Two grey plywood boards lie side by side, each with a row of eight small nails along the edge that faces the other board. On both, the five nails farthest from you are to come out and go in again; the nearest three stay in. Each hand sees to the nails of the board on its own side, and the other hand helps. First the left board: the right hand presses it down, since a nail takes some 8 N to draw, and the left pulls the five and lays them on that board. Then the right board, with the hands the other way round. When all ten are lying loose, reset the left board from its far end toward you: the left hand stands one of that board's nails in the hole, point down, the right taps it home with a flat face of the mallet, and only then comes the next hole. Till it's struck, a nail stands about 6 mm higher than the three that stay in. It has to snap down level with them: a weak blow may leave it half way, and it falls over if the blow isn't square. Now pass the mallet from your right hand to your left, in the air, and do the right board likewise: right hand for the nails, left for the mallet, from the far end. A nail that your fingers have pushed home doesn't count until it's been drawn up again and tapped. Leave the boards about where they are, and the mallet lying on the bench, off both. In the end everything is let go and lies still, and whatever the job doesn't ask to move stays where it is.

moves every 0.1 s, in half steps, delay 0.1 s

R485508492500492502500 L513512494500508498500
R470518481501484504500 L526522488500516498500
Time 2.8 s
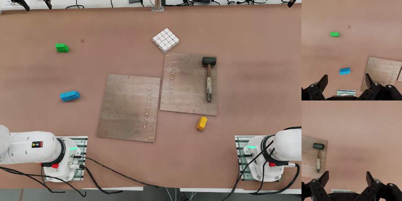C572 R648655401503600492600497507089e639591288 L381652400501600491600500508089e376593289

R439536460503466507500 L556548476499536494500
R412552440504452511500 L580566466501550492500
R389560418504442515500 L598580452502562488500
R379564405506438517500 L606584441502566486500
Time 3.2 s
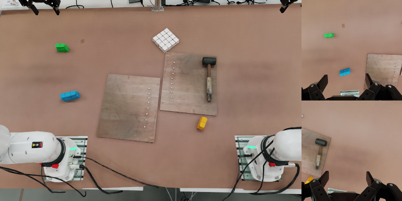C572 R640660399502600493597499524089e638590285 L388659399501599489600498492089e377592288

R380564399507436517500 L605582433502568486500
R382566399508434515500 L604580431504568486500
R384566399508434513500 L601578432504568484500
R384566401508434513500 L601578434504568484500
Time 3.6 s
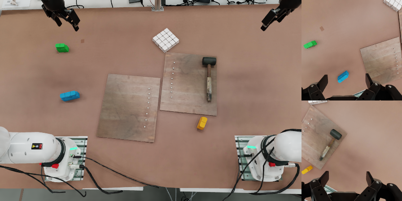C572 R622671388498600494584505554089e637588274 L405673392503599487591492459089e380591285

R385566404508434513500 L599580436504568484479
R385564406508434513500 L598580438506568485479
R387564408508436511484 L600580438507568483460
R389562408510436512484 L600578440507568483471
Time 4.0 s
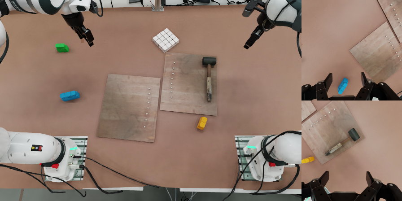C572 R604682376495600495560507580089e636587266 L420687385505599486570487430069e382591283

R388562410510436512460 L600578440507568483463
R388562410510434512469 L600578444507568483479
R390560410508434511460 L603582447505568483487
R390560410508434511460 L605586451505568483500
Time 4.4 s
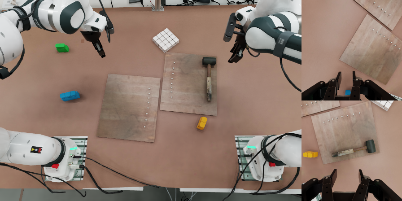C572 R586693364493600497530505595050e636587262 L436700376507599487541485410030e385591282

R390560412508436511460 L608590456505568483500
R390560414508436511467 L610592456505566483500
R389562416510436514482 L610592456505566483500
R387566420508436513500 L610590456505566481500
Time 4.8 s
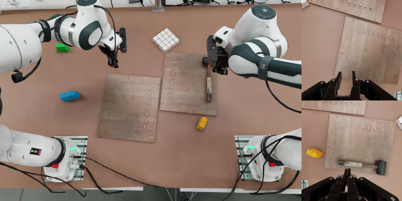C572 R569702352490600498496501600002e635587261 L451713369509599486507486401030e388593287

R386570422508436513500 L610590458505568481500
R386572424508436513500 L608590458505568481500
R384572426508436513500 L608590458505568483500
R384572426510436516500 L607592460507568483500
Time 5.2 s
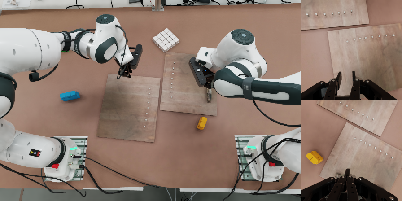C572 R552712340485599500463495593000e632588265 L467727361513598485472489405030e393597295

R384572426509436518500 L607590464509568483500
R384572424511436518500 L608588468511568483500
R386572424513436518500 L592572478508556487500
R384572426513438518500 L575558485506544489500
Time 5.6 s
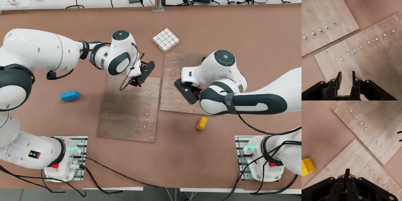C572 R534723329477597500435485575000e624589272 L481740354516597483442495418030e398603304

R384572426515438521500 L549534499505528493500
R381570429517440523500 L527514508505518495500
R379568433520442525500 L514500512505510497500
R379570433522444526500 L508494511504508499500
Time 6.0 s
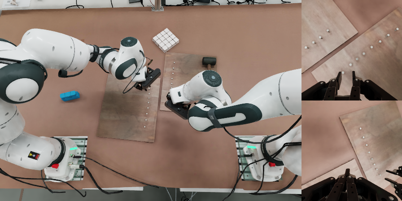C572 R518733317467595500417472548000e613593280 L488747351517597482432498427030e402608310

R380570435522444526500 L507494509504506499500
R382570438520446525500 L505494507504506501500
R402558455515456522500 L503496505
R420546470511466518500 L502498502
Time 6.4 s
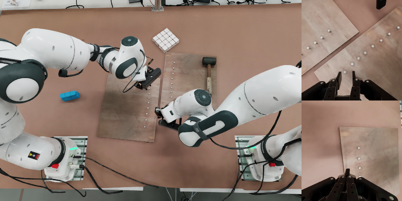C572 R502743305456590500412457518000e601601290 L489746353517597483431499428030e402609310

R447528488508478511500
R468510499505488507500
R481496503503492505500
R490490502504494503500
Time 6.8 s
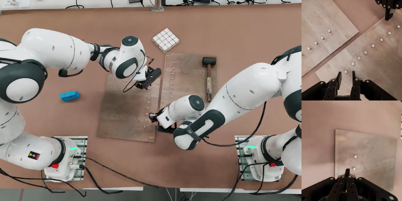C572 R495749302451587498413452508000e594609298 L489746353517597483430500429030e402609310

R494490501
R496490501
R498492502
R500494502
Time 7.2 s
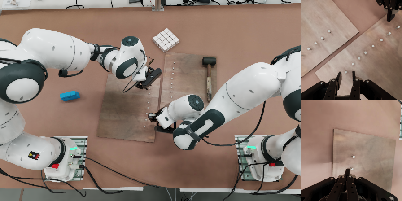C572 R493748302450587498413451506000e594609298 L489746353517597483430500429030e402609310

R502496502
R504496503
R504496503
R504496503
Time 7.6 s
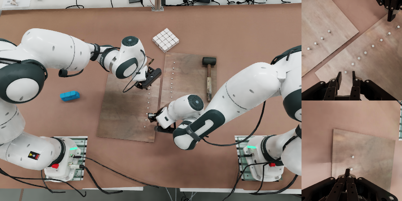C572 R493748302450587498413450505000e594609298 L489746353517597483430500429030e402609310

R504498501
R504498499
R504500499
R505502497
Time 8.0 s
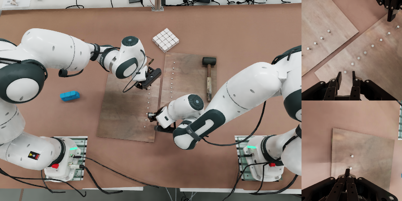C572 R493747303450587498413450505000e594609298 L489746353517597483430500429030e402609310

R505502497
R505502497
R505502497
hold
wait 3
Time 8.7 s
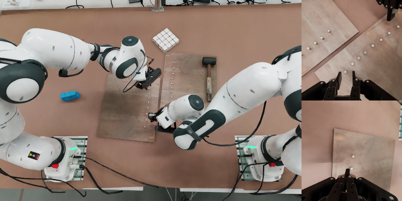C572 R494748303450587498413450505000e594609298 L489746353517597483430500429030e402609310

hold
R497510504498502500500 L504512503
R497520506 L505522505
R497536508 L507542507
R495552509 L511558510
R491558505 L513560508
R488556502 L515556508
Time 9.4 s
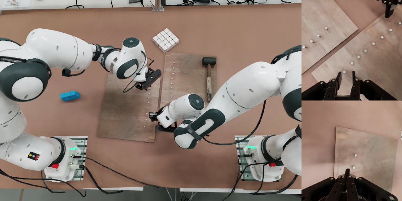C572 R496751304452588498412452505000e593610299 L488752353515597482429498430030e404611312

R479546503499504504500 L516540504501496496500
R475536502499504506500 L516526504503496496500
R473528502499504506500 L514512504503496496500
R475522502499504506500 L509502505503496496500
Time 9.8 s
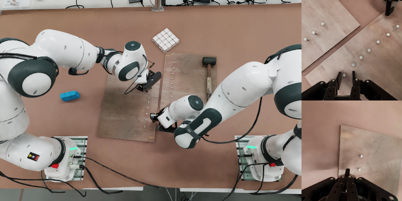C572 R496755304452588498412452505000e592613301 L489757353515597481429498430030e405615315

R477520503 L507500505503496496500
R477520505 L507498505503496496500
R477520503 L505500505
R477520503 L504500503
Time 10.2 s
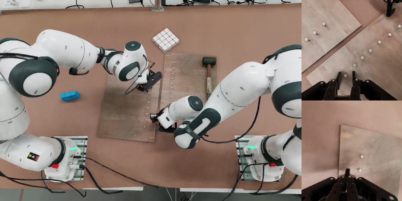C572 R496756304452588498413452505000e591614302 L490757354516597482429499430030e405615316

R477522505
R479522505
R479522505 L499502496
R479522505 L499502496
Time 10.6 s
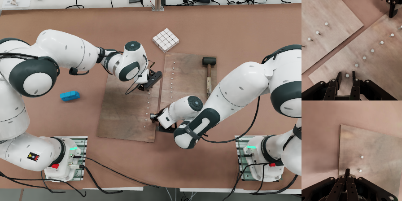C572 R496756304452588498413452506000e591615302 L491757354517597483430500429030e405615316

R481524503 L499500496
R483528504 L499498496
R490534500
R496542499
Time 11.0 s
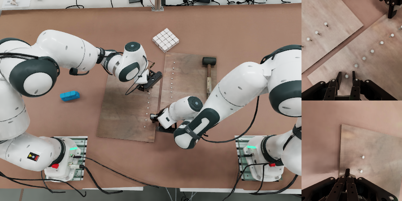C572 R496757303452587498413452506000e590616303 L491758354517597483430500428030e405616316

R502546498
R507548497
R511552496
R515556494
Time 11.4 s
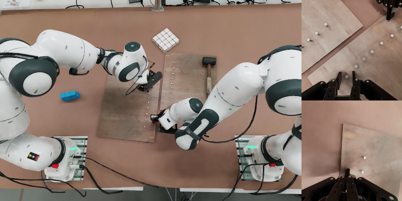C572 R496759303450586499414450504000e589617304 L491757354517597483430500428030e405616316

R515556494494504499500
R515556494494504497500
R513556494492504497500
R513556494492504497500
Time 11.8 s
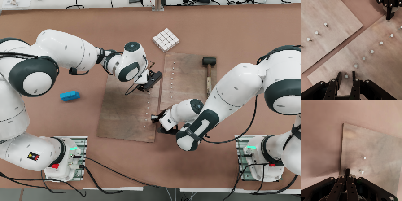C572 R496759303449586500414449503000e589618304 L491757354517597483430500428030e405616316

R513556494492504497500
R513556494492504497500
R513556494492504497500
R513556494492504497500
R513556494492504497500 L498498502500500500470
R513556494492504497500 L498498502500500500470
R513556494492504497500 L498498502500500500472
R513556494492504497500 L498498500500500500488
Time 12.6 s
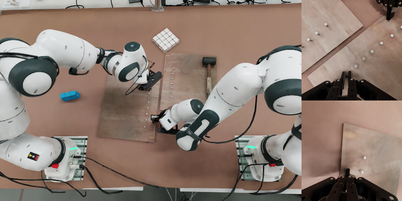C572 R496759303449586500414449503000e589618304 L491757354518597483430500428009e405615316

R513556494492504497500 L498490500500500500493
R513556494492504497500 L498482500500500500493
R513556494492504497500 L498462500500500500493
R513556494492504497500 L498444502
R513556494492504497500 L489436506495500495493
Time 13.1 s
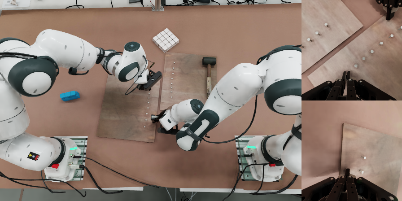C572 R496759303449586500414449503000e589618304 L491757354518597483430500428007e404615316

R515556494492504497500 L480430511488500488493
R515556494492504497500 L460448522475500476493
R515556494492506497500 L443474526463502464493
R515556494492506497500 L435498531456504457493
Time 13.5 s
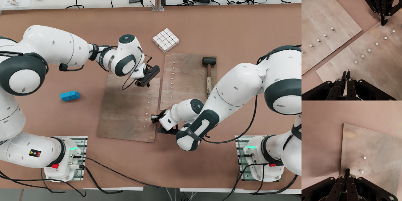C572 R496759303449586500414449503000e589618304 L488748356524595478431500428007e397612316

R515556494492506497500 L438510533453502450493
R515556494493506495500 L459518530453502448493
R515556494493506495500 L479520531454500446493
R515556494493506495500 L504520527463500454493
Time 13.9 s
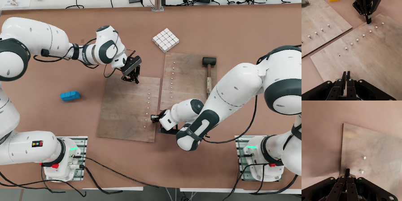C572 R496759303449586500414449503000e589618305 L472749361539583460430498428007e382616324

R515556494493506495500 L523520524471500463493
R515556494493506495500 L536518516480500473493
R515556494493506495500 L541512508487500480493
R515556494493506495500 L540504504492500485493
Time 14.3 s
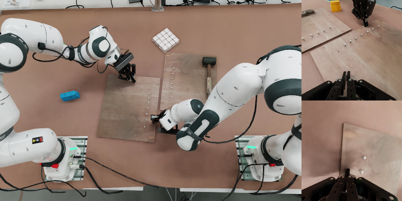C572 R496759303449586500414449503000e589618305 L469754364549572450430497428007e373626332

R515556494493506495500 L532500503494500487493
R515556494493506495500 L528498504496502487493
R515556494493506495500 L527498506496502487493
R515556494493506495500 L525498506496500489515
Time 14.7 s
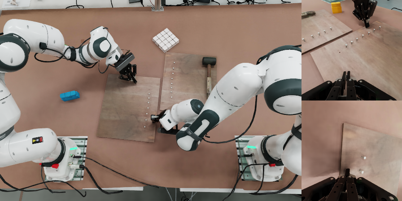C572 R496759303449586500414449503000e589618305 L470754364550571449430498428007e373628333

R515556494493506495500 L526498504496500489515
R515556494493506495500 L526498504496500489515
R515556494493506495500 L526498504496500489505
R515556494493506495500 L524490504495500491500
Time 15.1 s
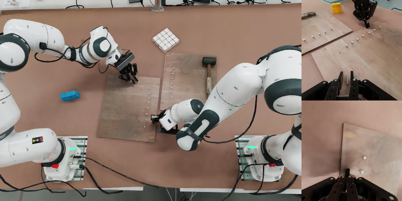C572 R496759303449586500414449503000e589618305 L471754364551570449430498428021e373629333

R515556494493506495500 L518484503497500493500
R515556494493506495500 L517474496504500503507
R515556494493506495500 L516466486511500510507
R515556494493506495500 L527472470523500524507
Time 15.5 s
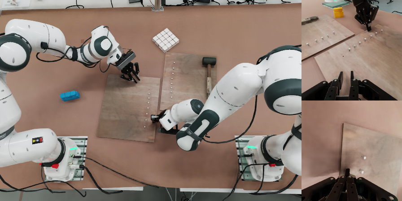C572 R496759303449586500414449503000e589618305 L474752364553567448430500429025e374629333

R515556494493506495500 L531482458535498538500
R515556494493506495500 L531494442545498549500
R515556494493506495500 L524500433550500556500
R515556494493506495500 L516502438552500556500
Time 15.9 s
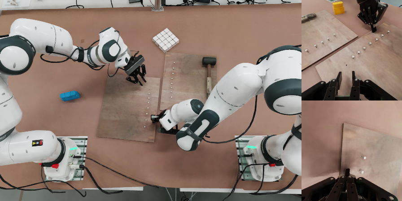C572 R496759303449586500414449503000e589618305 L484751358545578457430501429028e383623328

R515556494493506495500 L508502449552498554500
R515556494493506495500 L501506466546496543500
R515556494493506495500 L497512477538496532500
R515556494493506495500 L491518491525496520500
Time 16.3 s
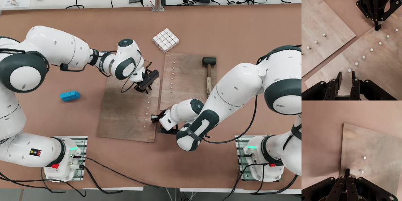C572 R496759303449586500414449503000e589618305 L491753348523594474429498430028e400614317

R515556494493506495500 L486524498516496513500
R515556494493506495500 L483520504511496506500
R515556494493506495500 L487516504510496503500
R515556494493506495500 L491512503508496503500
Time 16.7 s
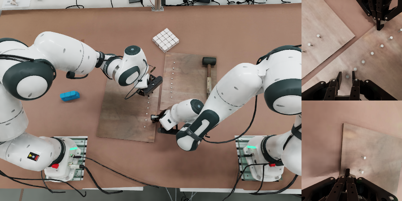C572 R496759303449586500414449503000e589618305 L492756345518596480429498430028e405613313

R515556494493506495500 L496510501508496503500
R515556494493506495500 L495508503508496503500
R515556494493506495500 L495506505508496503500
R515556494493506495500 L493506507508496503500
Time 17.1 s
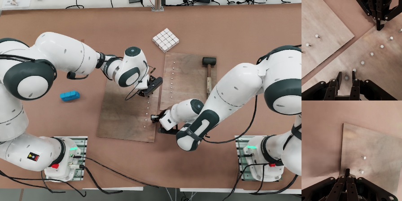C572 R496759303449586500414449503000e589618305 L492756344518596480429498430028e405613313

R515556494493506495500 L493506509508496503500
R515556494493506495500 L495506505506498501500
R515556494493506495500 L496502501
R515556494493506495500 L496500501
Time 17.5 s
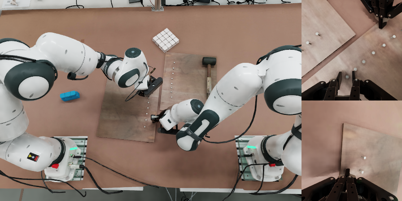C572 R496759303449586500414449503000e589618305 L491757345517597482430500429028e406613313

R515556494493506495500 L496498501
R515556494493506495500 L498498502
R515556494493506495500 L498496502
R515556494493506495500
R515556494493506495500
R515556494493506495500
R515556494493506495500
R515556494493506495500
R515556494493506495500
R515556494493506495500
R515556494493506495500
R515556494493506495500
R515556494493506495500
R515556494493506495500
R515556494493506495500
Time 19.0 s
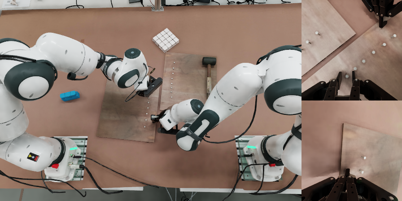C572 R496759303449586500414449503000e589618305 L491757346517597483430500429028e406613313

R515556494493506495500
R515556494493506495500
R515556494493506495500 L499500496
R515556494493506495500 L499500496
R515556494493506495500 L499500496500500500471
R515556494493506495500 L499500496500500500471
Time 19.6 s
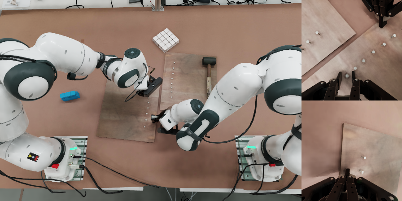C572 R496759303449586500414449503000e589618305 L491757346517597483430500429027e406613313

R515556494493506495500 L498500498500500500473
R515556494493506495500 L500500500500500500489
R515556494493506495500 L498492500500500500493
R515556494493506495500 L498482498500500500493
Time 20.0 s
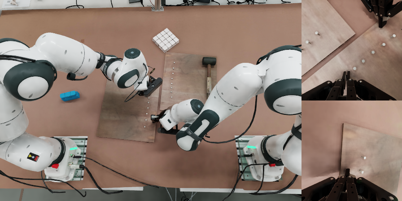C572 R496759303449586500414449503000e589618305 L491757345517597483430500429006e405613313

R515556494493506495500 L498464500500500500493
R515556494493506495500 L498444500
R515556494493506495500 L485436504493500495493
R515556494493506495500 L474434508486502488493
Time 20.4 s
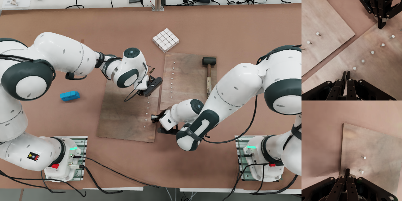C572 R496759303449586500414449503000e589618305 L491755346518597483430500429006e403612313

R515556494493506495500 L451456515473502476493
R515556494493506495500 L430484520463504466493
R515556494493506495500 L421506524456504457493
R515556494493506495500 L427516527453504452493
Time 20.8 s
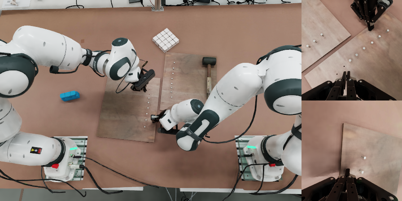C572 R496759303449586500414449503000e589618305 L482747348526592472429499429006e393609313

R515556494493506495500 L447522526453502448493
R515556494493506495500 L466522525453502448493
R515556494493506495500 L497522522463500454493
R515556494493506495500 L517522523470498461493
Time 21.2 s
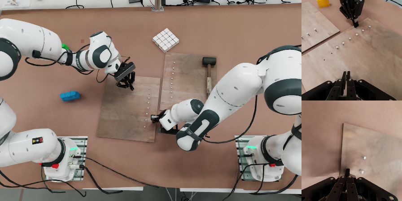C572 R496759303449586500414449503000e589618305 L465750351540579454427496431006e376614322

R515556494493506495500 L536520518480498471493
R515556494493506495500 L545516513487498478493
R515556494493506495500 L543510511492498485493
R515556494493506495500 L537506510494500487493
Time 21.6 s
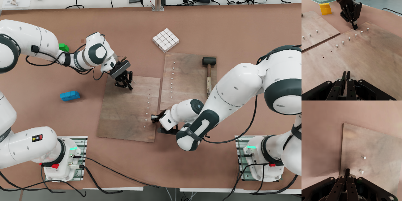C572 R496759303449586500414449503000e589618305 L464753352547571447428497431006e370622329

R515556494493506495500 L533504511496500489493
R515556494493506495500 L531502511496500489493
R515556494493506495500 L531504511498500490515
R515556494493506495500 L529504510496500489515
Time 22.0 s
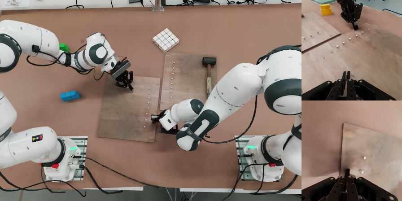C572 R496759303449586500414449503000e589618305 L465754352548570447428497431006e370623329

R515556494493506495500 L529504510496500489515
R515556494493506495500 L527504508496498489505
R515556494493506495500 L519498507497498493500
R515556494493506495500 L510490503
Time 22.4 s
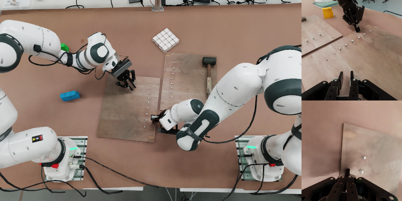C572 R496759303449586500414449503000e589618305 L468753353550568446427499431021e370624330

R515556494493506495500 L509476497505500505507
R515556494493506495500 L513464492512500512507
R515556494493506495500 L530468478525498524507
R515556494493506495500 L539476470537496538500
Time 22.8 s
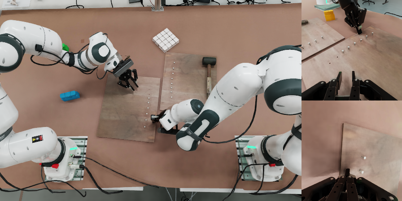C572 R496759303449586500414449503000e589618305 L472752353551567447427501432028e372625330

R515556494493506495500 L543488456547494550500
R515556494493506495500 L540494447552494556500
R515556494493506495500 L529498454554494559500
R515556494493506495500 L522498463554494555500
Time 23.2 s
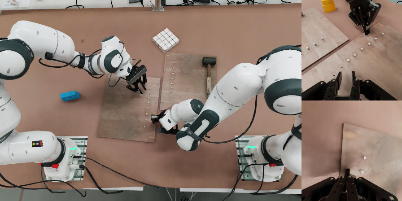C572 R496759303449586500414449503000e589618305 L484752346538583460428499430029e386617323

R515556494493506495500 L512502477546494543500
R515556494493506495500 L504508486538494532500
R515556494493506495500 L494514497526494518500
R515556494493506495500 L486522502519494511500
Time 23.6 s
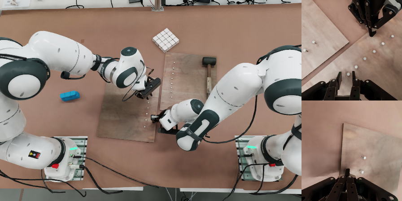C572 R496759303449586500414449503000e589618305 L491754339520595476429498430029e402611312

R515556494493506495500 L483518506513496506500
R515556494493506495500 L487514504510496503500
R515556494493506495500 L492510501508496503500
R515556494493506495500 L496506499508496503500
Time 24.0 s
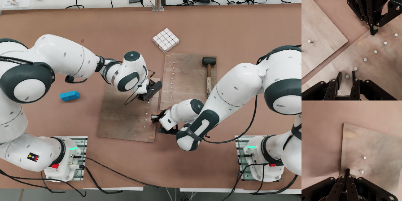C572 R496759303449586500414449503000e589618305 L491757339517596479429498430029e406611311

R515556494493506495500 L495504503508496501500
R515556494493506495500 L495502505508496501500
R515556494493506495500 L495500505508494501500
R515556494493506495500 L493500505508496501500
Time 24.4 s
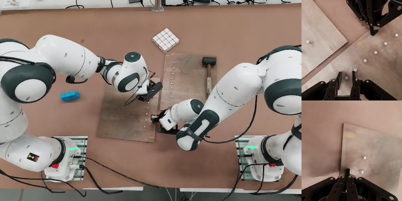C572 R496759303449586500414449503000e589618305 L491757338517596479429498430029e406612311

R515556494493506495500 L493500505508496501500
R515556494493506495500 L493500503506496501500
R515556494493506495500 L492500501
R515556494493506495500 L492498501
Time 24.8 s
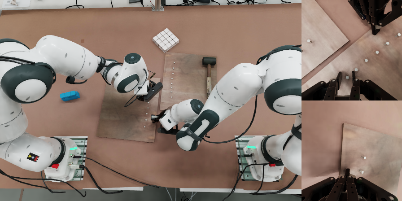C572 R496759303449586500414449503000e589618305 L491758339517597482430500429029e406612311

R515556494493506495500 L494496501
R515556494493506495500 L496494501
R515556494493506495500 L496494501
R515556494493506495500 L496494501
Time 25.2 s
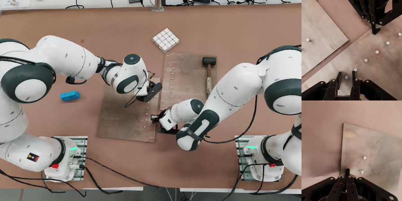C572 R496759303449586500414449503000e589618305 L491758339518597483430500428029e406611311

R515556494493506495500 L496494501
R515556494493506495500 L496494501
R515556494493506495500 L496494501
R515556494493506495500 L496496499
R515556494493506495500 L498498500
R515556494493506495500 L498498498
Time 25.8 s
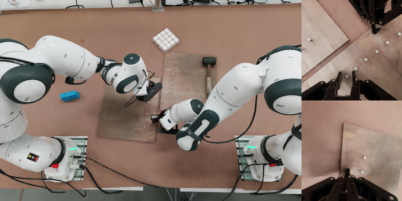C572 R496759303449586500414449503000e589618305 L491757339517597483430500429029e406611310

R515556494493506495500
R515556494493506495500
R515556494493506495500
R515556494493506495500 L500500500500500502471
R515556494493506495500 L500500500500500502471
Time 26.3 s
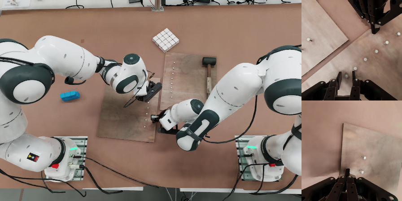C572 R496759303449586500414449503000e589618305 L490757339517597483430500428028e406611310

R515556494493506495500 L500500500500500502472
R515556494493506495500 L500500500500500500488
R515556494493506495500 L500492500500500500493
R515556494493506495500 L500484500500500500493
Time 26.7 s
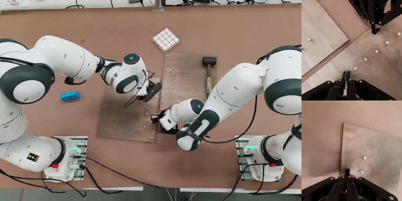C572 R496759303449586500414449503000e589618305 L490757339517597484430500428006e405610310

R515556494493506495500 L500464500498500500493
R515556494493506495500 L500444500
R515556494493506495500 L486436502491502495493
R515556494493506495500 L471432504486502486493
R515556494493506495500 L444454508474504474493
R515556494493506495500 L418482508463506462493
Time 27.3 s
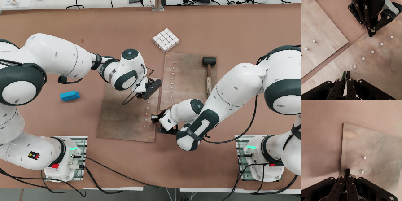C572 R496759303449586500414449503000e589618305 L489750339519596480430499428006e400607309

R515556494493506495500 L403504510456508455493
R515556494493506495500 L407512512453508450493
R515556494493506495500 L427514511454506446493
R515556494493506495500 L452514511454504444493
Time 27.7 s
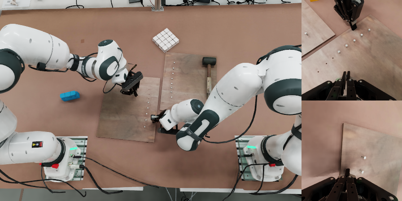C572 R496759303448586500414449503000e589618305 L469749341531587461427495432006e384607314

R515556494493506495500 L484514510463502450493
R515556494493506495500 L512514514472500457493
R515556494493506495500 L536510516483498467493
R515556494493506495500 L547508513492498474493
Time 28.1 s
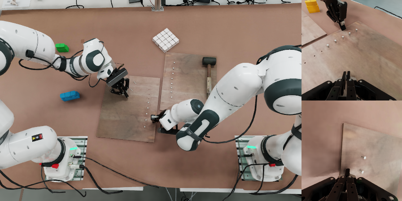C572 R496759303448586500414449503000e589618305 L458753340542573446425494434006e370615323

R515556494493506495500 L542504515497498481493
R515556494493506495500 L536502516498498484493
R515556494493506495500 L532498517500498486493
R515556494493506495500 L532498517500500486493
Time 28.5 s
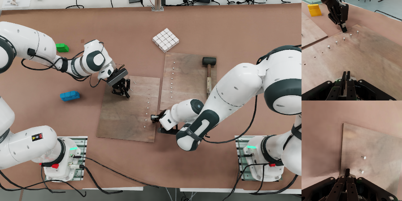C572 R496759303448586500414449503000e589618305 L460754340545570444425495434006e368619326

R515556494493506495500 L532498517500500486515
R515556494493506495500 L530498517500500486515
R515556494493506495500 L530498517500498486515
R515556494493506495500 L526498514500498488505
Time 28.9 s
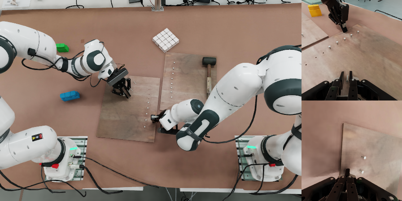C572 R496759303448586500414449503000e589618305 L461754341545570444425496434019e368619326

R515556494493506495500 L521490509500498490500
R515556494493506495500 L516480504499498494500
R515556494493506495500 L519468497506498503507
R515556494493506495500 L524458491513498510507
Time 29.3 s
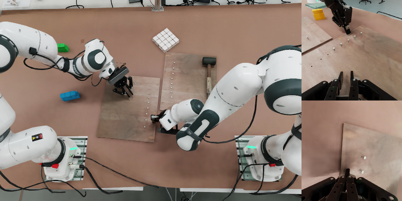C572 R496759303448586500414449503000e589618305 L464754342549567444425499434022e368621328

R515556494493506495500 L541466484525496524507
R515556494493506495500 L547478481537492538500
R515556494493506495500 L553490470545490549500
R515556494493506495500 L554496464552492554500
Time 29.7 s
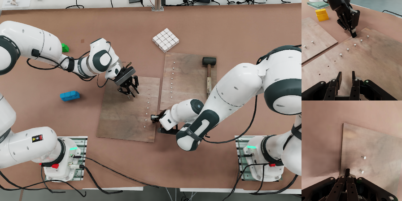C572 R496759303448586500414449503000e589618305 L474751341546573450426501432028e375618325

R515556494493506495500 L545500470556492557500
R515556494493506495500 L539498482556492555500
R515556494493506495500 L528502492548492542500
R515556494493506495500 L518506499538492530500
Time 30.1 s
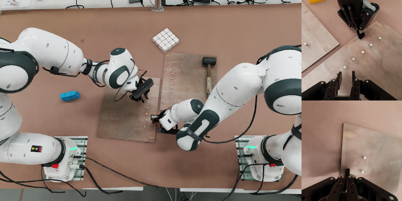C572 R496759303448586500414449503000e589618305 L486753334526592469428497431028e395610315

R515556494493506495500 L505510505526494518500
R515556494493506495500 L497518510517494511500
R515556494493506495500 L494514513511494506500
R515556494493506495500 L498512510508494501500
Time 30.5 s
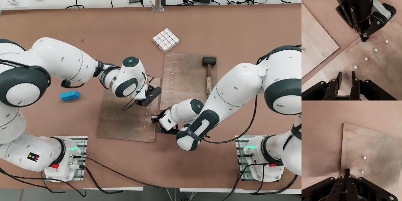C572 R496759303448586500414449503000e589618305 L489756331517596479428498430028e405609308

R515556494493506495500 L503508507508494501500
R515556494493506495500 L503506505506496501500
R515556494493506495500 L503502505506496501500
R515556494493506495500 L501500508506496501500
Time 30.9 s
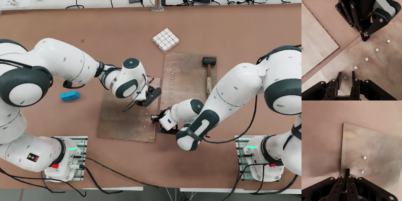C572 R496759303448586500414449503000e589618305 L490757331517596480429498430028e406609308

R515556494493506495500 L500498510508496501500
R515556494493506495500 L500498510508496501500
R515556494493506495500 L500498510508494501500
R515556494493506495500 L499498508506496501500
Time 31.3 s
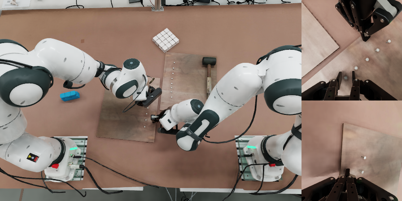C572 R496759303448586500414449503000e589618305 L490757331517597481429499429028e406609308

R515556494493506495500 L497498504
R515556494493506495500 L496498501
R515556494493506495500 L494498501
R515556494493506495500 L494498499
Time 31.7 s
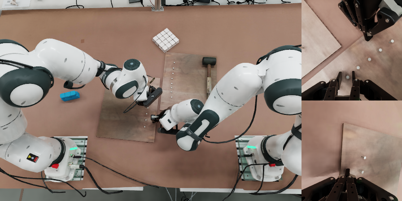C572 R496759303448586500414449503000e589618305 L490757332517597483430500429028e406609308

R515556494493506495500 L494498499
R515556494493506495500 L494498497
R515556494493506495500 L496498497
R515556494493506495500 L496496499
R515556494493506495500 L498496500
R515556494493506495500 L498496500
R515556494493506495500 L498496500
R515556494493506495500 L498496500
R515556494493506495500 L498496500
R515556494493506495500 L498496500
R515556494493506495500 L498496500
R515556494493506495500
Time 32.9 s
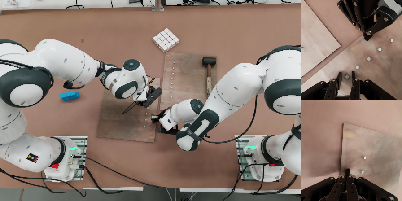C572 R496759303448586500414449503000e589618305 L490757332517597483430500429028e406609308

R515556494493506495500
R515556494493506495500
R515556494493506495500
R515556494493506495500
R515556494493506495500 L500500500498500500471
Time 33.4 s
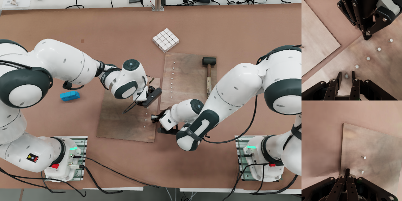C572 R496759303448586500414449503000e589618305 L490757332517597484430500429028e406609307

R515556494493506495500 L500500500498500500471
R515556494493506495500 L500500500498500500473
R515556494493506495500 L502500500498500500489
R515556494493506495500 L500492500498500500493
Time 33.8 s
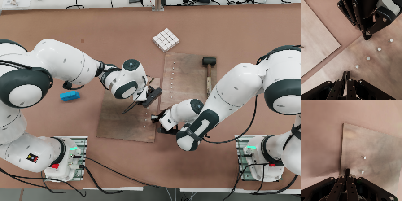C572 R496759303448586500414449503000e589618305 L490757332517597484430500429006e406609307

R515556494493506495500 L500484500498500500493
R515556494493506495500 L500464500498500500493
R515556494493506495500 L500444500
R515556494493506495500 L482438499491500493493
R515556494493506495500 L466434499486502488493
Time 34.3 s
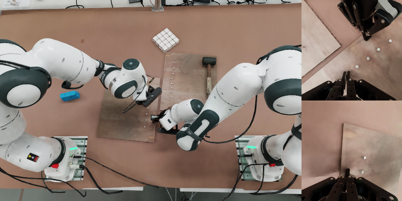C572 R496759303448586500414449503000e589618305 L490755332517597483430500428006e404608307

R515556494493506495500 L432456498473508476493
R515556494493506495500 L399482497465510466493
R515556494493506495500 L385502497458512459493
R515556494493506495500 L385510499454512455493
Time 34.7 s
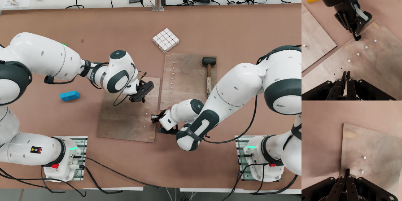C572 R496759303448586500414449503000e589618305 L480748332526592471428498430006e392604308

R515556494493506495500 L406512496453510450493
R515556494493506495500 L432510494453508448493
R515556494493506495500 L468512495463506454493
R515556494493506495500 L498514498472504459493
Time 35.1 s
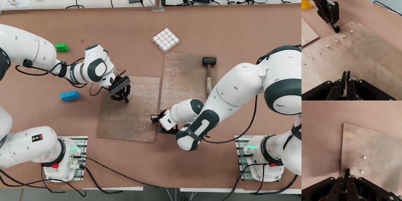C572 R496759303448586500414449503000e589618305 L458751331537579451424495435006e374608315

R515556494493506495500 L524512504482502469493
R515556494493506495500 L533512507489502478493
R515556494493506495500 L533508509494502485493
R515556494493506495500 L528504512498502488493
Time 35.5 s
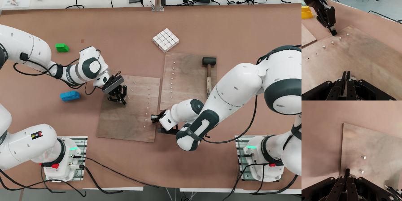C572 R496759303448586500414449503000e589618305 L456754329545569444424496435006e366614322

R515556494493506495500 L524502514500502490493
R515556494493506495500 L520502513500502490493
R515556494493506495500 L520502513500502490515
R515556494493506495500 L521502511500502490515
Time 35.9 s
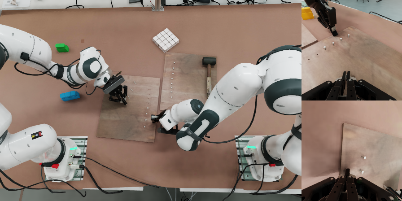C572 R496759303448586500414449503000e589618305 L457754329545569443424496435006e365615323

R515556494493506495500 L521502511500504490515
R515556494493506495500 L519502511499502492505
R515556494493506495500 L517492507499502494500
R515556494493506495500 L512482504
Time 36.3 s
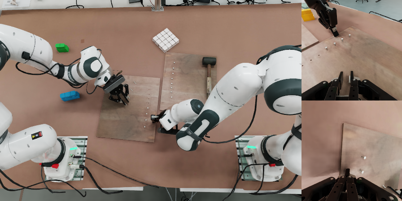C572 R496759303448586500414449503000e589618305 L458754331546568443423499436021e366616323

R515556494493506495500 L518470499504498503507
R515556494493506495500 L527460496511496510507
R515556494493506495500 L550466489523492522507
R515556494493506495500 L565476488537488536500
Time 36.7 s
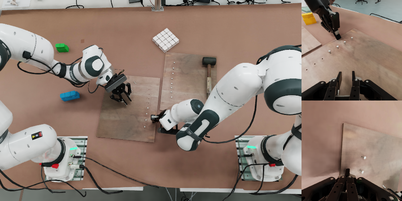C572 R496759303448586500414449503000e589618305 L462752331547568443423501437028e368616323

R515556494493506495500 L574490481545486547500
R515556494493506495500 L573494473553486553500
R515556494493506495500 L566496478554488555500
R515556494493506495500 L558498489557488553500
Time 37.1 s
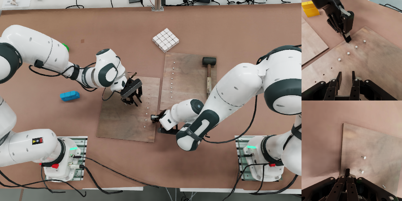C572 R496759303448586500414449503000e589618305 L478752327537583458426498433028e383611318

R515556494493506495500 L542500500548488542500
R515556494493506495500 L535502509538490528500
R515556494493506495500 L521508511526492514500
R515556494493506495500 L506516513515492506500
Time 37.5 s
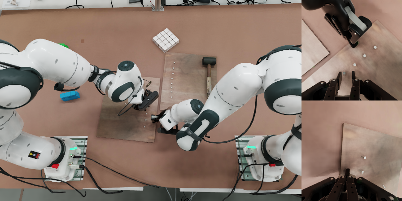C572 R496759303448586500414449503000e589618305 L487754323518596477428497431028e402606306

R515556494493506495500 L500516510510492503500
R515556494493506495500 L503514507506492501500
R515556494493506495500 L506510503506492501500
R515556494493506495500 L510504500504494499500
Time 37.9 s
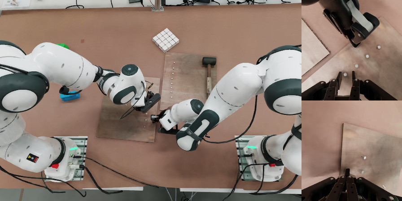C572 R496759303448586500414449503000e589618305 L488757323516597481428498430028e406607304

R515556494493506495500 L510500502504494499500
R515556494493506495500 L507498505504494499500
R515556494493506495500 L505496507504494499500
R515556494493506495500 L505496507504494499500
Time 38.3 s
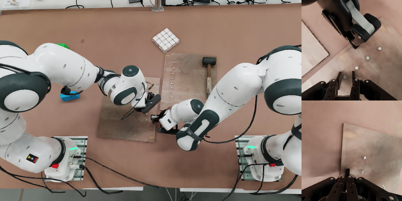C572 R496759303448586500414449503000e589618305 L488758323516597481428498430028e406607305

R515556494493506495500 L503498507504494499500
R515556494493506495500 L501498504504494499500
R515556494493506495500
R515556494493506495500
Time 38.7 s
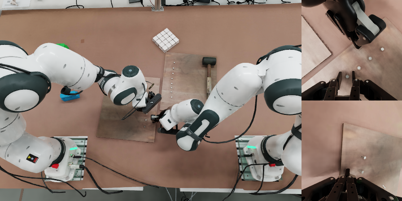C572 R496759303448586500414449503000e589618305 L489757324517597482430500429028e406607305

R515556494493506495500 L494500497
R515556494493506495500 L494500497
R515556494493506495500 L496500497
R515556494493506495500
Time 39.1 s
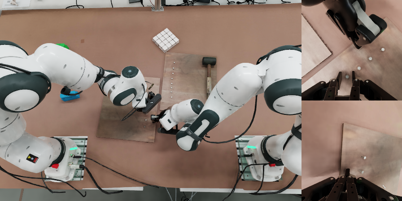C572 R496759303448586500414449503000e589618305 L489758323518597483431500428028e406607305

R515556494493506495500
R515556494493506495500
R515556494493506495500
R515556494493506495500
R515556494493506495500
R515556494493506495500
R515556494493506495500
R515556494493506495500
R515556494493506495500
R515556494493506495500
R515556494493506495500
R515556494493506495500
R515556494493506495500
R515556494493506495500 L498496502500500502471
R515556494493506495500 L500496502500500502471
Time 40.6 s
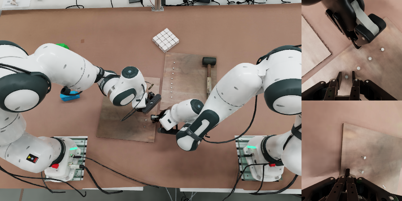C572 R496759303448586500414449503000e589618305 L489758323517597483431500428027e406607305

R515556494493506495500 L498496502500500502473
R515556494493506495500 L498496502500502502489
R515556494493506495500 L498488502500502502493
R515556494493506495500 L498480502500500502493
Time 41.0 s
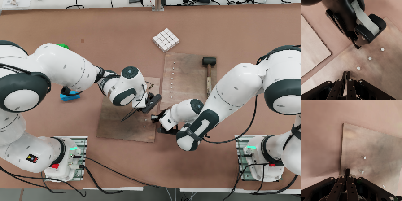C572 R496759303448586500414449503000e589618305 L489757323517597483431500428007e406607304

R515556494493506495500 L498460502500500500493
R515556494493506495500 L496442501
R515556494493506495500 L478434499491502495493
R515556494493506495500 L458434498484504487493
R515556494493506495500 L418460492471510475493
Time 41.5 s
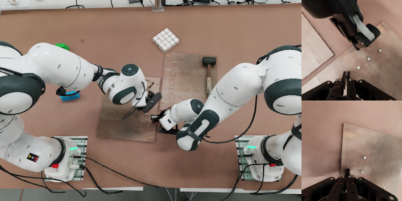C572 R496759303448586500414449503000e589618305 L489751323518597482430500428007e403604303

R515556494493506495500 L384488490463514466493
R515556494493506495500 L366506488458514459493
R515556494493506495500 L369512486452514454493
R515556494493506495500 L391510483453512452493
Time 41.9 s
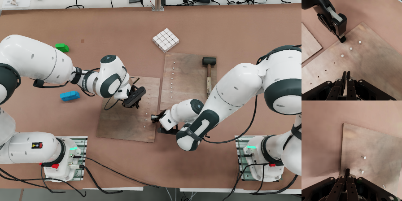C572 R496759303448586500414449503000e589618305 L471749323527590465426496433007e387601305

R515556494493506495500 L418506481451512448493
R515556494493506495500 L462508484461508454493
R515556494493506495500 L492510489470504459493
R515556494493506495500 L519512497482502469493
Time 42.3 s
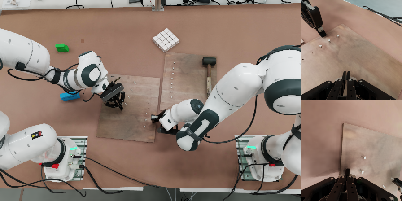C572 R496759303448586500414449503000e589618305 L451751320537575446422494438007e370606313

R515556494493506495500 L530512501489502476493
R515556494493506495500 L532506505495504481493
R515556494493506495500 L529504508498504486493
R515556494493506495500 L525502512500502486493
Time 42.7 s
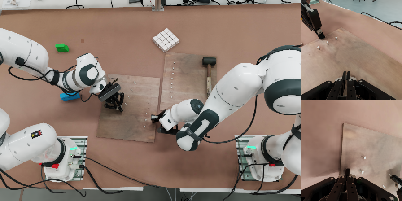C572 R496759303448586500414449503000e589618305 L451754319542570442422495438007e366611318

R515556494493506495500 L525500512500502488493
R515556494493506495500 L523500510500502488515
R515556494493506495500 L523500510500502488515
R515556494493506495500 L523500510500502488515
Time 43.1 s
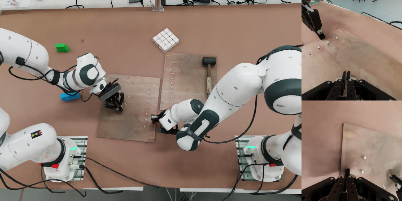C572 R496759303448586500414449503000e589618305 L452754319542569442422496438012e365611318

R515556494493506495500 L523500508500502488505
R515556494493506495500 L515494508500500490500
R515556494493506495500 L507486509499500494500
R515556494493506495500 L492470515
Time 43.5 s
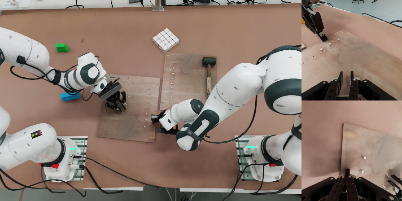C572 R496759303448586500414449503000e589618305 L454754320544568441421499439022e364613320

R515556494493506495500 L481456519
R515556494493506495500 L475452520
R515556494493506495500 L471452518
R515556494493506495500 L470462510
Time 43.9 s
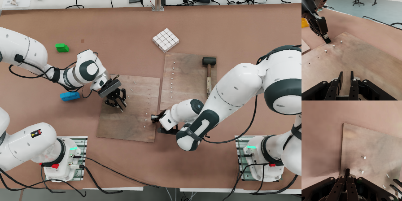C572 R496759303448586500414449503000e589618305 L454750323547565440421501439022e363613320

R515556494493506495500 L476472500503500505500
R515556494493506495500 L478480497503500507500
R515556494493506495500 L481484493503500507500
R515556494493506495500 L481484493503500507500
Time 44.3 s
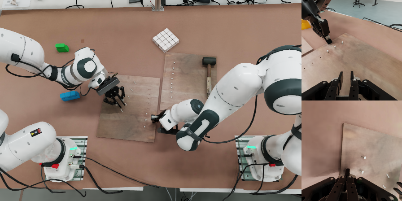C572 R496759303448586500414449503000e589618305 L453748324547565440421501439022e362612318

R515556494493506495500 L481484493503500507500
R515556494493506495500 L481486495503500507500
R515556494493506495500 L482490497503498507500
R515556494493506495500 L486494502
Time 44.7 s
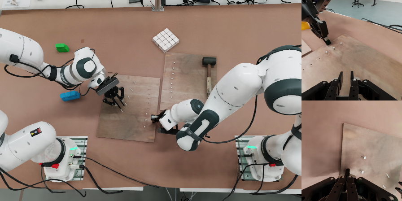C572 R496759303448586500414449503000e589618305 L452747323546565440420500439022e362610316

R515556494493506495500 L491498503
R515556494493506495500
R515556494493506495500 L504500503
R515556494493506495500 L506500503
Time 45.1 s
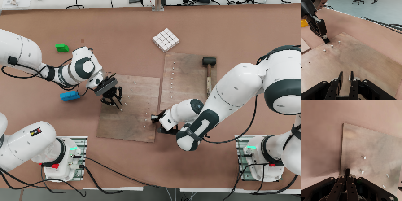C572 R496759303448586500414449503000e589618305 L450746323544568441421499439022e364607313

R515556494493506495500 L508500501
R515556494493506495500 L508500501
R515556494493506495500 L508500501
R515556494493506495500 L508502503
R515556494493506495500 L508502503
R515556494493506495500 L508502503
R515556494493506495500 L508502503
R515556494493506495500 L508502503
R515556494493506495500 L506502501
R515556494493506495500 L506502501
R515556494493506495500 L504502501
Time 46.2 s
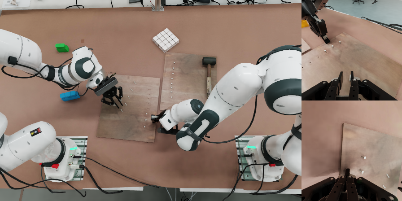C572 R496759303448586500414449503000e589618305 L450746323545567441421499439022e363607314

R515556494493506495500
R515556494493506495500
R515556494493506495500
R515556494493506495500 L496502501
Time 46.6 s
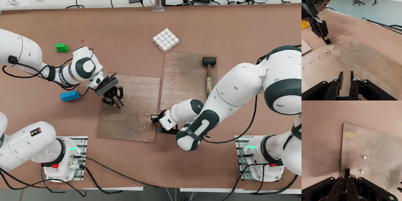C572 R496759303448586500414449503000e589618304 L451746323546566441421499438022e363608315

R515556494493506495500 L496502501
R515540494493506495500 L496502501
R515526494493506495500 L496502501
R516494498491506495500 L496502501
R518462503491506495500
R525442532487512492500
R531424559485520492500
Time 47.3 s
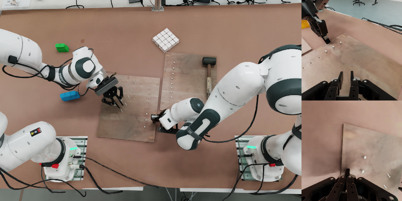C572 R497757304450587499414450505000e591616304 L451746323546566441421499438022e363608315

R542428593481528489500 L517500507508502499500
R551440615480532487500 L534498513516502498500
R553454627478536487500 L577494528533504495500
R549464629475538488500 L612488535545504495500
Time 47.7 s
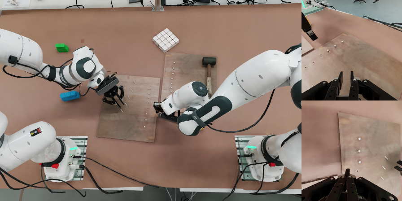C572 R503748318455589497412457519000e602607303 L453746326546569444421503438022e364608315

R537468629475538488514 L638488539554506494489
R527472630475538490513 L648488539557504495489
R522476633477540490527 L652492541557504495479
R522480635477540488515 L651494545557502497489
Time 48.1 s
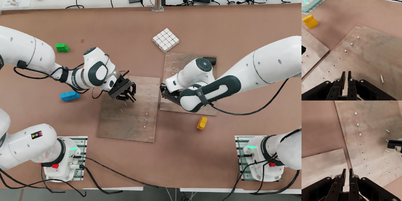C572 R513743338462593495414467539013e609603303 L473746333547581464420523445011e373608315

R522490637477540488516 L648500549557502497490
R521496639480540487508 L645506554557502499500
R521506641480538487500 L643510556557502501500
R517518640480538487500 L643512558557502501500
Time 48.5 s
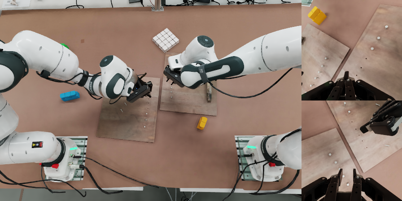C572 R521739359469595493422479559029e612604306 L495746339548587489419540457000e391609314

R511534641481538489500 L620508549546502501500
R508544645482538487500 L599504539536500499500
R506552645482538487500 L559502527522500499500
R505556642484536487500 L525504522510498500500
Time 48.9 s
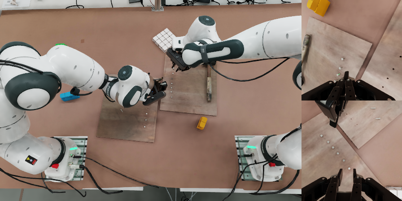C572 R529739379475596490434491574029e612608312 L513747345548587509418548470000e412612307

R496552619487530490500 L503510519
R490550596489524492500 L494512515
R481542560493514495500 L496512512
R475536535496506499500 L499510506
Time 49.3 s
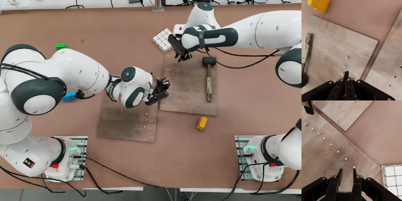C572 R534742395480597488446499584029e609616320 L515747347548587512417549472000e415612305

R471530518 L502508502
R474528508 L502506502
R477526507
R481526507
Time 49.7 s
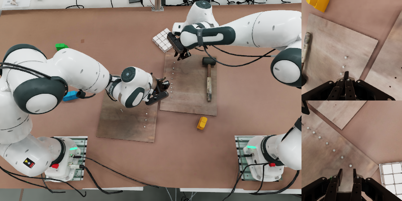C572 R533743397480597487447500585029e608619322 L515748347548587513418549471000e416613306

R482524509
R489520508
R493512507 L500496498
R497504506 L501498496
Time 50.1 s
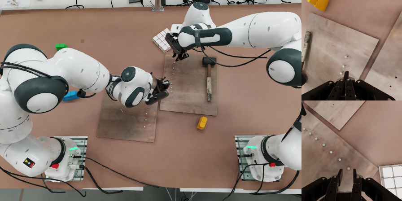C572 R530746398479597487447500585029e607622323 L515748348548587513418549471000e416613306

R500496502 L501498496
R502492498 L499498496
R503494496
R505496495
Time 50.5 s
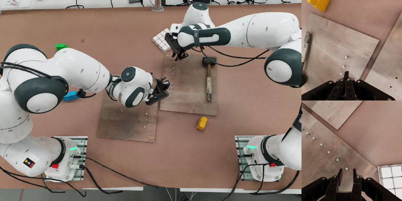C572 R530747399479597487447500585029e607623324 L515748347548587512418549471000e416613306

R505496495
R505496495
R505496495
R505496495
R505496495
R505498495
R505498495
R505500497
hold
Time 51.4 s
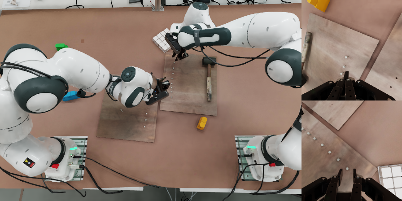C572 R530746398479597487447500585029e607623324 L515748347548587512418549471000e415613306

hold
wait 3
R498512500 L504506503
R498524498 L508516503
R498544498 L512532504
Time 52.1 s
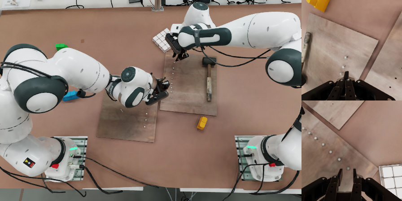C572 R531746397480597486447501585029e607622324 L515748347548587512418549471000e416614306

R496560499 L514546504
R493564503 L513554506
R491564507 L515554508
R487550508 L517546511
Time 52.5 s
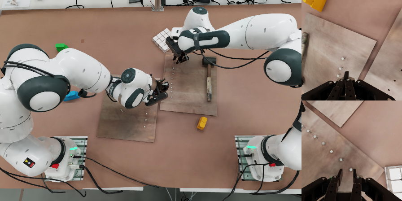C572 R532752396480597486447502585029e606624324 L515752346548587512418549471000e416615307

R484536510 L521536511
R484522512 L521528511
R484514512 L519522511
R484510514 L519520511
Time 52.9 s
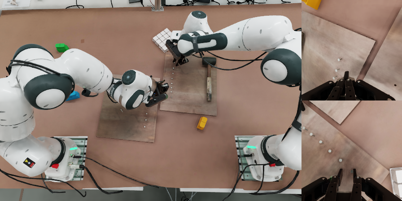C572 R532756395481597486447502585029e606626326 L515755346548587512418549470000e418618309

R484510514 L517520511
R484510514 L517520511
R484510514 L517522511
R486510512 L517522511
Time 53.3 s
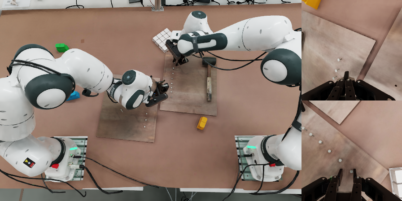C572 R532756396480597486447501585029e606626326 L515755347548587512418549470000e418618310

R488510510 L517524511
R493508507 L517524509
R495506505 L517524509
L515528508
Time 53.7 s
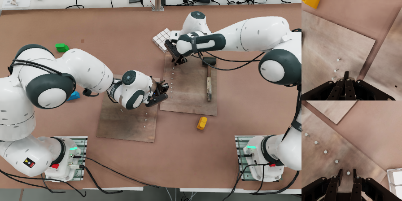C572 R530758397480597487447500585029e605628326 L515756347548587512418549470000e418619310

L511530506
R500496498 L506538503
R501496496 L502546502
R503496496 L496550499
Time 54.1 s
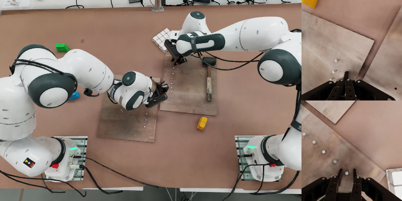C572 R530758397479597487447500585029e605628327 L515758346548587512418549470000e418620311

R503496496 L491558495
R503496496 L487562494
R503496496 L485566492
R503496496 L485566492
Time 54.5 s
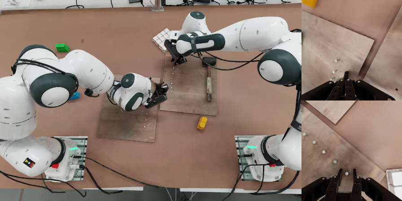C572 R530758397479597487447500585029e605628327 L515758346550586514419552472000e419621311

R505496497 L485566492495500505500
R505496497 L485566492493500505500
R505496497 L485566492493500505500
R505496497 L485566492493500505500
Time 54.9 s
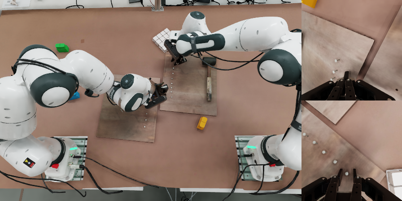C572 R530758397479597487447500585029e605628327 L515758346550585515419552472000e419621311

R505498497 L485566492493500505500
R505498497 L485566492493500505500
R505500495 L485566492493500505500
R505500495 L485566492493500505500
R503500496 L485566492493500505500
L485566492493500507500
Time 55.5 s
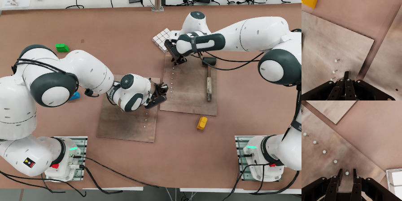C572 R530758397479597487447500585029e605628327 L515758346551585515419553473000e419621312

L485566492493498507500
L485566492493498507500
R500500500500500500470 L485566492493498507500
R500500500500500500470 L485566492493500507500
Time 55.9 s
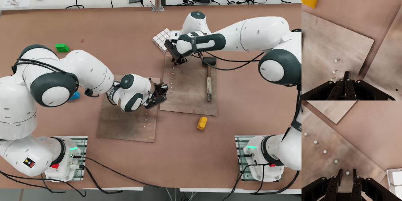C572 R530758397479597487447500585029e605628327 L515758346551585515420553473000e419621312

R500500500500500500471 L485566492493500507500
R500500500500500500487 L485566492493500507500
R500490500500500500493 L485566492493500507500
R500482500500500500493 L485566492493500507500
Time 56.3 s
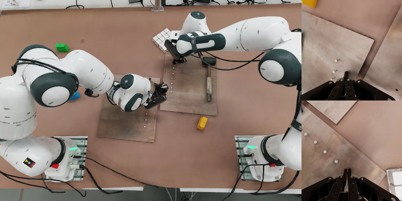C572 R530758397479597487447500585007e605628327 L515758346551585515420553473000e419621312

R500462500500500500493 L485566492493500507500
R500444500 L485566492493500507500
R510436503493498507493 L485566492493500507500
R519434509488496514493 L485566492493500507500
R536456516479494529493 L485566492493500507500
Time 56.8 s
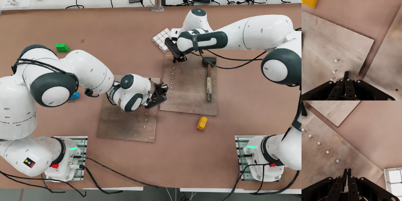C572 R530752397479597486446501584007e607626326 L515758346551585515420553473000e419621312

R545484523469494542493 L485566492493500507500
R552506528464492549493 L485566492493500507500
R549516536461492555493 L485566492493500507500
R534522542463494555493 L485566492493500507500
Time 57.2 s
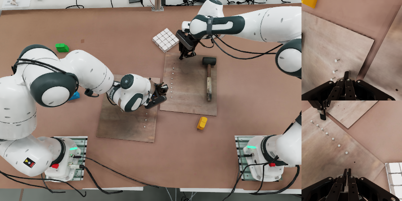C572 R541747398465589471440503580007e619626330 L515758346551585515420553473000e419621312

R519524547465496555493 L485566492493500507500
R502530543473498544493 L485566492493500507500
R486532538480500535493 L485566492493500507500
R473532530488502525493 L485566492493500507500
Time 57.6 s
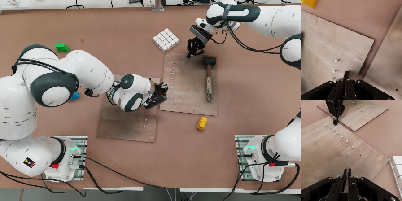C572 R550749401449574455436503577007e630636339 L515758346551585515420553473000e419621312

R464528523493504517493 L485566492493500507500
R465520519496504512493 L485566492493500507500
R471512516497504508493 L485566492493500507500
R477508517497504508493 L485566492493500507500
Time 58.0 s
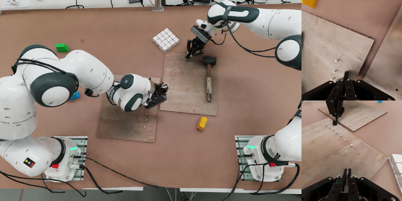C572 R549753403446569452435501576007e631644342 L515758346551585515420553473000e419621312

R479508515497504506493 L485566492493500507500
R479510515497506506515 L485566492493500507500
R479510515497506506515 L485566492493500507500
R480512513497506506515 L485566492493500507500
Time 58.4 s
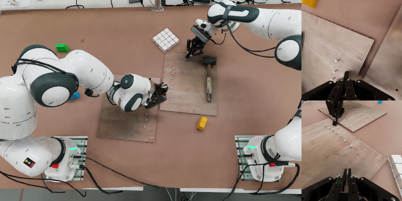C572 R549753403445569452435501576011e631644342 L515758346551585515420553473000e419621312

R482512513499504504506 L485566492493500507500
R488500510 L485566492493500507500
R495488507 L485566492493500507500
R492472497505502493507 L485566492493500507500
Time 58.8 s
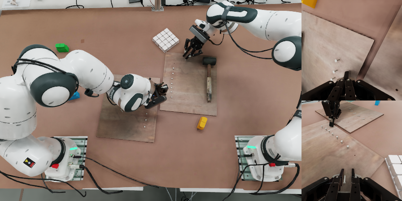C572 R546754404443567453437501577021e630647342 L515758346551585515420553473000e419621312

R490462488510504485507 L485566492493500507500
R478468470518506472507 L485566492493500507500
R471478453527510458500 L485566492493500507500
R470490433534512447500 L485566492493500507500
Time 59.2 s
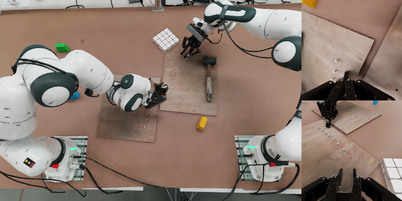C572 R541751405444571457438499579028e627643341 L515758346551585515420553473000e419621312

R476498421538512439500 L485566492493500507500
R488502419540512435500 L485566492493500507500
R495504424540512437500 L485566492493500507500
R505510440534510451500 L485566492493500507500
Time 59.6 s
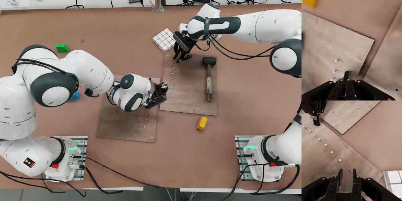C572 R531752396462588472443501582028e615630332 L515758346551585515420553473000e419621312

R511516455528508462500 L485566492493500507500
R520522473518506476500 L485566492493500507500
R524524486513504484500 L485566492493500507500
R525518494510502489500 L485566492493500507500
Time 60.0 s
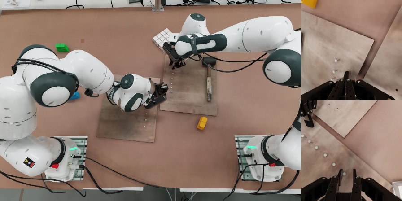C572 R526755388476596483446502584028e605624324 L515758346551585515420553473000e419621312

R521514497507502491500 L485566492493500507500
R517510496507502493500 L485566492493500507500
R513506496507500493500 L485566492493500507500
R512504498509500493500 L485566492493500507500
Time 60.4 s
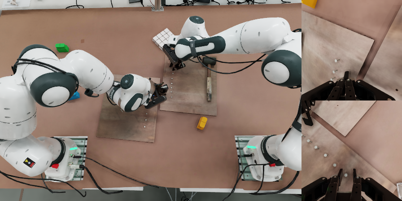C572 R526757387477596483447502585028e605625324 L515758346551585515420553473000e419621312

R514502500509500493500 L485566492493500507500
R516500500507502493500 L485566492493500507500
R518500501507502493500 L485566492493500507500
R520500501507502493500 L485566492493500507500
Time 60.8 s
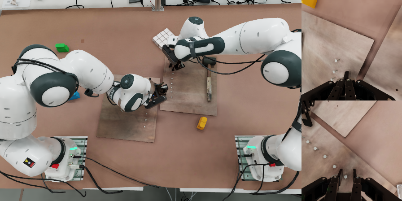C572 R526757387477596484447502584028e604625324 L515758346551585515420553473000e419621312

R520500501507500493500 L485566492493500507500
R518500499507500495500 L485566492493500507500
R515498496 L485566492493500507500
R511494496 L485566492493500507500
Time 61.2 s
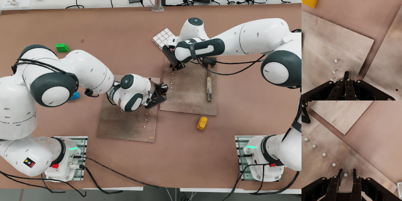C572 R527759388479597486447501585028e604625324 L515758346551585515420553473000e419621312

R509490495 L485566492493500507500
R505492497 L485566492493500507500
R502494498 L485566492493500507500
L485566492493500507500
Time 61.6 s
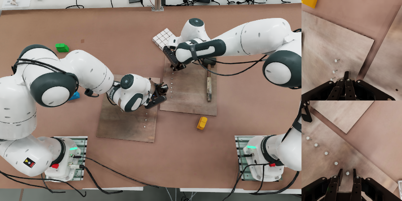C572 R528758387480597487447500585028e605623323 L515758346551585515420553473000e419621312

L485566492493500507500
L485566492493500507500
L485566492493500507500
L485566492493500507500
L485566492493500507500
L485566492493500507500
L485566492493500507500
L485566492493500507500
L485566492493500507500
L485566492493500507500
L485566492493500507500
L485566492493500507500
R497502504500500500471 L485566492493500507500
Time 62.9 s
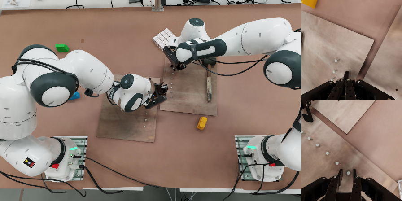C572 R528757387480597487447500585028e605623323 L515758346551585515420553473000e419621312

R495502505500500500471 L485566492493500507500
R495502505500500500472 L485566492493500507500
R495502505500500500488 L485566492493500507500
R497492504498500500493 L485566492493500507500
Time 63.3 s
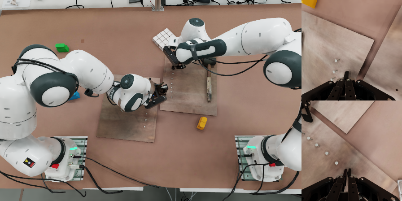C572 R528757387480597487447500585006e605623323 L515758346551585515420553473000e419621312

R497484504498500500493 L485566492493500507500
R498466502498500502493 L485566492493500507500
R498446502 L485566492493500507500
R505436493493500509493 L485566492493500507500
R513428482487498516493 L485566492493500507500
R528434462479498531493 L485566492493500507500
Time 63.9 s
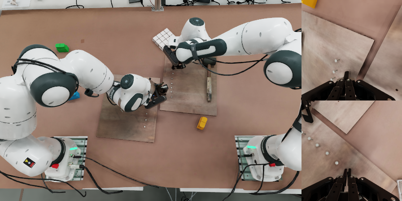C572 R528756387480597487447500585006e606622323 L515758346551585515420553473000e419621312

R543448442471496546493 L485566492493500507500
R558472422466494553493 L485566492493500507500
R566490413463494555493 L485566492493500507500
R560496414466494553493 L485566492493500507500
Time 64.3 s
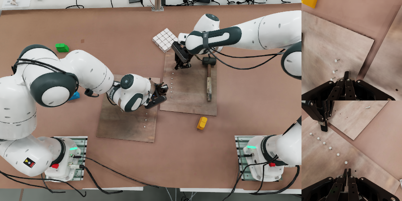C572 R533751382461589474446501584006e618619326 L515758346551585515420553473000e419621312

R547496418468496554493 L485566492493500507500
R524498437475496545493 L485566492493500507500
R507502453480498535493 L485566492493500507500
R490502470488500525493 L485566492493500507500
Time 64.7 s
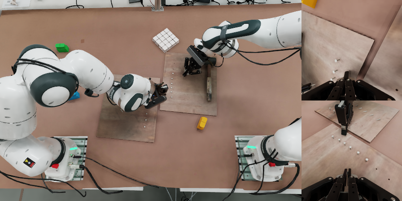C572 R544754372445574461444502583006e632621330 L515758346551585515420553473000e419621312

R479500481493500517493 L485566492493500507500
R475492488498500514493 L485566492493500507500
R477488492498500512493 L485566492493500507500
R479488495498500512493 L485566492493500507500
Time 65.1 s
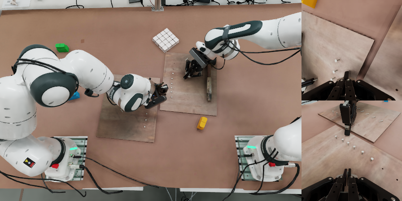C572 R545756370442570458444503583006e635623332 L515758346551585515420553473000e419621312

R480488497500500512493 L485566492493500507500
R480488497500500512515 L485566492493500507500
R480488497500500512515 L485566492493500507500
R480488497498502510515 L485566492493500507500
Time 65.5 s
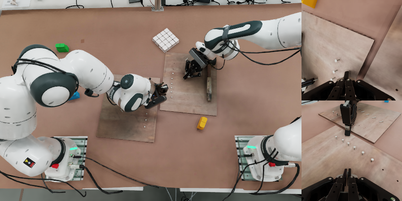C572 R544756369442570458443503582011e635624332 L515758346551585515420553473000e419621312

R484488498499502508506 L485566492493500507500
R492480501499502506500 L485566492493500507500
R495472503 L485566492493500507500
R497464510505500495507 L485566492493500507500
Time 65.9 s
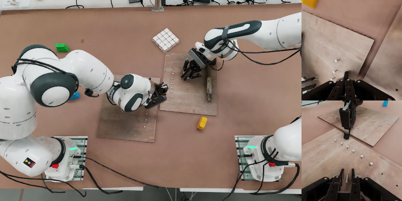C572 R542755369439567458444501583021e635624332 L515758346551585515420553473000e419621312

R494456513508500487507 L485566492493500507500
R487462522518502472507 L485566492493500507500
R479474529525504457500 L485566492493500507500
R475488535533502442500 L485566492493500507500
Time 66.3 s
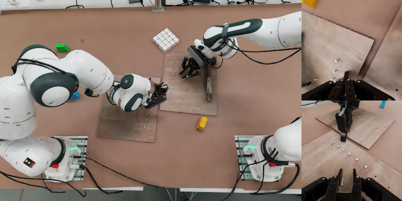C572 R539751371440570461445499583028e632622330 L515758346551585515420553473000e419621312

R472498538538502437500 L485566492493500507500
R471500542540502437500 L485566492493500507500
R473502546539504441500 L485566492493500507500
R482510540531504454500 L485566492493500507500
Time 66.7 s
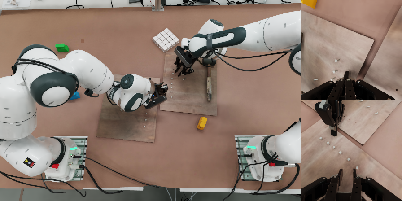C572 R532752375462589474445501584028e618617324 L515758346551585515420553473000e419621312

R488516537525504465500 L485566492493500507500
R496522526518504476500 L485566492493500507500
R501528522512504486500 L485566492493500507500
R497526518507502491500 L485566492493500507500
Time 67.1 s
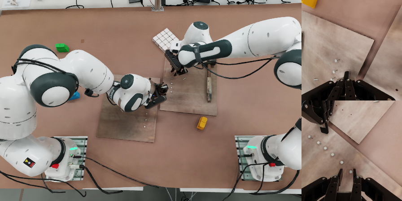C572 R528754377476596483446501584028e608617320 L515758346551585515420553473000e419621312

R496524516507502493500 L485566492493500507500
R496516516507502493500 L485566492493500507500
R496508514507502493500 L485566492493500507500
R498502514507502493500 L485566492493500507500
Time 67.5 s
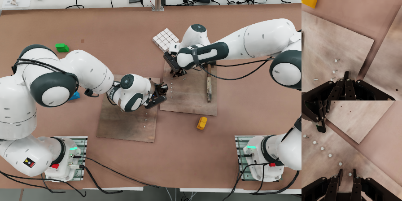C572 R527758376477596483446502584028e606619321 L515758346551585515420553473000e419621312

R500498516507502493500 L485566492493500507500
R504498517507502493500 L485566492493500507500
R504498517507502493500 L485566492493500507500
R504500513507502493500 L485566492493500507500
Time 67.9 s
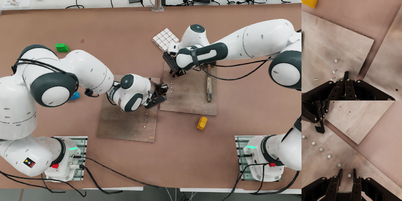C572 R526758377477596484446501584028e606620321 L515758346551585515420553473000e419621312

R503500509505502495500 L485566492493500507500
R501500504 L485566492493500507500
L485566492493500507500
L485566492493500507500
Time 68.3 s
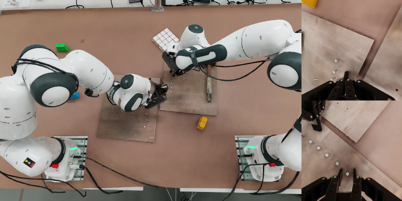C572 R526758378480597487447501585028e605620320 L515758346551585515420553473000e419621312

L485566492493500507500
L485566492493500507500
L485566492493500507500
L485566492493500507500
R500500498500500500471 L485566492493500507500
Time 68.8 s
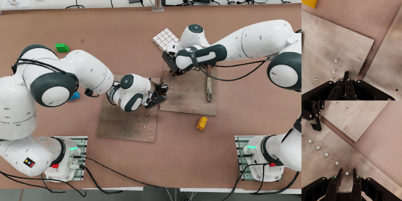C572 R527758378480597487447500585028e605620320 L515758346551585515420553473000e419621312

R503498496500500500471 L485566492493500507500
R503498496500500500472 L485566492493500507500
R503498496500500500488 L485566492493500507500
R500490498500500502493 L485566492493500507500
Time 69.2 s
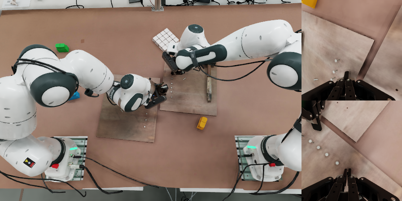C572 R527758378480597487447501585007e605620320 L515758346551585515420553473000e419621312

R500482498500500502493 L485566492493500507500
R500462498500500502493 L485566492493500507500
R503442496 L485566492493500507500
R510434485495498509493 L485566492493500507500
R518426474489498517493 L485566492493500507500
R536434453479496531493 L485566492493500507500
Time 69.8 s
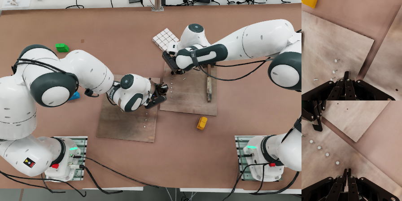C572 R527756378479597487447500585007e606619320 L515758346551585515420553473000e419621312

R553456429469492544493 L485566492493500507500
R570482414464490551493 L485566492493500507500
R575496408461490555493 L485566492493500507500
R564500411464492553493 L485566492493500507500
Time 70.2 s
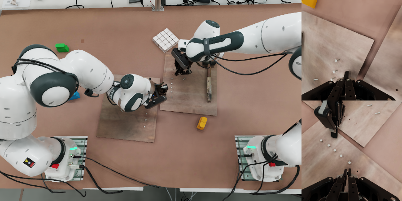C572 R533750371462589473445501583007e619615322 L515758346551585515420553473000e419621312

R549500414466492553493 L485566492493500507500
R524504433473496544493 L485566492493500507500
R506508448480498535493 L485566492493500507500
R489508468488500525493 L485566492493500507500
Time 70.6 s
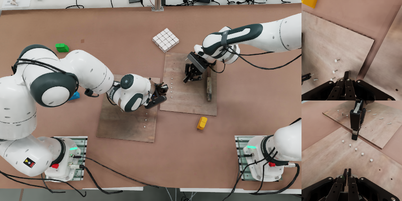C572 R545753361447574459441503581007e633616326 L515758346551585515420553473000e419621312

R477504478493500519493 L485566492493500507500
R474494486496500516493 L485566492493500507500
R475488494498500514493 L485566492493500507500
R478484501500502512493 L485566492493500507500
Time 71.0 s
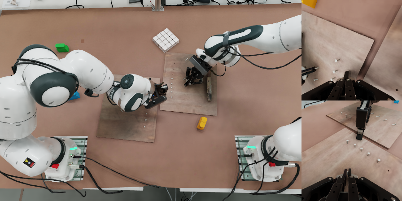C572 R545756357444570455440504580007e635620329 L515758346551585515420553473000e419621312

R479484503500502512493 L485566492493500507500
R480484501500502512515 L485566492493500507500
R480484501500502512515 L485566492493500507500
R480484501500502512515 L485566492493500507500
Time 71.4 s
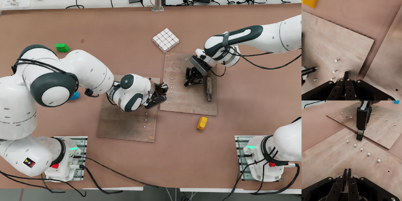C572 R545756357444570455440503580011e635620330 L515758346551585515420553473000e419621312

R480484501500502512506 L485566492493500507500
R484476502498502510500 L485566492493500507500
R490470502499502506500 L485566492493500507500
R491464509505502497507 L485566492493500507500
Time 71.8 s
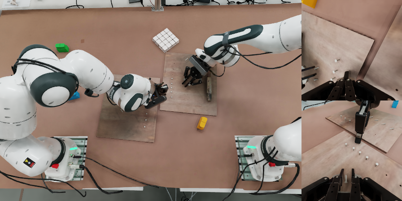C572 R543755357441568456440501580021e635620329 L515758346551585515420553473000e419621312

R490458515508502489507 L485566492493500507500
R480466525516504474508 L485566492493500507500
R470476536524508459500 L485566492493500507500
R463490543534506447500 L485566492493500507500
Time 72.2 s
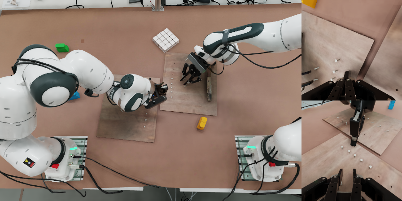C572 R539751362444573461443500582029e631617326 L515758346551585515420553473000e419621312

R459500544538506439500 L485566492493500507500
R460504549539506441500 L485566492493500507500
R462504553539506443500 L485566492493500507500
R473512544531506456500 L485566492493500507500
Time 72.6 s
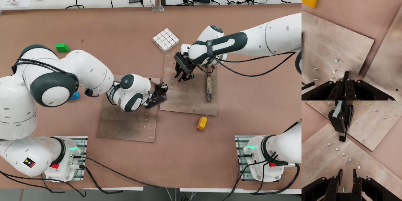C572 R532751366463589474444501583029e618613321 L515758346551585515420553473000e419621312

R480522537523506467500 L485566492493500507500
R490528527515504478500 L485566492493500507500
R497534520510502487500 L485566492493500507500
R496534514507502491500 L485566492493500507500
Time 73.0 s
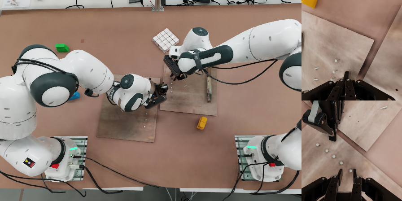C572 R527753368477596484446501584029e608614316 L515758346551585515420553473000e419621312

R494530511505502493500 L485566492493500507500
R495522509505502493500 L485566492493500507500
R493514509507502495500 L485566492493500507500
R496508512507502495500 L485566492493500507500
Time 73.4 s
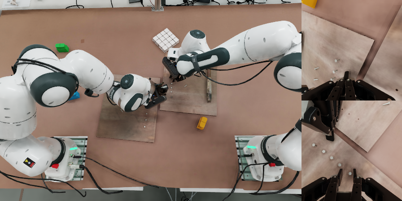C572 R525757368477596484446501584029e606616317 L515758346551585515420553473000e419621312

R500506512507500495500 L485566492493500507500
R504504513505500493500 L485566492493500507500
R504504513505500493500 L485566492493500507500
R504506511505500493500 L485566492493500507500
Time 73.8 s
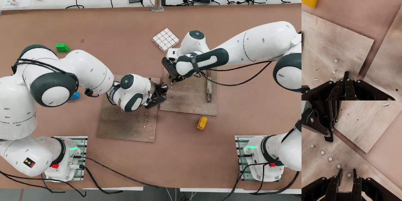C572 R525757368477596485446501584029e605616318 L515758346551585515420553473000e419621312

R503506509503502494500 L485566492493500507500
R501504504 L485566492493500507500
R500504502 L485566492493500507500
R502502502 L485566492493500507500
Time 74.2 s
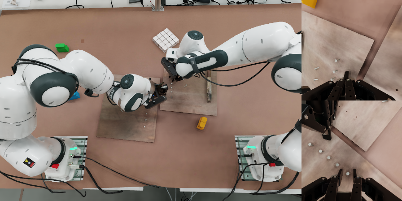C572 R525757369480597487447501585029e605617317 L515758346551585515420553473000e419621312

L485566492493500507500
L485566492493500507500
L485566492493500507500
L485566492493500507500
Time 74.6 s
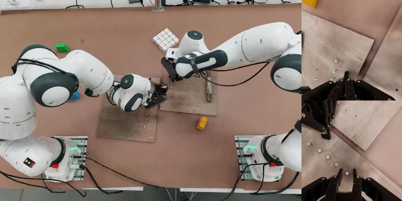C572 R525758370480597487447501585029e604617317 L515758346551585515420553473000e419621312

L485566492493500507500
R501498496500498500470 L485566492493500507500
R501498496500498500470 L485566492493500507500
R501498496500500500471 L485566492493500507500
R501498496500500500487 L485566492493500507500
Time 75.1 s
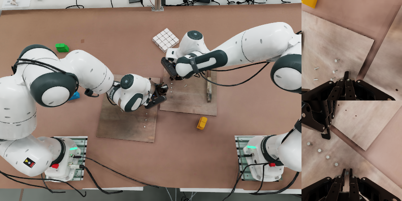C572 R525758370480597487447501585010e604617317 L515758346551585515420553473000e419621312

R500488498500500500493 L485566492493500507500
R500480498500500500493 L485566492493500507500
R500460498500500502493 L485566492493500507500
R501442496 L485566492493500507500
R511432483495498509493 L485566492493500507500
R521426471489496517493 L485566492493500507500
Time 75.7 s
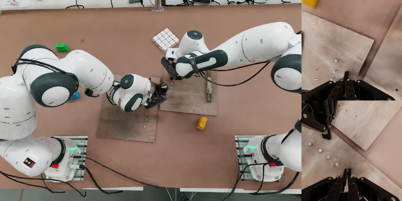C572 R525757370480597486447501585007e605616317 L515758346551585515420553473000e419621312

R539438445479494531493 L485566492493500507500
R560462422471492542493 L485566492493500507500
R581486409466490549493 L485566492493500507500
R587498406464490551493 L485566492493500507500
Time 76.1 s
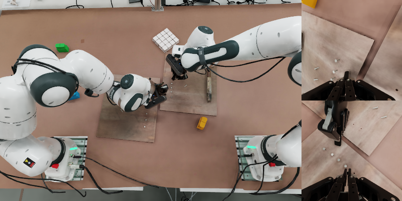C572 R530750362465590474443502582007e617612318 L515758346551585515420553473000e419621312

R581502409466490551493 L485566492493500507500
R564502415468492552493 L485566492493500507500
R539508433476494541493 L485566492493500507500
R518512450483498534493 L485566492493500507500
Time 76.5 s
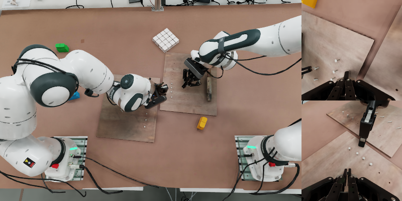C572 R542751351450576458439503579007e630612322 L515758346551585515420553473000e419621312

R497512469490500523493 L485566492493500507500
R485510479496502516493 L485566492493500507500
R482502487498502510493 L485566492493500507500
R483496495501504508493 L485566492493500507500
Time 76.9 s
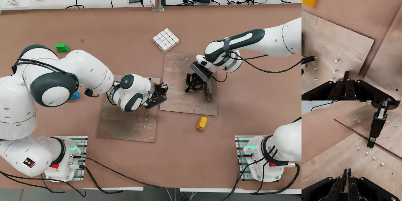C572 R545755346445569452437503577007e636616327 L515758346551585515420553473000e419621312

R484492502503504509493 L485566492493500507500
R485492504503504509493 L485566492493500507500
R487492504503504509515 L485566492493500507500
R487492504503504509515 L485566492493500507500
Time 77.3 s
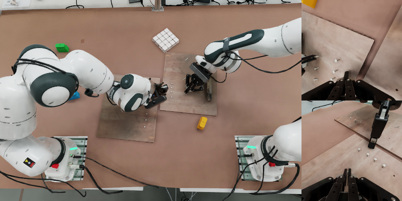C572 R544755346445568452436503577007e636617327 L515758346551585515420553473000e419621312

R489494504503504507515 L485566492493500507500
R493496503501504504506 L485566492493500507500
R498490502 L485566492493500507500
R502482500 L485566492493500507500
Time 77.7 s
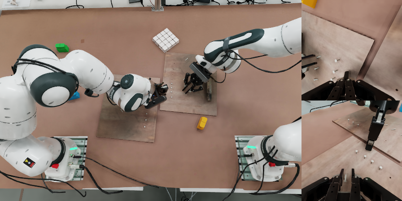C572 R542754346442567453438500578021e636617327 L515758346551585515420553473000e419621312

R497472506505502493507 L485566492493500507500
R494464513510502485507 L485566492493500507500
R481470530519506470508 L485566492493500507500
R471478542527508456500 L485566492493500507500
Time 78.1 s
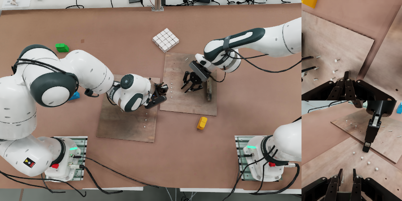C572 R541752348441568456439499579028e635615326 L515758346551585515420553473000e419621312

R462490549533508444500 L485566492493500507500
R457498554538508439500 L485566492493500507500
R454500560539508441500 L485566492493500507500
R458502564539508445500 L485566492493500507500
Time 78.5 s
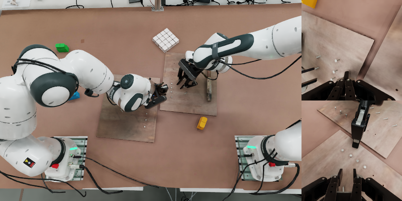C572 R534751355458585470443501582029e623611319 L515758346551585515420553473000e419621312

R467512556531508456500 L485566492493500507500
R477520547523506467500 L485566492493500507500
R487528530515504478500 L485566492493500507500
R493536521508502485500 L485566492493500507500
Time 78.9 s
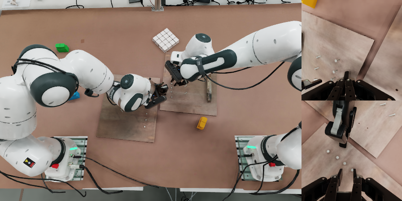C572 R526752360476596484446500584029e609611314 L515758346551585515420553473000e419621312

R494536515505502491500 L485566492493500507500
R492532513505502493500 L485566492493500507500
R492522511505502493500 L485566492493500507500
R494514511505502493500 L485566492493500507500
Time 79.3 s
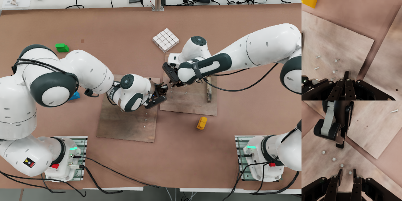C572 R525756360476596485446500584029e606613314 L515758346551585515420553473000e419621312

R496508512505500493500 L485566492493500507500
R500506512505500493500 L485566492493500507500
R502506514505500493500 L485566492493500507500
R502506512503500492500 L485566492493500507500
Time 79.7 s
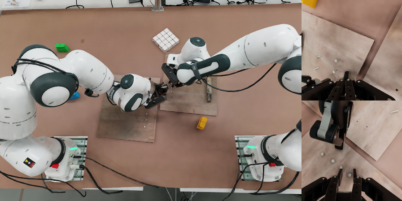C572 R524757359476596485446500584029e606613315 L515758346551585515420553473000e419621312

R502506512503500492500 L485566492493500507500
R502506510503500492500 L485566492493500507500
R503506505 L485566492493500507500
R504504501 L485566492493500507500
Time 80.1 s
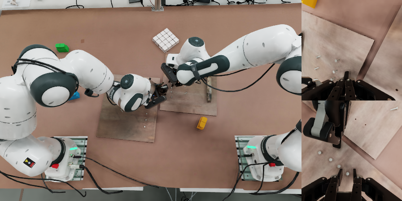C572 R524757361478597487447499584029e605614315 L515758346551585515420553473000e419621312

R502500498 L485566492493500507500
R504498499 L485566492493500507500
R502496500 L485566492493500507500
L485566492493500507500
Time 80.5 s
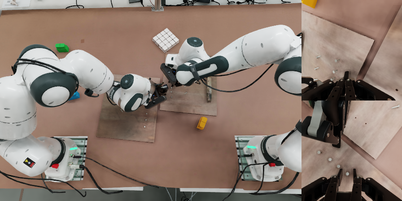C572 R524758361480597487446500584029e604614315 L515758346551585515420553473000e419621312

L485566492493500507500
L485566492493500507500
L485566492493500507500
L485566492493500507500
L485566492493500507500
L485566492493500507500
L485566492493500507500
L485566492493500507500
L485566492493500507500
L485566492493500507500
L485566492493500507500
L485566492493500507500
L485566492493500507500
R502498498500500500470 L485566492493500507500
R502498498500500500470 L485566492493500507500
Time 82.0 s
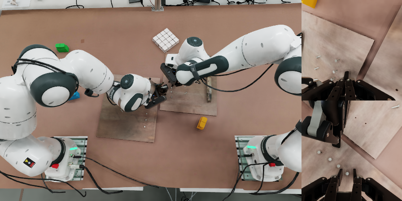C572 R524758361480597487446500584029e604614315 L515758346551585515420553473000e419621312

R502498498500500500471 L485566492493500507500
R502498498500500500487 L485566492493500507500
R502490498500500500493 L485566492493500507500
R502480498500500500493 L485566492493500507500
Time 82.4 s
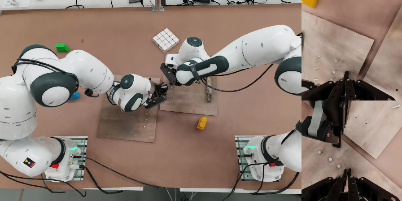C572 R524758361480597487446501584006e604614314 L515758346551585515420553473000e419621312

R502462498500500502493 L485566492493500507500
R502442498 L485566492493500507500
R513436484495498509493 L485566492493500507500
R523434469489496517493 L485566492493500507500
R546458440479492529493 L485566492493500507500
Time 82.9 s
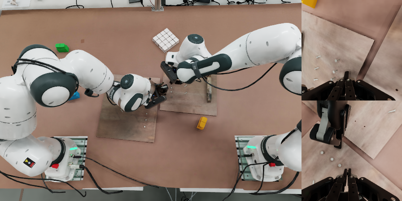C572 R524751360478596485446501584007e609611314 L515758346551585515420553473000e419621312

R563484417472488540493 L485566492493500507500
R575504406466488547493 L485566492493500507500
R578512403464488551493 L485566492493500507500
R571512408466488551493 L485566492493500507500
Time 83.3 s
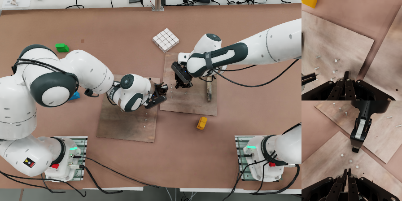C572 R533749349463588470441503581007e620607315 L515758346551585515420553473000e419621312

R556512413468490552493 L485566492493500507500
R530516436475494543493 L485566492493500507500
R509522455481498533493 L485566492493500507500
R487522476488500525493 L485566492493500507500
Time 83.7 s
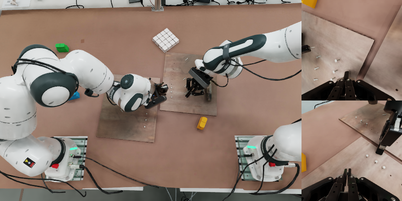C572 R546751337450573454435503576007e634609319 L515758346551585515420553473000e419621312

R473520490495502517493 L485566492493500507500
R470512497498504514493 L485566492493500507500
R471506508500504510493 L485566492493500507500
R472502514502506510493 L485566492493500507500
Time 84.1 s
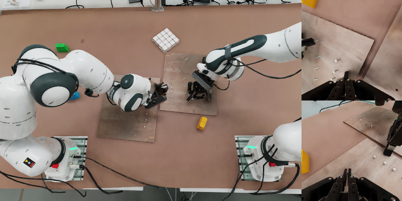C572 R547754333447568450434504575007e637613323 L515758346551585515420553473000e419621312

R473502516503506509493 L485566492493500507500
R474502514503506509515 L485566492493500507500
R474502514503506509515 L485566492493500507500
R476504513503504509515 L485566492493500507500
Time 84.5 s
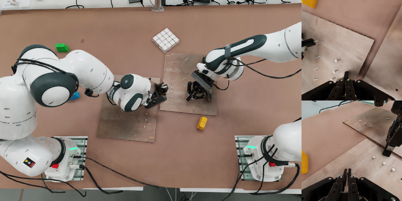C572 R546754334446568450434503575011e637613324 L515758346551585515420553473000e419621312

R483504507501504506506 L485566492493500507500
R493498507 L485566492493500507500
R503490507 L485566492493500507500
R516472513 L485566492493500507500
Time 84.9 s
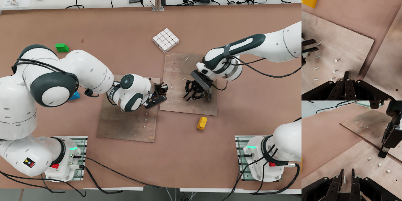C572 R543754335443566452435500576021e638614325 L515758346551585515420553473000e419621312

R526456516 L485566492493500507500
R532450513 L485566492493500507500
R535448509 L485566492493500507500
R532458503 L485566492493500507500
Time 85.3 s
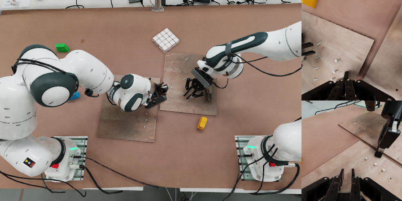C572 R544751338442566452436499577021e638613324 L515758346551585515420553473000e419621312

R527470496 L485566492493500507500
R524478489 L485566492493500507500
R522482485 L485566492493500507500
R522484485499498494500 L485566492493500507500
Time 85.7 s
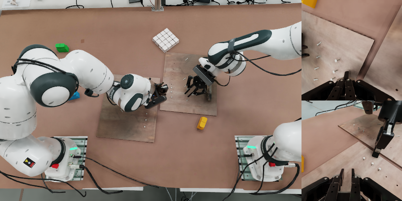C572 R545749339441566453436498577021e639611322 L515758346551585515420553473000e419621312

R522484485499498494500 L485566492493500507500
R522486489 L485566492493500507500
R519488493 L485566492493500507500
R513492496 L485566492493500507500
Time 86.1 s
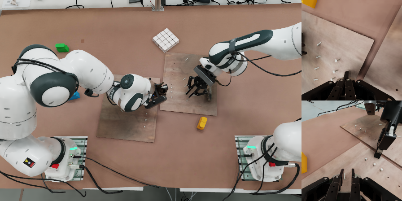C572 R547747338443566452435499576021e639610320 L515758346551585515420553473000e419621312

R505498497 L485566492493500507500
L485566492493500507500
R496504499 L485566492493500507500
R495504503 L485566492493500507500
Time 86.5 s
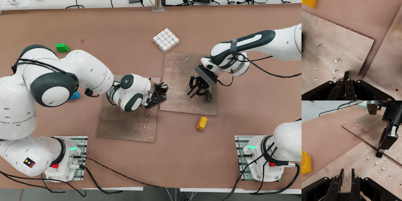C572 R548746337444568452435500576021e639608318 L515758346551585515420553473000e419621312

R495504503 L485566492493500507500
R495504503 L485566492493500507500
R495504503 L485566492493500507500
R495504503 L485566492493500507500
R495504503 L485566492493500507500
R495504503 L485566492493500507500
R495504503 L485566492493500507500
R495504505 L485566492493500507500
R495502505 L485566492493500507500
R497502506 L485566492493500507500
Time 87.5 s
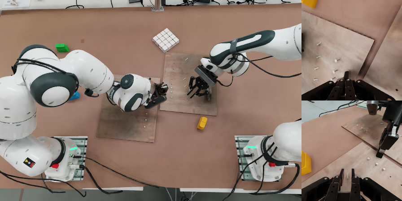C572 R548746337444567452435501576021e639608319 L515758346551585515420553473000e419621312

R499502504 L485566492493500507500
L485566492493500507500
L485566492493500507500
L485566492493500507500
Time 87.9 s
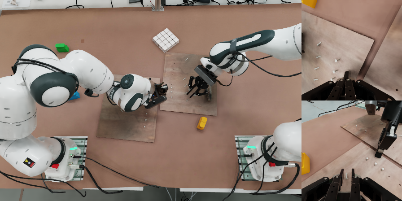C572 R547747338443567452436500577021e639608319 L515758346551585515420553473000e419621312

L485566492493500507500
R502490500 L485566492493500507500
R502480500 L485566492493500507500
R495472521505500493507 L485566492493500507500
R486466540510502485508 L485566492493500507500
R472480577518506472508 L485566492493500507500
R462496603528508460500 L485566492493500507500
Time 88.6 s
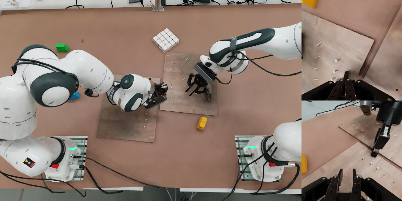C572 R546745342443569454437500578028e637608319 L515758346551585515420553473000e419621312

R453514622534508453500 L485566492493500507500
R446522631536508451500 L485566492493500507500
R443526635536510453500 L485566492493500507500
R442530639533512454500 L485566492493500507500
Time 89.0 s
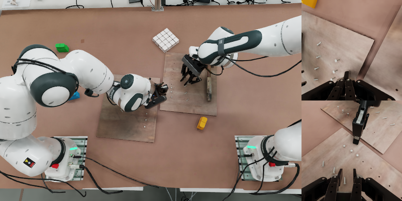C572 R539747360459586470441501581029e627609318 L515758346551585515420553473000e419621312

R449540620528510462500 L485566492493500507500
R454550600521508469500 L485566492493500507500
R466556562513504480500 L485566492493500507500
R475556533506502487500 L485566492493500507500
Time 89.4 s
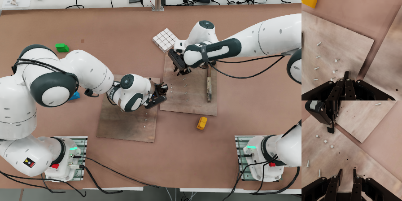C572 R531751376475596485446500584029e613614319 L515758346551585515420553473000e419621312

R484544512503500492500 L485566492493500507500
R487530504 L485566492493500507500
R491516503 L485566492493500507500
R494508501 L485566492493500507500
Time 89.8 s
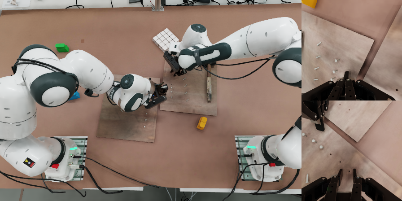C572 R527757377478596486446500584029e608619322 L515758346551585515420553473000e419621312

R497502504 L485566492493500507500
R499502504 L485566492493500507500
R503502507 L485566492493500507500
R503504505 L485566492493500507500
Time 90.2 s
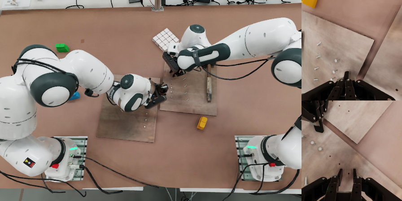C572 R526757377478596486446500584029e608620322 L515758346551585515420553473000e419621312

R505504505 L485566492493500507500
R504504503 L485566492493500507500
R502502502 L485566492493500507500
L485566492493500507500
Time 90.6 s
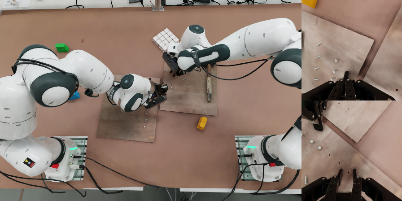C572 R527758378479597487446500584029e607620322 L515758346551585515420553473000e419621312

L485566492493500507500
L485566492493500507500
L485566492493500507500
L485566492493500507500
R500500500498500500471 L485566492493500507500
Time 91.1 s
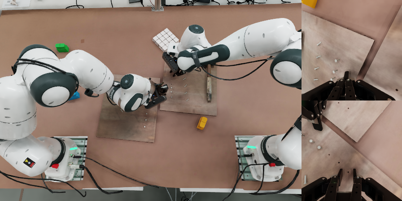C572 R527758378480597487446500584029e607620322 L515758346551585515420553473000e419621312

R498500500500500500471 L485566492493500507500
R498500500500500500471 L485566492493500507500
R500500500498500500487 L485566492493500507500
R500490498 L485566492493500507500
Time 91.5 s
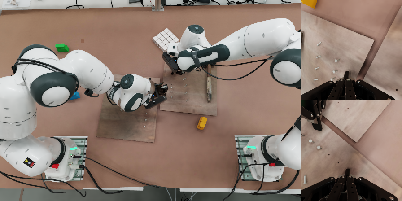C572 R527758378480597487446500584000e607620322 L515758346551585515420553473000e419621312

R500482498 L485566492493500507500
R501464496 L485566492493500507500
R503446494 L485566492493500507500
R513440482493500507500 L485566492493500507500
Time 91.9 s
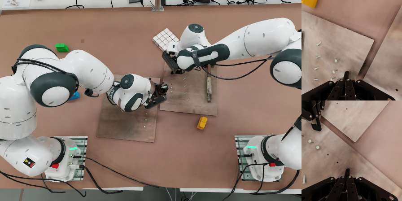C572 R526757379480597487446500584000e607620322 L515758346551585515420553473000e419621312

R523438467487498516500 L485566492493500507500
R541454444477496531500 L485566492493500507500
R560472422469494542500 L485566492493500507500
R576486412464492549500 L485566492493500507500
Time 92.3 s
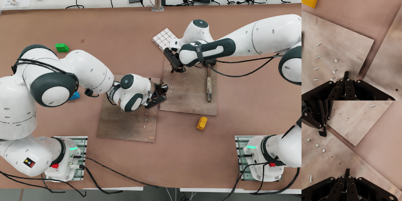C572 R527751376472594482446500584000e613617322 L515758346551585515420553473000e419621312

R579492407464492553500 L485566492493500507500
R570494410466492553500 L485566492493500507500
R556496413468494552500 L485566492493500507500
R533502432475496543500 L485566492493500507500
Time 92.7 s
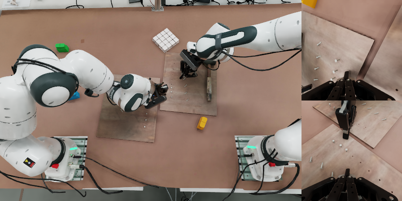C572 R541751364451578462442503581000e631617327 L515758346551585515420553473000e419621312

R514506448483498534500 L485566492493500507500
R495506465490500525500 L485566492493500507500
R486502474495500517500 L485566492493500507500
R483494481498500512500 L485566492493500507500
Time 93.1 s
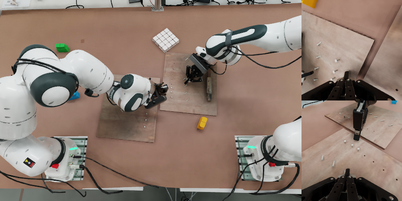C572 R545755359444570456441503580000e640621331 L515758346551585515420553473000e419621312

R483488489500502510500 L485566492493500507500
R485484494501502508500 L485566492493500507500
R486484496501502508500 L485566492493500507500
R488484496501502508522 L485566492493500507500
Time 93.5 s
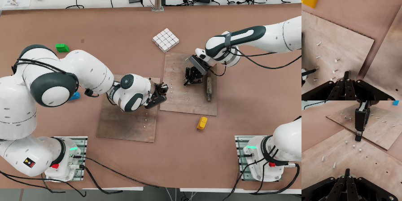C572 R544756358443569455440503580000e640623332 L515758346551585515420553473000e419621312

R488484496501502508522 L485566492493500507500
R488484496501502508521 L485566492493500507500
R490486497501502508509 L485566492493500507500
R500482500 L485566492493500507500
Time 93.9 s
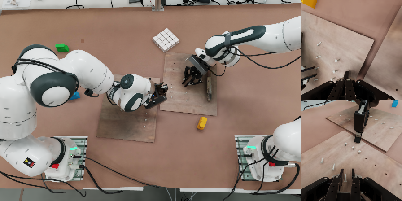C572 R543755358442568455440502580022e640623332 L515758346551585515420553473000e419621312

R510480503 L485566492493500507500
R523468508 L485566492493500507500
R531454511 L485566492493500507500
R533452509 L485566492493500507500
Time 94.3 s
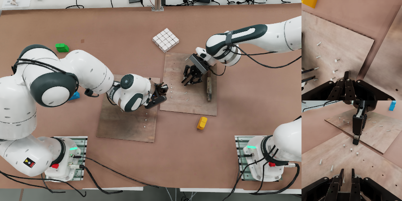C572 R542753359439566456441500581022e641622331 L515758346551585515420553473000e419621312

R531454507 L485566492493500507500
R524466500 L485566492493500507500
R517480493 L485566492493500507500
R514488488 L485566492493500507500
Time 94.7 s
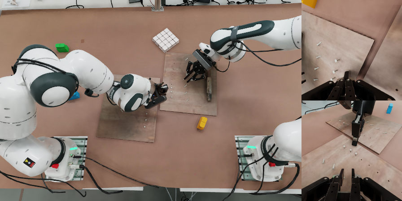C572 R545748362439566456441499581022e643619329 L515758346551585515420553473000e419621312

R512492486 L485566492493500507500
R512494486 L485566492493500507500
R512494488 L485566492493500507500
R512492490 L485566492493500507500
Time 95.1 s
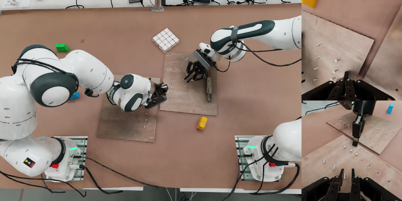C572 R545747361439566456441499581022e643619328 L515758346551585515420553473000e419621312

R511494494 L485566492493500507500
R507494497 L485566492493500507500
R502498500 L485566492493500507500
L485566492493500507500
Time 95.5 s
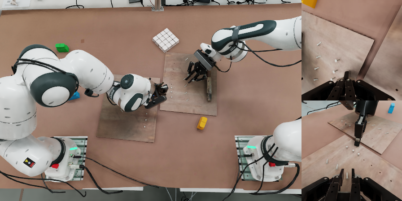C572 R547746360440567456441500580022e643617327 L515758346551585515420553473000e419621312

L485566492493500507500
L485566492493500507500
L485566492493500507500
L485566492493500507500
L485566492493500507500
L485566492493500507500
L485566492493500507500
L485566492493500507500
L485566492493500507500
L485566492493500507500
L485566492493500507500
L485566492493500507500
L485566492493500507500
R497500504 L485566492493500507500
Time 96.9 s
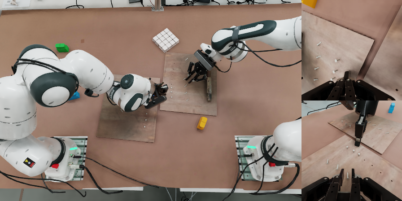C572 R547747360440567455441501581022e643617327 L515758346551585515420553473000e419621312

R497500504 L485566492493500507500
R499500504 L485566492493500507500
R499500504 L485566492493500507500
L485566492493500507500
L485566492493500507500
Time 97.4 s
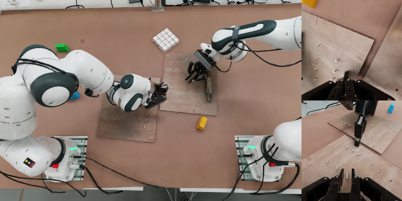C572 R547747360440566456441500581022e643617327 L515758346551585515420553473000e419621312

L485566492493500507500
L485566492493500507500
R504498503499506494500 L487554492493500507500
R509494505496512489500 L487542494493500507500
R521488511491526480500 L491512495493500507500
R532482519488538472500 L492482497493500507500
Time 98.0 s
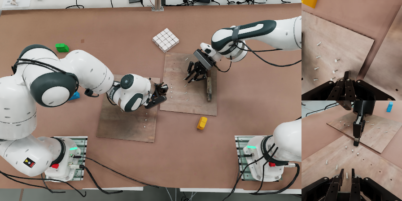C572 R547746361440566456444504583022e643617327 L515758346551585515420553473000e418621312

R543474521487548466500 L481460505485498506500
R554472518486552461500 L469438516479496503500
R561470513486554459500 L436436535465492501500
R563472512486554459500 L404446548456490499500
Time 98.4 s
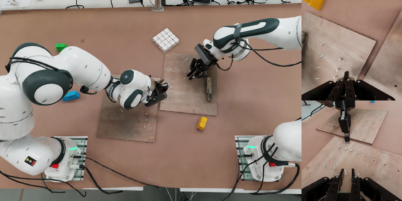C572 R549744365439570463466519592022e641613324 L514753347550586509420550468000e412618313

R563474512486556461500 L378464558445488500514
R563476512485558463500 L372478559441488499510
R563478512487560466514 L378492556440490497519
R563480512487560468514 L397502551440490495507
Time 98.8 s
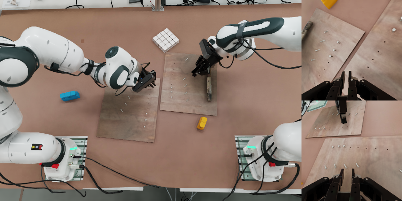C572 R555740369442577472497532595022e638606316 L494747356549587490423537449012e389615321

R563482512488562470524 L416510550437490490510
R561482511488562472512 L427514554435490490500
R561484511488564474513 L437518557435490488500
R561484509487564476500 L438522563437488488500
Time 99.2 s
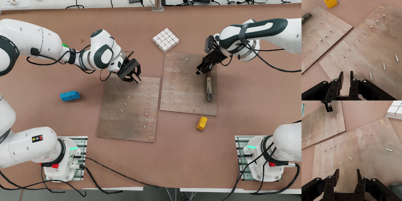C572 R561739373446582482531539587046e636601310 L474748363547582468425517436020e372619326

R561486511489564478500 L457522554447488488500
R561486511489564480500 L477518543457490489500
R561488511491566482500 L506510527469492489500
R561488511490566484500 L524502514481494491500
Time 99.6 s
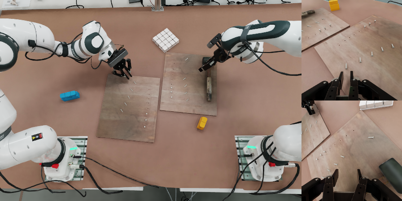C572 R566738376449586492560542568049e634598305 L461751371549573452428502430020e365628332

R561490509492568487500 L531496507487496492500
R561490509492568489500 L530494503491498493500
R561492509491566491500 L530492503493498493500
R561492509491566491500 L530494505493498493500
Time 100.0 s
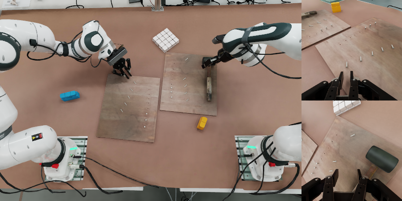C572 R573737380453588505583542537049e633597302 L461752371551570449429500429020e365631334

R561492511493566493500 L526498504495498493500
R559492511495566495500 L517502505497500495500
R552492504497554495500 L506506503
R544492501497542495500 L500506502
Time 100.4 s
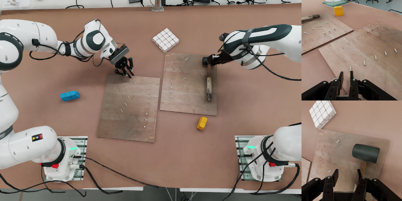C572 R578738384457589514590542510049e632596301 L465751372552568448430500429020e366632334

R535490495499526496500 L496502501
R528488492501514496500 L496500501
R524488489503508496500 L496498499
R524488489503506496500 L496496497
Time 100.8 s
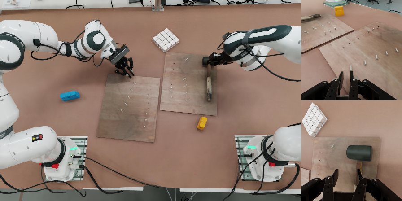C572 R580738385459589517591542497049e632596300 L465752372553567448430499428020e366633335

R522488489503504494500 L496498497
R522488489503502494500 L496498497
R518488489 L496498497
R514490490 L496498497
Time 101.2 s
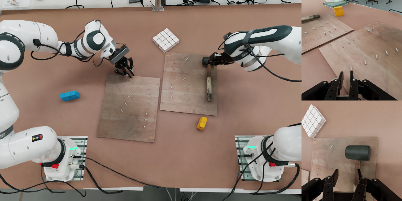C572 R582738384460590518591542496049e631595299 L465752372553567448430500429020e366633335

R507494493 L496498497
L496498497
L496498497
R497506504 L496498497
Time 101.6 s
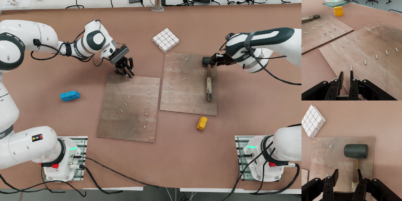C572 R583736383461590519592540496049e631594296 L465752372553567448430500429020e366633335

R497506504 L496498497
R497506504 L496498497
R495506503 L496498497
R495506503 L496498497
R495506503 L496498497
R495506503 L496498497
R495504505
R497502506
R497500508
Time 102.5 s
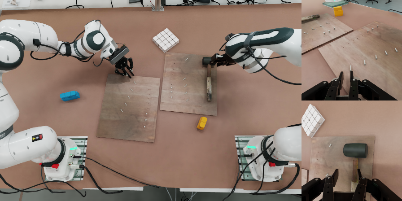C572 R584737383461590519592540496049e631594296 L465751372552567448429500429020e366633335

R497498506
R499498504
hold
hold
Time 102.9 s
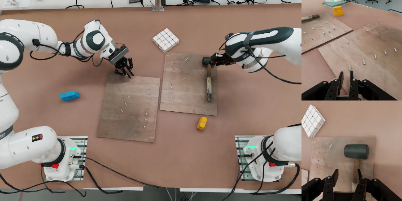C572 R583737383461590519591541496049e631595297 L464751372552567448430500429020e366633335

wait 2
R504510501 L507502495500498500500
R508518503 L510504489500496500500
R511540506 L516508476500494500500
R516556513 L523512467500492500500
R512564516 L523514467500492500500
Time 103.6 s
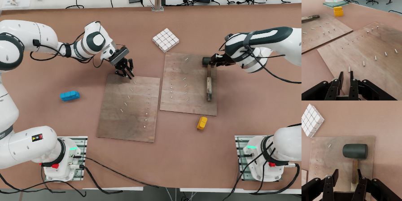C572 R584739383461590519591540496049e631596299 L465752370553567448431500428020e366633335

R505566519 L521514471502492500500
R497556520 L513512484502494500500
R489544519 L509510493
R486532514504500503493 L506506501
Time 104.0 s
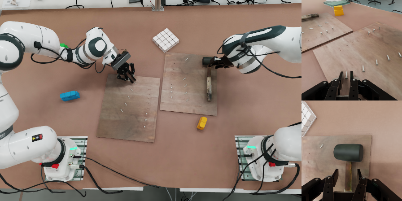C572 R585748385462590518592540495049e632600308 L467755365555567449432499426020e366632334

R484524512504500503493 L505506505
R486518510504500501490 L505506505
R491514509 L505506505
R493510509 L506506503
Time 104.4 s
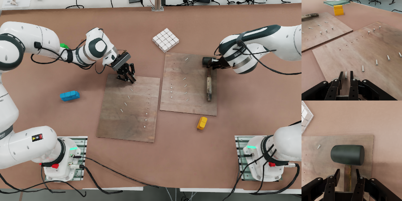C572 R583753386461590519592540495039e633604314 L467756365555567450433499426020e366632334

R493508507 L507506505
R493506505 L507506505
R493506505 L506504503
R495504505 L506504501
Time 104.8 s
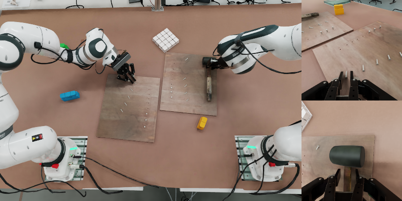C572 R582754386462590519592540495039e633605315 L467756365555567450433500426020e366632334

R495502505 L506502501
R497500504 L506502501
R497498504 L506502501
L506502501
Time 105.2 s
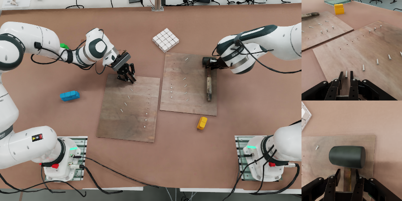C572 R582755387462590519592540495039e633606316 L467756365555567451433500426020e366632334

R498496502 L506502501
L504502501
hold
hold
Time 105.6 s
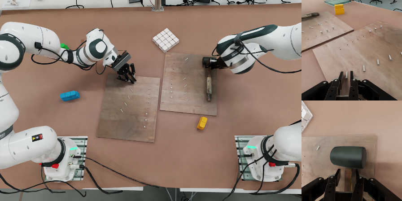C572 R582755387461590520591540496039e634606316 L468756365555567451433500426020e366633335

L499498504
L499498504
L499498504
hold
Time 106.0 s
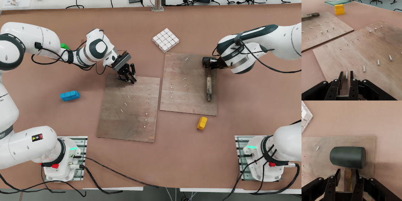C572 R582755387461590520591540496039e634606316 L468756365555567451433500425020e366633335

hold
hold
hold
hold
R500500500500500500461 L500502500500506502500
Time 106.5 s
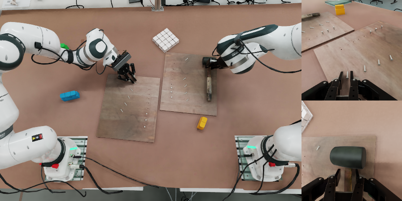C572 R582755387461590520591540496039e634606316 L468756366556567451434500425020e366633335

R500500500500500500461 L500502502500512502500
R500500500500500500461 L500504502498516502500
R500500500500500500478 L502506502498518502500
R500500500500500500481 L504508503500514502500
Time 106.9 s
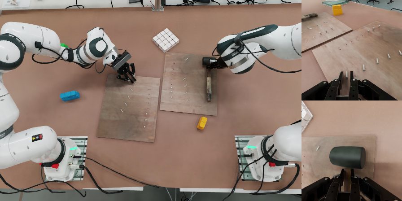C572 R582755387461590520591540496019e634606316 L468756366553567448430500428020e366634335

R500500500500500500481 L504512501500510502500
R500500500500500500481 L502514498500506502500
L498514498500506502500
L496512497
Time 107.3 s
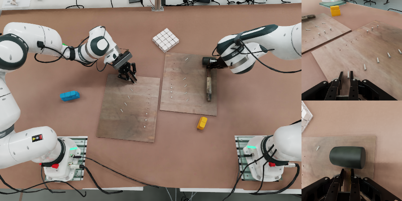C572 R582755387461590520591540496019e634606316 L469756366552566446428500431020e367636337

L496512497501506504500
L496510497501504504500
L496508497501504504500
L496506497
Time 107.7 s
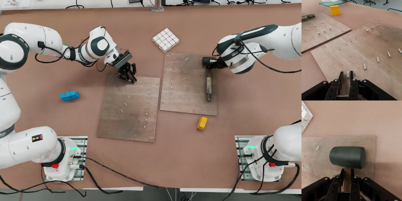C572 R582755387461590520591540496019e634606316 L468757366552566446428500431020e367637337

L496506499
L496506499
L496506497
L496506497
L494506497
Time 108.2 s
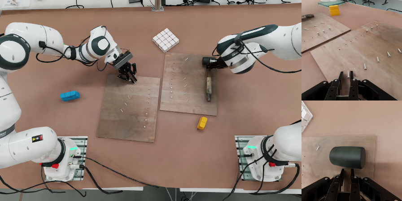C572 R582755387461590520591540496019e634606316 L469757366551566445427500432020e368637337

L494506497
L494506497
L494506497
L494506497
L494506497
R500486500 L492506497502500500479
R500472500 L491506495502500500479
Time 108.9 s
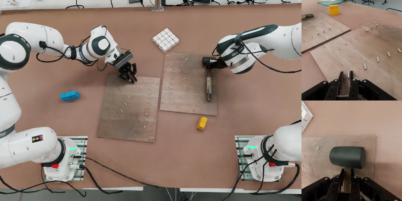C572 R582755387461590520591540496019e634606316 L469757366551566445427499432020e368637337

R500440500 L491506495502500500481
R500406500 L491506495502500500494
R501382496501496496490 L491506495502500500494
R502370488503492490490 L491506495502500500494
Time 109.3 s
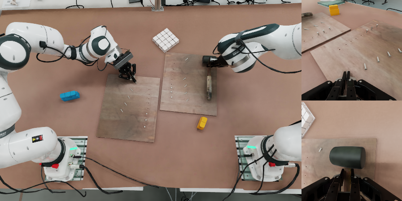C572 R581749390460589520591541496019e632603312 L469757366551566445427499432006e368637337

R506390475510482477490 L491498495
R507414465515474466490 L493488495
R510442461517468456490 L497472493507500505494
R510458463519464454490 L501456492511500510494
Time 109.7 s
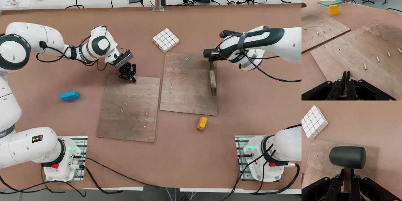C572 R581737390467592522594532508019e629597301 L469757366551566445427499432006e369636337

R513464470519460454490 L512450488525500522494
R512464474517456456490 L521446481536498532494
R514462476517452458490 L529450472544496543494
R514462476514450460490 L529454466549496548494
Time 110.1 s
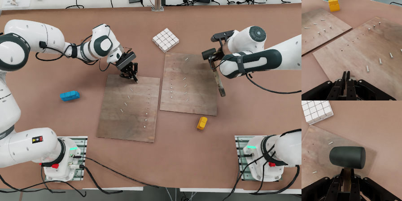C572 R580734387483595525594508533019e627594295 L472754366545575452427501432006e373629333

R516464476516450462490 L524462465553494551494
R518466476520450463490 L519468470555494551494
R517472478526452463490 L516472474555494549494
R517476478530454464490 L518472476554492547494
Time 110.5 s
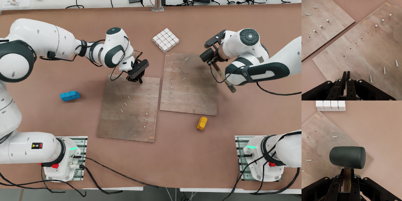C572 R580732385493595530581488558019e627593293 L479750362524593474427500432006e389615321

R517480478536458465490 L521476479552492544494
R513480480535466469490 L525480480552492542494
R512478486532474477490 L516486486536494528494
R513476494538476475490 L515492484534494527494
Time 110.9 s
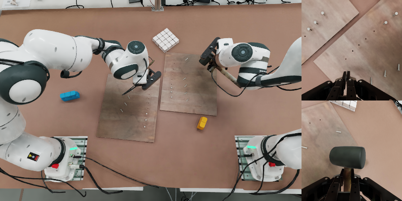C572 R580733381501590544560465572019e627593291 L485748357500600504428503431006e405609307

R514474502545476470490 L511496492536492532494
R511472508554476466490 L515498494539492536494
R505472509558476464490 L528498488541492539494
R499472506560478465490 L532504487539492534494
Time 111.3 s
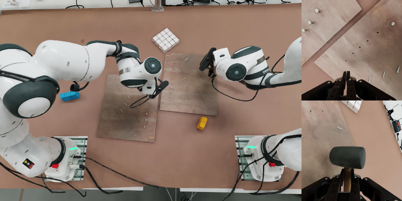C572 R582734381507581559546445570019e625593291 L487747355485597520429504430006e413608301

R498476502560480463490 L529514492536492532494
R500480500558480464490 L520526501530494527494
R498484502558480464490 L511532510525494524494
R495486505549482473490 L504536513519494519494
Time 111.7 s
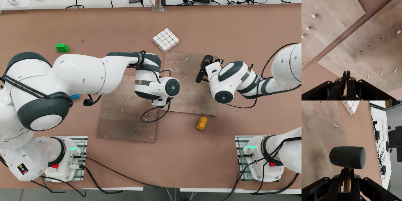C572 R583733380516560578525421555019e620594290 L491746352470588537429506430006e422612295

R491486509541484480490 L502536512514494514494
R488484512528486490490 L500532510511496510494
R490478515520490499490 L501528508507496507494
R490474515516490504490 L499520506503496505494
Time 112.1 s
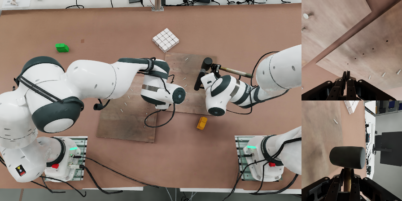C572 R583735379520546587511411544019e613597293 L491749353464583543429506430006e428616295

R487468516513492506490 L499514506
R487468516513492506490 L499510504
R488468514513492506490 L497510504
R490472513512492504490 L498512502
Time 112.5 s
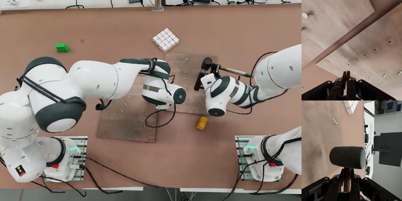C572 R583734380519544588511410542019e613597294 L491750353463582543429506429006e429617295

R493478505508494503490 L498512500
R498484500 L500510500
R503488496 L502506498
R505492495 L502502498
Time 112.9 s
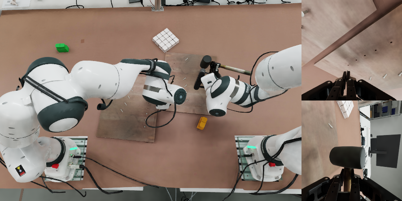C572 R581732381516541590512409539019e613597293 L491751354462582543430505429006e430618296

R505496495
R505500497
hold
hold
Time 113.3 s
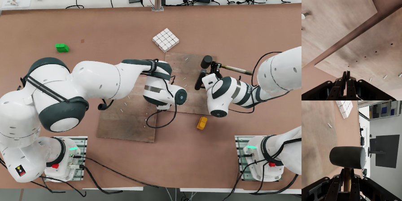C572 R582731380515540590512408539019e614596292 L491752353462581544430505429006e430619296

R500504502
R498504502
R498504502
R498504502
R498504502
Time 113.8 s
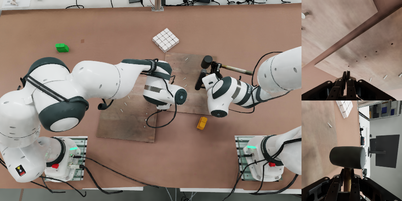C572 R582731380515540590512408539019e614596292 L491752354462582543430505428006e430619296

R498504502
R498504502
R498504502
R498504502
R498504502
R498502502
R498504502
R498504502 L498500498
R498502502 L498502498
R498502502 L498506498
R498504502 L498510498
R498504502 L498510498
L500510498
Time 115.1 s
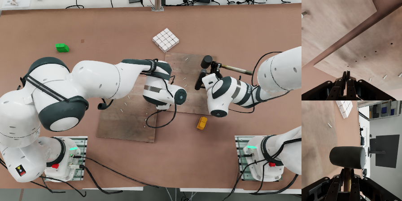C572 R582731381515540590512409539019e614596292 L491752353461581543430505429006e430619296

L502510498
L504508499
L504508499
L504508499
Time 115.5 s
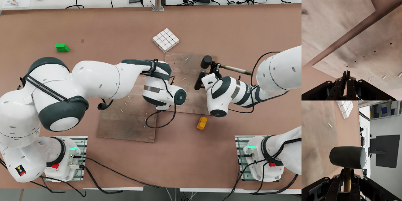C572 R582731381515540590512409539019e613596292 L490752353461581543430505429006e430619296

L504508499
L506508499
L506506501
L504506501
L504506501
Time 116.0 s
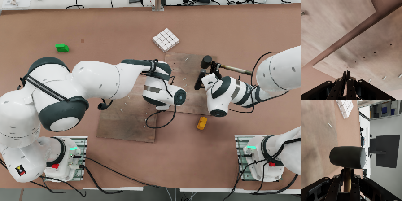C572 R582731381515540590512409539019e613596292 L491753353462582543430505428006e430619296

L502504500
hold
hold
L502500502
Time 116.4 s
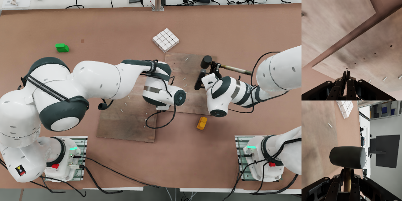C572 R582731381515540590512409539019e613596292 L491753353462582543430505428006e430619297

L504498503
L504498503
L502498502
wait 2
L502500502
L501502504
L501504504
L501506504
L500508502
L500508502
L500508502
L502506502
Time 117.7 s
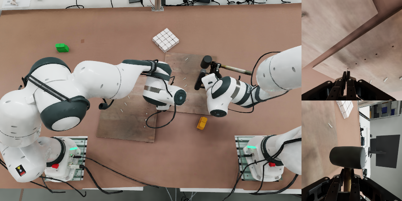C572 R582731381515540590512409539019e613596292 L491754353462582543430505428006e430620297

L502504502
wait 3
L500506500
L500508500
L500508500
L500508500
L500508500500500500525
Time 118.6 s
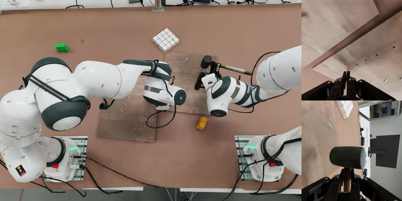C572 R582731381515540590512409539019e613596292 L491754353462582543430505429006e431620297

L500506500500500500525
L500506500500500500525
L500504500500500500514
L500492498
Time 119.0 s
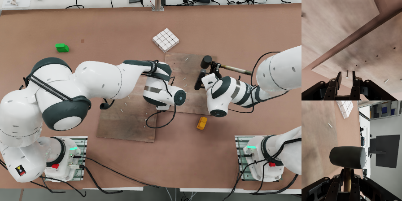C572 R582731381515540590512409539019e613596292 L491755353462582543430505429030e431621297

L502482498
L503462496
L501448494
R485500494500498500490 L489444492489500490500
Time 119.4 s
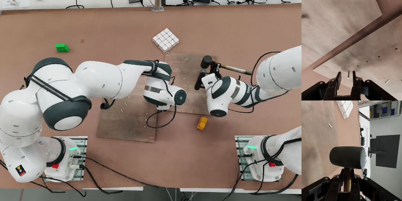C572 R582731381515540590512409539019e613596292 L492755354462582543430506429031e431621297

R467500489500494500490 L475442490480502485500
R428502479500488500490 L456454485464502472500
R395504472500482498490 L434466484451504464500
R366506465500476498490 L420474484446504457500
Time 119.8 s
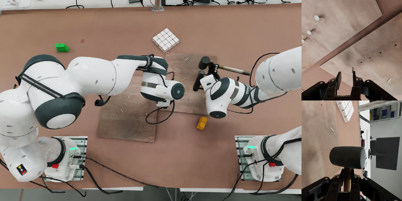C572 R577731379512540591511409539019e613596292 L494751355471588538431508428031e426617298

R352512463501474496490 L414478483444504455500
R348520463499476496490 L418480479446504453495
R348528465499476494490 L425480474446506453495
R350532465499478494490 L431480473448506454494
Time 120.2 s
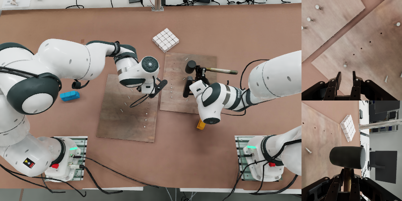C572 R556729373498540592507409540019e609597290 L485751356494599511431504427029e410609305

R350534465499478494490 L437482474450506454500
R350534465499478494490 L439482479453506452500
R350534465501478494490 L444484479453506452500
R347534467501476494490 L452490481453506450500
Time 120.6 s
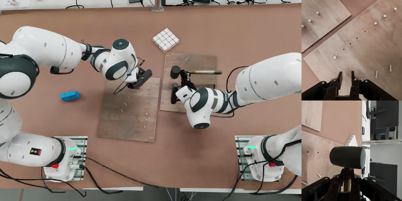C572 R534730367486540590501409541019e603601292 L475750356517597485431501428025e393608312

R345536466501476496490 L459496480449506450500
R345536466501474496490 L467496481447506447500
R347536467501474496490 L474494482446506445500
R373538473501478496490 L490496488453504448495
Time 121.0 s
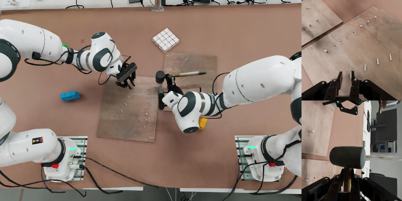C572 R513730361475540588496408540019e597605293 L464751354535586463430498429025e376613321

R398538478499484496490 L503498492463502454495
R435538488499490496490 L517500493475502466495
R460534494499494496490 L528500490484502475500
R476532496499496496490 L528492488493502483500
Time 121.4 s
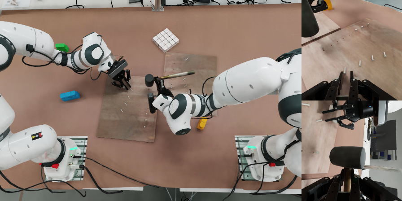C572 R500731358469540587493408539019e592609295 L460756355548572449429498429020e364625330

R483530495499496496490 L520486489496504489500
R484528496 L514482490499504492500
R484528496 L512482490499504492500
R486526498 L512482490499504492500
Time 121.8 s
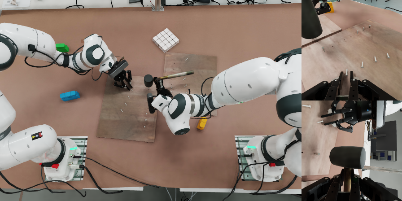C572 R499732358469540586492409540019e591610296 L462757354550569448430498429020e363629332

R490520498 L509482491499504492500
R494512501 L509482491499504492500
R498504502 L509482491499504492500
R500496502 L509482491497502493500
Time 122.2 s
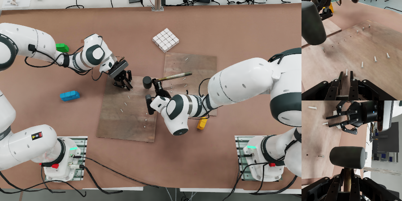C572 R498736357468541585490409540019e589612297 L462757354550569448429499430020e363629332

R502492500 L507484493
R504492501 L505486495
R504494499 L500490498
R504494499 L498494500
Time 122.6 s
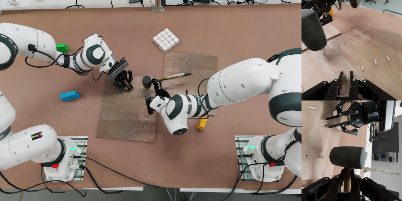C572 R497736357468541586490409540019e589613297 L464756353552567447428500430020e363629332

R504494499 L496496501
R504494499 L494496501
R504494499 L494498501
R504494499 L494498501
R504494499 L494498499
R506496499 L494498499
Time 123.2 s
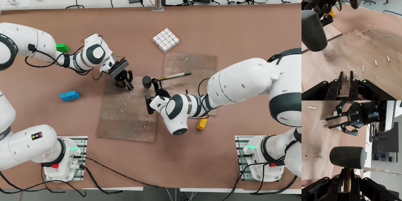C572 R497735358468541586491409540019e589612297 L464755353552567447428500430020e363629332

R506498499 L494498499
R506500499 L496498499
R504500499 L496500497
hold
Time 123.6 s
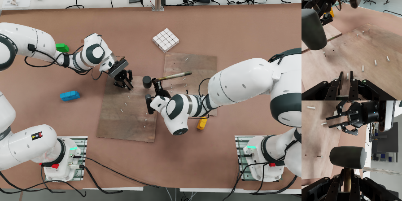C572 R498735357468541586490409540019e589612297 L464755354552567447428500430020e363628332

hold
L499502496
L499502496
hold
hold
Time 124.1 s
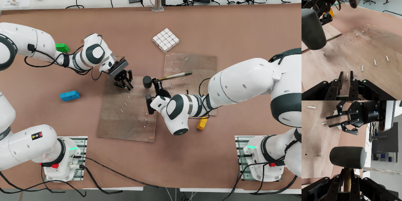C572 R498735357468541586490409540019e590612296 L464755353552567446428500430020e363628332

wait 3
R498502498 L499502504502506500500
R496502497 L501504506502512500500
R493504495 L501508508502516500500
R491504495 L500514512502520500500
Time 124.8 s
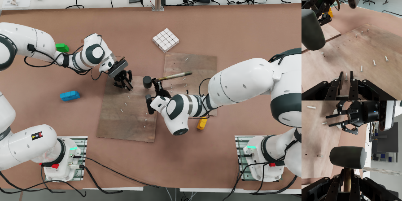C572 R498735357468541586490409540019e590612296 L463754353551566446427500431020e363628331

R491504495 L502520514502518502500
R492504497 L502524512502514502500
R494570499 L504526511502510500500
R496634499 L505526509502508500500
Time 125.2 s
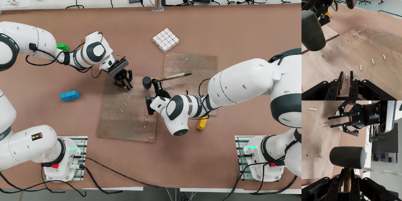C572 R498735356468541585490409540019e588614297 L463754353548567443424500435020e364628332

R500630486 L503526509502508500500
R500608472 L505528509502508500500
R488500484 L505528507502508500500
R483406495 L507526507502506500500
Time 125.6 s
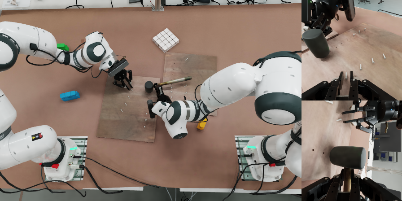C572 R500747355469539587490408538020e584618299 L462755353548567443424500435020e365628332

R484408498494498501490 L507526507502506500500
R497422504 L507526509502506500500
R512460502494502497490 L507526509502506500500
R521498497494504497490 L509524509502506500500
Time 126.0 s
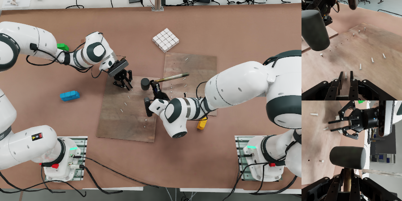C572 R495734355466538586492408537019e587613296 L462755353548567443424500435020e365628332

R521516495493504495490 L511522508
R517520494493504495490 L511516506
R510514498494504497490 L508510503
R502506500 L504506503
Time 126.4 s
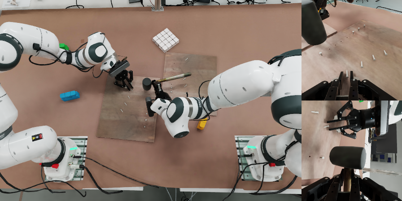C572 R498735354467540586491409539019e589611295 L463757354546568443422500437020e366630333

R498502502 L502506500
R496502501 L502506500
R496502501 L500506500
R496502501 L500506500
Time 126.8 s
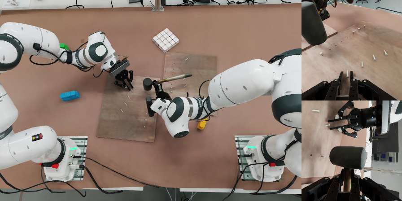C572 R498735354468541585491409540019e590612296 L463757354546567442422500438020e366631334

R496502501 L500506500
R496502501 L500506500
R496502501 L500506500
R496502501 L500506500
R496502501 L500506500
R496502501 L500506500
L500506500
L500506500
L500506500
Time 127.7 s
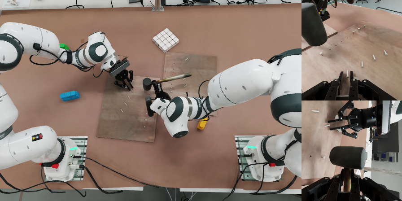C572 R498735355468541585491409540019e589612296 L463757354546567442422500438020e366631334

L500506500
L500506500
R515498508 L500506500500498500479
R532496517500502500490 L498506500500498500479
R568494535500504498490 L498506498500498500481
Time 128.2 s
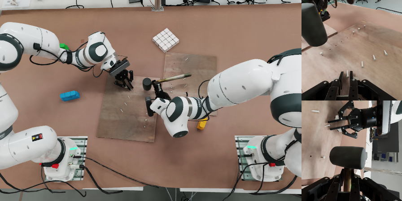C572 R498736355468541585491409541019e589612296 L463757354546567442422500438012e366631334

R601492552500506498490 L497506495500498502494
R628486562502508500490 L497506495500498502494
R642474566502506502490 L497506495500498502494
R644466564503504505490 L497496495
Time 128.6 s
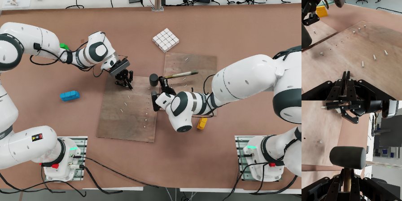C572 R510738363475543587490410542019e593610298 L464757355547567442422500438006e366632334

R643464560503502505490 L497488495
R641464558503502505490 L501472494505498505494
R639466556503504505490 L505456493509498509494
R638468553503504505490 L518450491523496522494
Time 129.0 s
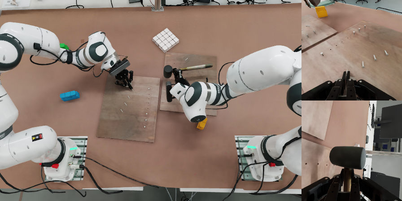C572 R530736375480543588491410542019e601605299 L464757355547567442422501438006e366631334

R636470553503504507490 L522448485535494536494
R632470552503502507490 L524452477545494547494
R630472552503502507490 L523456469552496554494
R607472539 L519458468556496557494
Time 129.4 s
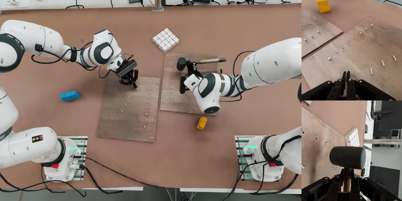C572 R549735385484542589493409542019e608602300 L472753354540578452423500436006e373624330

R583474525501500506490 L514462474560494558494
R548476505501498506490 L509464481560492556494
R519476493501496506490 L510466487559490551494
R504478486503494507490 L514468490557490549494
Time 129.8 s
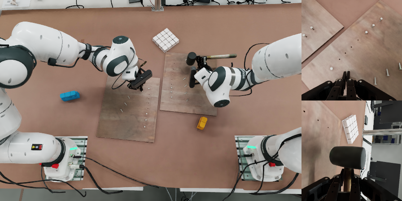C572 R562734392488542590494409542019e612600300 L480751350515596476423496436006e392612317

R502480486503494507490 L520470491556490545494
R502480486503494507490 L523474493554490543494
R502480486503494507490 L527474496552490542494
R504482488503494505490 L528476500549490540494
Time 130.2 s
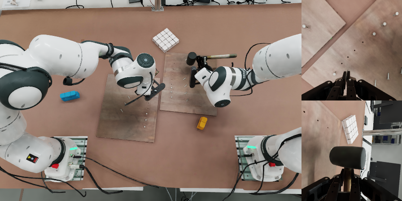C572 R562734391486542590495409542019e613600300 L485750346491600504425496434006e408608305

R505484491 L530480501547490537494
R505488497 L526490502541490535494
R504494501 L521500505536490532494
L513508508530490527494
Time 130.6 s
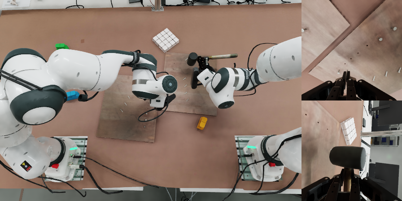C572 R562731389484541590495409541019e614598298 L490747344471592527427497432006e419611298

R497504504 L506510511527490522494
R495506503 L500512512522492517494
R495506503 L498510512518492513494
R495506503 L497504510513494508494
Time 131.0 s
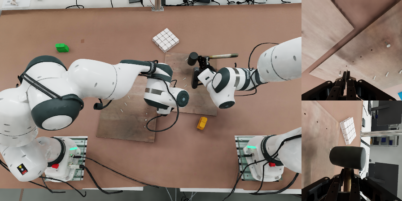C572 R563731390484541590495409541019e615598297 L492751344460584537428497430006e428618297

R495506503 L497498510508494503494
R495506503 L495492507506494501494
R497506504 L493486507504494501494
R497506504 L491484507504496501494
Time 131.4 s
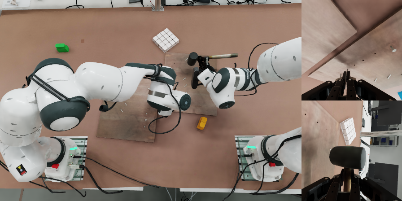C572 R563731389484541590495409541019e614598297 L492753344458582539429497430006e431621297

R497506504 L493484505
R497506504 L491484503
R497504504 L491484503
R497502504 L494486501
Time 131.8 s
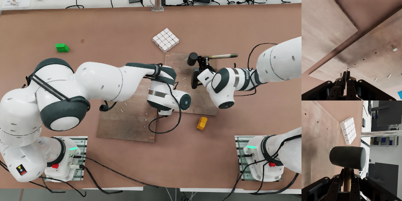C572 R562731390484541590495409540019e614598298 L492753345457581540429497430006e431621297

L494486501
L496488499
L496488499
L496490497
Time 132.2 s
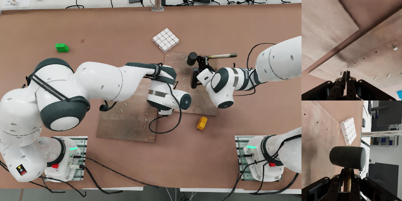C572 R562732390484541590495409540019e614599298 L492752345457581540430498429006e431621297

L496492497
L495496495
L493500495
L493502495
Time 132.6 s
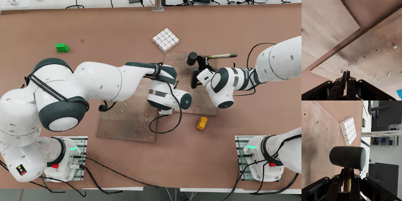C572 R562732390484541590495409540019e614599298 L492751345457581540430498429006e431620297

L494502497
L496502497
hold
hold
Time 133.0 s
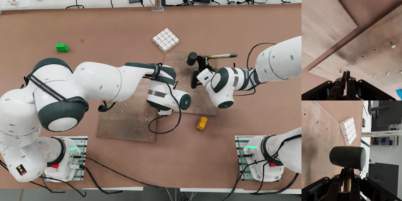C572 R562732390484541590495409540019e614599298 L491751345457581540430498429006e430620296

hold
hold
hold
L502502498
L502502498
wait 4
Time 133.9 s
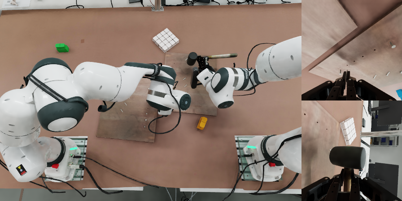C572 R562732390484541590495409540019e614599298 L491751345457581540430498429006e430620296

hold
L500504500
L500506500
L502510500
L502514500
L502514500
L504516501
L504514501
L504514501
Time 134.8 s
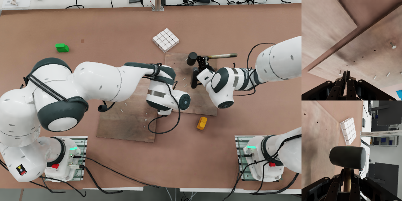C572 R562732390484541590495409540019e614599298 L491752345457581540430498429006e430620296

L504512501
L504512501
L506512501
L506512501
L506510501
L508506503
L507502505
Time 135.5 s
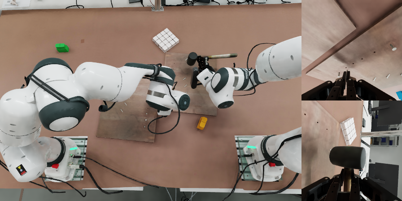C572 R562732390484541590495409541019e614599298 L491753345457581540430498429006e431620297

L507498505
L506496503
L502496502
hold
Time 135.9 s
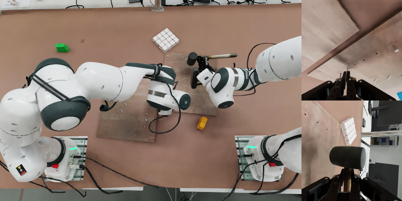C572 R562732390484541590495409541019e614599298 L492754345457581540430498429006e431621297

L496498501
L496498501
L496498501
L496498501
L496498501
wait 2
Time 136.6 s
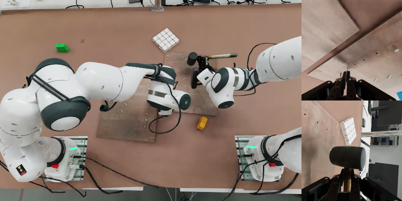C572 R562731390484541590495409541019e614599298 L492753345457581540430498428006e431621297

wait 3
L500500500
L500502500
hold
L500504500
L500506500
L500506500
L500506500
hold
hold
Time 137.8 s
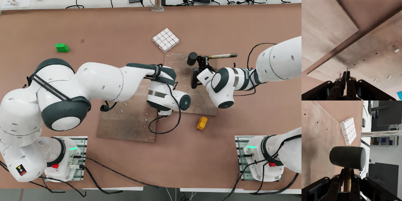C572 R562731390484541590495409541019e614599298 L491754345457581540430498429006e431621297

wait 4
L502504500
L502504500500498498525
L502504500500498498525
L502504500500498498525
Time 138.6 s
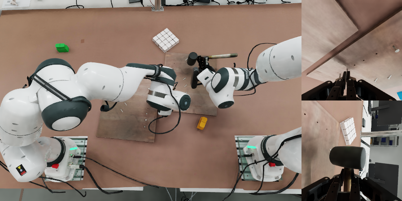C572 R562731390484541590495409541019e614599298 L491754345457581540430497429012e432622297

L502504500500498498514
L504494501
L504486499
L504468499
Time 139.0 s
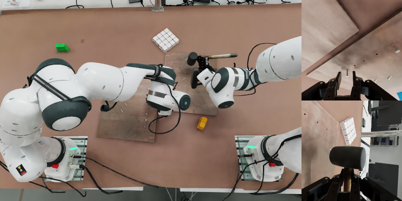C572 R562731390484541590495409541019e614599298 L491754345457581540430498429031e432622297

L501452494498500498500
L489450492487502490500
L474448488478502483500
R485502490 L452460485462504472500
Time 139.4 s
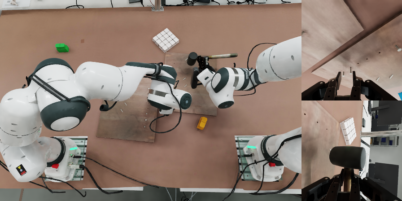C572 R562731390484541590495409541019e614599298 L494752346460582540430500429031e430620297

R469502479500498500490 L428470483451506464500
R432504457500496500490 L414478483444508459500
R400506438500492500490 L408480480444508457500
R374506424502490500490 L411482476446508455495
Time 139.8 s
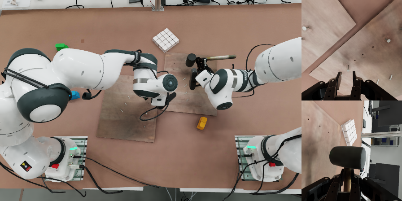C572 R559732387483542589495409542019e613599297 L489751347477595521428497431031e418612301

R360506420504488501490 L417482471448508456495
R358510424504488499490 L422484470448508456494
R360518426502490498490 L427484473450508456500
R361522430502492498490 L431486477452508454500
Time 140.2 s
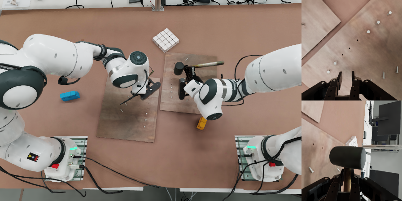C572 R540731373477542588493409542019e608599294 L479751345500600492425495434026e401606306

R361524430502492498490 L434488480452508454500
R359526430502492498490 L441490479451508452500
R359528428502492498490 L449496478449508452500
R361528428502492498490 L457498475445508449500
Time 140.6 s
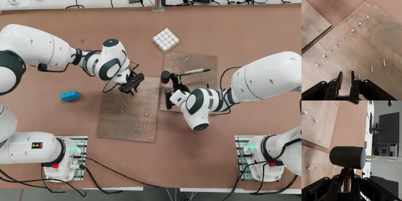C572 R521731361472542586491409541019e601603294 L467749345520593469422496437025e385607313

R363526429502492498490 L465498476443506447500
R387526444502494498490 L483500481451504450495
R409524458 L496502487458502455495
R444522479 L514506490473502468500
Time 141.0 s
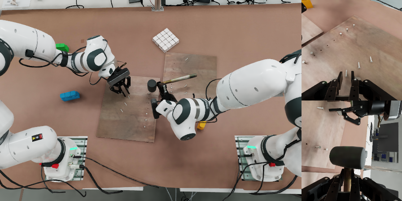C572 R503733350468542585489409541019e594607294 L457752343535577447420496441022e370615323

R469520493 L524508489483502477500
R484516502 L524502491490502484500
R490514502 L518496491496504489500
R492512501 L511490494497504493500
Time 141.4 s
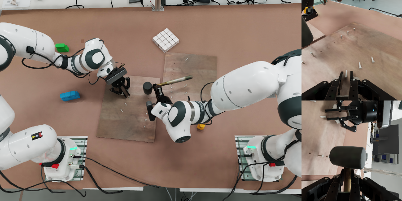C572 R498734348467542585489409541019e591610294 L459756342543569441420498440020e364624329

R492512501 L507488495499504494500
R490512498 L505486495499504496500
R490510497 L505486495499504496500
R492506497 L505486495499504496500
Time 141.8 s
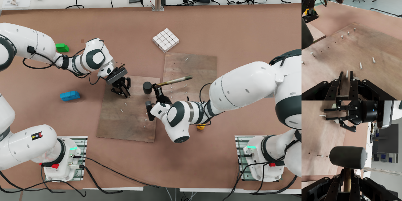C572 R498735349469542585489409540019e590611295 L459757342543568441420499440020e364625330

R496502497 L503486494499504496500
L503486494
R502496500 L503488496
R502494500 L503490496
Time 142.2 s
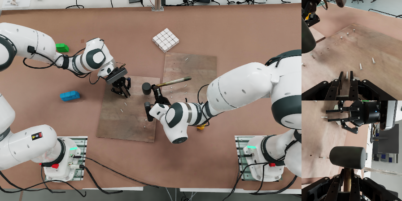C572 R497736348469542585488409540019e589612295 L459756342543567440419499441020e364625330

R504496501 L500492498
R504496501 L498494500
R504496501 L498496500
R502496500 L496496499
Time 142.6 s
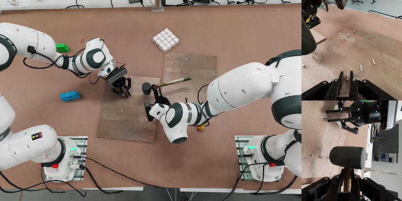C572 R497736348469541585488409540019e589612295 L460755342544566439419500441020e364625330

R504496501 L496496499
R504496501 L496496499
R504496501
R504496501
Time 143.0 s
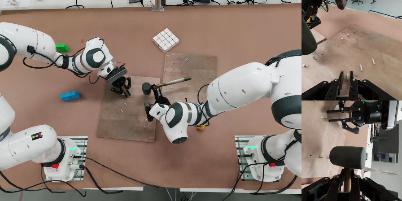C572 R497736348469541585488409540019e589612295 L460755342544567440419500441020e364625330

R504496501 L499502496
R504496501 L499502496
R504498501 L499502496
R504500499 L499502496
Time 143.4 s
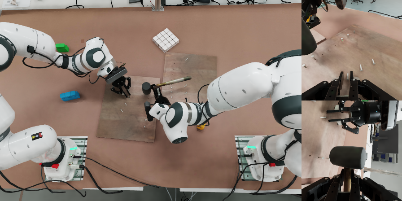C572 R497735348469541586489409540019e589612295 L460754342543567440419500442020e364624329

R504500499
hold
hold
hold
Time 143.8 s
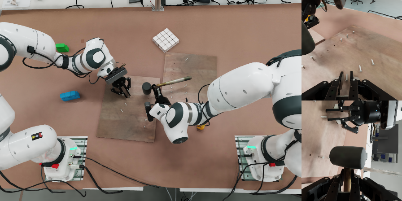C572 R497735348469541586488409540019e589612295 L460755341543567439419500442020e364624329

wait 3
R498568500 L499502506502504500500
R498634500 L499504506502510498500
R502630484 L501510508502514498500
R496606471 L500514510500518500500
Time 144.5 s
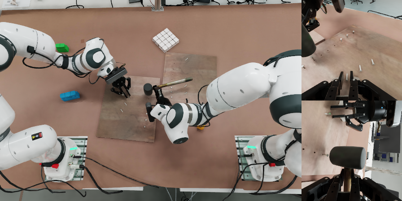C572 R500741348470543585487410541019e588613296 L460755341543567439418500442020e365624329

R479498481501496506490 L498516510500516502500
R469408491499494506490 L498520510500514502500
R472410496497494504490 L499522508500510502500
R485422504 L497522506500508500500
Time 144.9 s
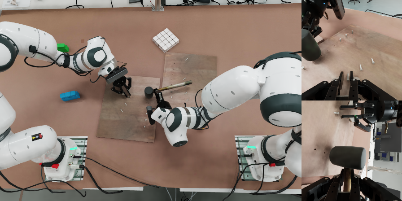C572 R499743346470542586489409540019e585616297 L460755342541567438416501445020e366624330

R500458502 L495522505498508500500
R507494497 L497522506498508500500
R505514493 L497522506498508500500
R501516494 L499522504498508500500
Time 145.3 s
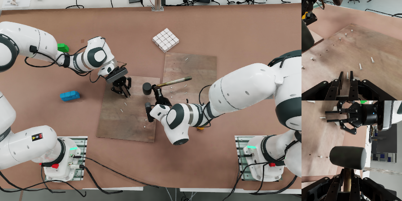C572 R498734347469541586489409539019e590610294 L459755342541567438416501445020e366624330

R496512497 L501522504498508500500
R494508499 L501522504498508500500
R494506501 L501520504498508500500
R494506501 L501520504498508500500
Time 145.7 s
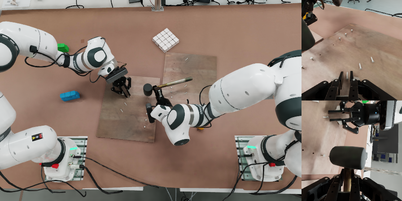C572 R499735346469541585488409540019e590610294 L459755342540568438416500446020e367625330

R494504501 L503518505498506500500
R493502503 L506514503
R493500503 L506510501
R493500503 L504504501
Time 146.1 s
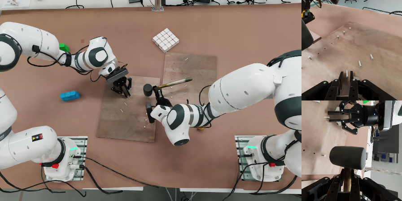C572 R498735346469542585488409540019e589611294 L459757343538567437414500449020e367627331

R496500501 L502504498
L502504498
L502504498
L502504498
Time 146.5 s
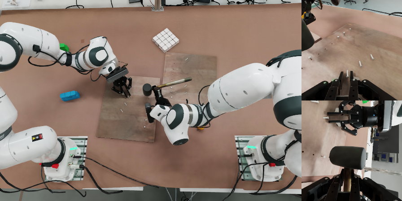C572 R498736346469542585489409540019e589611295 L459757343538567436414500449020e367628332

L502504498
R515498508 L500504498502498500479
R530496517 L498504498502498500480
R565494536500504500490 L498504498502498500481
R597492553500506500490 L497504495500498502494
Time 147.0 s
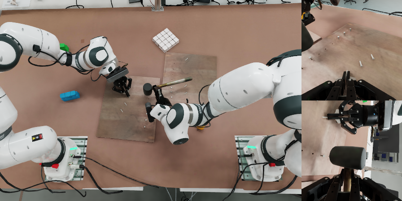C572 R499736348470542586489409541019e590611295 L460757343538567436414501449006e367628332

R624486565502506500490 L497504495500498502494
R637476569504506503490 L497504495500498502494
R641468568503504505490 L496496497
R642464564503504505490 L498486498
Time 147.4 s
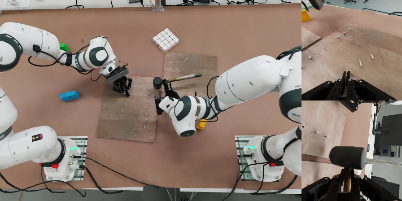C572 R515738358477543587489410542019e595609298 L460757343538567436414501449006e367628332

R640464562503504505490 L505470497505496505494
R638464561503504505490 L511456496513496510494
R637466559503504505490 L523450493525494522494
R635468559503504507490 L526448492537494534494
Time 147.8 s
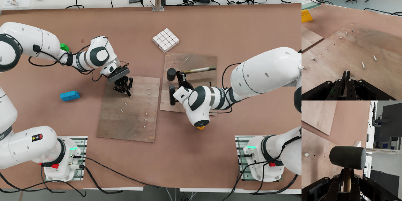C572 R537736372482543589491410542019e604603298 L464756343539569439415501447006e369625331

R633470557503504507490 L524450487548494544494
R629470556503504505490 L524452486555494549494
R605472542 L522454485559494551494
R583472529 L520458491561492554494
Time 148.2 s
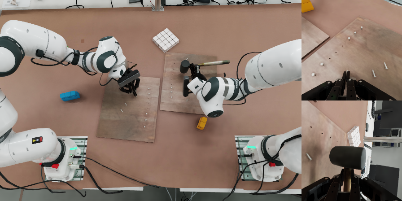C572 R554735381486542590492409541019e610600298 L472752342529584453417497444006e378617324

R547474509503498507490 L516462498561490552494
R523476495503496507490 L519464505562488548494
R508478487501496506490 L525466506560488546494
R502480486501494506490 L529468506558488543494
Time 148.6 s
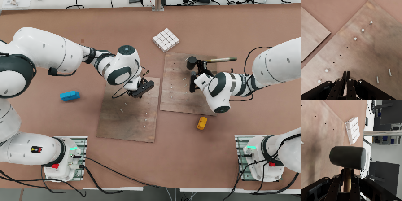C572 R562734385488542590492409541019e613599299 L478751339506598480420493441006e396607311

R502480486503494507490 L535468509556488541494
R502478488503494507490 L539470512553488540494
R505480491503496505490 L538470516551488540494
R505482493 L540476518547488537494
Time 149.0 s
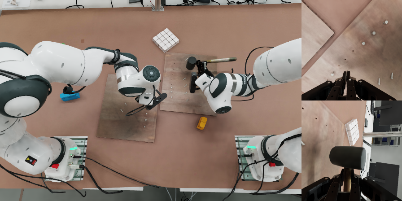C572 R561733384485542590493409541019e613599298 L485750337485598508423494436006e410607301

R505488497 L536488518542488533494
R500496498 L530496517538488530494
L518504517532488527494
R496506501 L509504518529488525494
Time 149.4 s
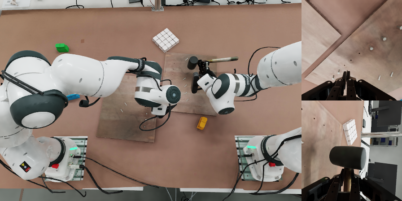C572 R562731383484540590494408540019e615597295 L490749336468590529426496432006e421611297

R497506504 L503504519524490518494
R497506504 L501502518518492515494
R497506504 L500496516513492510494
R497506504 L498490516509494505494
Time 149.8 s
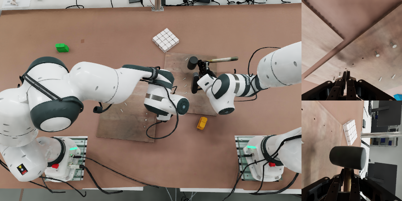C572 R562731383484540590494408540019e615597295 L491753336460584537428496430006e428617296

R497506504 L498482516506494503494
R497506504 L496478514506494503494
R497506504 L494476511504496503494
R497506504 L495478509504496503494
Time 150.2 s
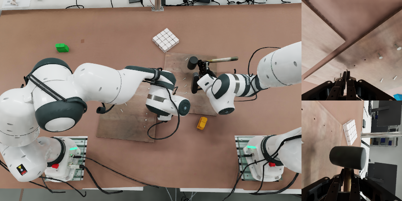C572 R562731383484540590494408540019e615597295 L492754337459583538429497430006e430619296

R497506504 L495478509504496503494
R497506504 L495480507
R497504504 L497484504
L496488499
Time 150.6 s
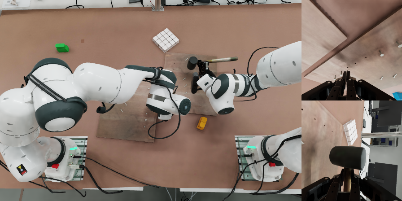C572 R562732383484540590494409540019e614597296 L491752339457582538430497429006e430619296

L496490497
L496492497
L496494497
L496494497
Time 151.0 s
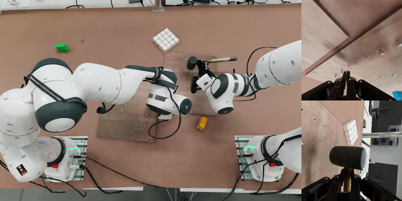C572 R562732384484541590494409540019e614598296 L492752339457581539430497429006e430619296

L495496495
L495498495
L495500495
L493502495
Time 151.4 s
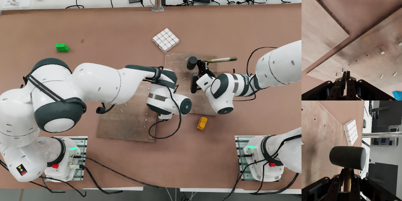C572 R562732384484541590494409540019e614598296 L492751339457581539430498428006e430619296

L495502495
L497502495
hold
hold
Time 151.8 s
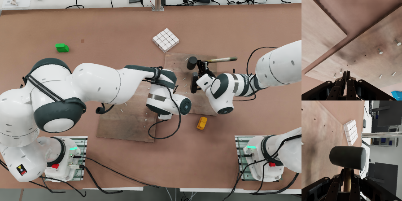C572 R562732384484541590494409540019e614598296 L491751338457581539430497428006e430618296

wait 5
L502504500
L502506500
L504512501
L504516501
L504518501
L504518503
L506516503
L506516503
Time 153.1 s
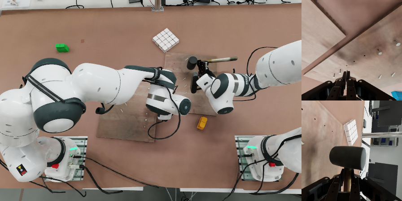C572 R562732384484541590494409540019e614598296 L490751338457582538430497428006e430618295

L506514503
L506514503
L506514503
L506510503
L506506503
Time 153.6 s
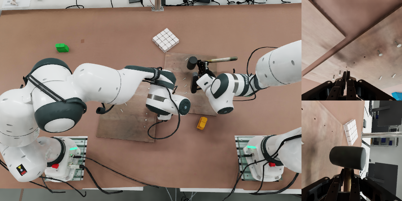C572 R562732384484541590494409540019e614598296 L490753338457582538430497428006e430619296

L507502505
L507498505
L505496505
L503498505
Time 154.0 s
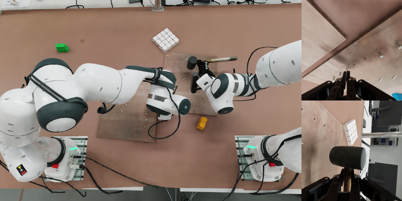C572 R562732384484540590494409540019e614598296 L491754338457582538430497428006e430620296

hold
hold
hold
hold
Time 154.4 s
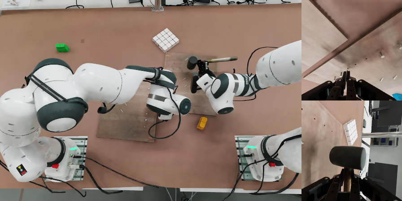C572 R562732384484540590494409540019e614598296 L491753338457582538430497428006e431620296

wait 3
L498496500
L498496500
L498496500
L498496498
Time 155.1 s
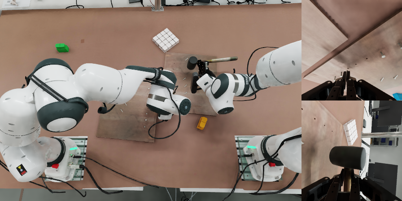C572 R562732384484540590494409540019e614598296 L491753339457582538430497428006e431620296

L498496498
L498496498
L498498498
L496500497
hold
L496502497
L496504497
L498504498
L496506497
L496506497
L496506497
L496506497
L496506497
L498506498
L498504498
L498504500
hold
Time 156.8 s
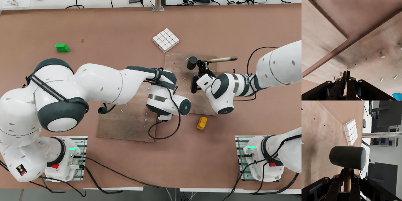C572 R562732384484540590494409540019e614598296 L491754338457581539430497428006e431620296

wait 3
L500502500
L502504500
L502504500500500500525
L502504500500500500525
L502504500500500500525
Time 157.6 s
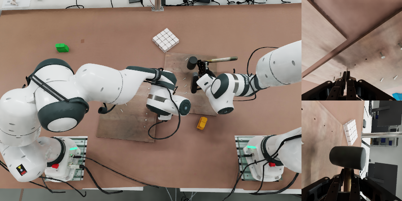C572 R562732384484540590494409540019e614598296 L491754338457581539430497428012e431620296

L502504500500500500514
L502496498
L502486498
L505468497498500498500
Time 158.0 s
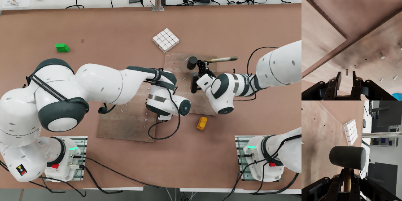C572 R562732384484540590494409540019e614598296 L491754338457581539430497428031e431620296

L503452496
L490446497490500488500
L477446494481500481500
R485502490 L453460491464500470500
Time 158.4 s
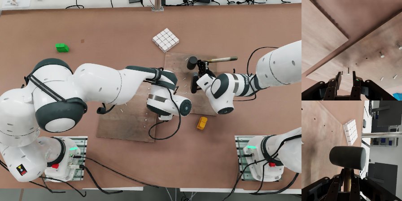C572 R562732384484540590494409540019e614598296 L493751338461584538430499429031e427617297

R469502479500498500490 L429470487453502463500
R436504458500496500490 L415478487446504457500
R406508439500494500490 L409480484446504455500
R380510425500492500490 L410480482448504454495
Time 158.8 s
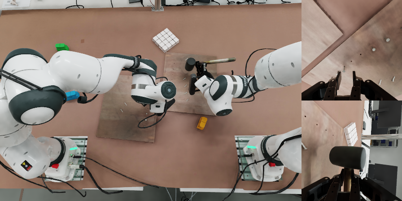C572 R557731380483540590494409540019e613598295 L487751337477595519429497429031e416609299

R365514419498490500490 L416480479451504452495
R358520422498490498490 L422482480453506452494
R358526426498490498490 L426484483455506453500
R359532430498492498490 L429486489457504451500
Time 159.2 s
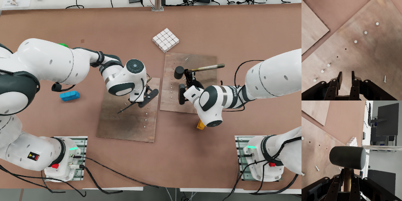C572 R540730367477540589492408539019e608598292 L476750334501600490427494432026e400603302

R359536430498492498490 L432488492457504451500
R359536428496494497490 L436490494457502451500
R358536426496494497490 L445494492455502449500
R360534426496494497490 L455498487452502446500
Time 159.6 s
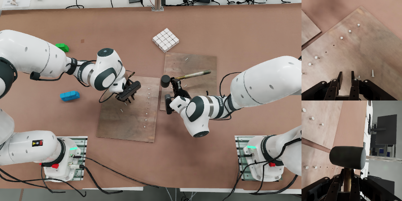C572 R520731355473540588490408538019e601602293 L464749333522593469425495434025e383602307

R361534428498492498490 L466498487448502444500
R385534442 L481502489455500449495
R408534456 L497506495461500454495
R443534477 L516510500475498466500
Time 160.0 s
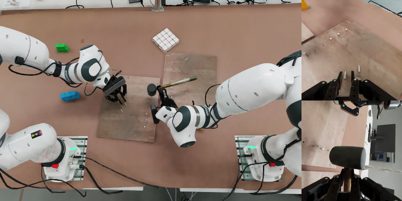C572 R503731344468539586488408538019e593607293 L453752331538577449423496436022e366610317

R465530491 L522516503486500476500
R482526499 L521512505492500485500
R488522502 L517506507498502490500
R490520500 L510502512501502494500
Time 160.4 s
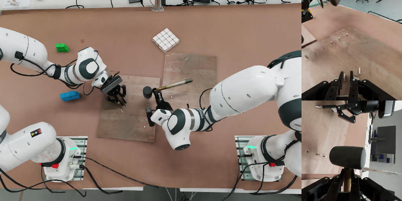C572 R498733342468540586488408538019e590610294 L454754329546568443424498435020e359618324

R490520500 L506500511501502494500
R488520500 L506500511
R490516498 L504500511
R494512499 L504500511
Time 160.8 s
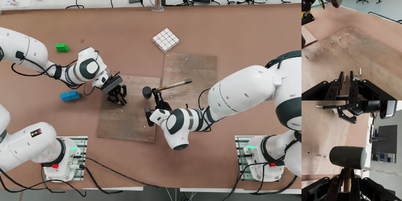C572 R497735342469541586488409539019e589611294 L455755330547568443424498435020e359619324

R498504500 L505498509
L505496505
R502494500 L506496501
R502494500 L506496499
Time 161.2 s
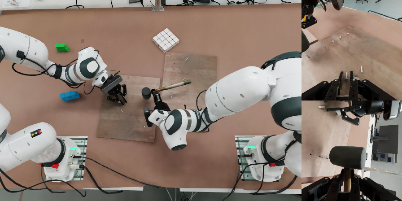C572 R497736342470541586487409539019e587613294 L455755331547568443423500436020e359619325

R502494500 L504498499
R502494500
R502494500
R502494500
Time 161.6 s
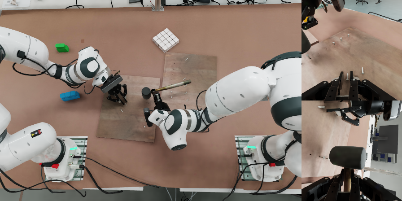C572 R497736342470541586487409539019e587613294 L456755331548567443423500436020e359620325

R502494500
R502494500
R502494500
R504496499
R504498499
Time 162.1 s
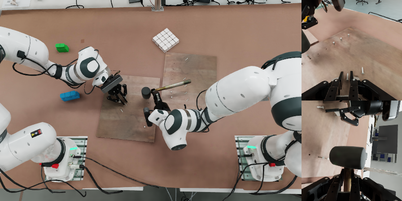C572 R496735342470540586488409538019e588612294 L456755331548567443423500436020e359620325

R504500499
R504502499
R504502499
R504502499
hold
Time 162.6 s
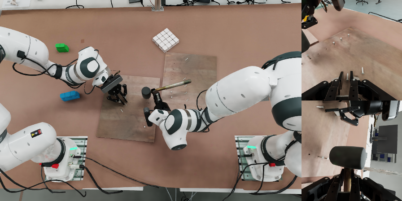C572 R497736342470540586487409538019e588612294 L456755331548567443423500436020e359620325

hold
hold
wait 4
R498566500498498502490 L498500502502508500500
R496630499495498503490 L497500504502514500500
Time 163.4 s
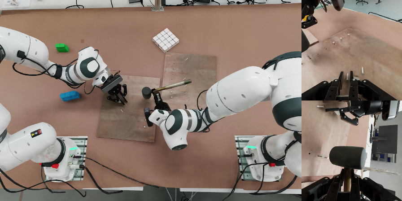C572 R497736342470540586487409538019e587613294 L456755331548567443423500436020e360620325

R499626482 L497504506502520502500
R497602467 L495510507502522502500
R483494479 L493514505503518505500
R475406490 L493516503504512503500
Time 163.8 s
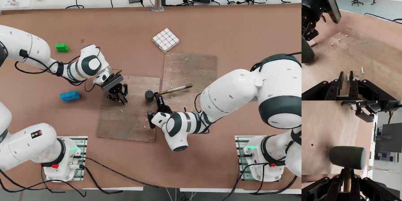C572 R500747341471542586487409540019e584617296 L456754331544566439419500441020e361620326

R476408496 L494516501502508502500
R488422502 L492516499502506502500
R502458502 L492514501502506502500
R510494500 L492514501502506502500
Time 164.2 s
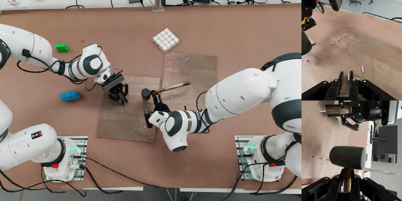C572 R496735340468540586489409539019e587612293 L456755331543566438418500443020e363620326

R510512498 L492512501502506502500
R506516499 L494512501502506502500
R500510500 L496508501
R496508501 L498506500
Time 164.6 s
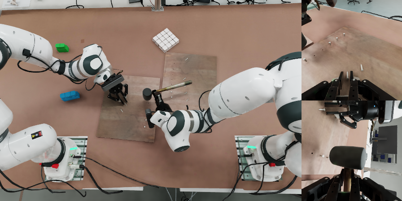C572 R498734340468541586488409539019e589610293 L455756332541567438417500445020e363621327

R494506501
R492504499
R492504501
R492502501
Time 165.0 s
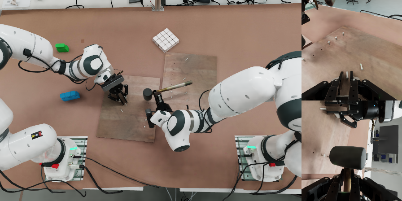C572 R498735340469542585488409540019e589610293 L455757331541567438416501446020e362622327

R491500503
R493500503
R496498501
hold
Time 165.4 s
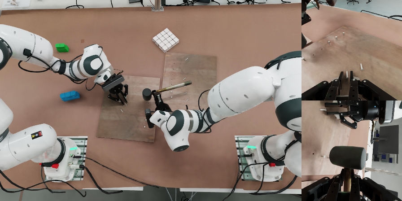C572 R497735340469542585488409540019e589611294 L455757331541567438416500445020e362622328

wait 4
L500500500502498500500
L500502500
L500504500
L500506500
L500508500
L500508500
L500510500
L500510500
L500510500
L500510500
L500510500
L500508500
L500508498
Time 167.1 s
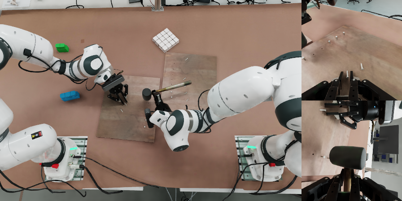C572 R497735340469542585488409540019e589611294 L455757332541567438417500445020e362622328

L500506498
L500504498
hold
R517498509 L500502498500498498480
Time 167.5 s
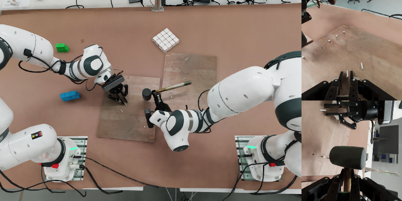C572 R497735340468542585488409540019e589611294 L455757332541567438417500445020e363622328

R532498519502502500490 L500502498500498498479
R567496539502506500490 L498502498500498498481
R595492555500508500490 L497498495498498500494
R619486569500508502490 L497498495498498500494
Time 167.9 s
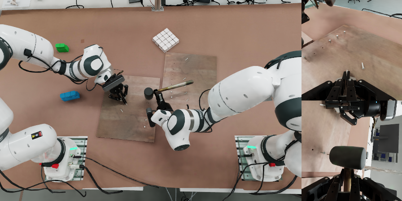C572 R501736342471542586487409540019e590610294 L455757332541568439417500444006e363622328

R632480575499508504490 L497498495498498500494
R638480574497508506490 L499490496
R639480570497508506490 L499480496
R637482567495506505490 L505464497504498503494
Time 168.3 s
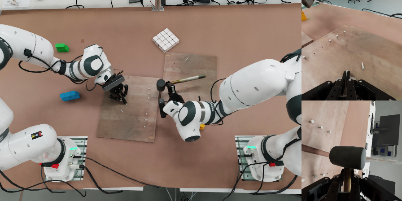C572 R520736354477540589489408539019e596606295 L455757332541568439417500444006e363622327

R634482565495506505490 L511450496509498507494
R634484565495506505490 L525444498523496520494
R634484563497508504490 L530444501536494532494
R630486560497508504490 L533450499548494544494
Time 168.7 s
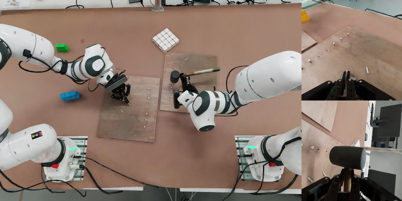C572 R539734366481540590490408539019e605601295 L461754332541571443418501442006e365619325

R624486559497508506490 L533458499555496551494
R600488546495506505490 L533462499559496553494
R580488534495504505490 L534464505561496554494
R546488515495502505490 L534466513561496552494
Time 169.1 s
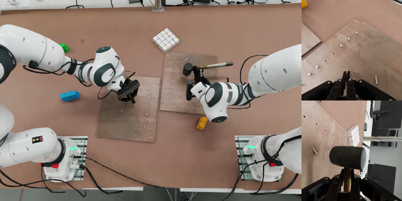C572 R557734376486540591491408539019e611599295 L470751330526589462421497439006e381608314

R522490501497500508490 L536466518559494549494
R507492495497498508490 L543468521558492545494
R503494492497498508490 L551468524556490543494
R503494494497498506490 L553474524552490542494
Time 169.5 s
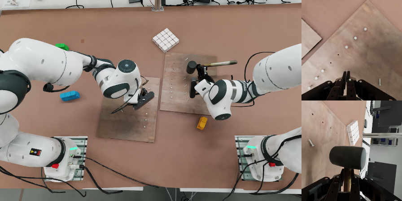C572 R561733378487540591492408539019e613598295 L477749329502600491423496436006e398601300

R505494495497498506490 L553476526550490542494
R505494495 L552482528548490542494
R507494497 L555492527545490539494
R506494501 L547502525539488536494
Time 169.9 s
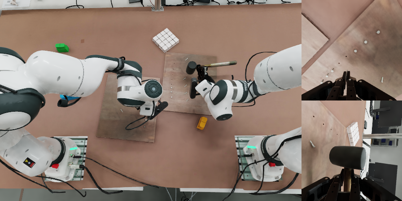C572 R561733377485541590493409540019e613597294 L484746329482597518425498433006e410603294

R504496501 L539508524535488534494
L526512526532490531494
L516510525528490527494
R496504499 L511510524523492522494
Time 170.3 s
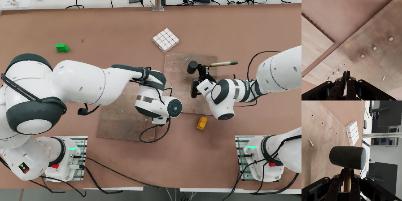C572 R562732377485541590494409540019e614596293 L489748328467588534428499431006e422610293

R496504499 L505506523520492517494
R496504501 L503502523514494512494
R496504501 L501496522509494509494
R496504501 L501490522507496507494
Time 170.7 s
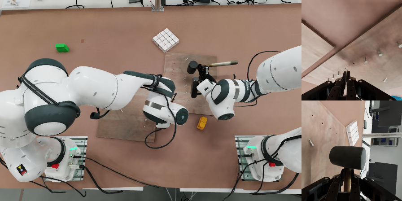C572 R562732377485541590494409540019e614596293 L490752329461583539429500430006e428615293

R498504502 L499484522505496507494
R498504502 L499482520505496505494
R498504502 L499480518505496505494
R498504502 L498482516505496505494
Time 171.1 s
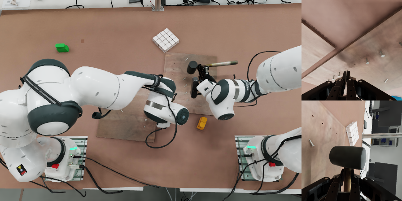C572 R561732377485541590494409540019e614596293 L491752329460583540429500429006e429616294

R498504502 L500484514503498505494
R498504502 L501490508
R500504502 L500496502
R500504502
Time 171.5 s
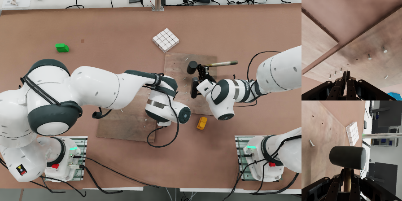C572 R561732377484541590494409540019e614596293 L491750331458581541430500428006e429616293

R500502502 L498504498
L498504498
hold
hold
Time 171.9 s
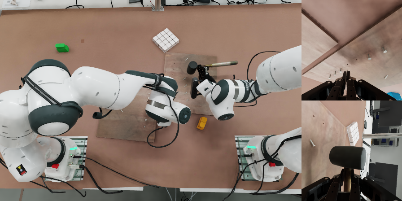C572 R561732376485541590494409541019e614597293 L490750331458581541430500428006e429617293

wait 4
L500502500
L500506500
L500510500
L500516500
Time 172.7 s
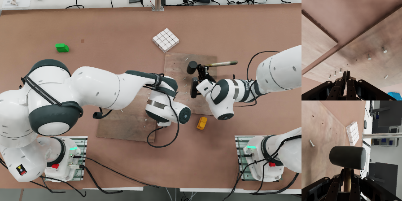C572 R561732377485541590494409541019e614597294 L490751331458581541430500428006e429617293

L500516500
L502514500
L504510503
L506508503
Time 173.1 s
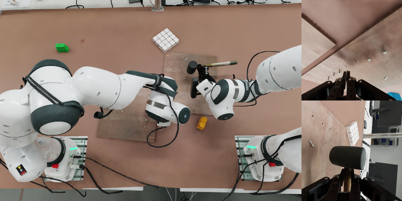C572 R561732377485541590494409540019e614597294 L490752331457581540430499428006e430617294

L506504503
L504504501
L502502500
hold
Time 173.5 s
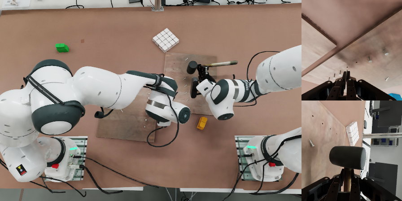C572 R561732377485541590494409540019e614597294 L490753331457581540430499428006e430618294

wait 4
L498502500
L498504500
L498506500
L498508500
L498506500
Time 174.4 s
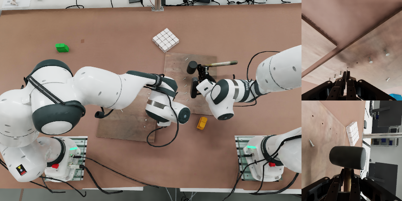C572 R561732377485541590494409540019e614597294 L490753332458581541430499429006e430618294

L498506498
hold
hold
hold
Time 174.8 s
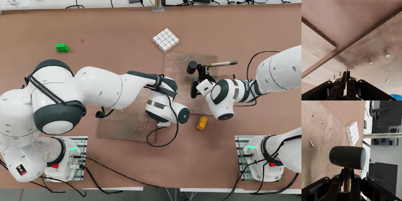C572 R561732377485541590494409540019e614597294 L490754331458581541430499429006e430618294

hold
hold
L500502500
L498504500
L498504500502500500525
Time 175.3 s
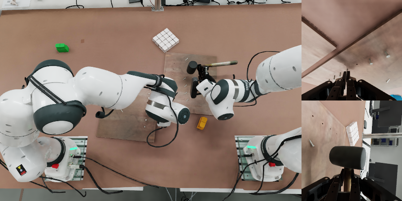C572 R561732377485541590494409540019e614597294 L490754331458581541430499429006e431619294

L498504500502500500525
L500502500500500500525
L500502500500500500514
L500492500
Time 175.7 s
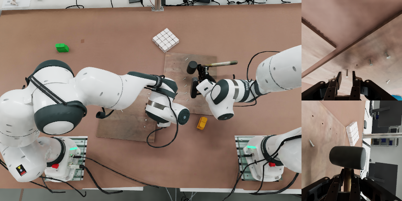C572 R561732377485541590494409540019e614597294 L490755331458581541430500428031e431619294

L500484500
L500466498
L501450496498500498500
R483502489 L487444492487500490500
R469502479500498500490 L472444486478502483500
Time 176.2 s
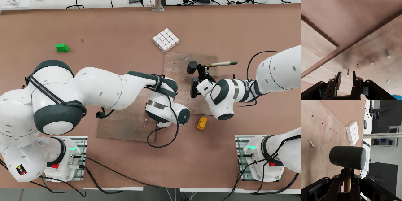C572 R561732377485541590494409540019e614597294 L491753332459581542430501428031e430618294

R434504458500494500490 L444456479462504472500
R406508441498494500490 L418468477451506464500
R384508428498494498490 L402474479445506459500
R370510422498494498490 L394476478446506457500
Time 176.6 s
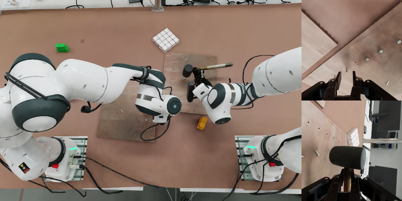C572 R552732371480540589493409540019e612597293 L489751330473592528429500430031e420610295

R366512421498494498490 L397478474448506458495
R368516423498494498490 L401480473450508458495
R370518426498496498490 L407482472452508456494
R371520428498496498490 L413484475454508457500
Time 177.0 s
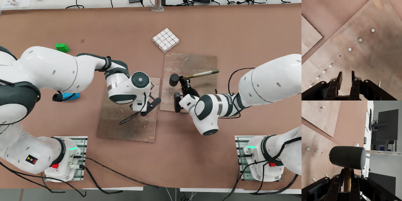C572 R533732357475540588491408539019e605600292 L477750327496600499427496432026e403601297

R370520426499496496490 L414486479456508455500
R370520426497496495490 L416488483456508455500
R372520426497496495490 L422490484456506455500
R374520426 L428492483455506453500
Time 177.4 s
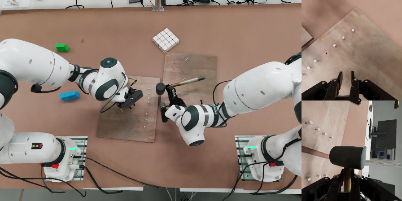C572 R514733345470540587489408538019e596605293 L464750325517595474424496435025e388599300

R396518442496500497490 L441494475449506452500
R418518455497500495490 L456494473445506447500
R451516476 L475500476451504450495
R477514492497504495490 L495502481459502453495
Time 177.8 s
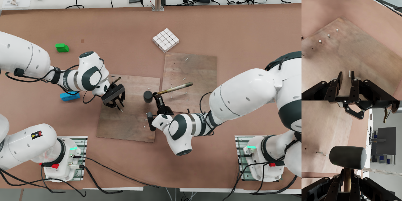C572 R498735336467540585488408538019e589610293 L450751322532582453421495439025e372602308

R492508499499506496490 L512510490471500463500
R498506500499506496490 L521514495484502475500
R500504500499506496490 L521508497490504484500
R498504498499504496490 L518502501496504489500
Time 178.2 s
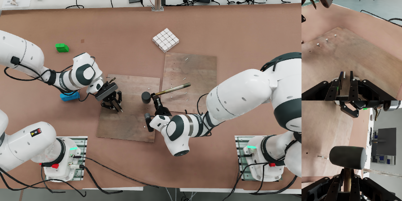C572 R496736335467540586487408538019e588612294 L448755320544569443422498438020e361612318

R496504497 L512496502499506492500
R496504497 L508494503501506494500
R498504500 L506492503503506494500
L506492503503506494500
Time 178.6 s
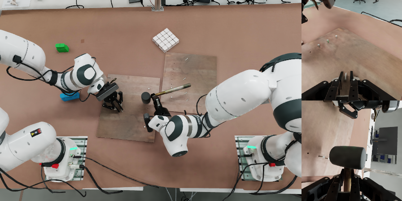C572 R496736335469541586487409539019e587612293 L449755320545568442422498437020e360614320

L506492503503506494500
L505492505503506494500
L504492503
L504492501
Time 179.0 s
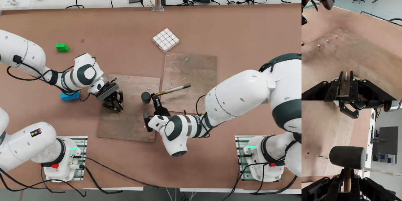C572 R496736335469541586486409539019e587613293 L450755321545568442421500439020e360614320

L502494498
L502494498
L500496498
hold
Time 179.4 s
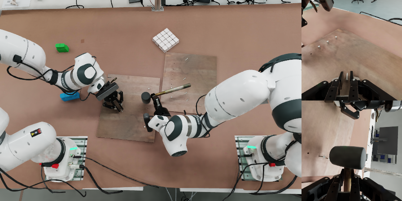C572 R496736335469541586486409539019e586613293 L450755321545568441420501440020e360614320

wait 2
R500560500498500502490 L498500502498492500500
R500622498 L495502503498486500500
R503618482 L493506503498480500500
R501594466 L493510503498476500500
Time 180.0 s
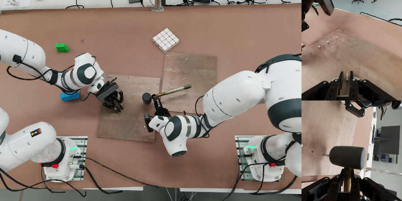C572 R498742335471542586485409539019e585615294 L450755321545567442421500439020e360614320

R491488476499498506490 L496512499500480500500
R486406484495494505490 L499512496500484500500
R489408490491494505490 L503510494500488500500
R500418500495496503490 L507510497500490498500
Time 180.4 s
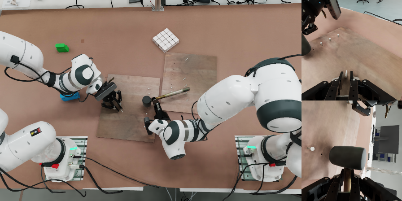C572 R496744333470540587487408538019e581618294 L448756321548568444425500434020e358614320

R516452502 L507510497500492498500
R525486498 L507510497498492498500
R525504494494500497490 L507512497498492498500
R521508495494500497490 L507512497498492498500
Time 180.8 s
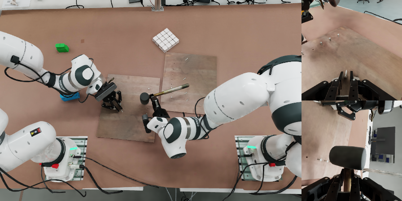C572 R495735334468539586488408537019e586613292 L448756321548568444425500434020e358615320

R515500496 L506512499500492498500
R508494499 L504512499500492498500
R502490500 L504510499500492498500
R498490500 L503508496498494500500
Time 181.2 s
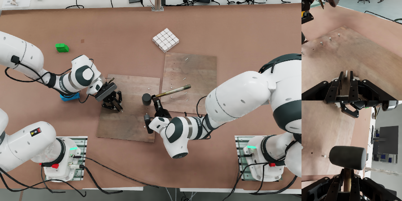C572 R497736333469542586487409540019e587612293 L449757321549568445426500433020e358615320

R498492500 L503506496
L500502500
hold
hold
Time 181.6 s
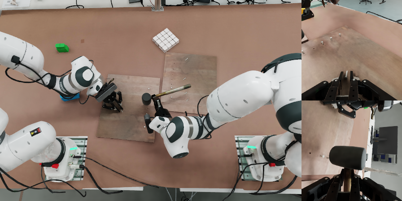C572 R497735333469541586488409539019e588611292 L449757321550567446427500432020e357616321

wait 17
L500498500
L500494500
L500486500500504500500
L500478500500510500500
L502478498500524500500
L504480499500540500500
L502486502502542500500
L503496509504540503500
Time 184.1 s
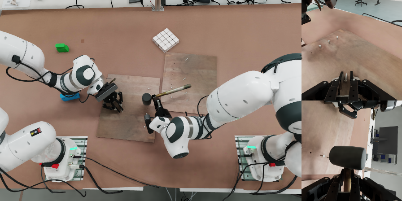C572 R497735333469541586487409539019e588611292 L450756320547566441422500438020e358616321

L499502508503528505500
L495506505501520504500
L491504503501514504500
L490504502499510504500
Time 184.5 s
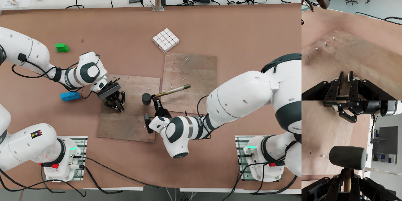C572 R497735333469541586487409539019e588611292 L451756320541567438416501446020e362616323

L491502503500510502500
L491500503500510502500
L493498505500510502500
L493498505500510502500
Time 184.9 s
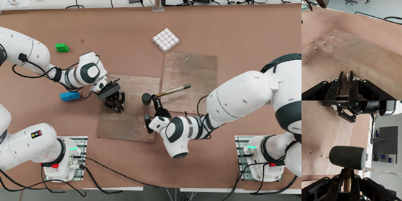C572 R497735333469541586488409539019e587611292 L451757320540567437415501447020e363617323

L495498505500508502500
L499498504
hold
hold
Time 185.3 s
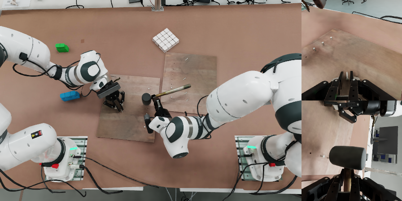C572 R497735333469541586488409539019e587611292 L450756321538567436413501450020e363617323

hold
hold
hold
hold
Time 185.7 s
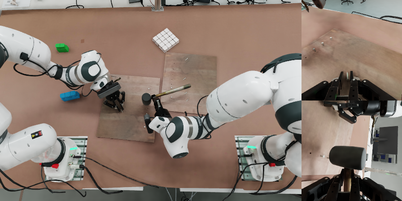C572 R497735333469541586488409539019e587611292 L450756321537567435413501451020e363617324

hold
hold
L500496500
L500492500500498500500
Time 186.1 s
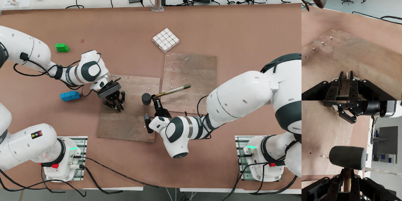C572 R497735333469541586488409539019e587611292 L450756321537567435413500450020e363617324

L500488498500486500500
L498486498502474500500
L499488496502458498500
L497490491502444498500
L490496486502450500500
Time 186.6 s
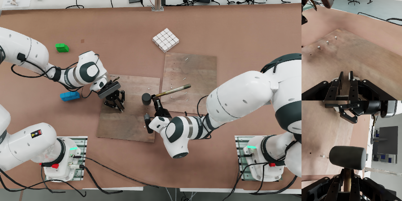C572 R497735333469541586488409539019e587611292 L451756322544566440420499441020e361617323

L486500486502460500500
L489502490504474501500
L495502495504484501500
L500500498504490501500
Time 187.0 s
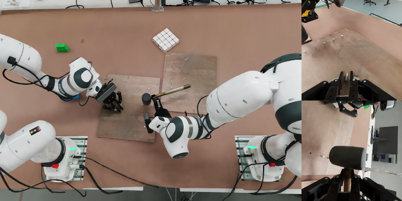C572 R497735333469541586488409539019e587611292 L450756320554567448431499427020e355616320

L502500498502492498500
L502498498502494498500
L502498498502494498500
L502498498502494498500
L502498498502494498500
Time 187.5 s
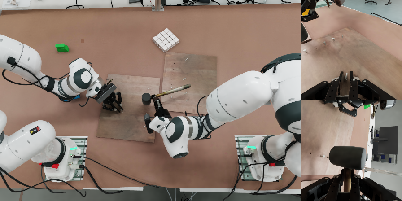C572 R497735333469541586488409539019e587611292 L450756320554567449432499427020e354616320

hold
hold
hold
L496498501
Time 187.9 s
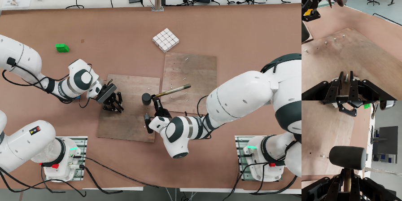C572 R497735333469541586488409539019e587611292 L451756320555567450434499425020e354616320

L496500501
hold
hold
hold
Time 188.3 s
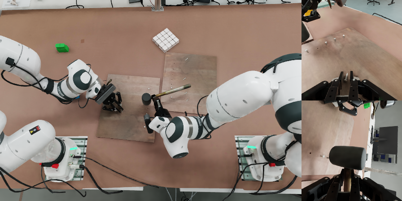C572 R497735333469541586488409539019e587611292 L450756320556567451434500425020e354616320

hold
L500492502
L498484502
L486472510
L473462518
L460462524
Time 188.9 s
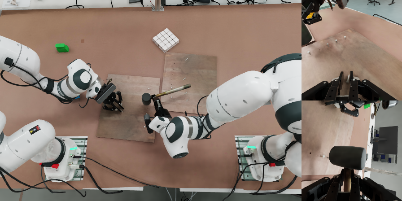C572 R497735333469541586488409539019e587611292 L451754321557566451434502425020e353615319

L452468525499502506500
L454474523501504508500
L461480518501504508500
L467482515501506506500
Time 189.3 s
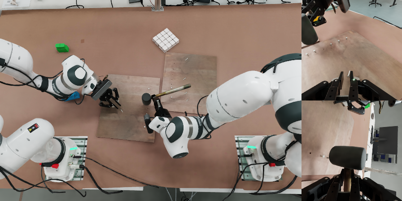C572 R497735333469541586488409539019e587611292 L447750324558566452436502424020e351612315

L474486512501506506500
L476486513499506504500
L476486514499504504500
L473486516499504504500
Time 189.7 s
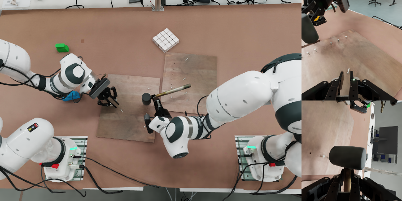C572 R497735333469541586488409539019e587611292 L445749325558566452435501424020e351610312

L473486516499504504500
L476488513501506504500
L480490509501506506500
L483490507501506506500
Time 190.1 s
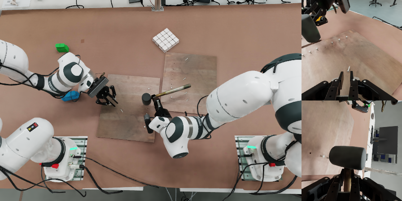C572 R497735333469541586488409539019e587611292 L443748327559566453436502423020e350610312

L485492506499506506500
L485492506499506506500
L485494506501506506500
L487498504501504506500
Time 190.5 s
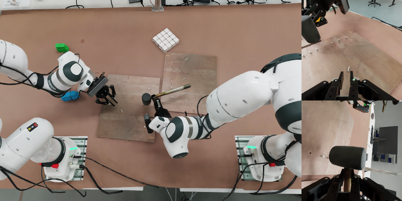C572 R497735333469541586488409539019e587611292 L443747327558566452435501424020e351609311

L492502501
L496504499
L502504498
L505504497
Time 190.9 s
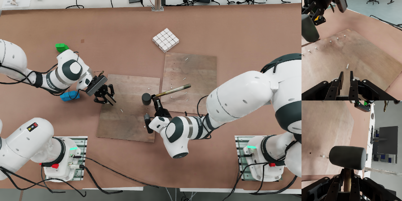C572 R497735333469541586488409539019e587611292 L441747328555568451433501425020e353607309

L507502497
L507502497
L504502499
L504502501
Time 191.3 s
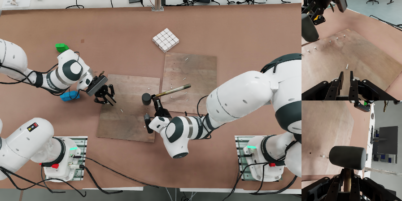C572 R497735333469541586488409539019e587611292 L441747327555568451433500425020e353607309

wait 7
L504502501
L504502501
L504502501
L504500503
hold
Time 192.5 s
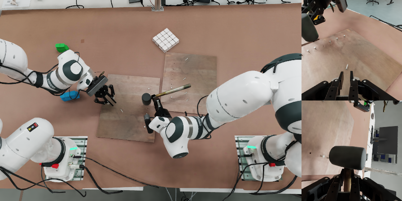C572 R497735333469541586488409539019e587611292 L441747327555567451434500425020e353607310

hold
hold
hold
hold
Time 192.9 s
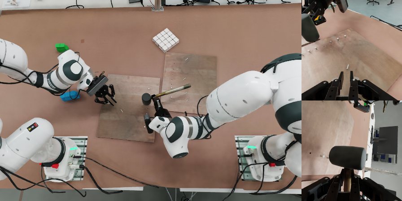C572 R497735333469541586488409539019e587611292 L442747328555567451434500425020e352608310

hold
L505504495500504500500
L509508491500510500500
L521516483500518500500
L532522477498526500500
L538522475498528500500
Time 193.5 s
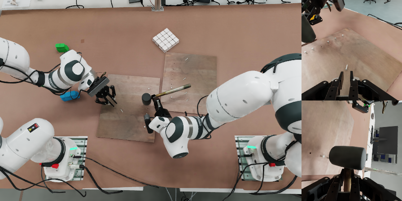C572 R497735333469541586488409539019e587611292 L442749326552568449429501429020e354609312

L538520475496526499500
L532514479494524499500
L518508487494516499500
L509506491494512499500
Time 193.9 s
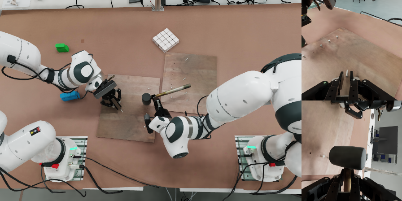C572 R497735333469541586488409539019e587611292 L448753323544569442420501439020e358613318

L505506493496508499500
L503506490496508499500
L502508490496506499500
L501508494496504499500
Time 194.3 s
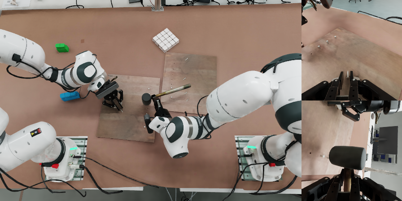C572 R497735333469541586487409539019e587611292 L449755322542568440418501443020e359615321

L501508496
L500506498
L500504498
hold
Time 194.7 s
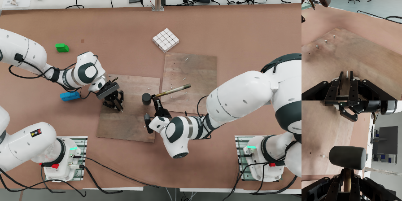C572 R497735333469541586487409539019e587611292 L450756321542568439417501444020e360617322

hold
hold
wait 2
L498500500498504502500
L498500498498508502500
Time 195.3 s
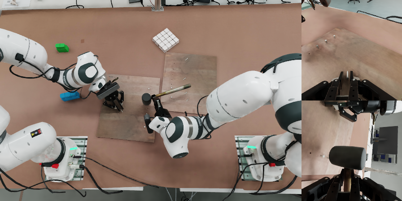C572 R497735333469541586487409539019e587611292 L450756321542567439417501444020e360617323

L498502500498510502500
L502504500498508500500
L502504500
L502504498
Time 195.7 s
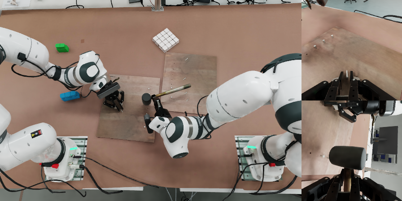C572 R497735333469541586487409539019e587611292 L449757322539568437415500448020e361618324

L500504498
hold
hold
hold
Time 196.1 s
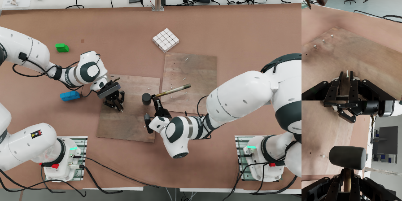C572 R497735333469541586487409539019e587611292 L450757322538567437415500448020e361618324

hold
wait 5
R515500508 L500502498500500500480
R530500517500502500490 L500502498500500500479
R563496536500506500490 L498502498500500500481
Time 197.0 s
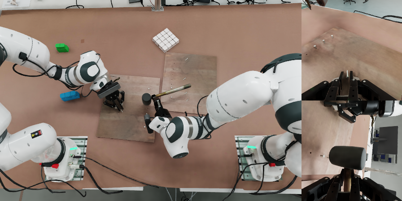C572 R497736333469541586487409539019e588611292 L450757322538567436414500448012e361619324

R593492555500508500490 L499502496500500500494
R619484569500510502490 L499502496500500500494
R630480574500508502490 L499502496500500500494
R633478571499506504490 L498494498
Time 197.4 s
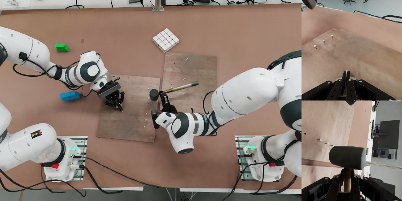C572 R510736341475541588488409539019e591609293 L450757322539567436414500448006e361619325

R629478568499504504490 L498484498
R628480566499504504490 L504468499505500505494
R626482564499502504490 L512454500511498510494
R624484563497502504490 L530448503525496522494
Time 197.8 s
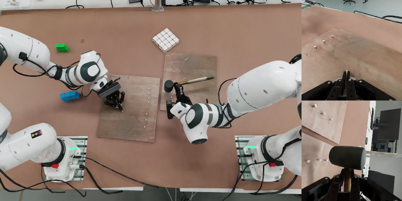C572 R530735352481540590489408539019e600603293 L451757321538567436414500448006e362618324

R624484563497504504490 L538450506540492532494
R620484563497504504490 L542458504552492542494
R616482560497504504490 L538466500561492550494
R592484548 L536472499565492554494
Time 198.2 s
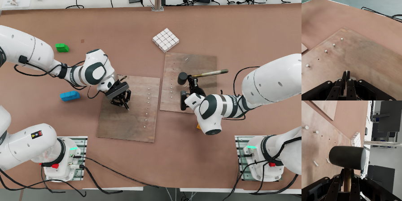C572 R550734363485540591491408539019e608599292 L461751322534578447417498445006e369611318

R572486535497500506490 L538472506567492555494
R538488518 L538472516569492553494
R514490504497496506490 L543470523567490549494
R498492498497494504490 L553470526564490542494
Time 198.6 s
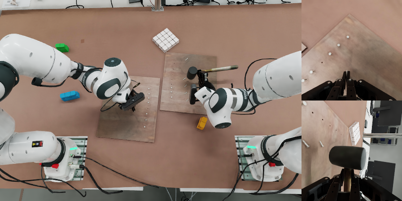C572 R561733369488539591492408539019e612596292 L469751320511595472419492441006e390601304

R492494497497494504490 L565468528561488538494
R492494497497494504490 L565472524557488537494
R492494497497494504490 L567476524555488537494
R496492499497496504490 L570482521549488534494
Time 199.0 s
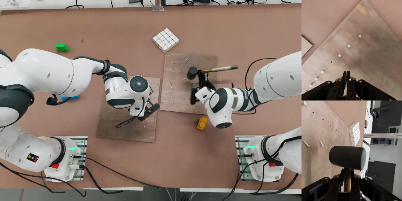C572 R561733368487540591492408539019e613596291 L477749321489599504423494436006e404600294

R500494502 L573494515546488533494
R504494503 L563504512538490530494
R504498503 L553510508534490527494
L537512508529490523494
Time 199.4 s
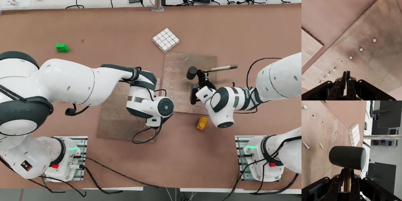C572 R560732368485540590493408540019e614595290 L485747322471592527427497432006e416606292

L525510506527492520494
L517508505522492515494
L514506504517494511494
L514500504511496506494
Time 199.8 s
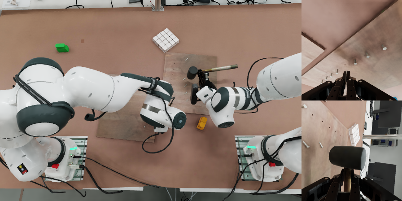C572 R561731368485540590493408540019e614595290 L488751322460584538429499429006e426613292

L510496503506496503494
L508490503
L508486501
L508482499
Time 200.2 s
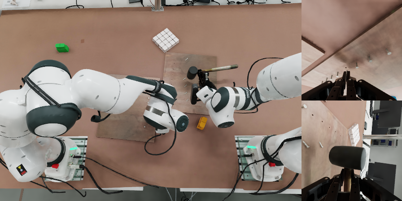C572 R561731368485540590493408540019e614595290 L488753323458582540430499429006e429616293

L509482497
L507484497
L507484497
L505486495
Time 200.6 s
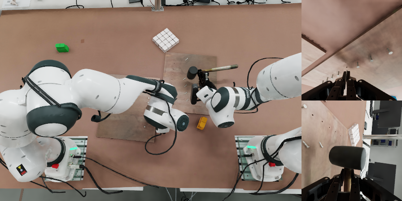C572 R561731368485540590493408540019e614595290 L489753323458581540430499428006e429616293

L503488494
L501490494
L499494496
L497494495
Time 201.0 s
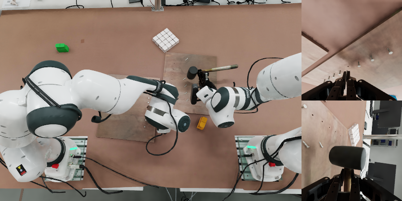C572 R561731368485540590493408540019e614595290 L490752323458581541430500428006e429616292

L494496497
L494496497
L494496497
L494496497
L496496497
L496496497
L496498497
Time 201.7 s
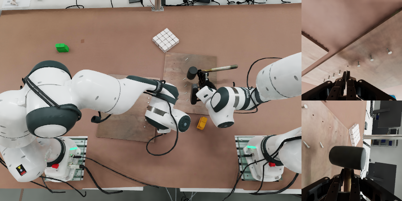C572 R561732368485541590493409540019e614595290 L490751323458581540431500428006e429616292

L496500499
L494500499
L496502499
hold
hold
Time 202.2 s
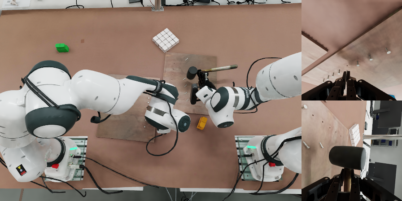C572 R560732369485541590493409540019e614595290 L490751323458581540431500428006e429616292

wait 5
L500504500
L500506500
L500510502
L502514502
L504514503
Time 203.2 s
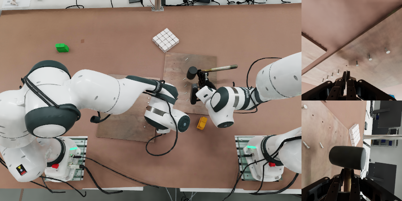C572 R560732369485541590493409540019e614595290 L489751322457581540431499428006e429616292

L506516503
L506514503
L506514503
L508514503
L508514503
L508514503
L505512505
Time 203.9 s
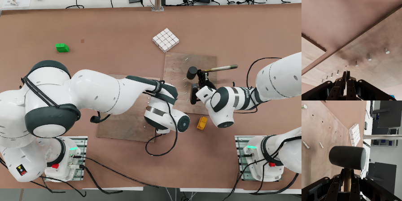C572 R560732369485540590493409540019e614595290 L489752322458581540431499428006e429616292

L503512505
L503510505
L506506503
L506502503
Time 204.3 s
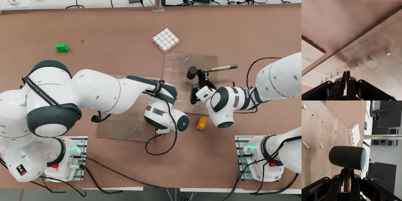C572 R560732369485540590493409540019e614595290 L489753322458582539431499428006e429616293

L507498505
L507496505
L508496503
L504498501
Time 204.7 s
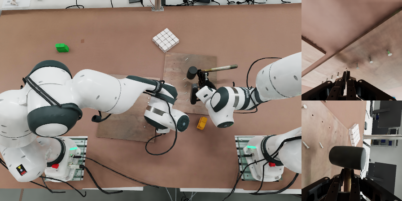C572 R560732369485540590493409540019e614595290 L489753323458582540431499428006e429616293

hold
hold
hold
hold
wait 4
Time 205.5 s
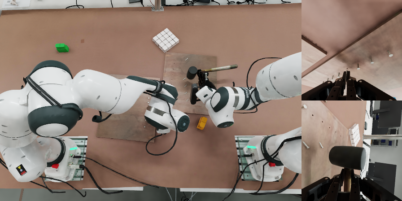C572 R560732369485540590493409540019e614595290 L490754323458582540431500428006e430617293

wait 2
L498500502
L496500501
L496502501
L496504501
L496506501
L496508501
L496508501
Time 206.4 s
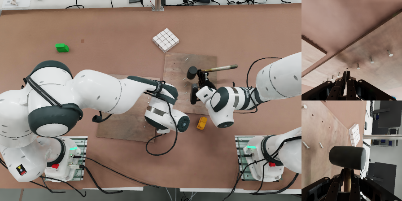C572 R560732369485540590493409540019e614595290 L489754323458581540431500428006e430617293

L498506502
L498506502
L498504502
hold
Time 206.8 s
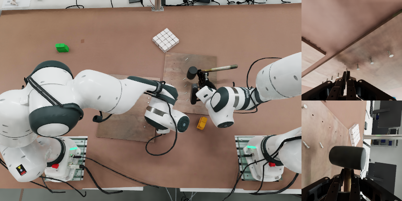C572 R561732369485540590493409540019e614595290 L489754323458581540431500428006e430617293

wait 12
L498502498
L498502498
L498502498
L498502498
L498500498
L498500498
hold
hold
L498498500
L498496500
L498494500
L498494500
L498494500
L498494500
L498494500
L498494500
L498494500
L498494500
L498494500
L498494500
L498498500
L498502500
hold
hold
L496498501502500502525
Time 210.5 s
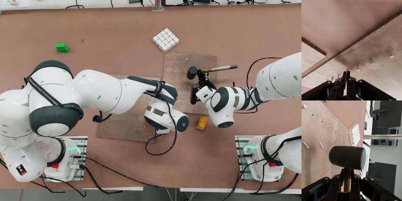C572 R561732369485540590493409540019e614595290 L489755323459582540430500428006e430617293

L496496501502500502525
L496496501502500502525
L498496500502500502514
L500486498
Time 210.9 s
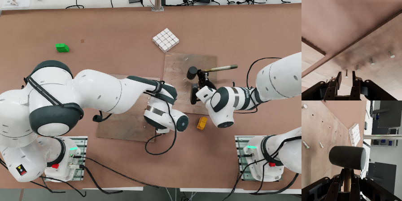C572 R561732369485540590493409540019e614595290 L489755323458582540431500428030e430617293

L503478496
L503462494500500500500
L503446492
L493446495489502490500
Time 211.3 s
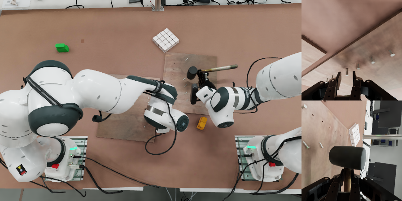C572 R561732369485540590493409540019e614595290 L489753324458581541431500428031e429616293

L478450497478502483500
R485500490 L457466504464502468500
R469502479500498500490 L442480511456502459500
R434504458500494500490 L429486515450500454500
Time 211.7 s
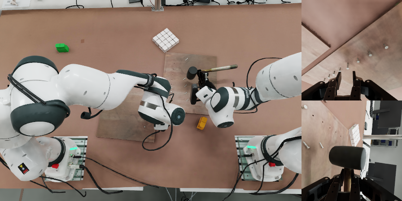C572 R560732368485540590493408540019e613596290 L488749324467589532430500428031e421610293

R404506439500494500490 L425488513451500452500
R380512427500492500490 L430488510453502450495
R366518423498492500490 L436488506455502449495
R364524425498494500490 L440490507457502449493
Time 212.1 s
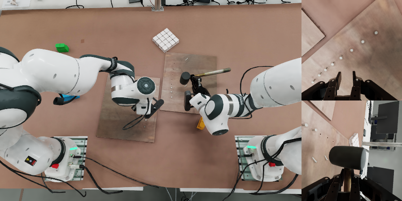C572 R547730359480539590491408538019e610596288 L478749327491599506431498427029e404601295

R365530427496494497490 L444490512459502449500
R367532429496496497490 L447490516459502449500
R365532429496496497490 L453490519459502449500
R365532429496496497490 L462492521457502447500
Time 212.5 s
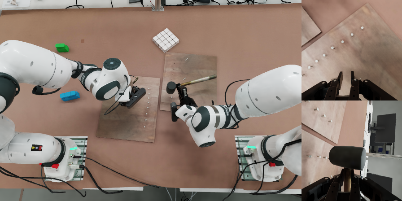C572 R528731346474538589489408537019e602600288 L466748329515597482431497428024e390598299

R365532429494496497490 L475494518454502444500
R367532429494496497490 L488494514448500442500
R369532431494496497490 L498490516447500437500
R393530445 L515484519454498442500
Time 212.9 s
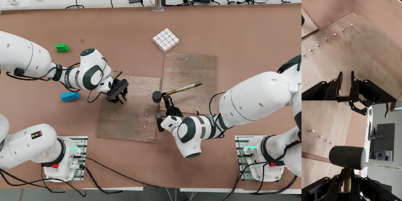C572 R509732334470538587487408536019e593605289 L453750331533587463430496429024e372602308

R415530459496500497490 L527480522463496448500
R448528480 L535480520477498464500
R474524496496506497490 L538482516487500476500
R489520506496506497490 L534482513494502485500
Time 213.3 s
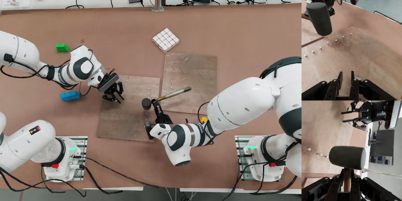C572 R497733326467538586486408536019e587611289 L452750332550571450431497428024e356613317

R495516507496506497490 L528482512498502490500
R497514508496506497490 L525482512499502492500
R497514508496506499490 L525484512499502492500
R495514505 L523486512499502494500
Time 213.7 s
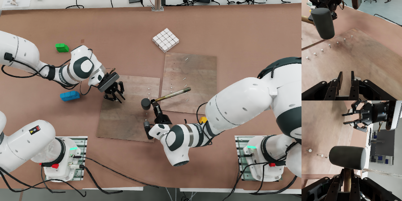C572 R496734326468539586486408536019e586612290 L453749333551569449430498428024e355615319

R495512505 L517490509499500494500
R497510504 L512496504
R500506502 L506500499
L503502496
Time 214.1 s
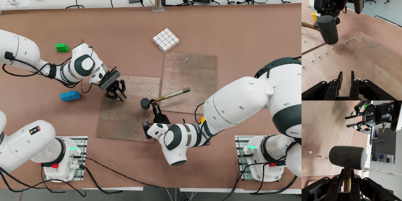C572 R495736327470540586486408537019e585613291 L455747334552568448430500429024e355615319

hold
R502494498
R502494498 L497502504
R502496498 L495502503
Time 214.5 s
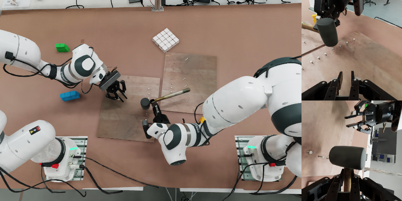C572 R495736327470540586486408538019e585613291 L456747333553567448430500429024e355616320

R502496500 L495502503
R504496501 L495502503
R504496501 L495502503
R504496501 L496502501
R502496500
R502496498
R502496498
R502496498
R502496498
R502496500
R502558500
R500622500498500500490
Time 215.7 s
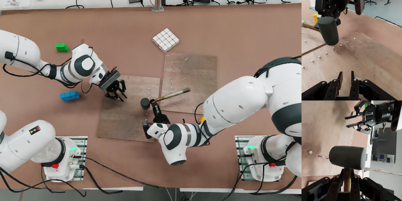C572 R495736327470540586486408538019e584614291 L456747334553567448430500428024e354616320

R504620484
R499600469
R483498479501496504490
R473410492499496506490
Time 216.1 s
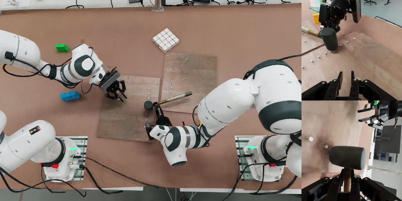C572 R499746326472541587485409538019e581618293 L456747334553567448430500428024e354616320

R474408496497496506490
R486424502
R500462502
R506498499
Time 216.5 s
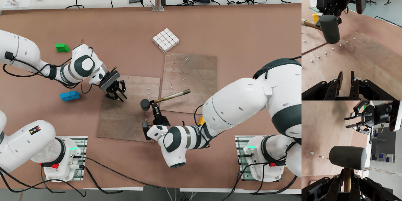C572 R495734325470539587487408537019e585613290 L456748334553567448430500428024e354616320

R507516497
R502520498494498497490
R498516500
R496510501
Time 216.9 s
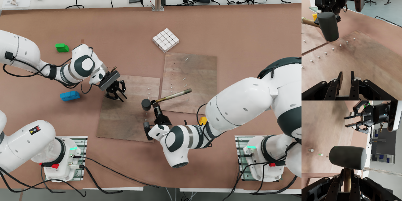C572 R497734325470540586486408538019e586611290 L456747334553567448430500428024e354616320

R494506501
R494504501
R494502501
R494502501
R494502501
R494502501
R492502501
R494500501
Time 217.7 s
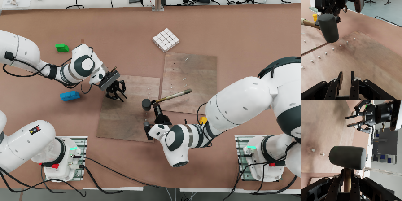C572 R497735325470541586486409539019e586611290 L456747334553567448430500428024e354616320

R494500499
R496500499
hold
hold
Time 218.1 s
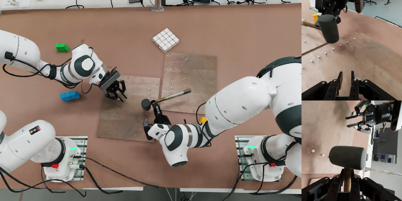C572 R496735325470542586486409539019e586612290 L456747334553567448430500428024e354616320

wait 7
R499492504492498501490
R501488508484498500490
R503474519466494497490
R509458532453494493490
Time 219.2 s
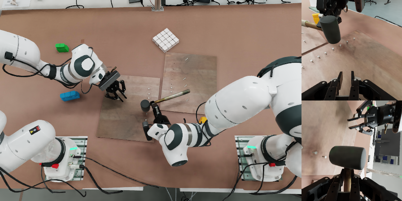C572 R495736324468546583485411543019e588611291 L455747334553567448430500428024e354615320

R518442541441494491490
R526430542437496490490
R527428538436494492490
R521432532436494492490
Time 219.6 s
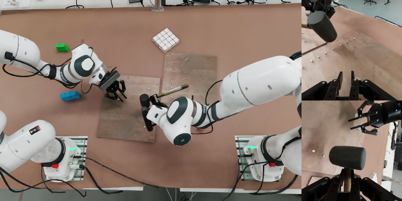C572 R495732331468570564477429566019e599604294 L455747334553567448430500428024e354615320

R518436529441496489490
R509448520455498493490
R505448521459500492490
R502458510466500495490
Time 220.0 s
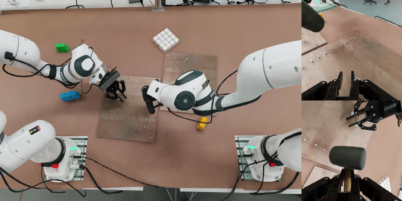C572 R498723337471587540470452582019e609599295 L455747334553567448430500428024e354615320

R504442525461498492490 L508484511497496495500
R508426542453498487490 L517470521495494491500
R512402565453498487490 L534436544493484483500
R506384580455498491490 L551406564488478474500
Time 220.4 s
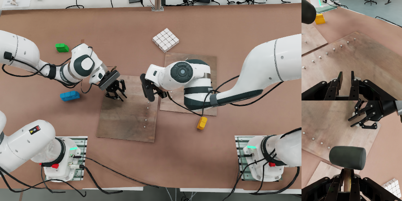C572 R500716342477595522465471589019e614598298 L456746335555567449431501428024e353615319

R498378583460496510490 L561382578483474465500
R494382580462496525490 L568372587480472460500
R491394570463494541490 L573368590476472456515
R495404562464494551490 L579366591473472451515
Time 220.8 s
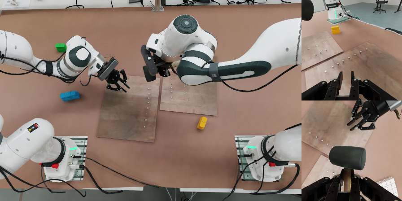C572 R502699356475597507462484591019e621599302 L463731345567558454440506420025e349615316

R494414550463496559490 L581362593471472449527
R487418543464496565490 L581360595470472447515
R486424538463498571490 L578358597468474447513
R483426534463498573490 L576356599466476446500
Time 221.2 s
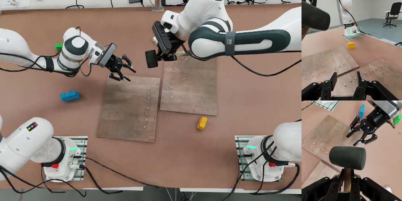C572 R503688365453588492461488591019e632601309 L473714356581541459452509413052e343620318

R482428528458498575490 L572356600464478446500
R482426526456496576490 L569356604464480446500
R480422523454496578490 L567360603463482448500
R482416524453496580490 L567366603463484450500
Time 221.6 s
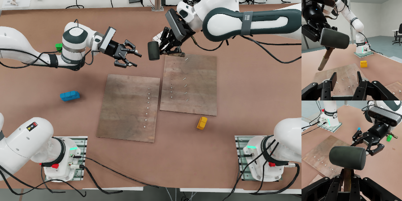C572 R504684370431569477460490591019e647612322 L482694368592518464462508408053e339629323

R484408528453498580490 L559390588468486457500
R487400532453498580490 L547414576471490463500
R490394537453498580490 L530448555478494472500
R496390538453498580490 L516472543483494481500
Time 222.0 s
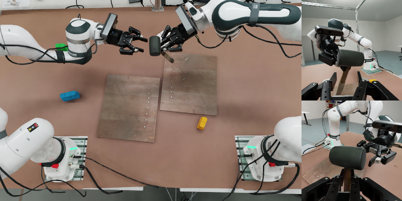C572 R502681372415540464459494591019e658633334 L490679377595499468468504405053e339637328

R503394535457498568490 L505486533484496485500
R507400533465500559490 L502490529486496488500
R510408530473500542490 L500492526487496490500
R509414524481502530490 L500492526487498490500
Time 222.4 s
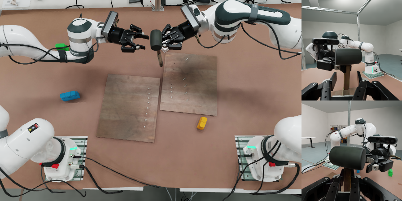C572 R501677374410511458458497591019e662653341 L491677379595495469469503405053e339640329

R509418518487502520490 L501494522489498492500
R508422515490502515490 L502498514491498493500
R508428513490502513490 L503502509495500495500
R508432513490502513490 L504504501
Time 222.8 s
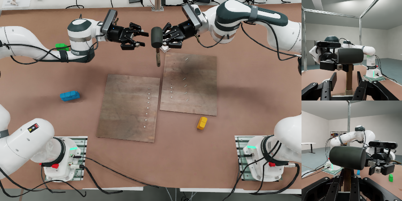C572 R501675375409504458458498591019e662658342 L491676381595490471470500404053e339643330

R508446511492502511490 L502504498
R509466509495502507490
R510486503
R508500501 L496502497
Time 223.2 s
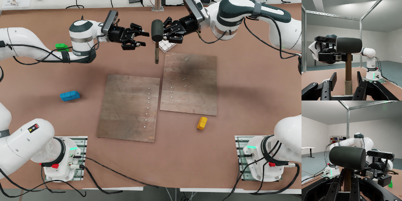C572 R501667377409499459459499591019e663658341 L492676382595488471470499405053e339646331

R506504499 L496502497
R503506496 L497502495
R501506494 L499502496
R499506494 L499502496
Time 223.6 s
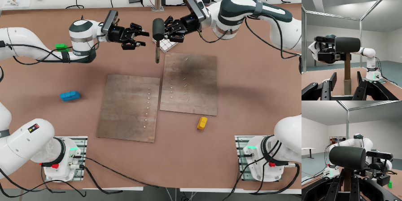C572 R502666378409498459459499591019e663658341 L492676382595488471470499405053e339646331

R501504494 L499502496
R501502496 L499502496
L499504496
L499504496
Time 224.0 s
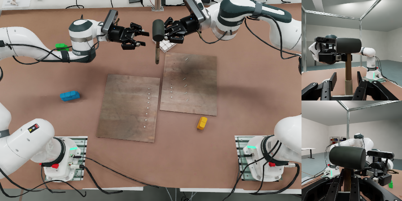C572 R502667377409498458458499591019e663658341 L492676382595489470470500405053e339645331

L499504496
L499504496
L499504496
L498504498
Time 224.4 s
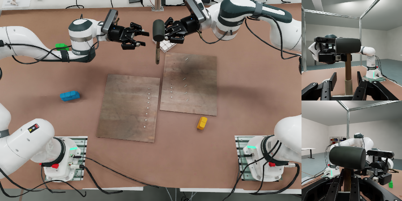C572 R502667377409498459459499591019e664658341 L492676382595490470470500405053e339644331

L498504498
hold
hold
hold
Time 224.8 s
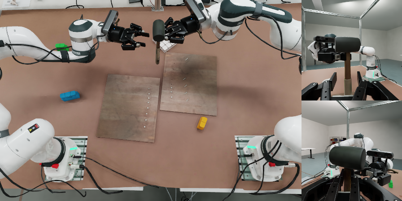C572 R502667377409498459459499591019e664658341 L492676381595490470470499405053e339644331

hold
L506496499
L515496496
L534492491501500496493
L550490487499498494493
L550490493499498494493
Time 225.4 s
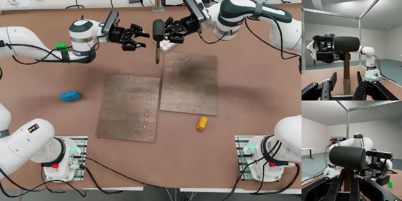C572 R502667377409498459459499591019e664658341 L493676380595490469469499405050e340644331

L555488496499496494500
L552486502499494494500
L549484508499494492500
L545484509499494492500
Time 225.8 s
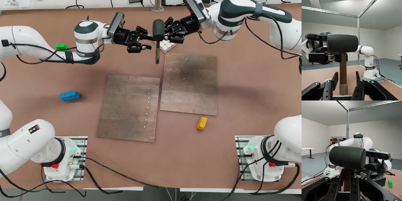C572 R502667377409498459459499591019e664658341 L498676376594491467467499406046e343644333

L541484512499492492500
L538484516500492490500
L536484518498492490500
L532486517498494490500
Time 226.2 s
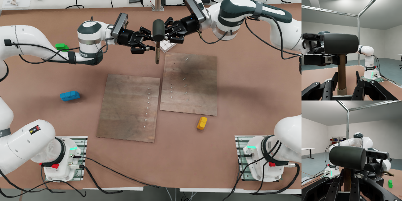C572 R502667377409498459459499591019e664658341 L502676375594492467467499406046e345644334

L532486517498492490500
L532486517498492490500
L530486519498492490500
L525486520498494490500
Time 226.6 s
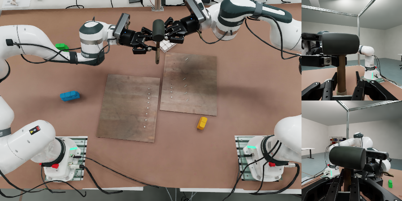C572 R502667377409498459459499591019e664658341 L504676374594492467467499406046e347644334

L521486521498494490500
L519486521498494490500
L517488521498492490500
L517488521498492490500
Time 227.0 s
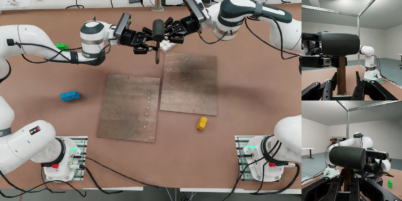C572 R502667377409498459459499591019e664658341 L505675374594492468467499405046e347644335

L515490519498494490500
L512492512497496491500
L507496509
L501498504
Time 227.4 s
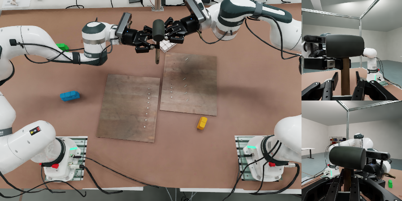C572 R502667377409498459459499591019e664658341 L507674376595488470470500405046e348647336

hold
L496498497
L496498497
L496500497
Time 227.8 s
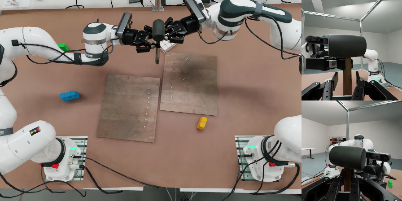C572 R502667377409498459459499591019e664658341 L508674377595485471470499404046e348649337

L496502497
L494504497
L494504497
L494504497
L494504497
L497504495
L497504493
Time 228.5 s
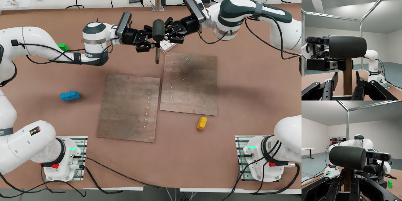C572 R502667377409498459459499591019e664658341 L507673378595485471471500404046e348649336

L499504494
L499504494
L499504494
L499504496
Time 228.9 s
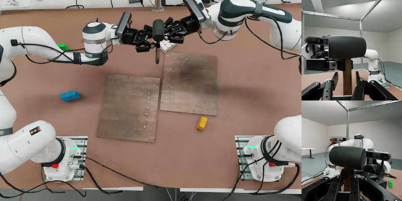C572 R502667377409498459459499591019e664658341 L507673377595486471470500404046e348648336

hold
hold
hold
hold
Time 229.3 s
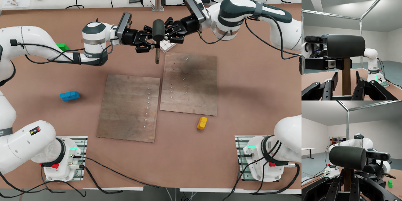C572 R502667377409498459459499591019e664658341 L507674377595487471470500404046e348647336

hold
L500498500500500500460
L500498500500500500460
L500498500500500500460
L500498500500500500471
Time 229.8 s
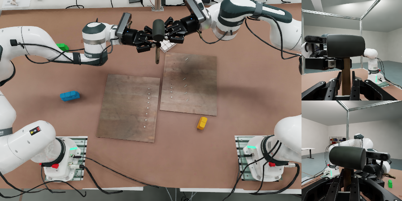C572 R502667377409498459459499591019e664658341 L507674377595487471470500404025e348647336

L500498500500500500479
L500498500500500500479
R500502500500500498530 L500498500500500500479
R500500500500500498530
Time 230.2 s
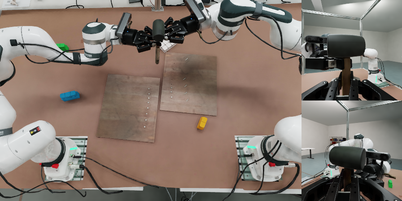C572 R502667377409498459459499591019e664658341 L507674377595487471470500404021e348647336

R500500500500500498530
R500504500500500498521
R515508506498500498508 L500496500
R530508515 L502496498
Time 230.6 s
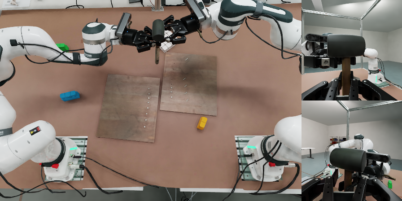C572 R502666377409498459459499591049e664658341 L507674377595487471471500404021e348647336

R565510528 L502496498
R595512539 L502496500
R610534545503496494500e557482474 L502496500
R612556545506496489500e550478475 L502496500
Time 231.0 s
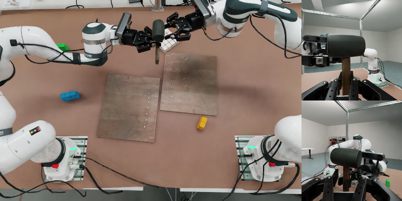C572 R509666382409498460460499591049e667657340 L507674377595487471470500404021e348647336

R595596543513494480500 L498500502503500507490
R575624538518492472500 L493506503506498515490
R562642534521488469500 L483516506511496532490
R555650535523488467500 L471526504517492547490
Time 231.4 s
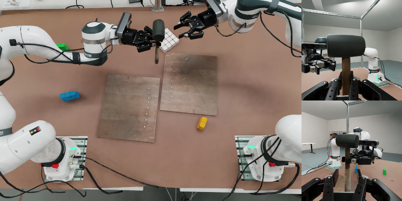C572 R525678389409508458458499591049e673655337 L507675377595490471471500404021e348645335

R553650536523486467482 L462532500523492560490
R553650538525486467482 L456538499526490569490
R553650538525484467472 L452544499527490573490
R555650539523482469488 L451546501527490573490
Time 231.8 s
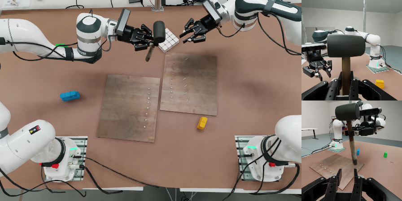C572 R534699396414527456454498589032e670654338 L503678378596516476476501403021e350629328

R557652537521480469490 L449548504527490573490
R557654537521480469500 L446548512528488571490
R557656537521480469500 L438550519528486571490
R557656535519478470500 L434550524530484571490
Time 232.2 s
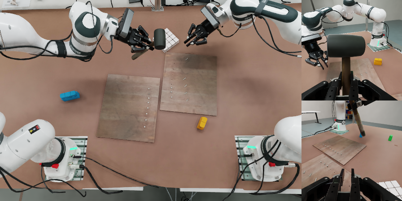C572 R543720403423546455449498586020e664654341 L497684377586549484479504402021e360609314

R558654531517476470500 L429550528530484569490
R556654531514476472500 L428546532530482569490
R543632523512480477500 L422550535530480567490
R530614513509482483500 L416550536533480566490
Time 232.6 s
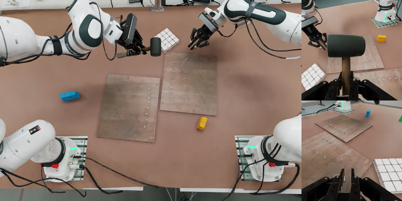C572 R552739411436563455442499582020e655657343 L487694378565576496484508402021e373597299

R514584498503486492500 L405558538536476556490
R506562487498488498500 L397564539539476548490
R503546480498490502500 L391570536545474537490
R503540478497490504500 L396568533546476529490
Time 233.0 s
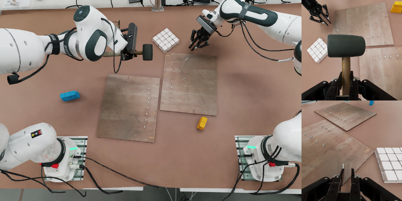C572 R555746414442569456440500580020e650660345 L470707382535592519493523403021e383593289

R504540476495490503500 L428546521536484518490
R502540476495490503500 L453526519531488511490
R499536480495492503500 L473510518527494506490
R496526487 L485500516524496502490
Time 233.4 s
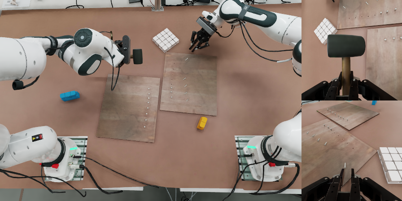C572 R556749412443568454437501578020e650661345 L459716384525590535499536407021e384593287

R497514495 L496498512522498501490
R498500500 L497500508522498501490
R502492502 L491506509522498503490
R502490502 L494502511518498503490
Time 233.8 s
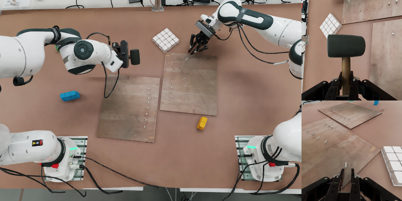C572 R555752411443566452436501577020e649664345 L455718384522587545502546411021e384593288

R502490500 L494504513520498503490
R502492498 L491506519524498504490
R503494496 L492506523524498504490
R503496496 L484516528529496506490
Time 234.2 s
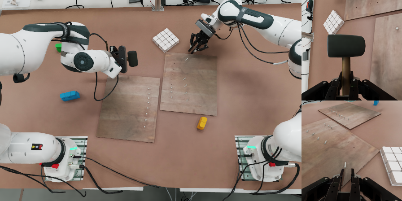C572 R555752412443567452436500577020e649664345 L452720383520582553505553416021e385593289

R503498496 L487514530529496506490
R501500494 L481524532541494508490
R501500494 L479530531551492510490
R501502494 L476536523559490513490
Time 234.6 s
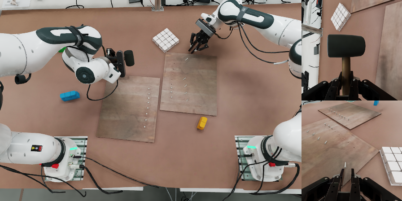C572 R555751412443567452436500577020e649664345 L446722386513573567507567426021e386593289

R501502494 L480542513563492514490
L480542509561492513490
L482542511561494513490
L492540511549496511490
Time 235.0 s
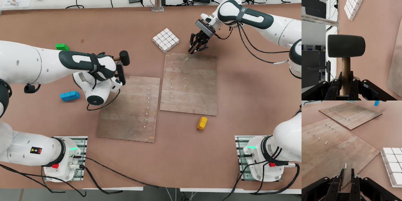C572 R555751411443567452436501577020e649664345 L438726388501548588507588452021e390595291

R504500503 L502538512537500510490
R504500503 L514530512521504505490
L520520513512506502490
L522508513508508501490
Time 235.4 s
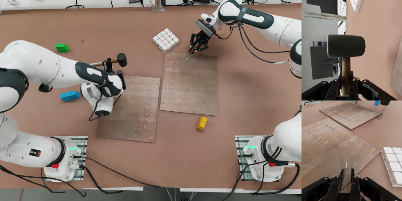C572 R556751411443567452436501577020e649663345 L434731388495532595505595468021e394600300

L526500514506508501490
R496502501 L526498514506508501490
L525500512506508501490
L521504509504506501490
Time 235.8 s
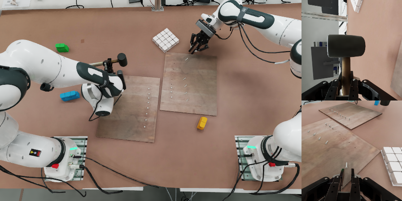C572 R555751411443567452436501577020e649663345 L435730389496530595504595470021e395601302

L514510504
L508512501
L504510503
L500506502
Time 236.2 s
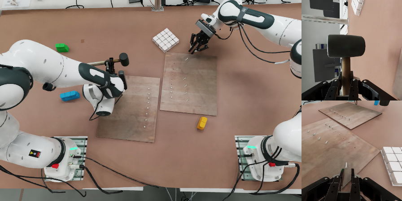C572 R555751411443567452436501577020e649663345 L438731389499529596503596471021e396602303

hold
L498496502
L498494500
L498494498
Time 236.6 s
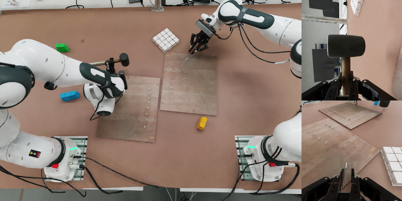C572 R555751411443567452436501577020e649663345 L438732390498529596504596471021e396602304

L498496498
L498496498
L498496498
L498496498
L498496498
L498496498
L498496498
L498496498
L498496498
L498496498
R496500497 L498496498
R493502493 L498496498
R487506482500498500500 L498496498
R480510471 L498496498
R482508473500496500500 L498496498
R484510471 L496498497
R489508476500496500500
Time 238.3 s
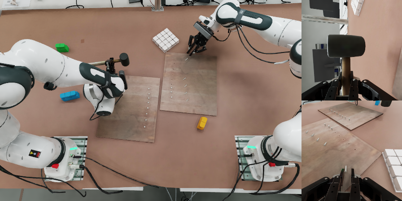C572 R552753409443567452436501576020e649663345 L438731390499529596503596471021e396602303

R491508476
R496506483
R498508486
R502510488
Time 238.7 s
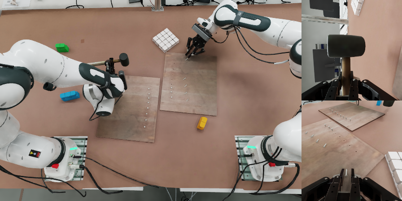C572 R550754406444566451435501576020e649663345 L437731389499529596503596471021e396602303

R502512490
R503512492
R503510494
R501510494
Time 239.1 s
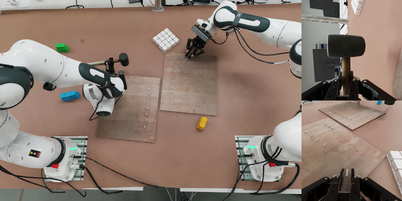C572 R550755405444567451435501576020e649664345 L437731390498529596503596471021e396602303

R501508496
R499508496
R499506496
R499506496
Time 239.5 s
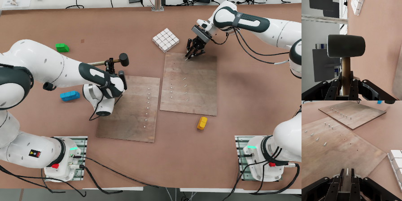C572 R551756405444567451435501576020e649664345 L437731389498529596503596471021e396602303

R499504496
R499504496
R499504496
R500504498
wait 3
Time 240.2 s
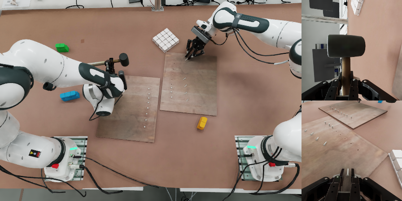C572 R551757405445567451435501576020e649664345 L437731389498529596503596471021e396602303

hold
R500496500
R500496500
hold
hold
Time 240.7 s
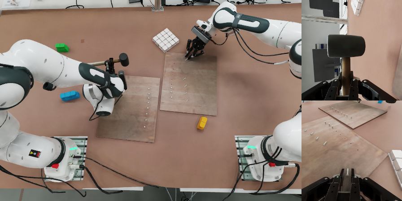C572 R551757405444567451434501576020e649664345 L437731389498529596503596471021e396602303

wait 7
R500500500
R500502502
R500504502
R500504502
R500506502
R500508502
R500508502
R500508502
R499506504
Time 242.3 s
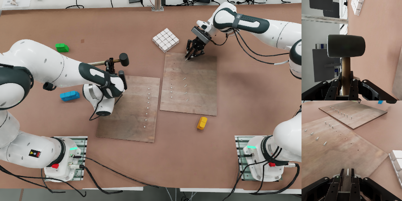C572 R550757405444567451434501575020e649664345 L437731390498529596504596471021e396602303

R499506504
R499504504
R501504504
R501504506
R501502506
R499502504
R499502504
hold
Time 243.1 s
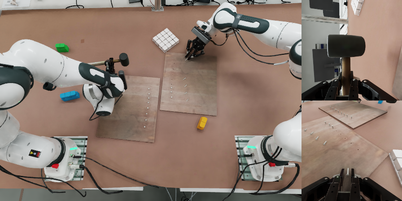C572 R551757405444567451434500576020e649665345 L437731390498529596504596471021e396602303

hold
hold
hold
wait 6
R501502496500498500479
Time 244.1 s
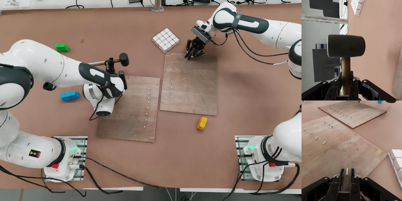C572 R550758405444567451434500576020e649665345 L437731390498529596504596471021e396602303

R501502496500498500479
R501502496500498500480
R500502498500500500494
R500502498500500500494
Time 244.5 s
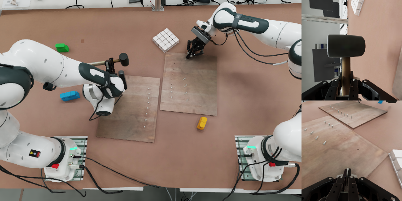C572 R550757405444567451434500575006e649664345 L437731390498529596504596471021e396602303

R500502498500500500494
R500492498
R500484498
R496468497505500495494
R493452495508500489494
R485446492520502475494
R480444485528506460494
R477448476536508449494
R479452466539508441494
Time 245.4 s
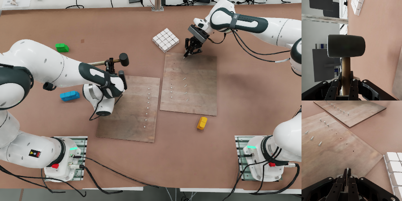C572 R546754407449576458435499576006e646658345 L437731390498529596504596471021e396602303

R487462464542508438494
R493470467542510438494
R496474471544510438494
R498476475544512440494
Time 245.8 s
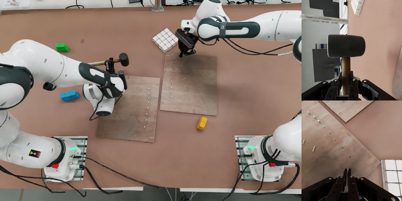C572 R539750403472593476437501577006e636642341 L437731390498529596504596471021e396602303

R495478479545512442494
R493478481545514444494
R492482485545514446494
R494484485543514446494
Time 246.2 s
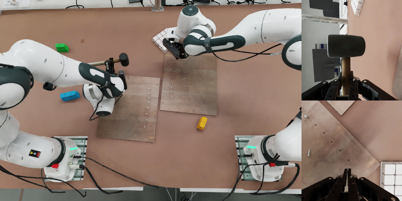C572 R533749400499600498439501580006e620632335 L437731389498529596504596471021e396602303

R496484487540512447494
R493484495540512449494
R496484501537512455494
R497488504536512461494
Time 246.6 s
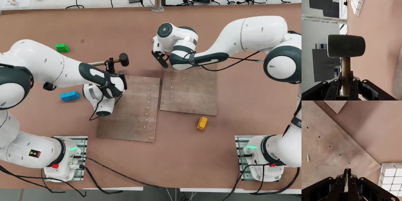C572 R530749396525595518441500581006e604631328 L437731389498529596504596471021e396602303

R503498509531512468494
R506506511527512472494
R510514512519512479494
R510516514517510484494
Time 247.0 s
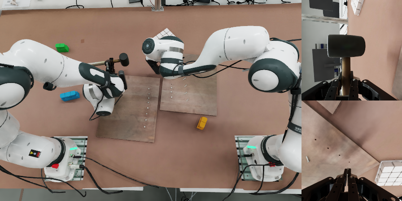C572 R528749395541586530443498582006e593634323 L437731390498529596504596471021e396602303

R510514514512510490494
R512510512509508493494
R513502510507508495494
R513496508505506497494
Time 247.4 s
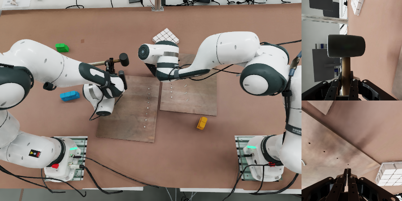C572 R528752396546582533444498583006e589638322 L437731390498529596504596471021e396602303

R511492506505506497494
R512492504504506499494
R512492504504506499494
R510494502504506499494
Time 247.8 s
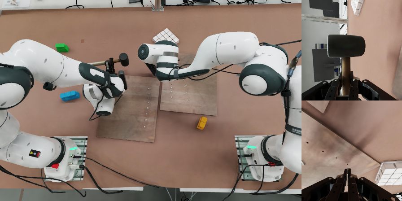C572 R528752397547582533445497583006e589639322 L437731390498529596504596471021e396602303

R508496501
R504496501
hold
hold
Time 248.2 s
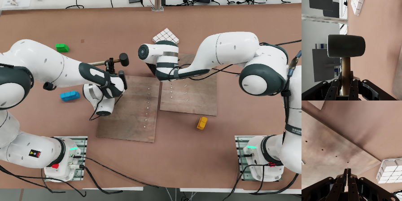C572 R530751397548581534447496585006e589639322 L437731390498529596504596471021e396602303

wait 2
R500502498
R500504498
R500508498
R498512498
R498516498
R498518498
R498518498
R496516497
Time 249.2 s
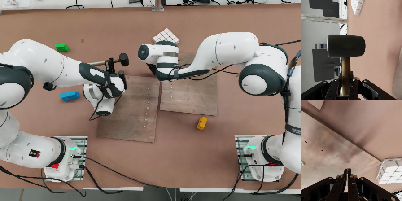C572 R530752397548581534447496585006e589639322 L437731390498529596504596471021e396602303

R496512499
R496510499
R496508501
R496508501
R496508501
R496506501
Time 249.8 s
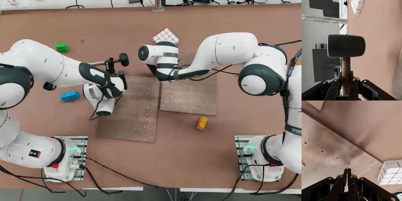C572 R530753396548581534447497585006e589640323 L437731390498529596504596471021e396602303

R494504501
R494502501
R496502501
hold
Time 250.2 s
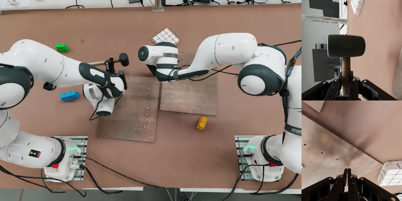C572 R529754396548581534447496585006e589640323 L437731390498529596504596471021e396602303

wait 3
R502500502
R502502502
R501502504
R502504502
R502504502
R500506502
R500504502
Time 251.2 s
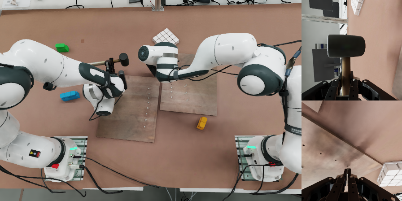C572 R529754397548581534447496585006e589641323 L437731390498529596504596471021e396602303

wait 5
R502504500
R502504498
R500506498
R500508498
R502508498
R502506498
hold
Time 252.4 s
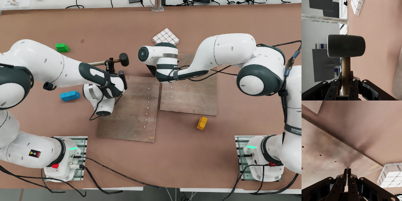C572 R529755397548581534447496584006e588641323 L437731390498529596504596471021e396602303

hold
hold
R502500500500500500525
R502500500500500500525
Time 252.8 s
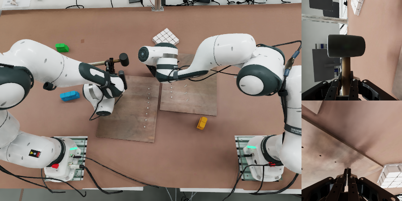C572 R529756397548581534447496584006e588642323 L437731390498529596504596471021e396602303

R502500500500500500525
R500498500500500500514
R498490498
R496482497
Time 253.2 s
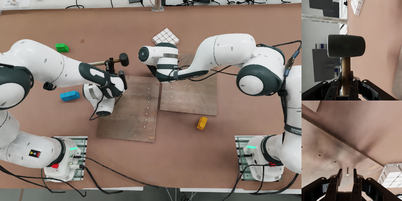C572 R530756397548581534447496585031e588642323 L437731390498529596504596471021e396602303

R497464495
R495448493498500502500
R501446482490498513500
R510448471481498521500
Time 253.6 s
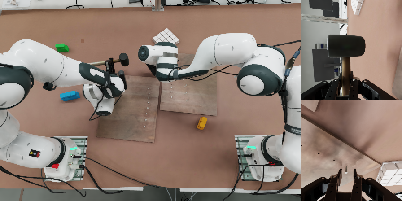C572 R528753398547581534447495584031e590640323 L437731390498529596504596471021e396602303

R525464455468496536500 L520500503
R543478444457494544500 L538502506
R554486435452492549500 L580504508
R557488430451492553500 L616508512
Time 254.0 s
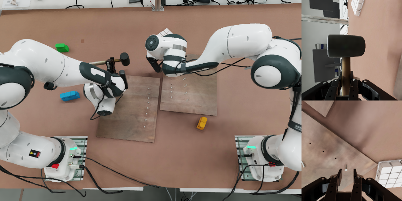C572 R528750396531592525446495584031e599633326 L439731390498529596503596471021e397603304

R554488423453492554495 L644512512500498500490
R549488420453492554495 L655516516
R545488420455492554494 L657522518
R538486423455492554500 L655524521498494500490
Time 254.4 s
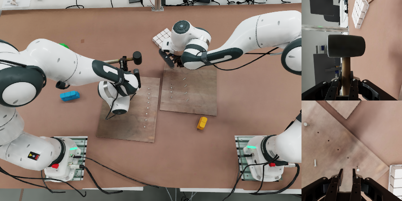C572 R534751390503600504444498583026e619626331 L459730392499528596503596472021e403608308

R535486426455494556500 L652524523498494500490
R529486430455494558500 L652522525498494498490
R520490432454494560500e642544524 L652520523498494498490
R512490435456494564500e642568524 L652518523500494498490
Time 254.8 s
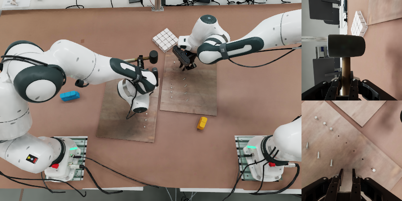C572 R542751382478596483442502581025e639626334 L482732394498529596503596471021e413618313

R507490438456496564500 L650518523500494500490
R503486442456496566500 L648518523500494500490
R498488449461496557495 L622516521498494500490
R494490457466496549495 L596514521498494498490
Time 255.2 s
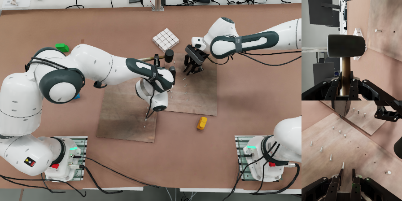C572 R547754375455582464440502580025e657637337 L505734396498528596504596472021e422629316

R484494469478498535495 L556512517498494498490
R479494481486498524500 L526506514
R477488488491498517500 L507502509
R481482493494498511500 L501498506
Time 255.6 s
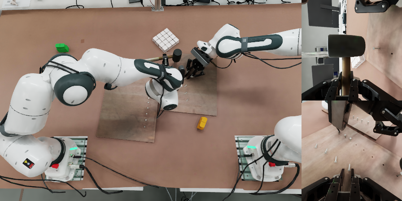C572 R548758371444570456440501580020e667649338 L514736398496529596505596471021e428637316

R487482492497496508500 L500494502
R489482492497496508500 L502494502
R489482492497496508500 L502494502
R489482492495498507500 L502498500
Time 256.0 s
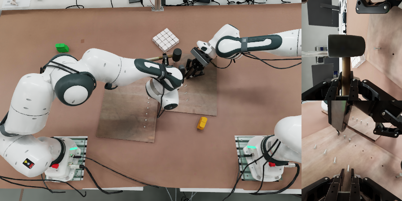C572 R547758371443569456440501580020e667650338 L514736399496529596505596471021e428638317

R489482492495498507500
R491482495497498506500
R494486499
R496488499
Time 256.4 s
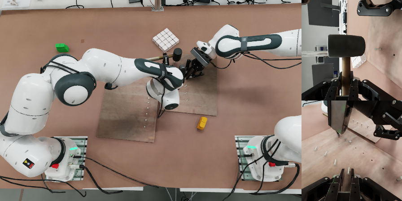C572 R546757370442567455439500579020e667650339 L514735399495529596505596471021e428638316

R498492500
R502496500
hold
hold
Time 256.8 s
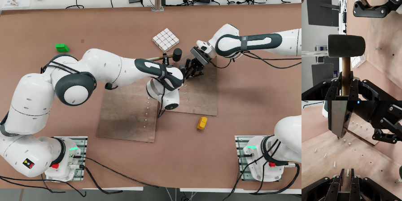C572 R545755371441567454439500579020e667650338 L514736399495529595505596471021e428638317

hold
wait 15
R496500497498504500500 L500564500
R494502497498510500500 L502630502
R492506497500514500500 L503624490
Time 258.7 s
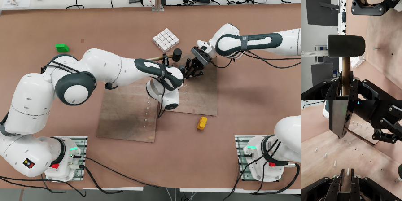C572 R546755371441567454439500579020e667650338 L513738398495530595505595470021e428639317

R492510499500518500500 L511594481
R494510497500516498500 L518480489507502495490
R498506500500512498500 L523394493503504496490
R498504502500508498500 L519396497500506498490
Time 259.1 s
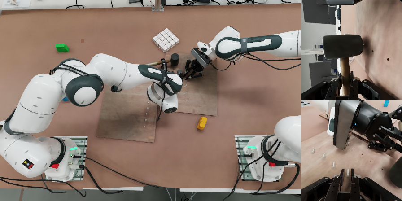C572 R545757370439567457443500582020e667650338 L512747397493528596505596472021e431646318

R497502504500506498500 L508410499
R497502506 L496446497
R497502506 L487480492
R497504506 L483500491
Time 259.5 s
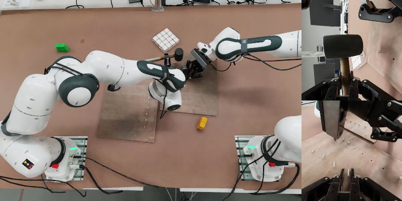C572 R545758370439567458443500582020e668650338 L516735398494527596505596473021e430640316

R497504506 L487500494
R497504506 L492494499
R497504506 L500486502
R497504506 L504486501
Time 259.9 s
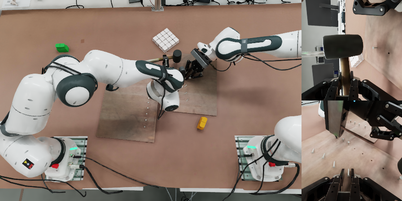C572 R545758370439567458443500582020e668650338 L514737397495529596503596471021e429638316

R497504506 L504490501
R497504504 L504496499
R498504502 L502504498
R500504502 L502506498
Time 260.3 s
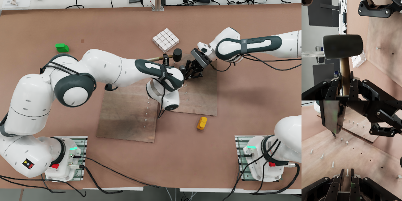C572 R545758370438567459445501584020e668650338 L514735397495529596504596471021e428637315

R500504500 L502506498
L502504498
L504502501
L504502501
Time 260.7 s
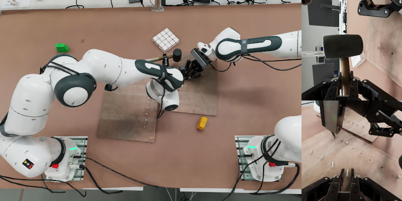C572 R545758370438567459445501584020e668650338 L514735397495529596504596472021e428637315

L504502501
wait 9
L500504500
L500504500
hold
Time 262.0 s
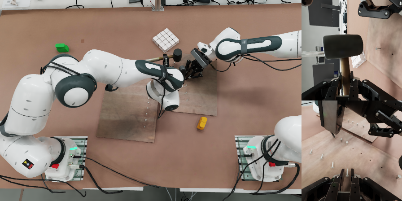C572 R545758370438567459446501584020e668650338 L514735397495528596505596472021e429637315

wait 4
R500500500
R500496500
R502488500500498500500
R504482501500494500500
R506484501500492500500
R508486501500490500500
R506490501500490500500
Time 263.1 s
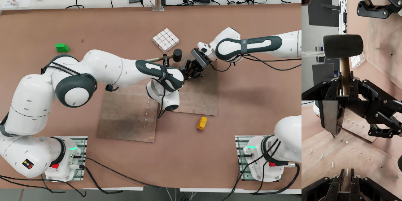C572 R545757370438567459445501584020e668650338 L514735397495529596505596472021e429637315

R506492503500490500500
R504492503500490502500
R503494505502492502500
R501494504502492502500
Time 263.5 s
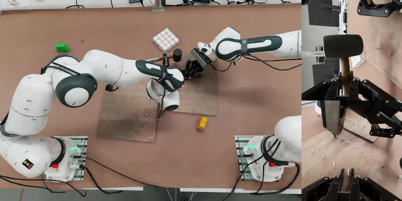C572 R545757370439567458445501583020e668649338 L514735397495528596505596472021e429637315

R501494504502492502500
R501494504502492502500
R501494504502492502500
R501494504502492502500
R497494504
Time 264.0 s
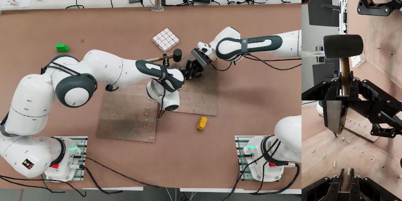C572 R546757370440567457443501582020e668649338 L514735397495528596505596472021e429637315

R495494503
R494496501
R494498499
R494502499
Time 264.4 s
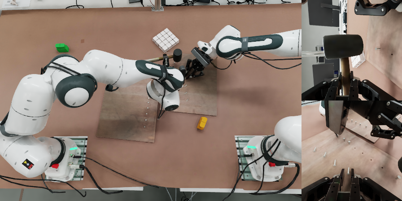C572 R546756371440567457441500581020e667649338 L514735397495528596505596472021e429637315

R494502499
R494502499
R496502499
hold
hold
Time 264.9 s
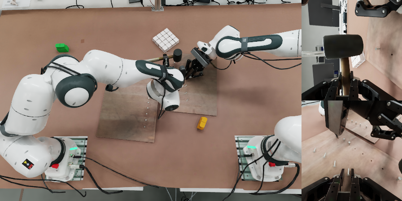C572 R546757370440567456441500581020e667650338 L514735397495528596505596472021e429637315

hold
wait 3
R500500500500504500500
R500502500500508500500
R500504500500510500500
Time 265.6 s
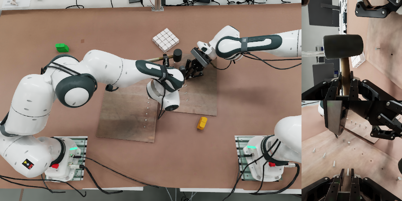C572 R545757370440567456441500581020e667650338 L514735397495528596505596472021e429637315

R500506498498512498500
R501508492498510498500
R503508490498508498500
R503508490498506498500
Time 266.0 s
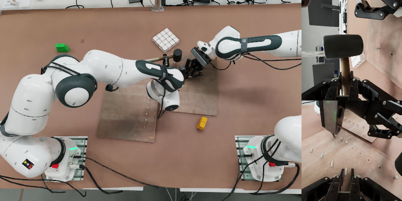C572 R545757372438567458443499582020e668651338 L514735397495528596505596472021e429637315

R505506491496506497500
R505506493496506497500
R505506493498506498500
R505504493498506498500
R505504493
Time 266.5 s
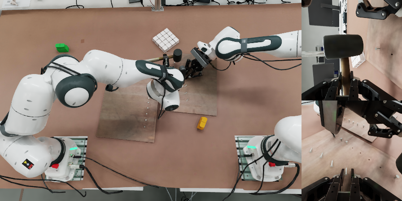C572 R545758371438567459444500583020e668651338 L514735397495528596505596472021e429637315

R505504493
R505504493
R505504493
R505504493
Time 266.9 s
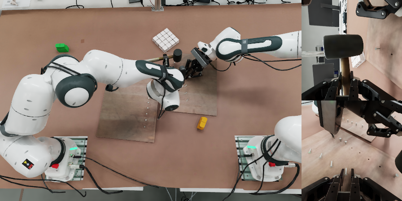C572 R545758371437567460446500584020e668651338 L514735397495528596505596472021e429637315

R505504493
R505504491498500498480 L482498501
R506504489498500498480 L463498502
R506504489498500498480 L420496504
R509498493500500498494 L386490507498502500490
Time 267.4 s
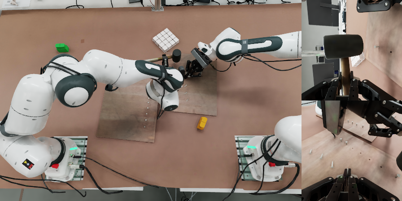C572 R545758371437567460446500584006e668651338 L512736397494529596503596471021e428636316

R509498493500498498494 L355482506498502500490
R509498493500498498494 L341476506
R509488495 L338474504498506498490
R509480497 L340476500498508498490
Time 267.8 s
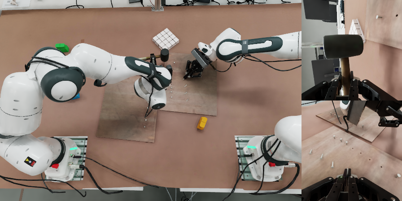C572 R545758370437566460446500584006e669651338 L493736399492529595501596471021e420628317

R504464501505498493494 L342476498498508498490
R501448506508500487494 L345478497499508496490
R495446517520500473494 L345478495499506496490
R490450525530502460494 L347478497499506496490
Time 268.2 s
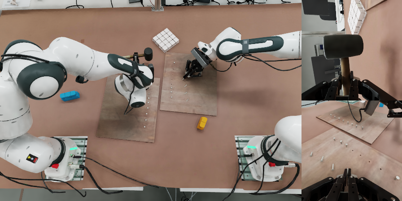C572 R544755370437567461447500585006e668648337 L469735401493530595498595470021e409617315

R485460530538502447494 L347476497497504495490
R479466533544502440494 L349476497497504495490
R480472539548502437494 L352474500497504495490
R481472546550502435494 L354474500497504495490
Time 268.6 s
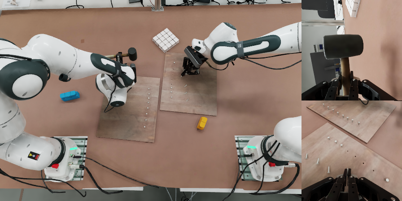C572 R540751373452583472449499586006e655633335 L445735402494530595495595469021e400609311

R482470552552502437494 L381474498497502493490
R481466560552504439494 L408476496497502493490
R474466563551504443494 L450476496499502492490
R470468562549504443494 L483480495499502492490
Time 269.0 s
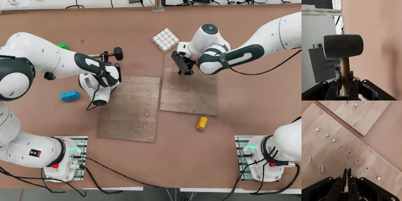C572 R536750376480598494449495586006e631619328 L426734402494531595493595468021e393604308

R469474560545506444494 L500482498500502490490
R467478558545506446494 L506484499500502490490
R465482557542506450494 L508484501500502490490
R463486555540506451494 L506484501500502490490
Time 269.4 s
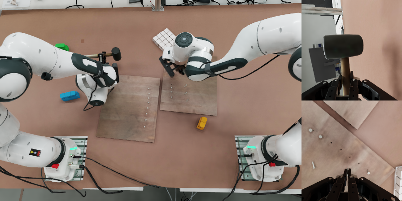C572 R533749380508598516449490585006e613616321 L425733401494531595493595468021e392603306

R464494547535504457494 L504484501501500492490
R465500541532504460494 L500486502
R471506532527504466494 L500492500
R478508527525504469494
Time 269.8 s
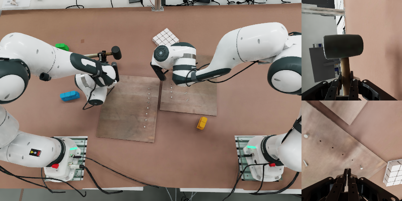C572 R530748384529590532448487584006e600620317 L425731402496531595497595468021e392602305

R480508523522504475494 L502502498
R483508522517502480494 L502504498
R485504520512502486494
R487500518509502491494
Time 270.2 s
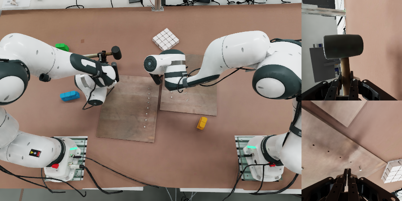C572 R529751384539583539447486584006e592626317 L426731401496531595497595469021e392602304

R487494518507502493494
R489490517507500495494
R488486514507500495494
R488486512507500495494
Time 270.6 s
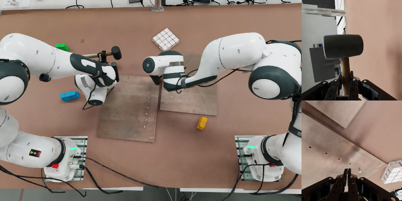C572 R529753385541582540448486584006e591628317 L425731401496531595497595469021e392602304

R488486512505500495494
R488486512505500495494
R489490508505500497494
R491496507
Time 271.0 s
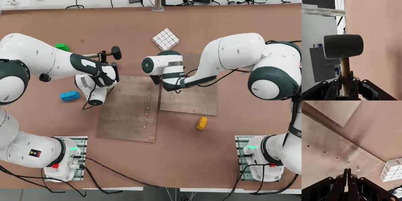C572 R528751386542581541448485584006e590629317 L425731401496531595497595469021e392602304

R495500503
hold
hold
hold
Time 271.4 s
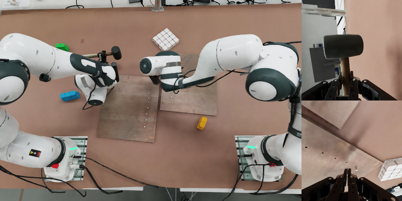C572 R527751387542580542447484584006e589630316 L425731401496531595497595469021e392602304

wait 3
L500504502
L500504500
L500504500
hold
hold
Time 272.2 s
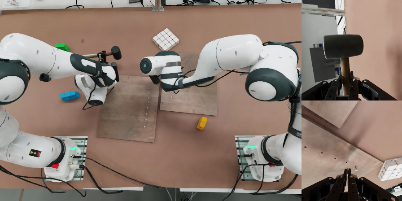C572 R527751387542580542447484584006e589630316 L425731401496531595497595469021e392602304

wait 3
R500500498
R500502498
R500508498
R502512498
R503516496
R503520496
R500520498
R500520498
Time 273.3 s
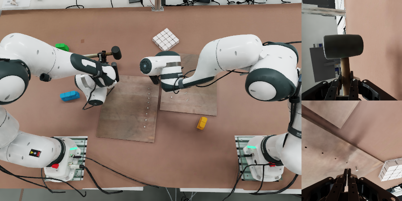C572 R528752387543580542447484584006e589630316 L425731402496531595497595469021e392602305

R500516500
R498514500
R498512500
R498512500
R498512500
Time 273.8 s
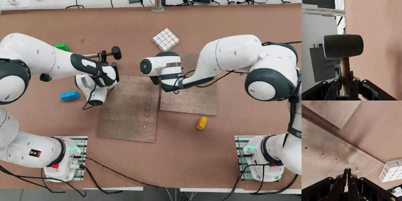C572 R528752387543580542447485583006e589630316 L426731401496531595497595469021e392602305

R498510500
R500506502
hold
hold
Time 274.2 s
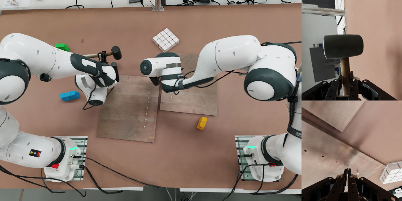C572 R528754386542581542447485583006e588631317 L425731401496531595497595469021e392602305

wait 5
R498500502
hold
R498502502
R498504502
R498506502
R498506502
R498506502
R498506502
R498506502
R498506502
R498506502
R498504502
hold
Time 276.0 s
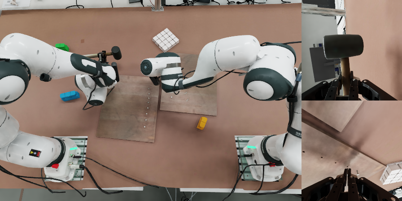C572 R528755387542581542447484584006e588632317 L425731401496531595497595469021e392602305

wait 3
R502502498
hold
R502504498
R502504498
R502502500
R502502500
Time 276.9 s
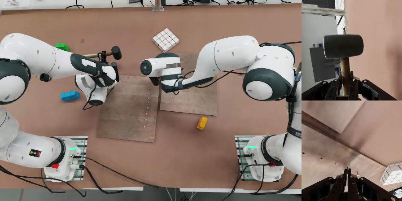C572 R527755387542581542447484584006e588632317 L425731401496531595497595469021e392602305

hold
hold
R502498500500500498525
R502498500500500498525
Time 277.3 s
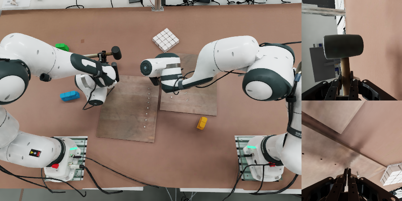C572 R527756387542581542447484584006e588632317 L425731401496531595497595469021e392602305

R502498500500500498525
R502498498500500500514
R499490496
R499482496
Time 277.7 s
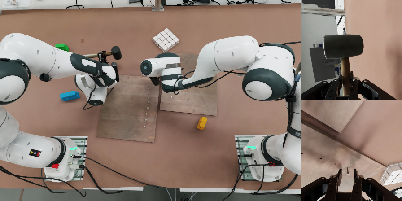C572 R528756387542580542447484584031e588632317 L425731401496531595497595469021e392602305

R497464493
R497448491498500502500
R505446481488496510500 L518502499
R515448470479494519500 L537502496
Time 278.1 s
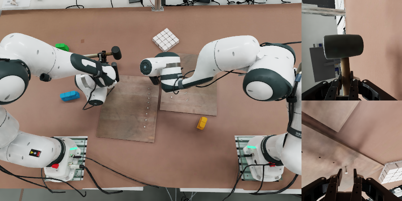C572 R526753388541580543447483583031e589631317 L425731401496531595497595469021e392602305

R532466452463492531500 L578504490
R547480440451490541500 L611506487
R558486436448488547500 L640508483
R563488433448488551500 L655510481502500500490
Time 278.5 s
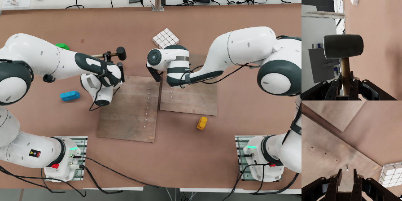C572 R526750385527591532446486583031e598624319 L435731400495533594497594467021e395603306

R560488426448488551495 L657512481
R554488423450486551495 L654514483
R548486424450486551494 L650514486
R541486427452486551500 L645514488506496503490
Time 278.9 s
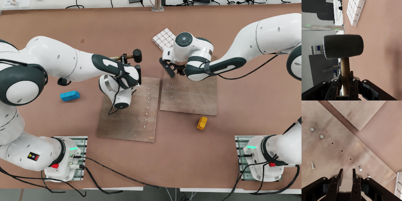C572 R534751378501600508444494582026e617617323 L459732396496534594497594466021e403608308

R539484431451488553500 L645514488506496503490
R530486434453488556500 L647514488506496503490
R522490437451490557500 L650514486
R515490442451490559500 L650514486504496501490
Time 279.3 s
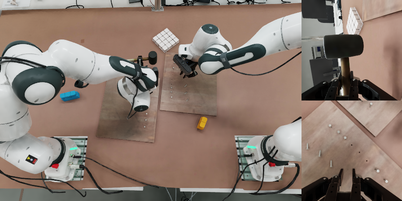C572 R542751370479596484439500579025e637619328 L481733393495534594497594466021e413616312

R511490443450490561500 L648514486504496501490
R509484443448490561500 L645514488506496503490
R499486451455492556495 L619512492506496503490
R494488463462494549495 L592512494506496503490
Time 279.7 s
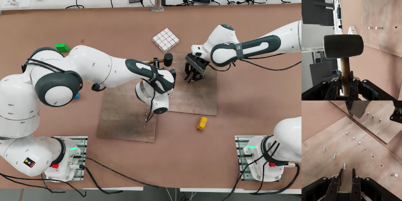C572 R548753362459582461434503575025e656631334 L503734390495534594498594466021e422626313

R483492479476498537495 L553512498506496503490
R477494490484500524500 L524506502506496503490
R476486496492500515500 L508502501506496503490
R482482499497500510500 L502496500506498503490
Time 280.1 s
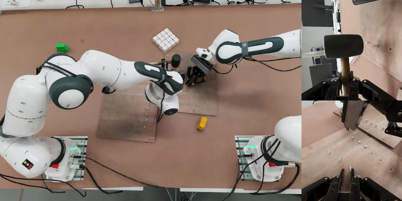C572 R549757359448570451433502574020e667644337 L512736390494534594498594465021e428632313

R488480502499498508500 L502494498508498503490
R490478502499498506500 L503494496508498503490
R490478502499498506500 L503496494506500503490
R490478502499500506500 L505498495
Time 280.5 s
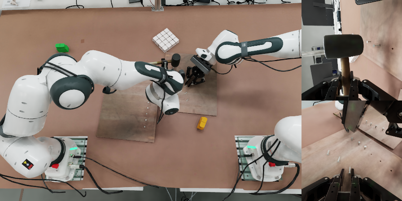C572 R548758358447569450433502574020e667646337 L511736390492533594498594467021e428633313

R491480503499500506500
R493480503
R496482501 L499498506
R498486500 L499500506
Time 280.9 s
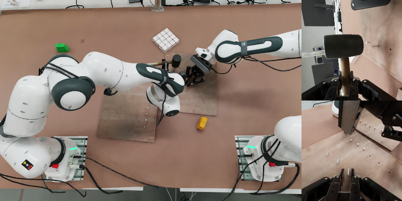C572 R547756359446567450433501574020e667646337 L512736389492532594497595468021e429633312

R502490498
R506496499
R508498499
R508500499
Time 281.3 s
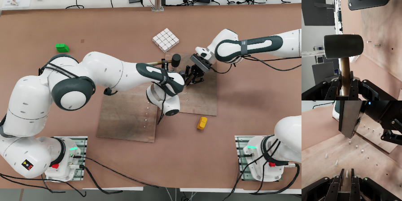C572 R546755359445567450433500574020e666645337 L512735390492532595497595468021e429634312

R508500499
R507500497
R505502497
R503502496
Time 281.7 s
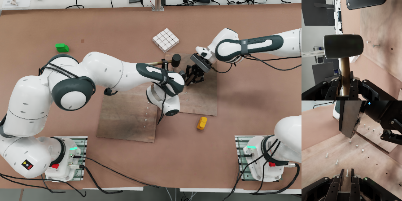C572 R546755359446567450433500574020e666644337 L512735390492532595497595468021e429634312

R503502496
R503502496
R503502496
hold
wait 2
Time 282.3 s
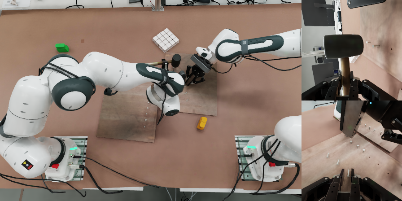C572 R547755359446567450433501574020e667644337 L512736389492532594497595468021e429634312

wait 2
R495502503 L502562502502500498490
R495504503 L504626503
R493508503 L506622489
R493512505 L506596475501498494490
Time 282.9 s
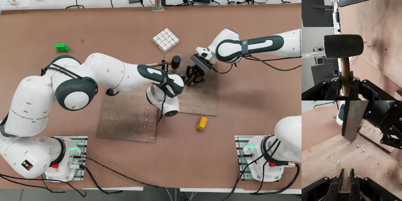C572 R547755358446567450433501574020e667644337 L512742390493532595496595468021e431637313

R493514505 L509482483503498494490
R491516505 L510400487497500495490
R489514504 L507404491494500497490
R487514504 L493414495
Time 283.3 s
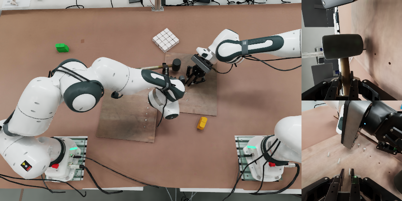C572 R548756358446567450432501574020e667645337 L515741389494529596498596471021e433640312

R487514506 L479450491494498499490
R485514506 L470484487494498501490
R485514506 L468502485494496501490
R485514506 L470504487494496501490
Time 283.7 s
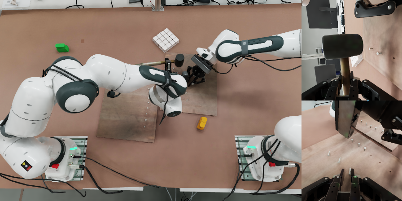C572 R548756358446567449432501574020e667645337 L516735390495529596498596471021e431635311

R485512506 L477496490494496499490
R485510506 L487488494
R485508506 L494484497
R487506506 L500488498
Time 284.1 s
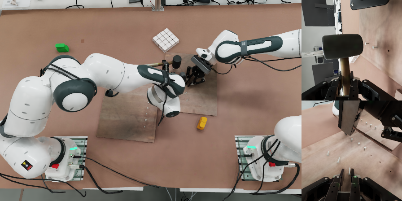C572 R547757358446568450433501574020e666645337 L513736388493531595498595468021e430634312

R491504507 L502496498
R495504507
R497502504 L502508500
L502508500
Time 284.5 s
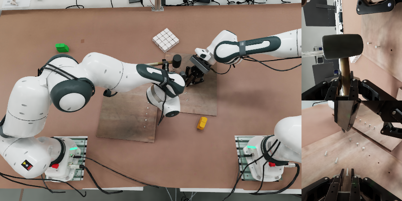C572 R546758359446568450433500574020e665645338 L512734388493532595498595468021e429632311

L502506502
L502506502
L502506502
L502506502
L502506502
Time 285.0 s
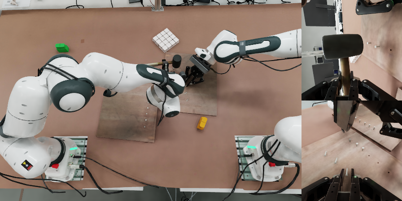C572 R546758359446568450433500574020e665646338 L512734388493532595499595468021e429632311

L502506502
L502504502
L504504503
L504502503
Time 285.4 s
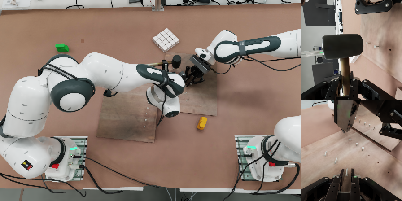C572 R546758359446568450433500574020e665646338 L512735388493532595499595468021e429632311

L504500503
L506498503
L506498503
L504498503
hold
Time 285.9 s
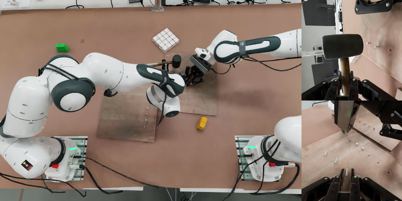C572 R546758359446568450433500574020e665646338 L512735388493532595499595468021e430633311

hold
hold
R502502500500500502479 L484498500
R502502498500500502479 L465496501
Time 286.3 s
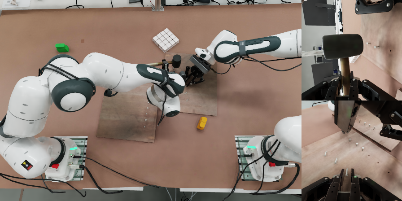C572 R546758359446568450433500574020e665646338 L512735388493532594499595468021e430633311

R502502498500500502480 L423494502502502502490
R506496499500500502494 L384490503
R506496499500500502494 L350482503
R506496499500500502494 L334470503502508502490
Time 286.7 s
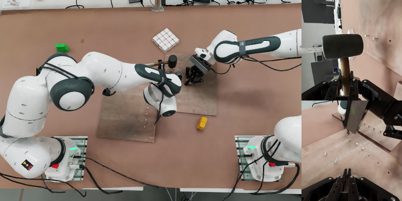C572 R546758359446567450433500574006e665646338 L504738389490532594499595468021e427631312

R506488499 L326462502502510502490
R506478499 L324460498502510502490
R504462501505500497494 L325460494502510500490
R499448504507502491494 L330462490502510500490
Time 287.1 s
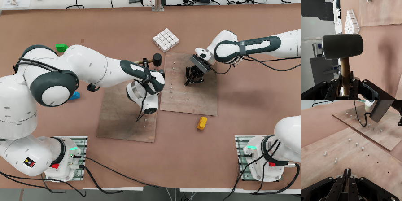C572 R546757359445567450433500574006e665645338 L482737393491532594498595468021e418620312

R492446511518504474494 L332464489500510500490
R489452517528506460494 L332464487500510500490
R489464519541506445494 L332464487500508500490
R489472519548506437494 L332464487502508502490
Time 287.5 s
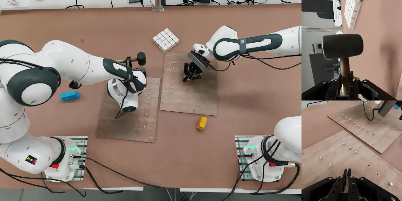C572 R542751363447572456435499576006e661640337 L458736394492532594497595468021e408611309

R490478523551506431494 L336464485502508502490
R495480530553508431494 L340466486500508500490
R498480538555508433494 L367468484500506500490
R495478548554510435494 L394470482
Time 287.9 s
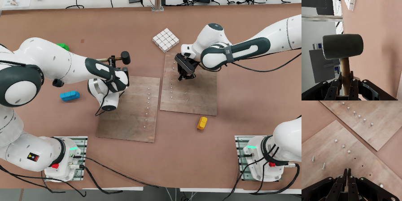C572 R536749365470592473437502578006e641623332 L436735396493532595495595468021e399605306

R492478553554510439494 L436470480
R488480555551512441494 L469474479500506498490
R486484554549512443494 L489476480500506498490
R484486554549512445494 L493478481500506498490
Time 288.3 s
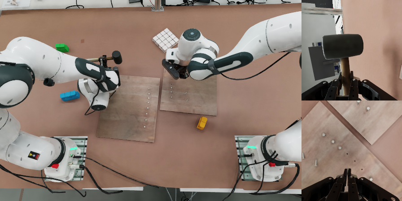C572 R531749369498600498440501580006e619615323 L426734396493532595495595468021e395602303

R484490552547512446494 L493478483500506498490
R480492552546512450494 L493478483502506498490
R483500546541510456494 L490478484
R486506540538510461494 L490480488
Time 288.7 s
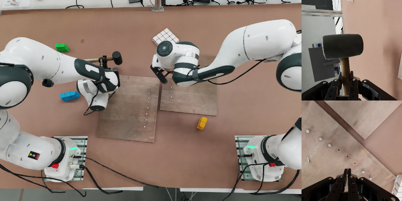C572 R528747373524595518443499582006e603618318 L426733394495532595495594468021e395601302

R493510535533510467494 L493484495
R497510530531510470494 L498492500
R500510526526508476494
R502508525523506481494 L504504503
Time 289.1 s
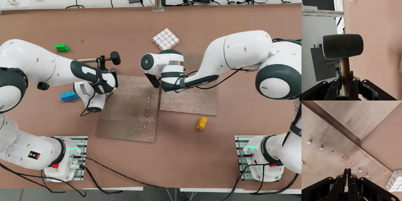C572 R526750375540587529445497584006e592625316 L425730393496531595495595469021e394599299

R502504525518504487494 L504508503
R505500523515504492494 L504508503
R507494523513504494494 L503508505
R507488521511502496494 L501508504
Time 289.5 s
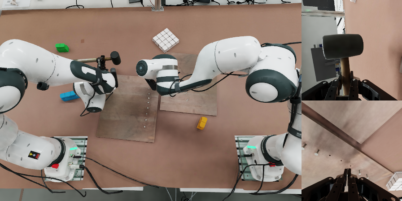C572 R525753375545583532446496584006e588630315 L425730393496531595495595469021e393599299

R507486519511502496494 L501508504
R507486517511502496494 L501508504
R507486517511502496494 L501508504
R506490513509502497494 L503508505
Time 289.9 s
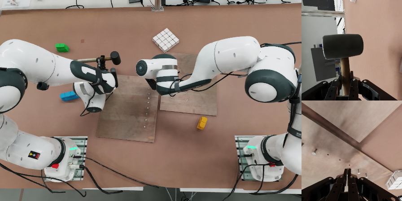C572 R526752376546582534446495584006e588630315 L425730393496531595495595469021e393599299

R503494509506500499494 L503508505
R501496504 L503506505
L501504504
hold
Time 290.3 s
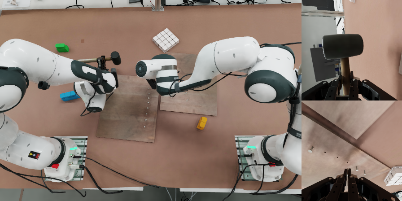C572 R526751378547581536446493584006e587630315 L425731393496531595495595468021e394600300

hold
hold
L498496500
L498496498
L498496498
L498496498
L498496498
L498496498
L498496498
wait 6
R502502498
R500504498
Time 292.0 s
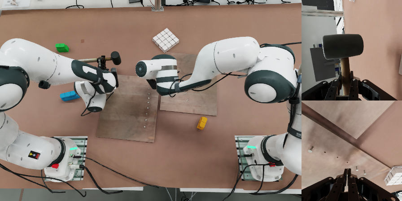C572 R526751378547581536446493584006e587630315 L425731393496531595495595468021e394600300

R500508498
R500512500 L502496500
R498516500 L502496500
R498518500 L502496500
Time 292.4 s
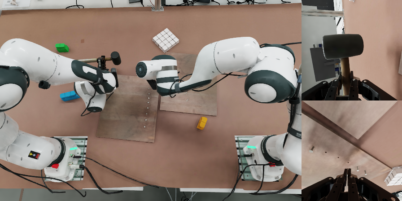C572 R527752377547580536446494584006e587630315 L425731393496531595495595468021e394600300

R496518501
R494518501
R491516503
R491516503
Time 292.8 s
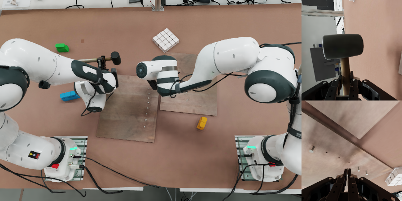C572 R527752377547580536446494584006e587630315 L425731393496531595495595469021e394600300

R491516503
R491516503
R491514503
R494512501
R493506503
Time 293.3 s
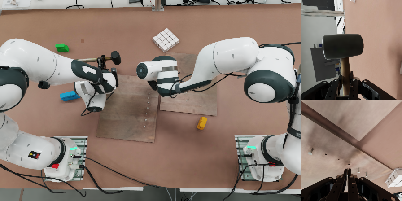C572 R527754377547581536446493584006e587631315 L425731393496531595495595469021e394600300

R493502503
R493498503
R495498503
R498498502
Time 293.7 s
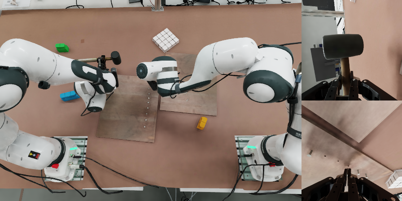C572 R527754377546581536446493584006e587631315 L425731393496531595495595469021e394600300

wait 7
R502500500
R502502500
hold
R502504500
R500506500
R500504500
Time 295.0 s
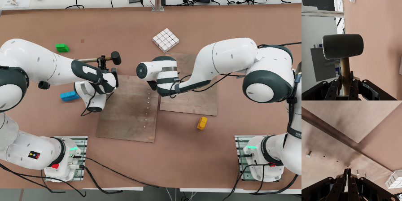C572 R526755378546581536446493584006e587632316 L425731393496531595495595469021e394600300

R500504500
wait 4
R500502502
R500504500
R500504500
R502504500
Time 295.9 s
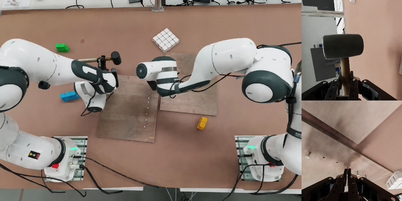C572 R526755378546581536446493584006e586632316 L425731393496531595495595469021e394600300

R502504500
hold
hold
hold
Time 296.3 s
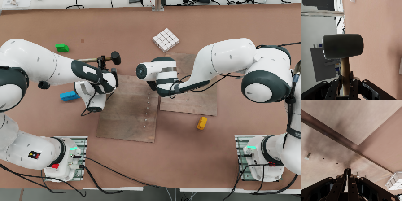C572 R526756378546581536446493584006e586633316 L425731393496531595495595469021e394600300

hold
R502500500500502500525
R502500500500502500525
R502500500500502500525
R500500500500502500514
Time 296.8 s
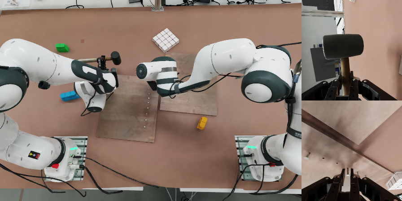C572 R527756378547581536446493584023e586633316 L425731393496531595495595469021e394600300

R496490497
R495482495
R493466493
R494450489498500502500
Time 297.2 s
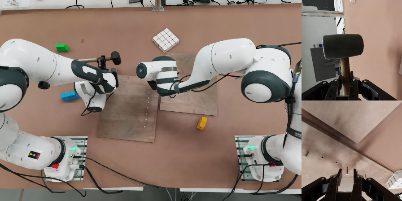C572 R527755378547580537447493584031e586633316 L425731393496531595495595469021e394600300

R501448478488498512500 L517502496
R511452467480498523500 L535502495
R528466452468496538500 L576504489
R544480440458494548500 L613506487
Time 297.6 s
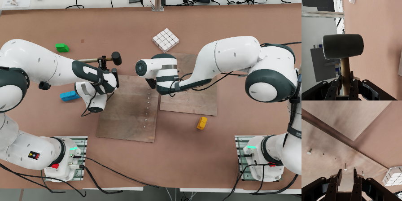C572 R524751378542584535447492584031e590629316 L427731392496531595495595469021e395600300

R557486434453494554500 L642510485500498500490
R563488429453494556500 L656520485
R562486424455494558495 L655532489
R556486422457494558495 L651542491500494500490
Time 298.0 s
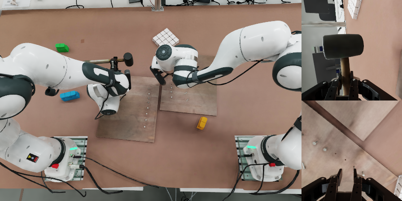C572 R529751371514598513447496585031e608618320 L450727388498531595495595469021e401602299

R552486421459494556494 L647548494498492500490
R548484424459496556500 L647550494498490502490
R543484428461496557500 L646548496498490502490
R539484433461496559500 L647546494498490502490
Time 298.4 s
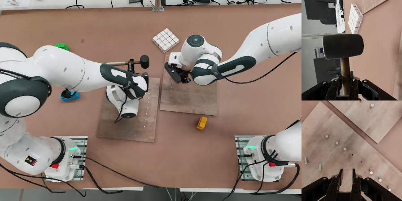C572 R536751363490599493445500584025e625614323 L470728385498531595495595469021e409607302

R532488436460498561500 L647548494498490502490
R524490437458498564500 L645548494500490502490
R515490442458500566500 L641548493500488502490
R508486445457500568500 L637550492498488502490
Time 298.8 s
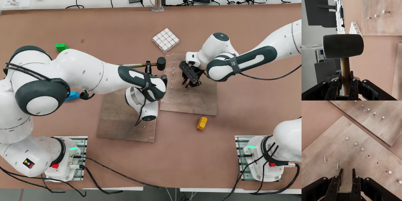C572 R544752354467591473442503582025e647619328 L493728382498531595495595469021e419615305

R499490453464502561495 L610552496498488502490
R494492461470502554495 L583552502498488502490
R484496471480502537495 L539550510497486504490
R481498481488502525500e533550507 L508546515497486504490
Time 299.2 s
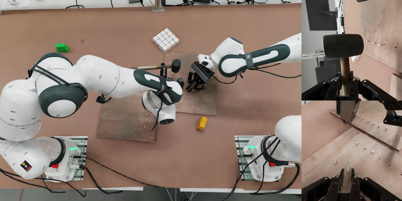C572 R548755348446573459441503581020e668636333 L512730379498530595496595470021e428624306

R483496493496502514500 L491542517497488504490
R488492502499502506500 L484538514497488504490
R491488509 L482534511497490504490
R492486511 L482534511497490504490
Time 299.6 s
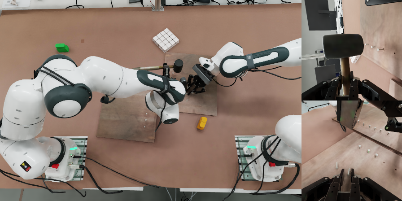C572 R547757345441567455441503581020e673644334 L513731380497531595496595469021e430627306

R492486511 L487534508497492504490
R495486509 L491532507498494502490
R497486510 L495524503
R499488508 L498512502
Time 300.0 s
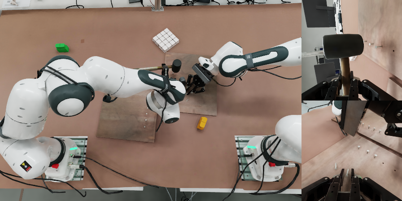C572 R546757346440567455442502581020e672644334 L511734381493531595496595469021e431630308

R501488506
R501490504 L502490498
R504494501 L502488498
R505498497 L502488498
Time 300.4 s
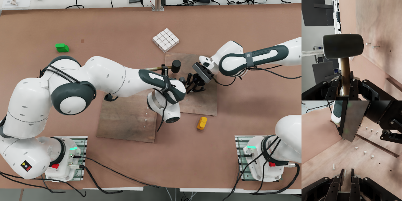C572 R545755347439566456442501582020e672643334 L511736381492532594496595468021e431632309

R503500494 L500490498
R503502492 L498492500
R501502494 L498492500
R501502496 L498492500
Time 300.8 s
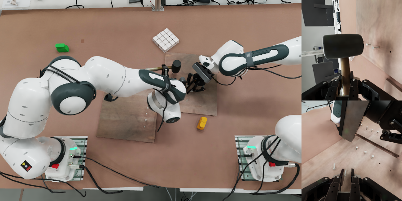C572 R546755347440567457442501581020e671641334 L512736381492532594496595468021e431632309

L498492500
L498494500
L496496497
hold
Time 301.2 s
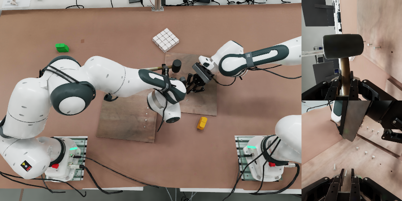C572 R546755346440567456442501581020e671641334 L512735381492531595496595468021e431631309

hold
hold
hold
L504500503
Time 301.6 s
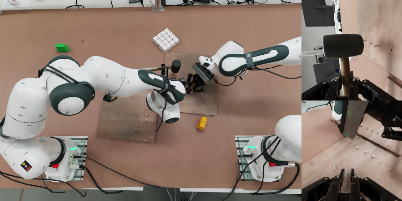C572 R546755346440567457442501581020e671641334 L511735381492531595496595468021e431631308

L504500501
L504502501
L504502501
R502498498500508502500 L504570501499500496490
R503498494500516502500 L506636499497500493490
R503500490500522502500 L506634485497500493490
R506502485498526500500 L508610471
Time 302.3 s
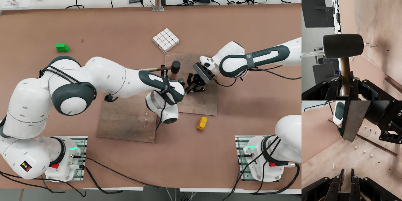C572 R546755347438567460445500584020e672641333 L511741381494531595496595468021e432632309

R506504485498518500500 L513502482
R506504489498510498500 L517404496
R503504494498504498500 L512406500496496499490
L502424502494496501490
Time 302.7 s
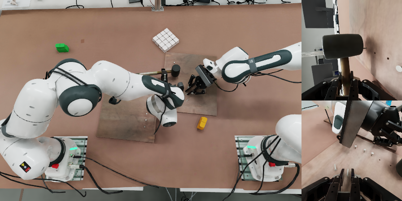C572 R547756345434566465453499588020e675642332 L512742379495529595498596471021e434635309

L488466496491496503490
L481504493489494504490
L477522490489494504490
L481526491489494504490
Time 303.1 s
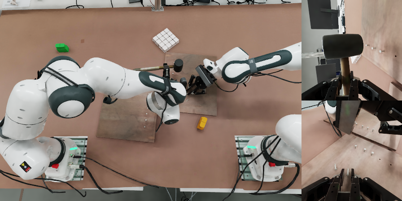C572 R547756345434566465453500588020e675642332 L514732380496529596499596471021e431629307

L489518494491496503490
L498510498496496501490
L502504500
L506502501
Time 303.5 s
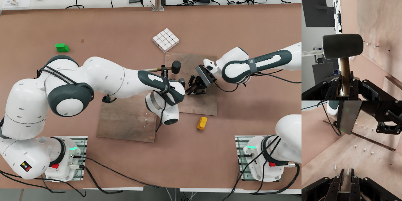C572 R547756345434566465454500589020e675642332 L511735379494532594498595468021e430629307

L506502503
L506502503
L505502505
L504502503
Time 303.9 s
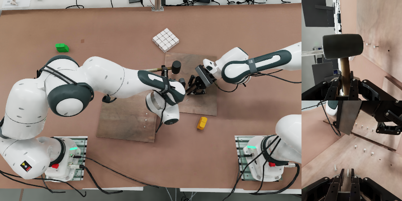C572 R546756345434567465454500589020e675642332 L511735379493532594498594467021e430629307

hold
hold
hold
L500496500
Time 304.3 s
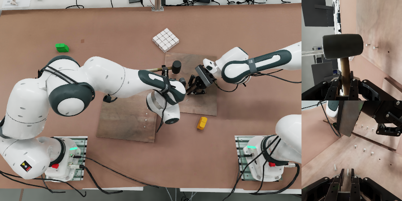C572 R547756345434567465453500589020e674641332 L512736379493533594498594467021e431630308

L500496498
L500496498
hold
hold
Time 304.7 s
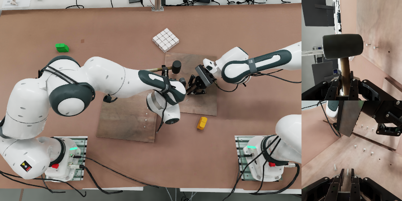C572 R547756345434567465453500589020e674641332 L512736379493532594498595467021e431630308

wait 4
R500502498
R500502498500498500500
R500504498
R500506498500496500500
R500508498
R500510500
R502512500
R504514503
R504514503
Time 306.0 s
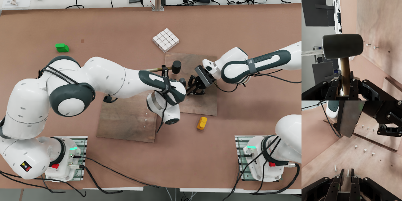C572 R546757345435567465453500588020e674641332 L512735379493532594498595468021e431630308

R503512505
R501510504
R501510504
R501510504
R499508504
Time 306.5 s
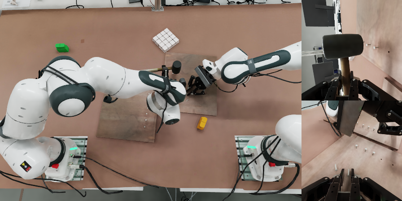C572 R547757345435567465453501588020e674641332 L512735379493532594498595468021e431630308

R499506504
R498504502
R498504502
R498504502
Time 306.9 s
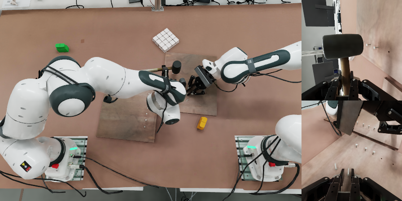C572 R547758345435567464452501588020e673641333 L512735379493532595498595468021e431630308

R498504502
R497504504500498502479 L483498506
R497504504500500502479 L466496513
R497504504500500502480 L425494525
R498504502500500502494 L392492534498504500490
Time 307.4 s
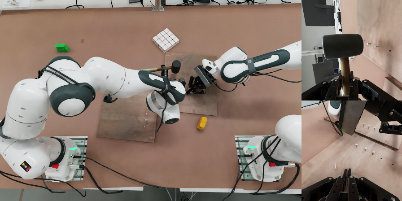C572 R547758345436568464451501587006e673641333 L510736380492531595497595468021e430630308

R498504502500500502494 L362490540
R498504502500500502494 L348484544498508498490
R498494502 L346480543501510496490
R498486502 L349478538501510496490
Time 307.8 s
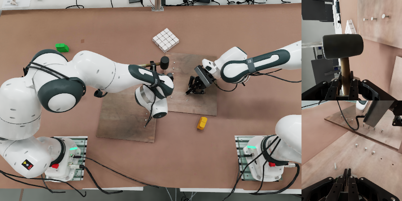C572 R547758345436568464451501587006e673641333 L492736388490532594496595468021e423623309

R495470505503500496494 L353480532501510496490
R491452509505500491494 L356482529499510496490
R483448518514498476494 L360482527499512496490
R482452526520498459494 L360482529499512496490
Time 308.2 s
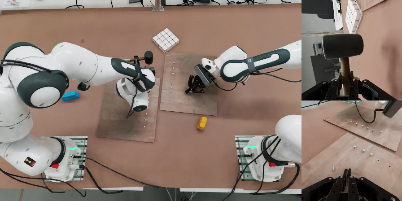C572 R545755346436568465451499587006e671639333 L469734396490531594496595468021e413614309

R481462533529498442494 L360482529499510496490
R478468539535496430494 L360482529499510496490
R477470547539496427494 L364484528499510496490
R479470556542498425494 L369484527499510496490
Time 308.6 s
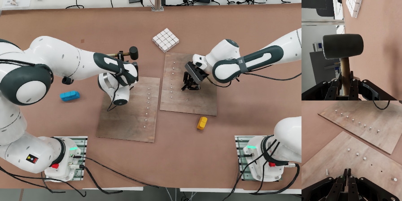C572 R538751350456585472449502586006e650623329 L445733404492531595495595468021e403608308

R482470562543500430494 L394486516499508496490
R482472564540500433494 L420488508499508496490
R480478562538502437494 L460490496499508496490
R479488559535502441494 L490492488499510496490
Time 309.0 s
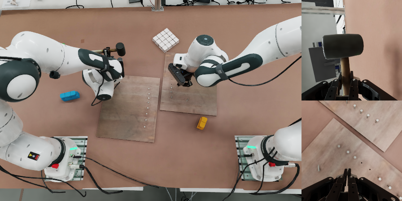C572 R534748356486598489446502584006e625611320 L430732408491531595494595468021e397605308

R475498555533504442494 L506494485499510494490
R474506553531504444494 L510494485499508494490
R468514548528504448494 L508494485499508494490
R465524543526502449494 L508494487499508496490
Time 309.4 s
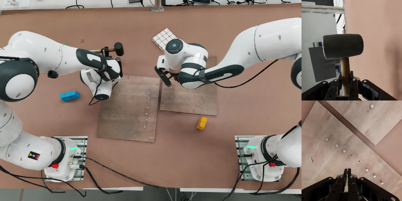C572 R530745364517598508446502584006e608612314 L428732408492531595494595468021e396605307

R470530536523502455494 L506494487499506496490
R476534527520504459494 L501494492
R485536518518504464494 L499494496
R492532511517504468494
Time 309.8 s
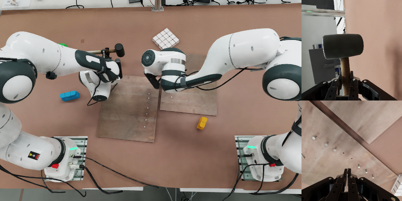C572 R526746368539590521445504583006e594622314 L429731406496532595495595468021e395604306

R497532508512504475494
R501532504509504481494 L500504502
R504530503506504489494 L502504502
R508528503503504492494 L504504503
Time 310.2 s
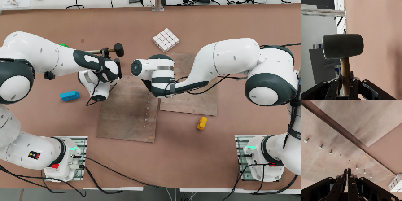C572 R524748369550582528445505584006e586629313 L429730406496532595496595468021e394603306

R510522502501504494494 L504504503
R510518502 L502504502
R508514499 L502504502
R509514497 L502504502
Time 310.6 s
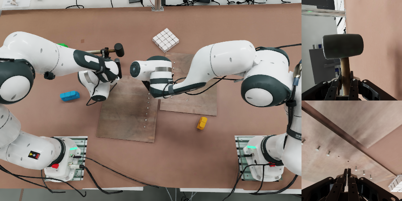C572 R524750369551581528446505584006e584632313 L429730406496532595496595468021e394603306

R509514495 L502504502
R509514495 L502504502
R507514495 L502504502
R505510497 L502504502
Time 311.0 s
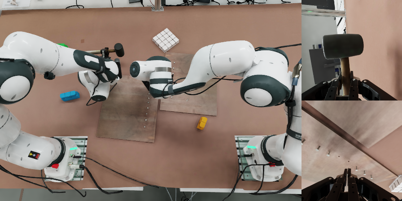C572 R524751369552581528447506584006e584632313 L429730406496532595496595468021e394603306

R502506500 L502504502
L502504502
L502504502
L502504502
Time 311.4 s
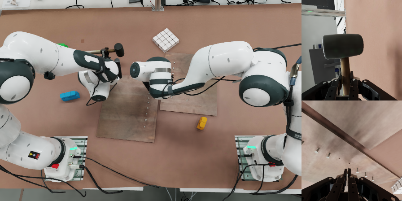C572 R525752369553581527447506585006e583633313 L429730406496532595496595468021e394603306

L502504502
L502504502
L502504502
hold
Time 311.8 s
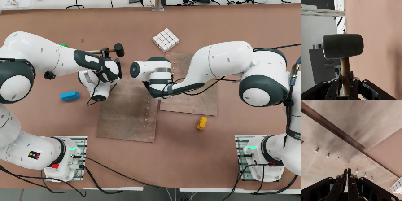C572 R525752369553581527447506585006e583633313 L429731406496532595496595468021e395603306

hold
hold
hold
hold
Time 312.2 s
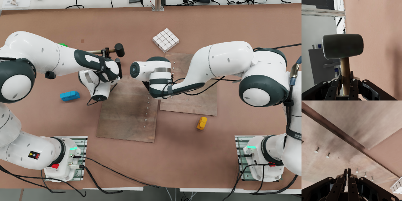C572 R525752369553581527447506585006e583633313 L429731407496532595496595468021e395604306

R500502498
R500504498
R500510498
R500514498
R500516500
R500516500
R498512502
R498510502
R496508501
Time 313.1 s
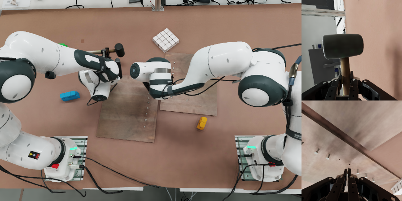C572 R525753369553580527447506585006e583634313 L429731407496532595496595468021e395604306

R496508501
R496508501
R496506501
R495506503
R495504503
R495504503
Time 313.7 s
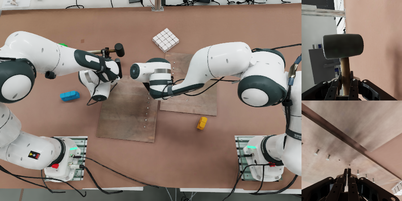C572 R525754369553580527447506585006e583634314 L429731407496532595496595468021e395604306

R496502501
hold
hold
hold
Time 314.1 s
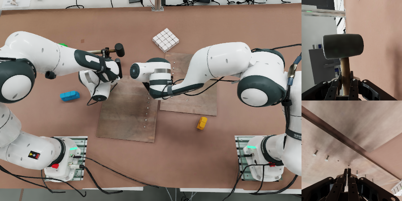C572 R525754369553581527447506585006e583635314 L430731407496532595496595468021e395604306

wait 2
R502500500
R502502500
R502504500
R502506500
R502506500
R502506500
R502506500
R500504500
R500504500
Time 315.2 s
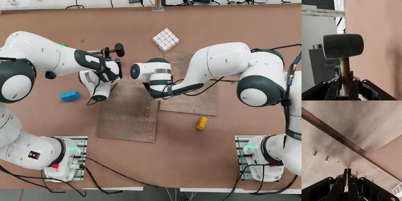C572 R525755369552581527447506585006e583635314 L429731407496532595496595468021e395604306

hold
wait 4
R502500500500500500525
R502500500500500500525
R502500500500500500525
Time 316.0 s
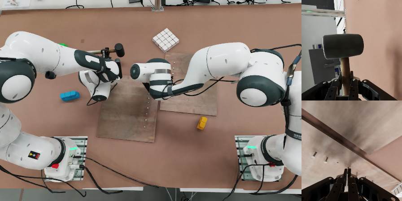C572 R524755369552581527447506585011e583635314 L429731407496532595496595468021e395604306

R502500500500500500514
R500490500
R498482498
R499466496
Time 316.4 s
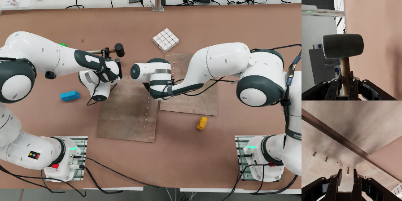C572 R525755369552581527447506585031e583635314 L429731407496532595496595468021e395604306

R497448493498500502500
R507446483490498513500 L515500492
R517448468481496521500 L533500485
R536464451468494536500 L572502468
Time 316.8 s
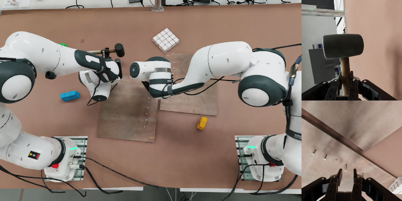C572 R522752370550582528446503584031e585633314 L430731406495532595496595468021e395604306

R554476435457494546500 L606504457
R570482428452492551500 L633506447
R577484423451492553500 L648512448
R575484418453492554495 L651518452500500500490
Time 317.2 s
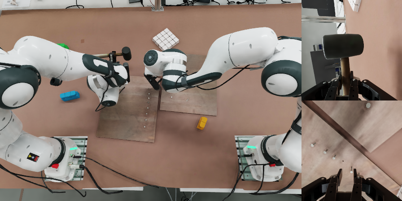C572 R525751365528595513443506582031e598622317 L443730398495531595495595469021e400604304

R571486416456492552495 L650528456
R565486417456490552494 L648534460498496500490
R561486420458490552500 L647538462
R556486424457492554500 L647540462496496497490
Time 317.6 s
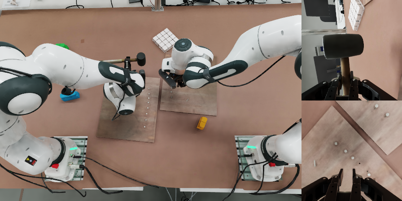C572 R533751356501600491437508577026e618614320 L464729389495530595494595470021e408607303

R551486429459494556500 L649538462496496497490
R547488430459494556500 L650538460496496497490
R537492431456494560500 L650536460496494497490
R527492431454494562500 L648536460496494497490
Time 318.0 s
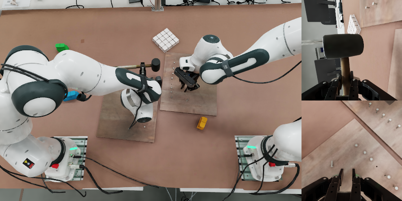C572 R543751347478593471432507573025e638614324 L485730380495530595495595470021e418613304

R518490434454496564500e667604546 L645536461496494499490
R507494442459498558495e640606537 L621536474496494499490
R502498450464498549495 L595536484496494499490
R491502464476500535495 L559534501496494499490
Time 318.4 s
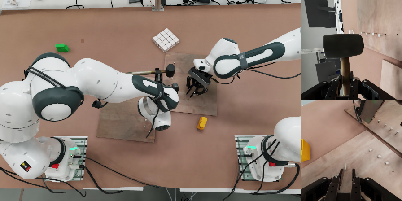C572 R549753340457577452428503570022e659626331 L504731371495530595495595470021e427621303

R486504476487500522500 L531532511496494499490
R484500487492500511500 L514526516496494497490
R486496496497500506500 L506522517496494497490
R490490502 L506520515496494497490
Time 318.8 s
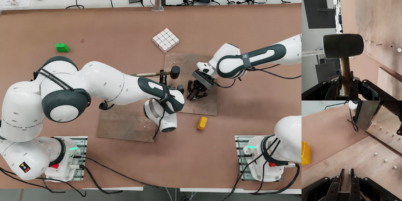C572 R549756335449568446428502570020e667636334 L509733370495530595495595470021e431625303

R493490505 L506520515496496497490
R493488503 L506520513
R495488503 L502518510
R495488503 L503512507
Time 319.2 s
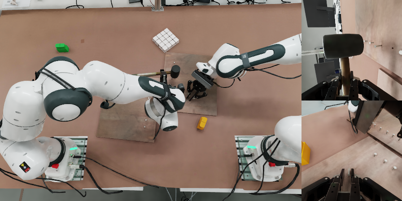C572 R548757335449567446428501569020e666637334 L509734372493531595496595469021e431626304

R495488503 L504504503
R495490503 L504496499
R498490502 L505492497
R500492502 L505492497
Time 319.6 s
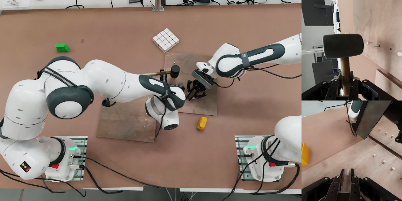C572 R547756336448566446428501570020e666637334 L509736372492533594497594467021e431628306

R504494501 L502494500
R506496501 L500494502
R506498499 L500494502
R505500497 L500494502
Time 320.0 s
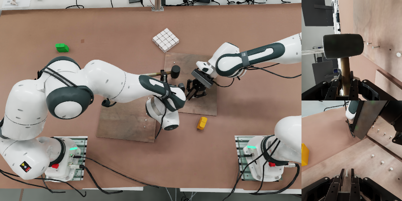C572 R547755336448567446428500570020e665636334 L510736372492533594497594467021e431628305

R503500494 L498496502
R503502492 L498496502
R503502492 L496498499
R503502494 L496498499
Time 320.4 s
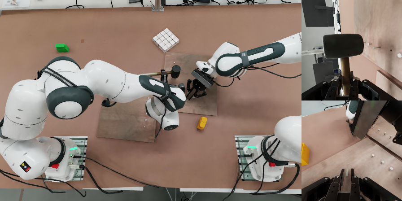C572 R547755336449567447428500569020e665635334 L510735372493532594497595468021e431628305

L496498499
L498496500
L498496498
L500496498
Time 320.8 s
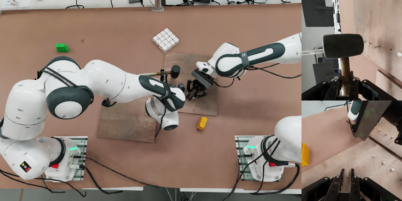C572 R548755336449567446428501569020e665635334 L510736372493532595496595468021e431628305

L500496498
L500496498
hold
hold
hold
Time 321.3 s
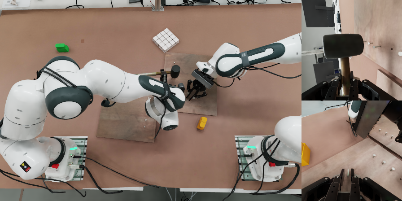C572 R548755336449567446428501569020e665635334 L510735372493532595496595468021e431628305

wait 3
R498502500500502502500 L500570500
R498504502500504502500 L500636500
R498506502 L502632486
R498510500500506502500 L508610473
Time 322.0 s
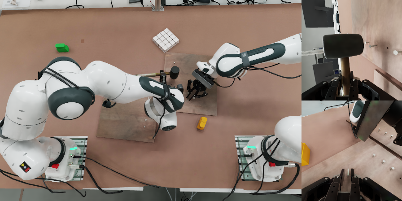C572 R548756336448567447429501570020e665635333 L508741372494532595496595468021e432629305

R496510499 L515502484
R496510499 L517406496
R494508499 L514406502494496499490
R494508501 L501424504494496501490
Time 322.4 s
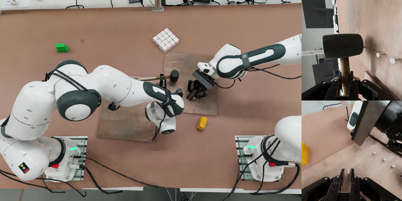C572 R549757336448567448430500571020e666635333 L510742370495529595497596471021e435633305

R492508501 L490462500494496501490
R492508501 L481500495491496503490
R490506498 L479520493491494505490
R490506498 L483524493491494505490
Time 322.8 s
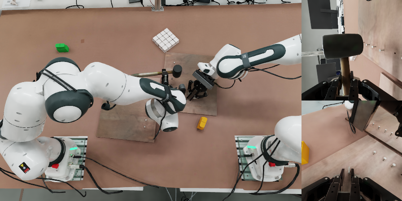C572 R549757336448568448430501572020e666635333 L511733371496529596498596471021e432626303

R488506498 L490516497493494503490
R488506498 L500510500496496501490
R490506498 L504506501
R492504501 L506506503
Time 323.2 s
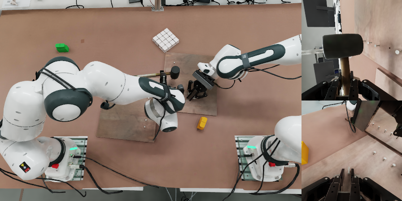C572 R549758336447567448430500572020e666636334 L509735370493531595497595468021e431626304

R493504503 L506506503
R495504503 L506504503
R495504503 L506502503
R497504504 L504500503
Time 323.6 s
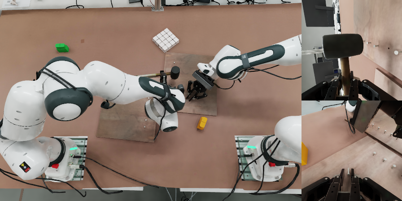C572 R548758336446566448430500572020e666637334 L510735371493532594497595468021e431627304

R497504504
R497504504
R497504504 L500496498
R497504504 L498496498
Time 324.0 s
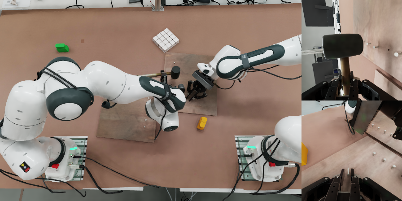C572 R548758336446566448430500572020e666637334 L510736371493532594498595468021e432628304

R497504504 L498496498
R497504504 L498496498
R499504504
R499504504
R499504504
R499504504
R497504504500500498480 L483498504
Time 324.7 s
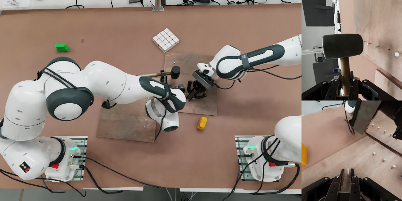C572 R548758336446566448430500572020e666637334 L510735371493532594498595468021e432628304

R497504504500500498480 L466498511
R497504504500500498481 L426496523
R499504506500500498494 L389492538500502500490
R501502506500500498494 L359484547
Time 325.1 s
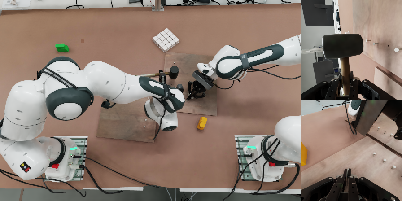C572 R547758335446566448430500572006e666637334 L506737372491532594496595468021e430627305

R501502504500500498494 L347476552499506494490
R501494504 L347472550499510494490
R504484503 L347470546499512492490
R499470506505502495494 L348472540501512492490
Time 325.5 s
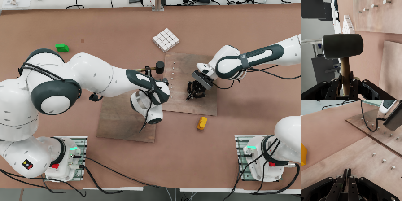C572 R547758336447567448430500571006e665637334 L485736381489532594495594468021e422619307

R497454508508502489494 L351474536501512492490
R487448518518504474494 L351478534499510494490
R486448528528506460494 L353478532499510494490
R485458534539506445494 L353478532497510491490
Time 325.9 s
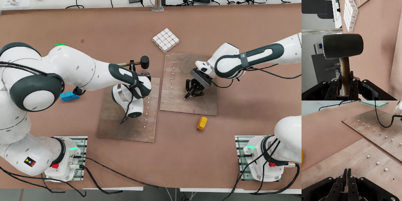C572 R543754338446569451432499573006e662634333 L464735388490531595494595469021e412611306

R486464538546504436494 L353478532497510491490
R485470544551504431494 L354478530497508491490
R490474555553504429494 L356480527497508493490
R490474563555506433494 L382482516497506493490
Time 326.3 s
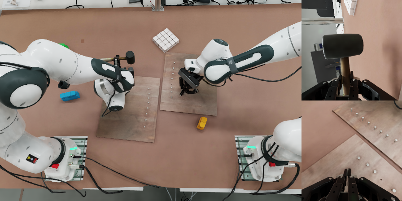C572 R536751342465587465434504575006e642618327 L442733396492530595493595469021e403606306

R490472565552508435494 L410484509497506491490
R492476566550510439494 L448486496497506491490
R492482566547512440494 L477488488495508491490
R490488565545512442494 L494490483495508491490
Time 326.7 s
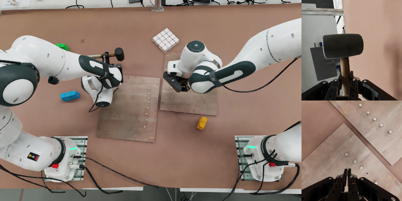C572 R530748349493599490437503577006e618609315 L429732400492530595493595470021e397604305

R488494565543512444494 L496490483495508491490
R484498562540512447494 L494490485497506491490
R480506562538512449494 L494490485497506491490
R486514554536512453494 L490490486497504493490
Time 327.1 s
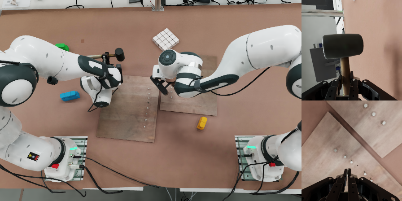C572 R526746354519598510440503580006e603611310 L430733400494531595494595469021e397603304

R493518547535512457494 L489490490
R500518538530510464494 L492492497
R507514533529510468494 L498496502
R514512530524508473494
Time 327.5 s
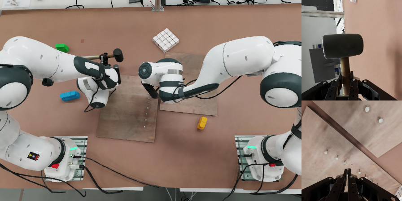C572 R522749357538590523443503582006e590620309 L428731398496532595495595468021e395601302

R516510529521508479494 L504506503
R516508529517506484494 L504508503
R518504529512506490494 L504508503
R520498527509506491494 L504508503
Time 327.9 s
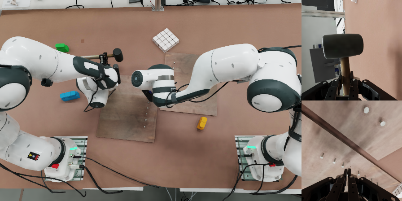C572 R521752357546585528445502583006e584626308 L428730398496532595495595468021e395601301

R522494528509504493494 L504508503
R522490526509504493494 L504508503
R523490522509504493494 L504508503
R523490522509504493494 L504508503
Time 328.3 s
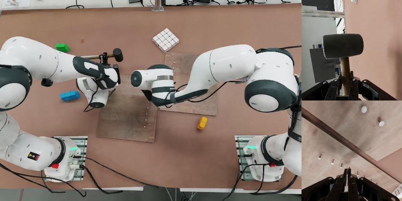C572 R521752358546584528445502584006e584627308 L428730398496532595495595468021e395601301

R518494517507504495494 L504506503
R512496512 L503504505
R507500507 L503502505
R504502503 L503500505
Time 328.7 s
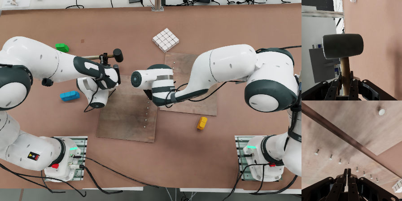C572 R524751361549582531446501584006e584627309 L428731398496532595495594467021e395601302

hold
hold
hold
R496500497
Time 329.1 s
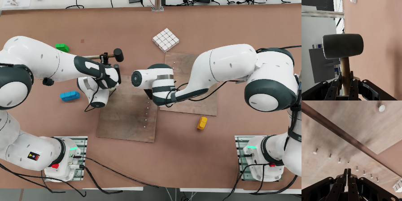C572 R524751361549581530447501585006e584627309 L428731398496532595496594468021e395601302

R496500497
hold
hold
hold
hold
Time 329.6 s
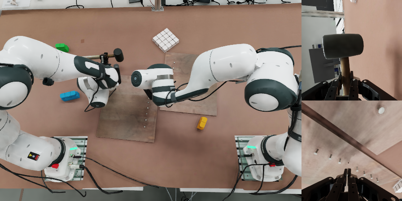C572 R524752361549582530447501585006e584627309 L428731398496532595496594468021e395601302

R500502500
R500504500
R500508500
R498512500
R498514500
R498514500
R496510499
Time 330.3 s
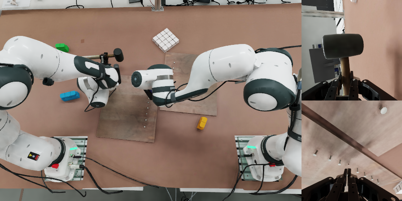C572 R524753361550582530447501585006e584628309 L428731398496532595496595468021e395601302

R496506501
R496504501
R496502501
hold
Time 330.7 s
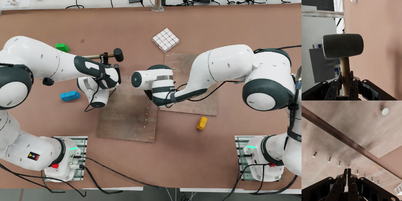C572 R524754361550582530447501585006e583629310 L428731398496532595496595468021e395601302

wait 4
R498504500
R500506500
R500506500
R500506500
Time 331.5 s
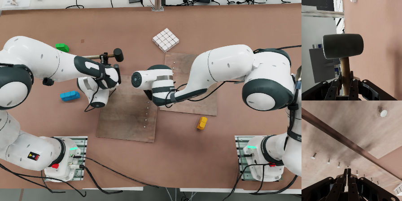C572 R523755361549582530447501585006e583629310 L428731398496532595496595468021e395601302

R500506500
R500504502
R500504502
hold
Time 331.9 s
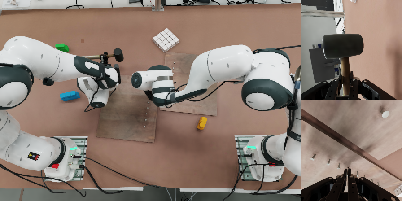C572 R524756361549582530447501585006e583630310 L428731398496532595496595468021e395601302

hold
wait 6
R500500500500500500525
R500500500500500500525
R500500500500500502525
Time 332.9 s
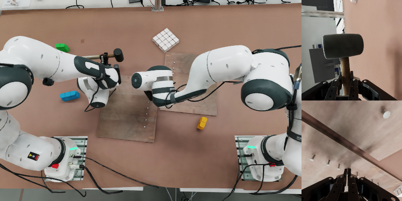C572 R524756361549582530447501585011e583630310 L428731398496532595495595468021e395601302

R502498500500500500514
R503492496
R503484492
R503466492 L517500493
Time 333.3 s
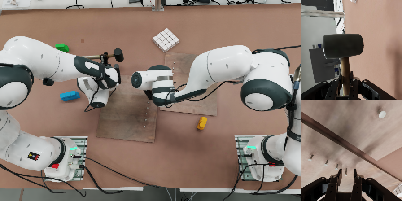C572 R523756362548582531447500585031e583630310 L428731398496532595495595468021e395601302

R503450492498500502500 L535500485
R517446494490500511500 L572504468
R531446495483500522500 L598506456
R555460496470500536500 L623512448
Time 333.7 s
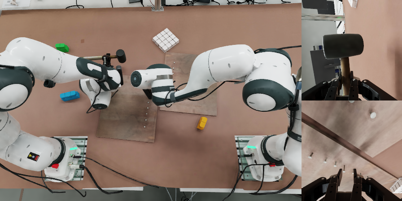C572 R521752362546583531446498584031e585627310 L434730395497531595495595468021e397601301

R579474498463500547500 L637516448498494500490
R596480496458498552500 L641524451498492500490
R602482493457498556500 L638532454496492499490
R597482486459498556495 L636538456496492499490
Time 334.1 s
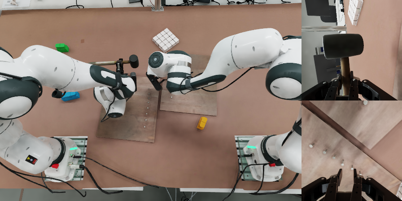C572 R527751366524596516447499585031e600618314 L454728385498530595495595470021e404603299

R590482483461498557495 L634542458494490501490
R584484482463498555494 L634542458494490501490
R577484483463498555500 L638542456494490501490
R573484487463498557500 L638540456494490501490
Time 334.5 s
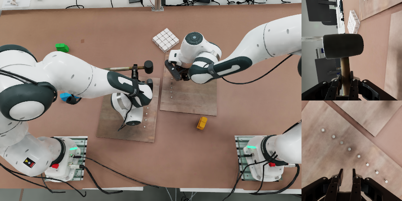C572 R539750368494600496447500585026e620611319 L475729377498530595495595470021e413608300

R568486490465498557500 L638540454494490501490
R559490495464498561500 L636542454494488501490
R549492497462500563500 L634542456494488501490
R541492498461500567500 L608542466494488501490
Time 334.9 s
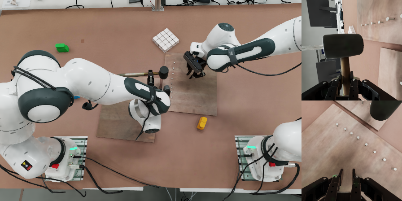C572 R552749369469593479446501584025e642614324 L496730368497529596496595471021e423616301

R535488499461500567500 L585542476494488501490
R520482501467500560495 L546540493493490503490
R505474505474500551495 L519538505493490503490
R488470502482500536495e558554507 L502532510493490503490
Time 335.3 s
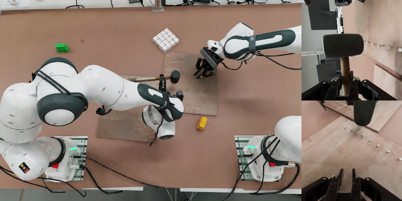C572 R562752370446576465447502585023e665627329 L509731363497529596496596471021e430623300

R478466499490498523500 L497528510493490503490
R476464496496496512500 L495526507493490503490
R481462495499496506500 L495526507494492501490
R486466496499496506500 L497524508496494501490
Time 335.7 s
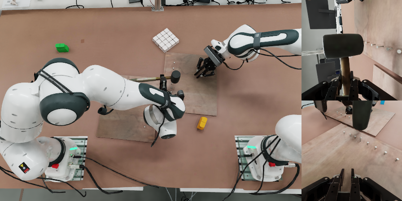C572 R561752370438568461448501585020e672635331 L509732363495530595496595470021e431624301

R493470495 L499520506
R499476496 L497514504
R504484499 L498506502
R508492499
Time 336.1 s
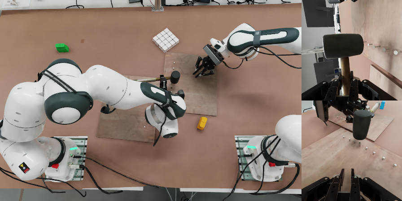C572 R558749370436566460447500585020e671634331 L509736364493531595496595468021e432626302

R509496497 L500494500
R507500497 L500492500
R505502497 L500492500
R503502494 L498494498
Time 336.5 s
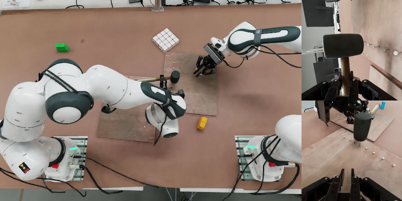C572 R559747371437567460446500584020e671633330 L509736364492532595496595468021e433627302

R503502494 L498494498
R501502494 L498494498
R501502496 L498494498
L498494498
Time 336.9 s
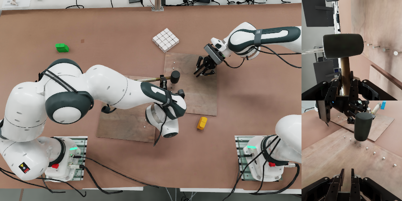C572 R560748370437566460446500584020e671633330 L509736364492532595496595468021e433627302

L498494498
L498494500
L496496499
L496498499
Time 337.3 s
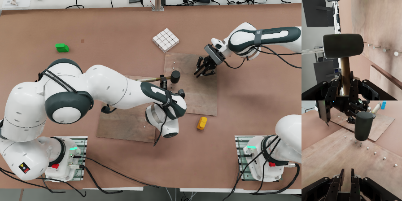C572 R560748370437566459446500584020e671633330 L509735364493531595497595468021e433627302

L496500497
L496502499
hold
hold
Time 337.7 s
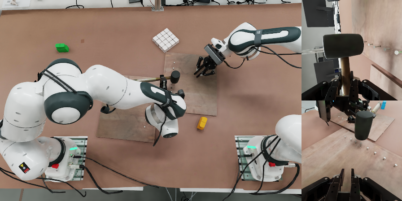C572 R560748370437566460446500584020e671633330 L509735364493531595496595468021e432626302

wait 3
L504566501
L504632501503500496490
L506630489
L515608478505500497490
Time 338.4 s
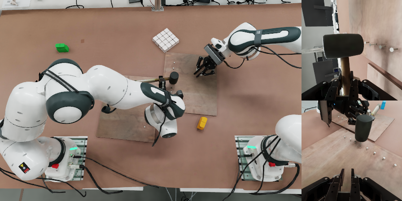C572 R560748370437567460446500584020e671633330 L507741364492532594496594467021e433628302

L524502487507502495490
L529404498505502497490
L526406502
L515420506
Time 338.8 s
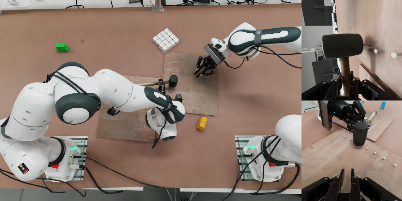C572 R560748370437567460446500584020e671633330 L508743362492530595497595469021e436632302

L504458503
L494496499
L492516497
L494522497
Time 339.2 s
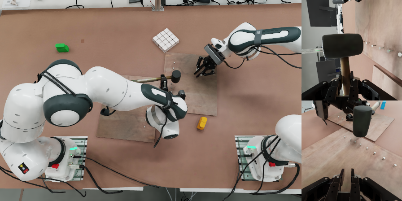C572 R560748370437567460446500584020e671633330 L510733363493529595498596471021e433625300

L500516500
L504510503
L506506503
L506504503
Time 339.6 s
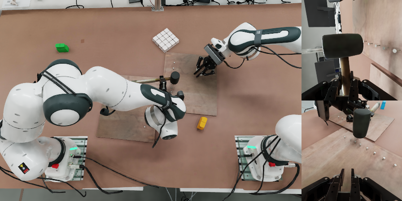C572 R560748370437567460446500584020e671633330 L508735362493530595497595469021e433625301

L506504503
L506504503
L506504503
L506502503
L504500501
hold
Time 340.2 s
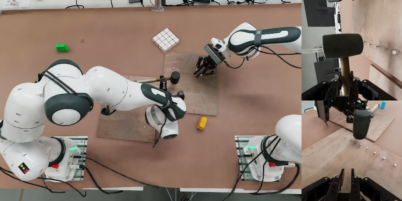C572 R560748370437567460446500584020e671633330 L509735363493531595497595469021e433626301

hold
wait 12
R502488500500500498500 L491494509494500499490
R502478500 L484490514486500500490
R515450492506500489500 L469482530466502499490
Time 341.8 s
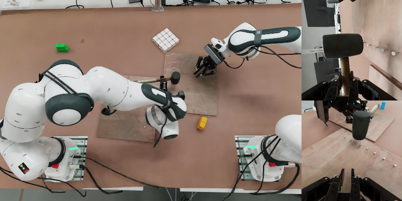C572 R559747370437566460446500584020e671632329 L509736362492531595497595468021e432626301

R530424486511500481500 L455472544450504496490
R557402474517502466500 L439460555438504495490
R579392459523500453500 L427450558434504494490
R597398450527500443500 L421454553432506494490
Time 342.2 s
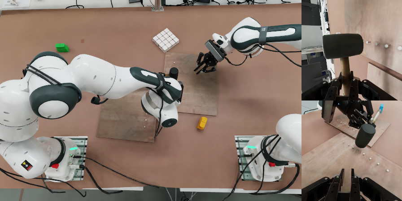C572 R558736370438569464447496585020e671625324 L506735369492553584497584446021e423619305

R604408443528500437500 L425462543434508494490
R597436446523502443500 L430476536434508492490
R588462457516504450500 L436486533436508492490
R569494472508504463500 L442496534437506490490
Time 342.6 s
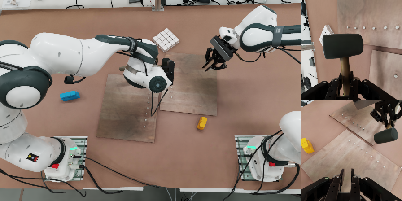C572 R566719365453585475445495584020e666604304 L495729378494580560497560420021e406609308

R550506487502504476500 L448500537437506490490
R531508497500504488500 L453502541435506488490
R520502501497504493500 L462506549436506484490
R514498504499504496500 L468516554434506484490
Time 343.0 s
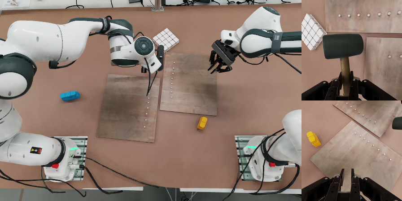C572 R572719362463590478445498584020e660597295 L483729383496595530495530405021e395609313

R512496504499504496500 L471526556432504484490
R510496503499502494500 L475534557432502484490
R508498503 L479536559430502481490
R506500503 L486550554438500482490
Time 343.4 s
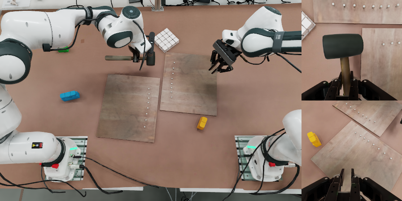C572 R573719361462590477446499584020e660596295 L474732390499600498493498400021e388617324

R503498507 L492560549448498484490
R501498506 L505578535464496486490
R499496506 L513590522477496488490
R497498504 L518582513487496492490
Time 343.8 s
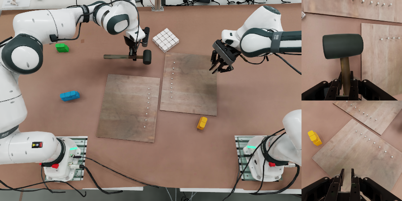C572 R574719362465591478446500584020e657595294 L470743396504596473491473404021e387634335

L517568509495496495490
R496500499 L514544514
R496500497 L509526520
R496500497 L503512523
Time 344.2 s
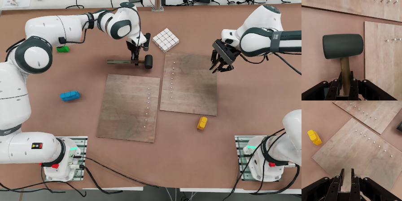C572 R574719362465591478446500584020e657595294 L472752394504595469490469405021e388641338

R496500497 L501506522503496496490
R496500497 L501504522
L501504520
L501506518
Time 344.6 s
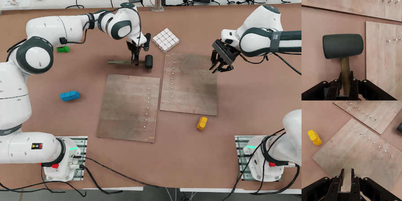C572 R574719362466591478446500584020e657595294 L472752394505595469491470405021e389642338

L501506518
L502506516
L502506510
L501504506
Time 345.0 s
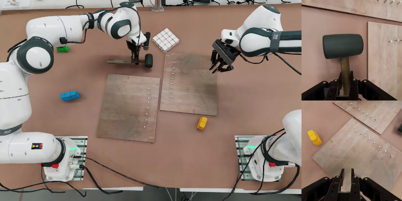C572 R574719362466591478446500584020e657595294 L472752396506595470491470405021e389642338

hold
hold
hold
L498496500
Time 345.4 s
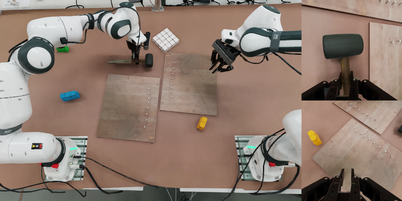C572 R574719362465591478446500584020e657595294 L472753397507595470492470405021e389643339

hold
hold
hold
hold
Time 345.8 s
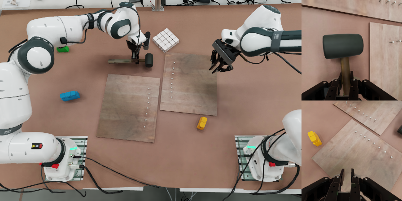C572 R574719362464591477446500584020e658596294 L472753397507595470492471405021e389643339

L497500495
L497500495
L499502496
L499502496
L499502496
L499500496
hold
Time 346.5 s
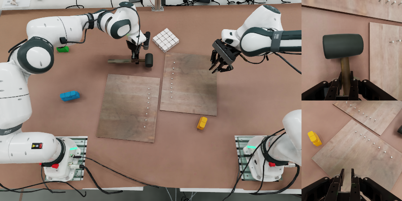C572 R574719362464591477446500584020e658596294 L472753397507595470491471405021e388643339

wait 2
L498502500
L498506500
L498514500
L500520500
L502524502
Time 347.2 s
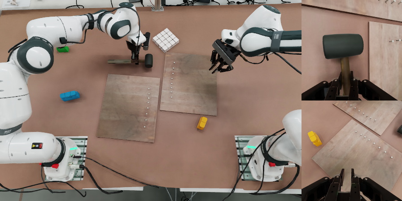C572 R574719362464591477446500584020e658596294 L472753396506595470491470405021e388643339

L502524502
L503522505
L503520507
L503516509
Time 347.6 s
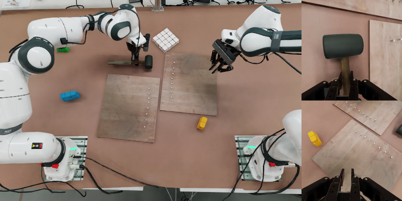C572 R574719362464591477446500584020e658596294 L472755396506595469491470405021e388644339

L503516509
L503514509
L505512509
L505512509
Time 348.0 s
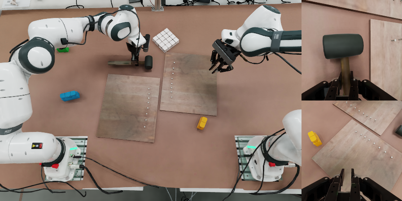C572 R574719362464591477446500584020e658596294 L472756396506595469491470405021e388645339

L505510509
L505510509502500500516
L505510509502500500516
L505508509502500500516
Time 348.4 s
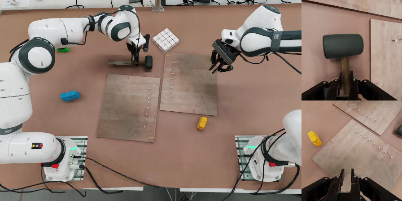C572 R574719362464591477446500584020e658596294 L472757396506595469491470405025e388645339

L505508507502500500509
L503500507
L501494506
L499476508
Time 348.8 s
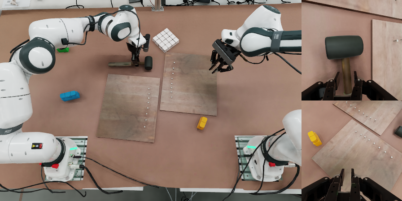C572 R574719362464591477446500584020e658596294 L472757397507595470491471405037e388645339

L497460510
L495436507
L492412501
L491384495
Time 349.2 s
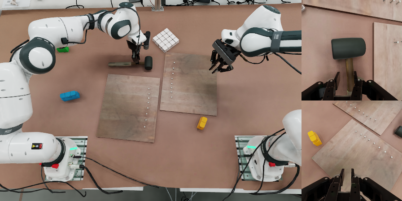C572 R574719362464591477446500584020e658596294 L473752400508596472492473404037e389643339

L490364488
L489354482
L485352479494500501500
L483378479494500501500
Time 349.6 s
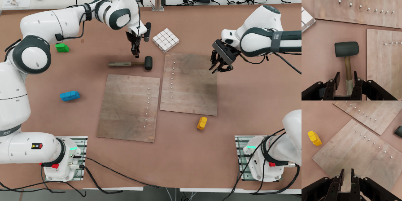C572 R574719362464591477446500584020e658596294 L474736401507596473492474404037e389638336

L483406479492500499500
L485444478492500499500
L489472476490500498500
L491486476490500498500
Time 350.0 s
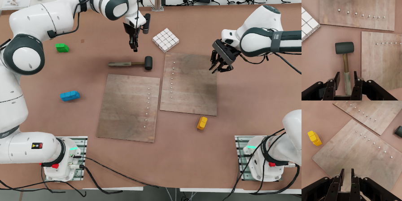C572 R574719362464591477446500584020e658596294 L473723402506596474492475404037e389631333

L491490476490500498500
L493490477490500497500
L493490479490500497500
L493490483492502497500
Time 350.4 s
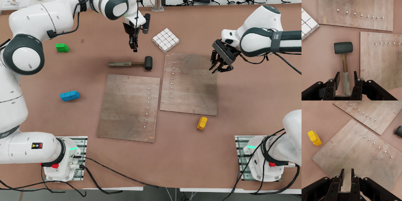C572 R574719362465591477446500584020e658596294 L473723400506596473492473404037e389631333

L492492489
L495494491
L497496493
L499498494
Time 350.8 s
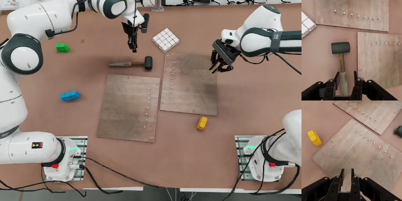C572 R574719362465591478446500584020e657595294 L472722399507595470491470405037e388631333

L499500496
hold
hold
hold
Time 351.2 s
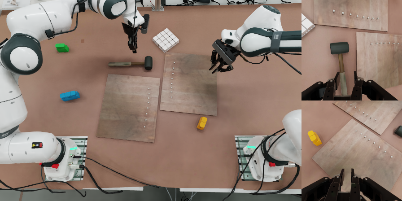C572 R574719362465591478446500584020e657595294 L472722398507595469491470405037e387631333

L499500504
hold
hold
hold
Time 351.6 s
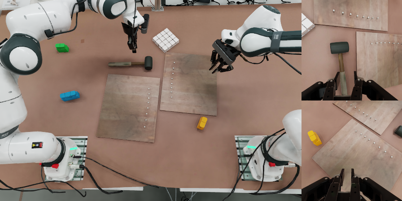C572 R574719362465591478446500584020e657595294 L472722398507595470491470405037e387630333

hold
hold
hold
hold
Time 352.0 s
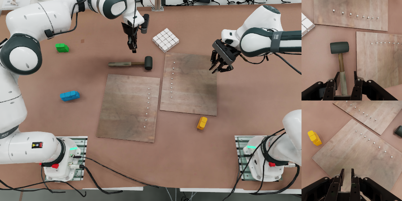C572 R574719362465591478446500584020e657595294 L471722398507595470491470405037e387630333

hold
hold
hold
hold
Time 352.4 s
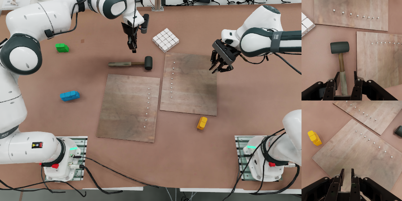C572 R574719362465591478446500584020e657595294 L471722399507595470491470405037e387630333

hold
hold
hold
hold
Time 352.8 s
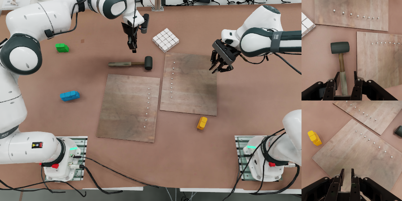C572 R574719362465591478446500584020e657595294 L471722399507595470491471405037e387630333

done
